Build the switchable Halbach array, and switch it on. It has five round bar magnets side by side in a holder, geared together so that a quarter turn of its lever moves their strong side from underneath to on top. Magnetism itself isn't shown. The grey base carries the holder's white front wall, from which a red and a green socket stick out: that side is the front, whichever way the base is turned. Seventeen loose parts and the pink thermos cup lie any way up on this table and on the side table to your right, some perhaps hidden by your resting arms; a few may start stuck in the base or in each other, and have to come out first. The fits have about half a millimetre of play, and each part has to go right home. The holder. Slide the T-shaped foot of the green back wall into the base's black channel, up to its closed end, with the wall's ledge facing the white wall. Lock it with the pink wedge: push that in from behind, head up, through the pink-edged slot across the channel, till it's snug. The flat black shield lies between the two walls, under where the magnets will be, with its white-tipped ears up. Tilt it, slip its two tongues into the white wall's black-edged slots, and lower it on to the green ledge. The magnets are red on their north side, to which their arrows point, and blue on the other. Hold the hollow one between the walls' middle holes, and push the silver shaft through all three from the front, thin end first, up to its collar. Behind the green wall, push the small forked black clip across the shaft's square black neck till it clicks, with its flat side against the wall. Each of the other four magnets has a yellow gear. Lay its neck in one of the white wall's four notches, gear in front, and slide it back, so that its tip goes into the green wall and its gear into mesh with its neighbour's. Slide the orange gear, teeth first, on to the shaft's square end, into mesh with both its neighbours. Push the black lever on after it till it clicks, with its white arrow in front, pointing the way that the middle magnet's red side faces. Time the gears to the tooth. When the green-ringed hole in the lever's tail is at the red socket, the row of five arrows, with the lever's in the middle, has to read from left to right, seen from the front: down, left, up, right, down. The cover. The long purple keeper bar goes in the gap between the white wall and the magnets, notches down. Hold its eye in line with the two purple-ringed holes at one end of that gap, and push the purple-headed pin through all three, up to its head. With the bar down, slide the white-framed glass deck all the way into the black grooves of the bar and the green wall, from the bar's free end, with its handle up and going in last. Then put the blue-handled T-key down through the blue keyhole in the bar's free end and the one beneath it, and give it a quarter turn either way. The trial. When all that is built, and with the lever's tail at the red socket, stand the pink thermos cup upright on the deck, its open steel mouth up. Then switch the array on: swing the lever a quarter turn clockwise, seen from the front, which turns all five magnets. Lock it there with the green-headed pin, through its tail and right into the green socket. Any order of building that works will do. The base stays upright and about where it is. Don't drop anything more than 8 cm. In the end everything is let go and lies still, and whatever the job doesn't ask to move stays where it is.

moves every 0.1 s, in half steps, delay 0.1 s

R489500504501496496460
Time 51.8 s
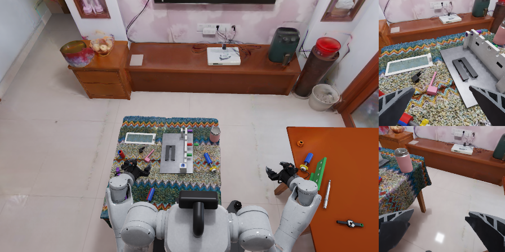C558 R612792365475559577595500531079e585777255 L432791372523558578595502470079e436778248

R477502507500492492460
R469502508500490490462
R469502510502490489482
R473500509502490491493
R475506509501492494500e507494495
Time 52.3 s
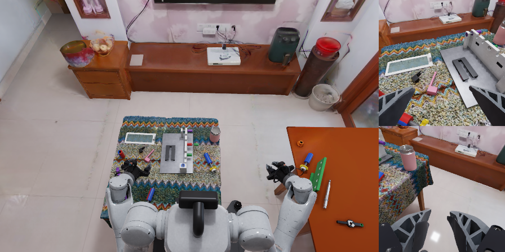C558 R607793367474560576592493538029e585777254 L432791372523558578595502470079e436778248

R476510511501492494500
R474512511500490492500
R474512511500490492500
R472510514500490492500
R474510513502490491500
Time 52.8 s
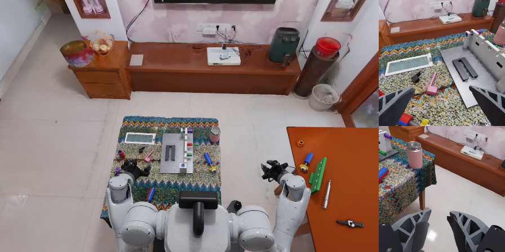C558 R601795370472561574589487544029e586776254 L432791372523558578595502470079e436778248

R476508513503492493500
R476508513501492494500
R472506514503490493500
R472506516502490491500
R472508514502492491500
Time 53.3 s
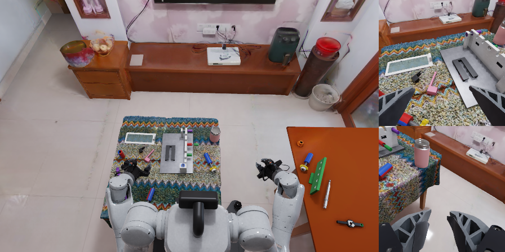C558 R595798373471562573584481550029e586777255 L432791372523558578595502470079e436778248

R472506514503490493500
R472508514501490494500
R474508515500492492500
R474508513503492493500
R472506514503490493500
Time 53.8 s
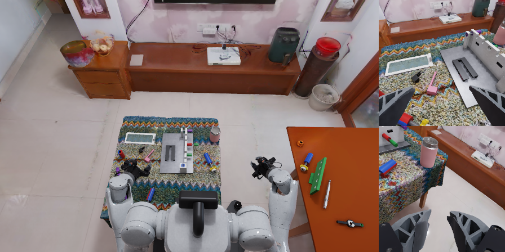C558 R588800376470563571579475556029e587777257 L432791372523558578595502470079e436778248

R472506514503490493500
R472506514503490493500
R474508513501492494500
R474508513501492494500
R474508513503490493500
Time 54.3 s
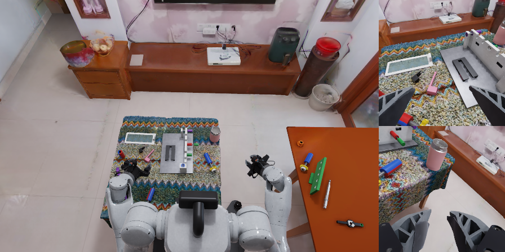C558 R581802379468564570573469561029e588777259 L432791372523558578595502470079e436778248

R483504509501494496500
R483504509501494496500
R480504512501492496500
R474506513501492496500
R474506513503492493500
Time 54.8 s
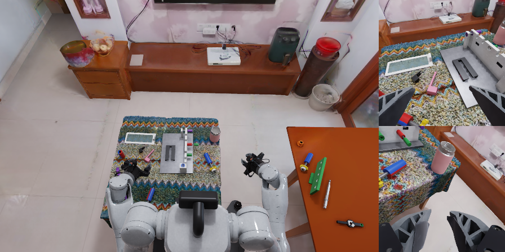C558 R576803382466564569567466565029e589777261 L432791372523558578595502470079e436778248

R472506512503490493500
R472506512503490493500
R474506513503492493500
R483504509502494498500
R483504509502494498500
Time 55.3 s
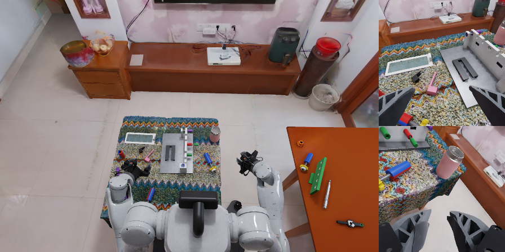C558 R570805385464564568561461569029e589777264 L432791372523558578595502470079e436778248

R480504510501492496500
R472504512503490493500
R472504514503492493500
R472506512503492495500
R474506513503490495500
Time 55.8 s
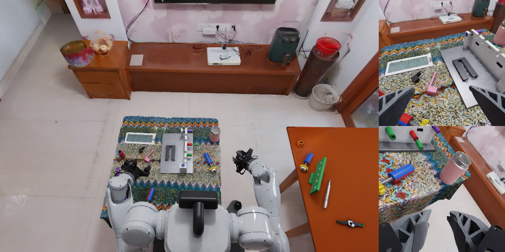C558 R564806387462564567554457572029e590778267 L432791372523558578595502470079e436778248

R474506513501490496500
R483502509
R483502507502494498500
R477504508503494495500
R474504511503492495500
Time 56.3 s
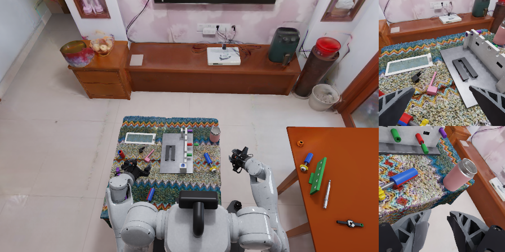C558 R558807390460565565548454575029e590778270 L432791372523558578595502470079e436778248

R472504512503490495500
R472504514503490495500
R472504514503492495500
R472504514503492495500
R481502508502494498500
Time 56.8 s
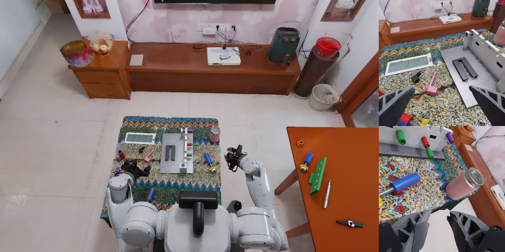C558 R552808393458565564541450577029e589779274 L432791372523558578595502470079e436778248

R481502508502494500500
R478502510504492497500
R472504512504492497500
R470502512504492497500
R470504512504492497500
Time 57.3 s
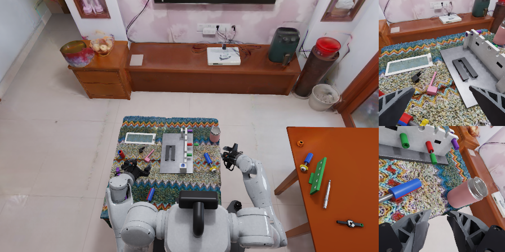C558 R546808395456564563535448578029e589779278 L432791372523558578595502470079e436778248

R470502512504492497500
R470504512504492497500
R479502508502494500500
R479502508502494500500
R476502511504492497500
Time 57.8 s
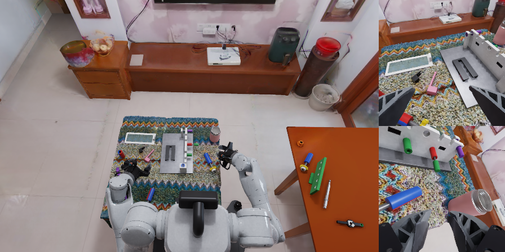C558 R540809397453564562529445578029e587779282 L432791372523558578595502470079e436778248

R470502512504492497500
R470502512504492497500
R470504512504490499500
R470504512504490499500
R472504512504492497500
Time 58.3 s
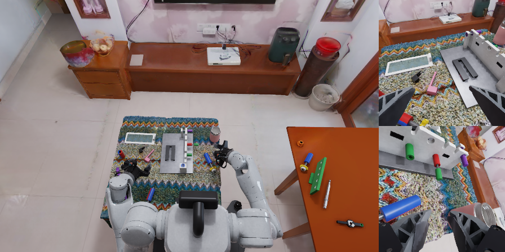C558 R533810400450563560521442579029e586780285 L432791372523558578595502470079e436778248

R481500508
R479502508504496499500
R476504511504494499500
R469506510504490499500
R470504512504492499500
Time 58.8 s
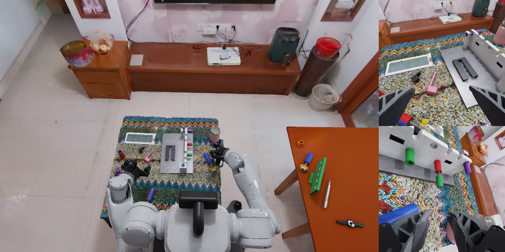C558 R528811402448562559516439578029e584780289 L432791372523558578595502470079e436778248

R470504512504492499500
R470504512504492499500
R476504511504492497500
R481502508504494497500
R483504507504496499500
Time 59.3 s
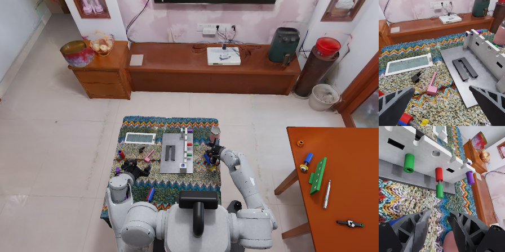C558 R522812405445561557510436577029e582780293 L432791372523558578595502470079e436778248

R483508507504496499500
R483510507502494500500
R483506507
R485506507502496500500
R487506505
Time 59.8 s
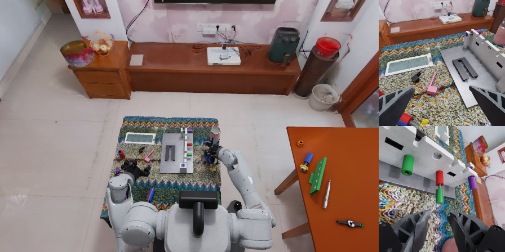C558 R518814406443560557507435575029e580780295 L432791372523558578595502470079e436778248

R489506504502496500500
R489504504
R491504506502498500500
R491504504502496500500
R489504504
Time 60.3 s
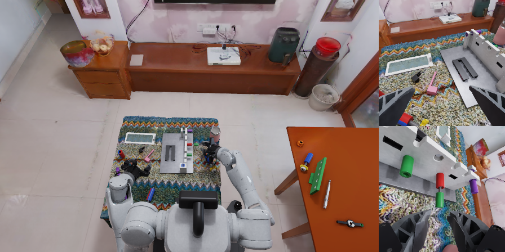C558 R516815407442559556504433574029e579780296 L432791372523558578595502470079e436778248

R489504504502498502500
R489504504504498501500
R491506504502496500500
R490506502
R491504504
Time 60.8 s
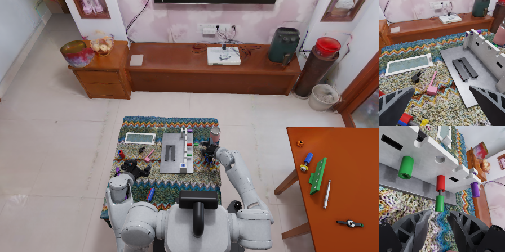C558 R514816408441558556503432573029e578780297 L432791372523558578595502470079e436778248

R489504504502496500500
R493504503
R496502501
hold
hold
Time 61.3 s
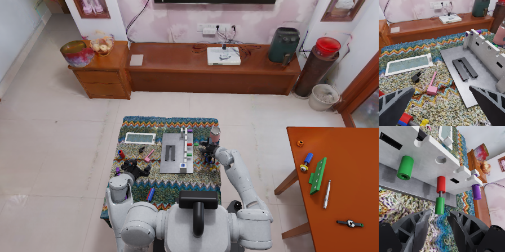C558 R513817409440558555501431573029e577780299 L432791372523558578595502470079e436778248

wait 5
R488512512502502502500e489500508
R468534535504502501500e468500524
R462542534504500501500e463500532
R477522519e479498518
R495508505
hold
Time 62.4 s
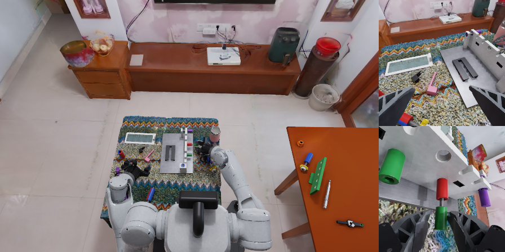C558 R507823414439555557503429571029e572780302 L432791372523558578595502470079e436778248

hold
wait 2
R502500502500500500471
R502500502500500500471
R500500502500500500485
R500500500500500500485
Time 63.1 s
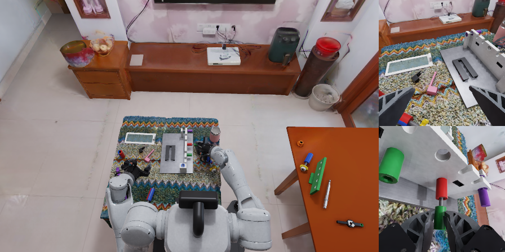C558 R507823414439555557502429570015e572780302 L432791372523558578595502470079e436778248

R502500500500500500485
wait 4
R504500501
R508500500
R512500500
R514500499
R512500500
R510500500
R512500500
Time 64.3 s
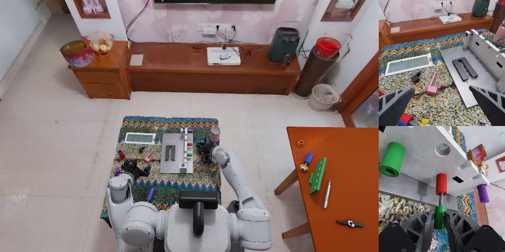C558 R509823414439555557502429570015e573780302 L432791372523558578595502470079e436778248

R512500500
R512500500
R512500500
R512500500
R512500500
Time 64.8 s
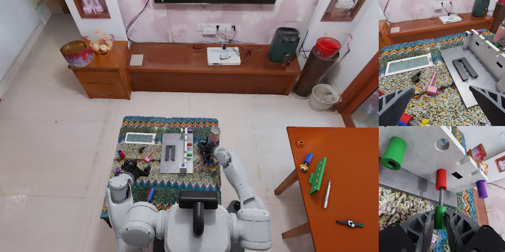C558 R511823414439555557502429570015e574780302 L432791372523558578595502470079e436778248

R510502500
R508502498
R504502499
hold
hold
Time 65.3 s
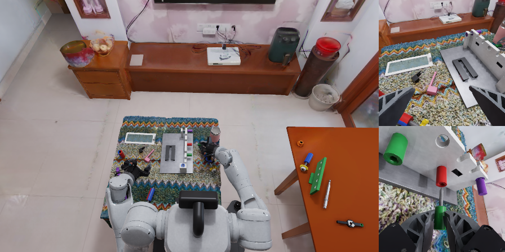C558 R513823414439555557502429570015e576779301 L432791372523558578595502470079e436778248

hold
R506498491496498499490e507498497
R512494465484494499490e521496492
R516486434473490499490e534494485
R516478413469486498490e541492482
R513476408471484495490e539490482
R510480435481488498490e528492488
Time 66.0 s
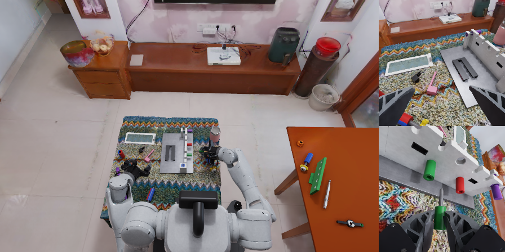C558 R515820399436566539495445583015e581778299 L432791372523558578595502470079e436778248

R505490473494494499490e513496493
R503500493
hold
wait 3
R495498497498498498490e503498506
R479496488495494497490e509490517
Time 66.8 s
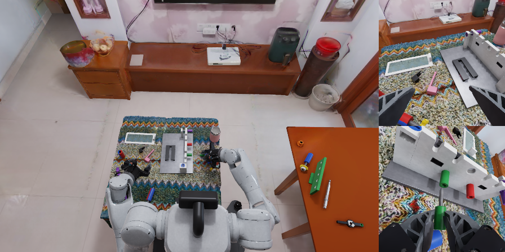C558 R516819393435568533491450586015e585777298 L432791372523558578595502470079e436778248

R463492475491488496490e518478531
R455494456486482490490e527468544
R462502440481480483490e532458551
R478514427475480478490e535450552
R501526418473482475490e538444550
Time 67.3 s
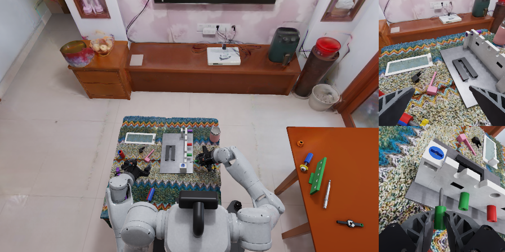C558 R507819382437577514477464590015e590770306 L432791372523558578595502470079e436778248

R524534414470486471490e537442544
R543534418470492471490e535444536
R550530431474496472490e530450527
R549524448479498478490e522460520
R532512467487500486490e514474511
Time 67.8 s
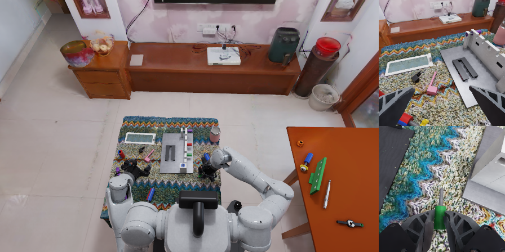C558 R514827361456589488465495593015e598758315 L432791372523558578595502470079e436778248

R516504489497500493490e507488505
hold
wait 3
R500504500
R500508500
R500510500
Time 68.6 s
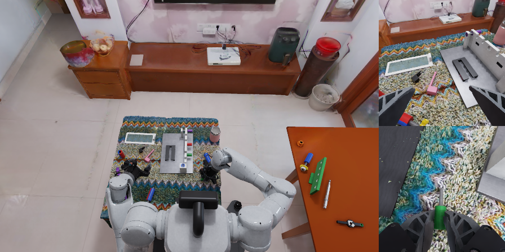C558 R517829358460590485465500593015e600755316 L432791372523558578595502470079e436778248

R500512500
R498512498
R498512498
R498512498
R498512498
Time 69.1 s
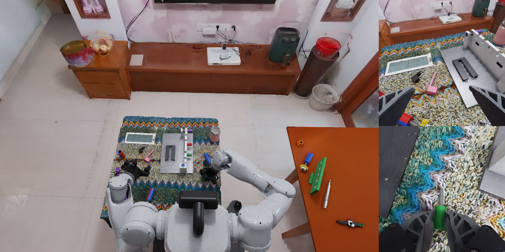C558 R517831359460591485465500594015e599756316 L432791372523558578595502470079e436778248

R498512498
R498508498
R498508500
R498508500
R498506498
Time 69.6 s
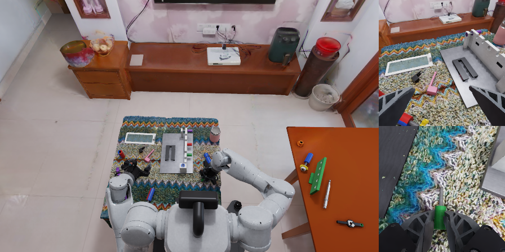C558 R517833359460591485465500594015e599757316 L432791372523558578595502470079e436778248

R498504498
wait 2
R498502498500500500514
R498502498500500500513
R500502498500500500510
R498500500
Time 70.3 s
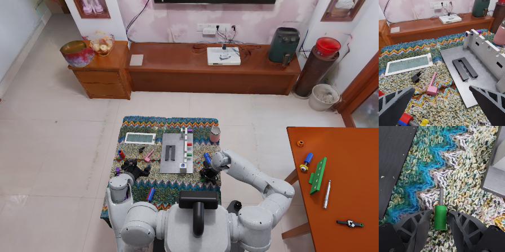C558 R517833358460591485465500594027e599756316 L432791372523558578595502470079e436778248

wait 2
R515464505
R531428512
R526444517
R510478510
hold
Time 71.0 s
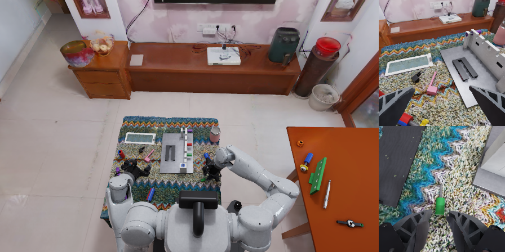C558 R521824360460591485465500593027e602753316 L432791372523558578595502470079e436778248

hold
hold
L503468483504516497461
L504438467507532497461
L501434465509536502475
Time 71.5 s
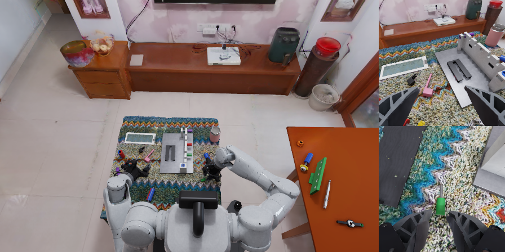C558 R521824360460591485465500593027e602753316 L434787370532556576592500461056e433776248

L512444469505538505494
L528460474502538508500
L537470481500536510500
L548482487498538511500
L551490492498538513500
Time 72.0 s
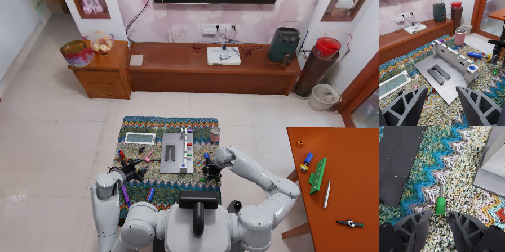C558 R521824360460591485465500594027e602753316 L441776363553557563574506433040e417769250

L553500498497538515500
L553506500495538515500e422450552
L552510504493538518500e422442560
L547518503492536520500
L546520505492534522500
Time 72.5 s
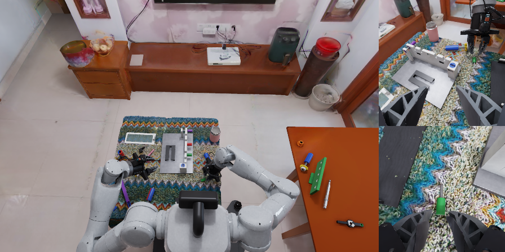C558 R521824360460591485465500594027e602753316 L454776362562567541546511412040e400758263

L542522508492534522500
L539524513492534524500
L535526514492532524500e462420601
L531528514493530526500e483442603
L526532517493530528500
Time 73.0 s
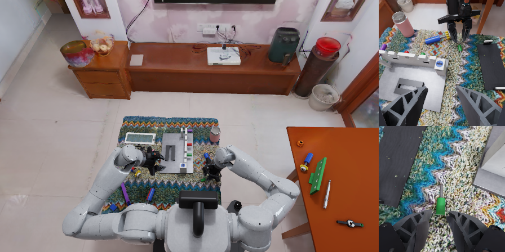C558 R521824360460591485465500594027e602753316 L464782365556581518516511402040e390744286

L527530521495530527500
L527528523495530527500
L519530525495528529500e534496591
L515532526495526529500e533484587
L503536526496526531500
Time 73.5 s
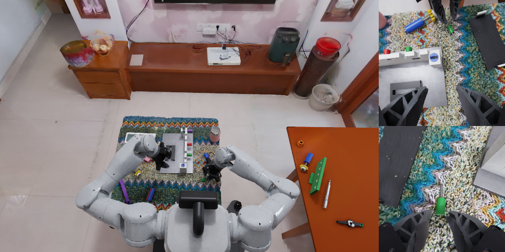C558 R521824360460591485465500594027e602753316 L469791370535594502489506401040e396743309

L499536525496526531500
L486534525498524533500
L478534525501522535500
L472534524501522536500
L470532522501522536500
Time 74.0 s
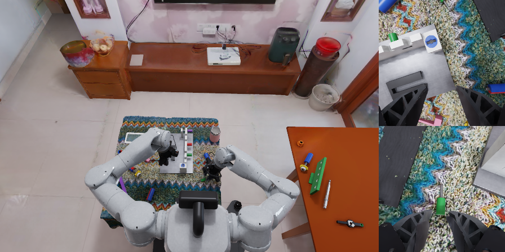C558 R521824360460591485465500594027e602753316 L467800376507600496467498406040e404735326

L465530521503520536500
L463528519505518538500
L461528518505518538500e535462536
L459526518507516537500
L455526519512514539500
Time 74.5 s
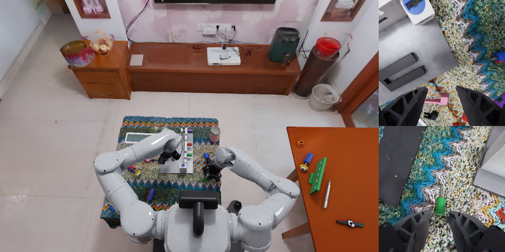C558 R521824360460591485465500594027e602753316 L458807381474597501454489412040e412726336

L458528512511514537500
L456528513511512537500
L454526513515510536500e542478527
L454528513517510535500e546482528
L450526514519508537500
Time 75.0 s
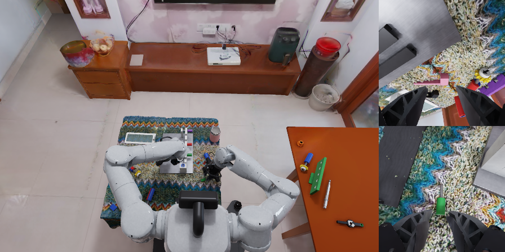C558 R521824360460591485465500594027e602753316 L447814385447583517449484415040e421722343

L469518506510504522500
L478520502504502509500
L479524506503500506500e518492509
L478526502503500506500e522488510
L479514508503502506500
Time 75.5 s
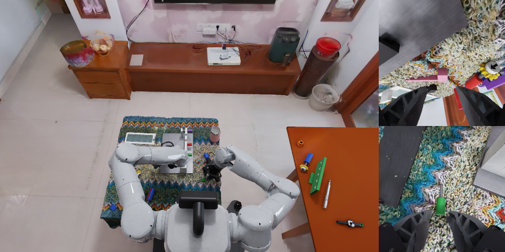C558 R521824360460591485465500594027e602753316 L440820387436573524449484415040e428722346

L483512505
L489512504501500504500
L488512502e518492507
L492510502e518488509
L489504506503502504500
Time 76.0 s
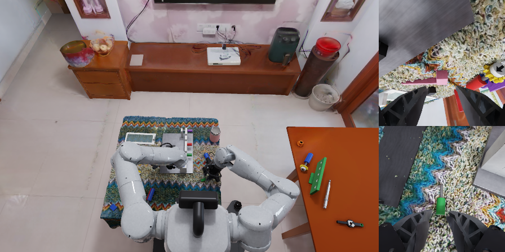C558 R521824360460591485465500594027e602753316 L437824388435571525449483415040e430721347

L491506504
L492508502
L494506501
L496502501e511492504
Le511490504
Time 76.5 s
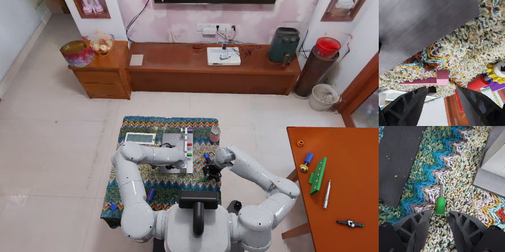C558 R521824360460591485465500594027e602753316 L436825388434570526449484416040e431721347

L499496504
hold
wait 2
L485516509e496512499
L455546519e486536492
L442556515e482542489
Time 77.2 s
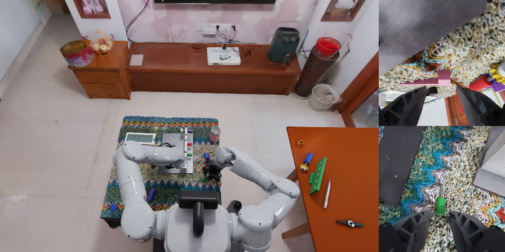C558 R521824360460591485465500594027e602753316 L434827390434570527448484416040e432721347

L462534503e488526492
L489510498
hold
hold
hold
L500500500502500500460
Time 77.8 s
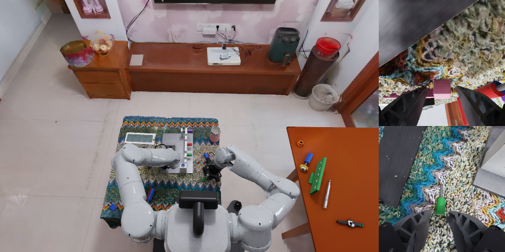C558 R521824360460591485465500594027e602753316 L428832391434570527449484416040e430726346

L500500500502500500460
L500502500500500500475
L500502500500500500480
L500502500500500500480
L500500500500500500480
L502478498497500494490
L504454497494500491490
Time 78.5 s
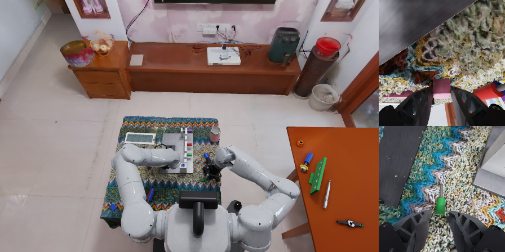C558 R521824360460591485465500594027e602753316 L428832391434570527449484416021e429725346

L511448494490500480490
L520458486484502470490
L522470477481500467490
L525478473483500465490
L526486468483500465490
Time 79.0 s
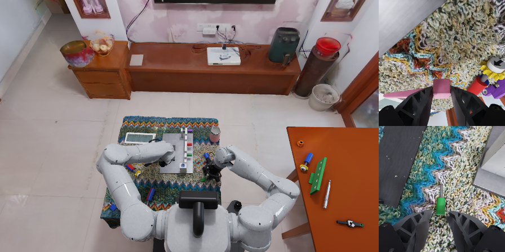C558 R521824360460591485465500594027e602753316 L431823387451586516445484418021e417715340

L526488466481500467490
L526492466481502467490
L526494464483500467490
L525496463481500467490
L525494463481500467490
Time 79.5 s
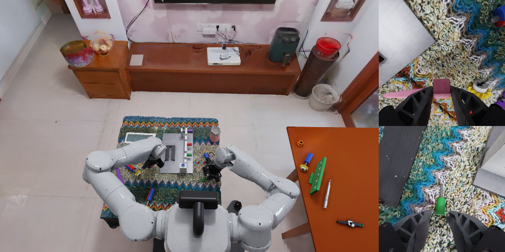C558 R521824360460591485465500594027e602753316 L438822377479598500440487421021e405714331

L524496465482500469490
L523498463482500469490
L525500461481500467490
L523500461482500469490
L523500461480500469490
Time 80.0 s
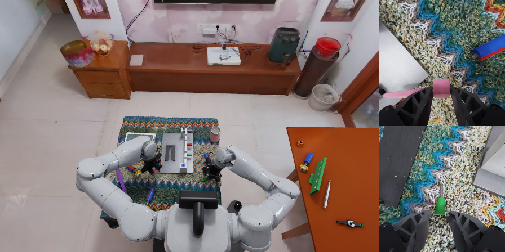C558 R521824360460591485465500594027e602753316 L445821366509598482436492424021e399715324

L525500461479500467490
L521504461480500469490
L521506459480500469490
L521510463481500473490
L517514470483498477490
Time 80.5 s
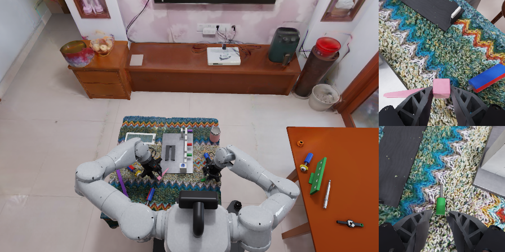C558 R521824360460591485465500594027e602753316 L452821356536587465434497425021e397719322

L514512477486500480490
L509514484489500486490
L506516489492500489490
L504514491492500491490
L503512493495500493490
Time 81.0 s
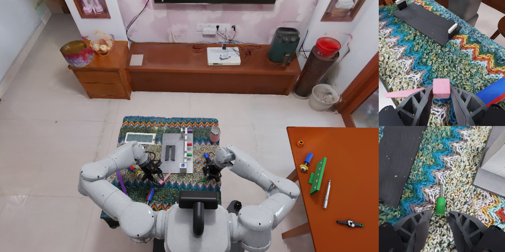C558 R521824360460591485465500594027e602753316 L455824351548576457434499425021e399724323

L503510495495500495490
L505510495495500493490
L505510495497500493490
L503510495497500494490
L504506499
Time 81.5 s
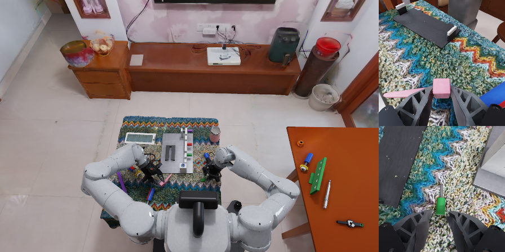C558 R521824360460591485465500594027e602753316 L456826349552571454433500425021e400726325

L502502500
hold
hold
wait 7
L500498500500500500525
L500498500500500500525
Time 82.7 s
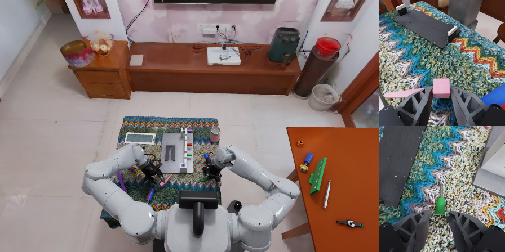C558 R521824360460591485465500594027e602753316 L456827349553571453433500425023e401727325

L500500502500500500520
hold
hold
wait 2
L479472518
L458444537
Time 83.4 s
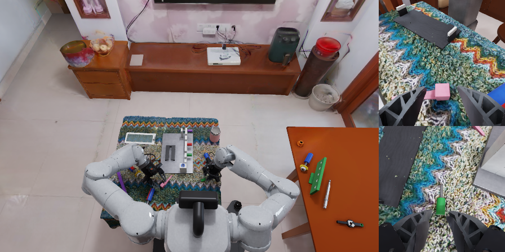C558 R521824360460591485465500594027e602753316 L456826349553570452433500426045e401727325

L466458537
L489486516
hold
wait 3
L495490505499484506494
L491480508500468512494
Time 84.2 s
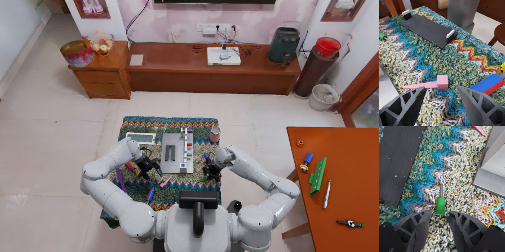C558 R521824360460591485465500594027e602753316 L451819354553571454435500424044e399724323

L489478504503464514500
L492482500502464512500
L496488491502464512500
L499494484502464512500
L504496479504464509500
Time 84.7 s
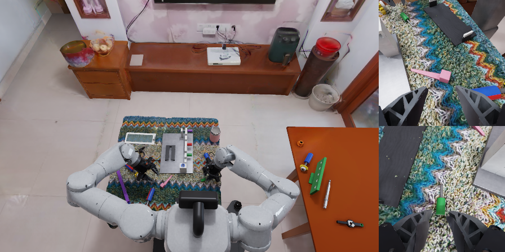C558 R521824360460591485465500594027e602753316 L449816355556579474464495407039e390719310

L506498477503462507500
L508498476503462507500
L510498476503462507500
L512496477503462506500
L512498475501464504500
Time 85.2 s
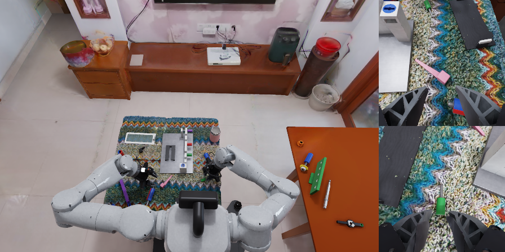C558 R521824360460591485465500594027e602753316 L449815350554584497500497400039e385719292

L512500477501462504500
L514504479503462504500
L514510479500462502500
L513514481500462502500
L511518486500462502500
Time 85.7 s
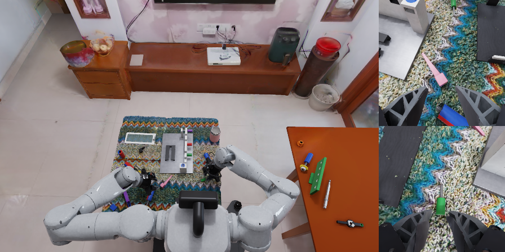C558 R521824360460591485465500594027e602753316 L452816347548586518535500406039e383719279

L512520488498462502500
L508520490498466500500
L509518492498472500500
L507516495498476500500
L507510493498488500500
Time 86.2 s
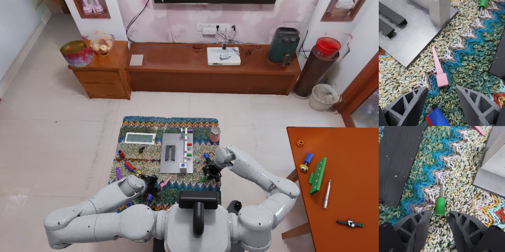C558 R521824360460591485465500594027e602753316 L453821347539586532563501422039e383720277

L505508495498490500500
L504510499500484500500
L504512497498482498500
L505512495498482498500
L504508497500490500500
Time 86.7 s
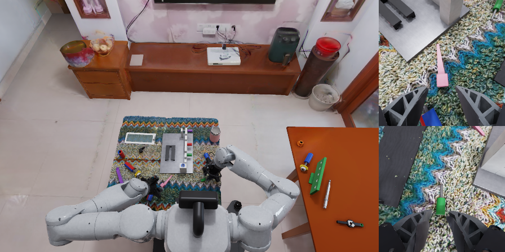C558 R521824360460591485465500594027e602753316 L453823347534586537574501432039e383720279

L505504493
L502502498
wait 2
L503514504e500500522
L511540516e505506568
L519560525e513516599
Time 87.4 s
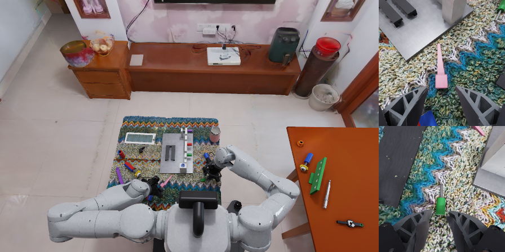C558 R521824360460591485465500594027e602753316 L455825348533586538575500434039e384720283

L520554519498500500500e516518584
L509530504e510510541
L502510502
hold
hold
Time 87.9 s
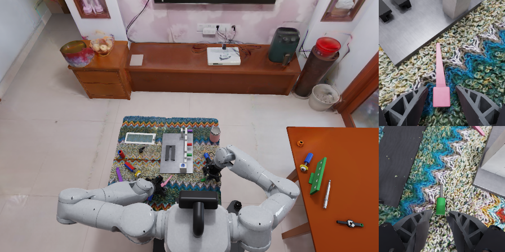C558 R521824360460591485465500594027e602753316 L458833351533586538576500434039e386722297

hold
hold
L500500498500500500461
L500500498500500500461
L500500500500500500476
L500500500500500500482
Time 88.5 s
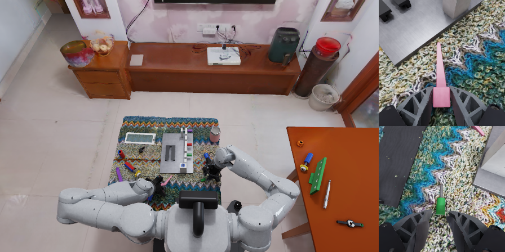C558 R521824360460591485465500594027e602753316 L458833351533586538576500434019e386722296

L500500500500500500482
L500500500500500500482
L498470498502502500490
L496442499502506500490
L488442525507518497490
L479456551511530496490
L464480566510532500490
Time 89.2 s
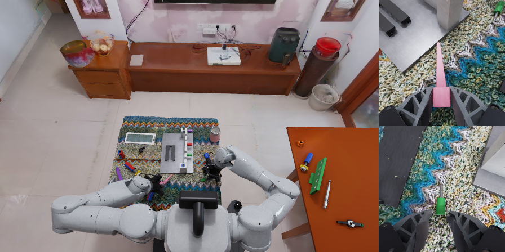C558 R521824360460591485465500594027e602753316 L457825352539585536568500427019e384720289

L461492571510532500490
L463498572508534500490
L461500571504532501490
L461498573504532501490
L461498571505532503490
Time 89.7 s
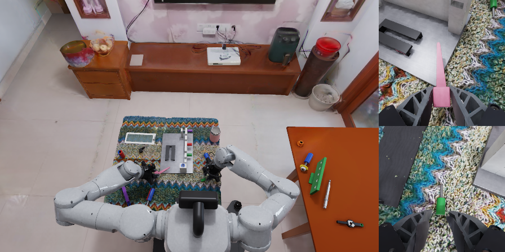C558 R521824360460591485465500594027e602753316 L449824367550583526542504409019e386719297

L461496571501532506490
L461494571499532506490
L459492573499532506490
L458492569498530509490
L473494542497516507490
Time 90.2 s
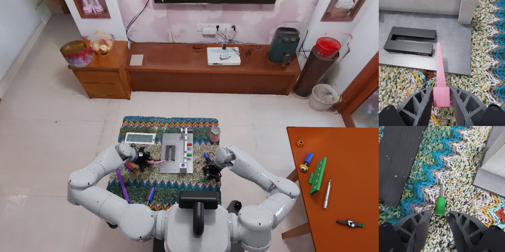C558 R521824360460591485465500594027e602753316 L440822383553585510512503401019e393719315

L477498537497512505490
L478502535495514505490
L478500543497514507490
L486500525499506504490
L494512511
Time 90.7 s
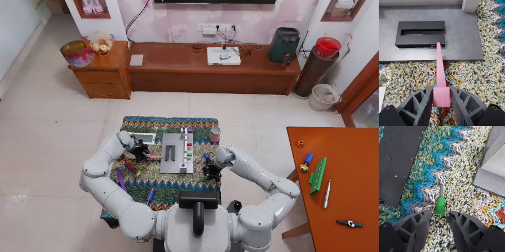C558 R521824360460591485465500594027e602753316 L435822392549587500499501400019e401721326

L500520502
L502522502
L502518502
L500514502
L502510502
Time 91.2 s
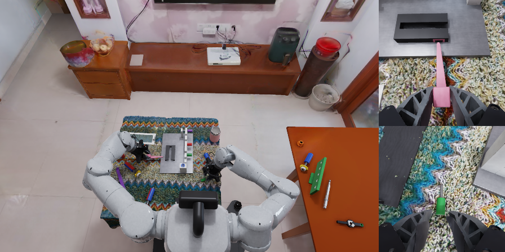C558 R521824360460591485465500594027e602753316 L435826393549587500500501400019e403723328

L503510504
L503510504
L502510502
L500506502
hold
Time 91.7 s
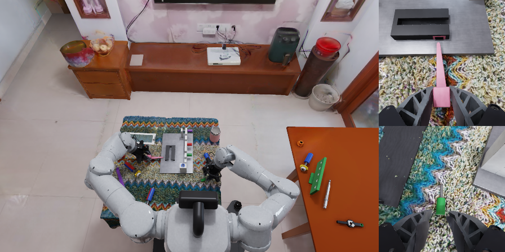C558 R521824360460591485465500594027e602753316 L435829393549587500500501400019e404724329

hold
hold
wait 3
R506500501498504500500e504498497
R526500497494512501500e518492486
R554500494488524500500e535480473
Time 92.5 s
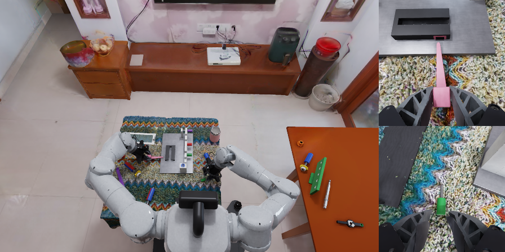C558 R522824360460590485466501594027e604752314 L435829394549587500500501400019e404725330

R581500488484536499500e549468460
R603496486479546498500e559458448
R621492481477554496500e565446435
R632486477477562494500e563436427
R641478471476564492500e560426419
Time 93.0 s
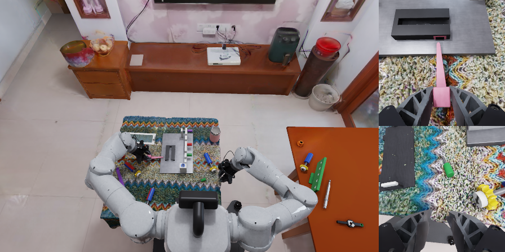C558 R544822356453587486505518598027e616742303 L435829394549587500500501400019e404725330

R646472466478564490500e551420417
R641466463479564488500e541416417
R632462456479560488500e529416419
R620458455480556490500e519418427
R603460456482550489500e508426435
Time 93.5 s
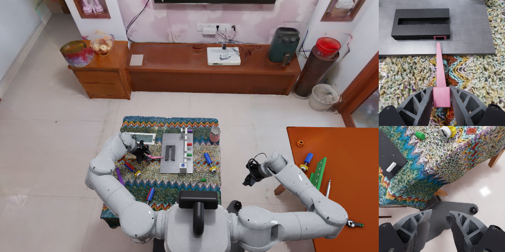C558 R580813346455589495561535571027e626722282 L435829394549587500500501400019e404725330

R585462465488540490500e502438447
R560468472492528491500e499452462
R537484479493516495500e498470478
R512494489496506499500e498490492
R504500497
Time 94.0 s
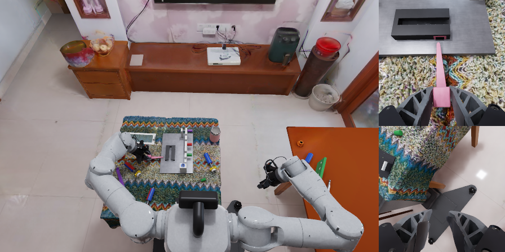C558 R593806340459591498577536553027e627711273 L435829394549587500500501400019e404725330

hold
hold
hold
R502500498500502500500e499496496
R507502493500508502500e498490492
R515504483499514504500e497478486
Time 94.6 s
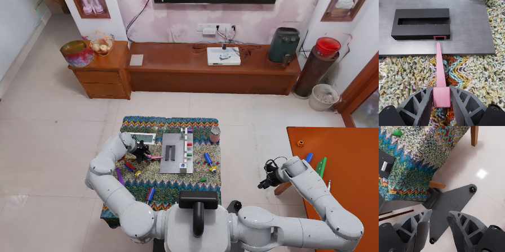C558 R594806340458591499578536552027e627710272 L435829394549587500500501400019e404725330

R526506475497520505500e495470483
R539506472496528503500e492460481
R552504472498534500500e490450480
R564502471498538498500e486442482
R578498473499544494500e482434489
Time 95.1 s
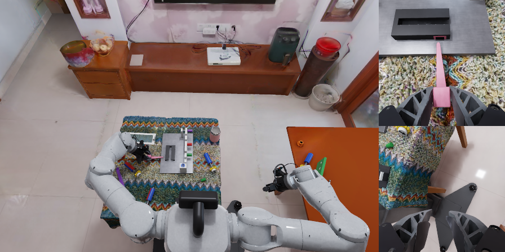C558 R603806335455589510587540529027e625699268 L435829394549587500500501400019e404725330

R595494476500548488500e478428494
R609488475501550484500e474426501
R618480477502550479500e471428510
R628474477501550473500e469430518
R630468479501548471500e468436524
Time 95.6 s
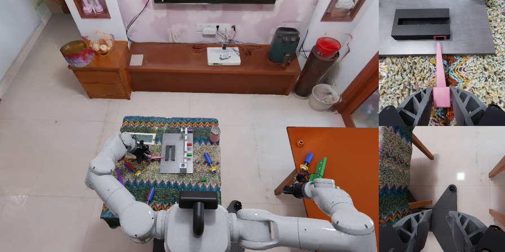C558 R626802332474592529595529492027e619684268 L435829394549587500500501400019e404725330

R628462479500544469500e467442531
R618458479500538469500e468448533
R604458482501532471500e470458532
R587462485501526475500e475468529
R565468487501518482500e480476524
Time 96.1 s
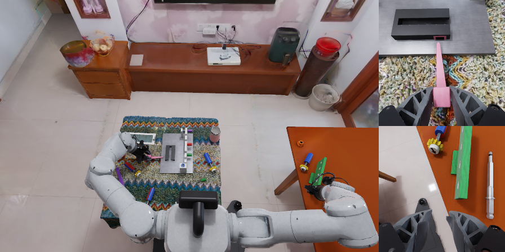C558 R655793329509593534591507458027e612671275 L435829394549587500500501400020e404725330

R539480490500510488500e489486514
R517492495499504494500e495494507
R504498497
hold
hold
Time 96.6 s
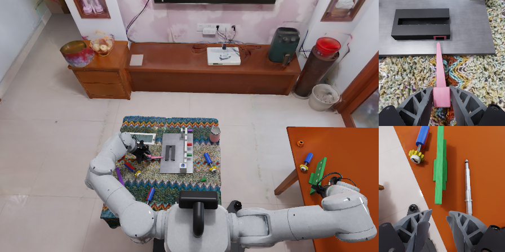C558 R662789327518592534588500453027e610669278 L435829394549587500500501400020e404725330

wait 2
R502516508e511512504
R509552525500498500500e534544510
R516596542500496502500e560584515
R515620548e566608514
R512616539500502502500e554608508
R505582524e533576502
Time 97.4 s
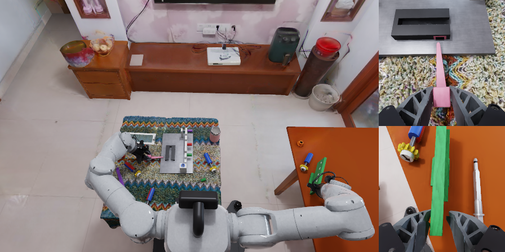C558 R666807335518592534589500454027e619683280 L435829394549587500500501400020e404725330

R500538508e515534501
R502508502
hold
hold
hold
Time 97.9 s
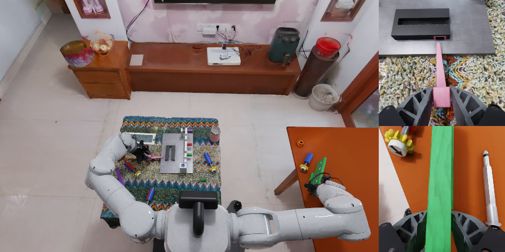C558 R666814337518592534588500453027e623691280 L435829394549587500500501400020e404725330

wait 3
R498502500500500500473
R498502500500500500473
R500502500500500500486
R500502500500500500489
R498502500500500500489
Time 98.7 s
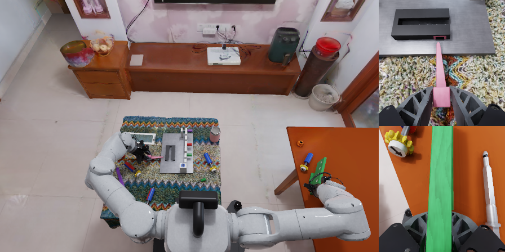C558 R666814337518592534588500453012e622690280 L435829394549587500500501400020e404725330

R498502500500500500489
R497458493
R493414487
R497386484
R492388479
R493434485
R501474496
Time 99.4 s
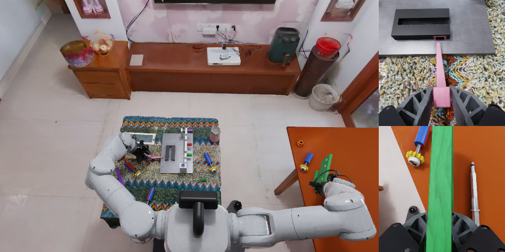C558 R664795333517593534588501453012e615675279 L435829394549587500500501400020e404725330

hold
hold
hold
R497500507504502499490e501502496
R493506526511506502490e510512488
R482514554519510504490e520530478
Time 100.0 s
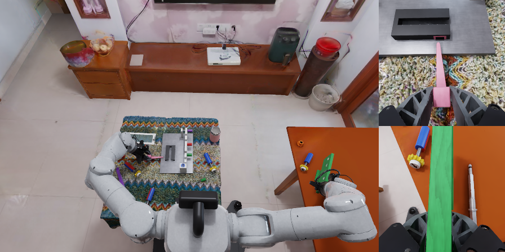C558 R664793334518592535588501452012e614675277 L435829394549587500500501400020e404725330

R470520587528514509490e531550470
R455518617537518513490e536568467
R439510640542522516490e539584470
R419496660543524522490e539598480
R398476679544524528490e536608495
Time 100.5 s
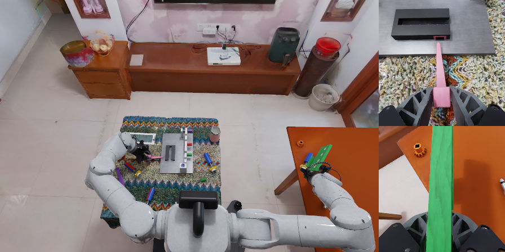C558 R655798358518581555577523441012e622689272 L435829394549587500500501400020e404725330

R378452691543522534490e527614515
R354426693542520541490e519616537
R332398687537516544490e509610557
R311372673531508545490e499596580
R293344654525500546490e488578596
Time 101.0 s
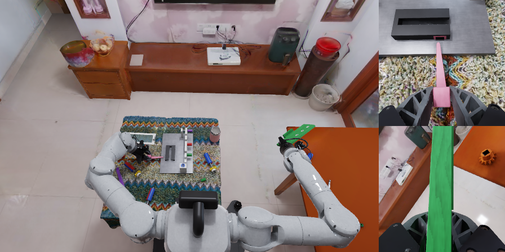C558 R623784401508566575550562440012e627715279 L435829394549587500500501400020e404725330

R285330621521492545490e477558604
R285322588516486542490e470538608
R291322555511482535490e463518605
R305328525509478527490e460502597
R327346503508476521490e461490585
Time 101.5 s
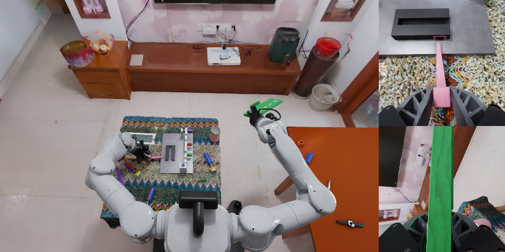C558 R572746424481557580528581449012e621727303 L435829394549587500500501400020e404725330

R361374488505480515490e466484568
R397406483504484509490e473484550
R438440485503490506490e483490530
R474474493e492496512
R492492500
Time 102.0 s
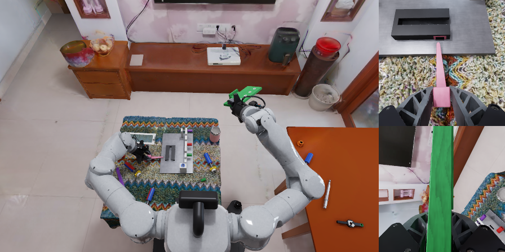C558 R546724421465552578526585454012e614725316 L435829394549587500500501400020e404725330

R496496501
R496496501
R498496500
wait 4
R489508498498498500490e497502505
R460532495493492497490e487506517
R421566491486484490490e470510536
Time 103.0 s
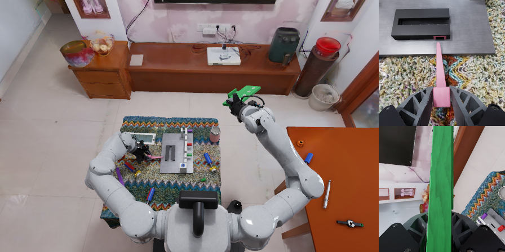C558 R543724421464553577526585454012e612725318 L435829394549587500500501400020e404725330

R382598478479478486490e453512554
R352618461476472480490e437514563
R334634440473466475490e422514570
R323644416474462468490e406514571
R325646393477458464490e393510569
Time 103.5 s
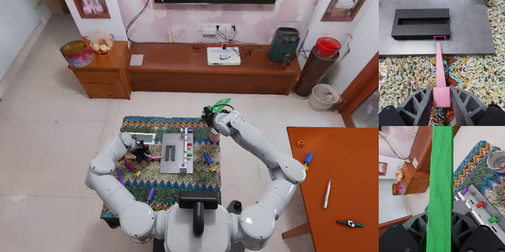C558 R511751411460573556551568448012e598728332 L435829394549587500500501400020e404725330

R335644373480456459490e382508562
R357636363487456454490e374504553
R379626358492454451490e369500541
R406612363499456451490e371496529
R433596374503460455490e379494515
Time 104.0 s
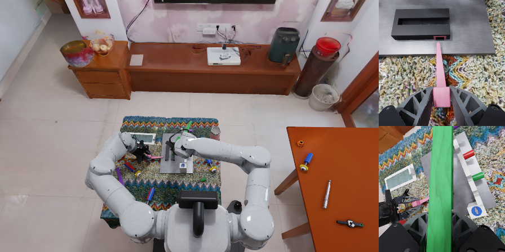C558 R475785379476592532588534467012e569729345 L435829394549587500500501400020e404725330

R454580391508462458490e389494505
R469564412511466461490e402494499
R481550432512474469490e417494494
R489534453510480478490e442494493
R497520474508488486490e466496494
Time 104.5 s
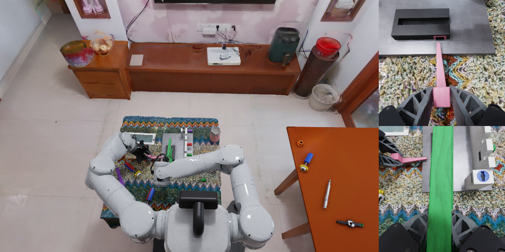C558 R466802356497593535600505495012e545728346 L435829394549587500500501400020e404725330

R500508492503496495490e485498497
hold
hold
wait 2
R499540515e495518495
R499614535e489554486
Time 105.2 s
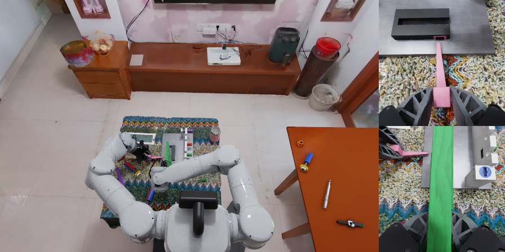C558 R465805355499593538600501499012e541728345 L435829394549587500500501400020e404725330

R507638535e486566480
R512584510e491540487
R504524497
R495500497
hold
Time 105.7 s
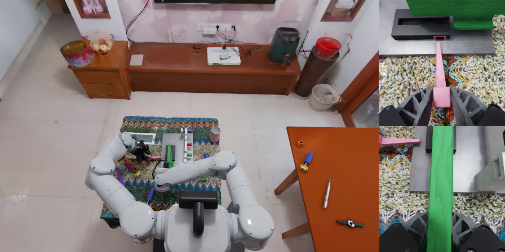C558 R466823360500593537600501498012e540736343 L435829394549587500500501400020e404725330

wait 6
R500504500
R500508502502500498490
R500510502
R500510502e488488500
R500508502e490484502
R501504506
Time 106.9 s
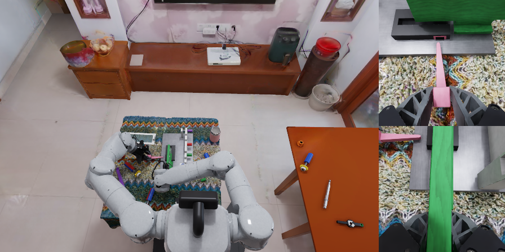C558 R465825360500593537600500499012e538736343 L435829394549587500500501400020e404725330

R501504504
R502506502
R502504500
R502504500
R500502500
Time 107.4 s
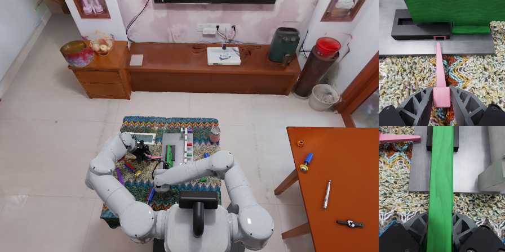C558 R465825360501592538600500499012e537735343 L435829394549587500500501400020e404725330

Re496492501
R500500500
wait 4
R502500500
R503500504
R502500508
R502500512
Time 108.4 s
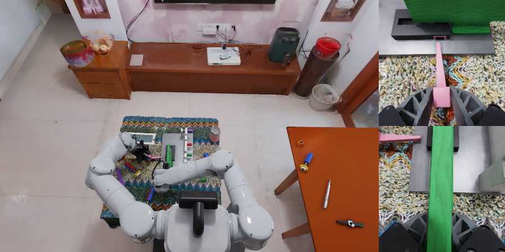C558 R465825360500593538600500499012e537734343 L435829394549587500500501400020e404725330

R503500514
R503500514e498488502
R503500514e498488502
R505500515
R500500500
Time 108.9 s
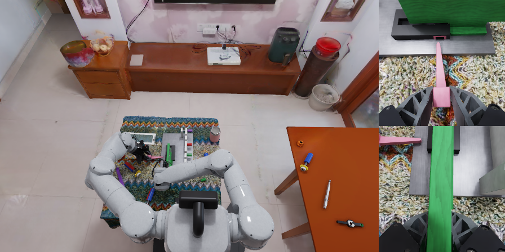C558 R465825362500593537600500499012e536733343 L435829394549587500500501400020e404725330

R500500500500500500490
hold
hold
R505500503
R507498503502502500490
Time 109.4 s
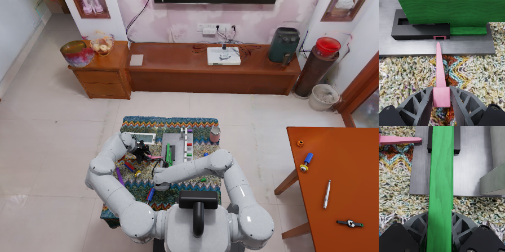C558 R465825362500593537600500499012e536733343 L435829394549587500500501400020e404725330

R505498507
R504500509
R503500514
R503500514
R503500514
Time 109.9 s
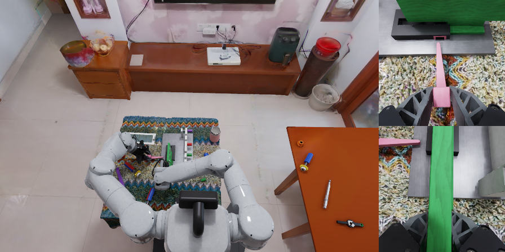C558 R465825363501593538600500499012e537733343 L435829394549587500500501400020e404725330

R503498516
R503498516
R501498516
R501498516
R501498516
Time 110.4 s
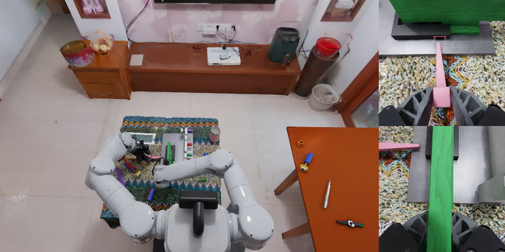C558 R465825365501593538600500499012e537732343 L435829394549587500500501400020e404725330

R501498514
R502498512
R502498510
R500498512
R501498516
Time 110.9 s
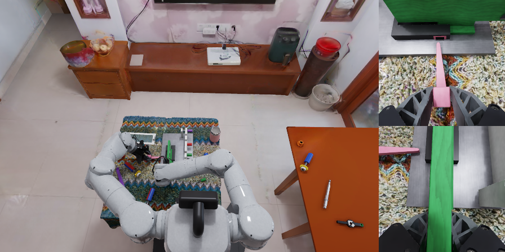C558 R465825367501593538600500499012e537732343 L435829394549587500500501400020e404725330

R501498514
R501498514
R501498514
R501498514
R500498512
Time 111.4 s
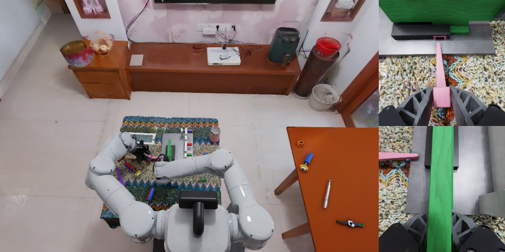C558 R466825370501593538600500499012e537732343 L435829394549587500500501400020e404725330

R502500512
R502500512
R500498512
R502498510
R502498510
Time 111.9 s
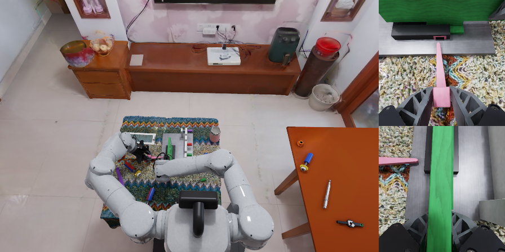C558 R466825372501593538600500499012e537732343 L435829394549587500500501400020e404725330

R500500512
R501500514
R502498512
R502498510
R500500512
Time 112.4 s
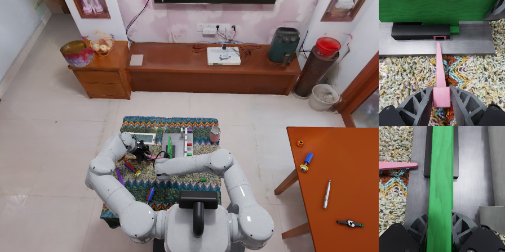C558 R466825374501593538600500499012e536732343 L435829394549587500500501400020e404725330

R501500514
R502498512
R502498510
R500500512
R501500514
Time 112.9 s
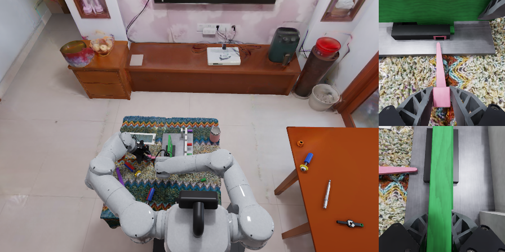C558 R466825377501593538600500499012e536732343 L435829394549587500500501400020e404725330

R502500512e504510499
R502500508e506512499
R500500508
R502500510
R502500512
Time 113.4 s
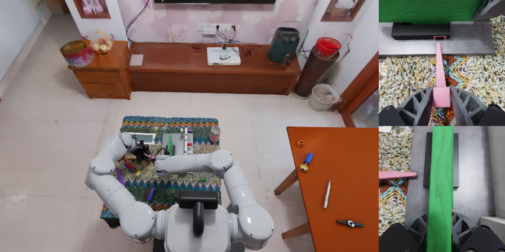C558 R466825379501593538600500499012e536734343 L435829394549587500500501400020e404725330

R500500512
R500500512
R502500510
R502500510
R502500510
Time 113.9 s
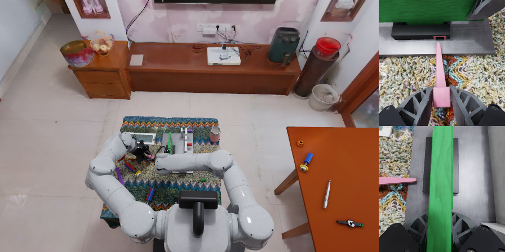C558 R466825382501593538600500499012e536734343 L435829394549587500500501400020e404725330

R500500512
R500500512
R502500512e504510497
R502500510e504512497
R502500508
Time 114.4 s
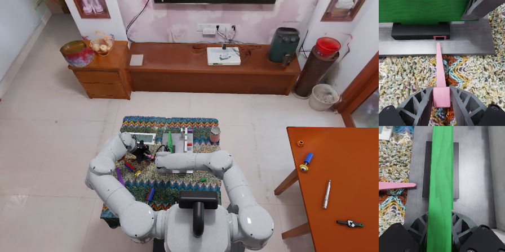C558 R466825384501593538600499499012e536734342 L435829394549587500500501400020e404725330

R502500508
R502500508
R502500508
R502500508
R502500508
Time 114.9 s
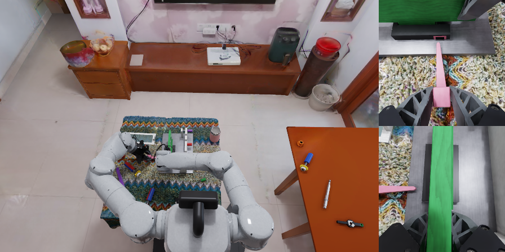C558 R466825385501593538600500499012e536735342 L435829394549587500500501400020e404725330

R500500500
hold
hold
hold
hold
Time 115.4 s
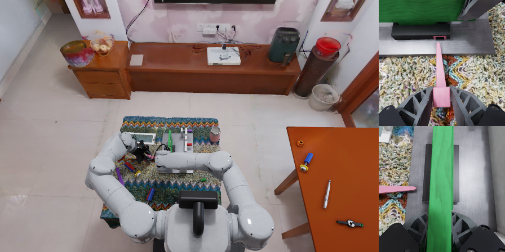C558 R466825385501593538600500499012e535735342 L435829394549587500500501400020e404725330

R500500502500500500514
R500500502500500500512
R500500500498500500510
hold
hold
hold
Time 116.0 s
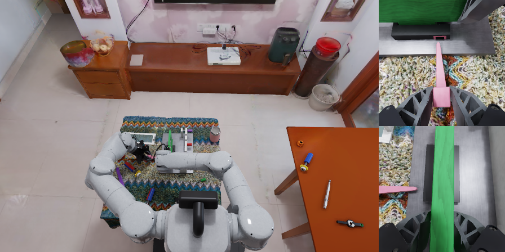C558 R465825385501593538600500499023e536735342 L435829394549587500500501400020e404725330

R501464485
R500426469
R496442480
R497478494
hold
hold
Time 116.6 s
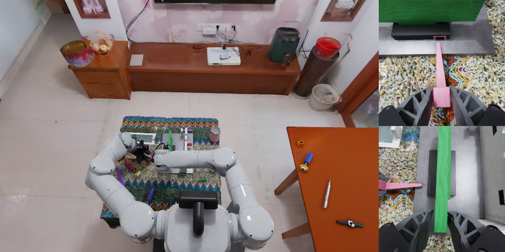C558 R465816381500593537600500499023e538731344 L435829394549587500500501400020e404725330

hold
R502498487
R500496478
R498494470
R500494469
R500494469
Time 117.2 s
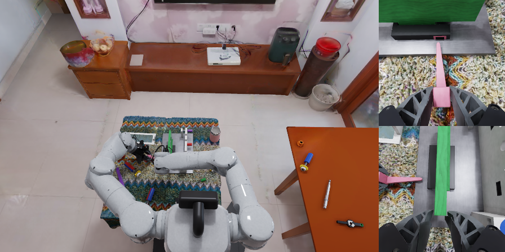C558 R465815377501593537600500498023e539730344 L435829394549587500500501400020e404725330

R498496480e494480503
R498464490e497460507
R499430496
R495414495
R497414496
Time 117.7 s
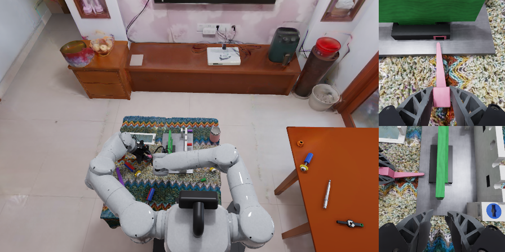C558 R466807373501593537600499498023e540723346 L435829394549587500500501400020e404725330

R498448498
R498480500e498480500
Re496490499
hold
hold
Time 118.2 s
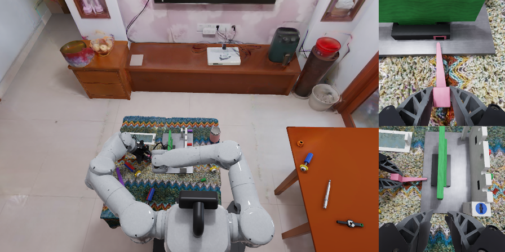C558 R466798372501593537600500498023e541717346 L435829394549587500500501400020e404725330

hold
R503502507502500500500e500498500
R520506531508502498500e509490502
R547508562514508499500e523480504
R578506597522514498500e540468507
R607500624528516497500e550458505
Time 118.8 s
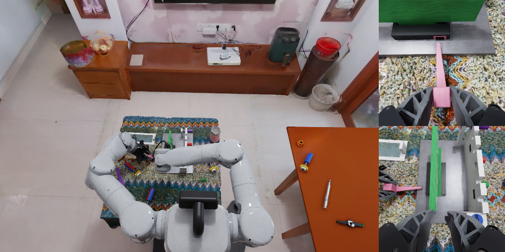C558 R471799380502590543600500495023e545714347 L435829394549587500500501400020e404725330

R638490644534516497500e562450502
R667476659538518497500e573442498
R696458662542520494500e576438491
R717438656544520494500e580434483
R737422642544518494500e586432473
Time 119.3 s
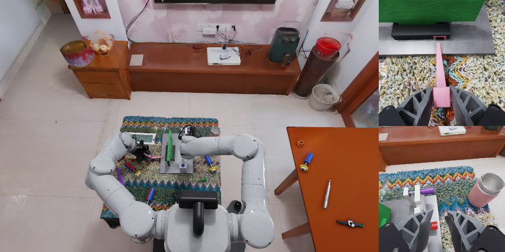C558 R509794417511572569598503481023e561702346 L435829394549587500500501400020e404725330

R751406621542518494500e589434465
R758398591542516494500e589438454
R752394561539514492500e586444449
R744400530533514492500e581452444
R723406506529512494500e576458441
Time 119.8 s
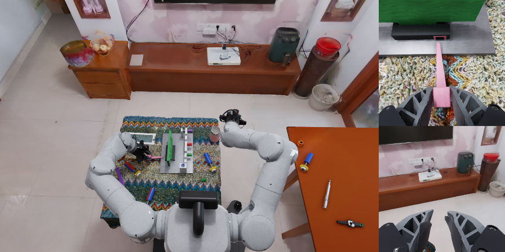C558 R568770442522542588596508472023e582687336 L435829394549587500500501400020e404725330

R703418483527510495500e570466440
R673434469524508495500e560476444
R643452462518506497500e551482449
R613464462512504498500e541488458
R579476468508504498500e530492468
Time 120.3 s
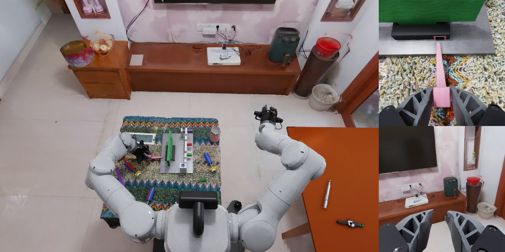C558 R611753437529522593594511468023e596680323 L435829394549587500500501400020e404725330

R547486479506502499500e517496481
R519496490e507500493
R506500497
hold
hold
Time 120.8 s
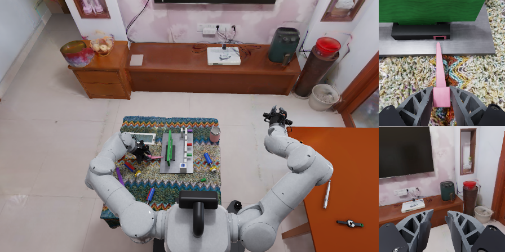C558 R620751434530519594594512468023e600679319 L435829394549587500500501400020e404725330

hold
R509504496e502500500
R533514483498502498500e507504495
R570528464495506497500e518506486
R603542443493508497500e526510479
R629554420489508498500e535514471
R645566395487510498500e540518464
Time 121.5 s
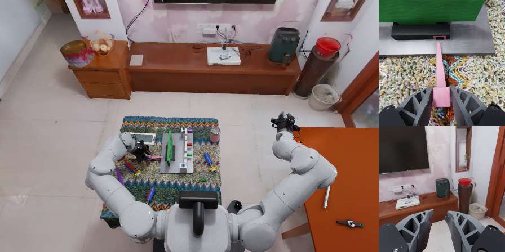C558 R634757425532522592593510465023e604681316 L435829394549587500500501400020e404725330

R652578369485512499500e543522459
R647590345482510501500e543526457
R637596325480510504500e544528453
R622600307478510504500e541530449
R601602295477508507500e539534448
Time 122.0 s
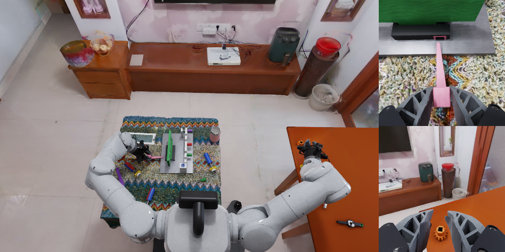C558 R667779389537536586591506459023e614687306 L435829394549587500500501400020e404725330

R576598292478508510500e535534448
R554592292478506512500e531534451
R531584303478504512500e526534454
R514574318478504512500e521532459
R498560343482504512500e516528464
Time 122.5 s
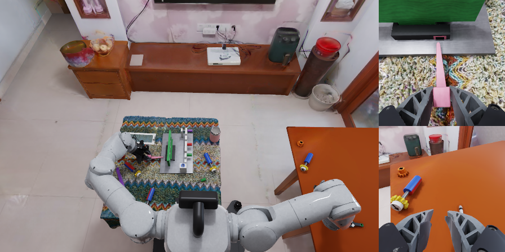C558 R680802339535555576589507454023e622695294 L435829394549587500500501400020e404725330

R491546371486502511500e513524471
R492534404490500510500e510520478
R497518442493500505500e506512487
R500506478e501504494
hold
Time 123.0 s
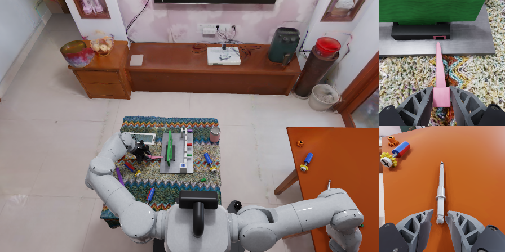C558 R678811315531565570588509453023e624700288 L435829394549587500500501400020e404725330

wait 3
L502502500
hold
L504504499
L508508500
L508508498
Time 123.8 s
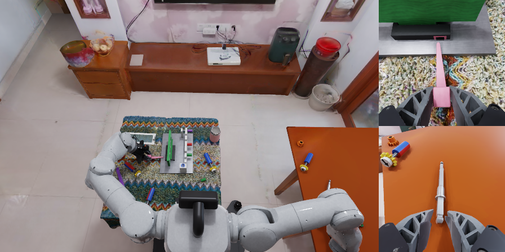C558 R678811315531565570588509453023e624700288 L435829394549587501500501400020e405725330

L508504498
L508502500
L512502500
L512502500498502498490
L500500500500500500490
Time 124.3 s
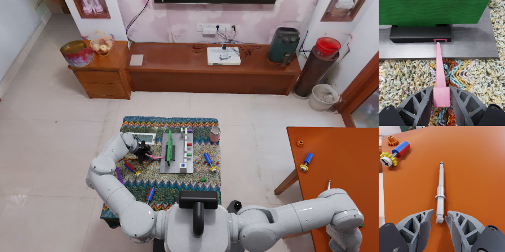C558 R678811315531565570588509453023e624700288 L438830394549587500500500400020e405725330

L500500500500500500490
hold
hold
hold
L502502500
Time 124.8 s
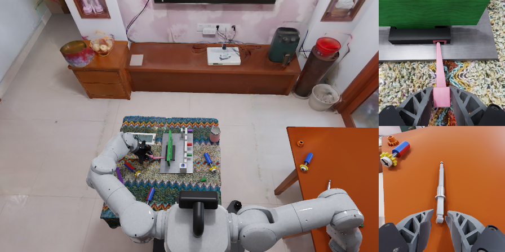C558 R678811315531565570588509453023e624700288 L438830394549587500499500400020e405725331

L506502499
L510502500
L512500500
L512500500
L512500500
L512500500
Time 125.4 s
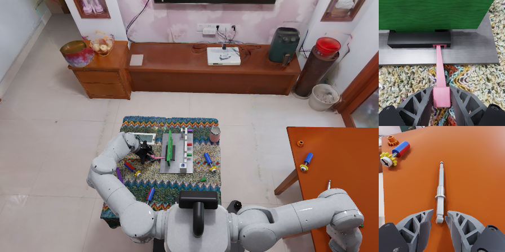C558 R678811315531565570588509453023e624700288 L440830394549587500499500400020e406725331

L512500500
L512500500
L510500500
L512500500
L508500500
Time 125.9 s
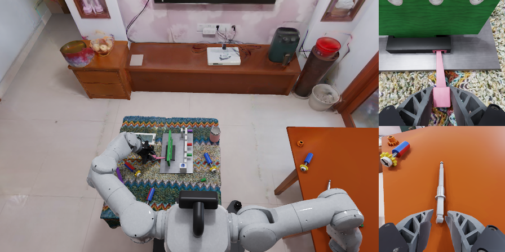C558 R678811315531565570588509453023e624700288 L443830394549587500499500400020e406725331

L508500500
L508500500
L513502502
L513502502
L512500500
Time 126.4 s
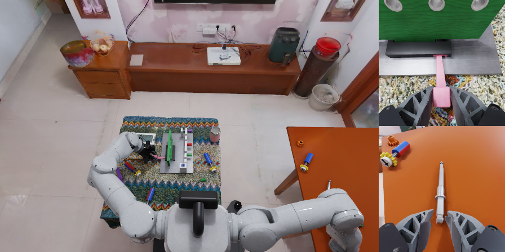C558 R678811315531565570588509453023e624700288 L445830394549587500499500400020e406725331

L514500499
L514500499
L512500500
L512500500
L512500500
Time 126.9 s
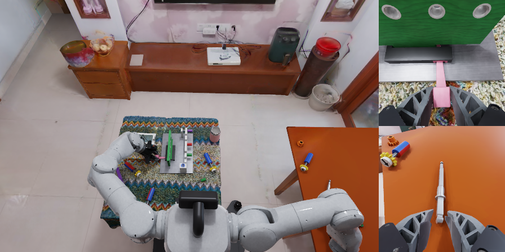C558 R678811315531565570588509453023e624700288 L447830394549587500499500400020e407725332

L510500500500500498490
L510500500
L510500500
L510500500
L512500500
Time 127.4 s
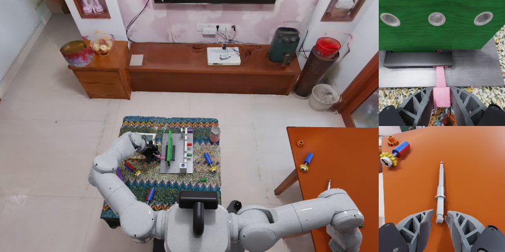C558 R678811315531565570588509453023e624700288 L449830394550587500499500400020e407725332

L514500499
L516500501
L515500501
L515500501
L500500500
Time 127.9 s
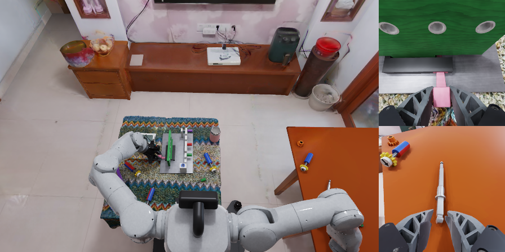C558 R678811315531565570588509453023e624700288 L452830394550587499499500400020e408725333

L500500500
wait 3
L502500502
L506500501
L508500500
L513500502
L515500501
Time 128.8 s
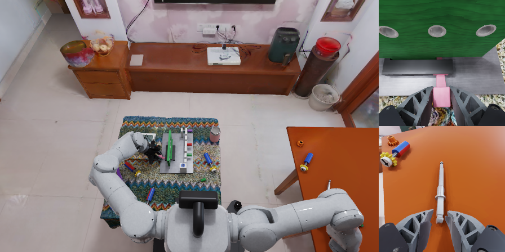C558 R678811315531565570588509453023e624700288 L452830394550587500499500400020e408725333

L500500500
L500500500
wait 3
L500498500
L504498501
L508500500
L512500500
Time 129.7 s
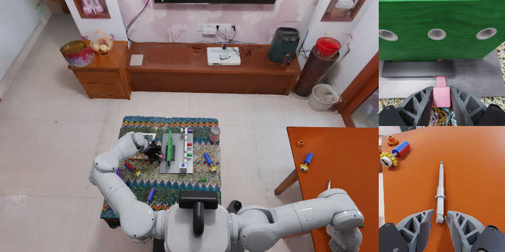C558 R678811315531565570588509453023e624700288 L453830394550587500499500400020e408724333

L512500500
L510500500
L510500500
L510498500
L512498500
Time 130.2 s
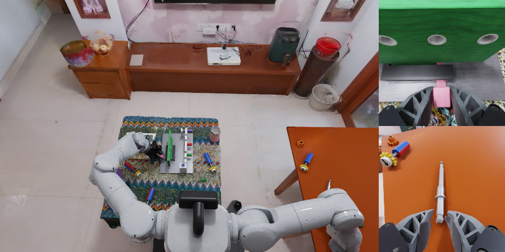C558 R678811315531565570588509453023e624700288 L455830394550587500500500400020e408724333

L510500500
L510500500
L510498500
L510498500
L508498500
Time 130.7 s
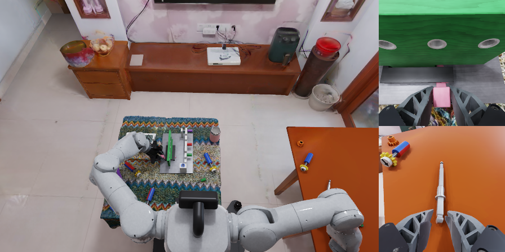C558 R678811315531565570588509453023e624700288 L455830394550587500500500400020e408724333

L508500500
L508500500
L508498500
L508498500
L508500500
L508500500500500500514
L508498500500500500513
L508498500500500500511
L504498501
hold
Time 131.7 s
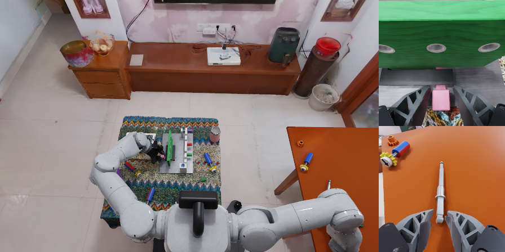C558 R678811315531565570588509453023e624700288 L456830393549587500500500400031e408724333

hold
L482464501
L462430503
L467446506
L490482502
L501502496
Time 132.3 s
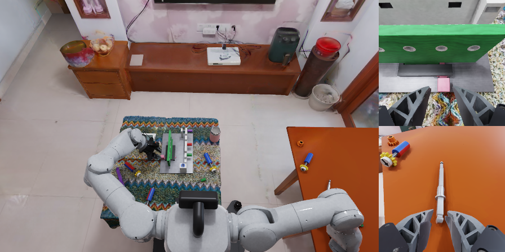C558 R678811315531565570588509453023e624700288 L452821394550587500500500400031e404719330

hold
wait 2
L492470479500506500493
L486440460498512502493
L496448446500524502495
L512474435502534500500
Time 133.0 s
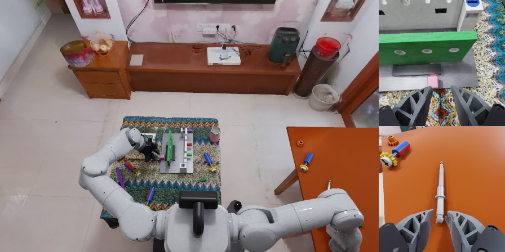C558 R678811315531565570588509453023e624700288 L450814387548588495491500400025e401715326

L520494425500538500500
L522498426500538502500
L525498428500540502500
L525498428500540502500
L527498430500538502500
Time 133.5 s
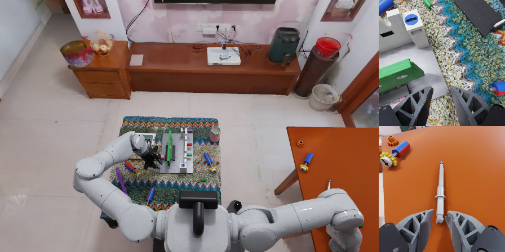C558 R678811315531565570588509453023e624700288 L454813371543588481460500408024e398712323

L529498429502538500500
L531498431502540500500
L531498431500540502500
L532498433500540502500
L534498432502540500500
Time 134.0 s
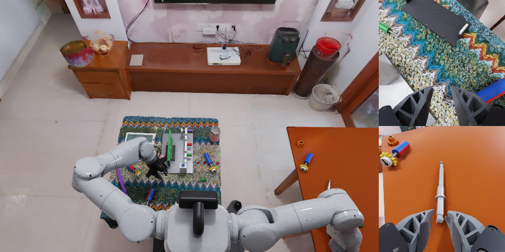C558 R678811315531565570588509453023e624700288 L461813354533589469431500427024e398710323

L534498432502540502500
L536498434502540502500
L535498436502540502500
L535500436502540502500
L533506441504538499500
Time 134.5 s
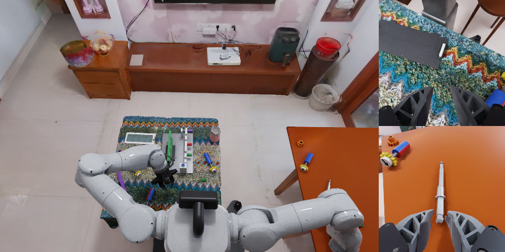C558 R678811315531565570588509453023e624700288 L469813338519591463410500456024e402709327

L529510448502532500500
L523508459500524502500
L517514472502516502500
L512518479502512500500
L509518482500508500500
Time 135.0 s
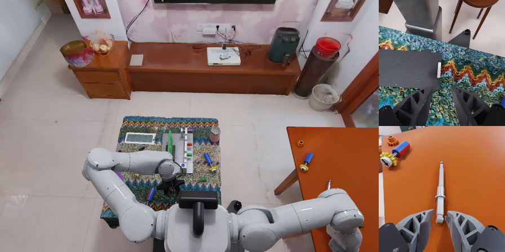C558 R678811315531565570588509453023e624700288 L475817328509592462403500477024e408709333

L507514484500506500500
L506512487500506500500
L504510489
L502508491500504500500
L503508493
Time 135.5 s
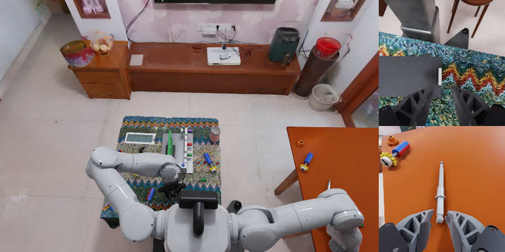C558 R678811315531565570588509453023e624700288 L476819325507592462402500482024e410711335

L504508491500504500500
L504508491
L503506493
L501502496
hold
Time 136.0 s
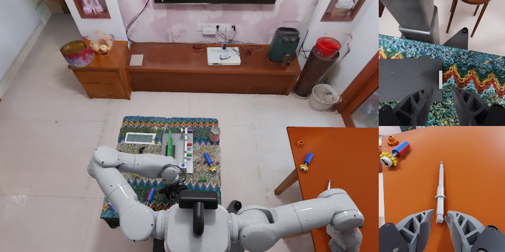C558 R678811315531565570588509453023e624700288 L476821324507592462401500483024e411712336

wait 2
L502522491e510512508
L508562476e524536518
L504574469e526546519
L499542476e514528510
L498512492
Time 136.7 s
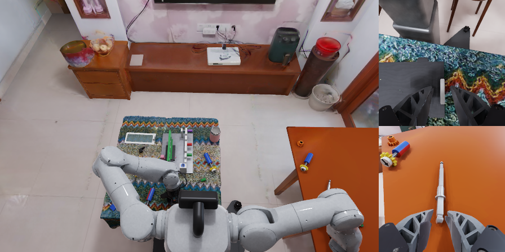C558 R678811315531565570588509453023e624700288 L478831320507592462401500483024e414717339

hold
hold
hold
L500500500500502500476
L500500500500502500476
L500500500500500500490
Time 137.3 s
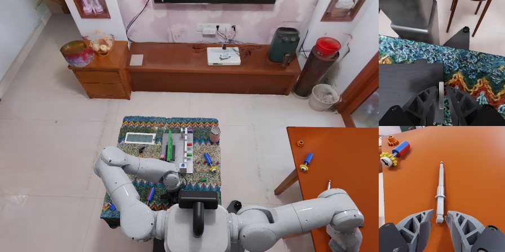C558 R678811315531565570588509453023e624700288 L478831320506592462401500484008e415717339

hold
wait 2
L494460513
L489422527
L489418551501496494496
L488432563500492490496
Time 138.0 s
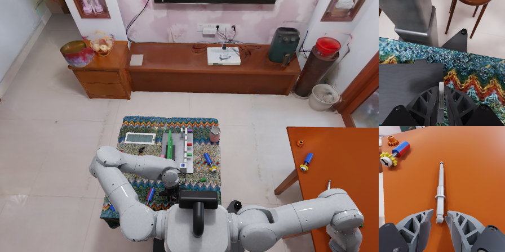C558 R678811315531565570588509453023e624700288 L476822322507592460401500483006e411713336

L488448563497480486496
L491454559496470480496
L492458554495466483496
L495456556493464485496
L495454560494464489496
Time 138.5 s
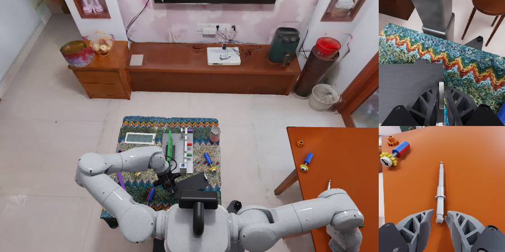C558 R678811315531565570588509453023e624700288 L474810335528587460408511462006e401708326

L494454562495462493496
L498454564496462499496
L500454563495462505496
L502454563496464509496
L504454560498466513496
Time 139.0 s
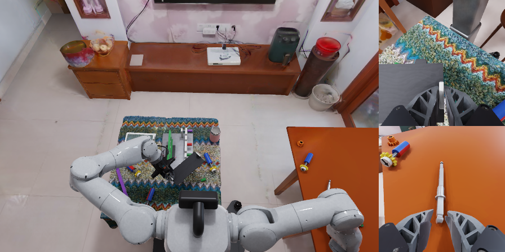C558 R678811315531565570588509453023e624700288 L473799350542584466427509432006e398705322

L507458558501466516496
L509460555501468518496
L510462551502470522496
L512464551503472524496
L514470550505474524496
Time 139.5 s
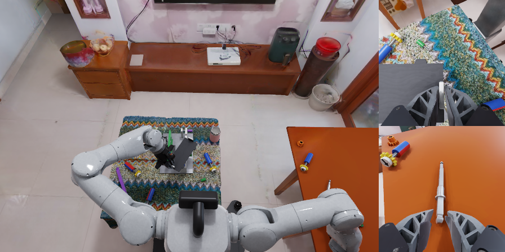C558 R678811315531565570588509453023e624700288 L475790363535591478451497413006e402699325

L514474550507474525496
L515482548507474527496
L519490545509476527496
L518506539510478529496
L517516533510478529496
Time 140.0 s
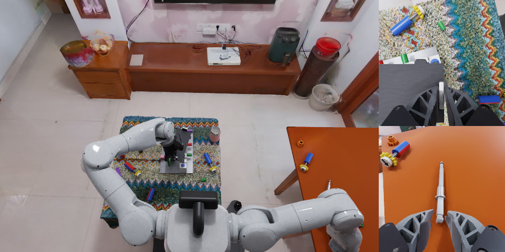C558 R678811315531565570588509453023e624700288 L478787376513599490477494403006e415693334

L510528522510478529496
L507534515510480529496
L505540505510480529496
L505540503510480529496
L504542499505490515496e545504522
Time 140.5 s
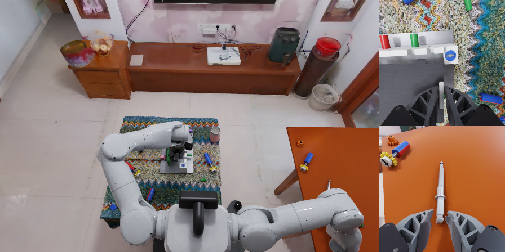C558 R678811315531565570588509453023e624700288 L478795380490599499497499400006e426693341

L504538499e531498510
L492532502
L496524501
L500522498
L500518500e521488504
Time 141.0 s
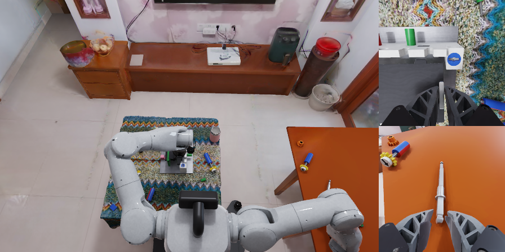C558 R678811315531565570588509453023e624700288 L479803379485599500500500400006e432695344

L500514500e527480503
L495508505
L497508505
L500510502
L500510500e523486502
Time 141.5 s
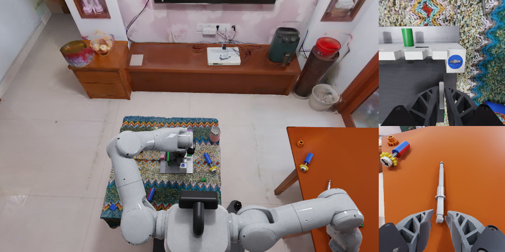C558 R678811315531565570588509453023e624700288 L479806379485599500500500400006e436693345

L500508500e527480501
L495500505
L496500503
hold
hold
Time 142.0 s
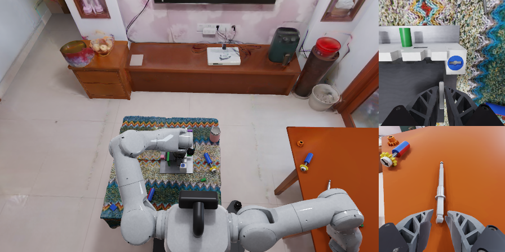C558 R678811315531565570588509453023e624700288 L479807379485599500500500400006e439691345

hold
L502502502
L502506502
L504510501500500498496
L504512499e515492501
L504510499501500496496e518488501
L499504504
L498504502501500494496
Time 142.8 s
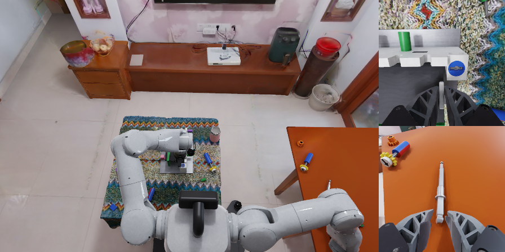C558 R678811315531565570588509453023e624700288 L480810379488599500500500400006e440691345

L504508499500502488496
L500508500499500486496
L500506498499500484496e474500493
L498506500499500484496
L494506501499500484496
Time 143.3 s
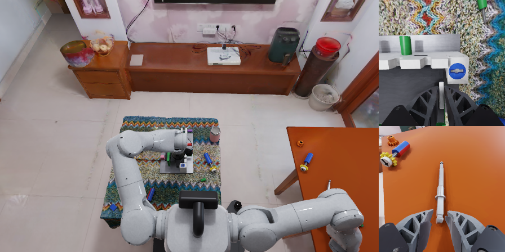C558 R678811315531565570588509453023e624700288 L480811380499600500499500400006e435692344

L496508499501498482496
L496508499500498480496
L496508499500500478496
L496508499500500478496
L496508499500500480496
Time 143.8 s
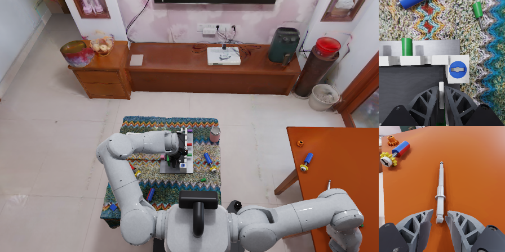C558 R678811315531565570588509453023e624700288 L480813380517599500499500400006e426694341

L496510501500500480496
L498508500499498484496
L498508500499498484496
L498508500499500482496
L498506500499500486496
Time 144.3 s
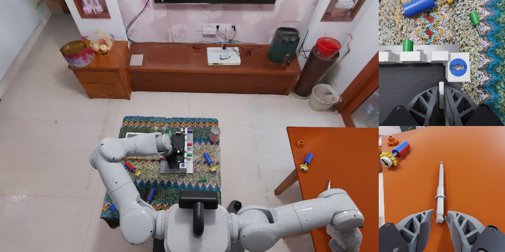C558 R678811315531565570588509453023e624700288 L479815380533594500499500400006e419697339

L498504500501500494496
hold
hold
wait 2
L500500500500500500540
L500500500500500500540
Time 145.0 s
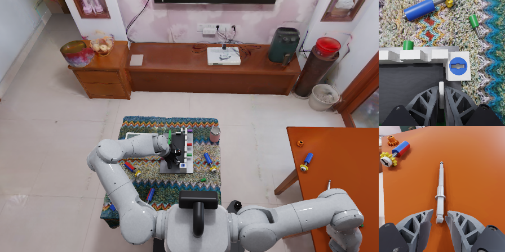C558 R678811315531565570588509453023e624700288 L479816380537593500499501400010e416699338

L500500498500500500531
L500500498500500500510
hold
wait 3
L486462501
L471424499
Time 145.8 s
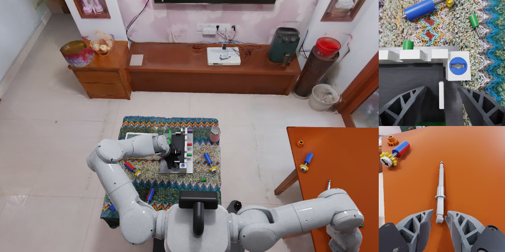C558 R678811315531565570588509453023e624700288 L478815379537593500499500400045e416699337

L479442506
L495480505
hold
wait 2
L482478499502498508500
L464458503503498516500
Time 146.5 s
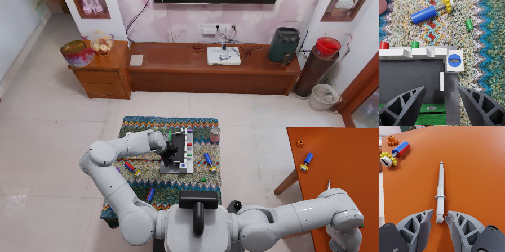C558 R678811315531565570588509453023e624700288 L474806380536593501500501400045e413693333

L447462510508498523500
L435478513510496531500
L431496511509494535500
L431502513507494535500
L431508511504494534500
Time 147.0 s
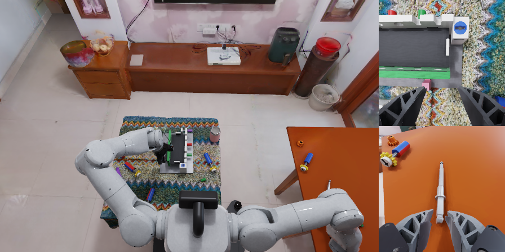C558 R678811315531565570588509453023e624700288 L459801382512599507503507400045e414685330

L432510515504494534500
L430512518503494536500
L430516518501494536500
L432518517501494536500
L432518517501494536500
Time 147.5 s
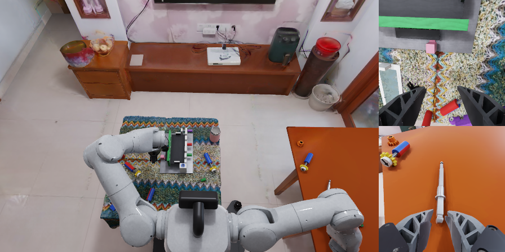C558 R678811315531565570588509453023e624700288 L442804385480597509506511401045e423684335

L432518517499496535500
L432520519497496535500
L430522520497496537500
L432522519497498537500
L432522517495500538500
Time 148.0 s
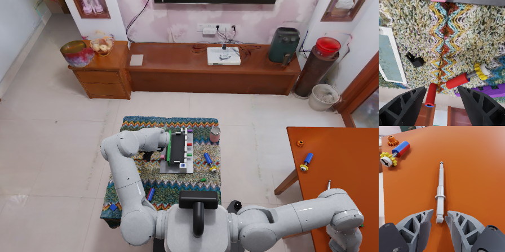C558 R678811315531565570588509453023e624700288 L424808390449586507506511401045e435690343

L432522517493500536500e575550532
L432524519493500536500e577560530
L431522521493504538500
L460516512496502523500
L467516508495504517500
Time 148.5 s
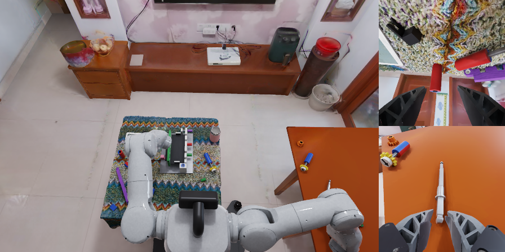C558 R678811315531565570588509453023e624700288 L408814394426567503502506400045e451704350

L462516513494504520500
L461520510494504522500e538560505
L477512508498504513500e531536502
L483510507498504509500
L481510508498502509500
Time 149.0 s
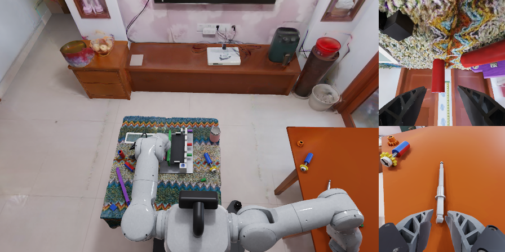C558 R678811315531565570588509453023e624700288 L401817396417556503499503400045e457715351

L484514503497502507500
L486512503499502504500
L489508504499502504500
L491508504
L493508503498502502500
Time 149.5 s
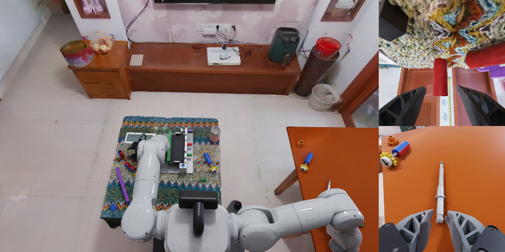C558 R678811315531565570588509453023e624700288 L397820397415552503497501400045e458720351

L494506501499502504500e516516497
L492506502e516518497
L493504505
L494502503
hold
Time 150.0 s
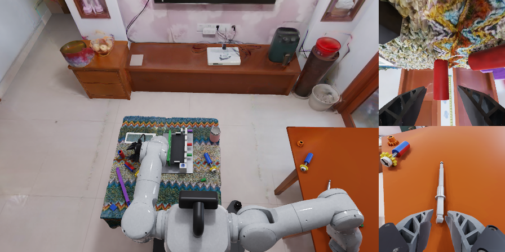C558 R678811315531565570588509453023e624700288 L396821398414550503496500400045e459724351

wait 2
L480512502e489518498
L442534503e466546494
L429538500e460554491
L456522496e477532494
L492506502
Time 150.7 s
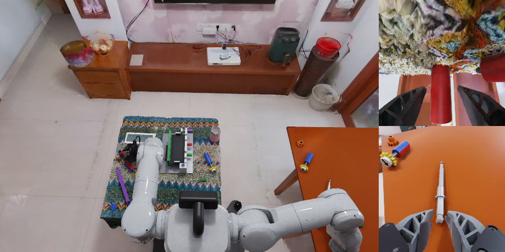C558 R678811315531565570588509453023e624700288 L386827398414551503496500400045e454730350

hold
hold
hold
L500500500498500502460
L500500500498500500460
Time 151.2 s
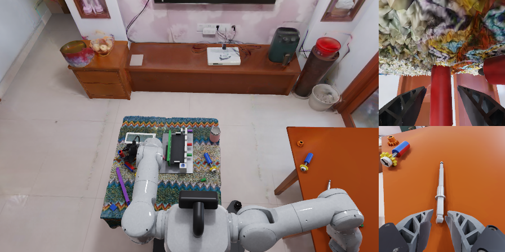C558 R678811315531565570588509453023e624700288 L385827398414550503496500400038e454731350

L500500500500502500470
L502500500500500500474
L502500498500500500474
L502500502500500500474
hold
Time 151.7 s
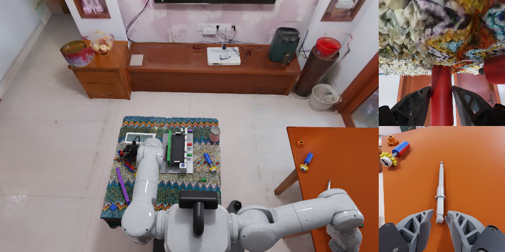C558 R678811315531565570588509453023e624700288 L385827398413550504496500400028e454731350

L500500500
hold
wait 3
L500500500500498500519
L500500500500498500519
L500500500500500500516
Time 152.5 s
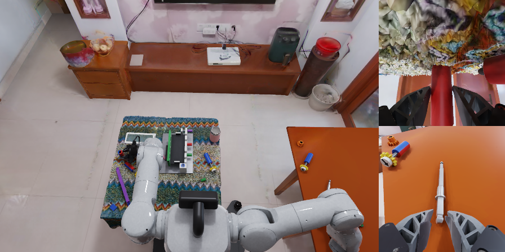C558 R678811315531565570588509453023e624700288 L386827398413550503496500400036e454731350

hold
hold
hold
hold
L515490501
L524484499
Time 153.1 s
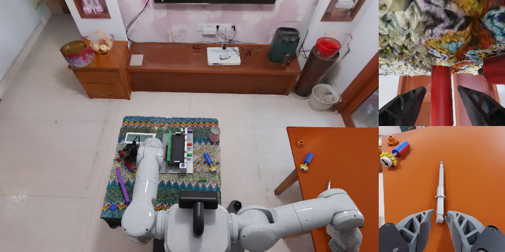C558 R678811315531565570588509453023e624700288 L386827398413550503496500400045e454731350

L531484502
L524490499
L520492498
L516492499
L514494499
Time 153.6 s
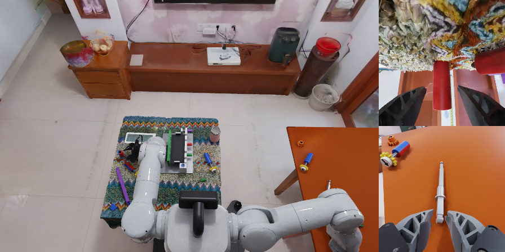C558 R678811315531565570588509453023e624700288 L391823398413550503496500400045e457727351

L514496499
L514496497
L512496500
L512496500
L508498498e516498499
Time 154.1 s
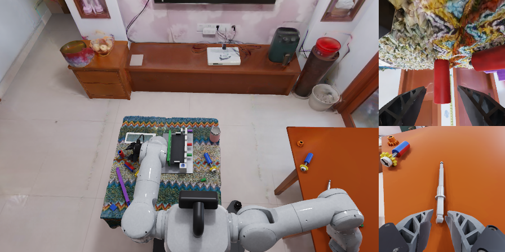C558 R678811315531565570588509453023e624700288 L393822398413550503496500400045e459725351

L506500499e514500499
L498496502
hold
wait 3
L482512501e489512498
L447532502e467536496
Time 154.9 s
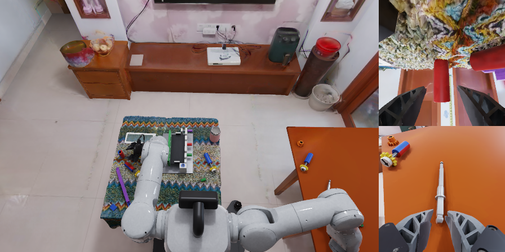C558 R678811315531565570588509453023e624700288 L394822398413550503496500400045e460726351

L433536499e460542493
L460520495e479522496
L492506500
L500500502
hold
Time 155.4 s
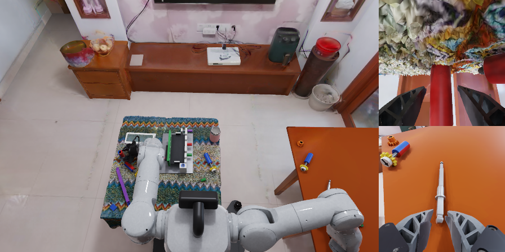C558 R678811315531565570588509453023e624700288 L385827398413550503496500400045e455732350

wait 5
L500500500502500500460
L500500500502500500460
L500500498500500500469
L500500500500500500474
L500500500500500500474
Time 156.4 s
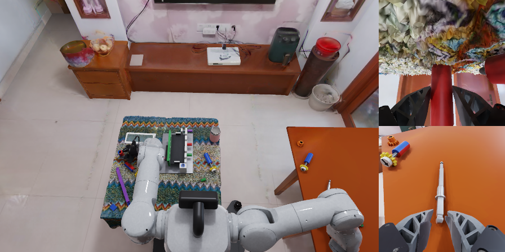C558 R678811315531565570588509453023e624700288 L385827398413550504496500400028e455729350

L500500500500500500474
L517464491
L531430484
L551438480499502482490
L559468470494504467490
L563486459492502461490
L563492459492502461490
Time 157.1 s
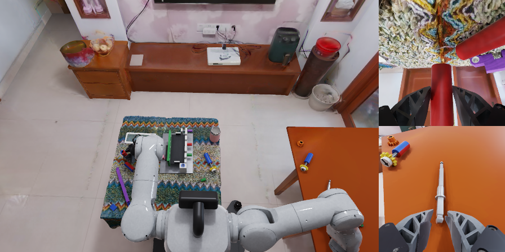C558 R678811315531565570588509453023e624700288 L395817392422562503494498400028e456709351

L565496459492502461490
L566498461492502461490
L566500461492502461490
L564500461492502461490
L566500461492502461490
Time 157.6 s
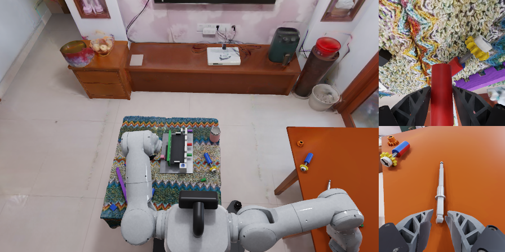C558 R678811315531565570588509453023e624700288 L411818382448585499490493401028e448691347

L566500461492500461490
L566502461492500461490
L564502461490500461490
L566504461490500461490
L566504463492500461490
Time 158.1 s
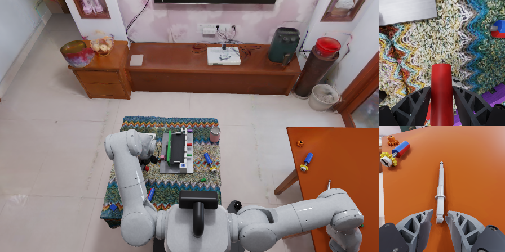C558 R678811315531565570588509453023e624700288 L428819372481598492486489402028e437684341

L566504461492500461490
L566504461492500461490
L566508461490500461490
L566510461490498461490
L538508476496498478490
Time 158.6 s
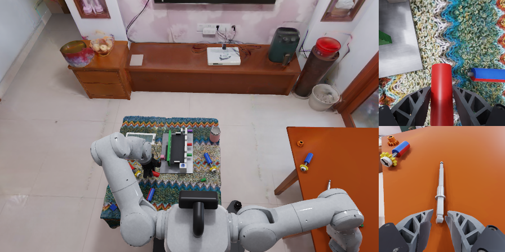C558 R678811315531565570588509453023e624700288 L446820361519597483482487403028e426685338

L531508482496498480490
L541510480495500476490
L538514476495498476490
L522508488497498486490
L515512493498500490490
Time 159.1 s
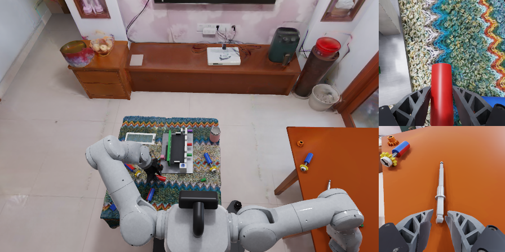C558 R678811315531565570588509453023e624700288 L453823356535592480481487403028e420691337

L517514495498500488490
L515516491498498488490
L511514494498498492490
L511512496499500494490
L510508498499500494490
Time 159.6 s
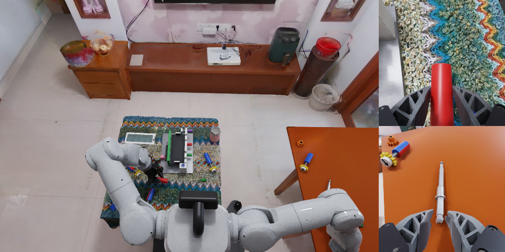C558 R678811315531565570588509453023e624700288 L456826354542589479480486403028e418695338

L508508498499500494490
L508508498499500494490
L510506498499500494490
L508506498
L504504499
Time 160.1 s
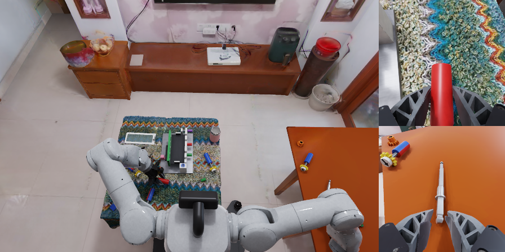C558 R678811315531565570588509453023e624700288 L458828354545586478480486403028e418698338

hold
hold
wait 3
L502504500
L500508500
L500510500
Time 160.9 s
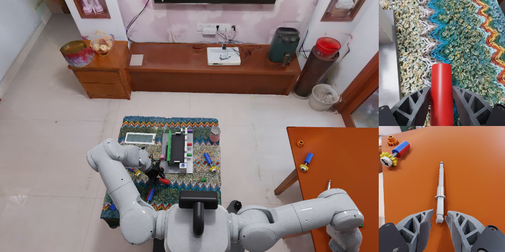C558 R678811315531565570588509453023e624700288 L459829353546586478480486403028e418699339

L500510500
L502510500
L500510500502500500490
L500510500
L500510498
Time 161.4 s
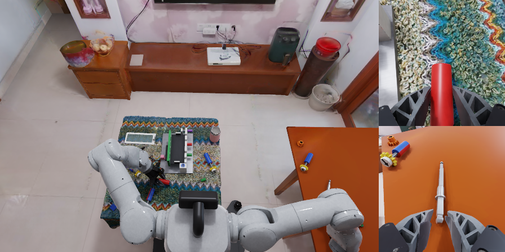C558 R678811315531565570588509453023e624700288 L459831354546586479480487403028e418701339

L500510498
L500510500
L502508500
L502508500
L502504500
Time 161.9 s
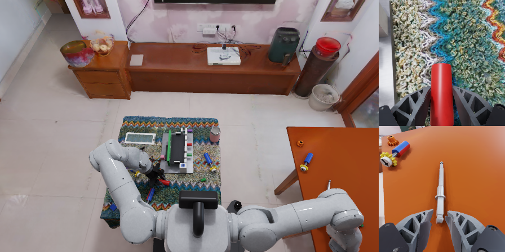C558 R678811315531565570588509453023e624700288 L458833353546586479480487403028e418703340

hold
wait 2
L500500500500500500514
L500500500500500500509
L500500500500500500507
hold
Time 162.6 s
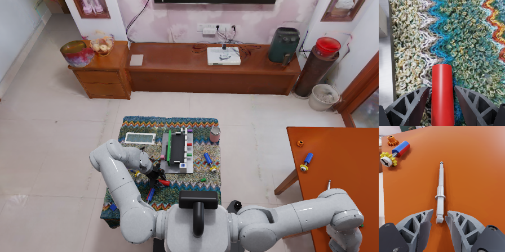C558 R678811315531565570588509453023e624700288 L459834353547586479480487403036e418703340

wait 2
L496496501
L494492501
L490486502
L488482502
L481464506
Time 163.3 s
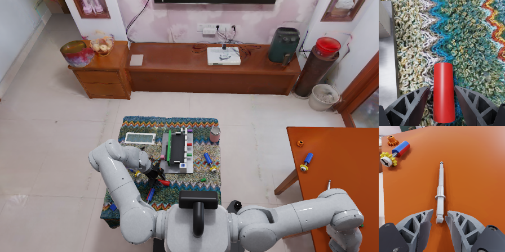C558 R678811315531565570588509453023e624700288 L458832354546586479480488403036e418702339

L473450509
L481466510
L493488505
L499498496
L499498496
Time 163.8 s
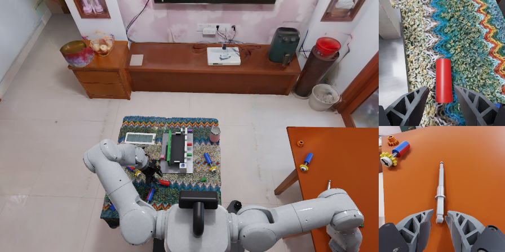C558 R678811315531565570588509453023e624700288 L454825356546586479480488403036e416697337

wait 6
L509516496498500500500e506514509
L528548486494500499500e519540525
L535556483494500499500e524548528
L522534488e515528515
L506510499
L501502504
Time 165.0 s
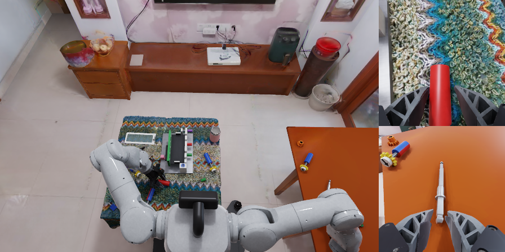C558 R678811315531565570588509453023e624700288 L458833353547585476480484403036e419703340

L503500504
hold
hold
hold
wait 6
L500500500500500500465
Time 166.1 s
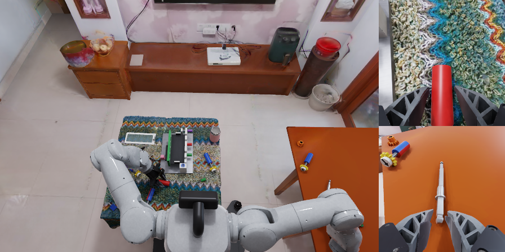C558 R678811315531565570588509453023e624700288 L459833353547585477480484403036e419703340

L500500500500500500465
L500500500500500500473
L500500500500500500473
L500500500500500500473
L499458506502498500490
L499414515
L505396536506494499490
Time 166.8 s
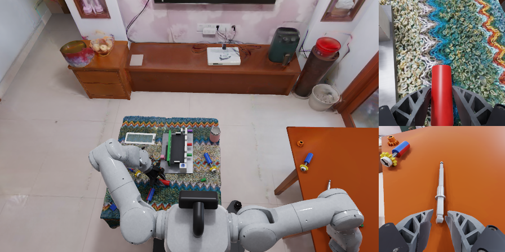C558 R678811315531565570588509453023e624700288 L459828354547585477481484403028e418700339

L509400549508492498490
L515408558507492497490
L519414566508492498490
L523420575510492498490
L528424582510494498490
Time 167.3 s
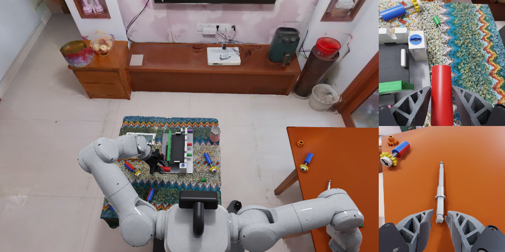C558 R678811315531565570588509453023e624700288 L462805367549586485488490401028e417685332

L527442576508494500490
L526458570506494501490
L524466561504496499490
L526478562506496499490
L527486566506494501490
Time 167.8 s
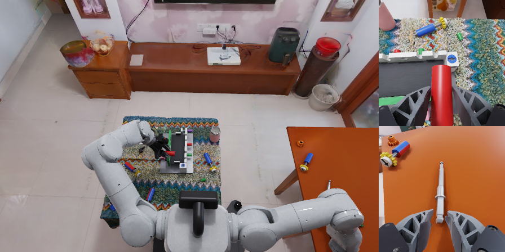C558 R678811315531565570588509453023e624700288 L469793385550586493493495400028e422682334

L529492566504494501490
L529510564504494499490
L525526558504496499490
L522534549502496502490
L514520532
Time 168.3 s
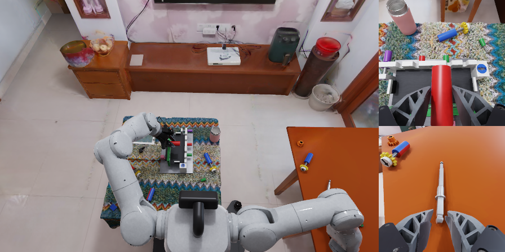C558 R678811315531565570588509453023e624700288 L476794401550586499498499400028e429688340

L507526513
L501532506
L502534502
L502528502
L502522502
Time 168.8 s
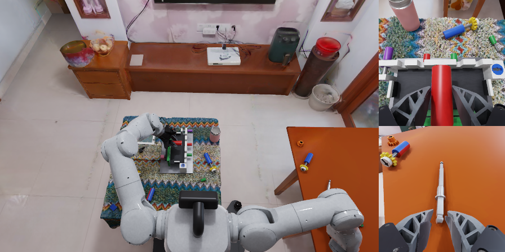C558 R678811315531565570588509453023e624700288 L477801404550587499499500400028e432694344

L500518500
L500512502
L500510502
L502510502
L502510500
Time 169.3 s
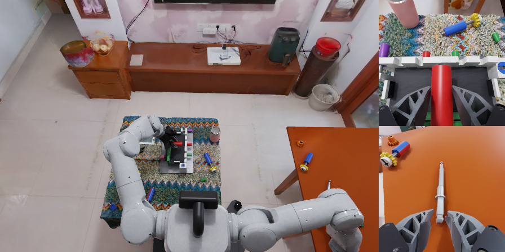C558 R678811315531565570588509453023e624700288 L478805404550587499499499400028e432697345

L502510500
L500508502
L500504502
hold
hold
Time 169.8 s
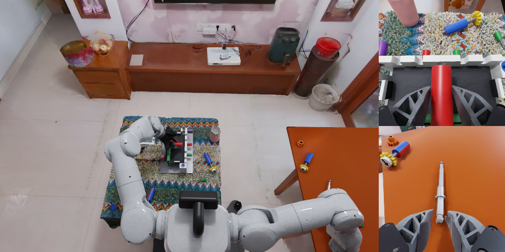C558 R678811315531565570588509453023e625700288 L478807405550587499499500400028e433699346

hold
R505518517503500504500e506518489
R517544548509500513500e513546471
R525546554511502512500e514554465
R520522531507502505500e506530480
R508504509
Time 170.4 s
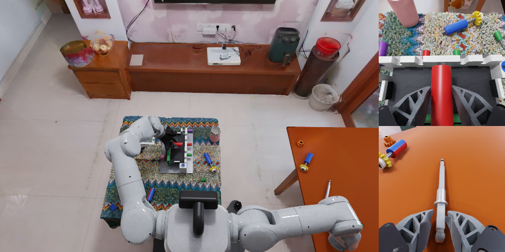C558 R681818322527564572587517453023e626707284 L478807404550587499499500400028e433699346

hold
hold
hold
R500500500498500500477
R500500500498500500477
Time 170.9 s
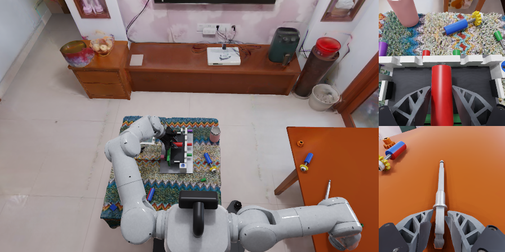C558 R682818322527564572587517453017e626708283 L478807404550587499499500400028e433699346

R500500502500500500489
R498500502500500500490
R498500500500500500490
R497454494
R496408491
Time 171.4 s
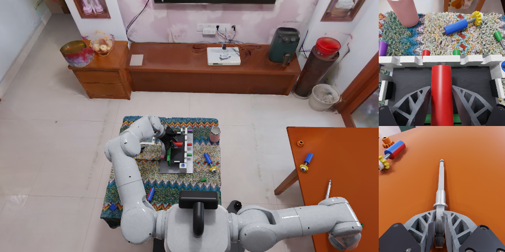C558 R681817322527564572586518452011e626706284 L478807404550587499499500400028e433699346

R497384486
R494386481
R493388477
R493386477e462412495
R497430486e475442486
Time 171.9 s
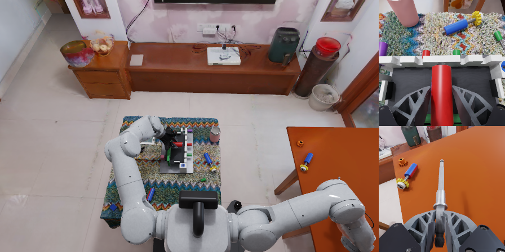C558 R680791317526564572587518453011e620688292 L478807404550587499499500400028e433699346

R502470500
hold
hold
hold
R500496510500496498490e498498502
R497488537499486496490e494496513
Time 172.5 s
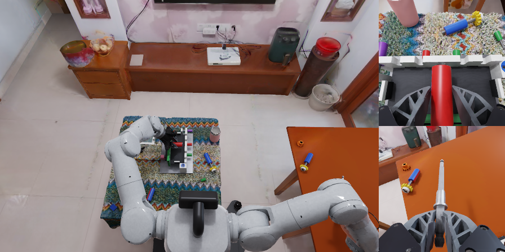C558 R679785317526564572587517453011e617681291 L478807404550587499499500400028e433699346

R490478575498474492490e491496526
R480472610498460488490e485494540
R465472637495450485490e481496550
R448476655495442485490e477500561
R426482667493436485490e472506568
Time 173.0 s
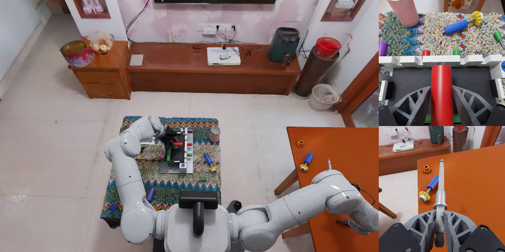C558 R673780340508565576598509482011e614681299 L478807404550587499499500400028e433699346

R404496665493432485490e469512571
R388506660493434487490e467516572
R375518642494436489490e466522568
R370524627494440491490e467526563
R375530603495448495490e470528557
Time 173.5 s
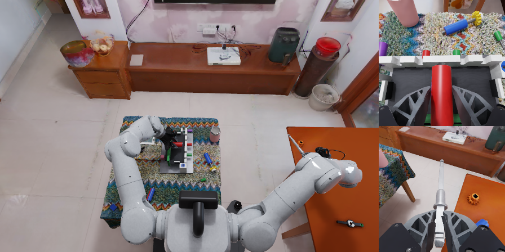C558 R647780378474570566593499537011e606684315 L478807404550587499499500400028e433699346

R391528580497458496490e474528546
R415526555498468498490e480522534
R447516533500480498490e488516521
R478508512500492500490e496506509
R495502505
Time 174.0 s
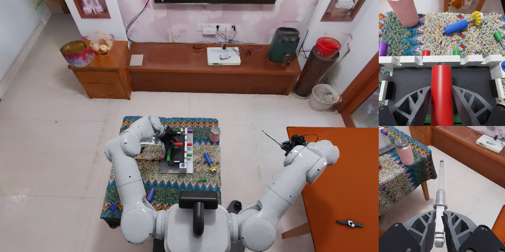C558 R626786393458572555578498562011e601689325 L478807404550587499499500400028e433699346

hold
hold
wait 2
R491502504500496500490e497502505
R465510517498488498490e490508512
R427522534498474498490e482518524
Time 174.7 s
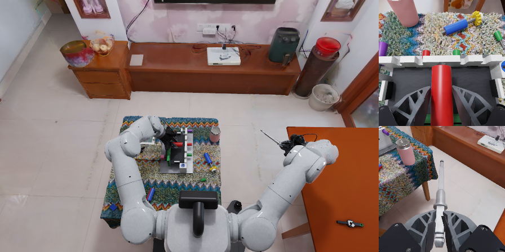C558 R624786394457573554577498564011e600690326 L478807404550587499499500400028e433699346

R389534548498464500490e474530536
R359546550498456502490e468540543
R332554547498450502490e460550546
R312560540499446506490e456558547
R302562528502448510490e453566544
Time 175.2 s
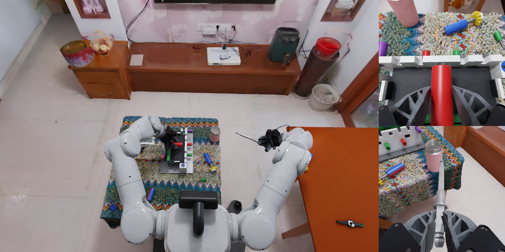C558 R592796405441573534550500587011e593699334 L478807404550587499499500400028e433699346

R301564514502450512490e452570538
R307558501503454514490e451570532
R320548494503462516490e454568525
R340540486501468516490e459562518
R369530485503476514490e466554513
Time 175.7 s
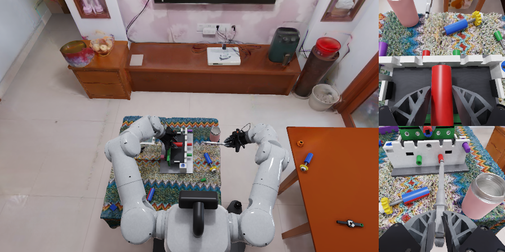C558 R546810407425566509512501599011e582714342 L478807404550587499499500400028e433699346

R404522486502482510490e473540507
R441512491502490508490e482526503
R475506497e492512502
R496502499
hold
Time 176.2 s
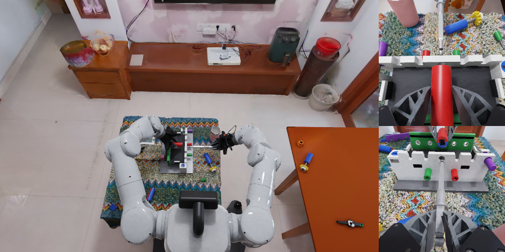C558 R529814404420561501502500600011e577722344 L478807404550587499499500400028e433699346

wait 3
L502504498496500501490
L504508497492500502490
L504508499492498500490
L502508502
L500510502
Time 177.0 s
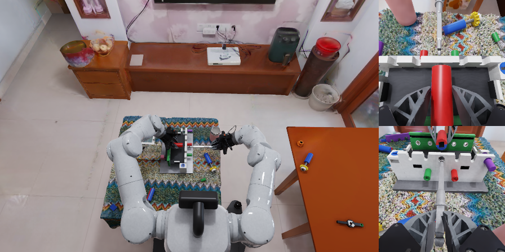C558 R529813404420561501501500600011e577722344 L478808404550586496499495400028e434701347

L502510500
L502510500
L502510502
L502510502
L502510502
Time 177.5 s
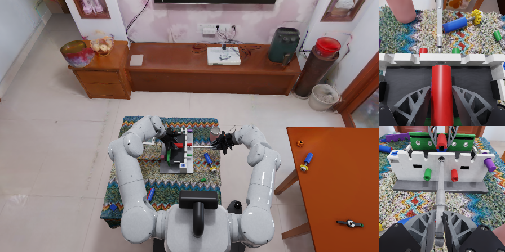C558 R529813404420561501501500600011e577722344 L478810404550587495500495400028e435703347

L502512500
L502512500
L502512500
L500510502
L502510502
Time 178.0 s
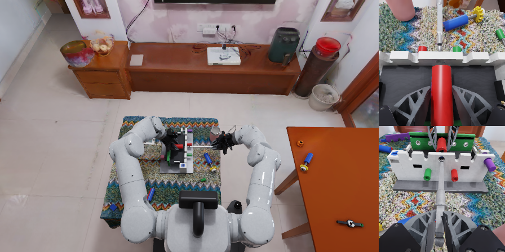C558 R529813404420561501501500600011e577722344 L479813404550586495500495400028e435705348

L502508502
L502506500
hold
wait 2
R500500500506500499490
R500502500512500500490
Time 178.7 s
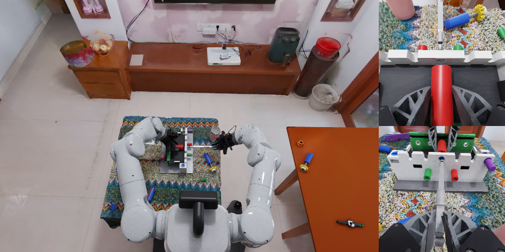C558 R529814405420561502501499600011e577722344 L479814404550586495500495400028e436706348

R502500498512500500490
R504500497512500500490
R500498498508500500490
R496498499
R494498501
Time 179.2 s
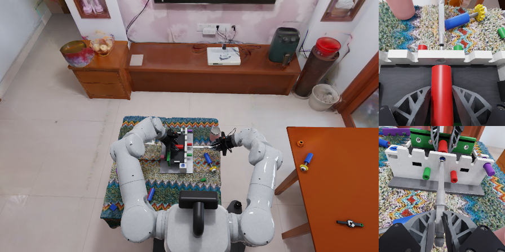C558 R529814404420560507501489599011e578718344 L479815404550586496500495400028e436706348

R492500500
R490500500
R490500500
R490500500
R490500500e506500499
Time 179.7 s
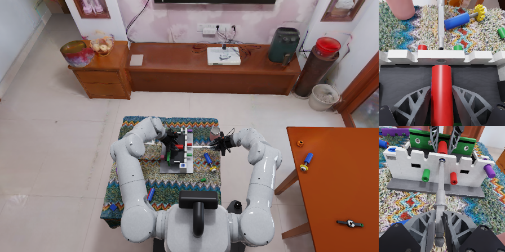C558 R527814404420560507501489599011e577718344 L479815404550586496500495400028e436706348

R490500500e508500498
R490498502
R491500498
R491502498
R490500500
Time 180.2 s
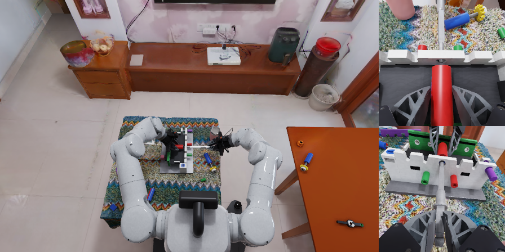C558 R524814404420560507501489599011e577718344 L479815404550586496500495400028e436706348

R490500500
R490498500
R490498500
R488498500
R488500500
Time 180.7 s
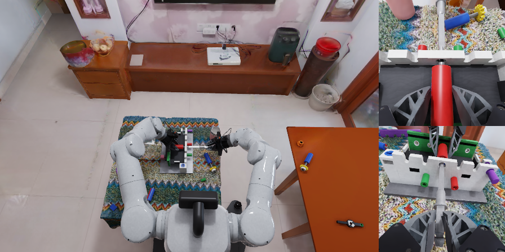C558 R522814404420560507501489599011e576717345 L479815404550586496500495400028e436706348

R490500500
R490500500
R490500500
R488500500
R488498500
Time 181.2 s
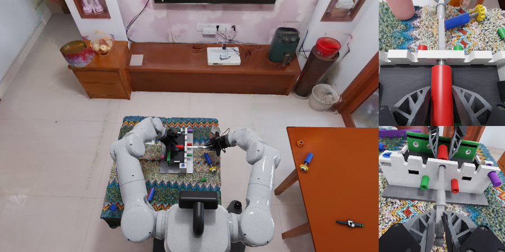C558 R520814404420560507501489599011e575717345 L479815404550586495500495400028e436706348

R488498500
R490498500
R490500500
R488500500
R488500500
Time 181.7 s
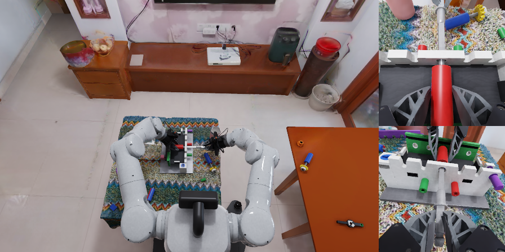C558 R517814404420560507501489599011e574717345 L479815404550586495500495400028e436706348

R488500500
R490500500
R489500498
R489500498
R488498500
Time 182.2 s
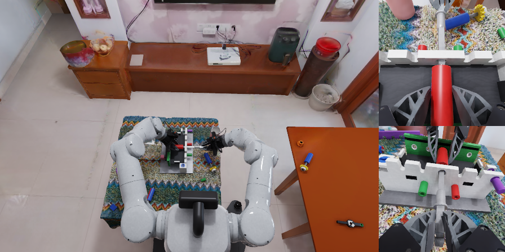C558 R515814404420560507501489599011e573717346 L479815404550586495500495400028e436706348

R488498500
R488500500
R490500500
R490500500
R490500500
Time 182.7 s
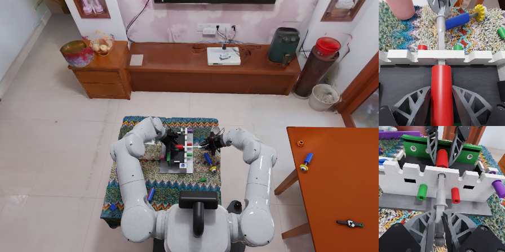C558 R512814405420560507501489599011e572717346 L479815404550586495500495400028e436706348

R487500498
R487500498
R487500498
R490500500
R490500500
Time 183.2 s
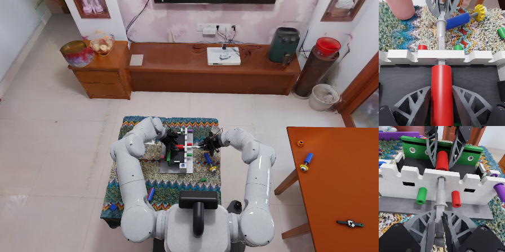C558 R510814405420560507501489599011e571717346 L479815404550586495500495400028e436706348

R490500500
R490500500
R490500500
R488500500
R488500500
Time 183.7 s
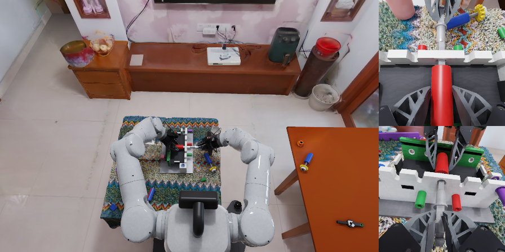C558 R508814405420560507501489599011e569717346 L479815404550586495500495400028e436706348

R488500500
R490500500
R489500498
R490500500
R488500500
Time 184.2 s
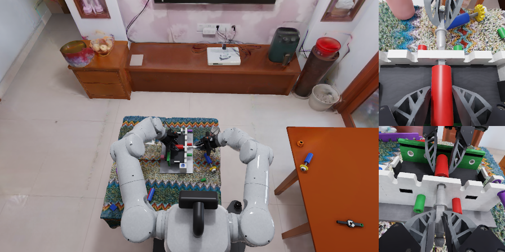C558 R505814405420560507501489599011e568717347 L479815404550586495500495400028e436706348

R488500500
R490500500
R490500500
R488500500
R488500500
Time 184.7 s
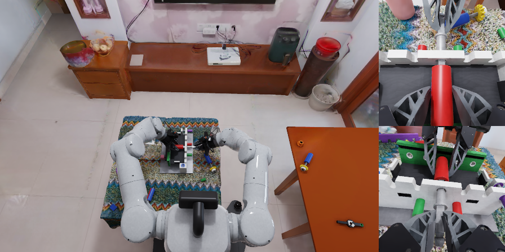C558 R503814405420560507501489599011e567717347 L479815404550586495500495400028e436706348

R490500500
R490500500
R492500500
R496500499
hold
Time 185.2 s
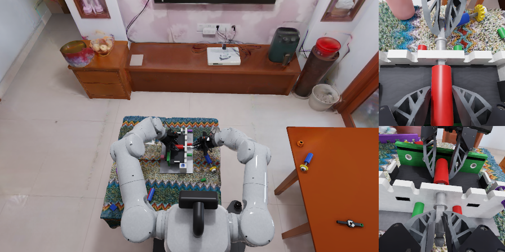C558 R501814405420560507501489599011e566717347 L479815404550586495500495400028e436706348

hold
L500500500500500500514
L500500500500500500512
L500500500500500500510
hold
hold
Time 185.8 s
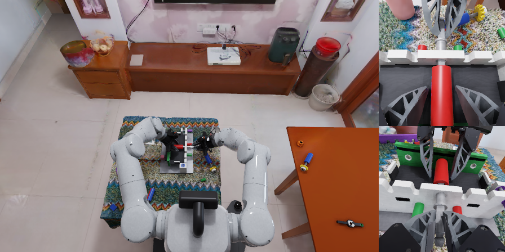C558 R501814405420560507501489599011e566717347 L479815404550586495500495400039e435706348

hold
L480464502
L460430504
L467446508
L489482504
L497502496
L497502496
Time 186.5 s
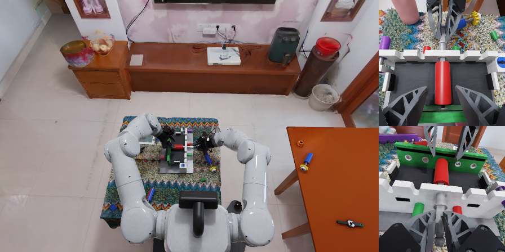C558 R501814405420560507501489599011e566717347 L474805405551586496500495400039e432700346

L498502498
L498502498
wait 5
R500500500494500499490
R500500500488500500490
R498500500486500501490
R498500500486500501490
R494500501492500502490
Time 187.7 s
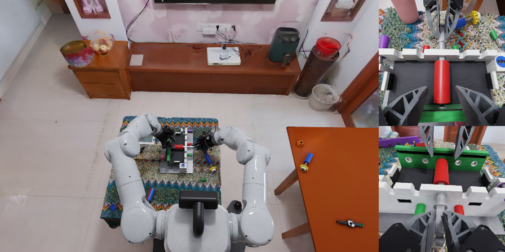C558 R501814405421561502501498600011e565719347 L474806405550586496500495400039e432700346

R490500500
R488500500
R488500500
R488500500
R490500500
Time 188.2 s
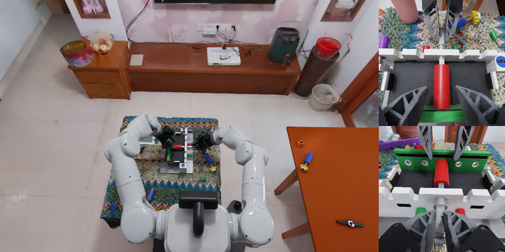C558 R499814405420561501501500600011e564721347 L474806405550586496500495400039e432700346

R490500500
R490500500
R490500500
R490500500
R490500500
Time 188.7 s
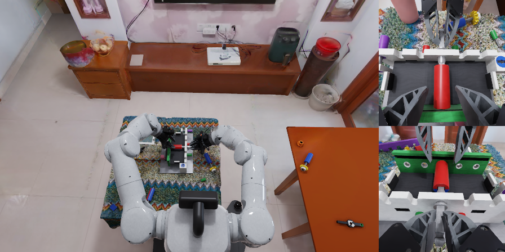C558 R497814405420561501501500600011e563721347 L474806405550586496500495400039e432700346

R492500502
R494500501
R496500501
R496500501
R496500501
R496500501
R496500501
R496500501
R496500501
R496500501 L485476497502486500500
R496500501 L473452495502472500500
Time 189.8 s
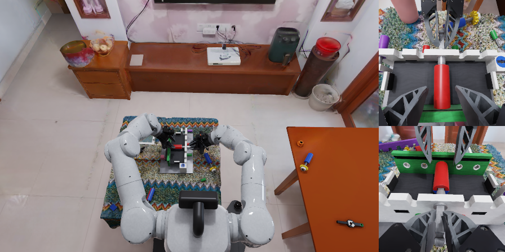C558 R496814405421561501501500600011e563721347 L474805405550586497502495400039e431699345

R496500501 L453460491504464499500
R496500501 L444482484504464499500
R496500501 L439504477502462498500
R496500501 L444508482502460498500
R496500501 L448514484502460500500
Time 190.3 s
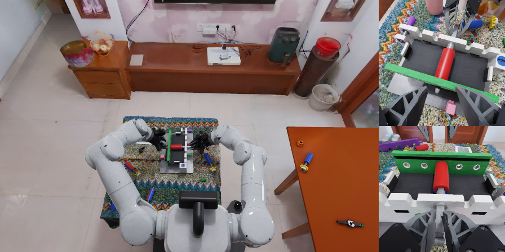C558 R496814405421561501501500600011e563721347 L461801402548586515533498406039e419690336

R496500501 L453514487502462500500
R496500501 L455514488502462498500
R496500501 L455514490504460497500
R496500501 L457514490504460499500
R496500501 L462516491502462500500
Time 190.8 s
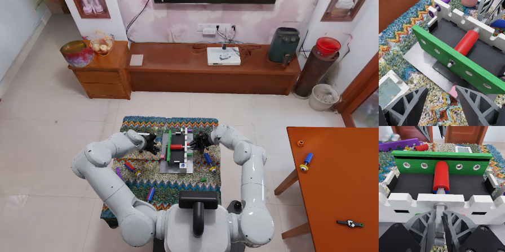C558 R496814405421561501501500600011e563721347 L448804400540585534564501423039e409689328

R496500501 L462514493502462498500
R496500501 L462516495504460497500
R496500501 L464516495504460499500
R496500501 L468516494502462498500
R496500501 L469516496502462498500
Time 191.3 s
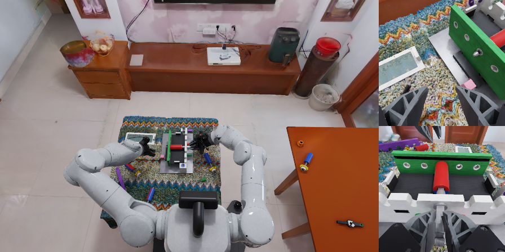C558 R496814405421561501501500600011e563721347 L438808399525584548587502451039e403691323

R496500501 L469516498504462499500
R496500501 L475518499504462499500
R496500501 L476518501504462497500
R496500501 L478520500504462497500
R496500501 L476520501504462497500
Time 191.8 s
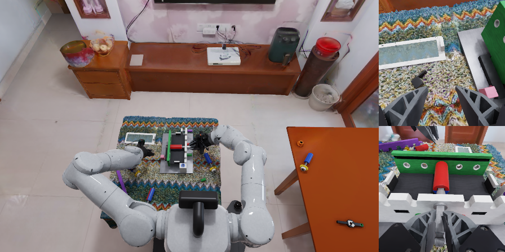C558 R496814405421561501501500600011e563721347 L429813400505582557599503488039e401696322

R496500501 L480522500502462498500
R496500501 L480522502502460500500
R496500501 L483522505504462499500
R496500501 L485522507504464499500
R496500501 L491514504502478500500
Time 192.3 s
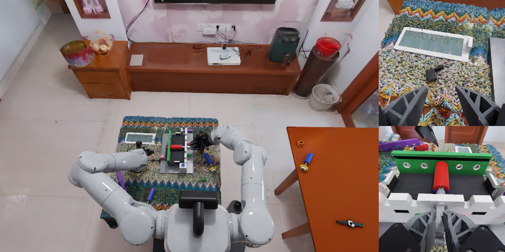C558 R496814405421561501501500600011e563721347 L422819400485581557597502523039e402702326

R496500501 L497514505502480500500
R496500501 L493514505502476500500
R496500501 L495516505502478500500
R496500501 L497508505502486500500
R496500501 L499508504502488500500
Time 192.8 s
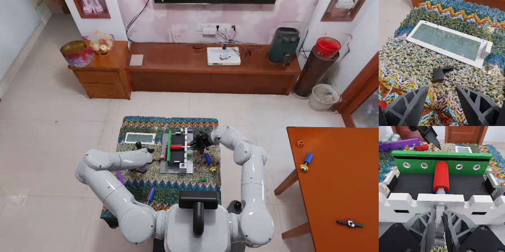C558 R496814405421561501501500600011e563721347 L421822401476580555592501538039e404706329

R496500501 L497508505502486500500
R496500501 L499510504502486500500
R496500501 L499508504502486500500
R496500501 L498508502502486500500
R496500501 L498506502502488500500
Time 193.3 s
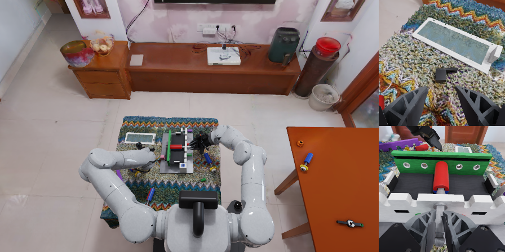C558 R496814405421561501501500600011e563721347 L420824402469579553587500550039e407709332

R496500501 L500504502
R496500501
R496500501
R496500501
R496500501
R496500501
R496500501
R496500501
R496500501 L490518514500504500500e505512507
R496500501 L477554537500508500500e518538517
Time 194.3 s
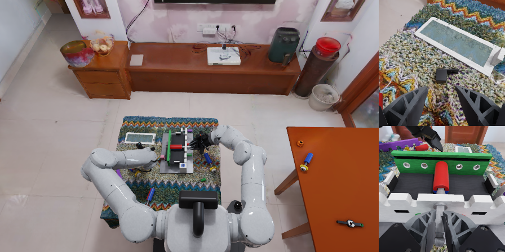C558 R496814405421561501501500600011e563721347 L420825403468579552586500552039e408710333

R496500501 L471564538498508500500e520546519
R496500501 L481538516e510528510
R496500501 L493510503
R496500501
R496500501
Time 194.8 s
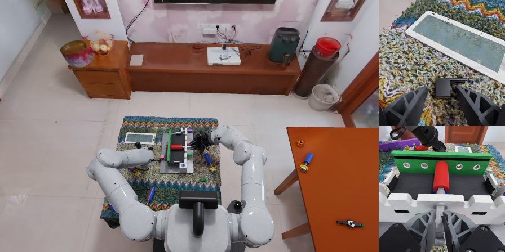C558 R496814405421561501501500600011e563721347 L416834408470579553587500548039e410716336

R496500501
R496500501
R496500501
R496500501
R496500501
R496500501 L500500500500500500462
R496500501 L500500500500500500462
R496500501 L500500500500500500476
R496500501 L500500500500500500482
R496500501 L500500500500500500482
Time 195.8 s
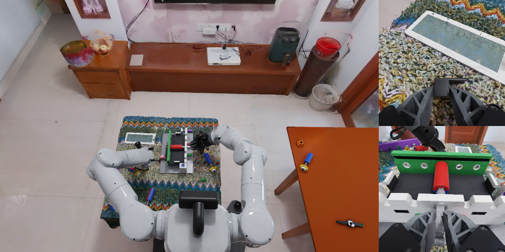C558 R496814405421561501501500600011e563721347 L416834408470579553588500548019e410714335

R496500501 L500500500500500500482
R496500501 L502470500503510504490
R496500501 L504442497503518507490
R496500501 L501438496507526513490
R496500501 L503448493507532515490
R496500501 L500464490507534515490
R496500501 L501468494509534515490
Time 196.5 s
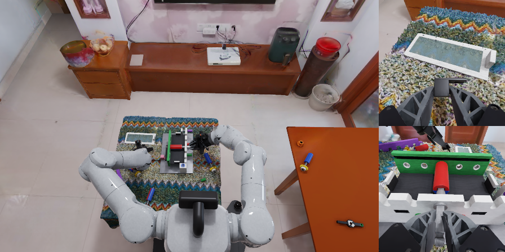C558 R496814405421561501501500600011e563721347 L418822408476574563596507528019e407707332

R496500501 L498472492509532517490
R496500501 L498474492509532517490
R496500501 L500474492511534514490
R496500501 L500472492513534514490
R496500501 L498470492513532514490
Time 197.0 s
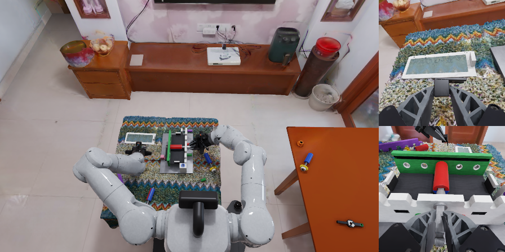C558 R496814405421561501501500600011e563721347 L419814407489564576598519498019e405701329

R496500501 L500472492511532514490
R496500501 L501470494513532514490
R496500501 L501468494515532513490
R496500501 L500470492515532513490
R496500501 L503470493515532515490
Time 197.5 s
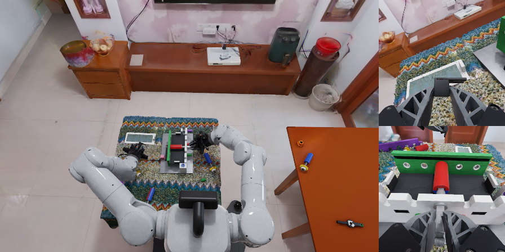C558 R496814405421561501501500600011e563721347 L421806406507553585590533472019e405696327

R496500501 L503468493517532515490
R496500501 L503466495519530513490
R496500501 L505468493519528513490
R496500501 L509468492521530514490e477506476
R496500501 L514476487523530514490e466516470
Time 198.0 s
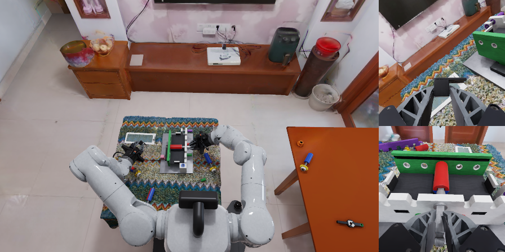C558 R496814405421561501501500600011e563721347 L425798404528541587574549454019e406695327

R496500501 L513478485525524512490
R496500501 L524490479523526512490
R496500501 L524502475523526512490
R496500501 L523510471525524512490e466550472
R496500501 L523512469527522511490e466552470
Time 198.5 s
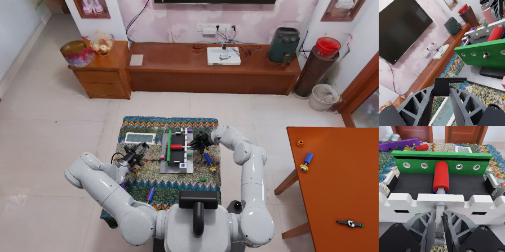C558 R496814405421561501501500600011e563721347 L431795399547526585553568450019e400701323

R496500501 L523508471529520513490
R496500501 L529508472529520515490
R496500501 L536510475529516515490
R496500501 L541510480529514515490
R496500501 L546510493530512517490
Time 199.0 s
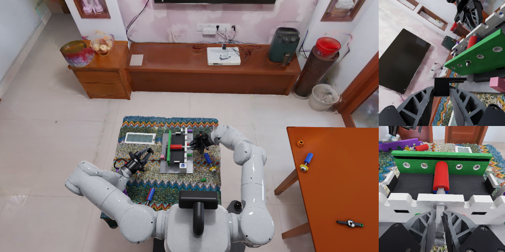C558 R496814405421561501501500600011e563721347 L439797392559511580534586463019e396712320

R496500501 L550510507530512521490
R496500501 L551512521529508523490e513540516
R496500501 L546514528529504523490e513542514
R496500501 L539512535529498523490
R496500501 L537512534527498523490
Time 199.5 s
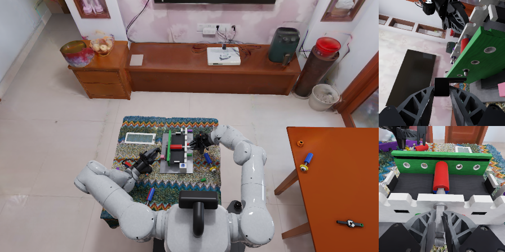C558 R496814405421561501501500600011e563721347 L450800395563503578513598486019e400721325

R496500501 L525508522517498515490
R496500501 L518504519507500507490e502516500
R496500501 L516502521503500504490e499514496
R496500501 L513498524504498501490
R496500501 L512500518504498501490
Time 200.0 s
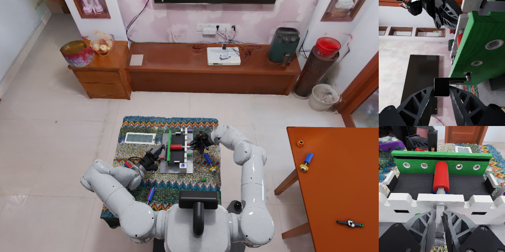C558 R496814405421561501501500600011e563721347 L456801402562500578503600497019e403726328

R496500501 L512502512
R496500501 L510500510502500502490
R496500501 L508500509
R496500501 L508500509500500502490e497506494
R496500501 L508502509e495506493
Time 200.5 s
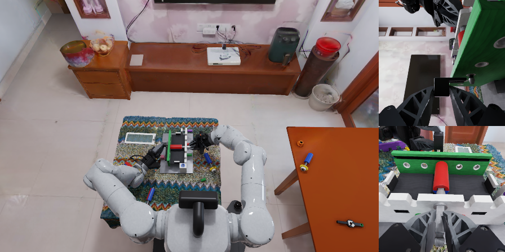C558 R496814405421561501501500600011e563721347 L459801404562500578501600499019e404727329

R496500501 L504498509502498502490
R496500501 L503500506
R496500501 L503500504
R496500501
R496500501
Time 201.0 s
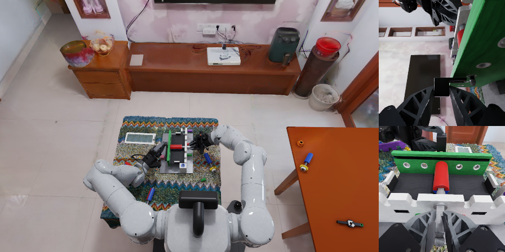C558 R496814405421561501501500600011e563721347 L459802406562500579500600500019e404728328

R496500501
R496500501
R496500501
R496500501
R496500501
R496500501 L500500500500494500490
R496500501 L500500502500488498490
R496500501 L504504497500492498490
R496500501 L504508497
R496500501 L502510498
R496500501 L502506500
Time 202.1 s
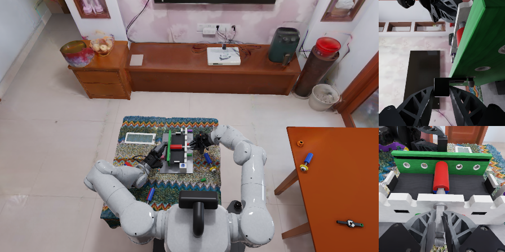C558 R496814405421561501501500600011e563721347 L460802406557500582501600500019e404729329

R496500501 L500506500
R496500501 L500508500
R496500501 L500510500
R496500501 L500510498
R496500501 L500510498e497514493
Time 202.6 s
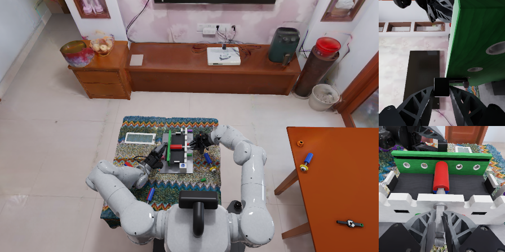C558 R496814405421561501501500600011e563721347 L460805406557500582500600500019e405731329

R496500501 L500512500e497514493
R496500499 L500514500
R496500499 L500500500500500500490
R496500499
R496500499
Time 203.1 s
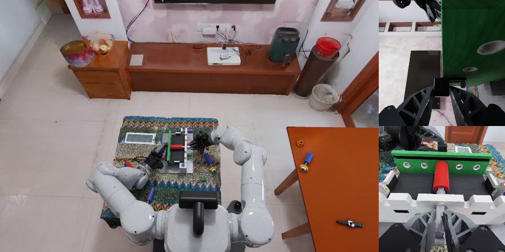C558 R496814405421561501501500600011e563721347 L460805406557499582501600501019e405733328

R496500499
R496500499 L500500498
R496500499
R496500499 L500504498
R496500499 L500508498
R496500499 L500510498
R496500499 L500510498
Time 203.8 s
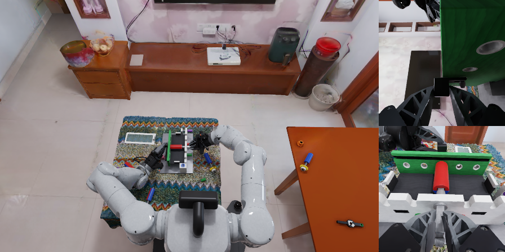C558 R496814405421561501501500600011e563721347 L460806406557498582501600501019e405733328

R496500499 L500508500
R496500499 L500510500
R496500499 L500510500e497510493
R496500499 L500506500e494508491
R496500499
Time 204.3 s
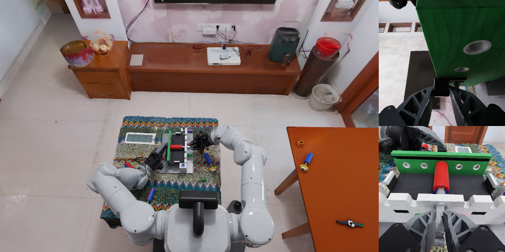C558 R496814405421561501501500600011e563721347 L460807406557498582501600501019e406735328

R496500499
R496500499
R496500499
R496500499
R496500499
R496500499
R496500499 L500500498500500500514
R496500499 L498498498502500500506
R496500499 L495498495
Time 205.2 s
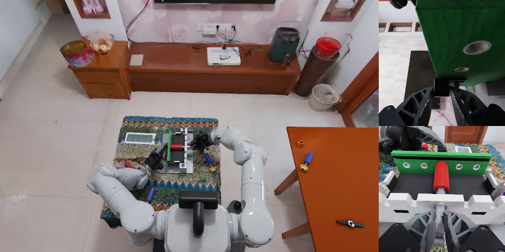C558 R496814405421561501501500600011e563721347 L460807406557498582501600502023e405735327

R496500499 L492502489
R496500499 L487504484
R496500499 L486504480
R496500499 L483504477
R496500499 L484504479
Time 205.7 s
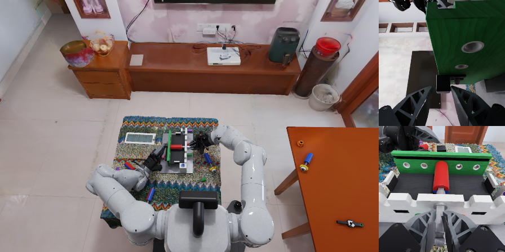C558 R496814405421561501501500600011e563721347 L458807403557497582502600503025e404735326

R496500499 L484504483e484502479
R496500499 L489504484e484504479
R496500499 L489502488
R496500499 L492502489
R496500499 L492502491
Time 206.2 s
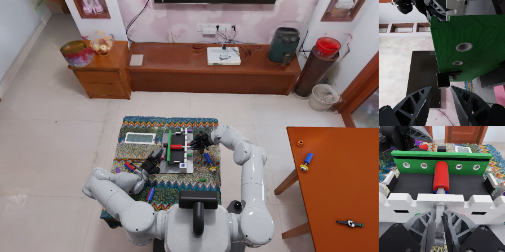C558 R496814405421561501501500600011e563721347 L455807400557497582501600502025e401735322

R496500499 L492502489
R496500499 L491504487
R496500499 L492504491
R496500499 L497504494
R496500499 L499504496e494504491
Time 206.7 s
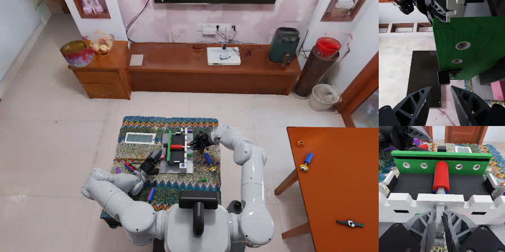C558 R496814405421561501501500600011e563721347 L454807398557497582501600503025e400735321

R496500499 L497504496e494504491
R496500499 L496502499
R496500499
R496500499
R496500499
R496500499
R496500499
R496500499
R496500499
R496500499500500500535
R496500499500500500535
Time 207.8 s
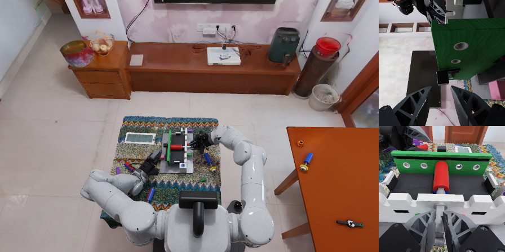C558 R495814404420561501501500600017e563721347 L454807398557497582501600502025e399736320

R498500500500500500527
R503500506502500500508
R505500505
R505500503
R505500503
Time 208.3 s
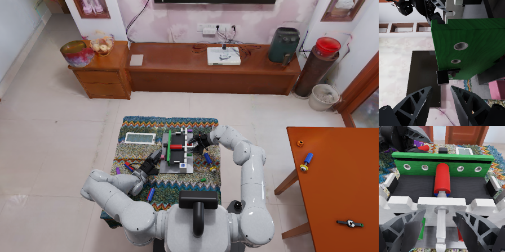C558 R495813404420560500501500600045e563721347 L454807398557497582501600502025e399736320

R537476503
R570452503
R559462511
R526484509
R506500501
R506500501
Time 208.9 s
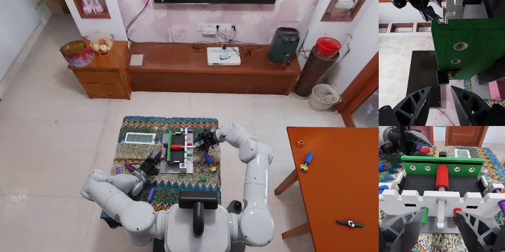C558 R502808404420560500500500600045e568715347 L454807398557497582501600502025e399736320

R507500503
R507500503
R507500505
R507500505
R507500505
R507500505
R507500505
R507500505
R505500503
hold
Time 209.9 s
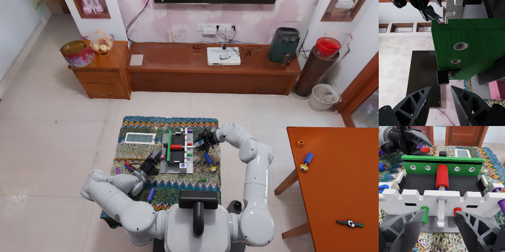C558 R503808404420560500500500600045e568714347 L454807398557497582501600502025e399736320

hold
R516500501502498491500e500486500
R561496498511488471500e496446499
R620482501520480447500e490402492
R675456509526476432500e486370478
R706430513527482430500e485364466
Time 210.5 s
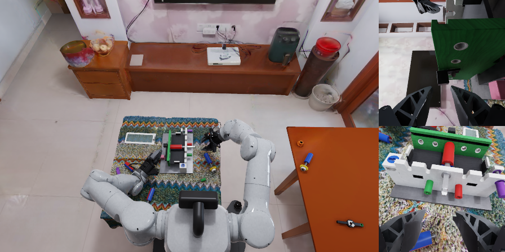C558 R520807404439579500489492599045e567703345 L454807398557497582501600502025e399736320

R696420511523488441500e488380460
R635434504513494463500e492422467
R557466501507500484500e495466485
R512492498
R499500496
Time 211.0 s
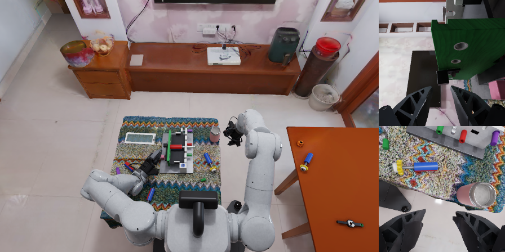C558 R553794406469595509478484596045e565682339 L454807398557497582501600502025e399736320

hold
hold
R506504501e500502502
R523508506501500494500e504506501
R551516513506502487500e513508502
R577522520509504482500e521512502
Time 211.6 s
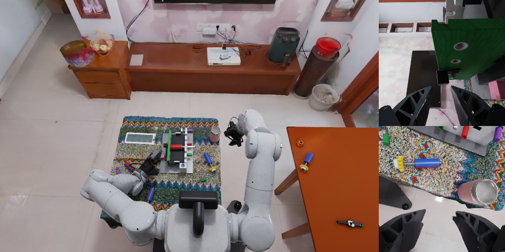C558 R557795406473596510477484596045e566683339 L454807398557497582501600502025e399736320

R602528521512506479500e527516503
R625530525515504475500e533520502
R645532523514502469500e539524503
R657530523518502466500e543528500
R665526519519498464500e544528498
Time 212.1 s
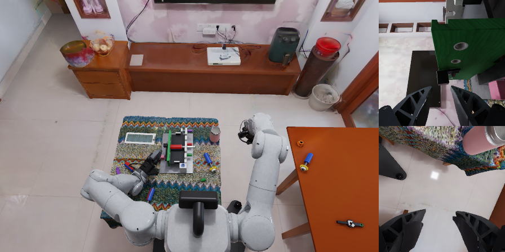C558 R587801413496597523474477594045e573687339 L454807398557497582501600502025e399736320

R671520512519494462500e546530497
R673514509519490460500e548532495
R669512502516486458500e549534492
R658508496515482460500e549534491
R642506489511478463500e548534487
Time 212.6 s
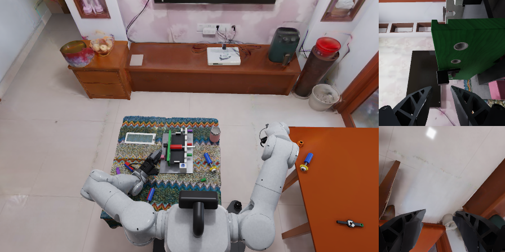C558 R629804417527587541454474585045e585694338 L454807398557497582501600502025e399736320

R629504483509474464500e546532485
R612504480508472468500e544532483
R595508474503470471500e541530482
R580510470499470474500e537528481
R563514467498470480500e533526481
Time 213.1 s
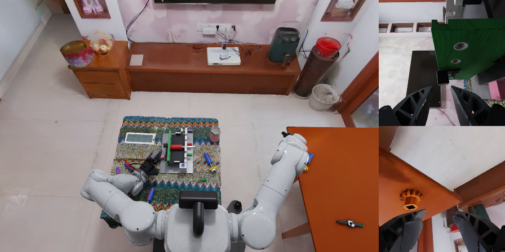C558 R657804414537574556427486567045e595701334 L454807398557497582501600502025e399736320

R548516466497472482500e529522482
R538516466497476484500e526518485
R527514470496480491500e520516486
R520514476497486494500e515512491
R513508485497492496500e509508494
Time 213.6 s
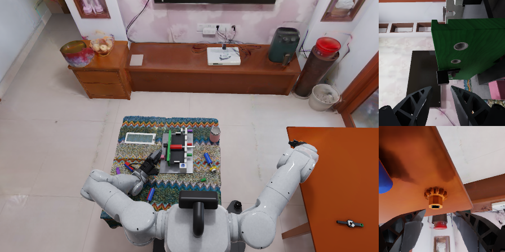C558 R666807407533570563412498548045e601706330 L454807398557497582501600502025e399736320

R505504493e504502497
hold
hold
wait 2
R505504503500502500500e500508502
R514514518500506498500e497530507
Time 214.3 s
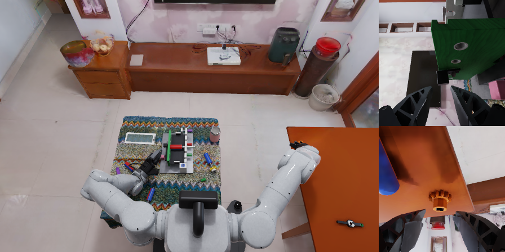C558 R667808406532571563411499546045e602708330 L454807398557497582501600502025e399736320

R518530529500510498500e494556509
R515538534500510500500e492570510
R508540531500508500500e491568506
R504530520500506500500e494548503
R497518507e496522501
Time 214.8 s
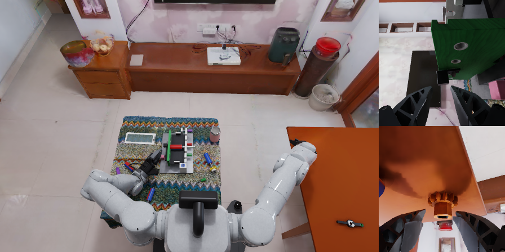C558 R672814412538571560416500554045e601719331 L454807398557497582501600502025e399736320

R496506503
R496502503
R496502503
R496502503
R496502503
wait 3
R498500500500500500460
R500500500500500500460
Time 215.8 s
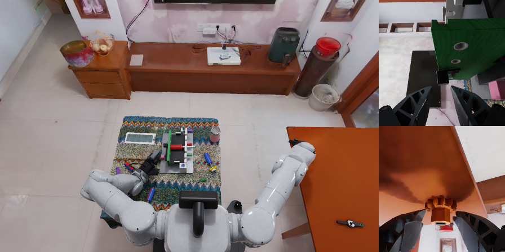C558 R671816413538571560416499554038e601721331 L454807398557497582501600502025e399736320

R500500500500500500469
R500500500500500500477
R500500500500500500477
R500500500500500500477
R491456487
R483412475
R489424488
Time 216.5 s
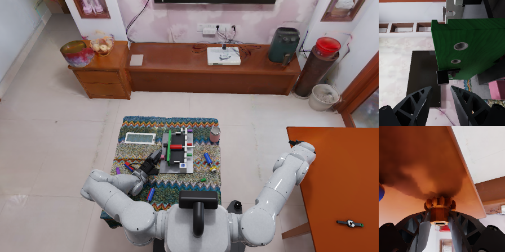C558 R670809410538571559416500554024e601716331 L454807398557497582501600502025e399736320

R496466501
hold
hold
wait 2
R498498498500502502490e500496500
R493500497500512508490e498492500
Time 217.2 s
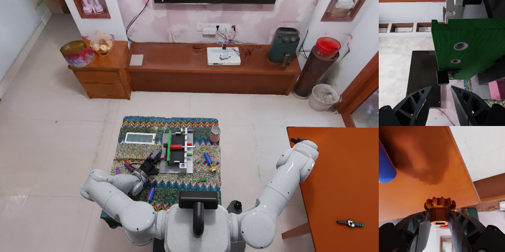C558 R669805410538571560416499554024e601706331 L454807398557497582501600502025e399736320

R483502497500526520490e498486500
R461502499498536531490e496480499
R435504500496540542490e494472499
R401502503493538550490e493468497
R371498505489532557490e493466495
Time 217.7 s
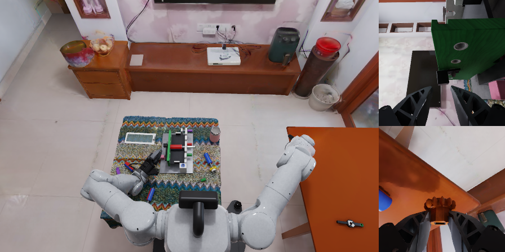C558 R660807407534582546438483576024e600702331 L454807398557497582501600502025e399736320

R337484511486522564490e493464495
R316466515486512566490e491462494
R306448517488502565490e493464493
R311432514489494561490e492466491
R329422509492488553490e494470491
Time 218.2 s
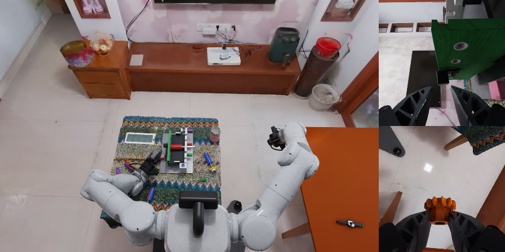C558 R617801408487595530465467588024e598693329 L454807398557497582501600502025e399736320

R357422507496484544490e495474493
R393434504498484533490e495482495
R437458502499490518490e497488496
R476482503501496506490e500494498
R492496500
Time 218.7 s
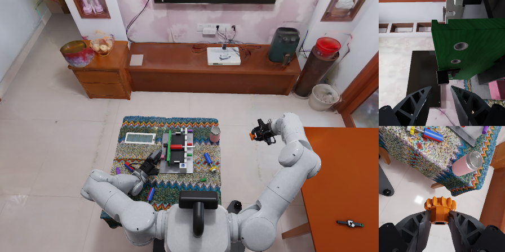C558 R590786409458588524466461585024e597688328 L454807398557497582501600502025e399736320

hold
hold
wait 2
R489504506498502502490e497506505
R459518518497504505490e491516516
R418538530495506507490e481532530
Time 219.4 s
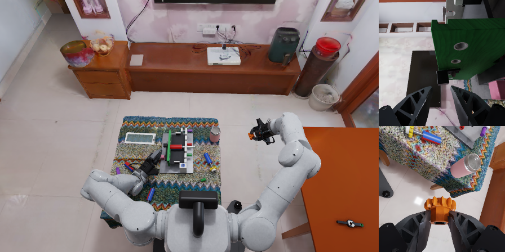C558 R587786409457587524467461586024e596690329 L454807398557497582501600502025e399736320

R376558532490508514490e471548540
R342574524483512519490e464566548
R316584507476514523490e460578546
R300584488469516528490e457586543
R303576469463518532490e456590535
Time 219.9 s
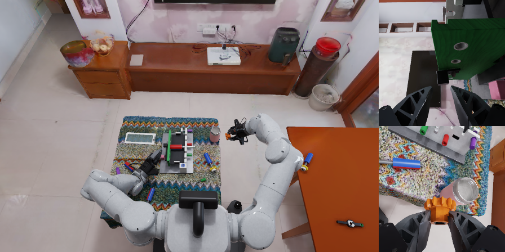C558 R552801415447583518483469594024e589703338 L454807398557497582501600502025e399736320

R316566454461516532490e460586526
R341550449463514530490e465576517
R379534454470512524490e473560509
R429520469480508514490e486538503
R473510487491504506490e494516501
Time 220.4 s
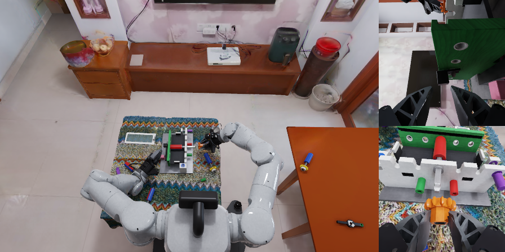C558 R513814405430572503500496600024e580720343 L454807398557497582501600502025e399736320

R494502499
hold
hold
hold
R500500500502500498490
R500500500501500494490
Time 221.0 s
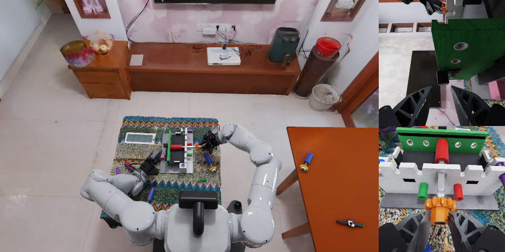C558 R511814405429571502502499600024e579721343 L454807398557497582501600502025e399736320

R496500499
R490500500
R490502500
R490502500
R492500500
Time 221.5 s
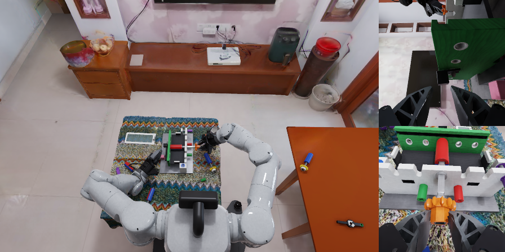C558 R510814405431573502501498600024e578720344 L454807398557497582501600502025e399736320

R492500500
R490500500
R488500500
R490502500
R490502500
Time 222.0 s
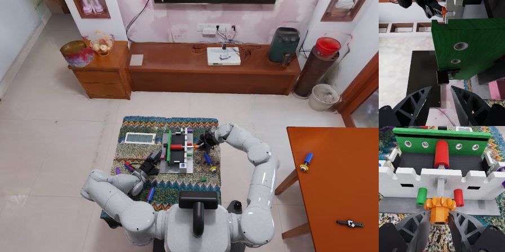C558 R507814405431573502501498600024e577721344 L454807398557497582501600502025e399736320

R490500500
R490500500
R490500500
R494500501
R494500501
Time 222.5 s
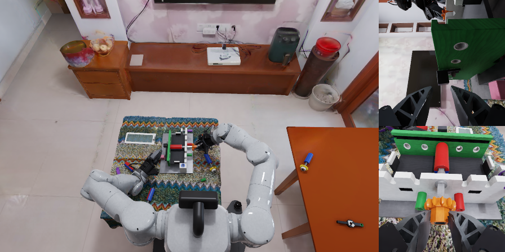C558 R505814405431573502501498600024e576721345 L454807398557497582501600502025e399736320

R492502500
R490502500
R487500498
R500500500
R500500500
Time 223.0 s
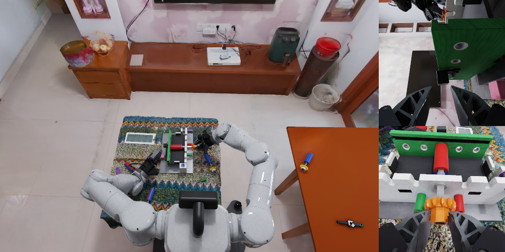C558 R504814405432573502502498600024e575721345 L454807398557497582501600502025e399736320

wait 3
R498502498
R494500499
R492500500
R488500500
R485500499
R500500500
R500500500
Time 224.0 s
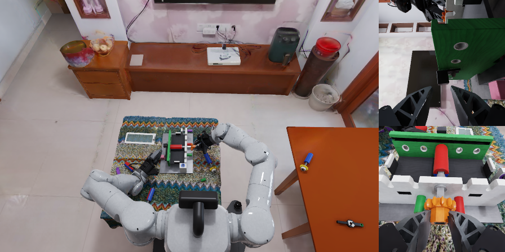C558 R503814405432573502502498600024e575721345 L454807398557497582501600502025e399736320

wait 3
R498500500
R494500501
R492500500
R490500500
R490500500
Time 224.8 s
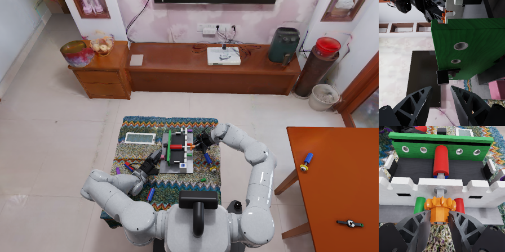C558 R502814405431573502502498600024e574721345 L454807398557497582501600502025e399736320

R488500500
R486500501
R500500500
R500500500
hold
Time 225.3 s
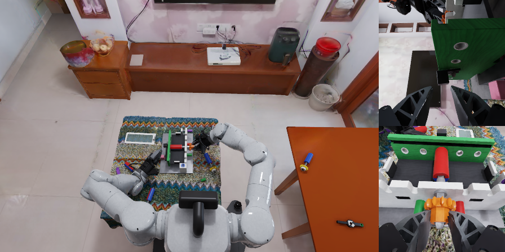C558 R501814405431573502502498600024e573721345 L454807398557497582501600502025e399736320

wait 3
R498502498
R494500499
R492500500
R490500500
R490500500
R492500500
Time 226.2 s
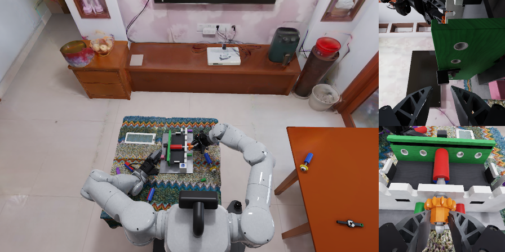C558 R500814405431573502502498600024e573721345 L454807398557497582501600502025e399736320

R492500500
R490500500
R488500500
R488500500
R492500500
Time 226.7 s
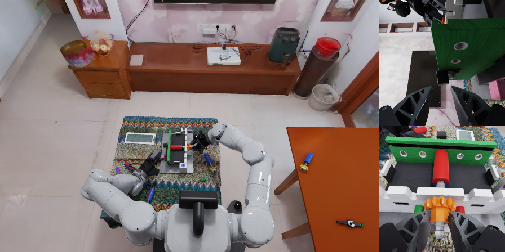C558 R498814405431573502502498600024e572722346 L454807398557497582501600502025e399736320

R496500499
R496500499
R496500499
R500500500
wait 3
R500500500500500500522
R500500500500500500522
R500500500500500500519
hold
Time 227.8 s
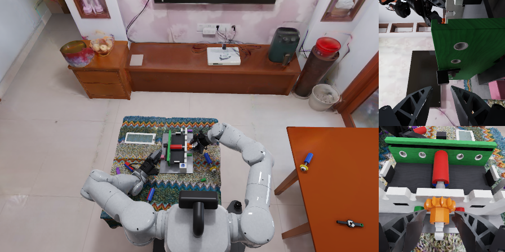C558 R498814405431573502502498600043e572721346 L454807398557497582501600502025e399736320

hold
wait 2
R526472499
R555442498
R548452505
R519482504
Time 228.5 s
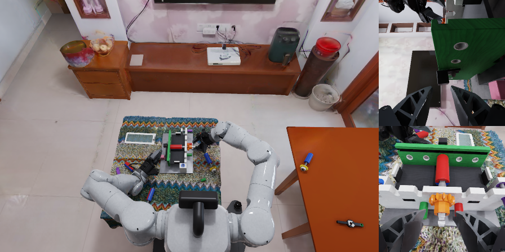C558 R503808405431572502502498600045e576717345 L454807398557497582501600502025e399736320

hold
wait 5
R504500499e504498499
R510498500502506500500e513492495
R518498499504514499500e528484488
R530494496504520499500e544476483
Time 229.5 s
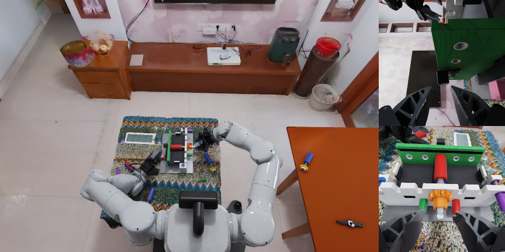C558 R506807404432573505505497600045e580715343 L454807398557497582501600502025e399736320

R535488491504522499500e550472476
R540484486506526499500e559470470
R541480478508526500500e564468463
R539478470508526500500e563470457
R536474465508526500500e562472453
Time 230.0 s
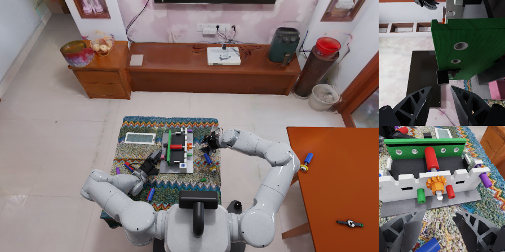C558 R516805401437573526529490595045e594708335 L454807398557497582501600502025e399736320

R531468459508526500500e560476450
R524466457506524501500e554480451
R516466456506518501500e546484454
R513468463506514501500e537488460
R509474472506512501500e528492468
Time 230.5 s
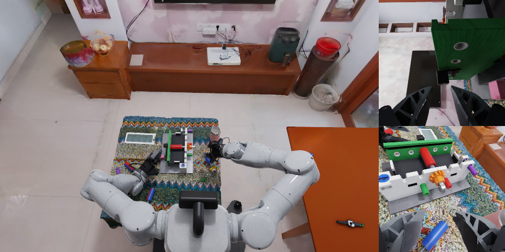C558 R522799392443571541545485588045e606704326 L454807398557497582501600502025e399736320

R505482483504508501500e517494481
R500490492e506498491
R502494500
R500496502
R500496502
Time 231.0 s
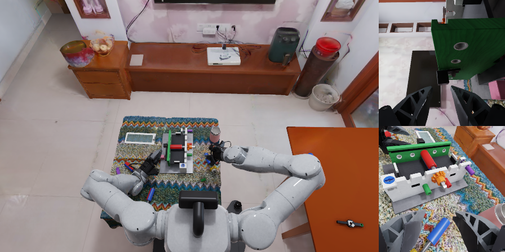C558 R523796389445570546549483585045e608702323 L454807398557497582501600502025e399736320

R501496504
R501498504
R501498504
R500496502
R501496504
R501498504
R501498504
R501496504
R501496504
R500498502
hold
R501498504
R501498504
R500496502
R500496502
hold
R501498504
R501498504
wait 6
R496500501e498500502
R488504502498506502500e490498510
R476510501499512504500e478498525
R467520496496516503500e464496535
R463532489494522501500e453498544
R466542484491526498500e442500550
R476554472488530492500e433502552
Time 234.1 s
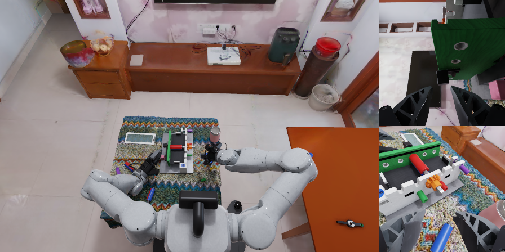C558 R517799390452570554564486575045e601702329 L454807398557497582501600502025e399736320

R489562465489532486500e426504551
R505566452490534480500e422506548
R523566441489534474500e421508544
R536560432488532470500e422510538
R545550428490528467500e424510531
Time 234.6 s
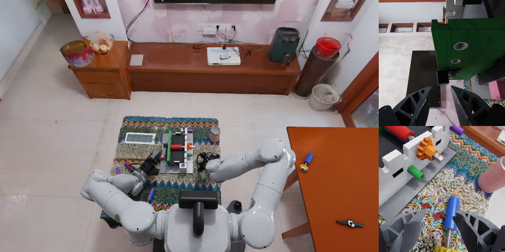C558 R521814382484580558583479551045e583703341 L454807398557497582501600502025e399736320

R548538432492524467500e431512523
R545526438494518471500e442510517
R535516450495512476500e457508510
R522508467497506484500e473506507
R505504485e488502502
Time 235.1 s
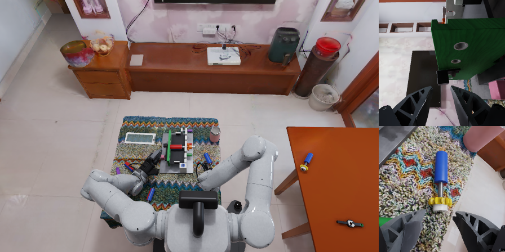C558 R533821368517582554584459535045e569705346 L454807398557497582501600502025e399736320

R501502494
R499502496
R499502496
R499502496
R499502496
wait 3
L487486494489504506522
L471472487478508514522
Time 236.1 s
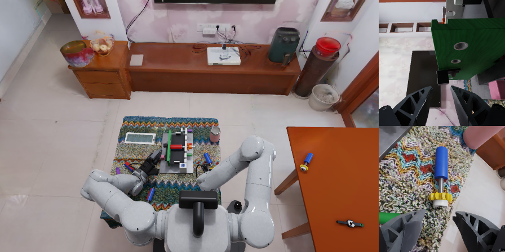C558 R533821367517582554584459536045e568706346 L454808397558500581500600500029e398734319

L450480483473508519513
L445502480471508520500
L439514477472508522500
L437516480472508522500
L435514480472506522500
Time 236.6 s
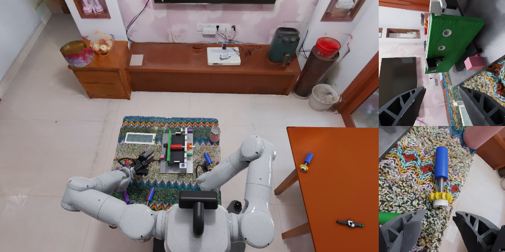C558 R533821367517582554584459536045e568706346 L441809391562531572481595475046e389720306

L435512480472504524500
L435510480472504524500
L435506482472504522500
L433504482472502524500
L431502483472500526500
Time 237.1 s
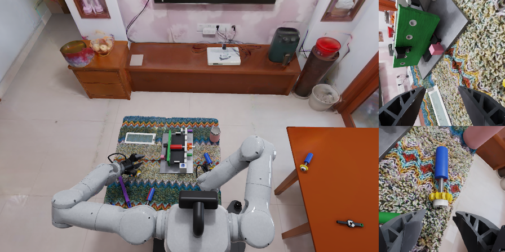C558 R533821367517582554584459536045e568706346 L425814384555563555460577451046e384717292

L434498484474500523500
L437496488476500521500
L460494495486500513500
L467496496486498513500
L463502489482498514500
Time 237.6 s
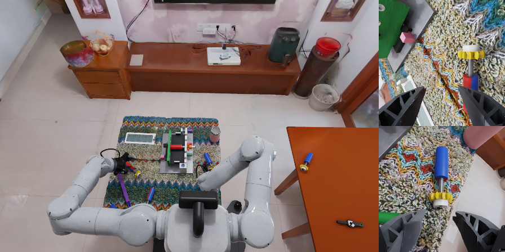C558 R533821367517582554584459536045e568706346 L410816379541582539448556436046e384718287

L462500491484500513500
L473500495490500510500
L484506499491500508500
L490512500489498508500
L487518496489498508500
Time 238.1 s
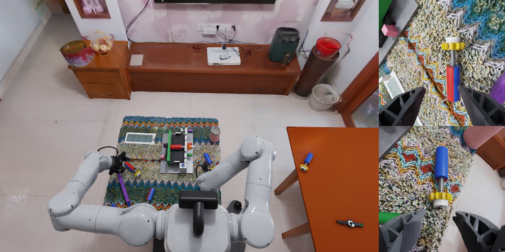C558 R533821367517582554584459536045e568706346 L404817377533590529444544430046e384716291

L489516494491500506500
L491514496493500505500
L493512497493500505500
L493512495493500505500
L491510496495498505500
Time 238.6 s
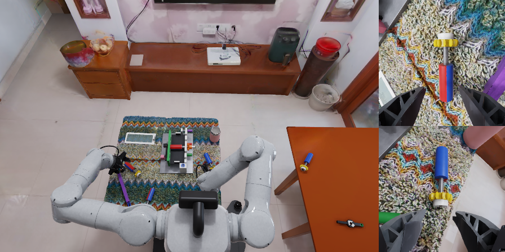C558 R533821367517582554584459536045e568706346 L402820377529593523442536427046e385713297

L493510495495498505500
L495506497e505488517
Le505488513
hold
hold
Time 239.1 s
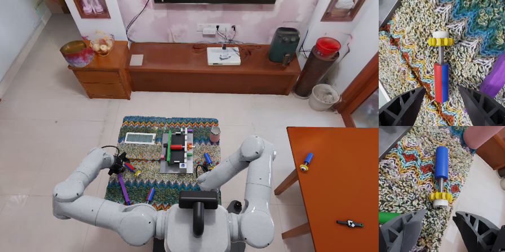C558 R533821367517582554584459536045e568706346 L401821376526594520442532425046e387711300

hold
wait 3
L501512504e505498515
L506540511e514502542
L514566511500502498500e522512561
L517562505e520516553
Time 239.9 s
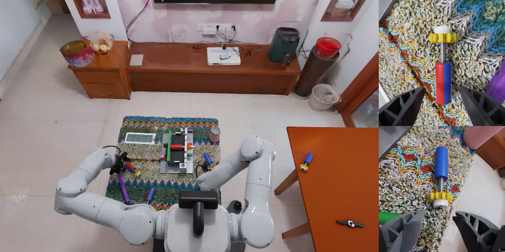C558 R533821367517582554584459536045e568706346 L402826378527594522442534426046e388711304

L507536497e511510524
L502512498
hold
hold
hold
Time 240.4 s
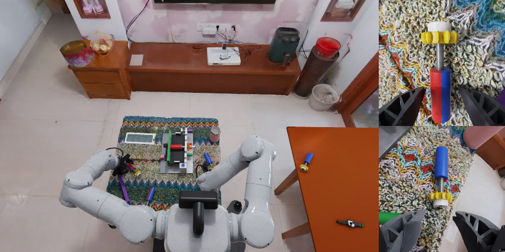C558 R533821367517582554584459536045e568706346 L403832378527594521442533426046e390713310

hold
L502498500502500500460
L502500500502500500460
L502500500500500500468
L500500500500500500474
L500500498500500500474
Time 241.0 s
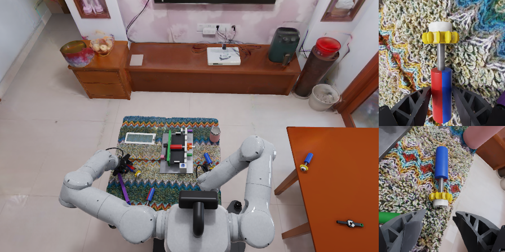C558 R533821367517582554584459536045e568706346 L404832379527594521442534426028e390712309

L500500498500500500474
L504456499496498501490
L506414501493494503490
L535396524491490506490
L557406534487486509490
L579420540485486509490
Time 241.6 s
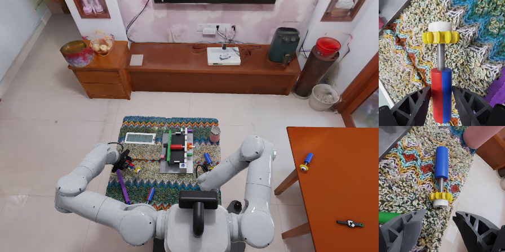C558 R533821367517582554584459536045e568706346 L407818379522596515446525420028e389708306

L586434543486486511490
L579452538488490511490
L568466534491492508490
L558474527491490506490
L561476529491488506490
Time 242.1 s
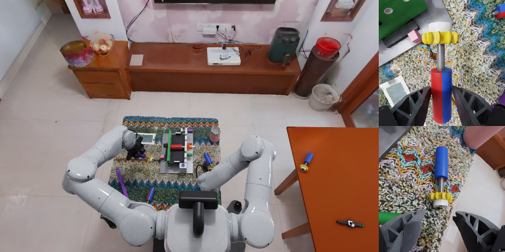C558 R533821367517582554584459536045e568706346 L425804388513599506455511411028e398699319

L563478533491488508490
L563482531493490507490
L563484531493488505490
L563486531493486505490
L561486533495488505490
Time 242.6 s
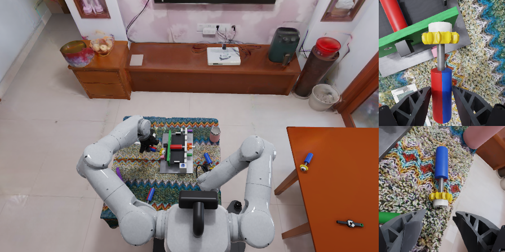C558 R533821367517582554584459536045e568706346 L441799396507600500466502406028e410696332

L563488533495488505490
L563492533495486505490
L565492532495486505490
L563496533495486505490
L566498534497486505490
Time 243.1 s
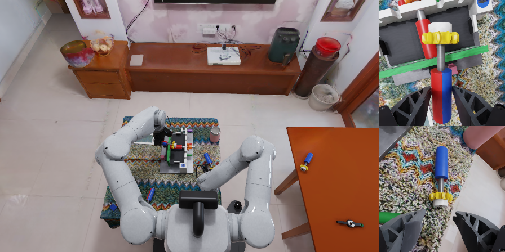C558 R533821367517582554584459536045e568706346 L457797403503600495478496403028e426697342

L563500533497486505490
L563506531496484503490
L563512531498484502490
L556514528498486502490
L538508519498490500490
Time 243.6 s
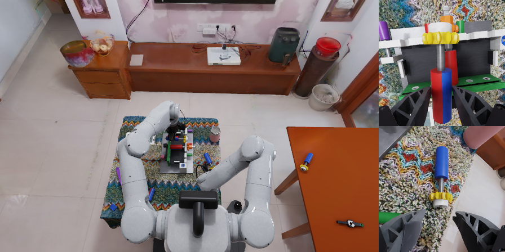C558 R533821367517582554584459536045e568706346 L474798411500600493492493401028e442704349

L518518511498494500490
L509528506500494500490
L511530502
L507524503498498500490
L507518503
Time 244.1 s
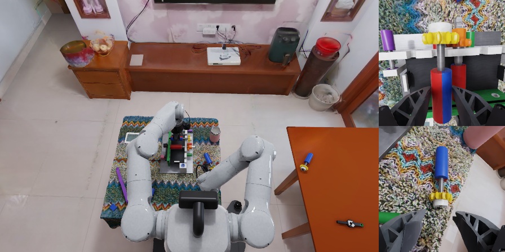C558 R533821367517582554584459536045e568706346 L478804413501600492497492400028e449710351

L504514501500498500490
L502512502
L502510502
L504510501500498500490
L504512499
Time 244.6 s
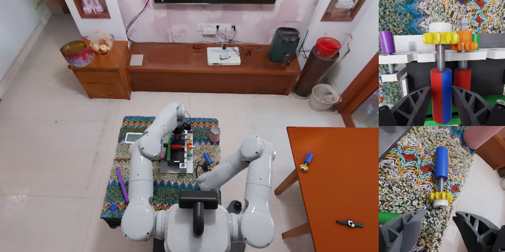C558 R533821367517582554584459536045e568706346 L480807414501600492498492400028e451713351

L504514499
L502508500
hold
hold
hold
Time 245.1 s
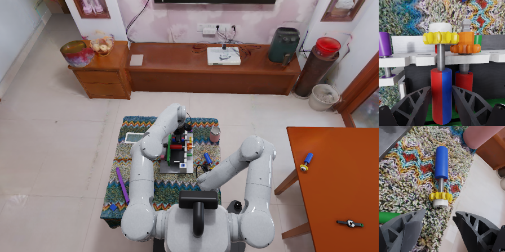C558 R533821367517582554584459536045e568706346 L480809414501600492498492400028e452715351

hold
L500502500502498498490
L502508502503498495490
L500506500
L500506498
L500508498
L500510498
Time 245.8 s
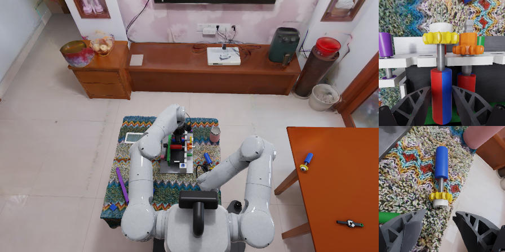C558 R533821367517582554584459536045e568706346 L481810414502600493499493400028e451715351

L500510500
L500510500
L500512500
L500512500
L500508500
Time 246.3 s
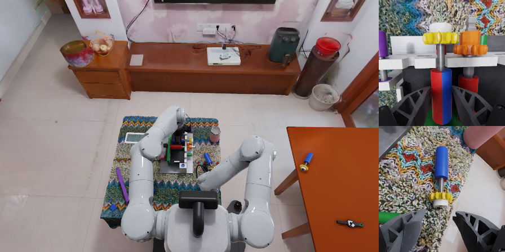C558 R533821367517582554584459536045e568706346 L480813414503600493499493400028e452717351

L500506500
L500506500
L498504498
L496502499
L492500500
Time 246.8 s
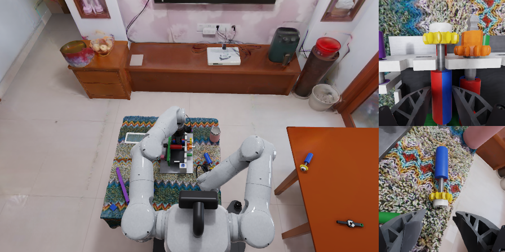C558 R533821367517582554584459536045e568706346 L481814414503600493499493400028e452718351

L488500500
L486500501
L485500499
L487500498
L490500500
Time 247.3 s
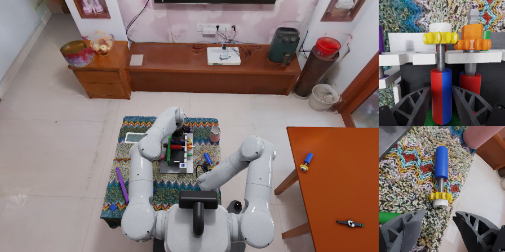C558 R533821367517582554584459536045e568706346 L479814414503600493499493400028e450718351

L490500500
L488500500
L486500501
L488500500
L488500500
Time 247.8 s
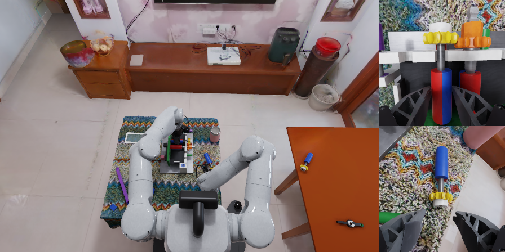C558 R533821367517582554584459536045e568706346 L478814414504600493499493400028e450717351

L490500500
L492500500
L494500499
L496500501
L496500501
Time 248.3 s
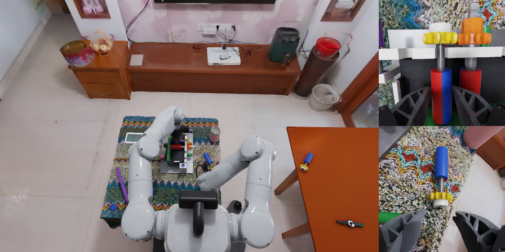C558 R533821367517582554584459536045e568706346 L477814414503600493499493400028e449717351

L496500499
L496500499
L496500501
hold
hold
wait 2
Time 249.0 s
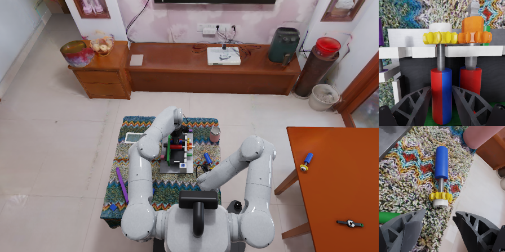C558 R533821367517582554584459536045e568706346 L477814414503600493499493400028e449717351

L498500500500500500514
L498500500500500500507
L498500498500500500505
L502500498
hold
hold
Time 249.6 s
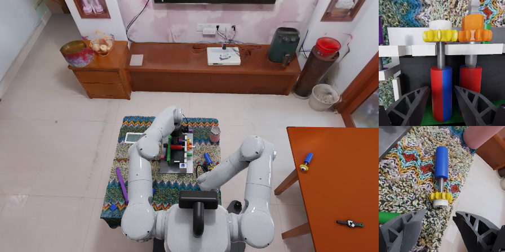C558 R533821367517582554584459536045e568706346 L476814414503600493499493400034e449717351

hold
L502496500
L502492500
L500484500
L500478500
L498458502
L501442504
L501460506
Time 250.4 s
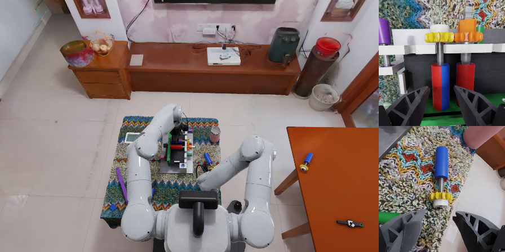C558 R533821367517582554584459536045e568706346 L476807414502600493499493400034e448714351

L502486502
hold
hold
hold
hold
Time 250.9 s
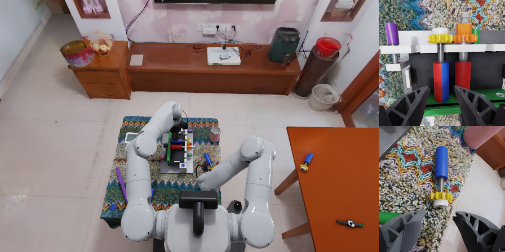C558 R533821367517582554584459536045e568706346 L476804415503600493499493400034e446710350

L479476478502504502504
L459452455505510503500
L456458449509524504500
L464482450511536506500
L465498444510540508500
L463500444510538508500
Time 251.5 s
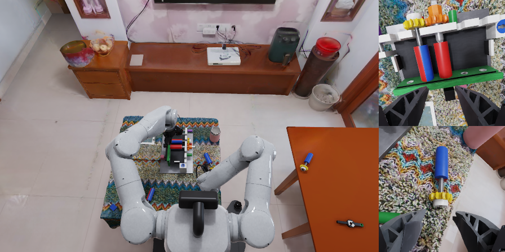C558 R533821367517582554584459536045e568706346 L467798405498600501481501402038e431697345

L464504442507538507500
L464506440505540505500
L464508438505540503500
L464510438505540503500
L465514435502540502500
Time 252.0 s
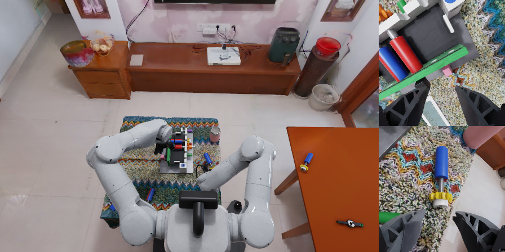C558 R533821367517582554584459536045e568706346 L457799392495599510447506415038e418690335

L465514433500540502500
L465516433498538500500
L467516433496538499500
L467518433495538497500
L467520433495538495500
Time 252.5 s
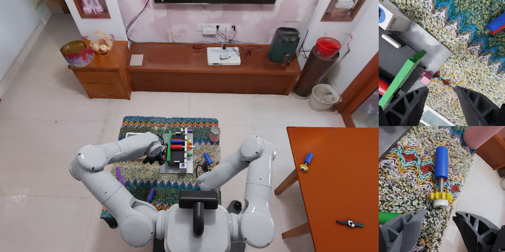C558 R533821367517582554584459536045e568706346 L449802377499599512420506440038e407688324

L468522431495538493500
L470522430494538491500
L472524430492536489500
L473524432491534487500
L475524434491534485500
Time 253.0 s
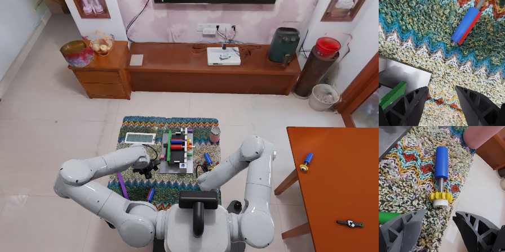C558 R533821367517582554584459536045e568706346 L441808361510599506405511472038e395691311

L475526436491534483500
L478528437490532481500
L478528441490530481500
L487516464494516489500
L490516469496512489500
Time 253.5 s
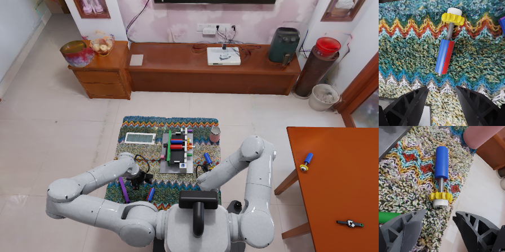C558 R533821367517582554584459536045e568706346 L436814346524597494403524500038e387700297

L492518467497518484500e498502492
L491520463493516485500e503490506
L488512478495510495500
L492514481495508495500
L497516482497510493500e508492519
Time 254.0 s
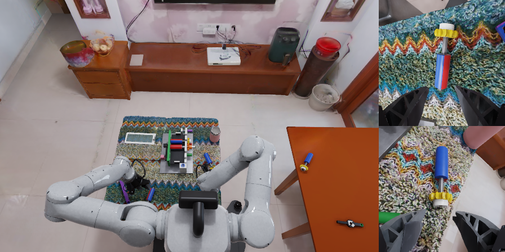C558 R533821367517582554584459536045e568706346 L435817339533593487407535512038e387701296

L497516486497508493500e512482528
L493512487497506496500
L496510489497504496500
L496510491497504494500e508490521
L496510491499506494500e511486526
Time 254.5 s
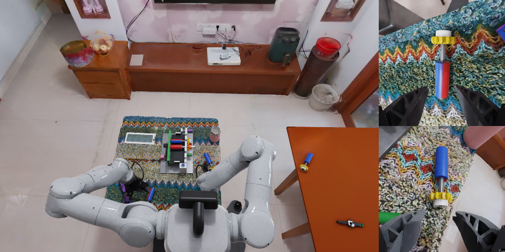C558 R533821367517582554584459536045e568706346 L435820336538591484410540516038e388700299

L494510491500506498500
L496510489498504498500
L497506493
Le506494511
Le506492511
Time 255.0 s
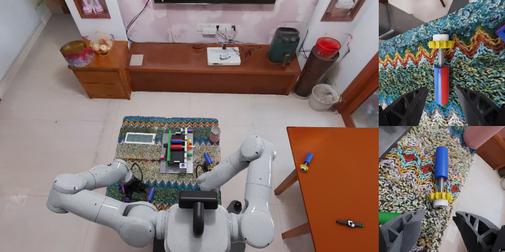C558 R533821367517582554584459536045e568706346 L435821335540590482412543520038e389699302

L497502496
L499502496
hold
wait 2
L502512498e504504511
L513540493e508518533
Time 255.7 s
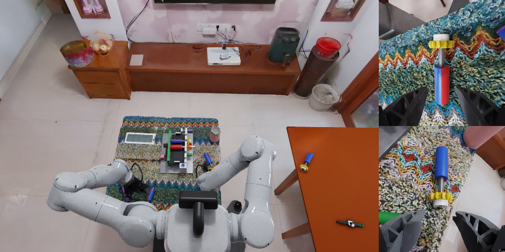C558 R533821367517582554584459536045e568706346 L435822335540590482412543519038e390699305

L524562487e513532546
L525556481e512532540
L513528485e506516519
L503506495
hold
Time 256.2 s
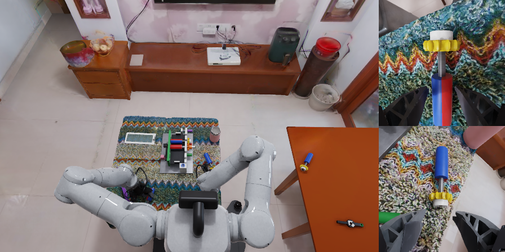C558 R533821367517582554584459536045e568706346 L439832333540590482412543519038e392703311

hold
hold
L498500500500500500463
L498500500500500500463
L500500500500500498474
L500500500500500498474
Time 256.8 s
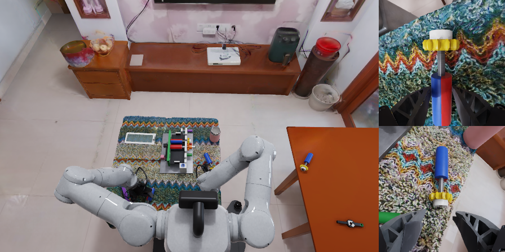C558 R533821367517582554584459536045e568706346 L439831333540590482412543519028e392703311

L500500498500500500474
L500472500500494502490
L500444502500488502490
L507432517499476504490
L508434531499464506490
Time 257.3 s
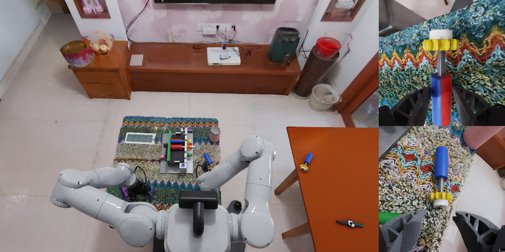C558 R533821367517582554584459536045e568706346 L439825334540590484410542513028e391699307

L514442540500462508490
L519448543498464509490
L526454548498464509490
L527458554500464508490
L531464553500464508490
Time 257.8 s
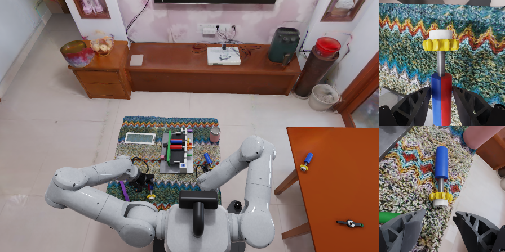C558 R533821367517582554584459536045e568706346 L443812344536593496409535478028e394688305

L533466553498464509490
L537470552495466507490
L537472556498466509490
L537476556498464509490
L541478555497464507490
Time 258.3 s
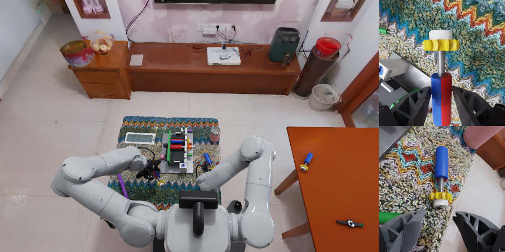C558 R533821367517582554584459536045e568706346 L452803359528596505421526444028e402682313

L541480555495464507490
L543482555496464509490
L544484557498464509490
L545486554495464507490
L546488556495464507490
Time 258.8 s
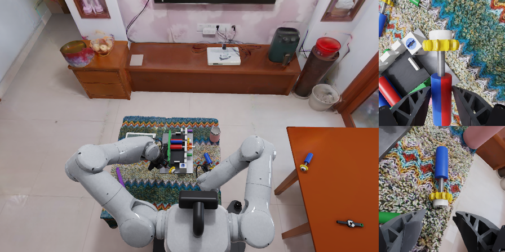C558 R533821367517582554584459536045e568706346 L461799372520598508442518421028e411680323

L548490558496464509490
L549494556496464509490
L549496554495464507490
L549500554495464507490
L549504554496464509490
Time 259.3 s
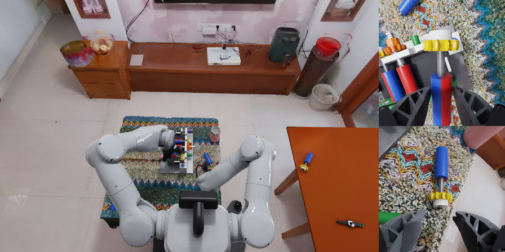C558 R533821367517582554584459536045e568706346 L473797385509599508472510405028e425682335

L531504533497480505490
L525512526496482503490
L523520526495474505490
L527522525497478505490
L515524513498488502490
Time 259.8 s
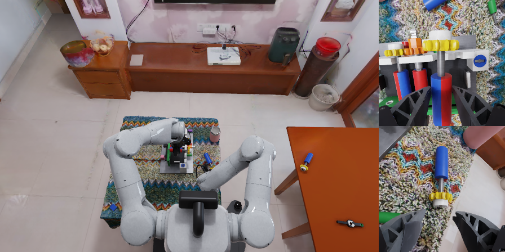C558 R533821367517582554584459536045e568706346 L481800393502600505494505400028e436687343

L503524506
L500522502
L500518502500498502490
L500516502
L500512502
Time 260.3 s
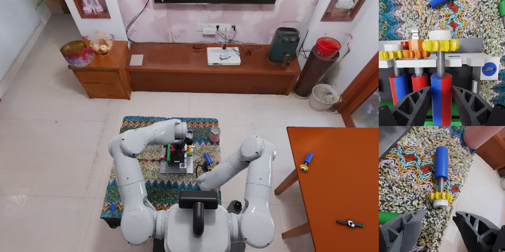C558 R533821367517582554584459536045e568706346 L482805394501600505498505400028e438692345

L500510502
L500510502
L500510502500498500490
L500508502
L500504502
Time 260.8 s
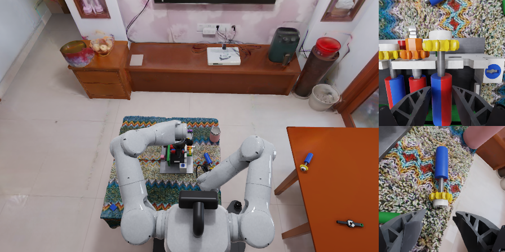C558 R533821367517582554584459536045e568706346 L482808394500600504499504400028e439694346

hold
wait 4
L502504502498500500490
L502508502494500501490
L502508500
L498510500
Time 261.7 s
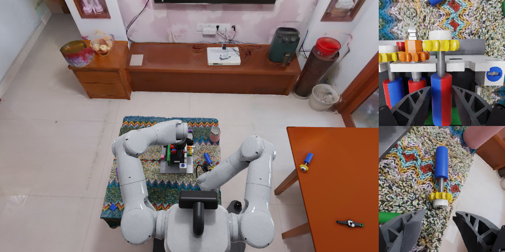C558 R533821367517582554584459536045e568706346 L483809394500600502499502400028e440695347

L496512499
L496512499
L498512500
L498512500
L498512500
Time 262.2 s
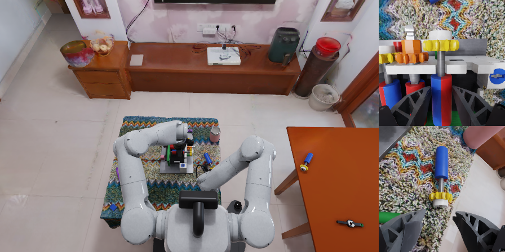C558 R533821367517582554584459536045e568706346 L483811394500600502499502400028e441697347

L496512499
L496510499
L496508499
L498506500
L496504501
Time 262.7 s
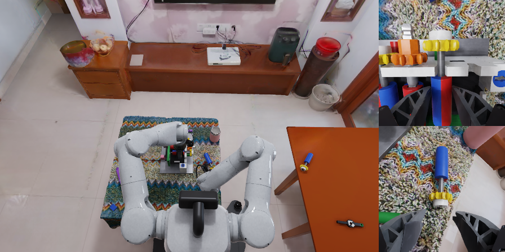C558 R533821367517582554584459536045e568706346 L483814394500600502499502400028e441698348

L494504499
L490502500
L486502501
L484502499
L482500499
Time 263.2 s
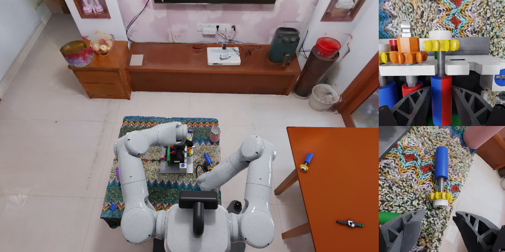C558 R533821367517582554584459536045e568706346 L482814394500600502499502400028e441698348

L485500499
L488500500
L488500500
L488500500
L488500500
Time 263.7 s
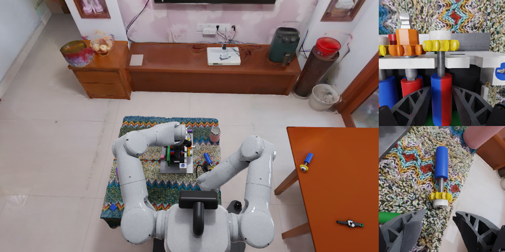C558 R533821367517582554584459536045e568706346 L480814394500600502499502400028e439698347

L490500500
L492500500
L494500499
L494500499
L496500501
L496502501
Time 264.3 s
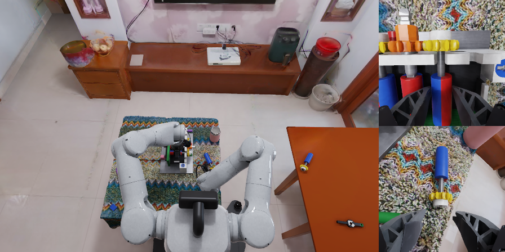C558 R533821367517582554584459536045e568706346 L479814394500600502499502400028e439698347

hold
L498500498500500502514
L498500498500500502507
L498500500500500500505
hold
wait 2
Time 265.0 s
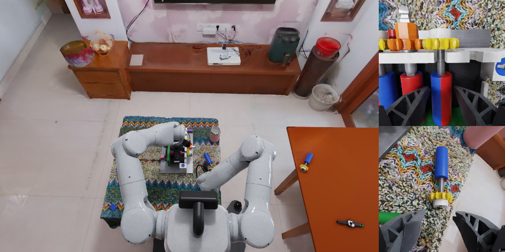C558 R533821367517582554584459536045e568706346 L478814394500600502499502400034e439697347

hold
L500496500
L500492500
L500484500
L502480498
L502460498
L504442499
L505456503
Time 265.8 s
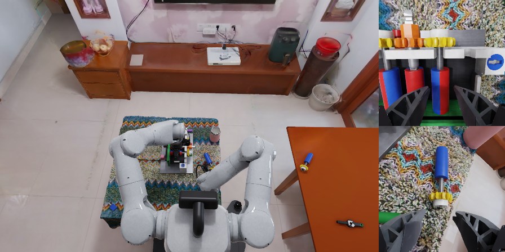C558 R533821367517582554584459536045e568706346 L478806394499600502499502400034e438694346

L504484501
hold
hold
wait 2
L488480523508492500500
L474460544518484501500
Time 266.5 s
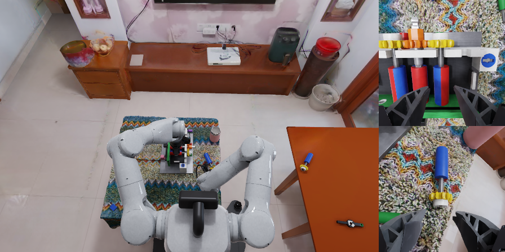C558 R533821367517582554584459536045e568706346 L478804395499600503500503400034e437691344

L462462556522482500500
L457476553520486500500
L457484549516486501500
L452480548513492502500
L450478546511496502500
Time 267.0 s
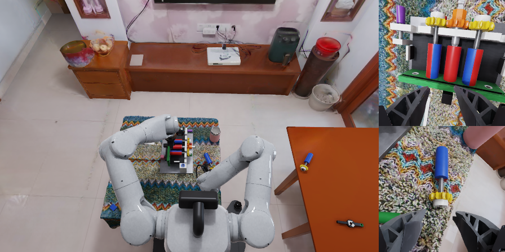C558 R533821367517582554584459536045e568706346 L467796409497598520513520403034e430689342

L453478542511496502500
L469486528507498503500
L474494525
L476500523502504502500
L478502521
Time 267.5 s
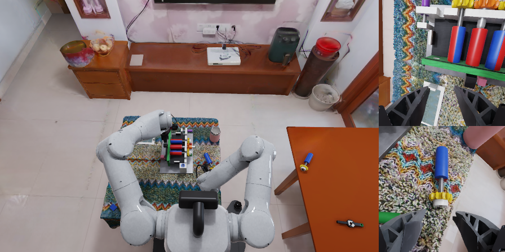C558 R533821367517582554584459536045e568706346 L459793416496597525513526404034e429689341

L482504512
L484502511500502500500
L485504509
L487502509
L489502506500502502500
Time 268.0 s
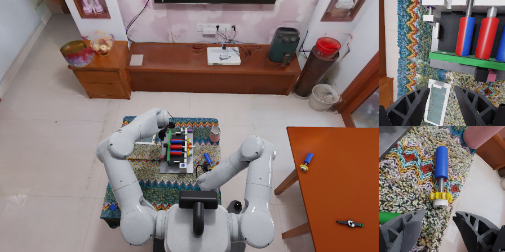C558 R533821367517582554584459536045e568706346 L456794419496596526511526404034e428690341

L491502508
L491502506
L491502506
L494502503
hold
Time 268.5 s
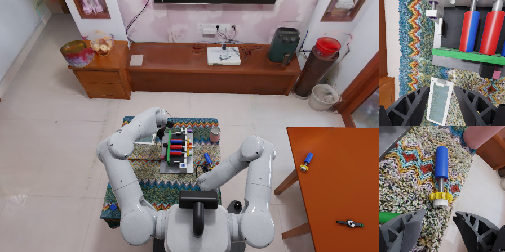C558 R533821367517582554584459536045e568705346 L454794421496596527510527404034e428691341

hold
hold
R499470496500500500493
R498440492500500500493
R498452498
R498482502
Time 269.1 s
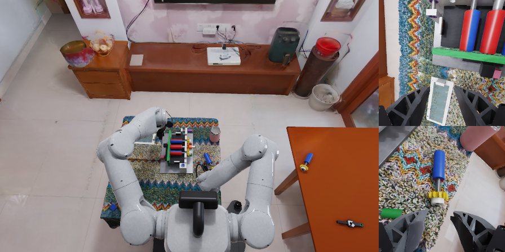C558 R532815366517583554584459536039e569701345 L453794421496596527510527404034e429691341

hold
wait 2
R497500505e502502500
R488504523e500510502
R476510545498500498500e495522505
R465514562495502497500e491534508
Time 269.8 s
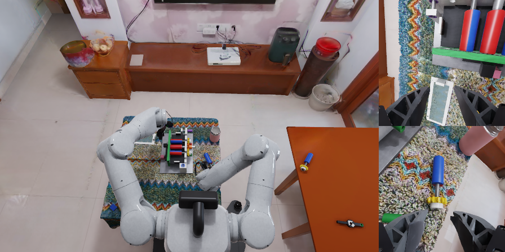C558 R531814369518583554583459537038e570702345 L453794421496596526510527404034e429691341

R458516575495504495500e485546509
R456516578493504495500e483552509
R462516577489506496500e483554507
R469518571485510499500e485556505
R477518561484512501500e484554503
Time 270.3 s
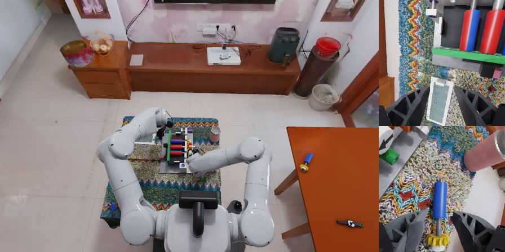C558 R523818387524585546582457538038e567712347 L453794421496596526510527404034e429691341

R487518547482512501500e484550501
R495518536484510501500e486542501
R498516523486510501500e487534498
R498510511490506502500e492522500
R497504505e496510499
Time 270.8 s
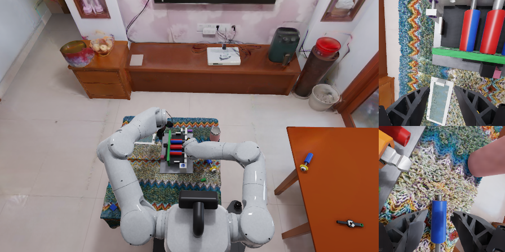C558 R521821396527591532585462536038e564722347 L453794421496596526510527404034e429691341

hold
hold
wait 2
R504522509e492514500
R516560521500500498500e481538496
R524572520e478546494
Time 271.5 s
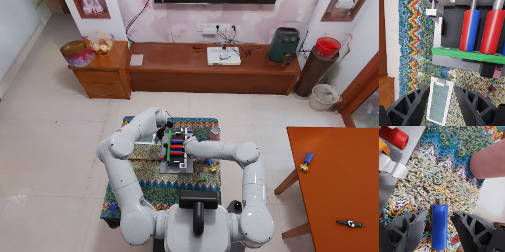C558 R521825399526591531585463536038e563724347 L453794421496596526510527404034e429691341

R515546505e487528496
R504514499
hold
hold
hold
R498500500500500500462
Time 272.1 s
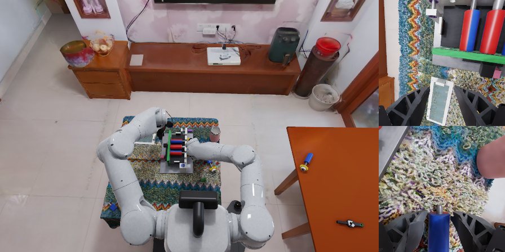C558 R524832400527591531585462536038e561729346 L453794421496596526510527404034e429691341

R498500500500500500462
R500500500500500500473
R500500500500500500473
R500500500500500500473
R500470498
R499442496
R492422502503492504490
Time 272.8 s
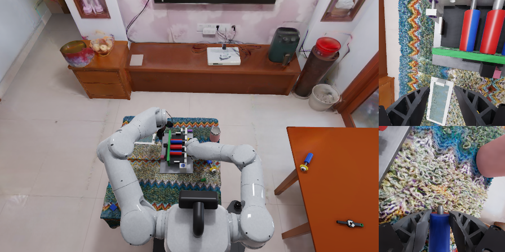C558 R523829399527591530585462537028e562727346 L453794421496596526510527404034e429691341

R488422500503484506490
R475428495502474510490
R464434493501466514490
R455442488501462514490
R451448487500464512490
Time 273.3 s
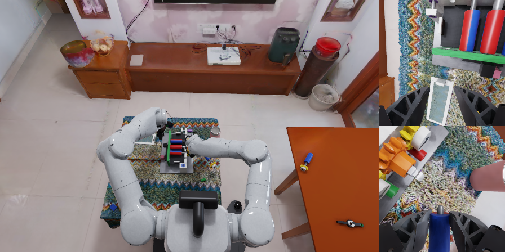C558 R517813398513593535578469554028e570716346 L453794421496596526510527404034e429691341

R444454484498464511490e502454498
R440456487498464509490e492450500
R458464494501472504490
R468478494498480502490
R474484493498484502490
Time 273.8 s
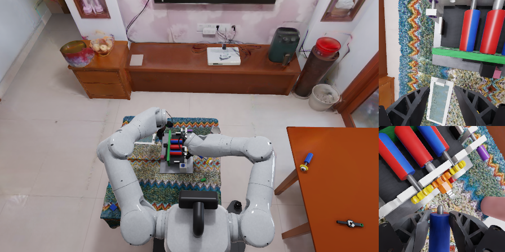C558 R504804394496594534562476575028e571707346 L453794421496596526510527404034e429691341

R473484495499486504490e480464500
R473484495498486502490e475458499
R477482498500484500490
R475486499500484502490
R475488497498486502490e477472498
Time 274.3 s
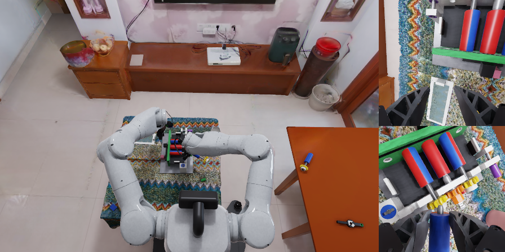C558 R497801392489595531551479583028e568702345 L453794421496596526510527404034e429691341

R471486495498486502490e471466497
R476484501500486500490
R475488499498486500490
R475490495498486500490
R471490495498484502490e471476495
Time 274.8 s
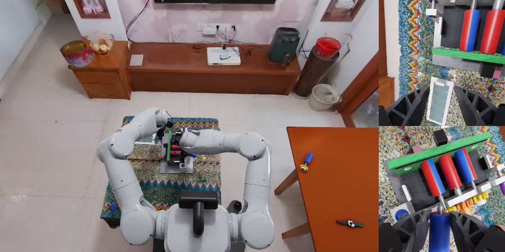C558 R491799390483595526540482590028e563697345 L453794421496596526510527404034e429691341

R471490495496484503490e466472494
R478490500498486500490
R476492501498486500490
R471496497496486501490
R469498496496486501490
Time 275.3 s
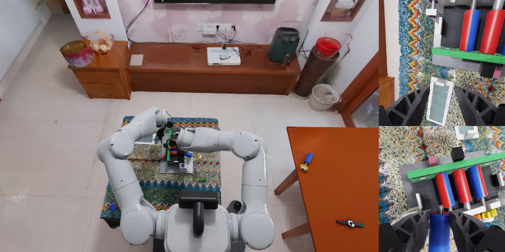C558 R484797388479596519528487595028e557694345 L453794421496596526510527404034e429691341

R471500495496484501490e467492496
R472500493496484501490e467492496
R478504500498486500490
R478510500496488501490
R481514498494488501490
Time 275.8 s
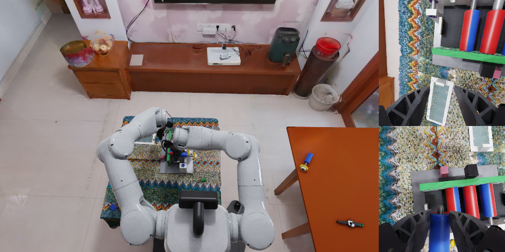C558 R477798386476596512515491599028e550694344 L453794421496596526510527404034e429691341

R481514498494488501490
R485512499496490501490
R485510497498490500490
R489506498498494500490
R494508501
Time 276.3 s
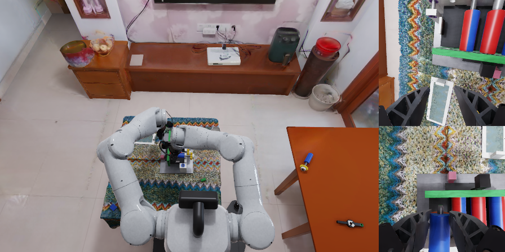C558 R473801385475597506505496600028e545697345 L453794421496596526510527404034e429691341

R498512502500498500490
R498514500
R496512501
R496510501498498502490
R498510500
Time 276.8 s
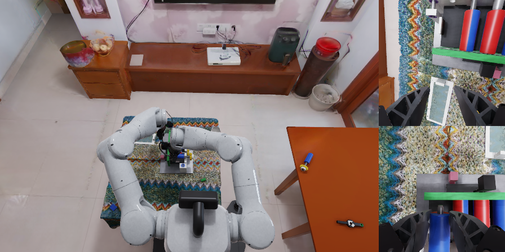C558 R472804385475597505504496600028e544699345 L453794421496596526510527404034e429691341

R500510500
R498510500
R498508502500498500490
R498508502
R498510500
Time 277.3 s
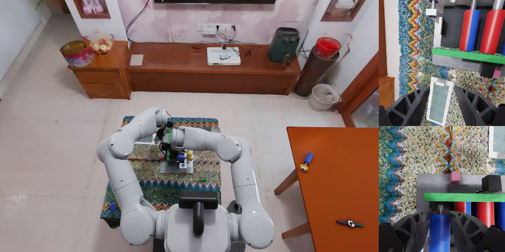C558 R472806385474597503503497600028e543701345 L453794421496596526510527404034e429691341

R496510501
R496510501500498500490
R498508500
R498506500
Re505510503
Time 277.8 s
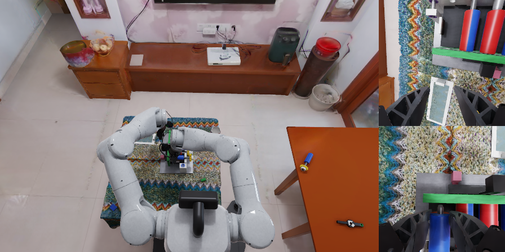C558 R472808385474597503502497600028e542703345 L453794421496596526510527404034e429691341

Re507508503
hold
hold
hold
R502498502
hold
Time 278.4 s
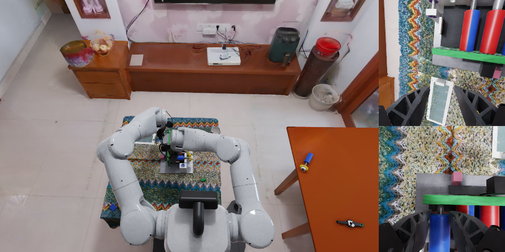C558 R471808385474597503501497600028e543704346 L453794421496596526510527404034e429691341

hold
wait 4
R500502502500500498490
R500506502499500494490
R498510502
R498512498
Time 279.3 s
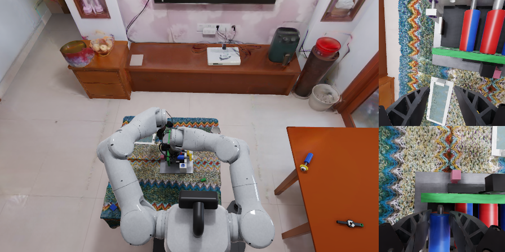C558 R472809385476597503502498600028e542704346 L453794421496596526510527404034e429691341

R500512498
R498512498
R498512498
R498512500
R498512500e505516503
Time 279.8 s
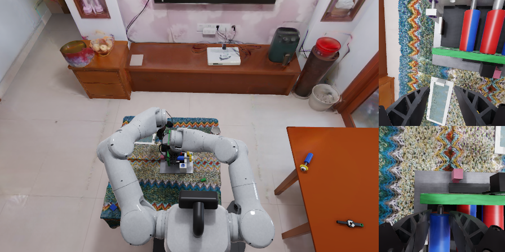C558 R472811385477597503502498600028e541706346 L453794421496596526510527404034e429691341

R498512498e507518503
R498508498
R500506500
R500506500
R498506500
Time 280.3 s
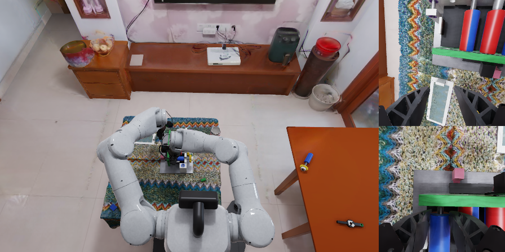C558 R472813385477597503501498600028e541708346 L453794421496596526510527404034e429691341

R496504501
R492502500
R489502498
R488502500
R488502500
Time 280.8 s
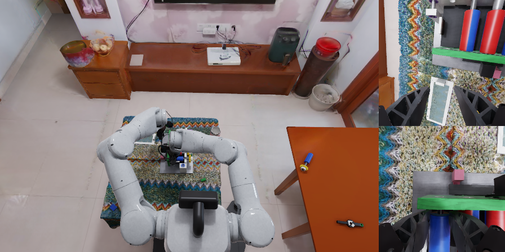C558 R471813385477597503502498600028e541709346 L453794421496596526510527404034e429691341

R490500500
R490500500e502512502
R488500500e502514502
R500500500500500500490
R500500500
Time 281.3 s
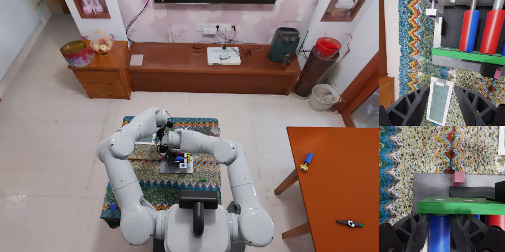C558 R469814385478597502502498600028e540711346 L453794421496596526510527404034e429691341

hold
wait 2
R496500499
R492500500501500504490
R490500500
R490502500
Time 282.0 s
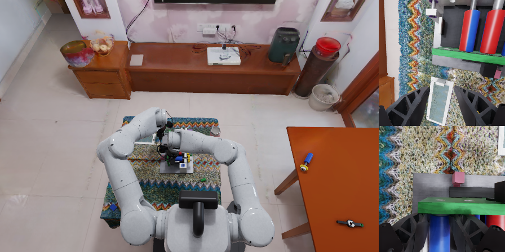C558 R469814385477597503502497600028e540711346 L453794421496596526510527404034e429691341

R500500500500500500490
hold
R500500500
hold
R498500498
R496500499
R494500499
R494500499
R494500499498500502490
R494500499
R494500499
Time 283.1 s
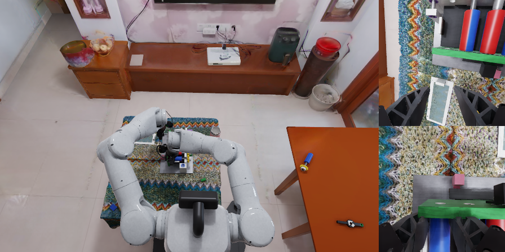C558 R468813385477597503501498600028e540711346 L453794421496596526510527404034e429691341

R496500501
hold
hold
hold
R498500498500500500514
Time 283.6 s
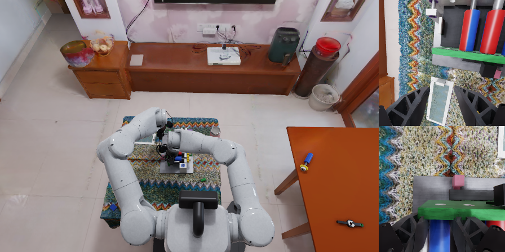C558 R468813385476597502502498600028e540711346 L453794421496596526510527404034e429691341

R500500498500500500506
R502496498500500500505
R503492495
R506484499
R508480500
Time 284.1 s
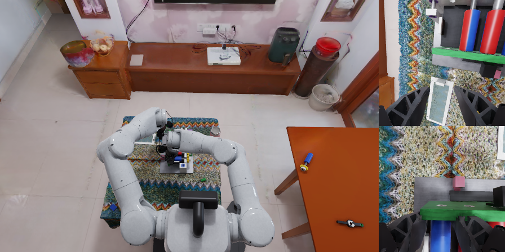C558 R468812385476597503501498600034e540710346 L453794421496596526510527404034e429691341

R510472500
R512468498
R512466498
R512466498
R508478498
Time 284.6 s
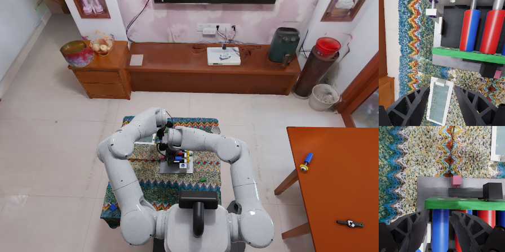C558 R470805385476597503501498600034e543705346 L453794421496596526510527404034e429691341

R504492501
R504500497
R504502497
R504502499
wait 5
R508472498
R512442498
R504450501
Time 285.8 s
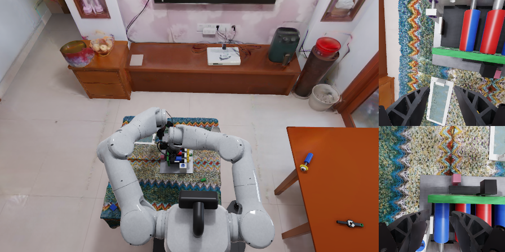C558 R471800384477597502502498600034e545702346 L453794421496596526510527404034e429691341

R500480502
hold
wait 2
R509500502502502500500e508498500
R532500516506506499500e527492501
R568498534510514498500e551486500
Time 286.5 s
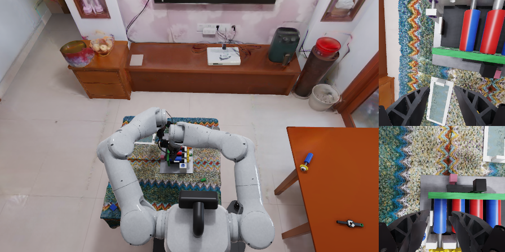C558 R474796386477597505503496600034e551698345 L453794421496596526510527404034e429691341

R602496545512520498500e577478497
R629494546516526497500e596474490
R646490539518530497500e610474481
R658488525516530497500e620476469
R656486509516532499500e622480458
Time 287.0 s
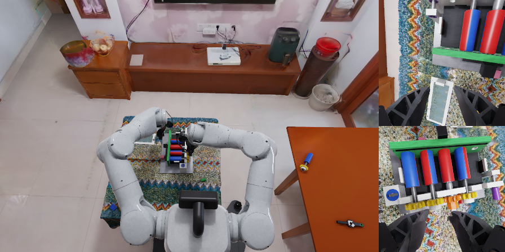C558 R502795396481596521523483596034e569694342 L453794421496596526510527404034e429691341

R649486492516532499500e620484446
R632486475515530501500e613492440
R614486466513528502500e602498436
R592488460511524502500e586504437
R568488460509518502500e569508444
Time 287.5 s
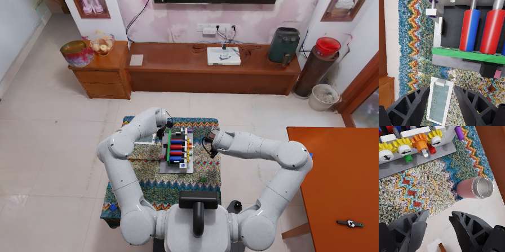C558 R536791392490592539547470583034e596691330 L453794421496596526510527404034e429691341

R547490467505514503500e551508456
R526494479503508504500e529504472
R511496492e512502488
hold
hold
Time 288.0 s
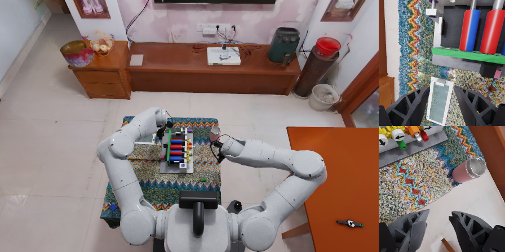C558 R544790387491590542555469578034e606693321 L453794421496596526510527404034e429691341

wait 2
R521504516504510501500e506506497
R582518555510538508500e520518486
R681540591517576515500e539536470
R793562592524606510500e552550453
R708548543513570504500e534534467
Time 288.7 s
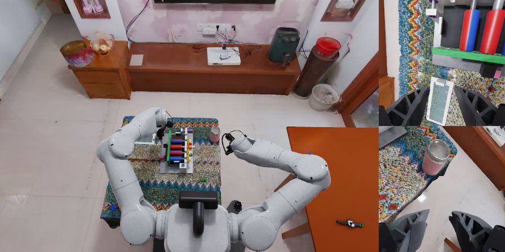C558 R577795403507583555586466539034e612698316 L453794421496596526510527404034e429691341

R754554498513578495500e533536461
R847556453524610487500e540544445
R772552441512580488500e530534457
R733542398507568484500e523528461
R745524375512576479500e522528457
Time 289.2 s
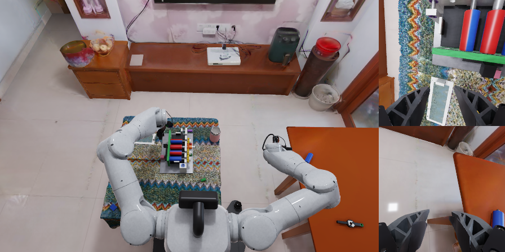C558 R635805396546575548589459478034e620706307 L453794421496596526510527404034e429691341

R677524393503552485500e516522466
R582512437500526492500e507510484
R534500477501512496500e503504495
R522502486500506498500
R504502497
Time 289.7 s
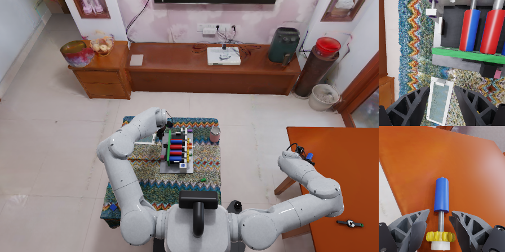C558 R665808378566568532572453449034e622710302 L453794421496596526510527404034e429691341

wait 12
R511508504e496502511
R533530512e486512535
R547544520e478524553
R538538517e480526545
R516520509e488516525
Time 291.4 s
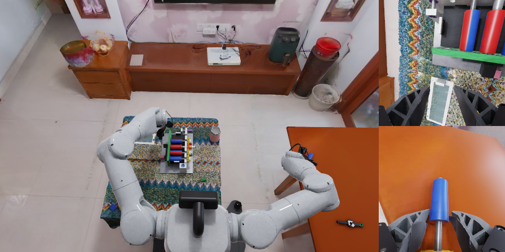C558 R672814380566568532572454449034e620712307 L453794421496596526510527404034e429691341

R502506502
hold
hold
R496500503
R496500503
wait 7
R500500500500502500466
R500500500500502498466
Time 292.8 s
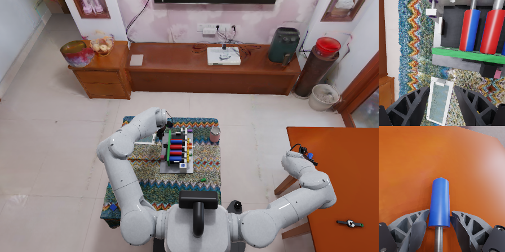C558 R673816381567568531572453449031e619713309 L453794421496596526510527404034e429691341

R500500502500500498473
R502498502500500500473
R502498502500500500473
R498452498
R491404496
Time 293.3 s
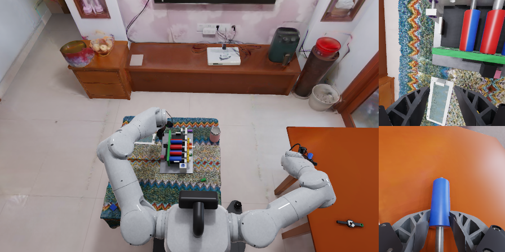C558 R673815381567568530571452449028e619713309 L453794421496596526510527404034e429691341

R494424501
R497470507507500503490
hold
R504502497
hold
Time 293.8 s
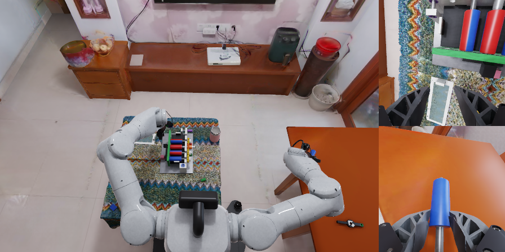C558 R672804381567568531572453449028e622708302 L453794421496596526510527404034e429691341

hold
R495500505500498502490e498500502
R472504526502492508490e497500505
R439508553503482516490e496498511
R405510575504470522490e493498516
R372510586503462528490e492498520
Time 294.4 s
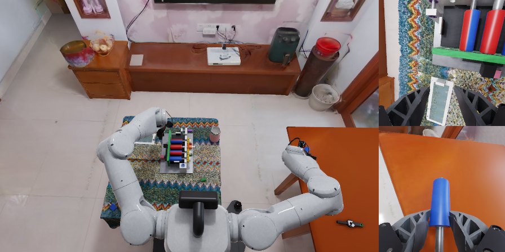C558 R663806388558572538580460455028e622708303 L453794421496596526510527404034e429691341

R340508590503456534490e490498522
R312500589504452540490e489498527
R289492577502446542490e487498527
R271480560499444545490e485500529
R263470538497442545490e483500530
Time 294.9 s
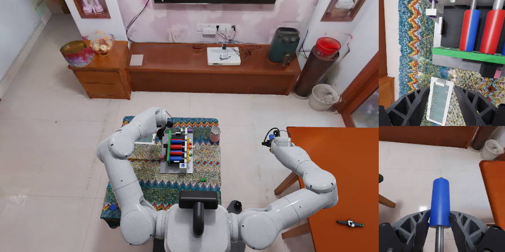C558 R617806409510583555600493494028e619708309 L453794421496596526510527404034e429691341

R265458515497442545490e483502530
R272450491494444544490e483502528
R289442472494446542490e483504528
R308436458491450540490e485504525
R337436448490456534490e484504523
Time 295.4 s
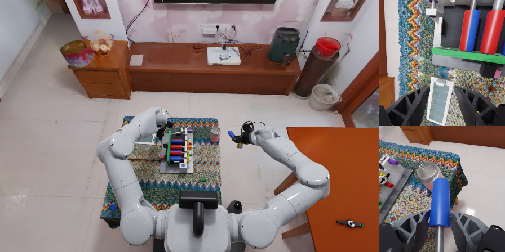C558 R560794408451577540585532541028e615708316 L453794421496596526510527404034e429691341

R365440447492460530490e487504519
R395448451492468524490e489504516
R427460461495478517490e492504512
R457476476498486511490e495502507
R484492489499494504490e498502502
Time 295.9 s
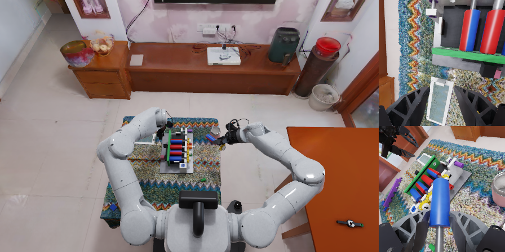C558 R532781396427566518561552560028e612709320 L453794421496596526510527404034e429691341

R495498497
hold
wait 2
R497520505e494508509
R491572518498502500490e475528531
R481638526e452556556
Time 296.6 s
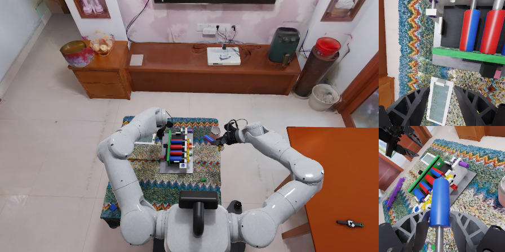C558 R530783397425564517560553561028e610711322 L453794421496596526510527404034e429691341

R470688516e435584563
R462702495e427600555
R461678477496498499490e434596537
R471620475e453568519
R487554486e479530506
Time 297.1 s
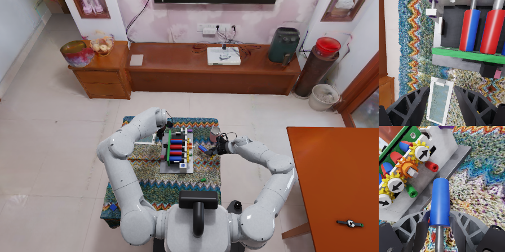C558 R522823398426565517560553560028e597729333 L453794421496596526510527404034e429691341

R498514498
hold
hold
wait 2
R500504500
R502508500502500500490
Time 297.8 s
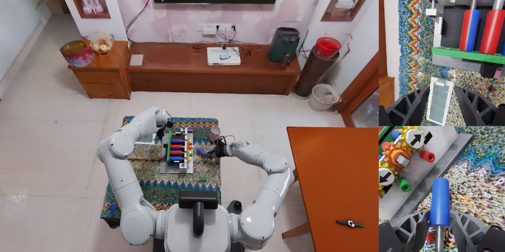C558 R521827398426565517560553560028e594732334 L453794421496596526510527404034e429691341

R502510498
R502510498
R502510500
R502512500502500500490
R502510498
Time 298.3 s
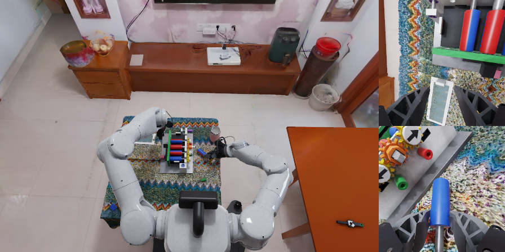C558 R521829398426564517560553560028e594733334 L453794421496596526510527404034e429691341

R502510498
R500508500
R500506500
hold
R500500500
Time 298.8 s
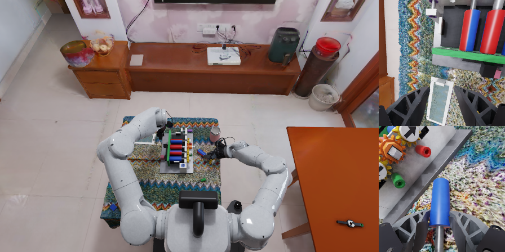C558 R521830397425564518560552561028e593734334 L453794421496596526510527404034e429691341

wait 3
R500500500500500500516
R500500500500500500516
R500500500500500500514
hold
hold
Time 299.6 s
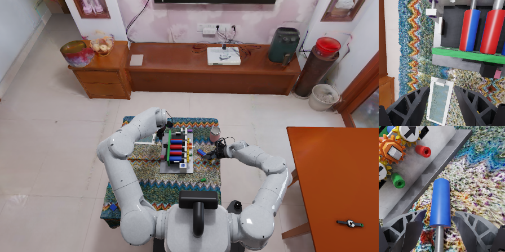C558 R521830397425564518560552561043e594734334 L453794421496596526510527404034e429691341

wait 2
R521482494
R541462490
R545458491511500494500
R531464490524500487500
R519474480530498486500
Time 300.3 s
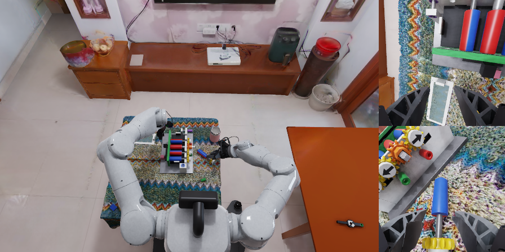C558 R527825396428566521561547564043e600729330 L453794421496596526510527404034e429691341

R518482476532498486500
R517488474531498484500
R517490472532498486500
R510492480521500492500
R512498477517500491500
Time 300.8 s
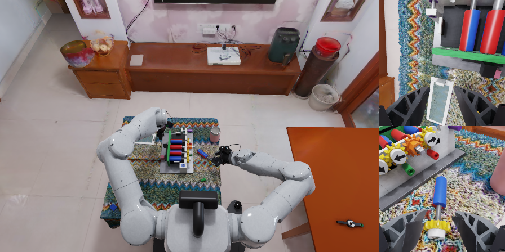C558 R532821391437567539565518574043e610723322 L453794421496596526510527404034e429691341

R512496479524498487500
R510498478520498490500
R510498478517500493500
R513498481517500493500
R512500479517500493500
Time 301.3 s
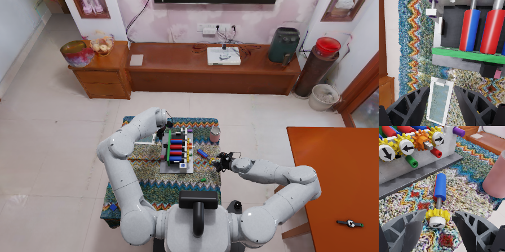C558 R535821387443564551565498576043e613722318 L453794421496596526510527404034e429691341

R511500482515500493500
R508504480511500494500
R507504482511500494500
R507504484509498494500
R507504484507498497500
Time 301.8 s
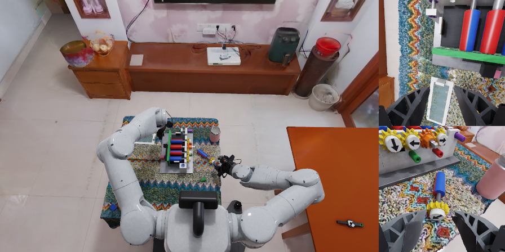C558 R537820384446560559564483575043e615723315 L453794421496596526510527404034e429691341

R508502488507500497500
R508504486507500497500
R506504487507500497500
R506504489
R502506491504500497500
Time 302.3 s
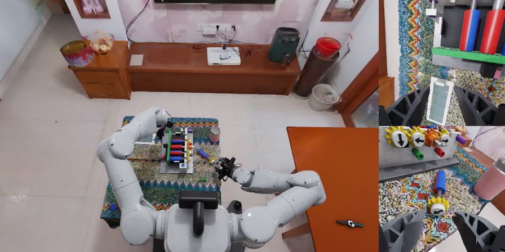C558 R538821382448558563562475574043e616723314 L453794421496596526510527404034e429691341

R505508495507500497500
R502512491509500496500
R502512489509500496500
R500512490507498497500
R502512491507498495500
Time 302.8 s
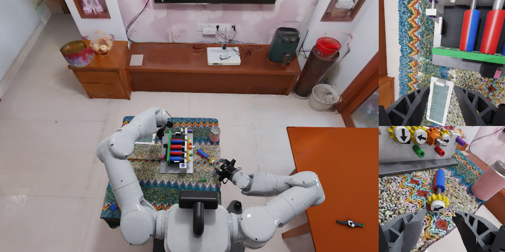C558 R539822381450554567561467572043e616725314 L453794421496596526510527404034e429691341

R503512493509500494500
R503512493506500497500
R501510494
R502504500
hold
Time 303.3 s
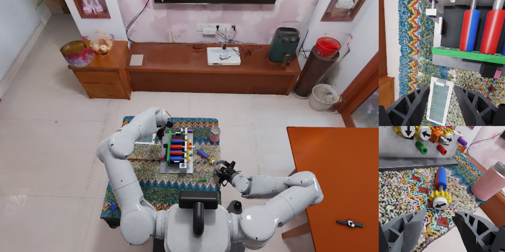C558 R539824380451552570560462570043e615727315 L453794421496596526510527404034e429691341

hold
R491514516e487510517
R468534545498500500500e462528544
R457538553496500501500e453534550
R471520530e473520528
R491506508
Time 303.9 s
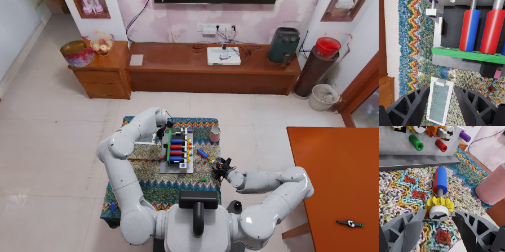C558 R534829387451553569560464571043e609731321 L453794421496596526510527404034e429691341

hold
hold
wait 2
R502502498500500500460
R502502500500500500460
R500500500500500500471
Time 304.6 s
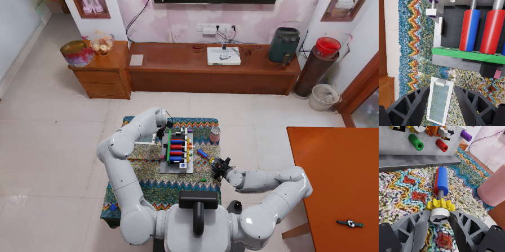C558 R533829387451553569560464571028e609731321 L453794421496596526510527404034e429691341

R500500500500500500474
R500500500500500500474
R500500500500500500474
R501464504510500498490
R501428506517500495490
R494414522527496493490
R487418537533494492490
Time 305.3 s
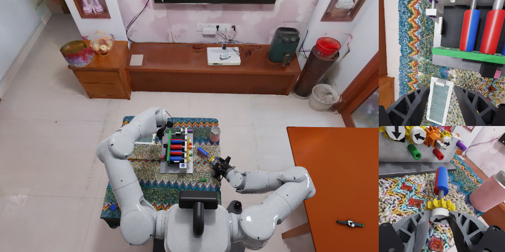C558 R533821388452549573559456568027e610729320 L453794421496596526510527404034e429691341

R480428545533488490490
R474432546530482488490
R473438550528478486490
R473444552526476487490
R471450552524474489490
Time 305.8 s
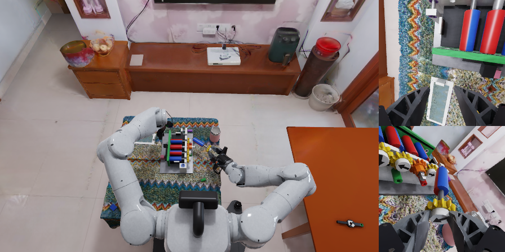C558 R528805399445534576543434561027e609724323 L453794421496596526510527404034e429691341

R469454551524472489490
R475466539517476491490
R481476530511482494490
R485482525511484496490
R484484523509484496490
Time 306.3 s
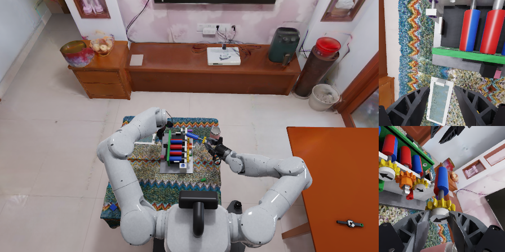C558 R521797408432528568525422558027e605720328 L453794421496596526510527404034e429691341

R482486524509484496490
R480484524509482496490
R480486524509480496490
R486486521507484497490
R484490521507484497490
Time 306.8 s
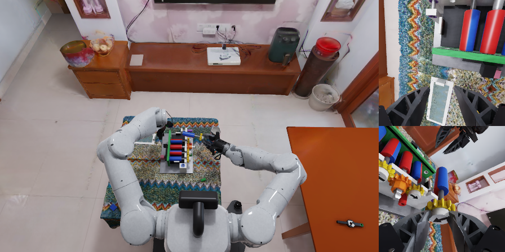C558 R516795413423527558513418555027e600720332 L453794421496596526510527404034e429691341

R479492520510480498490
R478494525510480498490
R485498517506486497490
R485500515504492497490
R481504516
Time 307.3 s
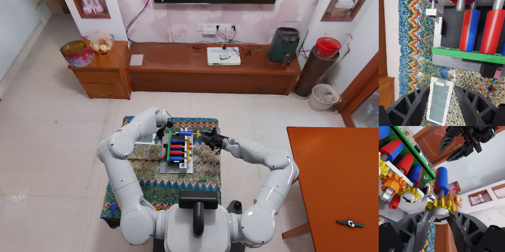C558 R512794417416526548503414551027e594722336 L453794421496596526510527404034e429691341

R477506519502496502490
R477506517500494502490
R479506516
R481504516502496500490
R487502509
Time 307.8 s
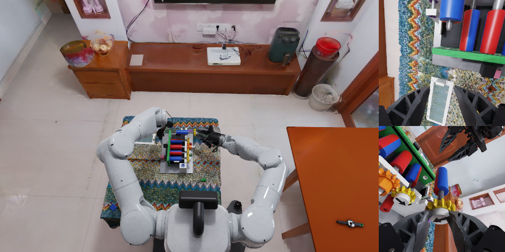C558 R507796421414525545501414551027e588725339 L453794421496596526510527404034e429691341

R491506506
R491512506
R489512504
R491510504
R493508505
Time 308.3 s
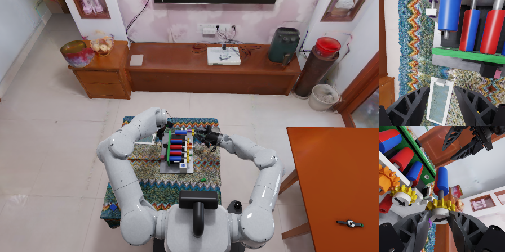C558 R504799423414526544500414550027e584728340 L453794421496596526510527404034e429691341

R493508505
R493506505
R493504503
R494504503
R494504503
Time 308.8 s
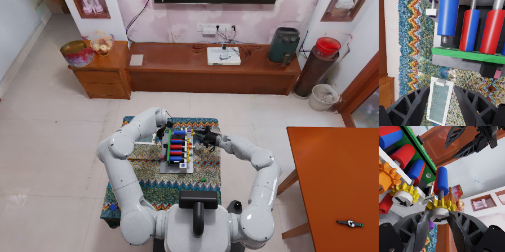C558 R503801424414526544500414550027e582730341 L453794421496596526510527404034e429691341

R494504503
R493504503
R493504503
R494504503
R494504503
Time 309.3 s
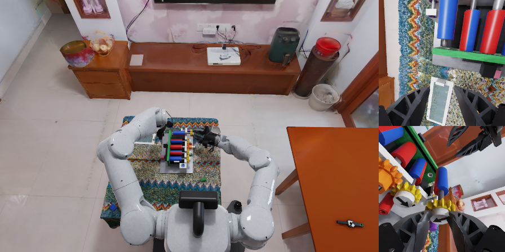C558 R502803424414526544500414550027e580732341 L453794421496596526510527404034e429691341

R495504505
R493504503
R496502503
hold
R500496502
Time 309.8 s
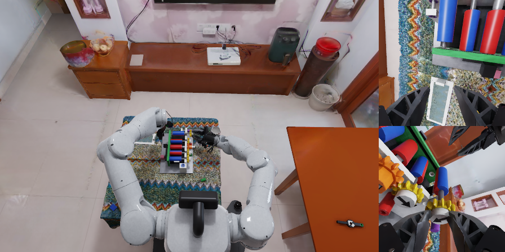C558 R501805425414526544500414550027e578734341 L453794421496596526510527404034e429691341

R498496500
R498496500
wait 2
R500500500
R500506500502500502490
R500510500504500501490
R500512498504500499490
R500512498
R502512500504500499490
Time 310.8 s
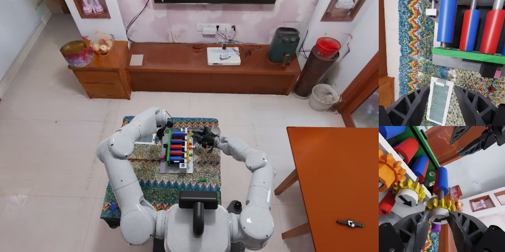C558 R501806425414524545501412548027e577736341 L453794421496596526510527404034e429691341

R502512500
R502512498504500499490
R500510498
R500512500
R500512500
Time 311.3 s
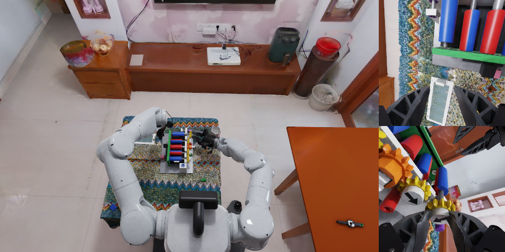C558 R501808425414522546501411546027e576738341 L453794421496596526510527404034e429691341

R502512500
R502512500
R502512500
R500512498
R500512498
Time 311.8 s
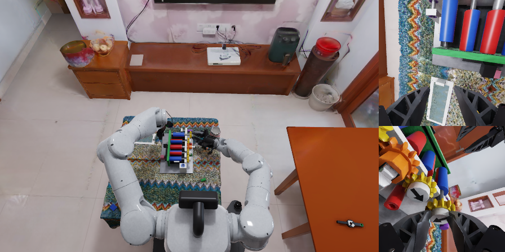C558 R501810425414522546501411546027e574740341 L453794421496596526510527404034e429691341

R500512500
R502508500
R502506500
R502504500
R500504500
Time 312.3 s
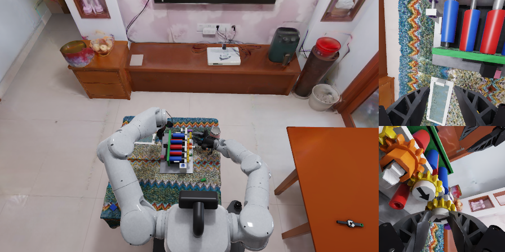C558 R501812425414522546501411546027e573742340 L453794421496596526510527404034e429691341

R496502501
R494502499
R492502500
R492502500
R490500500
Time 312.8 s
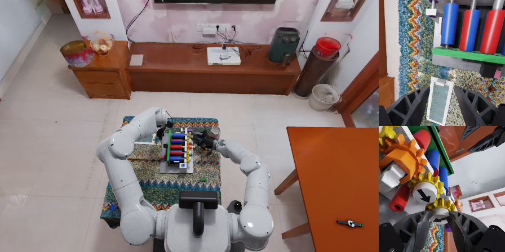C558 R499813425414523546501411546027e572743340 L453794421496596526510527404034e429691341

R490500500
R492500500
R492500500
R492500502
R492500500
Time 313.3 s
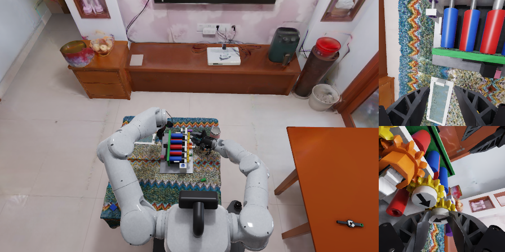C558 R498813425414523546501411546027e571743340 L453794421496596526510527404034e429691341

R494500501
R498500500
hold
R500500500
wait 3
R500500500500500500514
R500500500500500500508
R509498496498502498506
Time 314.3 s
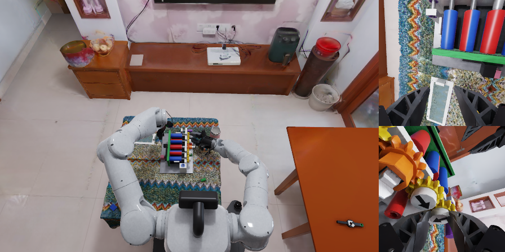C558 R497812425414522546501411546032e571743341 L453794421496596526510527404034e429691341

R517496493
R522496496498502498500
R522498500493506495500
R520498500488508492500
R516494499493506493500
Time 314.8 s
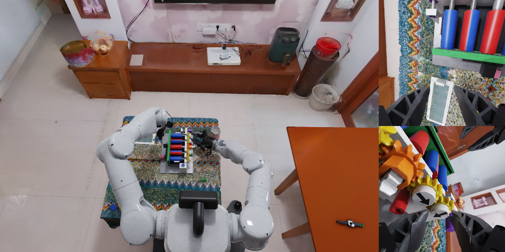C558 R500812424416526547501413550035e575739341 L453794421496596526510527404034e429691341

R513494504491508494500
R513498506486510492500
R512494508489508494500
R508494511491508496500
R508496511493508493500
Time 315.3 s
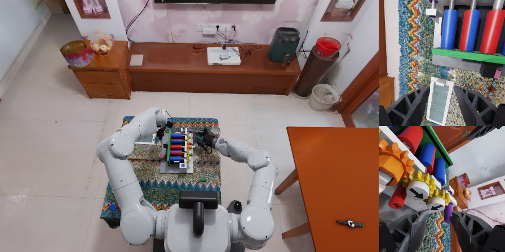C558 R503811426421535551501418558034e579733341 L453794421496596526510527404034e429691341

R506496509493506493500
R506496509493506495500
R506496509493506497500
R505498507493504497500
R506498509495504497500
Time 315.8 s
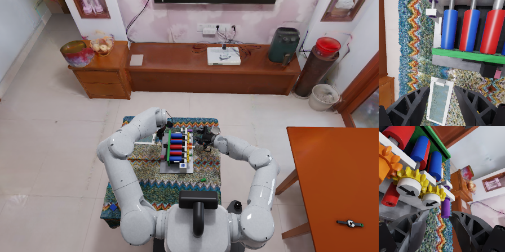C558 R503810428426541552501422563034e580730342 L453794421496596526510527404034e429691341

R504498511495504495500
R502498510495504495500
R500496510495504497500
R502498510
R502498510495502497500
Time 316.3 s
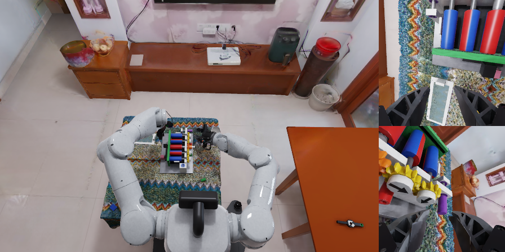C558 R504810430429546553501425567034e579728342 L453794421496596526510527404034e429691341

R502500508
R501498504
hold
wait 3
R492510510e484512503
R470526526e452536507
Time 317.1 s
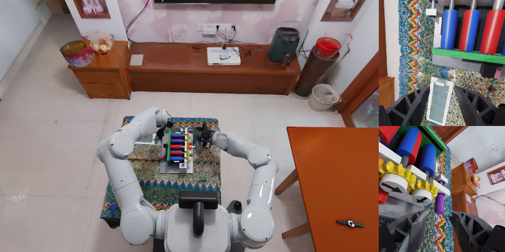C558 R504810432430548553501426568034e577729343 L453794421496596526510527404034e429691341

R458528526e442542505
R472518512e466526503
R493508503
R500502500
hold
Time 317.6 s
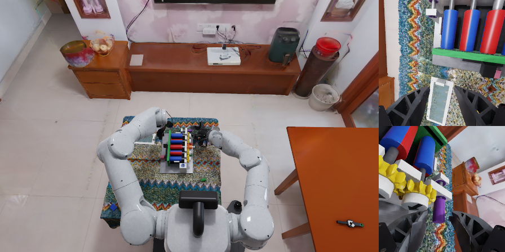C558 R499813436430548553501426568034e570734344 L453794421496596526510527404034e429691341

hold
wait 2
R500500500500500500466
R500500500500500500466
R500500500500500500479
R500500500500500500485
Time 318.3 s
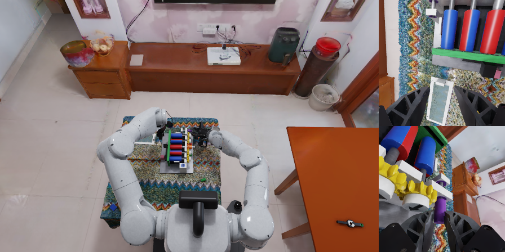C558 R499813435430548553501427568015e571734344 L453794421496596526510527404034e429691341

R500500500500500500485
R500500500500500500485
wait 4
R504500499
R508500500
R510500500
R512500500
R512500500
R512500500
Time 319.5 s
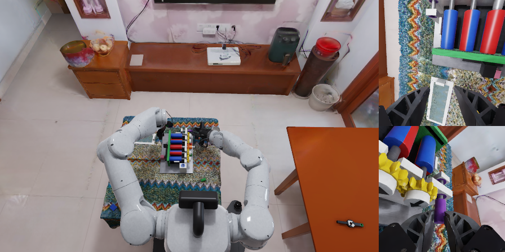C558 R500813435430548553501427568015e571734344 L453794421496596526510527404034e429691341

R512500500
R512500500
R510500500
R508500500
R510500500
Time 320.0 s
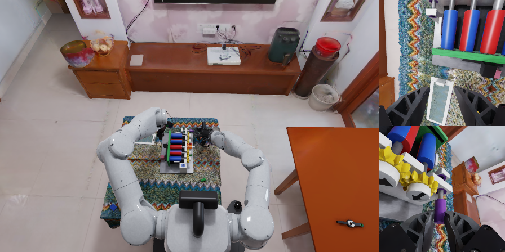C558 R502813435430548553501427568015e573733343 L453794421496596526510527404034e429691341

R512500500
R514500499
R512500500
R512500500
R512500500
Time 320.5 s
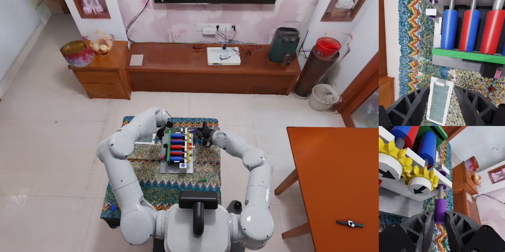C558 R505813435430548553501427568015e574733343 L453794421496596526510527404034e429691341

R512500500
R508500500
R504500501
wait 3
L502490489504486497500
L502480479506470497500
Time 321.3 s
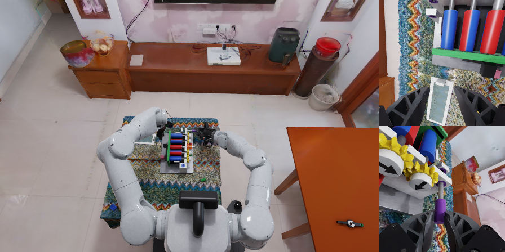C558 R506813435430548553501427568015e575733343 L453794421495596527512527405034e428691341

L506486470507466495500
L508498466507466495500
L503508461507464495500
L503512463507464495500
L501518461507464495500e482508491
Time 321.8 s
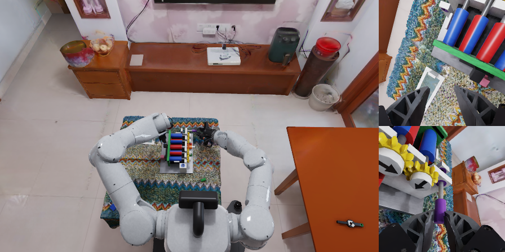C558 R506814435430548553501427568015e575733343 L453792414489594531543533416034e420692338

L501518461507466497500e491500494
L488516461508466500500
L490518459509464496500
L492522459509466496500e501490496
L490522459510466498500e510482500
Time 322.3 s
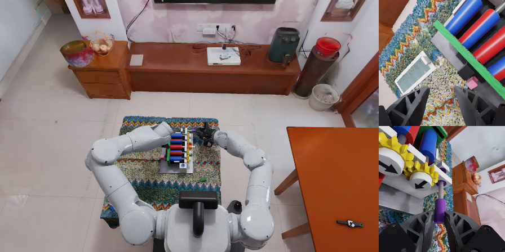C558 R506814435430548553501427568015e575733343 L451797404481592534570537439034e416694336

L480518461513466502500
L480520457512464498500
L479522453512464498500
L476524452512466498500
L476526450512466498500
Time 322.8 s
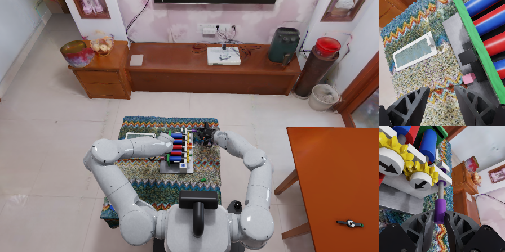C558 R506814435430548553501427568015e575733343 L446802394470588538587541473034e415694335

L472526448514466497500
L469526447514466497500
L467526443514466497500
L462526442516468499500
L460526441516468499500
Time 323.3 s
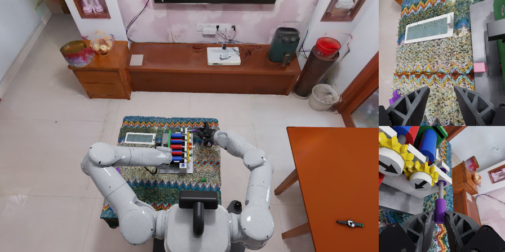C558 R506814435430548553501427568015e575733343 L439806383461583540591541504034e411699333

L458526439516472497500
L456524441517474495500
L452524440515476495500e481506483
L450522442515480495500e485500485
L449516447518486497500
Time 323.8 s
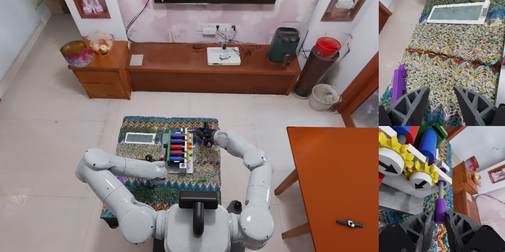C558 R506813435430548553501427568015e575733343 L428812370454578543588534533034e404704329

L447516445517486495500
L447518445515488493500
L445516447515490493500
L443516448515494491500
L442516450514496489500
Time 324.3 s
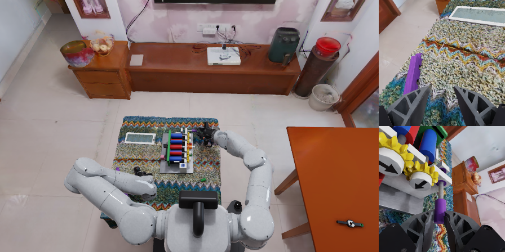C558 R506813435430548553501427568015e575733343 L415815359455572552586521546034e396705319

L461510465507496495500
L466506472507500495500
L468504480511504492500e473496436
L459510467507500493500e478494439
L474506483505500495500
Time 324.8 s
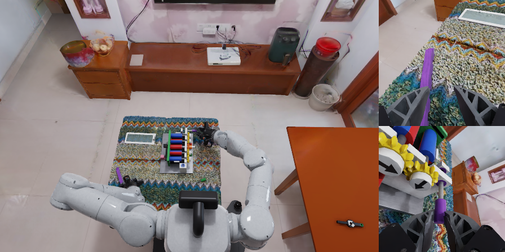C558 R506813435430548553501427568015e575733343 L406817352461570559588510546034e389705305

L477506488504502497500
L480508492505502495500
L478508490503502495500e493496477
L480506494504502497500e493498473
L485504495
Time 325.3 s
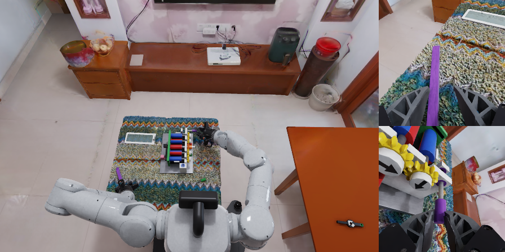C558 R506813435430548553501427568015e575733343 L401819349465570563589504545034e387703300

L487504496502502498500
L491504496
L487504494502502498500e494500481
L489504496e493504477
L489504496504500499500
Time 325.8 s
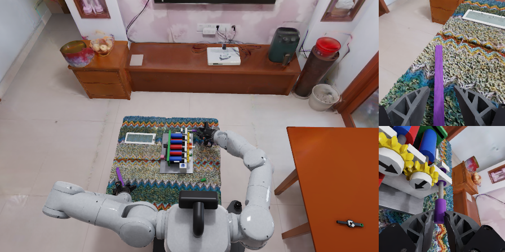C558 R506813435430548553501427568015e575733343 L399820348468569564590501543034e387702297

L496500501
hold
hold
hold
L495518515e493520485
L482548544e483562456
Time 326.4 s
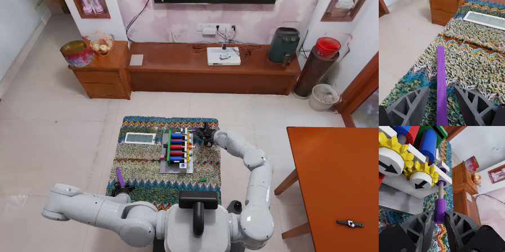C558 R506813435430548553501427568015e575733343 L398821348468569565590501543034e386704295

L473552552e484572450
L477524531e492538471
L492504510
hold
hold
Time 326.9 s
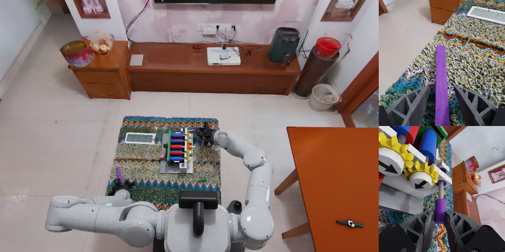C558 R506813435430548553501427568015e575733343 L394828355468568566590500543034e384714288

hold
hold
L500500500498500500466
L500500500498500500466
L498498502500500500480
L498498502500500500486
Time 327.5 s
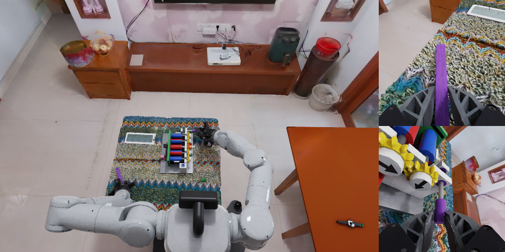C558 R506813435430548553501427568015e575733343 L394828355468569565590501543016e384714288

L500498502500500500486
L500498502502500500486
L503468504
L505440503
L519432523500504500490
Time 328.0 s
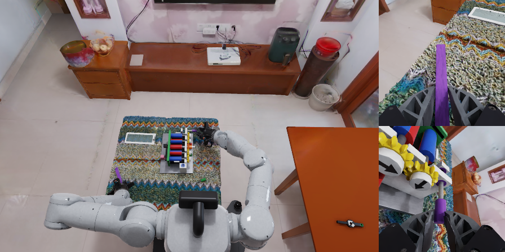C558 R506813435430548553501427568015e575733343 L394824355468569565590500544016e385710290

L529442533498506500490
L540450547498514502490
L543456555499520504490
L547460554499522504490
L549462554501522504490
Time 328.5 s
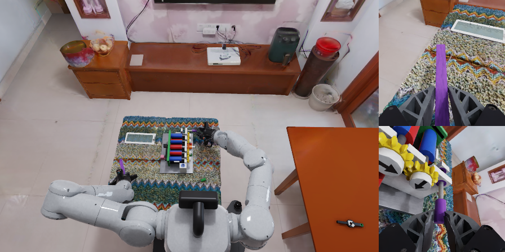C558 R506813435430548553501427568015e575733343 L403812365474570566594504533016e388698297

L553466553503520504490
L555470551503518504490
L558474548503518504490
L560474547503516504490
L564476545504516501490
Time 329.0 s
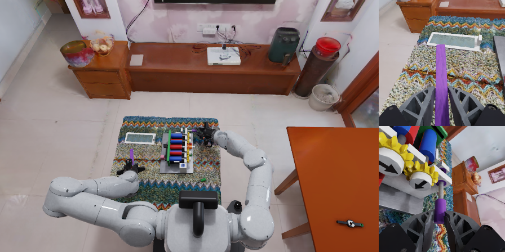C558 R506813435430548553501427568015e575733343 L415805376481569570598508518016e389697299

L565476542504516499490
L564478538504514499490
L565478540504512501490e509512535
L566480538504512501490e517502548
L568482538504512501490
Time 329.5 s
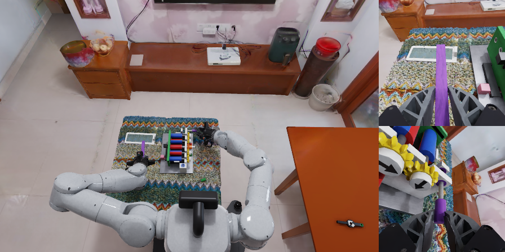C558 R506813435430548553501427568015e575733343 L430800385489567574599508507016e390701305

L568484538502512502490
L568484536502510500490
L568482536504508499490
L570484533502508502490
L572486533502508502490
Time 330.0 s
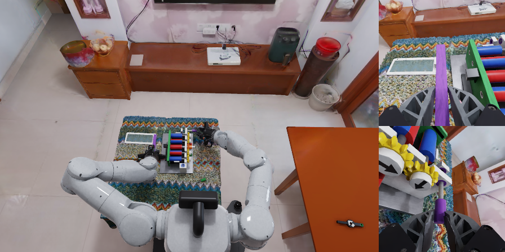C558 R506813435430548553501427568015e575733343 L446796394495565576600509499016e398698319

L572486533502506500490
L571488531500504500490
L573486531
L575488530498504502490
L575492528
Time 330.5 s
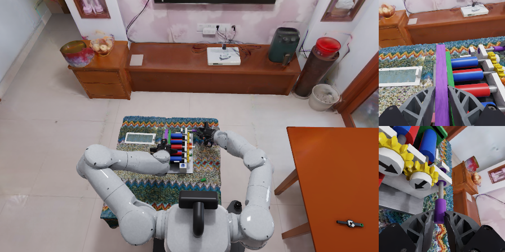C558 R506813435430548553501427568015e575733343 L463794401496566575599511496016e410697332

L575492528498500502490
L574496526496498503490
L550496517
L541500514498498500490
L540506515
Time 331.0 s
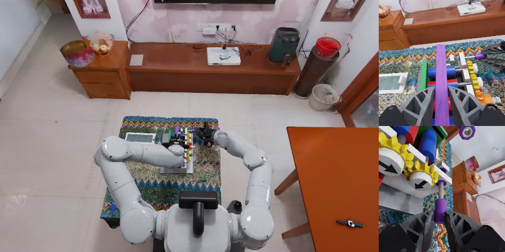C558 R506813435430548553501427568015e575733343 L477793407494567574599513496016e423698341

L550502517498498500490
L530502508
L524506508
L516514507
L515516505498498500490
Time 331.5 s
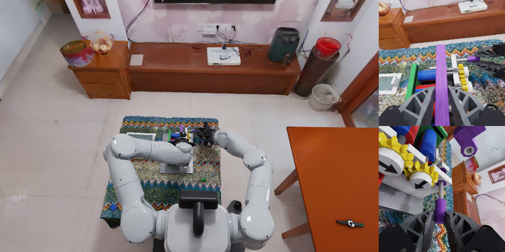C558 R506813435430548553501427568015e575733343 L484794409492568572599514498016e430700345

L515512505
L513508506
L511508504
L511508502
L513508502
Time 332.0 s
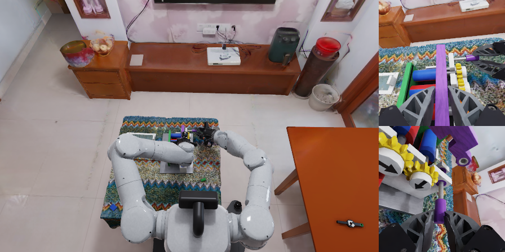C558 R506813435430548553501427568015e575733343 L486797411490569572599515499016e433702347

L513508504
L511506502498500498490
L506502501
L506498501
L506498499
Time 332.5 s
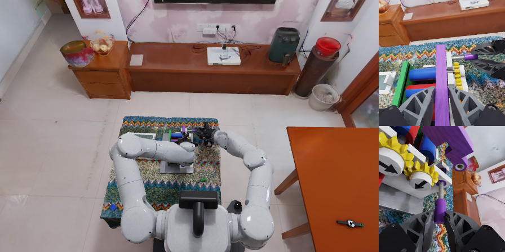C558 R506813435430548553501427568015e575733343 L488799411490570571599514499016e434704347

L504500499
L504500499
L504500499
L504500499
L504498499
L504498499
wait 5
L500504500
L500508500
L500512500
L498512500
L496512501
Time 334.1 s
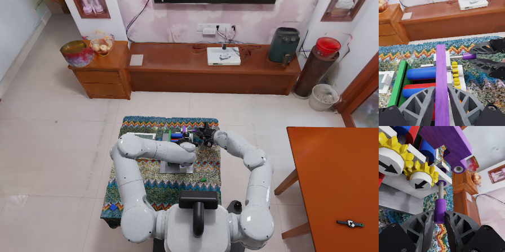C558 R506813435430548553501427568015e575733343 L488800411491570571599514499016e434704347

L496512501
L496514501
L496514501
L498510500
L500506500
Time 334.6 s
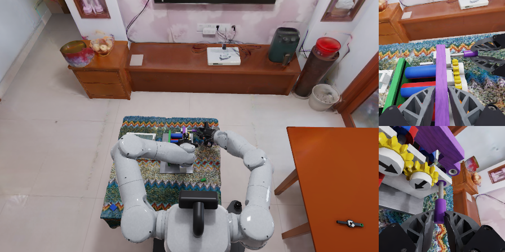C558 R506813435430548553501427568015e575733343 L488802411491570571599514499016e435706348

L502504500
L498506500499500494490
L496508499500502488490
L496510499499502486490
L495512497499500486490
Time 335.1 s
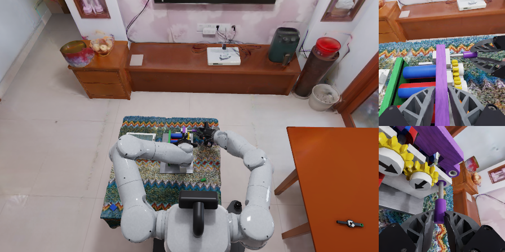C558 R506813435430548553501427568015e575733343 L488803412495570571600508499016e432707347

L497514494498500490490
L497514494498500492490
L498512498499500494490
L500510498
L500510498
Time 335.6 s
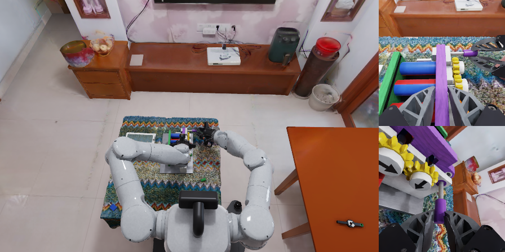C558 R506813435430548553501427568015e575733343 L487805411500571571600500499016e428708346

L500512498
L500512498
L500514500
L500514500
L500510500
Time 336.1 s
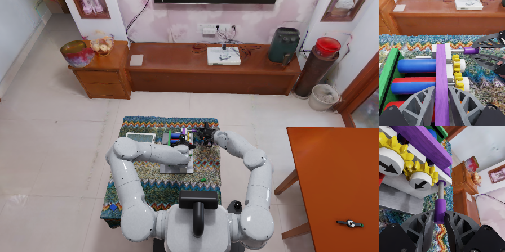C558 R506813435430548553501427568015e575733343 L487807411501571571600500499016e429710346

L500506498
hold
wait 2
L500504500
L500506498
R496500499
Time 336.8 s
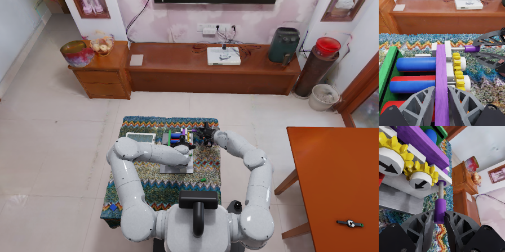C558 R506813435430548553501427568015e575733343 L487808411501571571600500499016e429710346

R492500500
R490500500
R488500500
R488500500
R488500500
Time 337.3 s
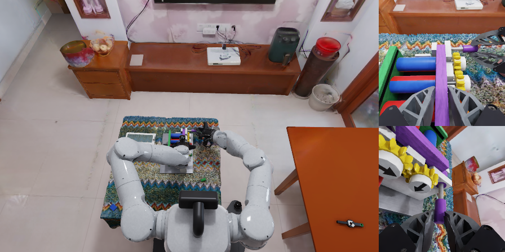C558 R505813435430548553501427568015e574733343 L487808411501571571600500499016e429711346

R488500500
R485500499
R500500500 L500500500
hold
L500498498
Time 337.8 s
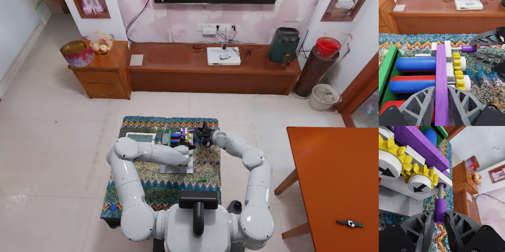C558 R505814436430548553501427568016e574733343 L487808411501571571600500499016e429711346

hold
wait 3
L500500500500500500520
L500500500500500500520
L500500502500500500515
L498500502
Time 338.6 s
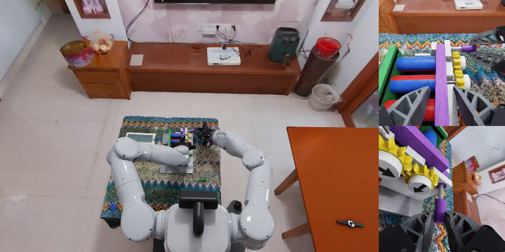C558 R505814436430548553501427568016e574733343 L487808411501571571600500498033e429710346

hold
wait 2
L497470474
L498442445
L502454459
L504482487
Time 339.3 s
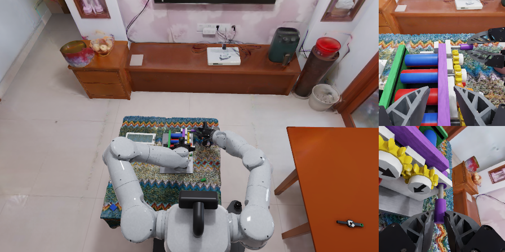C558 R505814436430548553501427568016e574733343 L487802404501571570600501498034e426706345

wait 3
R498500500
R496500499
R494498499
R489498498
R487498498
R485498499
R487498498
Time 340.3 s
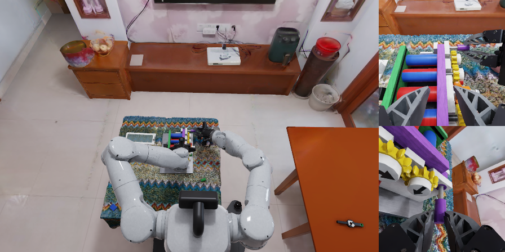C558 R504814435430548553501427568016e573733343 L487801404501571571600500499034e426705344

R487498498
R485498499
R484500499
R484500499
R485500499
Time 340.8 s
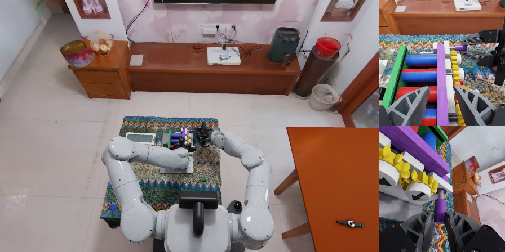C558 R502814435430548553501427568016e572733343 L487801404501571571600500499034e426705344

R487500498
R485500499
R485500499
R487500498
R487498498
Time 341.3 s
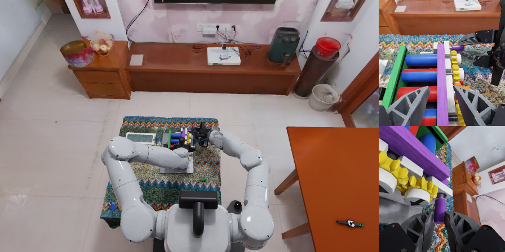C558 R500814436430548553501427568016e571734344 L487801404501571571600500499034e426705344

R487498498
R500500500
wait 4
R498500500
R496502501
R494502501
R494500501
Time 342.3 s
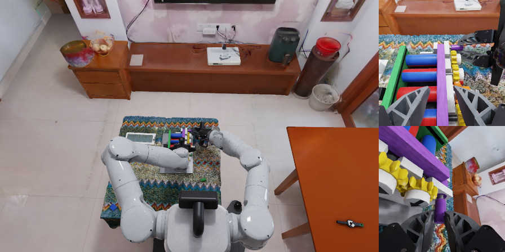C558 R500814436430548553501427568016e571734344 L487801404501571571600500499034e426705344

R500500500
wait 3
R500500500500504498490
R500498498499506496490
hold
R502500500
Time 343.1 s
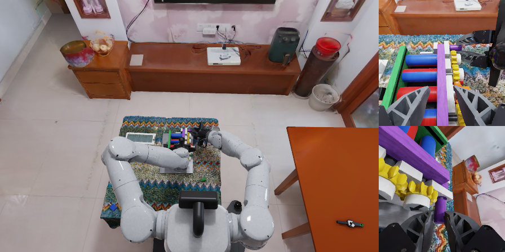C558 R499813435432549554501427568016e571733344 L487801404501571571600500499034e426705344

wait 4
R498500500
hold
R496500501
R494500501
R494500499
R494500499
R494500501
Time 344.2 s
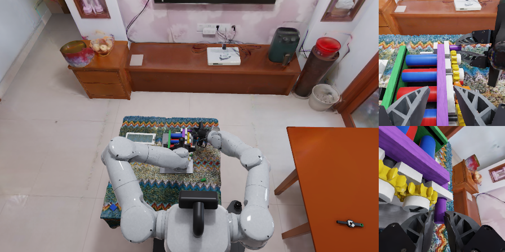C558 R499813435432549554502427568016e571733344 L487801404501571571600500499034e426705344

R494500501
R496500501
R496500501
R496500501
R496500501
R496500501
R496500501
R496500501
R496500499
R498500500500500500533
R500500500500500500533
R507496495500500500527
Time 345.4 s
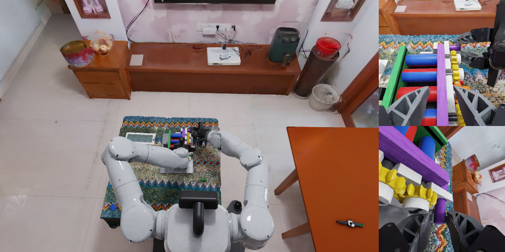C558 R498813435432549554502427568031e571732344 L487801404501571571600500499034e426705344

R515494491500500500507
R524490489
R526490487
R526488485
R526490487
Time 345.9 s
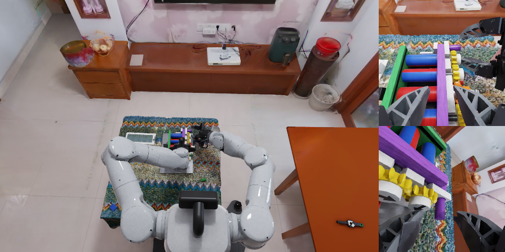C558 R501811432431548554502427568048e576729343 L487801404501571571600500499034e426705344

R524490489
R540468476
R556444461
R543456478
R517482495
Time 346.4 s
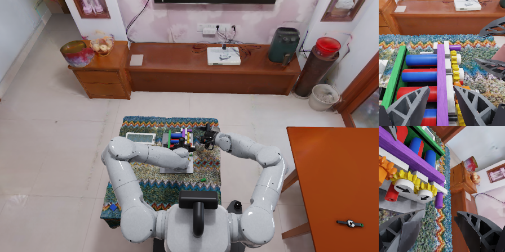C558 R509803426431549554502427568048e587721340 L487801404501571571600500499034e426705344

hold
R504504501
R506504501
R506504501
R506504501
R506504501
R504504501
R504504501
hold
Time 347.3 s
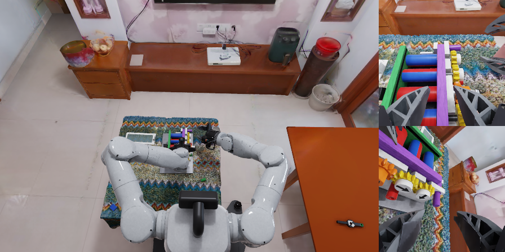C558 R510802426431549554502427568048e589719340 L487801404501571571600500499034e426705344

hold
R506504497499500496500e500496500
R514510489498496488500e502484500
R526514477496492480500e502468500
R545518469492490471500e504452497
R569522458490488459500e505438495
R601520452489488451500e506424489
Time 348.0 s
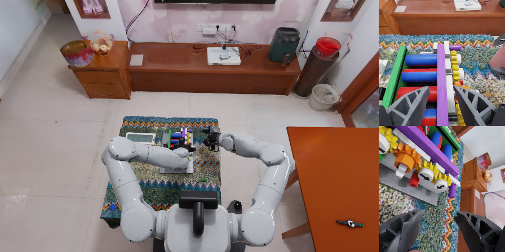C558 R517806420438563547485431571048e589712339 L487801404501571571600500499034e426705344

R634516444485492446500e507414482
R668508439483496442500e509408474
R694492430480502441500e509404464
R719476419480510439500e509400453
R732456402478516439500e509400443
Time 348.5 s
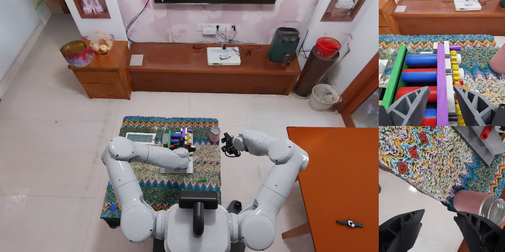C558 R557810403476592532454460580048e591691333 L487801404501571571600500499034e426705344

R734438384476522441500e509406433
R723424369476528448500e510412425
R703418351475534454500e509422419
R677416340476538462500e508430415
R643422332478538470500e508440415
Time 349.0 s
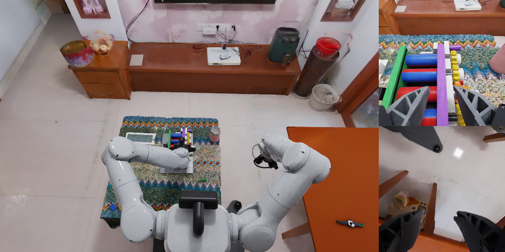C558 R613795369526596508465502594048e593670316 L487801404501571571600500499034e426705344

R611430334481538475500e506452417
R578442344482536481500e508462423
R551456362483532487500e505472432
R531468388488526492500e505480444
R517478417491518496500e504486456
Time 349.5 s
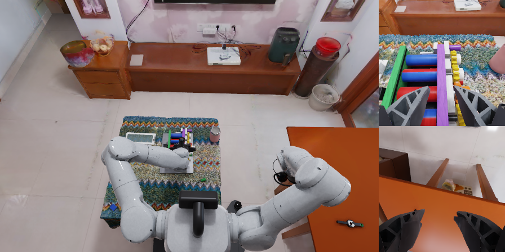C558 R635780330542588480497523597048e595660298 L487801404501571571600500499034e426705344

R507488452496512499500e501492473
R501496482e500496488
R499498496
hold
hold
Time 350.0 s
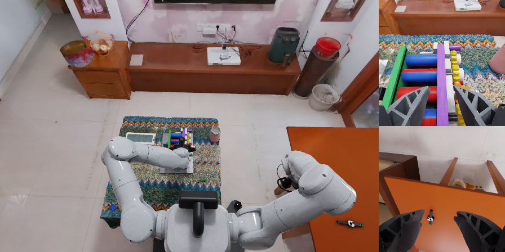C558 R637778321541587475505526596048e596659294 L487801404501571571600500499034e426705344

hold
R504506501e503502504
R517524503503502504500e509512515
R536548505507504507500e518524531
R557568499509508506500e527538544
R579582489509512504500e534552550
R599590475511514502500e541564553
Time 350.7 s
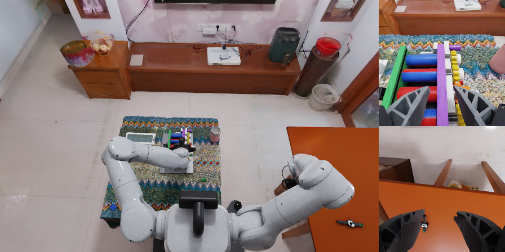C558 R645788323537591480507519598048e599664299 L487801404501571571600500499034e426705344

R616590457512514498500e540574551
R630584436509512494500e541580545
R637570421508510490500e540584537
R640550412508506486500e538582527
R635530407505502485500e534578516
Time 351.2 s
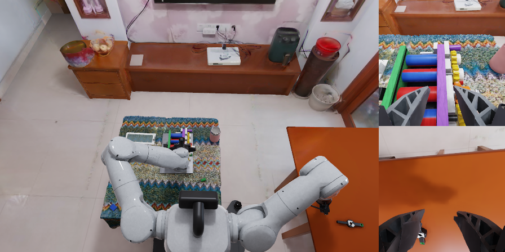C558 R675808313539592489516506599048e609681310 L487801404501571571600500499034e426705344

R621514411503500483500e528570509
R599502424501498485500e523558502
R573496443500496490500e516542499
R546494463499498494500e510526498
R519498482e504512499
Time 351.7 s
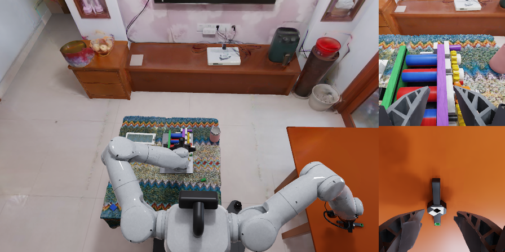C558 R700810297549587493515500599048e615695311 L487801404501571571600500499034e426705344

R505500495
hold
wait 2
R511522502e511520492
R531558500e530556474
R537564493e532564465
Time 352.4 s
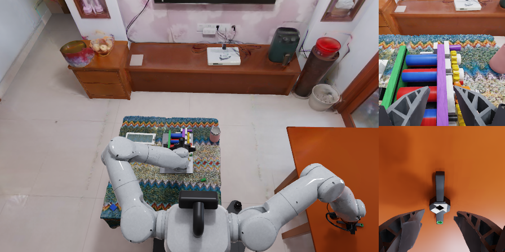C558 R704815296549587493515500599048e616699310 L487801404501571571600500499034e426705344

R522534490e518536478
R507508497
hold
hold
hold
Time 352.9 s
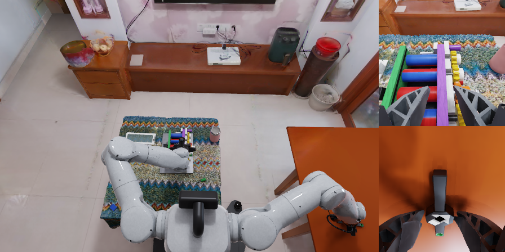C558 R707819295549587493515500599048e620706306 L487801404501571571600500499034e426705344

hold
R500500500500498498460
R500500500500498498460
R498502498500500500465
R498502498500500500465
R498502500500500500465
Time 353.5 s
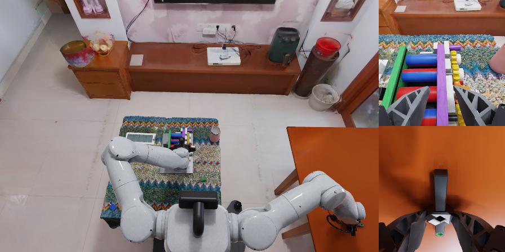C558 R707819295550586493514500599036e619705307 L487801404501571571600500499034e426705344

R488456500
R478408502
R489426508
R497470507
R496498501
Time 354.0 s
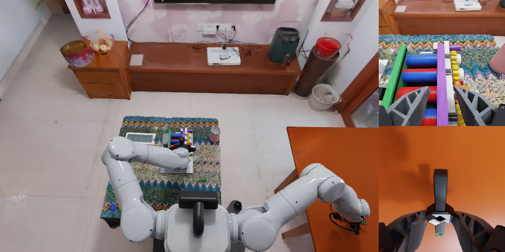C558 R704808295550586493514500599036e615697311 L487801404501571571600500499034e426705344

hold
R501498504
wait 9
R490502510502498502490e496496503
R460512544508494509490e489484508
R417520587514486518490e480468514
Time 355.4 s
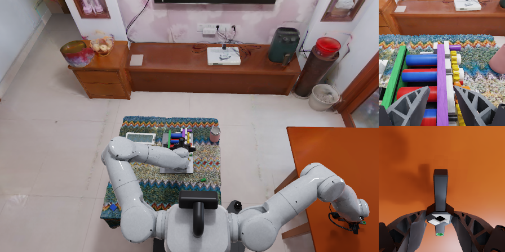C558 R701809298548588495513498599036e614694312 L487801404501571571600500499034e426705344

R374520628523478524490e469452518
R335512650528472529490e459440520
R302500658528468531490e450430516
R279482653529464533490e445424509
R268464636529462533490e439422502
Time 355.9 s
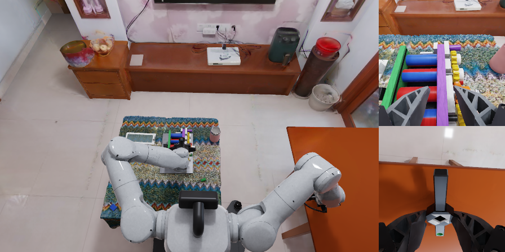C558 R658810334522594526490476597036e604681315 L487801404501571571600500499034e426705344

R272450607524462532490e440426495
R289444577522464528490e443434489
R318448549517470523490e450444485
R360458525512478518490e460458485
R417472512508486511490e476474490
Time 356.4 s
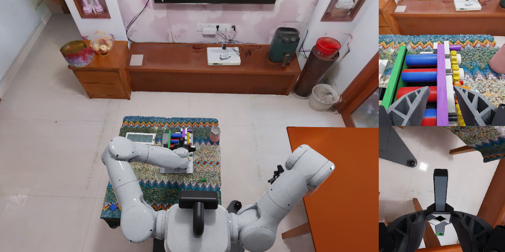C558 R613799352493590543473457586036e593667314 L487801404501571571600500499034e426705344

R466488504503494504490e489490496
R492498502
hold
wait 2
R497502507e499504506
R487508529501492504490e496512519
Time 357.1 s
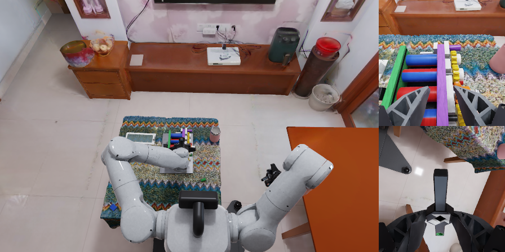C558 R605797353488589545471454584036e589666315 L487801404501571571600500499034e426705344

R471516561503484506490e491528540
R448528589504476509490e487542560
R413540608505470517490e483560572
R378550619507468525490e481576579
R343558616506468531490e477590580
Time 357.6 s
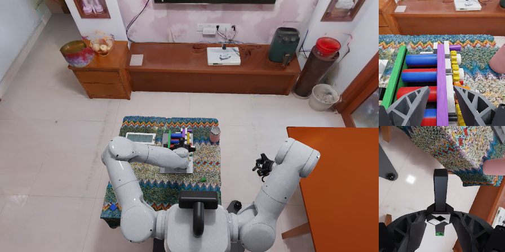C558 R592802373471584545462447576036e587674325 L487801404501571571600500499034e426705344

R311560608506470540490e474604576
R288556592505474548490e472616568
R282548573506478554490e472622556
R289534555505484556490e473622542
R310522541500492555490e475616529
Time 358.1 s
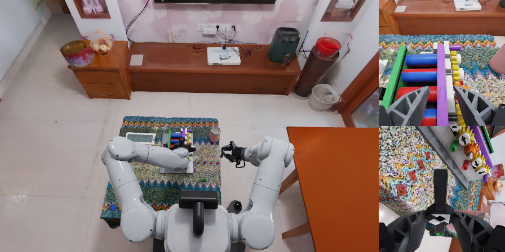C558 R543813398432562540472428563036e580699341 L487801404501571571600500499034e426705344

R339508533499498549490e477604517
R376500524500502543490e481586508
R414496517498502533490e484566503
R452500507498502519490e492540500
R482500503500502508490e496518499
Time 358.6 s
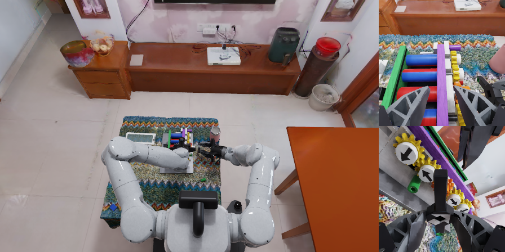C558 R510813405414533539499422563036e576720345 L487801404501571571600500499034e426705344

hold
hold
hold
hold
R496502501502498500490
R494502501504498501490
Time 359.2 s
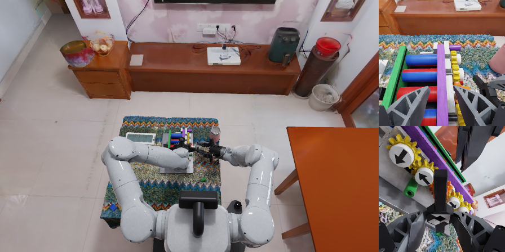C558 R509813406414531540501422563036e575722345 L487801404501571571600500499034e426705344

R492502500
R490502500
R490500500
R490500502
R490500500e509506496
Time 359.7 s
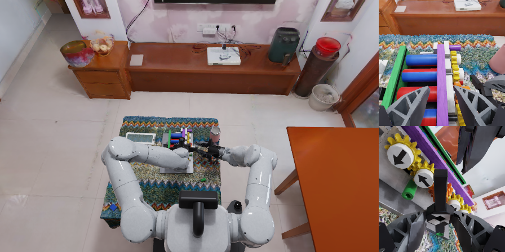C558 R507813406413530539501421562036e574723345 L487801404501571571600500499034e426705344

R492500500e511506496
R496498501
R494502499
R492500500
R490500500
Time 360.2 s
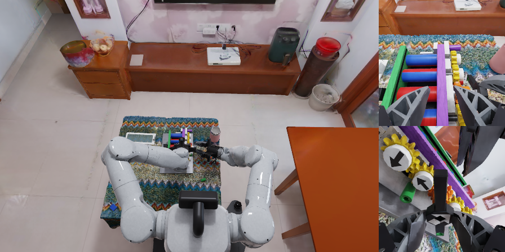C558 R505813406413530540501421562036e575724345 L487801404501571571600500499034e426705344

R490500500
R492500500
R490500500
R490500500
R489500498e507506497
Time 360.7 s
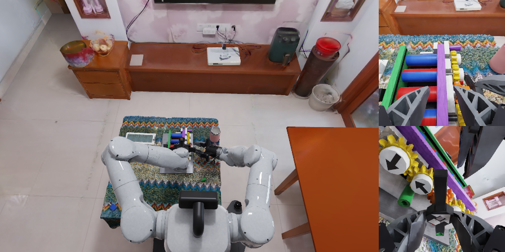C558 R503813406413530539501421562036e574724345 L487801404501571571600500499034e426705344

R492500500e509506496
R496500501
R496500499
R496500499
R496500499
R496500499
R496500499
R496500499
R496500499
R496500499
R496500499
R498500498496500501490
R498500498492500502490
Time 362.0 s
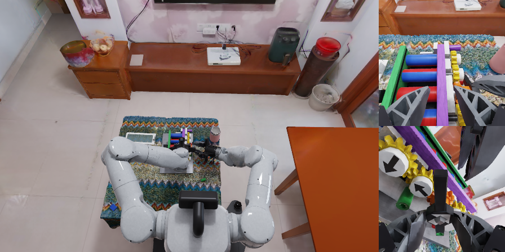C558 R502813406413530539501422562036e575725344 L487801404501571571600500499034e426705344

R498500498488498500490
R498500498485498499490
R498500498485498499490
R498500498488500500490
R498500498494500499490e509502496
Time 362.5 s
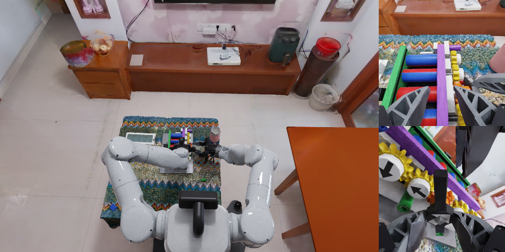C558 R502814406413534536502429571036e575724345 L487801404501571571600500499034e426705344

Re509502496
hold
hold
hold
R500500500500500500540
R500500500500500500540
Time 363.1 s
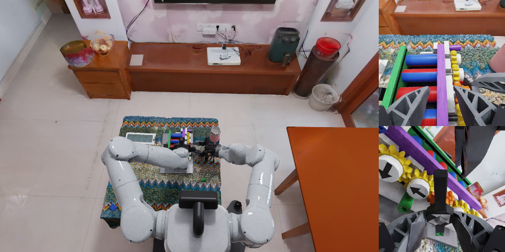C558 R502814406413535535501430572038e576723344 L487801404501571571600500499034e426705344

R509496496500500500538
R517494493500500500518
R519494494
R517494495e527498491
R517494495e529498490
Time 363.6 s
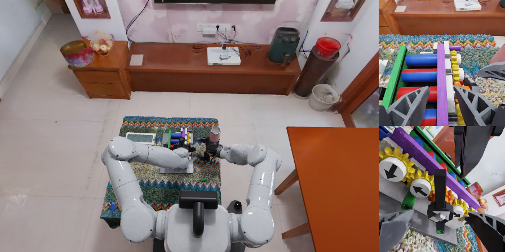C558 R504813405413535535501430572078e578722344 L487801404501571571600500499034e426705344

R518492497
R515496493
R514494497
R514496497
R511496496
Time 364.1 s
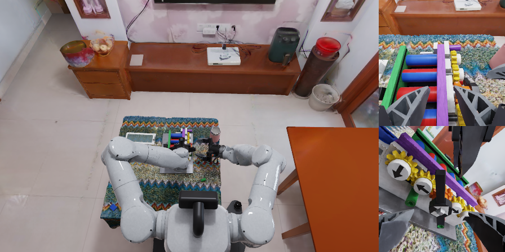C558 R507811404413535535501430572078e582722342 L487801404501571571600500499034e426705344

R511496496
R511494496e520500490
R511494496e522502490
R512496498
R509498496
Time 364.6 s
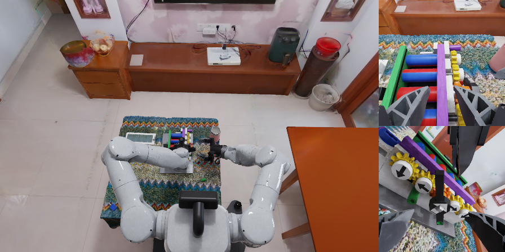C558 R510810403413535535501430572078e586721341 L487801404501571571600500499034e426705344

R509498496
R509496496
R511496496
R511496496
R508496498
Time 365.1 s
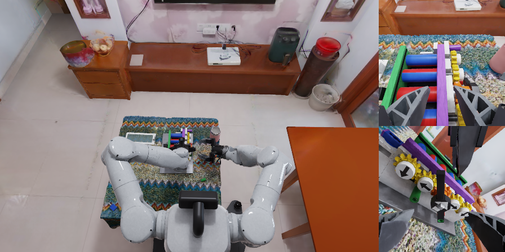C558 R511810402413535535501430572078e587720340 L487801404501571571600500499034e426705344

R504498499e511504494
Re511504494
hold
hold
hold
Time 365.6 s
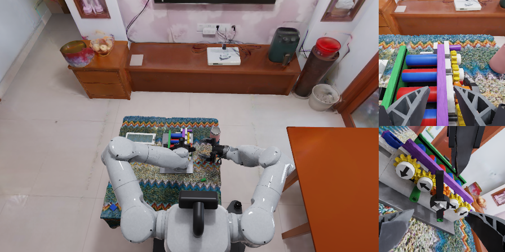C558 R512809402413535535501430572078e589721339 L487801404501571571600500499034e424705343

L471474497500500500494
L442450495500500500494
L428462508503500493500
L430490518504502489500
L424508517500502490500
L428512518500502492500
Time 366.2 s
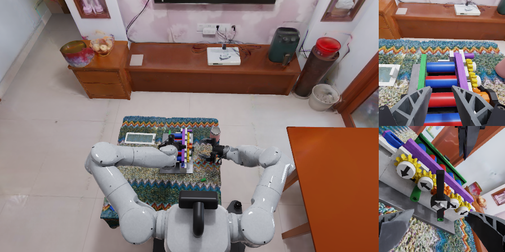C558 R512809402413535535501430572078e589721339 L473795405506570571600495497029e412701335

L427514524503500493500
L429520524503500493500
L429524524503500495500
L429528524504498497500
L431530521502498500500
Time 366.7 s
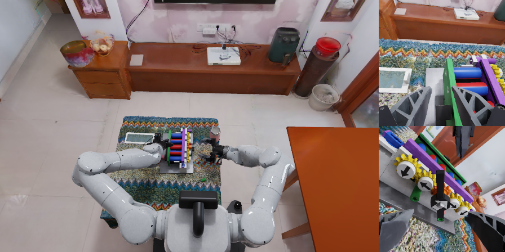C558 R512809402413535535501430572078e589721339 L457799411512567573599489494029e401704326

L433534523502500502500
L434538525505500503500
L435542523
L441548520505498505500
L445550521506500509500
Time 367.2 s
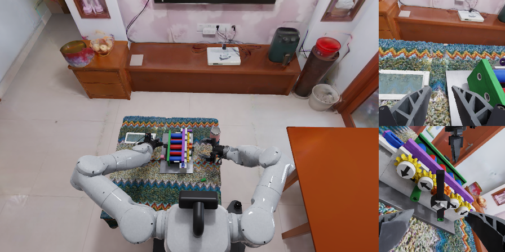C558 R512809402413535535501430572078e589721339 L442807418511564576599490494029e399709324

L456552515503500507500
L470534512
L491532508501500506500
L505530507503500506500
L509530504503502506500
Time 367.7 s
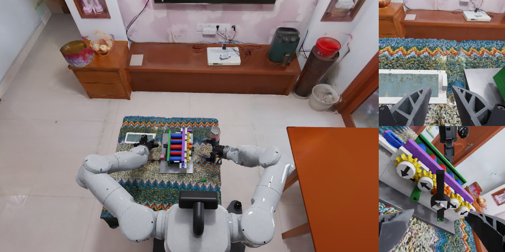C558 R512809402413535535501430572078e589721339 L434817421507562578600495494029e402714328

L505526503
L505520503501500504500
L505516503
L505512503
L503510504
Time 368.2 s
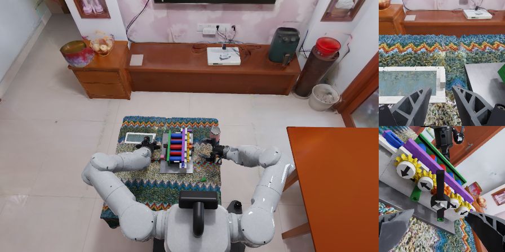C558 R512809402413535535501430572078e589721339 L435822422506561579600498494029e405718331

L505510503502500502500
L507510503
L506512501
L502506502
hold
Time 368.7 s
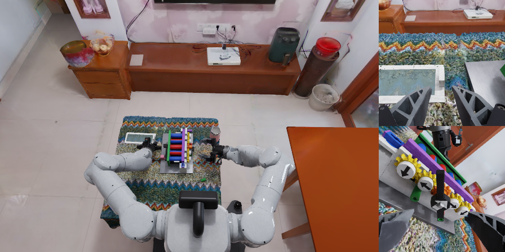C558 R512809402413535535501430572078e589721339 L436825422505561579600499494029e407720333

hold
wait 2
L500508512500500502500e510508508
L501528538e528528521
L504544554e542546529
L502540544e537542521
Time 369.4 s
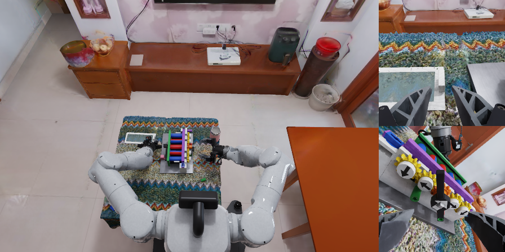C558 R512809402413535535501430572078e589721339 L436828427505561579600500494029e410722335

L500520520e516522509
L499506504
hold
hold
hold
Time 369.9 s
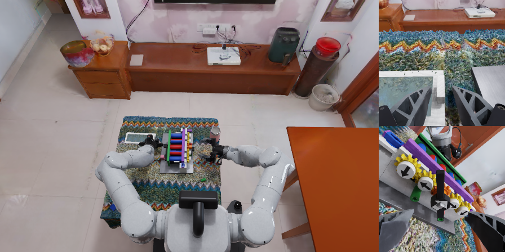C558 R512809402413535535501430572078e589721339 L437832431505560580600500494029e414727337

L498500500498500500472
L498500500498500500472
L498498500500500500486
L498498502500500500492
L498498502500500500492
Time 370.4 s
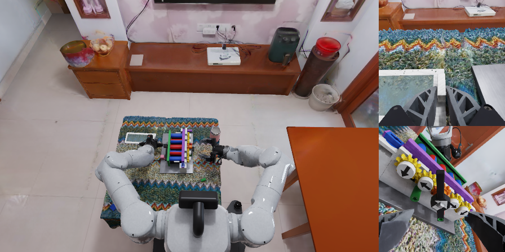C558 R512809402413535535501430572078e589721339 L437832431505561579600500494010e413727337

L498498502500500500492
L491470496
L484442489
L483446465506506501492
L491466441509514502492
L492490438504512501492
L496488448508520500492
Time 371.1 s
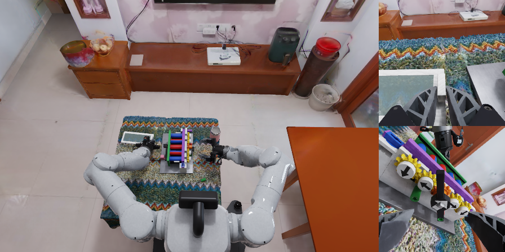C558 R512809402413535535501430572078e589721339 L434823423509558581599502488010e406719331

L502482447515532503492
L498486437517534505492
L502484435517534505492
L505484432515534505492
L507484431513532506492
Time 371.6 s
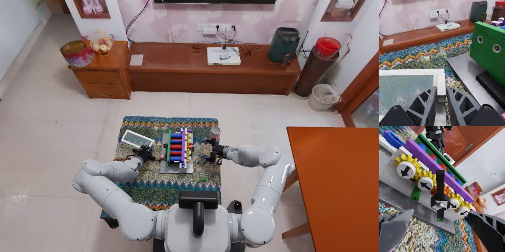C558 R512809402413535535501430572078e589721339 L436818409531547582591509460010e398717323

L511482431512534508492
L513480430512534508492
L506486456509520502492
L508486456507518503492e478498461
L517480442507526507492e474494448
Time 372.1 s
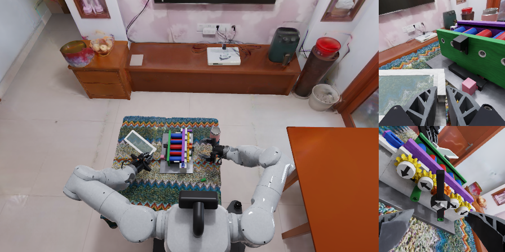C558 R512809402413535535501430572078e589721339 L439814393551541576577518439010e393714315

L511484453505520505492
L516482454505520505492
L522480443505526507492
L518482446503522506492
L519480450503522506492e481494443
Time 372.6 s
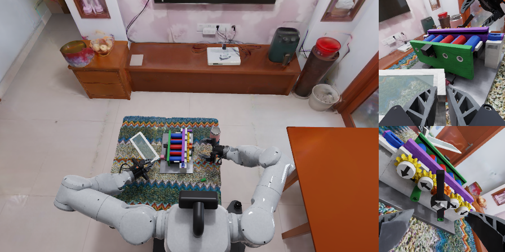C558 R512809402413535535501430572078e589721339 L444810379564542565560526424010e388711305

L525478442502524508492e483488444
L526476444501522506492
L530474443499522506492
L531478437498524509492
L532478435495524507492
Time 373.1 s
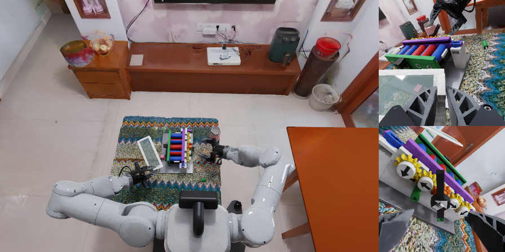C558 R512809402413535535501430572078e589721339 L450806365573546550541530414010e387704299

L532480435491522506492
L534480434491522506492
L537480436491522506492
L538482436487520505492
L538482436485518505492
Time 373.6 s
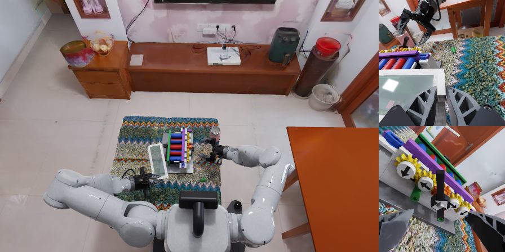C558 R512809402413535535501430572078e589721339 L459801348578554531521525405010e392691304

L539482438485518505492
L541486437482518503492
L542490441482514501492e514482511
L539492448484512501492e512488510
L530492464490510500492
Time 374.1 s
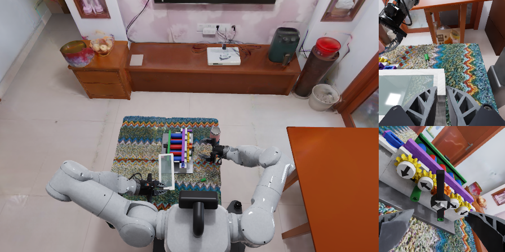C558 R512809402413535535501430572078e589721339 L468798333579560512506511401010e398683308

L524506477492508500492
L521518484492504500492
L518518486494502499492
L514514489496502499492
L511512492496502499492
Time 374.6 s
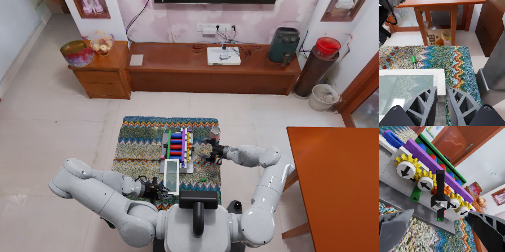C558 R512809402413535535501430572078e589721339 L473800328579561504502504400010e398686311

L509510494
L509508494498502498492
L509506494
L507506497498502498492
L507506497
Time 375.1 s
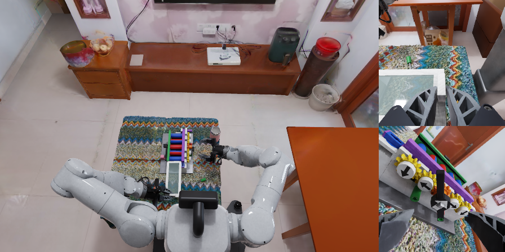C558 R512809402413535535501430572078e589721339 L475803326580560501500501400010e397689313

L506506497
L504502497
hold
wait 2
L500504502498500502492
L500508502
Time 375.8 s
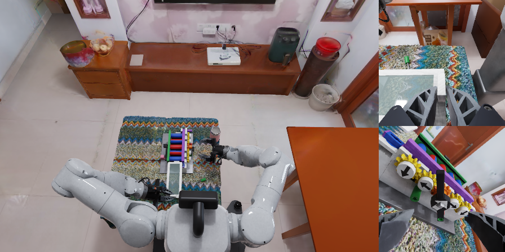C558 R512809402413535535501430572078e589721339 L476804326580560500500501400010e397690313

L500510500
L500506498
L500506500
L500508502
L501508504
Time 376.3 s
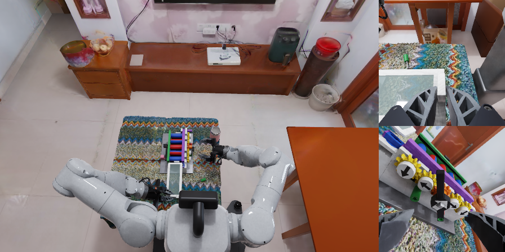C558 R512809402413535535501430572078e589721339 L476806326579561500499500400010e397692314

L501504506
L501502506
L500500508
L500500508
L500500508
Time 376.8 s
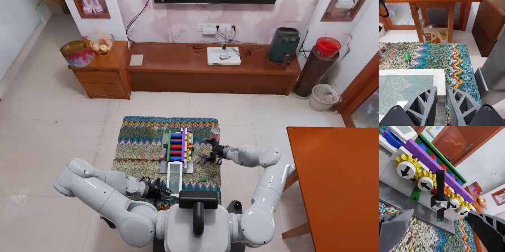C558 R512809402413535535501430572078e589721339 L476806328579561500500500400010e397693315

L500500508
L500500510
L502500510
L502500510
L500500510
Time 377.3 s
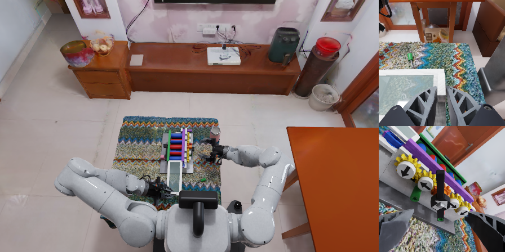C558 R512809402413535535501430572078e589721339 L476806330579561500500500400010e397693315

L500500510
L500500510
L500500508
L500500510
L500500508
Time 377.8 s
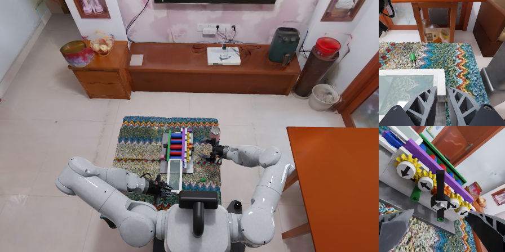C558 R512809402413535535501430572078e589721339 L476806333579561500500500400010e397693316

hold
hold
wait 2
L502500508
L501498514
L498500513
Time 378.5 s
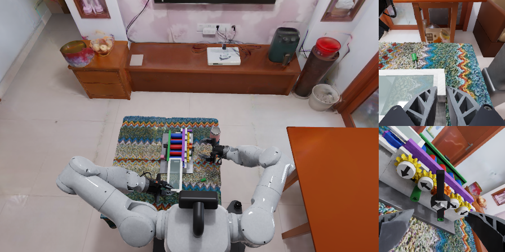C558 R512809402413535535501430572078e589721339 L476806335579561500500500400010e398693317

L499500515
L501500518
L500500520
L500500520
L500500520
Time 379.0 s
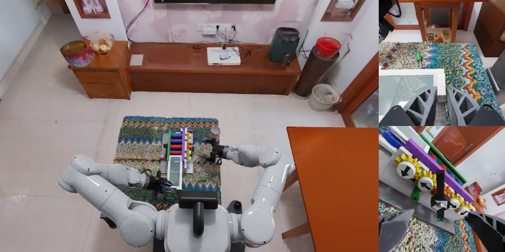C558 R512809402413535535501430572078e589721339 L476806339579561500500500400010e399694318

L500500520
L500500520
L500500512
L500500512
L501500516
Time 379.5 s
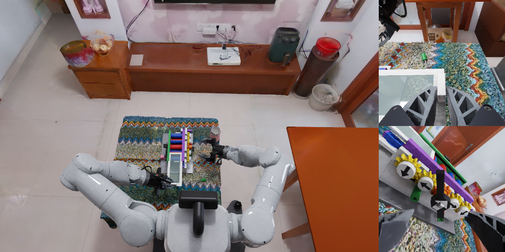C558 R512809402413535535501430572078e589721339 L476806343579561500500500400010e400694320

L500500520
L500500520
L500500520
L500500520
L500500520
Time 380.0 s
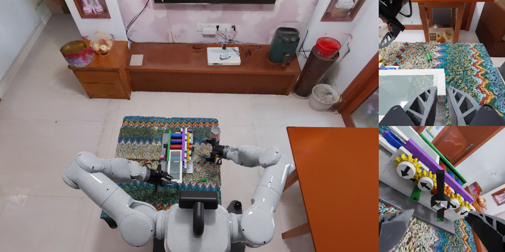C558 R512809402413535535501430572078e589721339 L476806348579561500500500400010e401695322

L501500516
L501500516
L501500518
L500500522
L500500520
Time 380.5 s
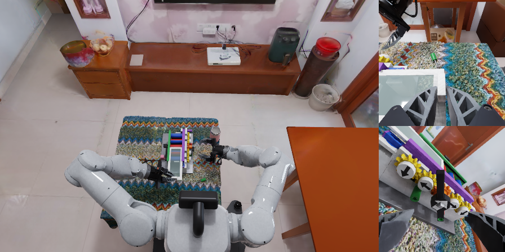C558 R512809402413535535501430572078e589721339 L476806352579561500500500400010e403695324

L500500520
L500500520
L500500520
L501500516
L501500516
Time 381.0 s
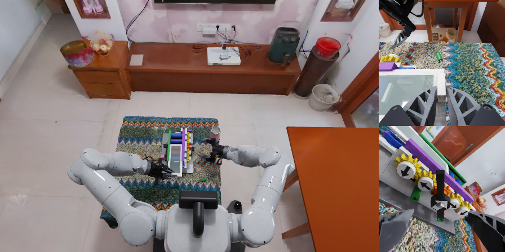C558 R512809402413535535501430572078e589721339 L476806357579561500500500400010e404696326

L499500518
L500500520
L500500522
L500500520
L500500520
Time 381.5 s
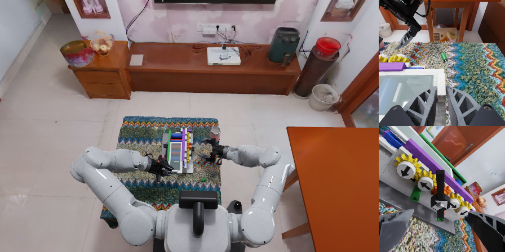C558 R512809402413535535501430572078e589721339 L476806362579561500500500400010e406697328

L500500520
L501500518
L501500516
L501500518
L500500520
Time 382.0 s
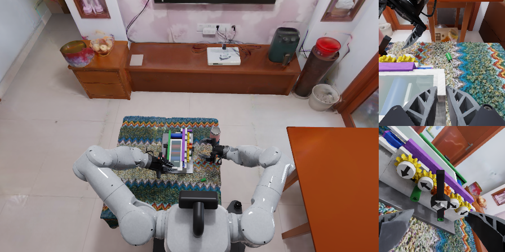C558 R512809402413535535501430572078e589721339 L476806366579561500500500400010e407698330

L500500520
L500500520
L500500522
L500500522
L499500516
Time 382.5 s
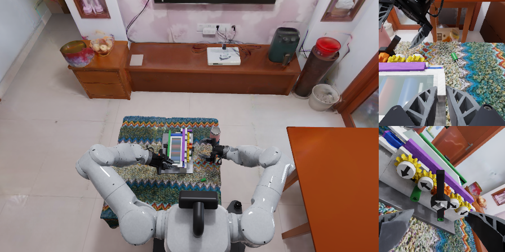C558 R512809402413535535501430572078e589721339 L476806371579561500500500400010e409699332

L499500516
L501500518
L500500520
L500500520
L499500518
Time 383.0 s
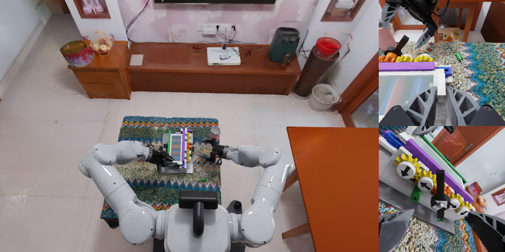C558 R512809402413535535501430572078e589721339 L476806375579561500499500400010e410700334

L501500514
L500500512
L500500512
L500500508
L499500506
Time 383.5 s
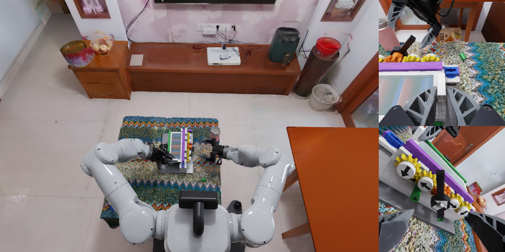C558 R512809402413535535501430572078e589721339 L476806379579561500499500400010e411702335

L502500508
L502500508
L499500506
L499500504
L501500504
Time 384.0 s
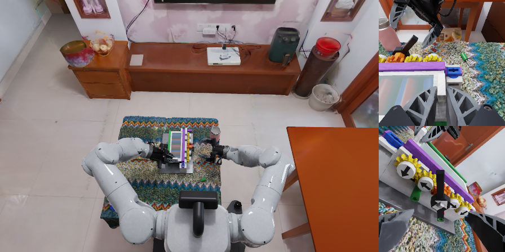C558 R512809402413535535501430572078e589721339 L476806380579561499499500400010e412702335

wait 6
L500500502500500502536
L500500500500500500536
L470470502500496500527
L437442502502490502507
L442456503505484503500
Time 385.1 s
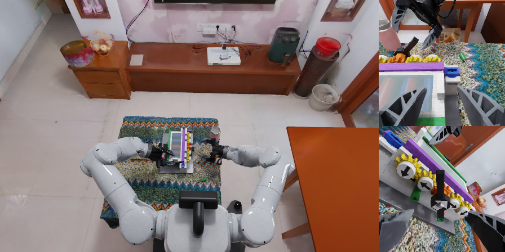C558 R512809402413535535501430572078e589721339 L473803380579561500501500400044e410700333

L466484494503486504500
L482498489500488502500
L484498493500490502500
L486498492500492500500
L487498494500492500500
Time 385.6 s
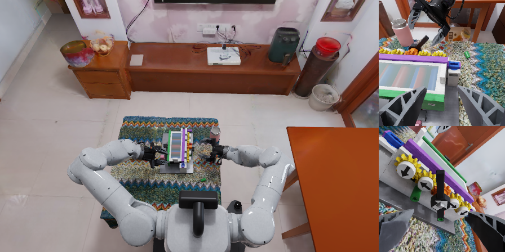C558 R512809402413535535501430572078e589721339 L466798379578562510511502401044e404695325

L487500494500492502500
L489500494500492502500
L489500494500492500500
L491502496
L496502499
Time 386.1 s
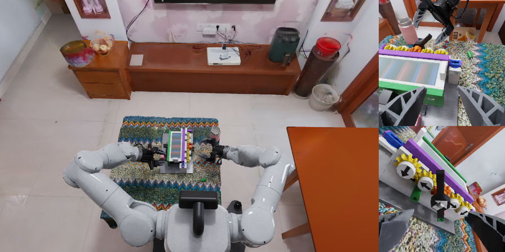C558 R512809402413535535501430572078e589721339 L464798378577562515517503402044e402693322

hold
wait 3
L479516486503484504500
L462530471505468503500
L458538451504462501500
L462538452504462501500
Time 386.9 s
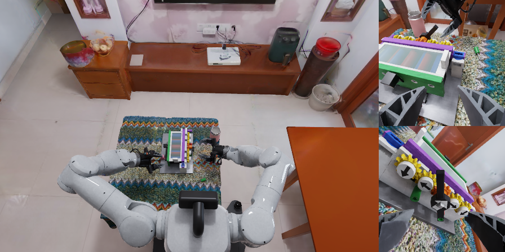C558 R512809402413535535501430572078e589721339 L458802376572563529532507405044e398694316

L464536450504460501500
L464534452506460501500
L465532448506462499500
L465532448506462499500
L463532448504462499500
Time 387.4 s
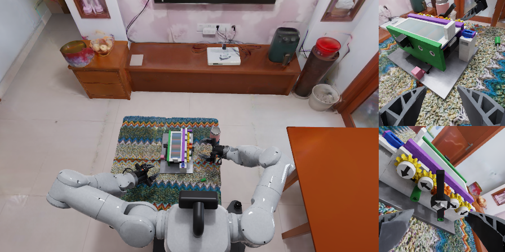C558 R512809402413535535501430572078e589721339 L448810365556561557563514423044e390698305

L465528448506462497500
L465526448506462497500
L465528444506460497500
L465526446506460497500
L465524444506460497500
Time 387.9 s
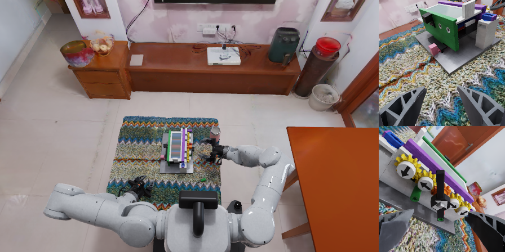C558 R512809402413535535501430572078e589721339 L438816354532555577585518451044e386707295

L463522446506462497500
L463522446506462497500
L462518448507462497500
L463518448507462495500
L462518448506460497500
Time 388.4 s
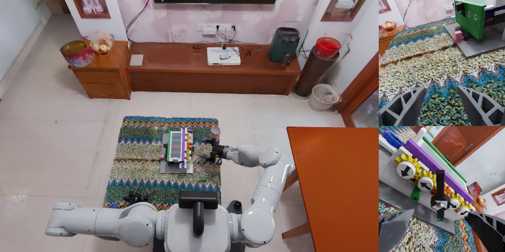C558 R512809402413535535501430572078e589721339 L428820342505548588597519484044e384721282

L462516448506460497500
L464514450507462495500
L462514450507462495500
L460512451507460495500
L462510450507462495500e526532426
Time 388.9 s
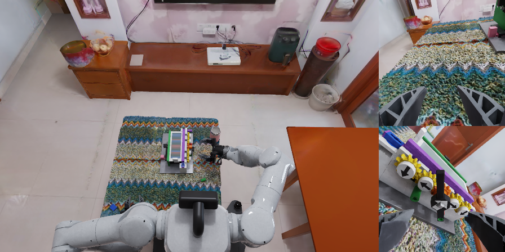C558 R512809402413535535501430572078e589721339 L418823330475542587597515521044e387732267

L462510452505462495500e531528419
L456508453506460497500
L457506457507460497500
L459506459507462495500
L475504476506476497500e534510443
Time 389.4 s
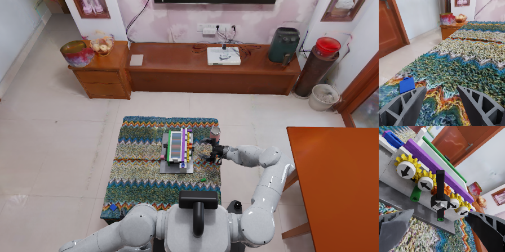C558 R512809402413535535501430572078e589721339 L407825318446539574582508556044e394739250

L478504480504480497500e538508436
L468504474504476497500
L473504477504476497500
L483504487502484498500e533508459
L487506494504488497500e540510456
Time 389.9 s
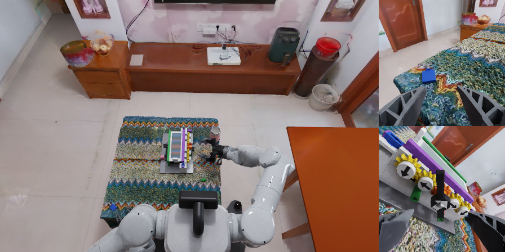C558 R512809402413535535501430572078e589721339 L402827314436539566573504568044e401742241

L480506490504486499500
L482506493502488500500
L487504496502490500500e533510471
L489504498502490500500e540510466
L488506492500490498500
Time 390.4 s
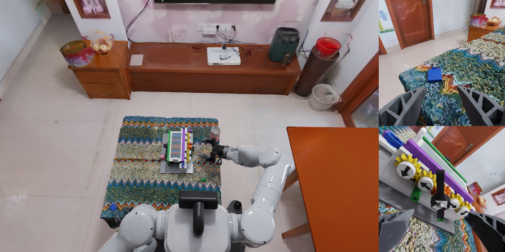C558 R512809402413535535501430572078e589721339 L399828312430538560566502575044e408745233

L489504496502492498500
L489504498502492500500e525510483
L494502499e529510480
L496500499
hold
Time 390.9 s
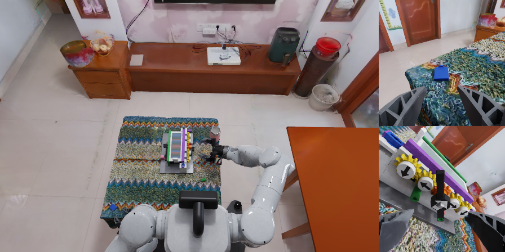C558 R512809402413535535501430572078e589721339 L397829311427539556561501579044e414747230

hold
hold
L484510513e494506509
L452528538498502500500e479518528
L438526549e474520536
L461508532e486512521
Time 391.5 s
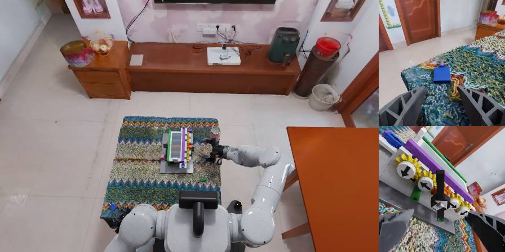C558 R512809402413535535501430572078e589721339 L392833315427540556561501579044e412748232

L490500510
hold
hold
hold
L498502502500500500460
L499502504500500500460
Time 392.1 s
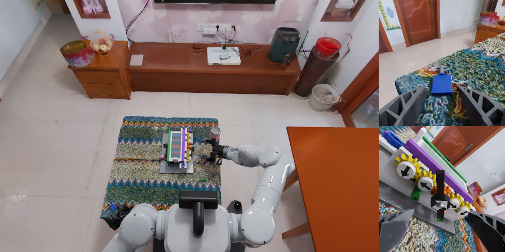C558 R512809402413535535501430572078e589721339 L389833318427539556561501579037e411749234

L500502502500500500470
L500502500500500500473
L500502500500500500473
L502502500500500500473
L519462484
L537422468
L528444476
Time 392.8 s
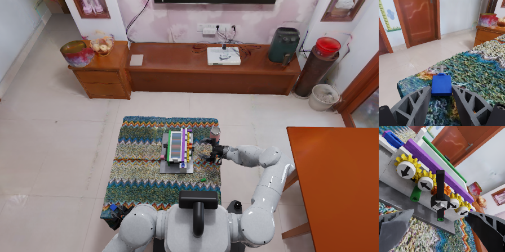C558 R512809402413535535501430572078e589721339 L391829317427538556561502579028e411747233

L509482492
hold
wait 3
L499496504500502502490e498498500
L499486518501508506490e491498506
L500474543504518511490e482496514
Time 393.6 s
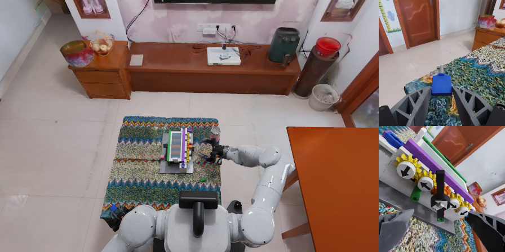C558 R512809402413535535501430572078e589721339 L393823316427538557563502578028e409742231

L502462565507526517490e476496523
L506448584508534523490e467494531
L515436601512542528490e462492538
L530426612513550534490e458488547
L545418616514554540490e454484556
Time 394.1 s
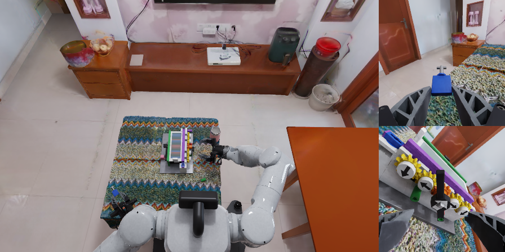C558 R512809402413535535501430572078e589721339 L397809338446517582584514553028e401740240

L564412618517560544490e451480564
L586410616517566548490e452476570
L604410604518568553490e454472576
L621416589520570559490e457466584
L636424573522572563490e461462591
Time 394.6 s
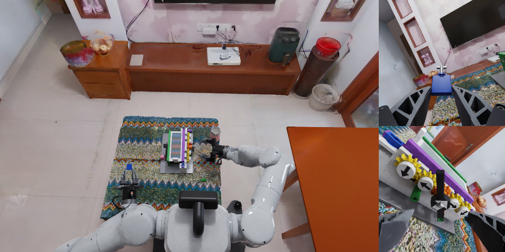C558 R512809402413535535501430572078e589721339 L418788363494491599589546509028e391734256

L647436553525572566490e468456596
L649452532525572568490e475452601
L645470513528572572490e483446601
L636486496532572573490e493442603
L621504483537570574490e504438603
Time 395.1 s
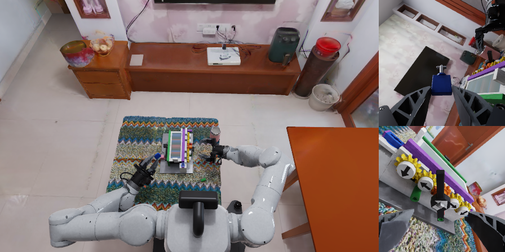C558 R512809402413535535501430572078e589721339 L459776371570492571531593481028e385721283

L605518474541568574490e513434608
L582530470543568573490e523428599
L564538475544566571490e532432592
L548540483548562568490e541432588
L531540490551562562490e548434580
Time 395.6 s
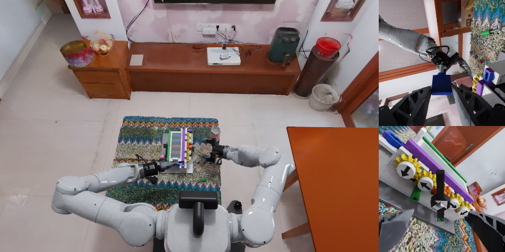C558 R512809402413535535501430572078e589721339 L479783364593525526470594516028e389706305

L520538498550560558490e555436573
L512534508551558553490e560438566
L507528515550558549490e564440557
L503522524550554545490e564446549
L506514529546552538490e565450542
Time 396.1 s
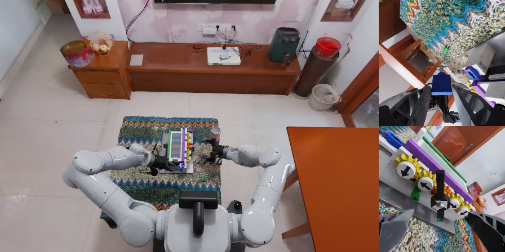C558 R512809402413535535501430572078e589721339 L483793364577564499457553573028e404690322

L506508529541550533490e564456537
L508506531538546529490e561462529
L510502531536542526490e555466522
L511498526530536521490e550472517
L511496524523530516490e543476512
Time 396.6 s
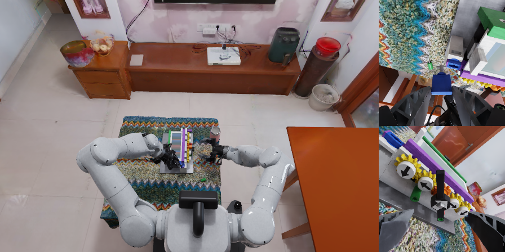C558 R512809402413535535501430572078e589721339 L485795371555583497485514598028e418681330

L508498521519524513490e536482509
L507498517514518510490e525488505
L504498509509510506490e515492501
L501496506e504496499
hold
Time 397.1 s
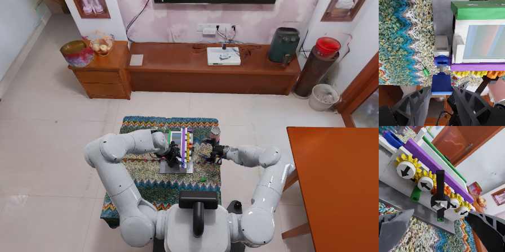C558 R512809402413535535501430572078e589721339 L487795374548588499501500600028e426677332

hold
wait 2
L500504502
L502508502
L502508500
L500508502
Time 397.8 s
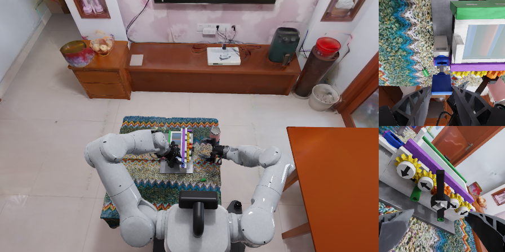C558 R512809402413535535501430572078e589721339 L487796374547588500501500600028e426677333

L500510502
L500510500
L502508500
L500510500
L500512502
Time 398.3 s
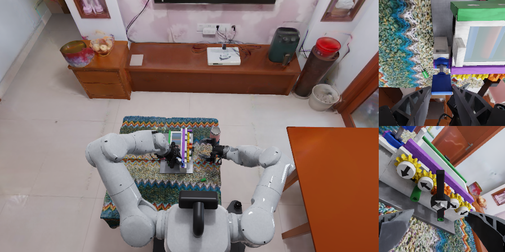C558 R512809402413535535501430572078e589721339 L487798374547588500501500600028e426678334

L500512500
L500512500
L500512500
L500508500
L500508500
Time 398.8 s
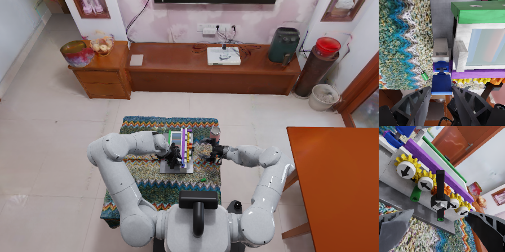C558 R512809402413535535501430572078e589721339 L487800374547588500501500600028e426680335

L500510500
L500512500
L500512500
L500508500
L500508500
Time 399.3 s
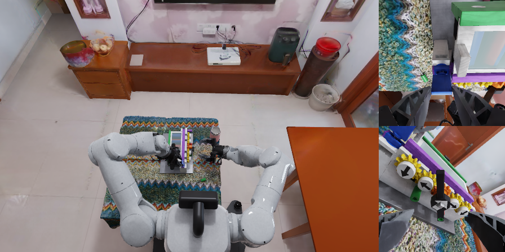C558 R512809402413535535501430572078e589721339 L487802374547588500501500600028e427681336

L500508500
L500508500
L500508500
L500506500
L500504500
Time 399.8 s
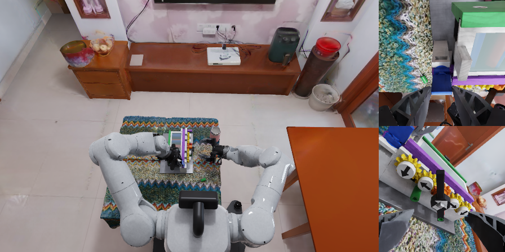C558 R512809402413535535501430572078e589721339 L487803374548588500501500600028e427682336

L500500500
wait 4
L500500500500484500490
L500500500500468500490
L500500500500460500490
L500500500500460500490
L500500500502462500490
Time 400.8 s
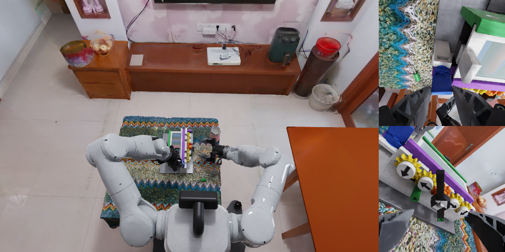C558 R512809402413535535501430572078e589721339 L487803374546588510478500598028e424681334

L500500500502462500490
L500500500500462500490
L500500500500462500490
L500500500500462500490
L500500500502462500490
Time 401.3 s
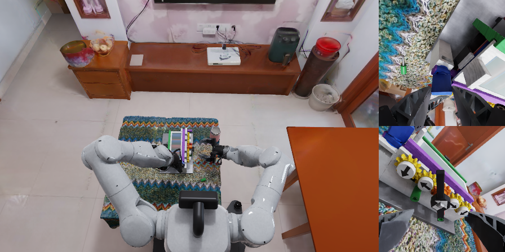C558 R512809402413535535501430572078e589721339 L487803375538588527443500582028e421682333

L500500500502462500490
L500500500500462498490
L500500500500462498490
L500500500500462500490
L502500500500462500490
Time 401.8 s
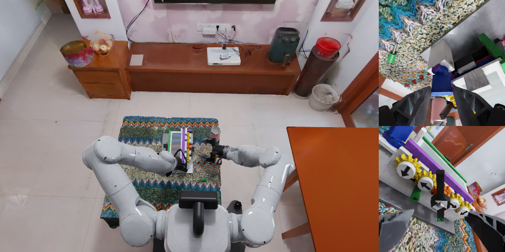C558 R512809402413535535501430572078e589721339 L487803375528588538420500560028e420684334

L502500500500462500490
L502500500500462500490
L502500500500462500490
L502500500500462500490
L502502500500462500490
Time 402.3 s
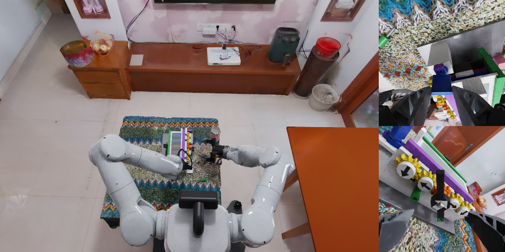C558 R512809402413535535501430572078e589721339 L486803374513588545404500528028e424688338

L502502502500462500490
L502500502500462500490
L502500502502478500490
hold
hold
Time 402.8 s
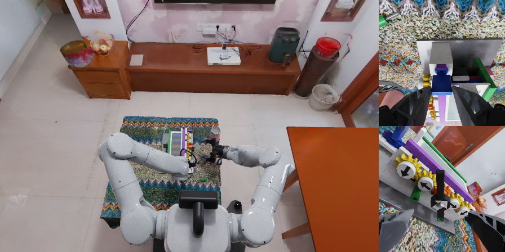C558 R512809402413535535501430572078e589721339 L486803374500588547400500501028e428691342

hold
hold
L500474488500502500514
L501448475498502502511
L516450464495514507509
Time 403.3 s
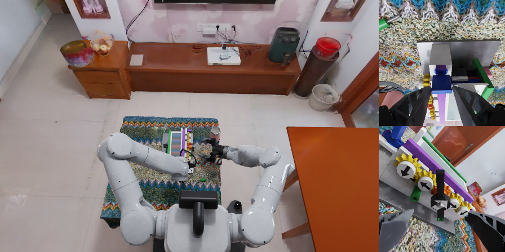C558 R512809402413535535501430572078e589721339 L486801373500588547400499501034e429690341

L529470458490528512500
L532496455487534515500
L535510459488536511500
L535520459487536509500
L533520461487536507500
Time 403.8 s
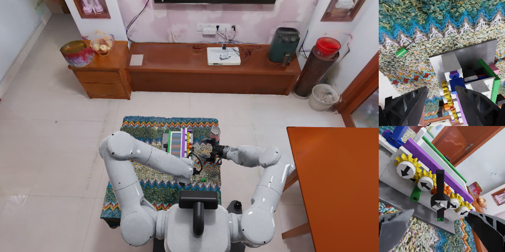C558 R512809402413535535501430572078e589721339 L493797362502593538404491528038e433684340

L532518467489536506500
L529518470489536504500
L529516470488536502500
L527516472491536504500
L526514475493536503500
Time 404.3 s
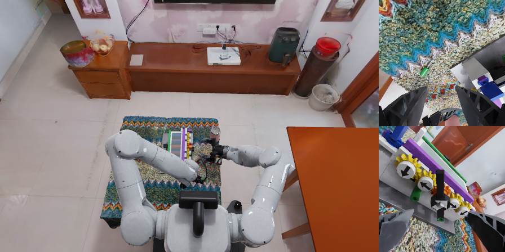C558 R512809402413535535501430572078e589721339 L502802354510596526420492559038e438684342

L526514475492538502500
L523516481492538502500
L519518484492536502500
L509512492494520501500
L504516497496516501500
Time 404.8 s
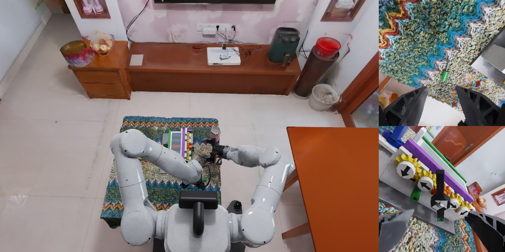C558 R512809402413535535501430572078e589721339 L509805348516597516443496582038e442685343

L504520499496522501500
L502522498496522501500
L500512500498512500500
L498512498498508500500
L498512498498512500500
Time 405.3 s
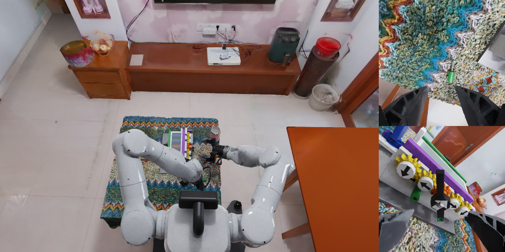C558 R512809402413535535501430572078e589721339 L511808348519598511457498590038e443687344

L496514499496512501500
L496512501498510500500
L496512501498510502500
L496512499498512502500
L498508500498506500500
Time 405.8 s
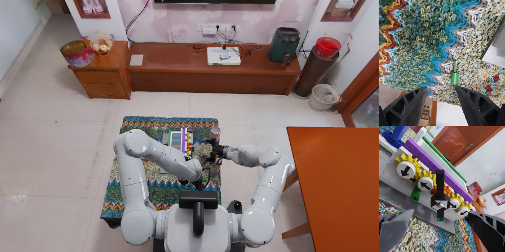C558 R512809402413535535501430572078e589721339 L511811348520598507467499595038e444688345

L496506501
L496504501
L496502501
L496502501
L496502501
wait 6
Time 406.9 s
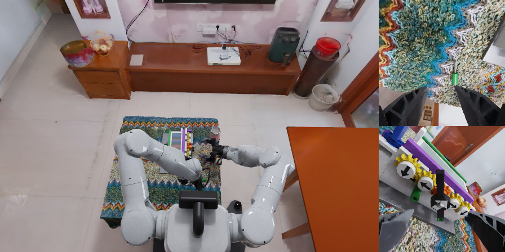C558 R512809402413535535501430572078e589720339 L511812348520598506469500595038e444689345

R511492502494514503500
R523484502487528507500
R525484503485534507500
R524490508485534507500
R520496508483534509500
R518498511483536509500
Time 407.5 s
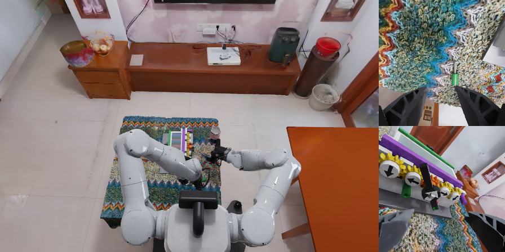C558 R518808403423536552524440576078e594717336 L511812348520598506469500595038e444689345

R517500513485536509500
R515500513486534511500
R517504513486534511500
R517506513485536509500
R515506513483536509500
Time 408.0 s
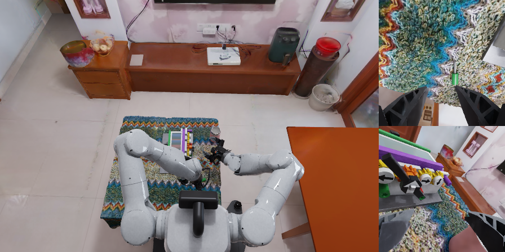C558 R523808408440538571553453570078e597718334 L511812348520598506469500595038e444689345

R513504514484534511500
R513504514486534511500
R513504514486534511500
R511506514486534511500
R511504516486534511500
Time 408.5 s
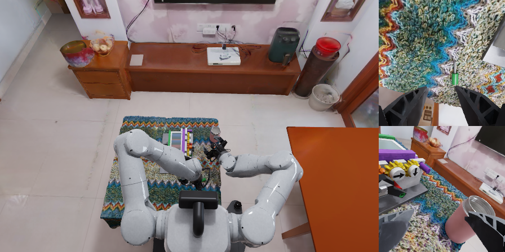C558 R529810413464545582580469552078e597720334 L511812348520598506469500595038e444689345

R507506515486534511500
R507504515486534511500
R507506515486534511500
R510504519486534511500
R508506519486534511500
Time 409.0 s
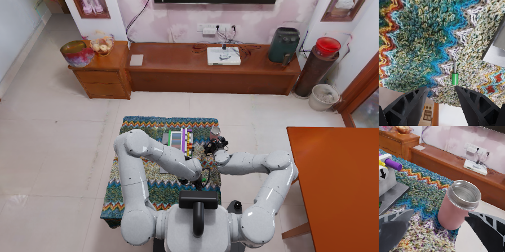C558 R533811417485553583594481529078e594723336 L511812348520598506469500595038e444689345

R508504519486532511500
R502502512491520508500
R502502512493518507500
R506508511491524508500
R503504514491522508500
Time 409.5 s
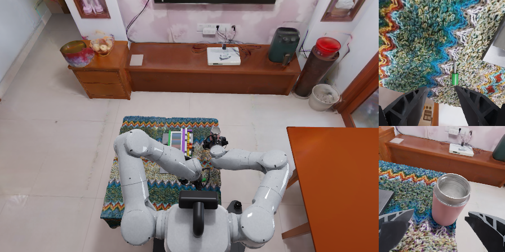C558 R536813420501561579600492504078e590726338 L511812348520598506469500595038e444689345

R502506512491518508500
R504506511493518507500
R504506509493518505500
R500506508493516505500
R500506508494510503500
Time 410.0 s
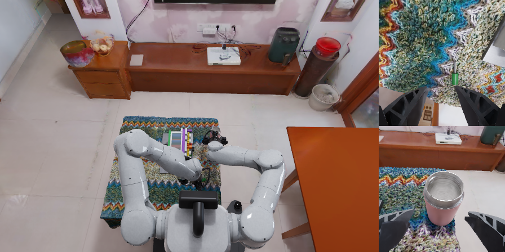C558 R537814423509566574599497490078e587728339 L511812348520598506469500595038e444689345

R499506506496506503500
R501508506498506502500
R499508506498506502500
R499508506498506502500
R499506506498504502500
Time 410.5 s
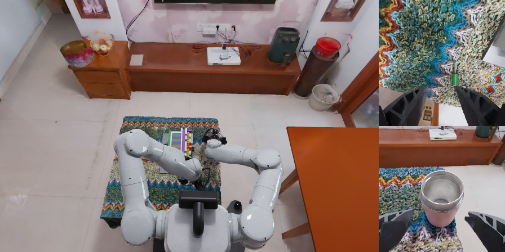C558 R537815424512569572599499484078e585729340 L511812348520598506469500595038e444689345

R501508506496504501500
R499508506496506501500
R499508506498506502500
R499508506498506502500
R501506504
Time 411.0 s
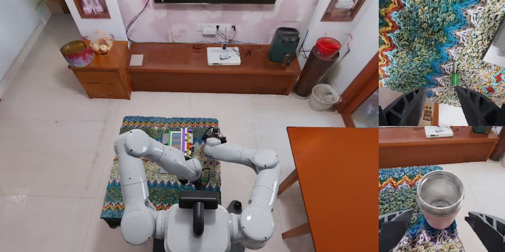C558 R538817426515570570598500479078e583730341 L511812348520598506469500595038e444689345

R496502503
hold
hold
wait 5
R502510510e494506501
R506532533e476522505
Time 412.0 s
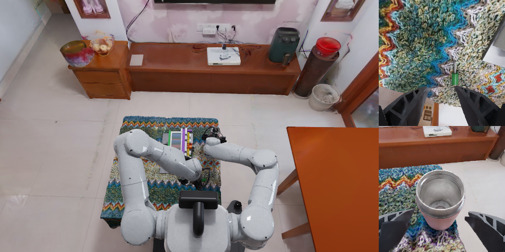C558 R538818427515571569598501478078e581731341 L511812348520598506469500595038e444689345

R511550547e462534505
R513544536e466530503
R509522517e484514501
R503506506
hold
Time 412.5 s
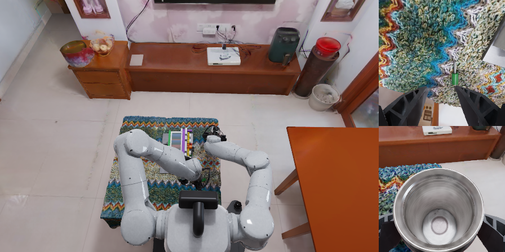C558 R540826434515571569597501478078e576736342 L511812348520598506469500595038e444689345

hold
hold
hold
R500500498500500500460
R500500498500500500460
R500500500500500500460
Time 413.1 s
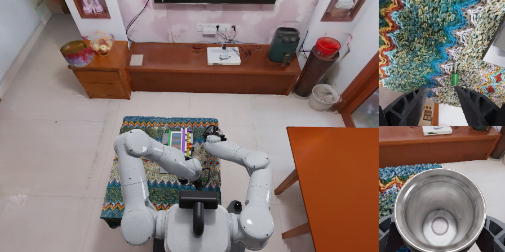C558 R539826434515571569598501478066e575736342 L511812348520598506469500595038e444689345

R500500500500500500460
R500500500500500500460
R499454494
R500408488
R497376493
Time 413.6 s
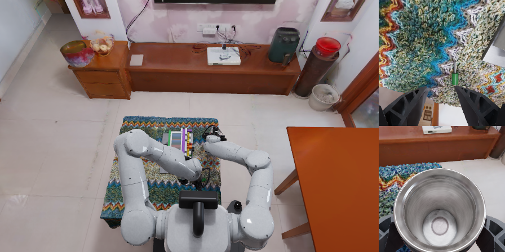C558 R539822432516572568598500478066e577734342 L511812348520598506469500595038e444689345

R496374491
R493376487
R495376487
R497420494
R498466502
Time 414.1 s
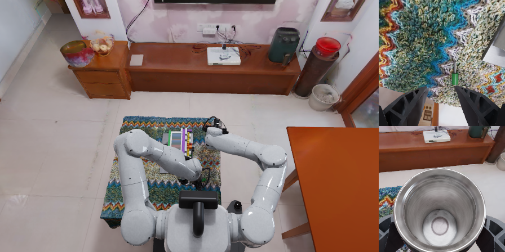C558 R538794428515571568598500478066e587720340 L511812348520598506469500595038e444689345

R502496500
R502498500
R502498502
R502496502
hold
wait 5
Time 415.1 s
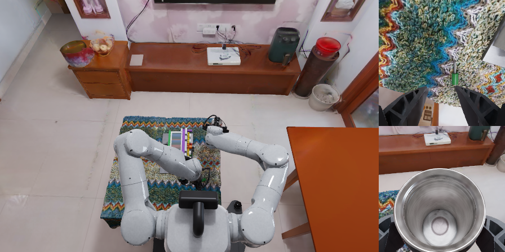C558 R538792429515571569598500478066e588718340 L511812348520598506469500595038e444689345

hold
R493498503500496502490e500500500
R473496509504486501490e496498501
R447490518509474502490e491498504
R418486520511464502490e485498507
R393484517511454502490e480498510
R377486507511446502490e478496510
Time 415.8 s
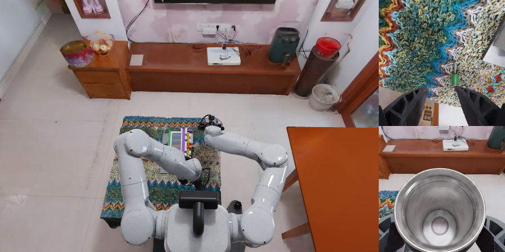C558 R525789432498567575600503500066e586717341 L511812348520598506469500595038e444689345

R370490492508440500490e476494511
R368496472506436499490e476494511
R374502457504436497490e474494511
R387510442501438494490e473494509
R402516433497442493490e473494509
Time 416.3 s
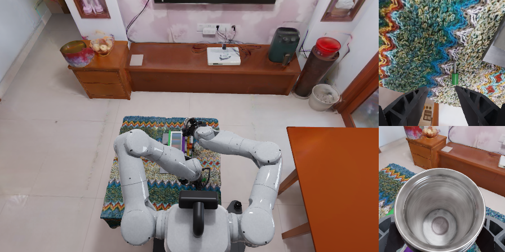C558 R493788426458563565585502553066e581716343 L511812348520598506469500595038e444689345

R419520428494446491490e475494509
R438520433494454491490e479494506
R456520441494464491490e483496505
R471516455495474493490e487498505
R483510473497484496490e490498502
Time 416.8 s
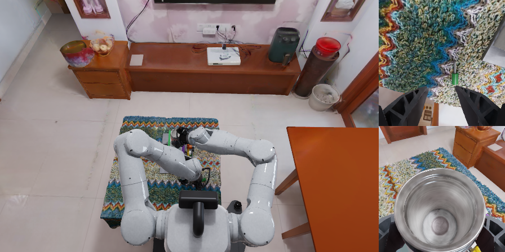C558 R476793409440570540556500583066e576715345 L511812348520598506469500595038e444689345

R494504491500494498490e496498501
hold
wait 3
R498504500
R498508500
R500510500
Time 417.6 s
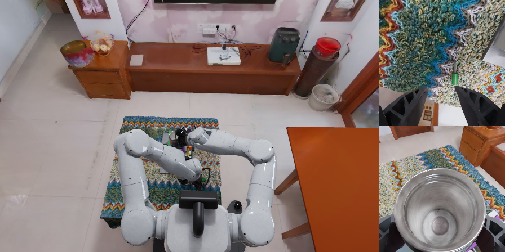C558 R474794406439571536552500586066e575715345 L511812348520598506469500595038e444689345

R500512498
R500512498
R500514498
R500514500
R500510498
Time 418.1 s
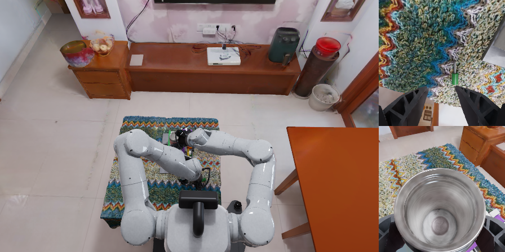C558 R475796406440571537552500586066e574716345 L511812348520598506469500595038e444689345

R498508498
R498508498
R500508498
R500508498
R500508498
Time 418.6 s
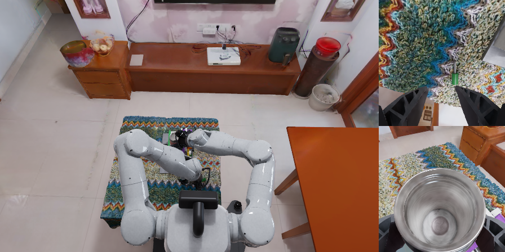C558 R475798407440571537552500586066e574717345 L511812348520598506469500595038e444689345

R500510498
R498508498
R499506496
R499506496
R501506496
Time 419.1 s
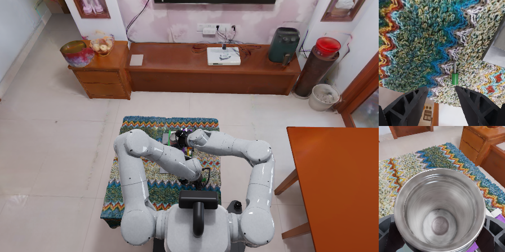C558 R474798407439570537552500586066e573717345 L511812348520598506469500595038e444689345

R501506496
R501506496
R501506496
R501506496
R499506496
R500500500
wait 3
R506494497500500500514
R513488491500500500513
R519486490500500500512
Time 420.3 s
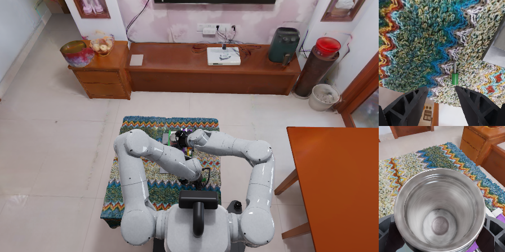C558 R475798406439571536551500586072e574717345 L511812348520598506469500595038e444689345

R521484494
R521486494
R521488494
R521490492502486502500
R523492492504470501500
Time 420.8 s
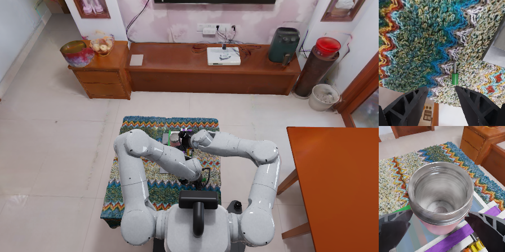C558 R479796402437571533547501588078e579714344 L511812348520598506469500595038e444689345

R528492499507468503500
R527494501507468503500
R527496501509468504500
R527496501511470506500
R529500501511474506500
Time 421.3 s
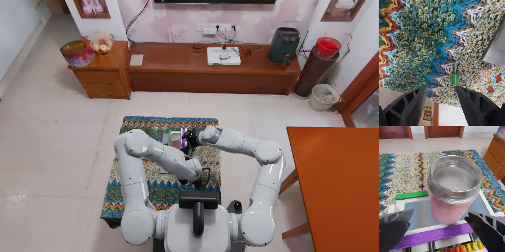C558 R484795400428567517520496598078e582713343 L511812348520598506469500595038e444689345

R526502499512476508500
R526504497514478510500
R526506497514480510500
R526506497516484509500
R526508499518486511500
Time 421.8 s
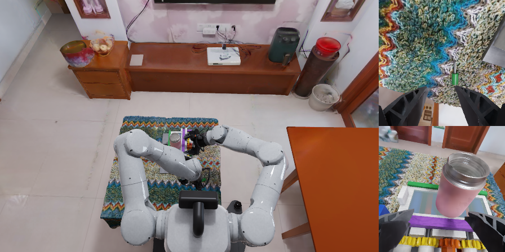C558 R490795398420560508499485599078e585715341 L511812348520598506469500595038e444689345

R526508497520486510500
R524510497520488510500
R524510497523492512500
R524512497525494512500
R524514495524494510500
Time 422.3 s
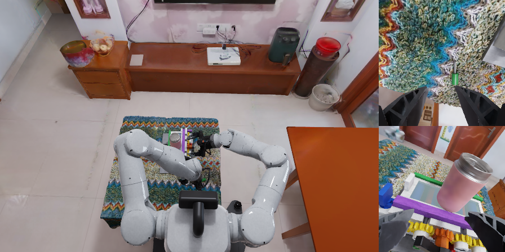C558 R495797397414550510490465593078e590719339 L511812348520598506469500595038e444689345

R520512496526496509500
R520514496529500511500
R519514494529500511500
R520518496530502508500
R518516499532504508500
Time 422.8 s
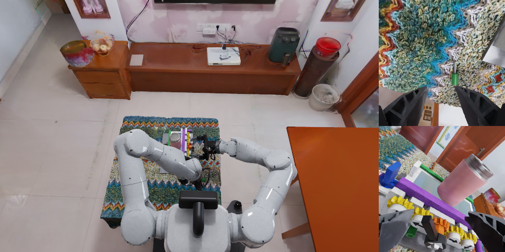C558 R500800398410539520492440580078e594723336 L511812348520598506469500595038e444689345

R516518497534506508500
R514518499534506506500
R507514497519504504500
R506510501519506502500
R509508506527508503500
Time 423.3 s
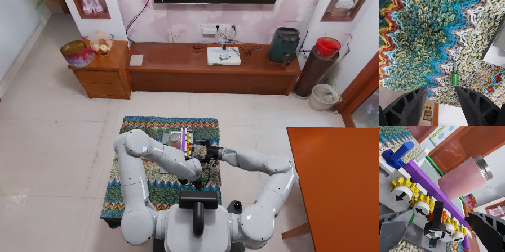C558 R503804398410528533498421561078e597730333 L511812348520598506469500595038e444689345

R508510500521506502500
R508512500520506500500
R507508507525508501500
R507512505522508500500
R505512503520508500500
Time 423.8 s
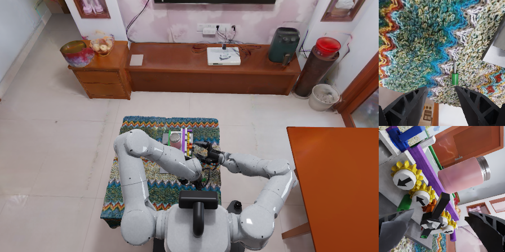C558 R505806399412518544502409541078e597735331 L511812348520598506469500595038e444689345

R503508504520508500500
R502510502518506499500
R500506502516506499500
R503506504518506499500
R502508502518506499500
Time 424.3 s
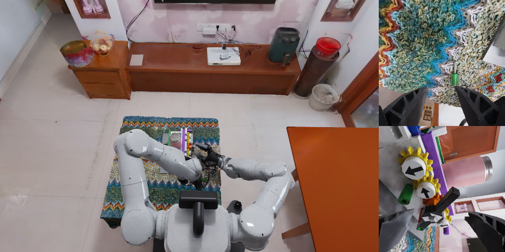C558 R506808400416511552503403524078e596739330 L511812348520598506469500595038e444689345

R503510504520508498500
R500506502516506499500
R500506500514506499500
R503506504518508499500
R502508502520508496500
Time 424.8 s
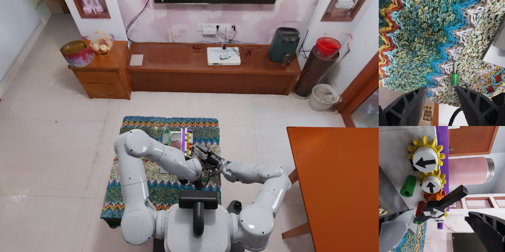C558 R507810401420502560502400506078e593744330 L511812348520598506469500595038e444689345

R502508502516506497500
R500504500508504498500
hold
hold
hold
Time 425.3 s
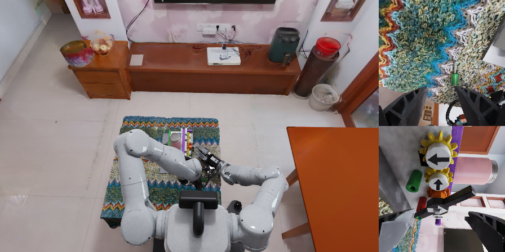C558 R508811401422500563500400499078e591747330 L511812348520598506469500595038e444689345

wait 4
R486504513e485506505
R459510532e458520514
R452508538e450522516
R471502520e469512508
R495502507
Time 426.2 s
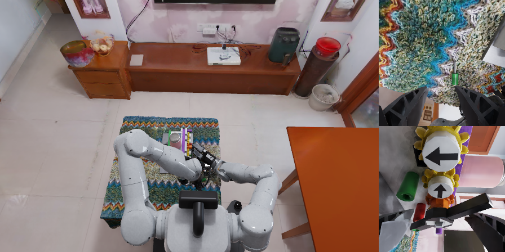C558 R501812406422499562500400499078e585750332 L511812348520598506469500595038e444689345

R503502504
hold
hold
R502500500502500500460
R502500500502500500460
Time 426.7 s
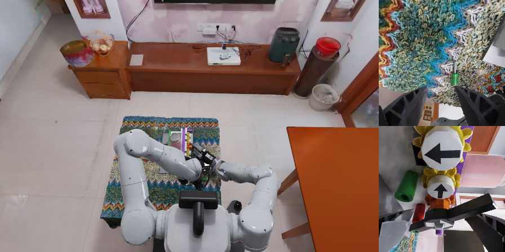C558 R500812407422499562500400499072e585750332 L511812348520598506469500595038e444689345

R500502500500500500460
R500502502500500500460
R500500502500500500465
R500500500500500500465
R500500500500500500465
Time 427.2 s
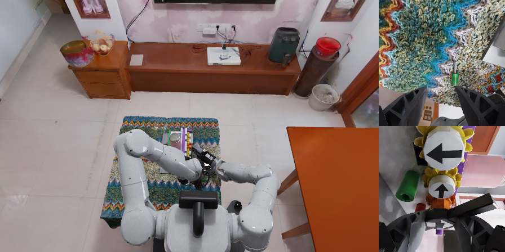C558 R500812407422499562500400499036e585750332 L511812348520598506469500595038e444689345

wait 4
R500500500494500501490
R500500500488500500490
R500502500480500500490
R500502500473500499490
R500502500467500500490
R500502500463498499490
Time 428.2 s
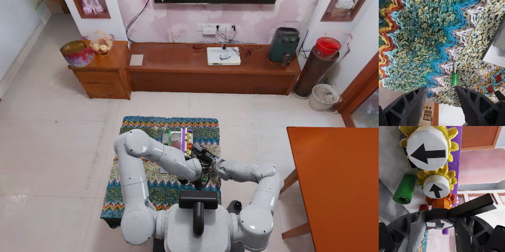C558 R500813407422509562501401515036e588746332 L511812348520598506469500595038e444689345

R500502500461498499490
R500502500461500499490
R500502498461500499490
R500502498461500499490
R500502498461498497490
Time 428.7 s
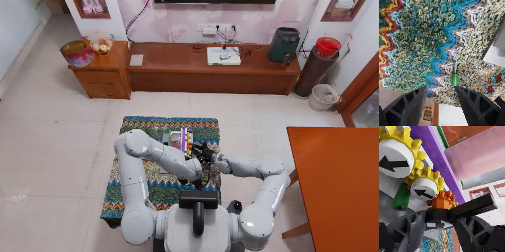C558 R500813406422529555502413549036e592738333 L511812348520598506469500595038e444689345

R500502498461498497490
R500500498461500499490
R500500498461500499490
R500500500463498499490
R500500500464498501490
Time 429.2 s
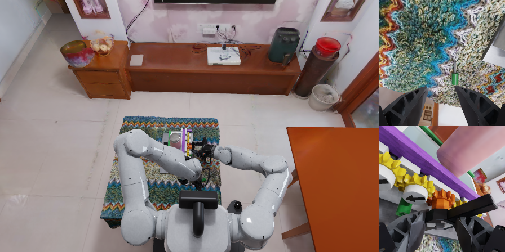C558 R500814406421547540502436577036e593733335 L511812348520598506469500595038e444689345

R500500500462500501490
R500500500463500499490
R500502500463498499490
R500502500461498499490
R500502500463500499490
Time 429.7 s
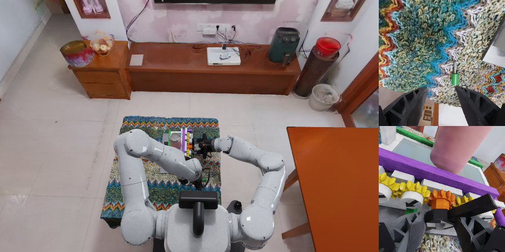C558 R500814405421557521502468595036e588731338 L511812348520598506469500595038e444689345

R500500500465500501490
R500500500469500500490
R498502500473500499490
R498502500480500500490
R498502500484500501490
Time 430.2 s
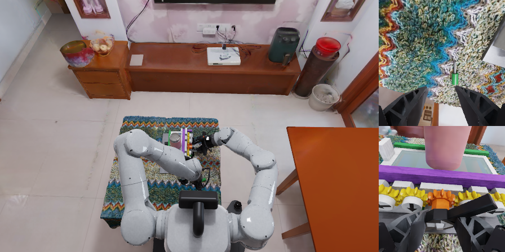C558 R501814405421561504501496600036e581733341 L511812348520598506469500595038e444689345

R500502502492500500490
R500502502
hold
hold
R504496501500500500525
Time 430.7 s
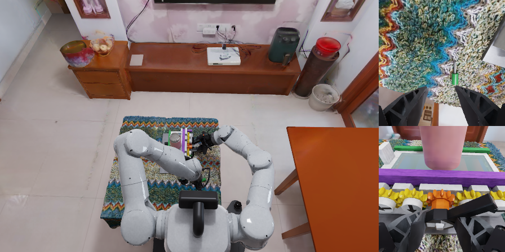C558 R500814405421561500501501600036e578734341 L511812348520598506469500595038e444689345

R508494500500500500525
R516486501500500498521
R523480504
R531470510500496490500
R535466512501492482500
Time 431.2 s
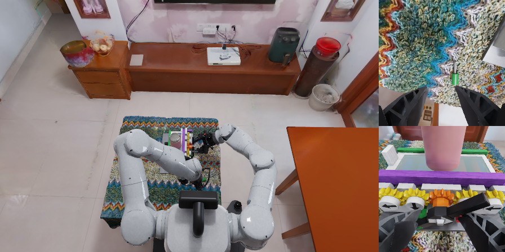C558 R503812404422563499500502600059e579732342 L511812348520598506469500595038e444689345

R537446525501490473500
R542434529500486469500
R539420541502486469500
R538418548502488469500
R519448535505494483500
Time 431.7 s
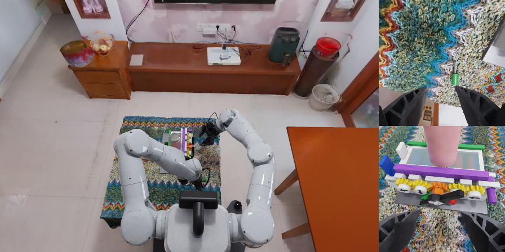C558 R513798409440579490489505599059e575721345 L511812348520598506469500595038e444689345

R505480517505500495500
R504500501
R504500501
R505500503
R505500503
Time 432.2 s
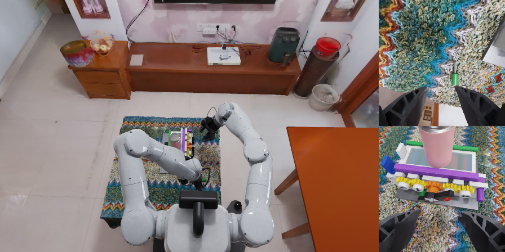C558 R514794412444582490488504599059e571718346 L511812348520598506469500595038e444689345

R504500501
hold
hold
R504500501
R504500501
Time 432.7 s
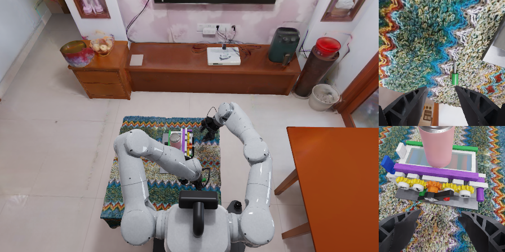C558 R515794412444582490488504599059e571718346 L511812348520598506469500595038e444689345

hold
hold
hold
L512514522499502504500
L522528539498502509500
L524526538500500508500
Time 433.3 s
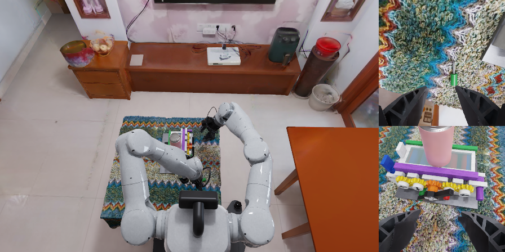C558 R515794412444582490488504599059e571718346 L512814350518598505469500595038e446690346

L519524527499500506500
L516524521497500507500
L514522520497500507500
L511518514
L508516509499500504500
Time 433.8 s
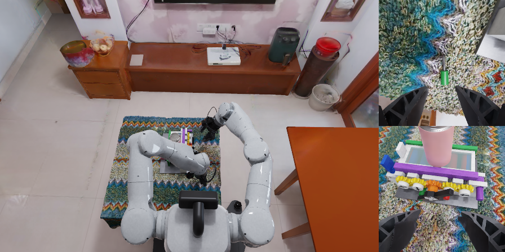C558 R515794412444582490488504599059e571718346 L516820357512599504469500595038e455695348

L503516506
L503514504499500504500
L500514502
L502512502499502504500
L500512502
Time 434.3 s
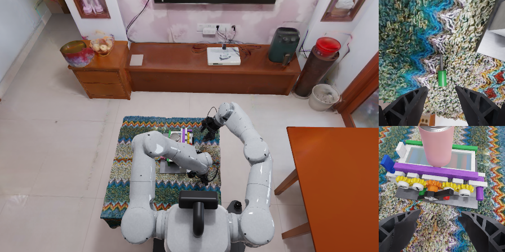C558 R515794412444582490488504599059e571718346 L517823358509600503469500595038e458698349

L503510504499500504500
L500510502
L502506500
hold
hold
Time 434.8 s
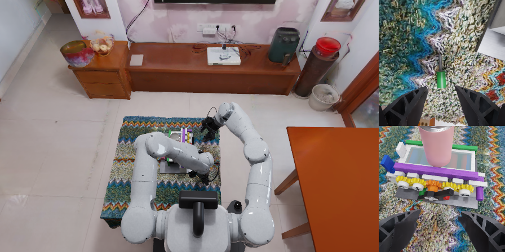C558 R515794412444582490488504599059e571718346 L517824359506600502470500595038e461700349

hold
L500520500499500504500e513516502
L502552502496500511500e536546505
L504562499494500513500e542554504
L502536498497500507500e525532501
L500510500
hold
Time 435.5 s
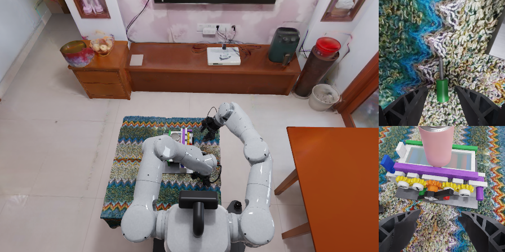C558 R515794412444582490488504599059e571718346 L517833359500600500470500595038e467707350

hold
hold
L500500502500500500462
L500500502500500500462
L500500500500500500476
L500500500500500500486
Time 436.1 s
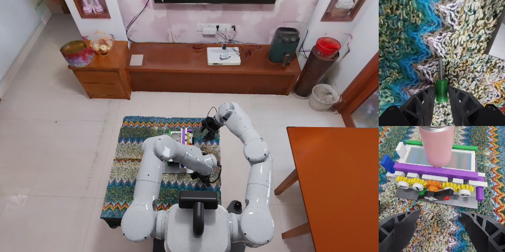C558 R515794412444582490488504599059e571718346 L517833359500600500469500595015e467707350

L500500500500500500486
L500500500500500500486
L501478514507502505490
L501456528516506507490
L505454548525512512490
L505466556529514515490
L506476562532514516490
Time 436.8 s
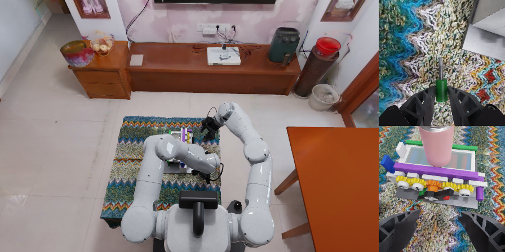C558 R515794412444582490488504599059e571718346 L517827366493599513475486596015e470702348

L502482565530514517490
L499488567530514517490
L497490570532514516490
L498494562529512515490
L497498549523510514490
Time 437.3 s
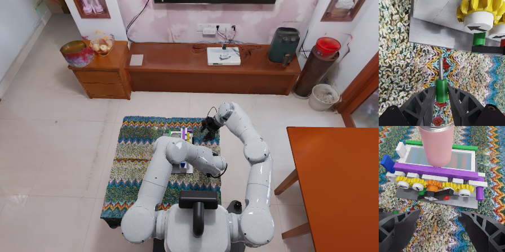C558 R515794412444582490488504599059e571718346 L518823383483590541491457590015e480702346

L496500542518510511490
L498500523511506506490e497520505
L497502517505502503490e487518509
L499504516502500500490
L498502521
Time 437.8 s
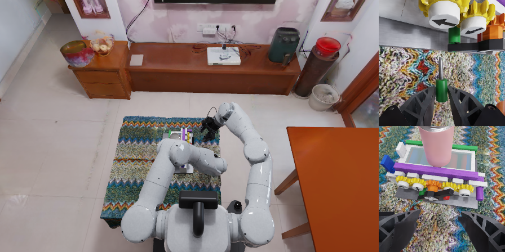C558 R515794412444582490488504599059e571718346 L517823391480583552499447585015e482705345

L495502517502500502490
L497500515
L498500511
L498500511502502502490
L498502511
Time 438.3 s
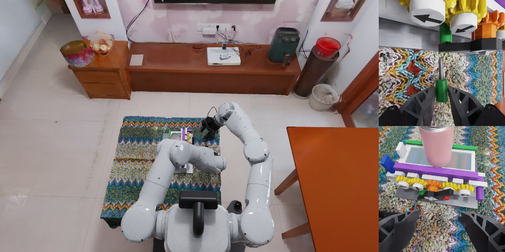C558 R515794412444582490488504599059e571718346 L516823395480582554500445584015e482706345

L498502509
L499500506
hold
Le493508503
Le493508503
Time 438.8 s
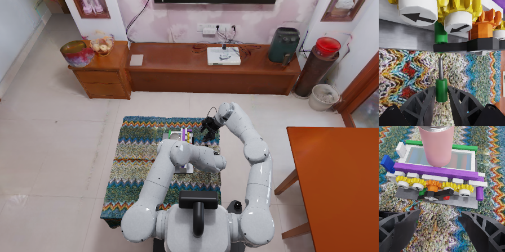C558 R515794412444582490488504599059e571718346 L516823396480581554501445583015e482707346

hold
hold
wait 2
L496500501
L492500500
L490500500
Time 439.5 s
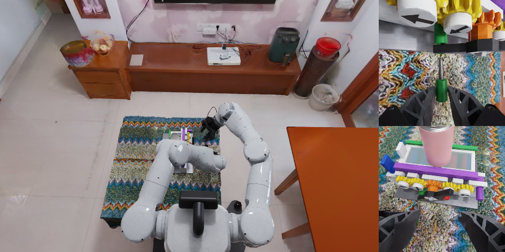C558 R515794412444582490488504599059e571718346 L516823396480582554501445583015e481708346

L490500500
L488500500
L490500500
L490500502
L488500502
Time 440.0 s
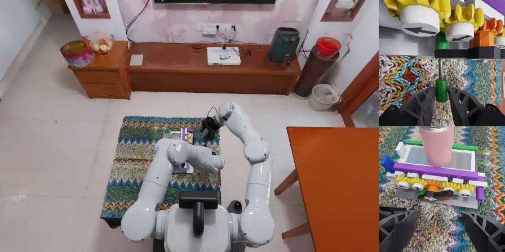C558 R515794412444582490488504599059e571718346 L514823396480582554501445583015e480707347

L486500501
L488500500
L488500500
L486500501
L486500501
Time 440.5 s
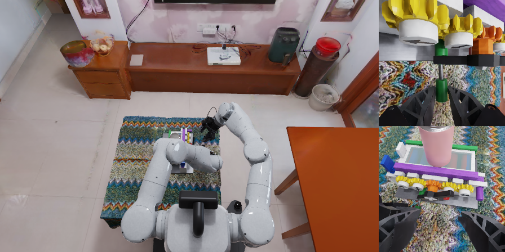C558 R515794412444582490488504599059e571718346 L511823396480582554501445583015e478706347

L490500500
L488500500
L488500500
L485500499
L484500499
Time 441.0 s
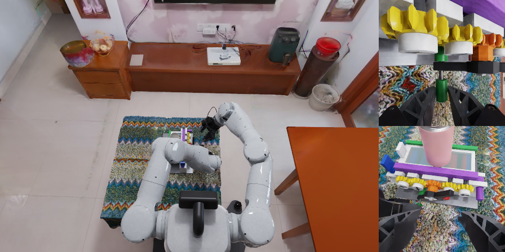C558 R515794412444582490488504599059e571718346 L510823396481582554500445583015e477705347

L500500500500500500490
L500500500
hold
hold
hold
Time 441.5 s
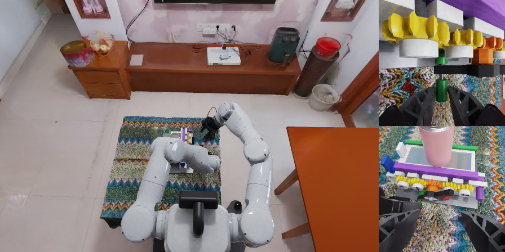C558 R515794412444582490488504599059e571718346 L509823396481582554500445583015e476705347

hold
L498500500
L494500499
L492500500
L490500500
L490500500
L490500500
L492500500
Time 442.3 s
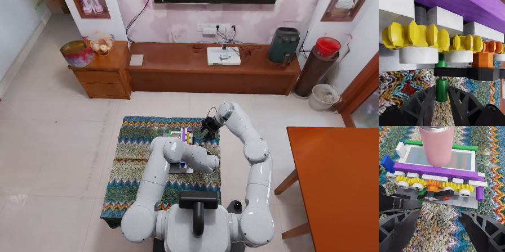C558 R515794412444582490488504599059e571718346 L508823396481582555500445583015e475705348

L492500500
L490500500
L490500500
L492500500
L496500501
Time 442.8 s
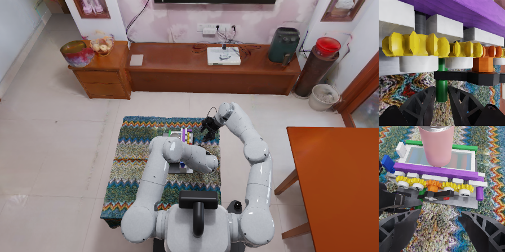C558 R515794412444582490488504599059e571718346 L507823396481582555500444583015e475704348

L496500501
L496500501
L496500499
L496500499
L496500501
L496500501
L497496496500500500518
L501490494500500500518
L506478487500500500514
L510470480
L513456471
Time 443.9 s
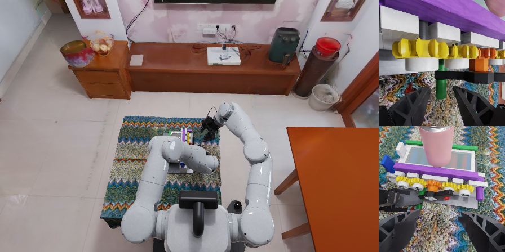C558 R515794412444582490488504599059e571718346 L507819394481582555500444583032e474701347

L516446464
L514464479
L507488493
hold
hold
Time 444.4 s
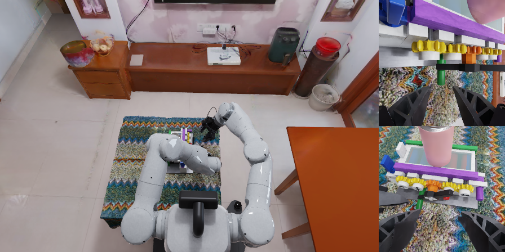C558 R515794412444582490488504599059e571718346 L509813389481582555500445583032e474695346

hold
hold
hold
hold
hold
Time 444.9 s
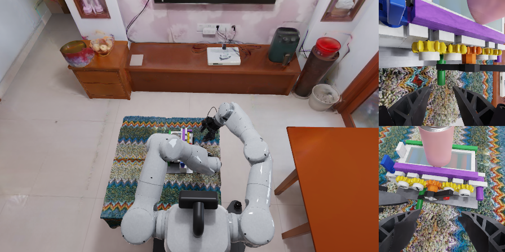C558 R515794412444582490488504599059e571718346 L509813389481582555500444583032e474695346

hold
hold
hold
hold
hold
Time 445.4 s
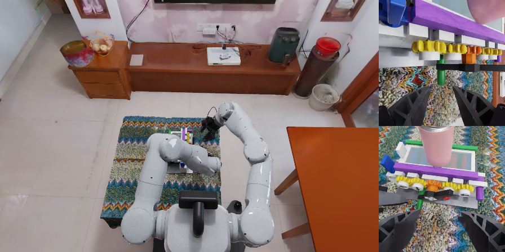C558 R515794412444582490488504599059e571718346 L509812389481582555500444583032e474695346

hold
hold
hold
hold
hold
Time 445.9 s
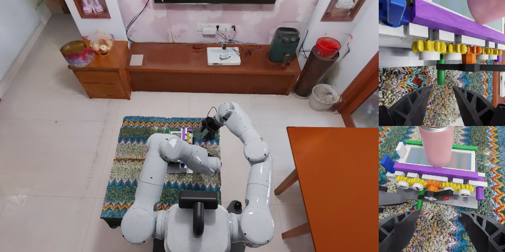C558 R515794412444582490488504599059e571718346 L509812389481582555500444583032e474695346

done
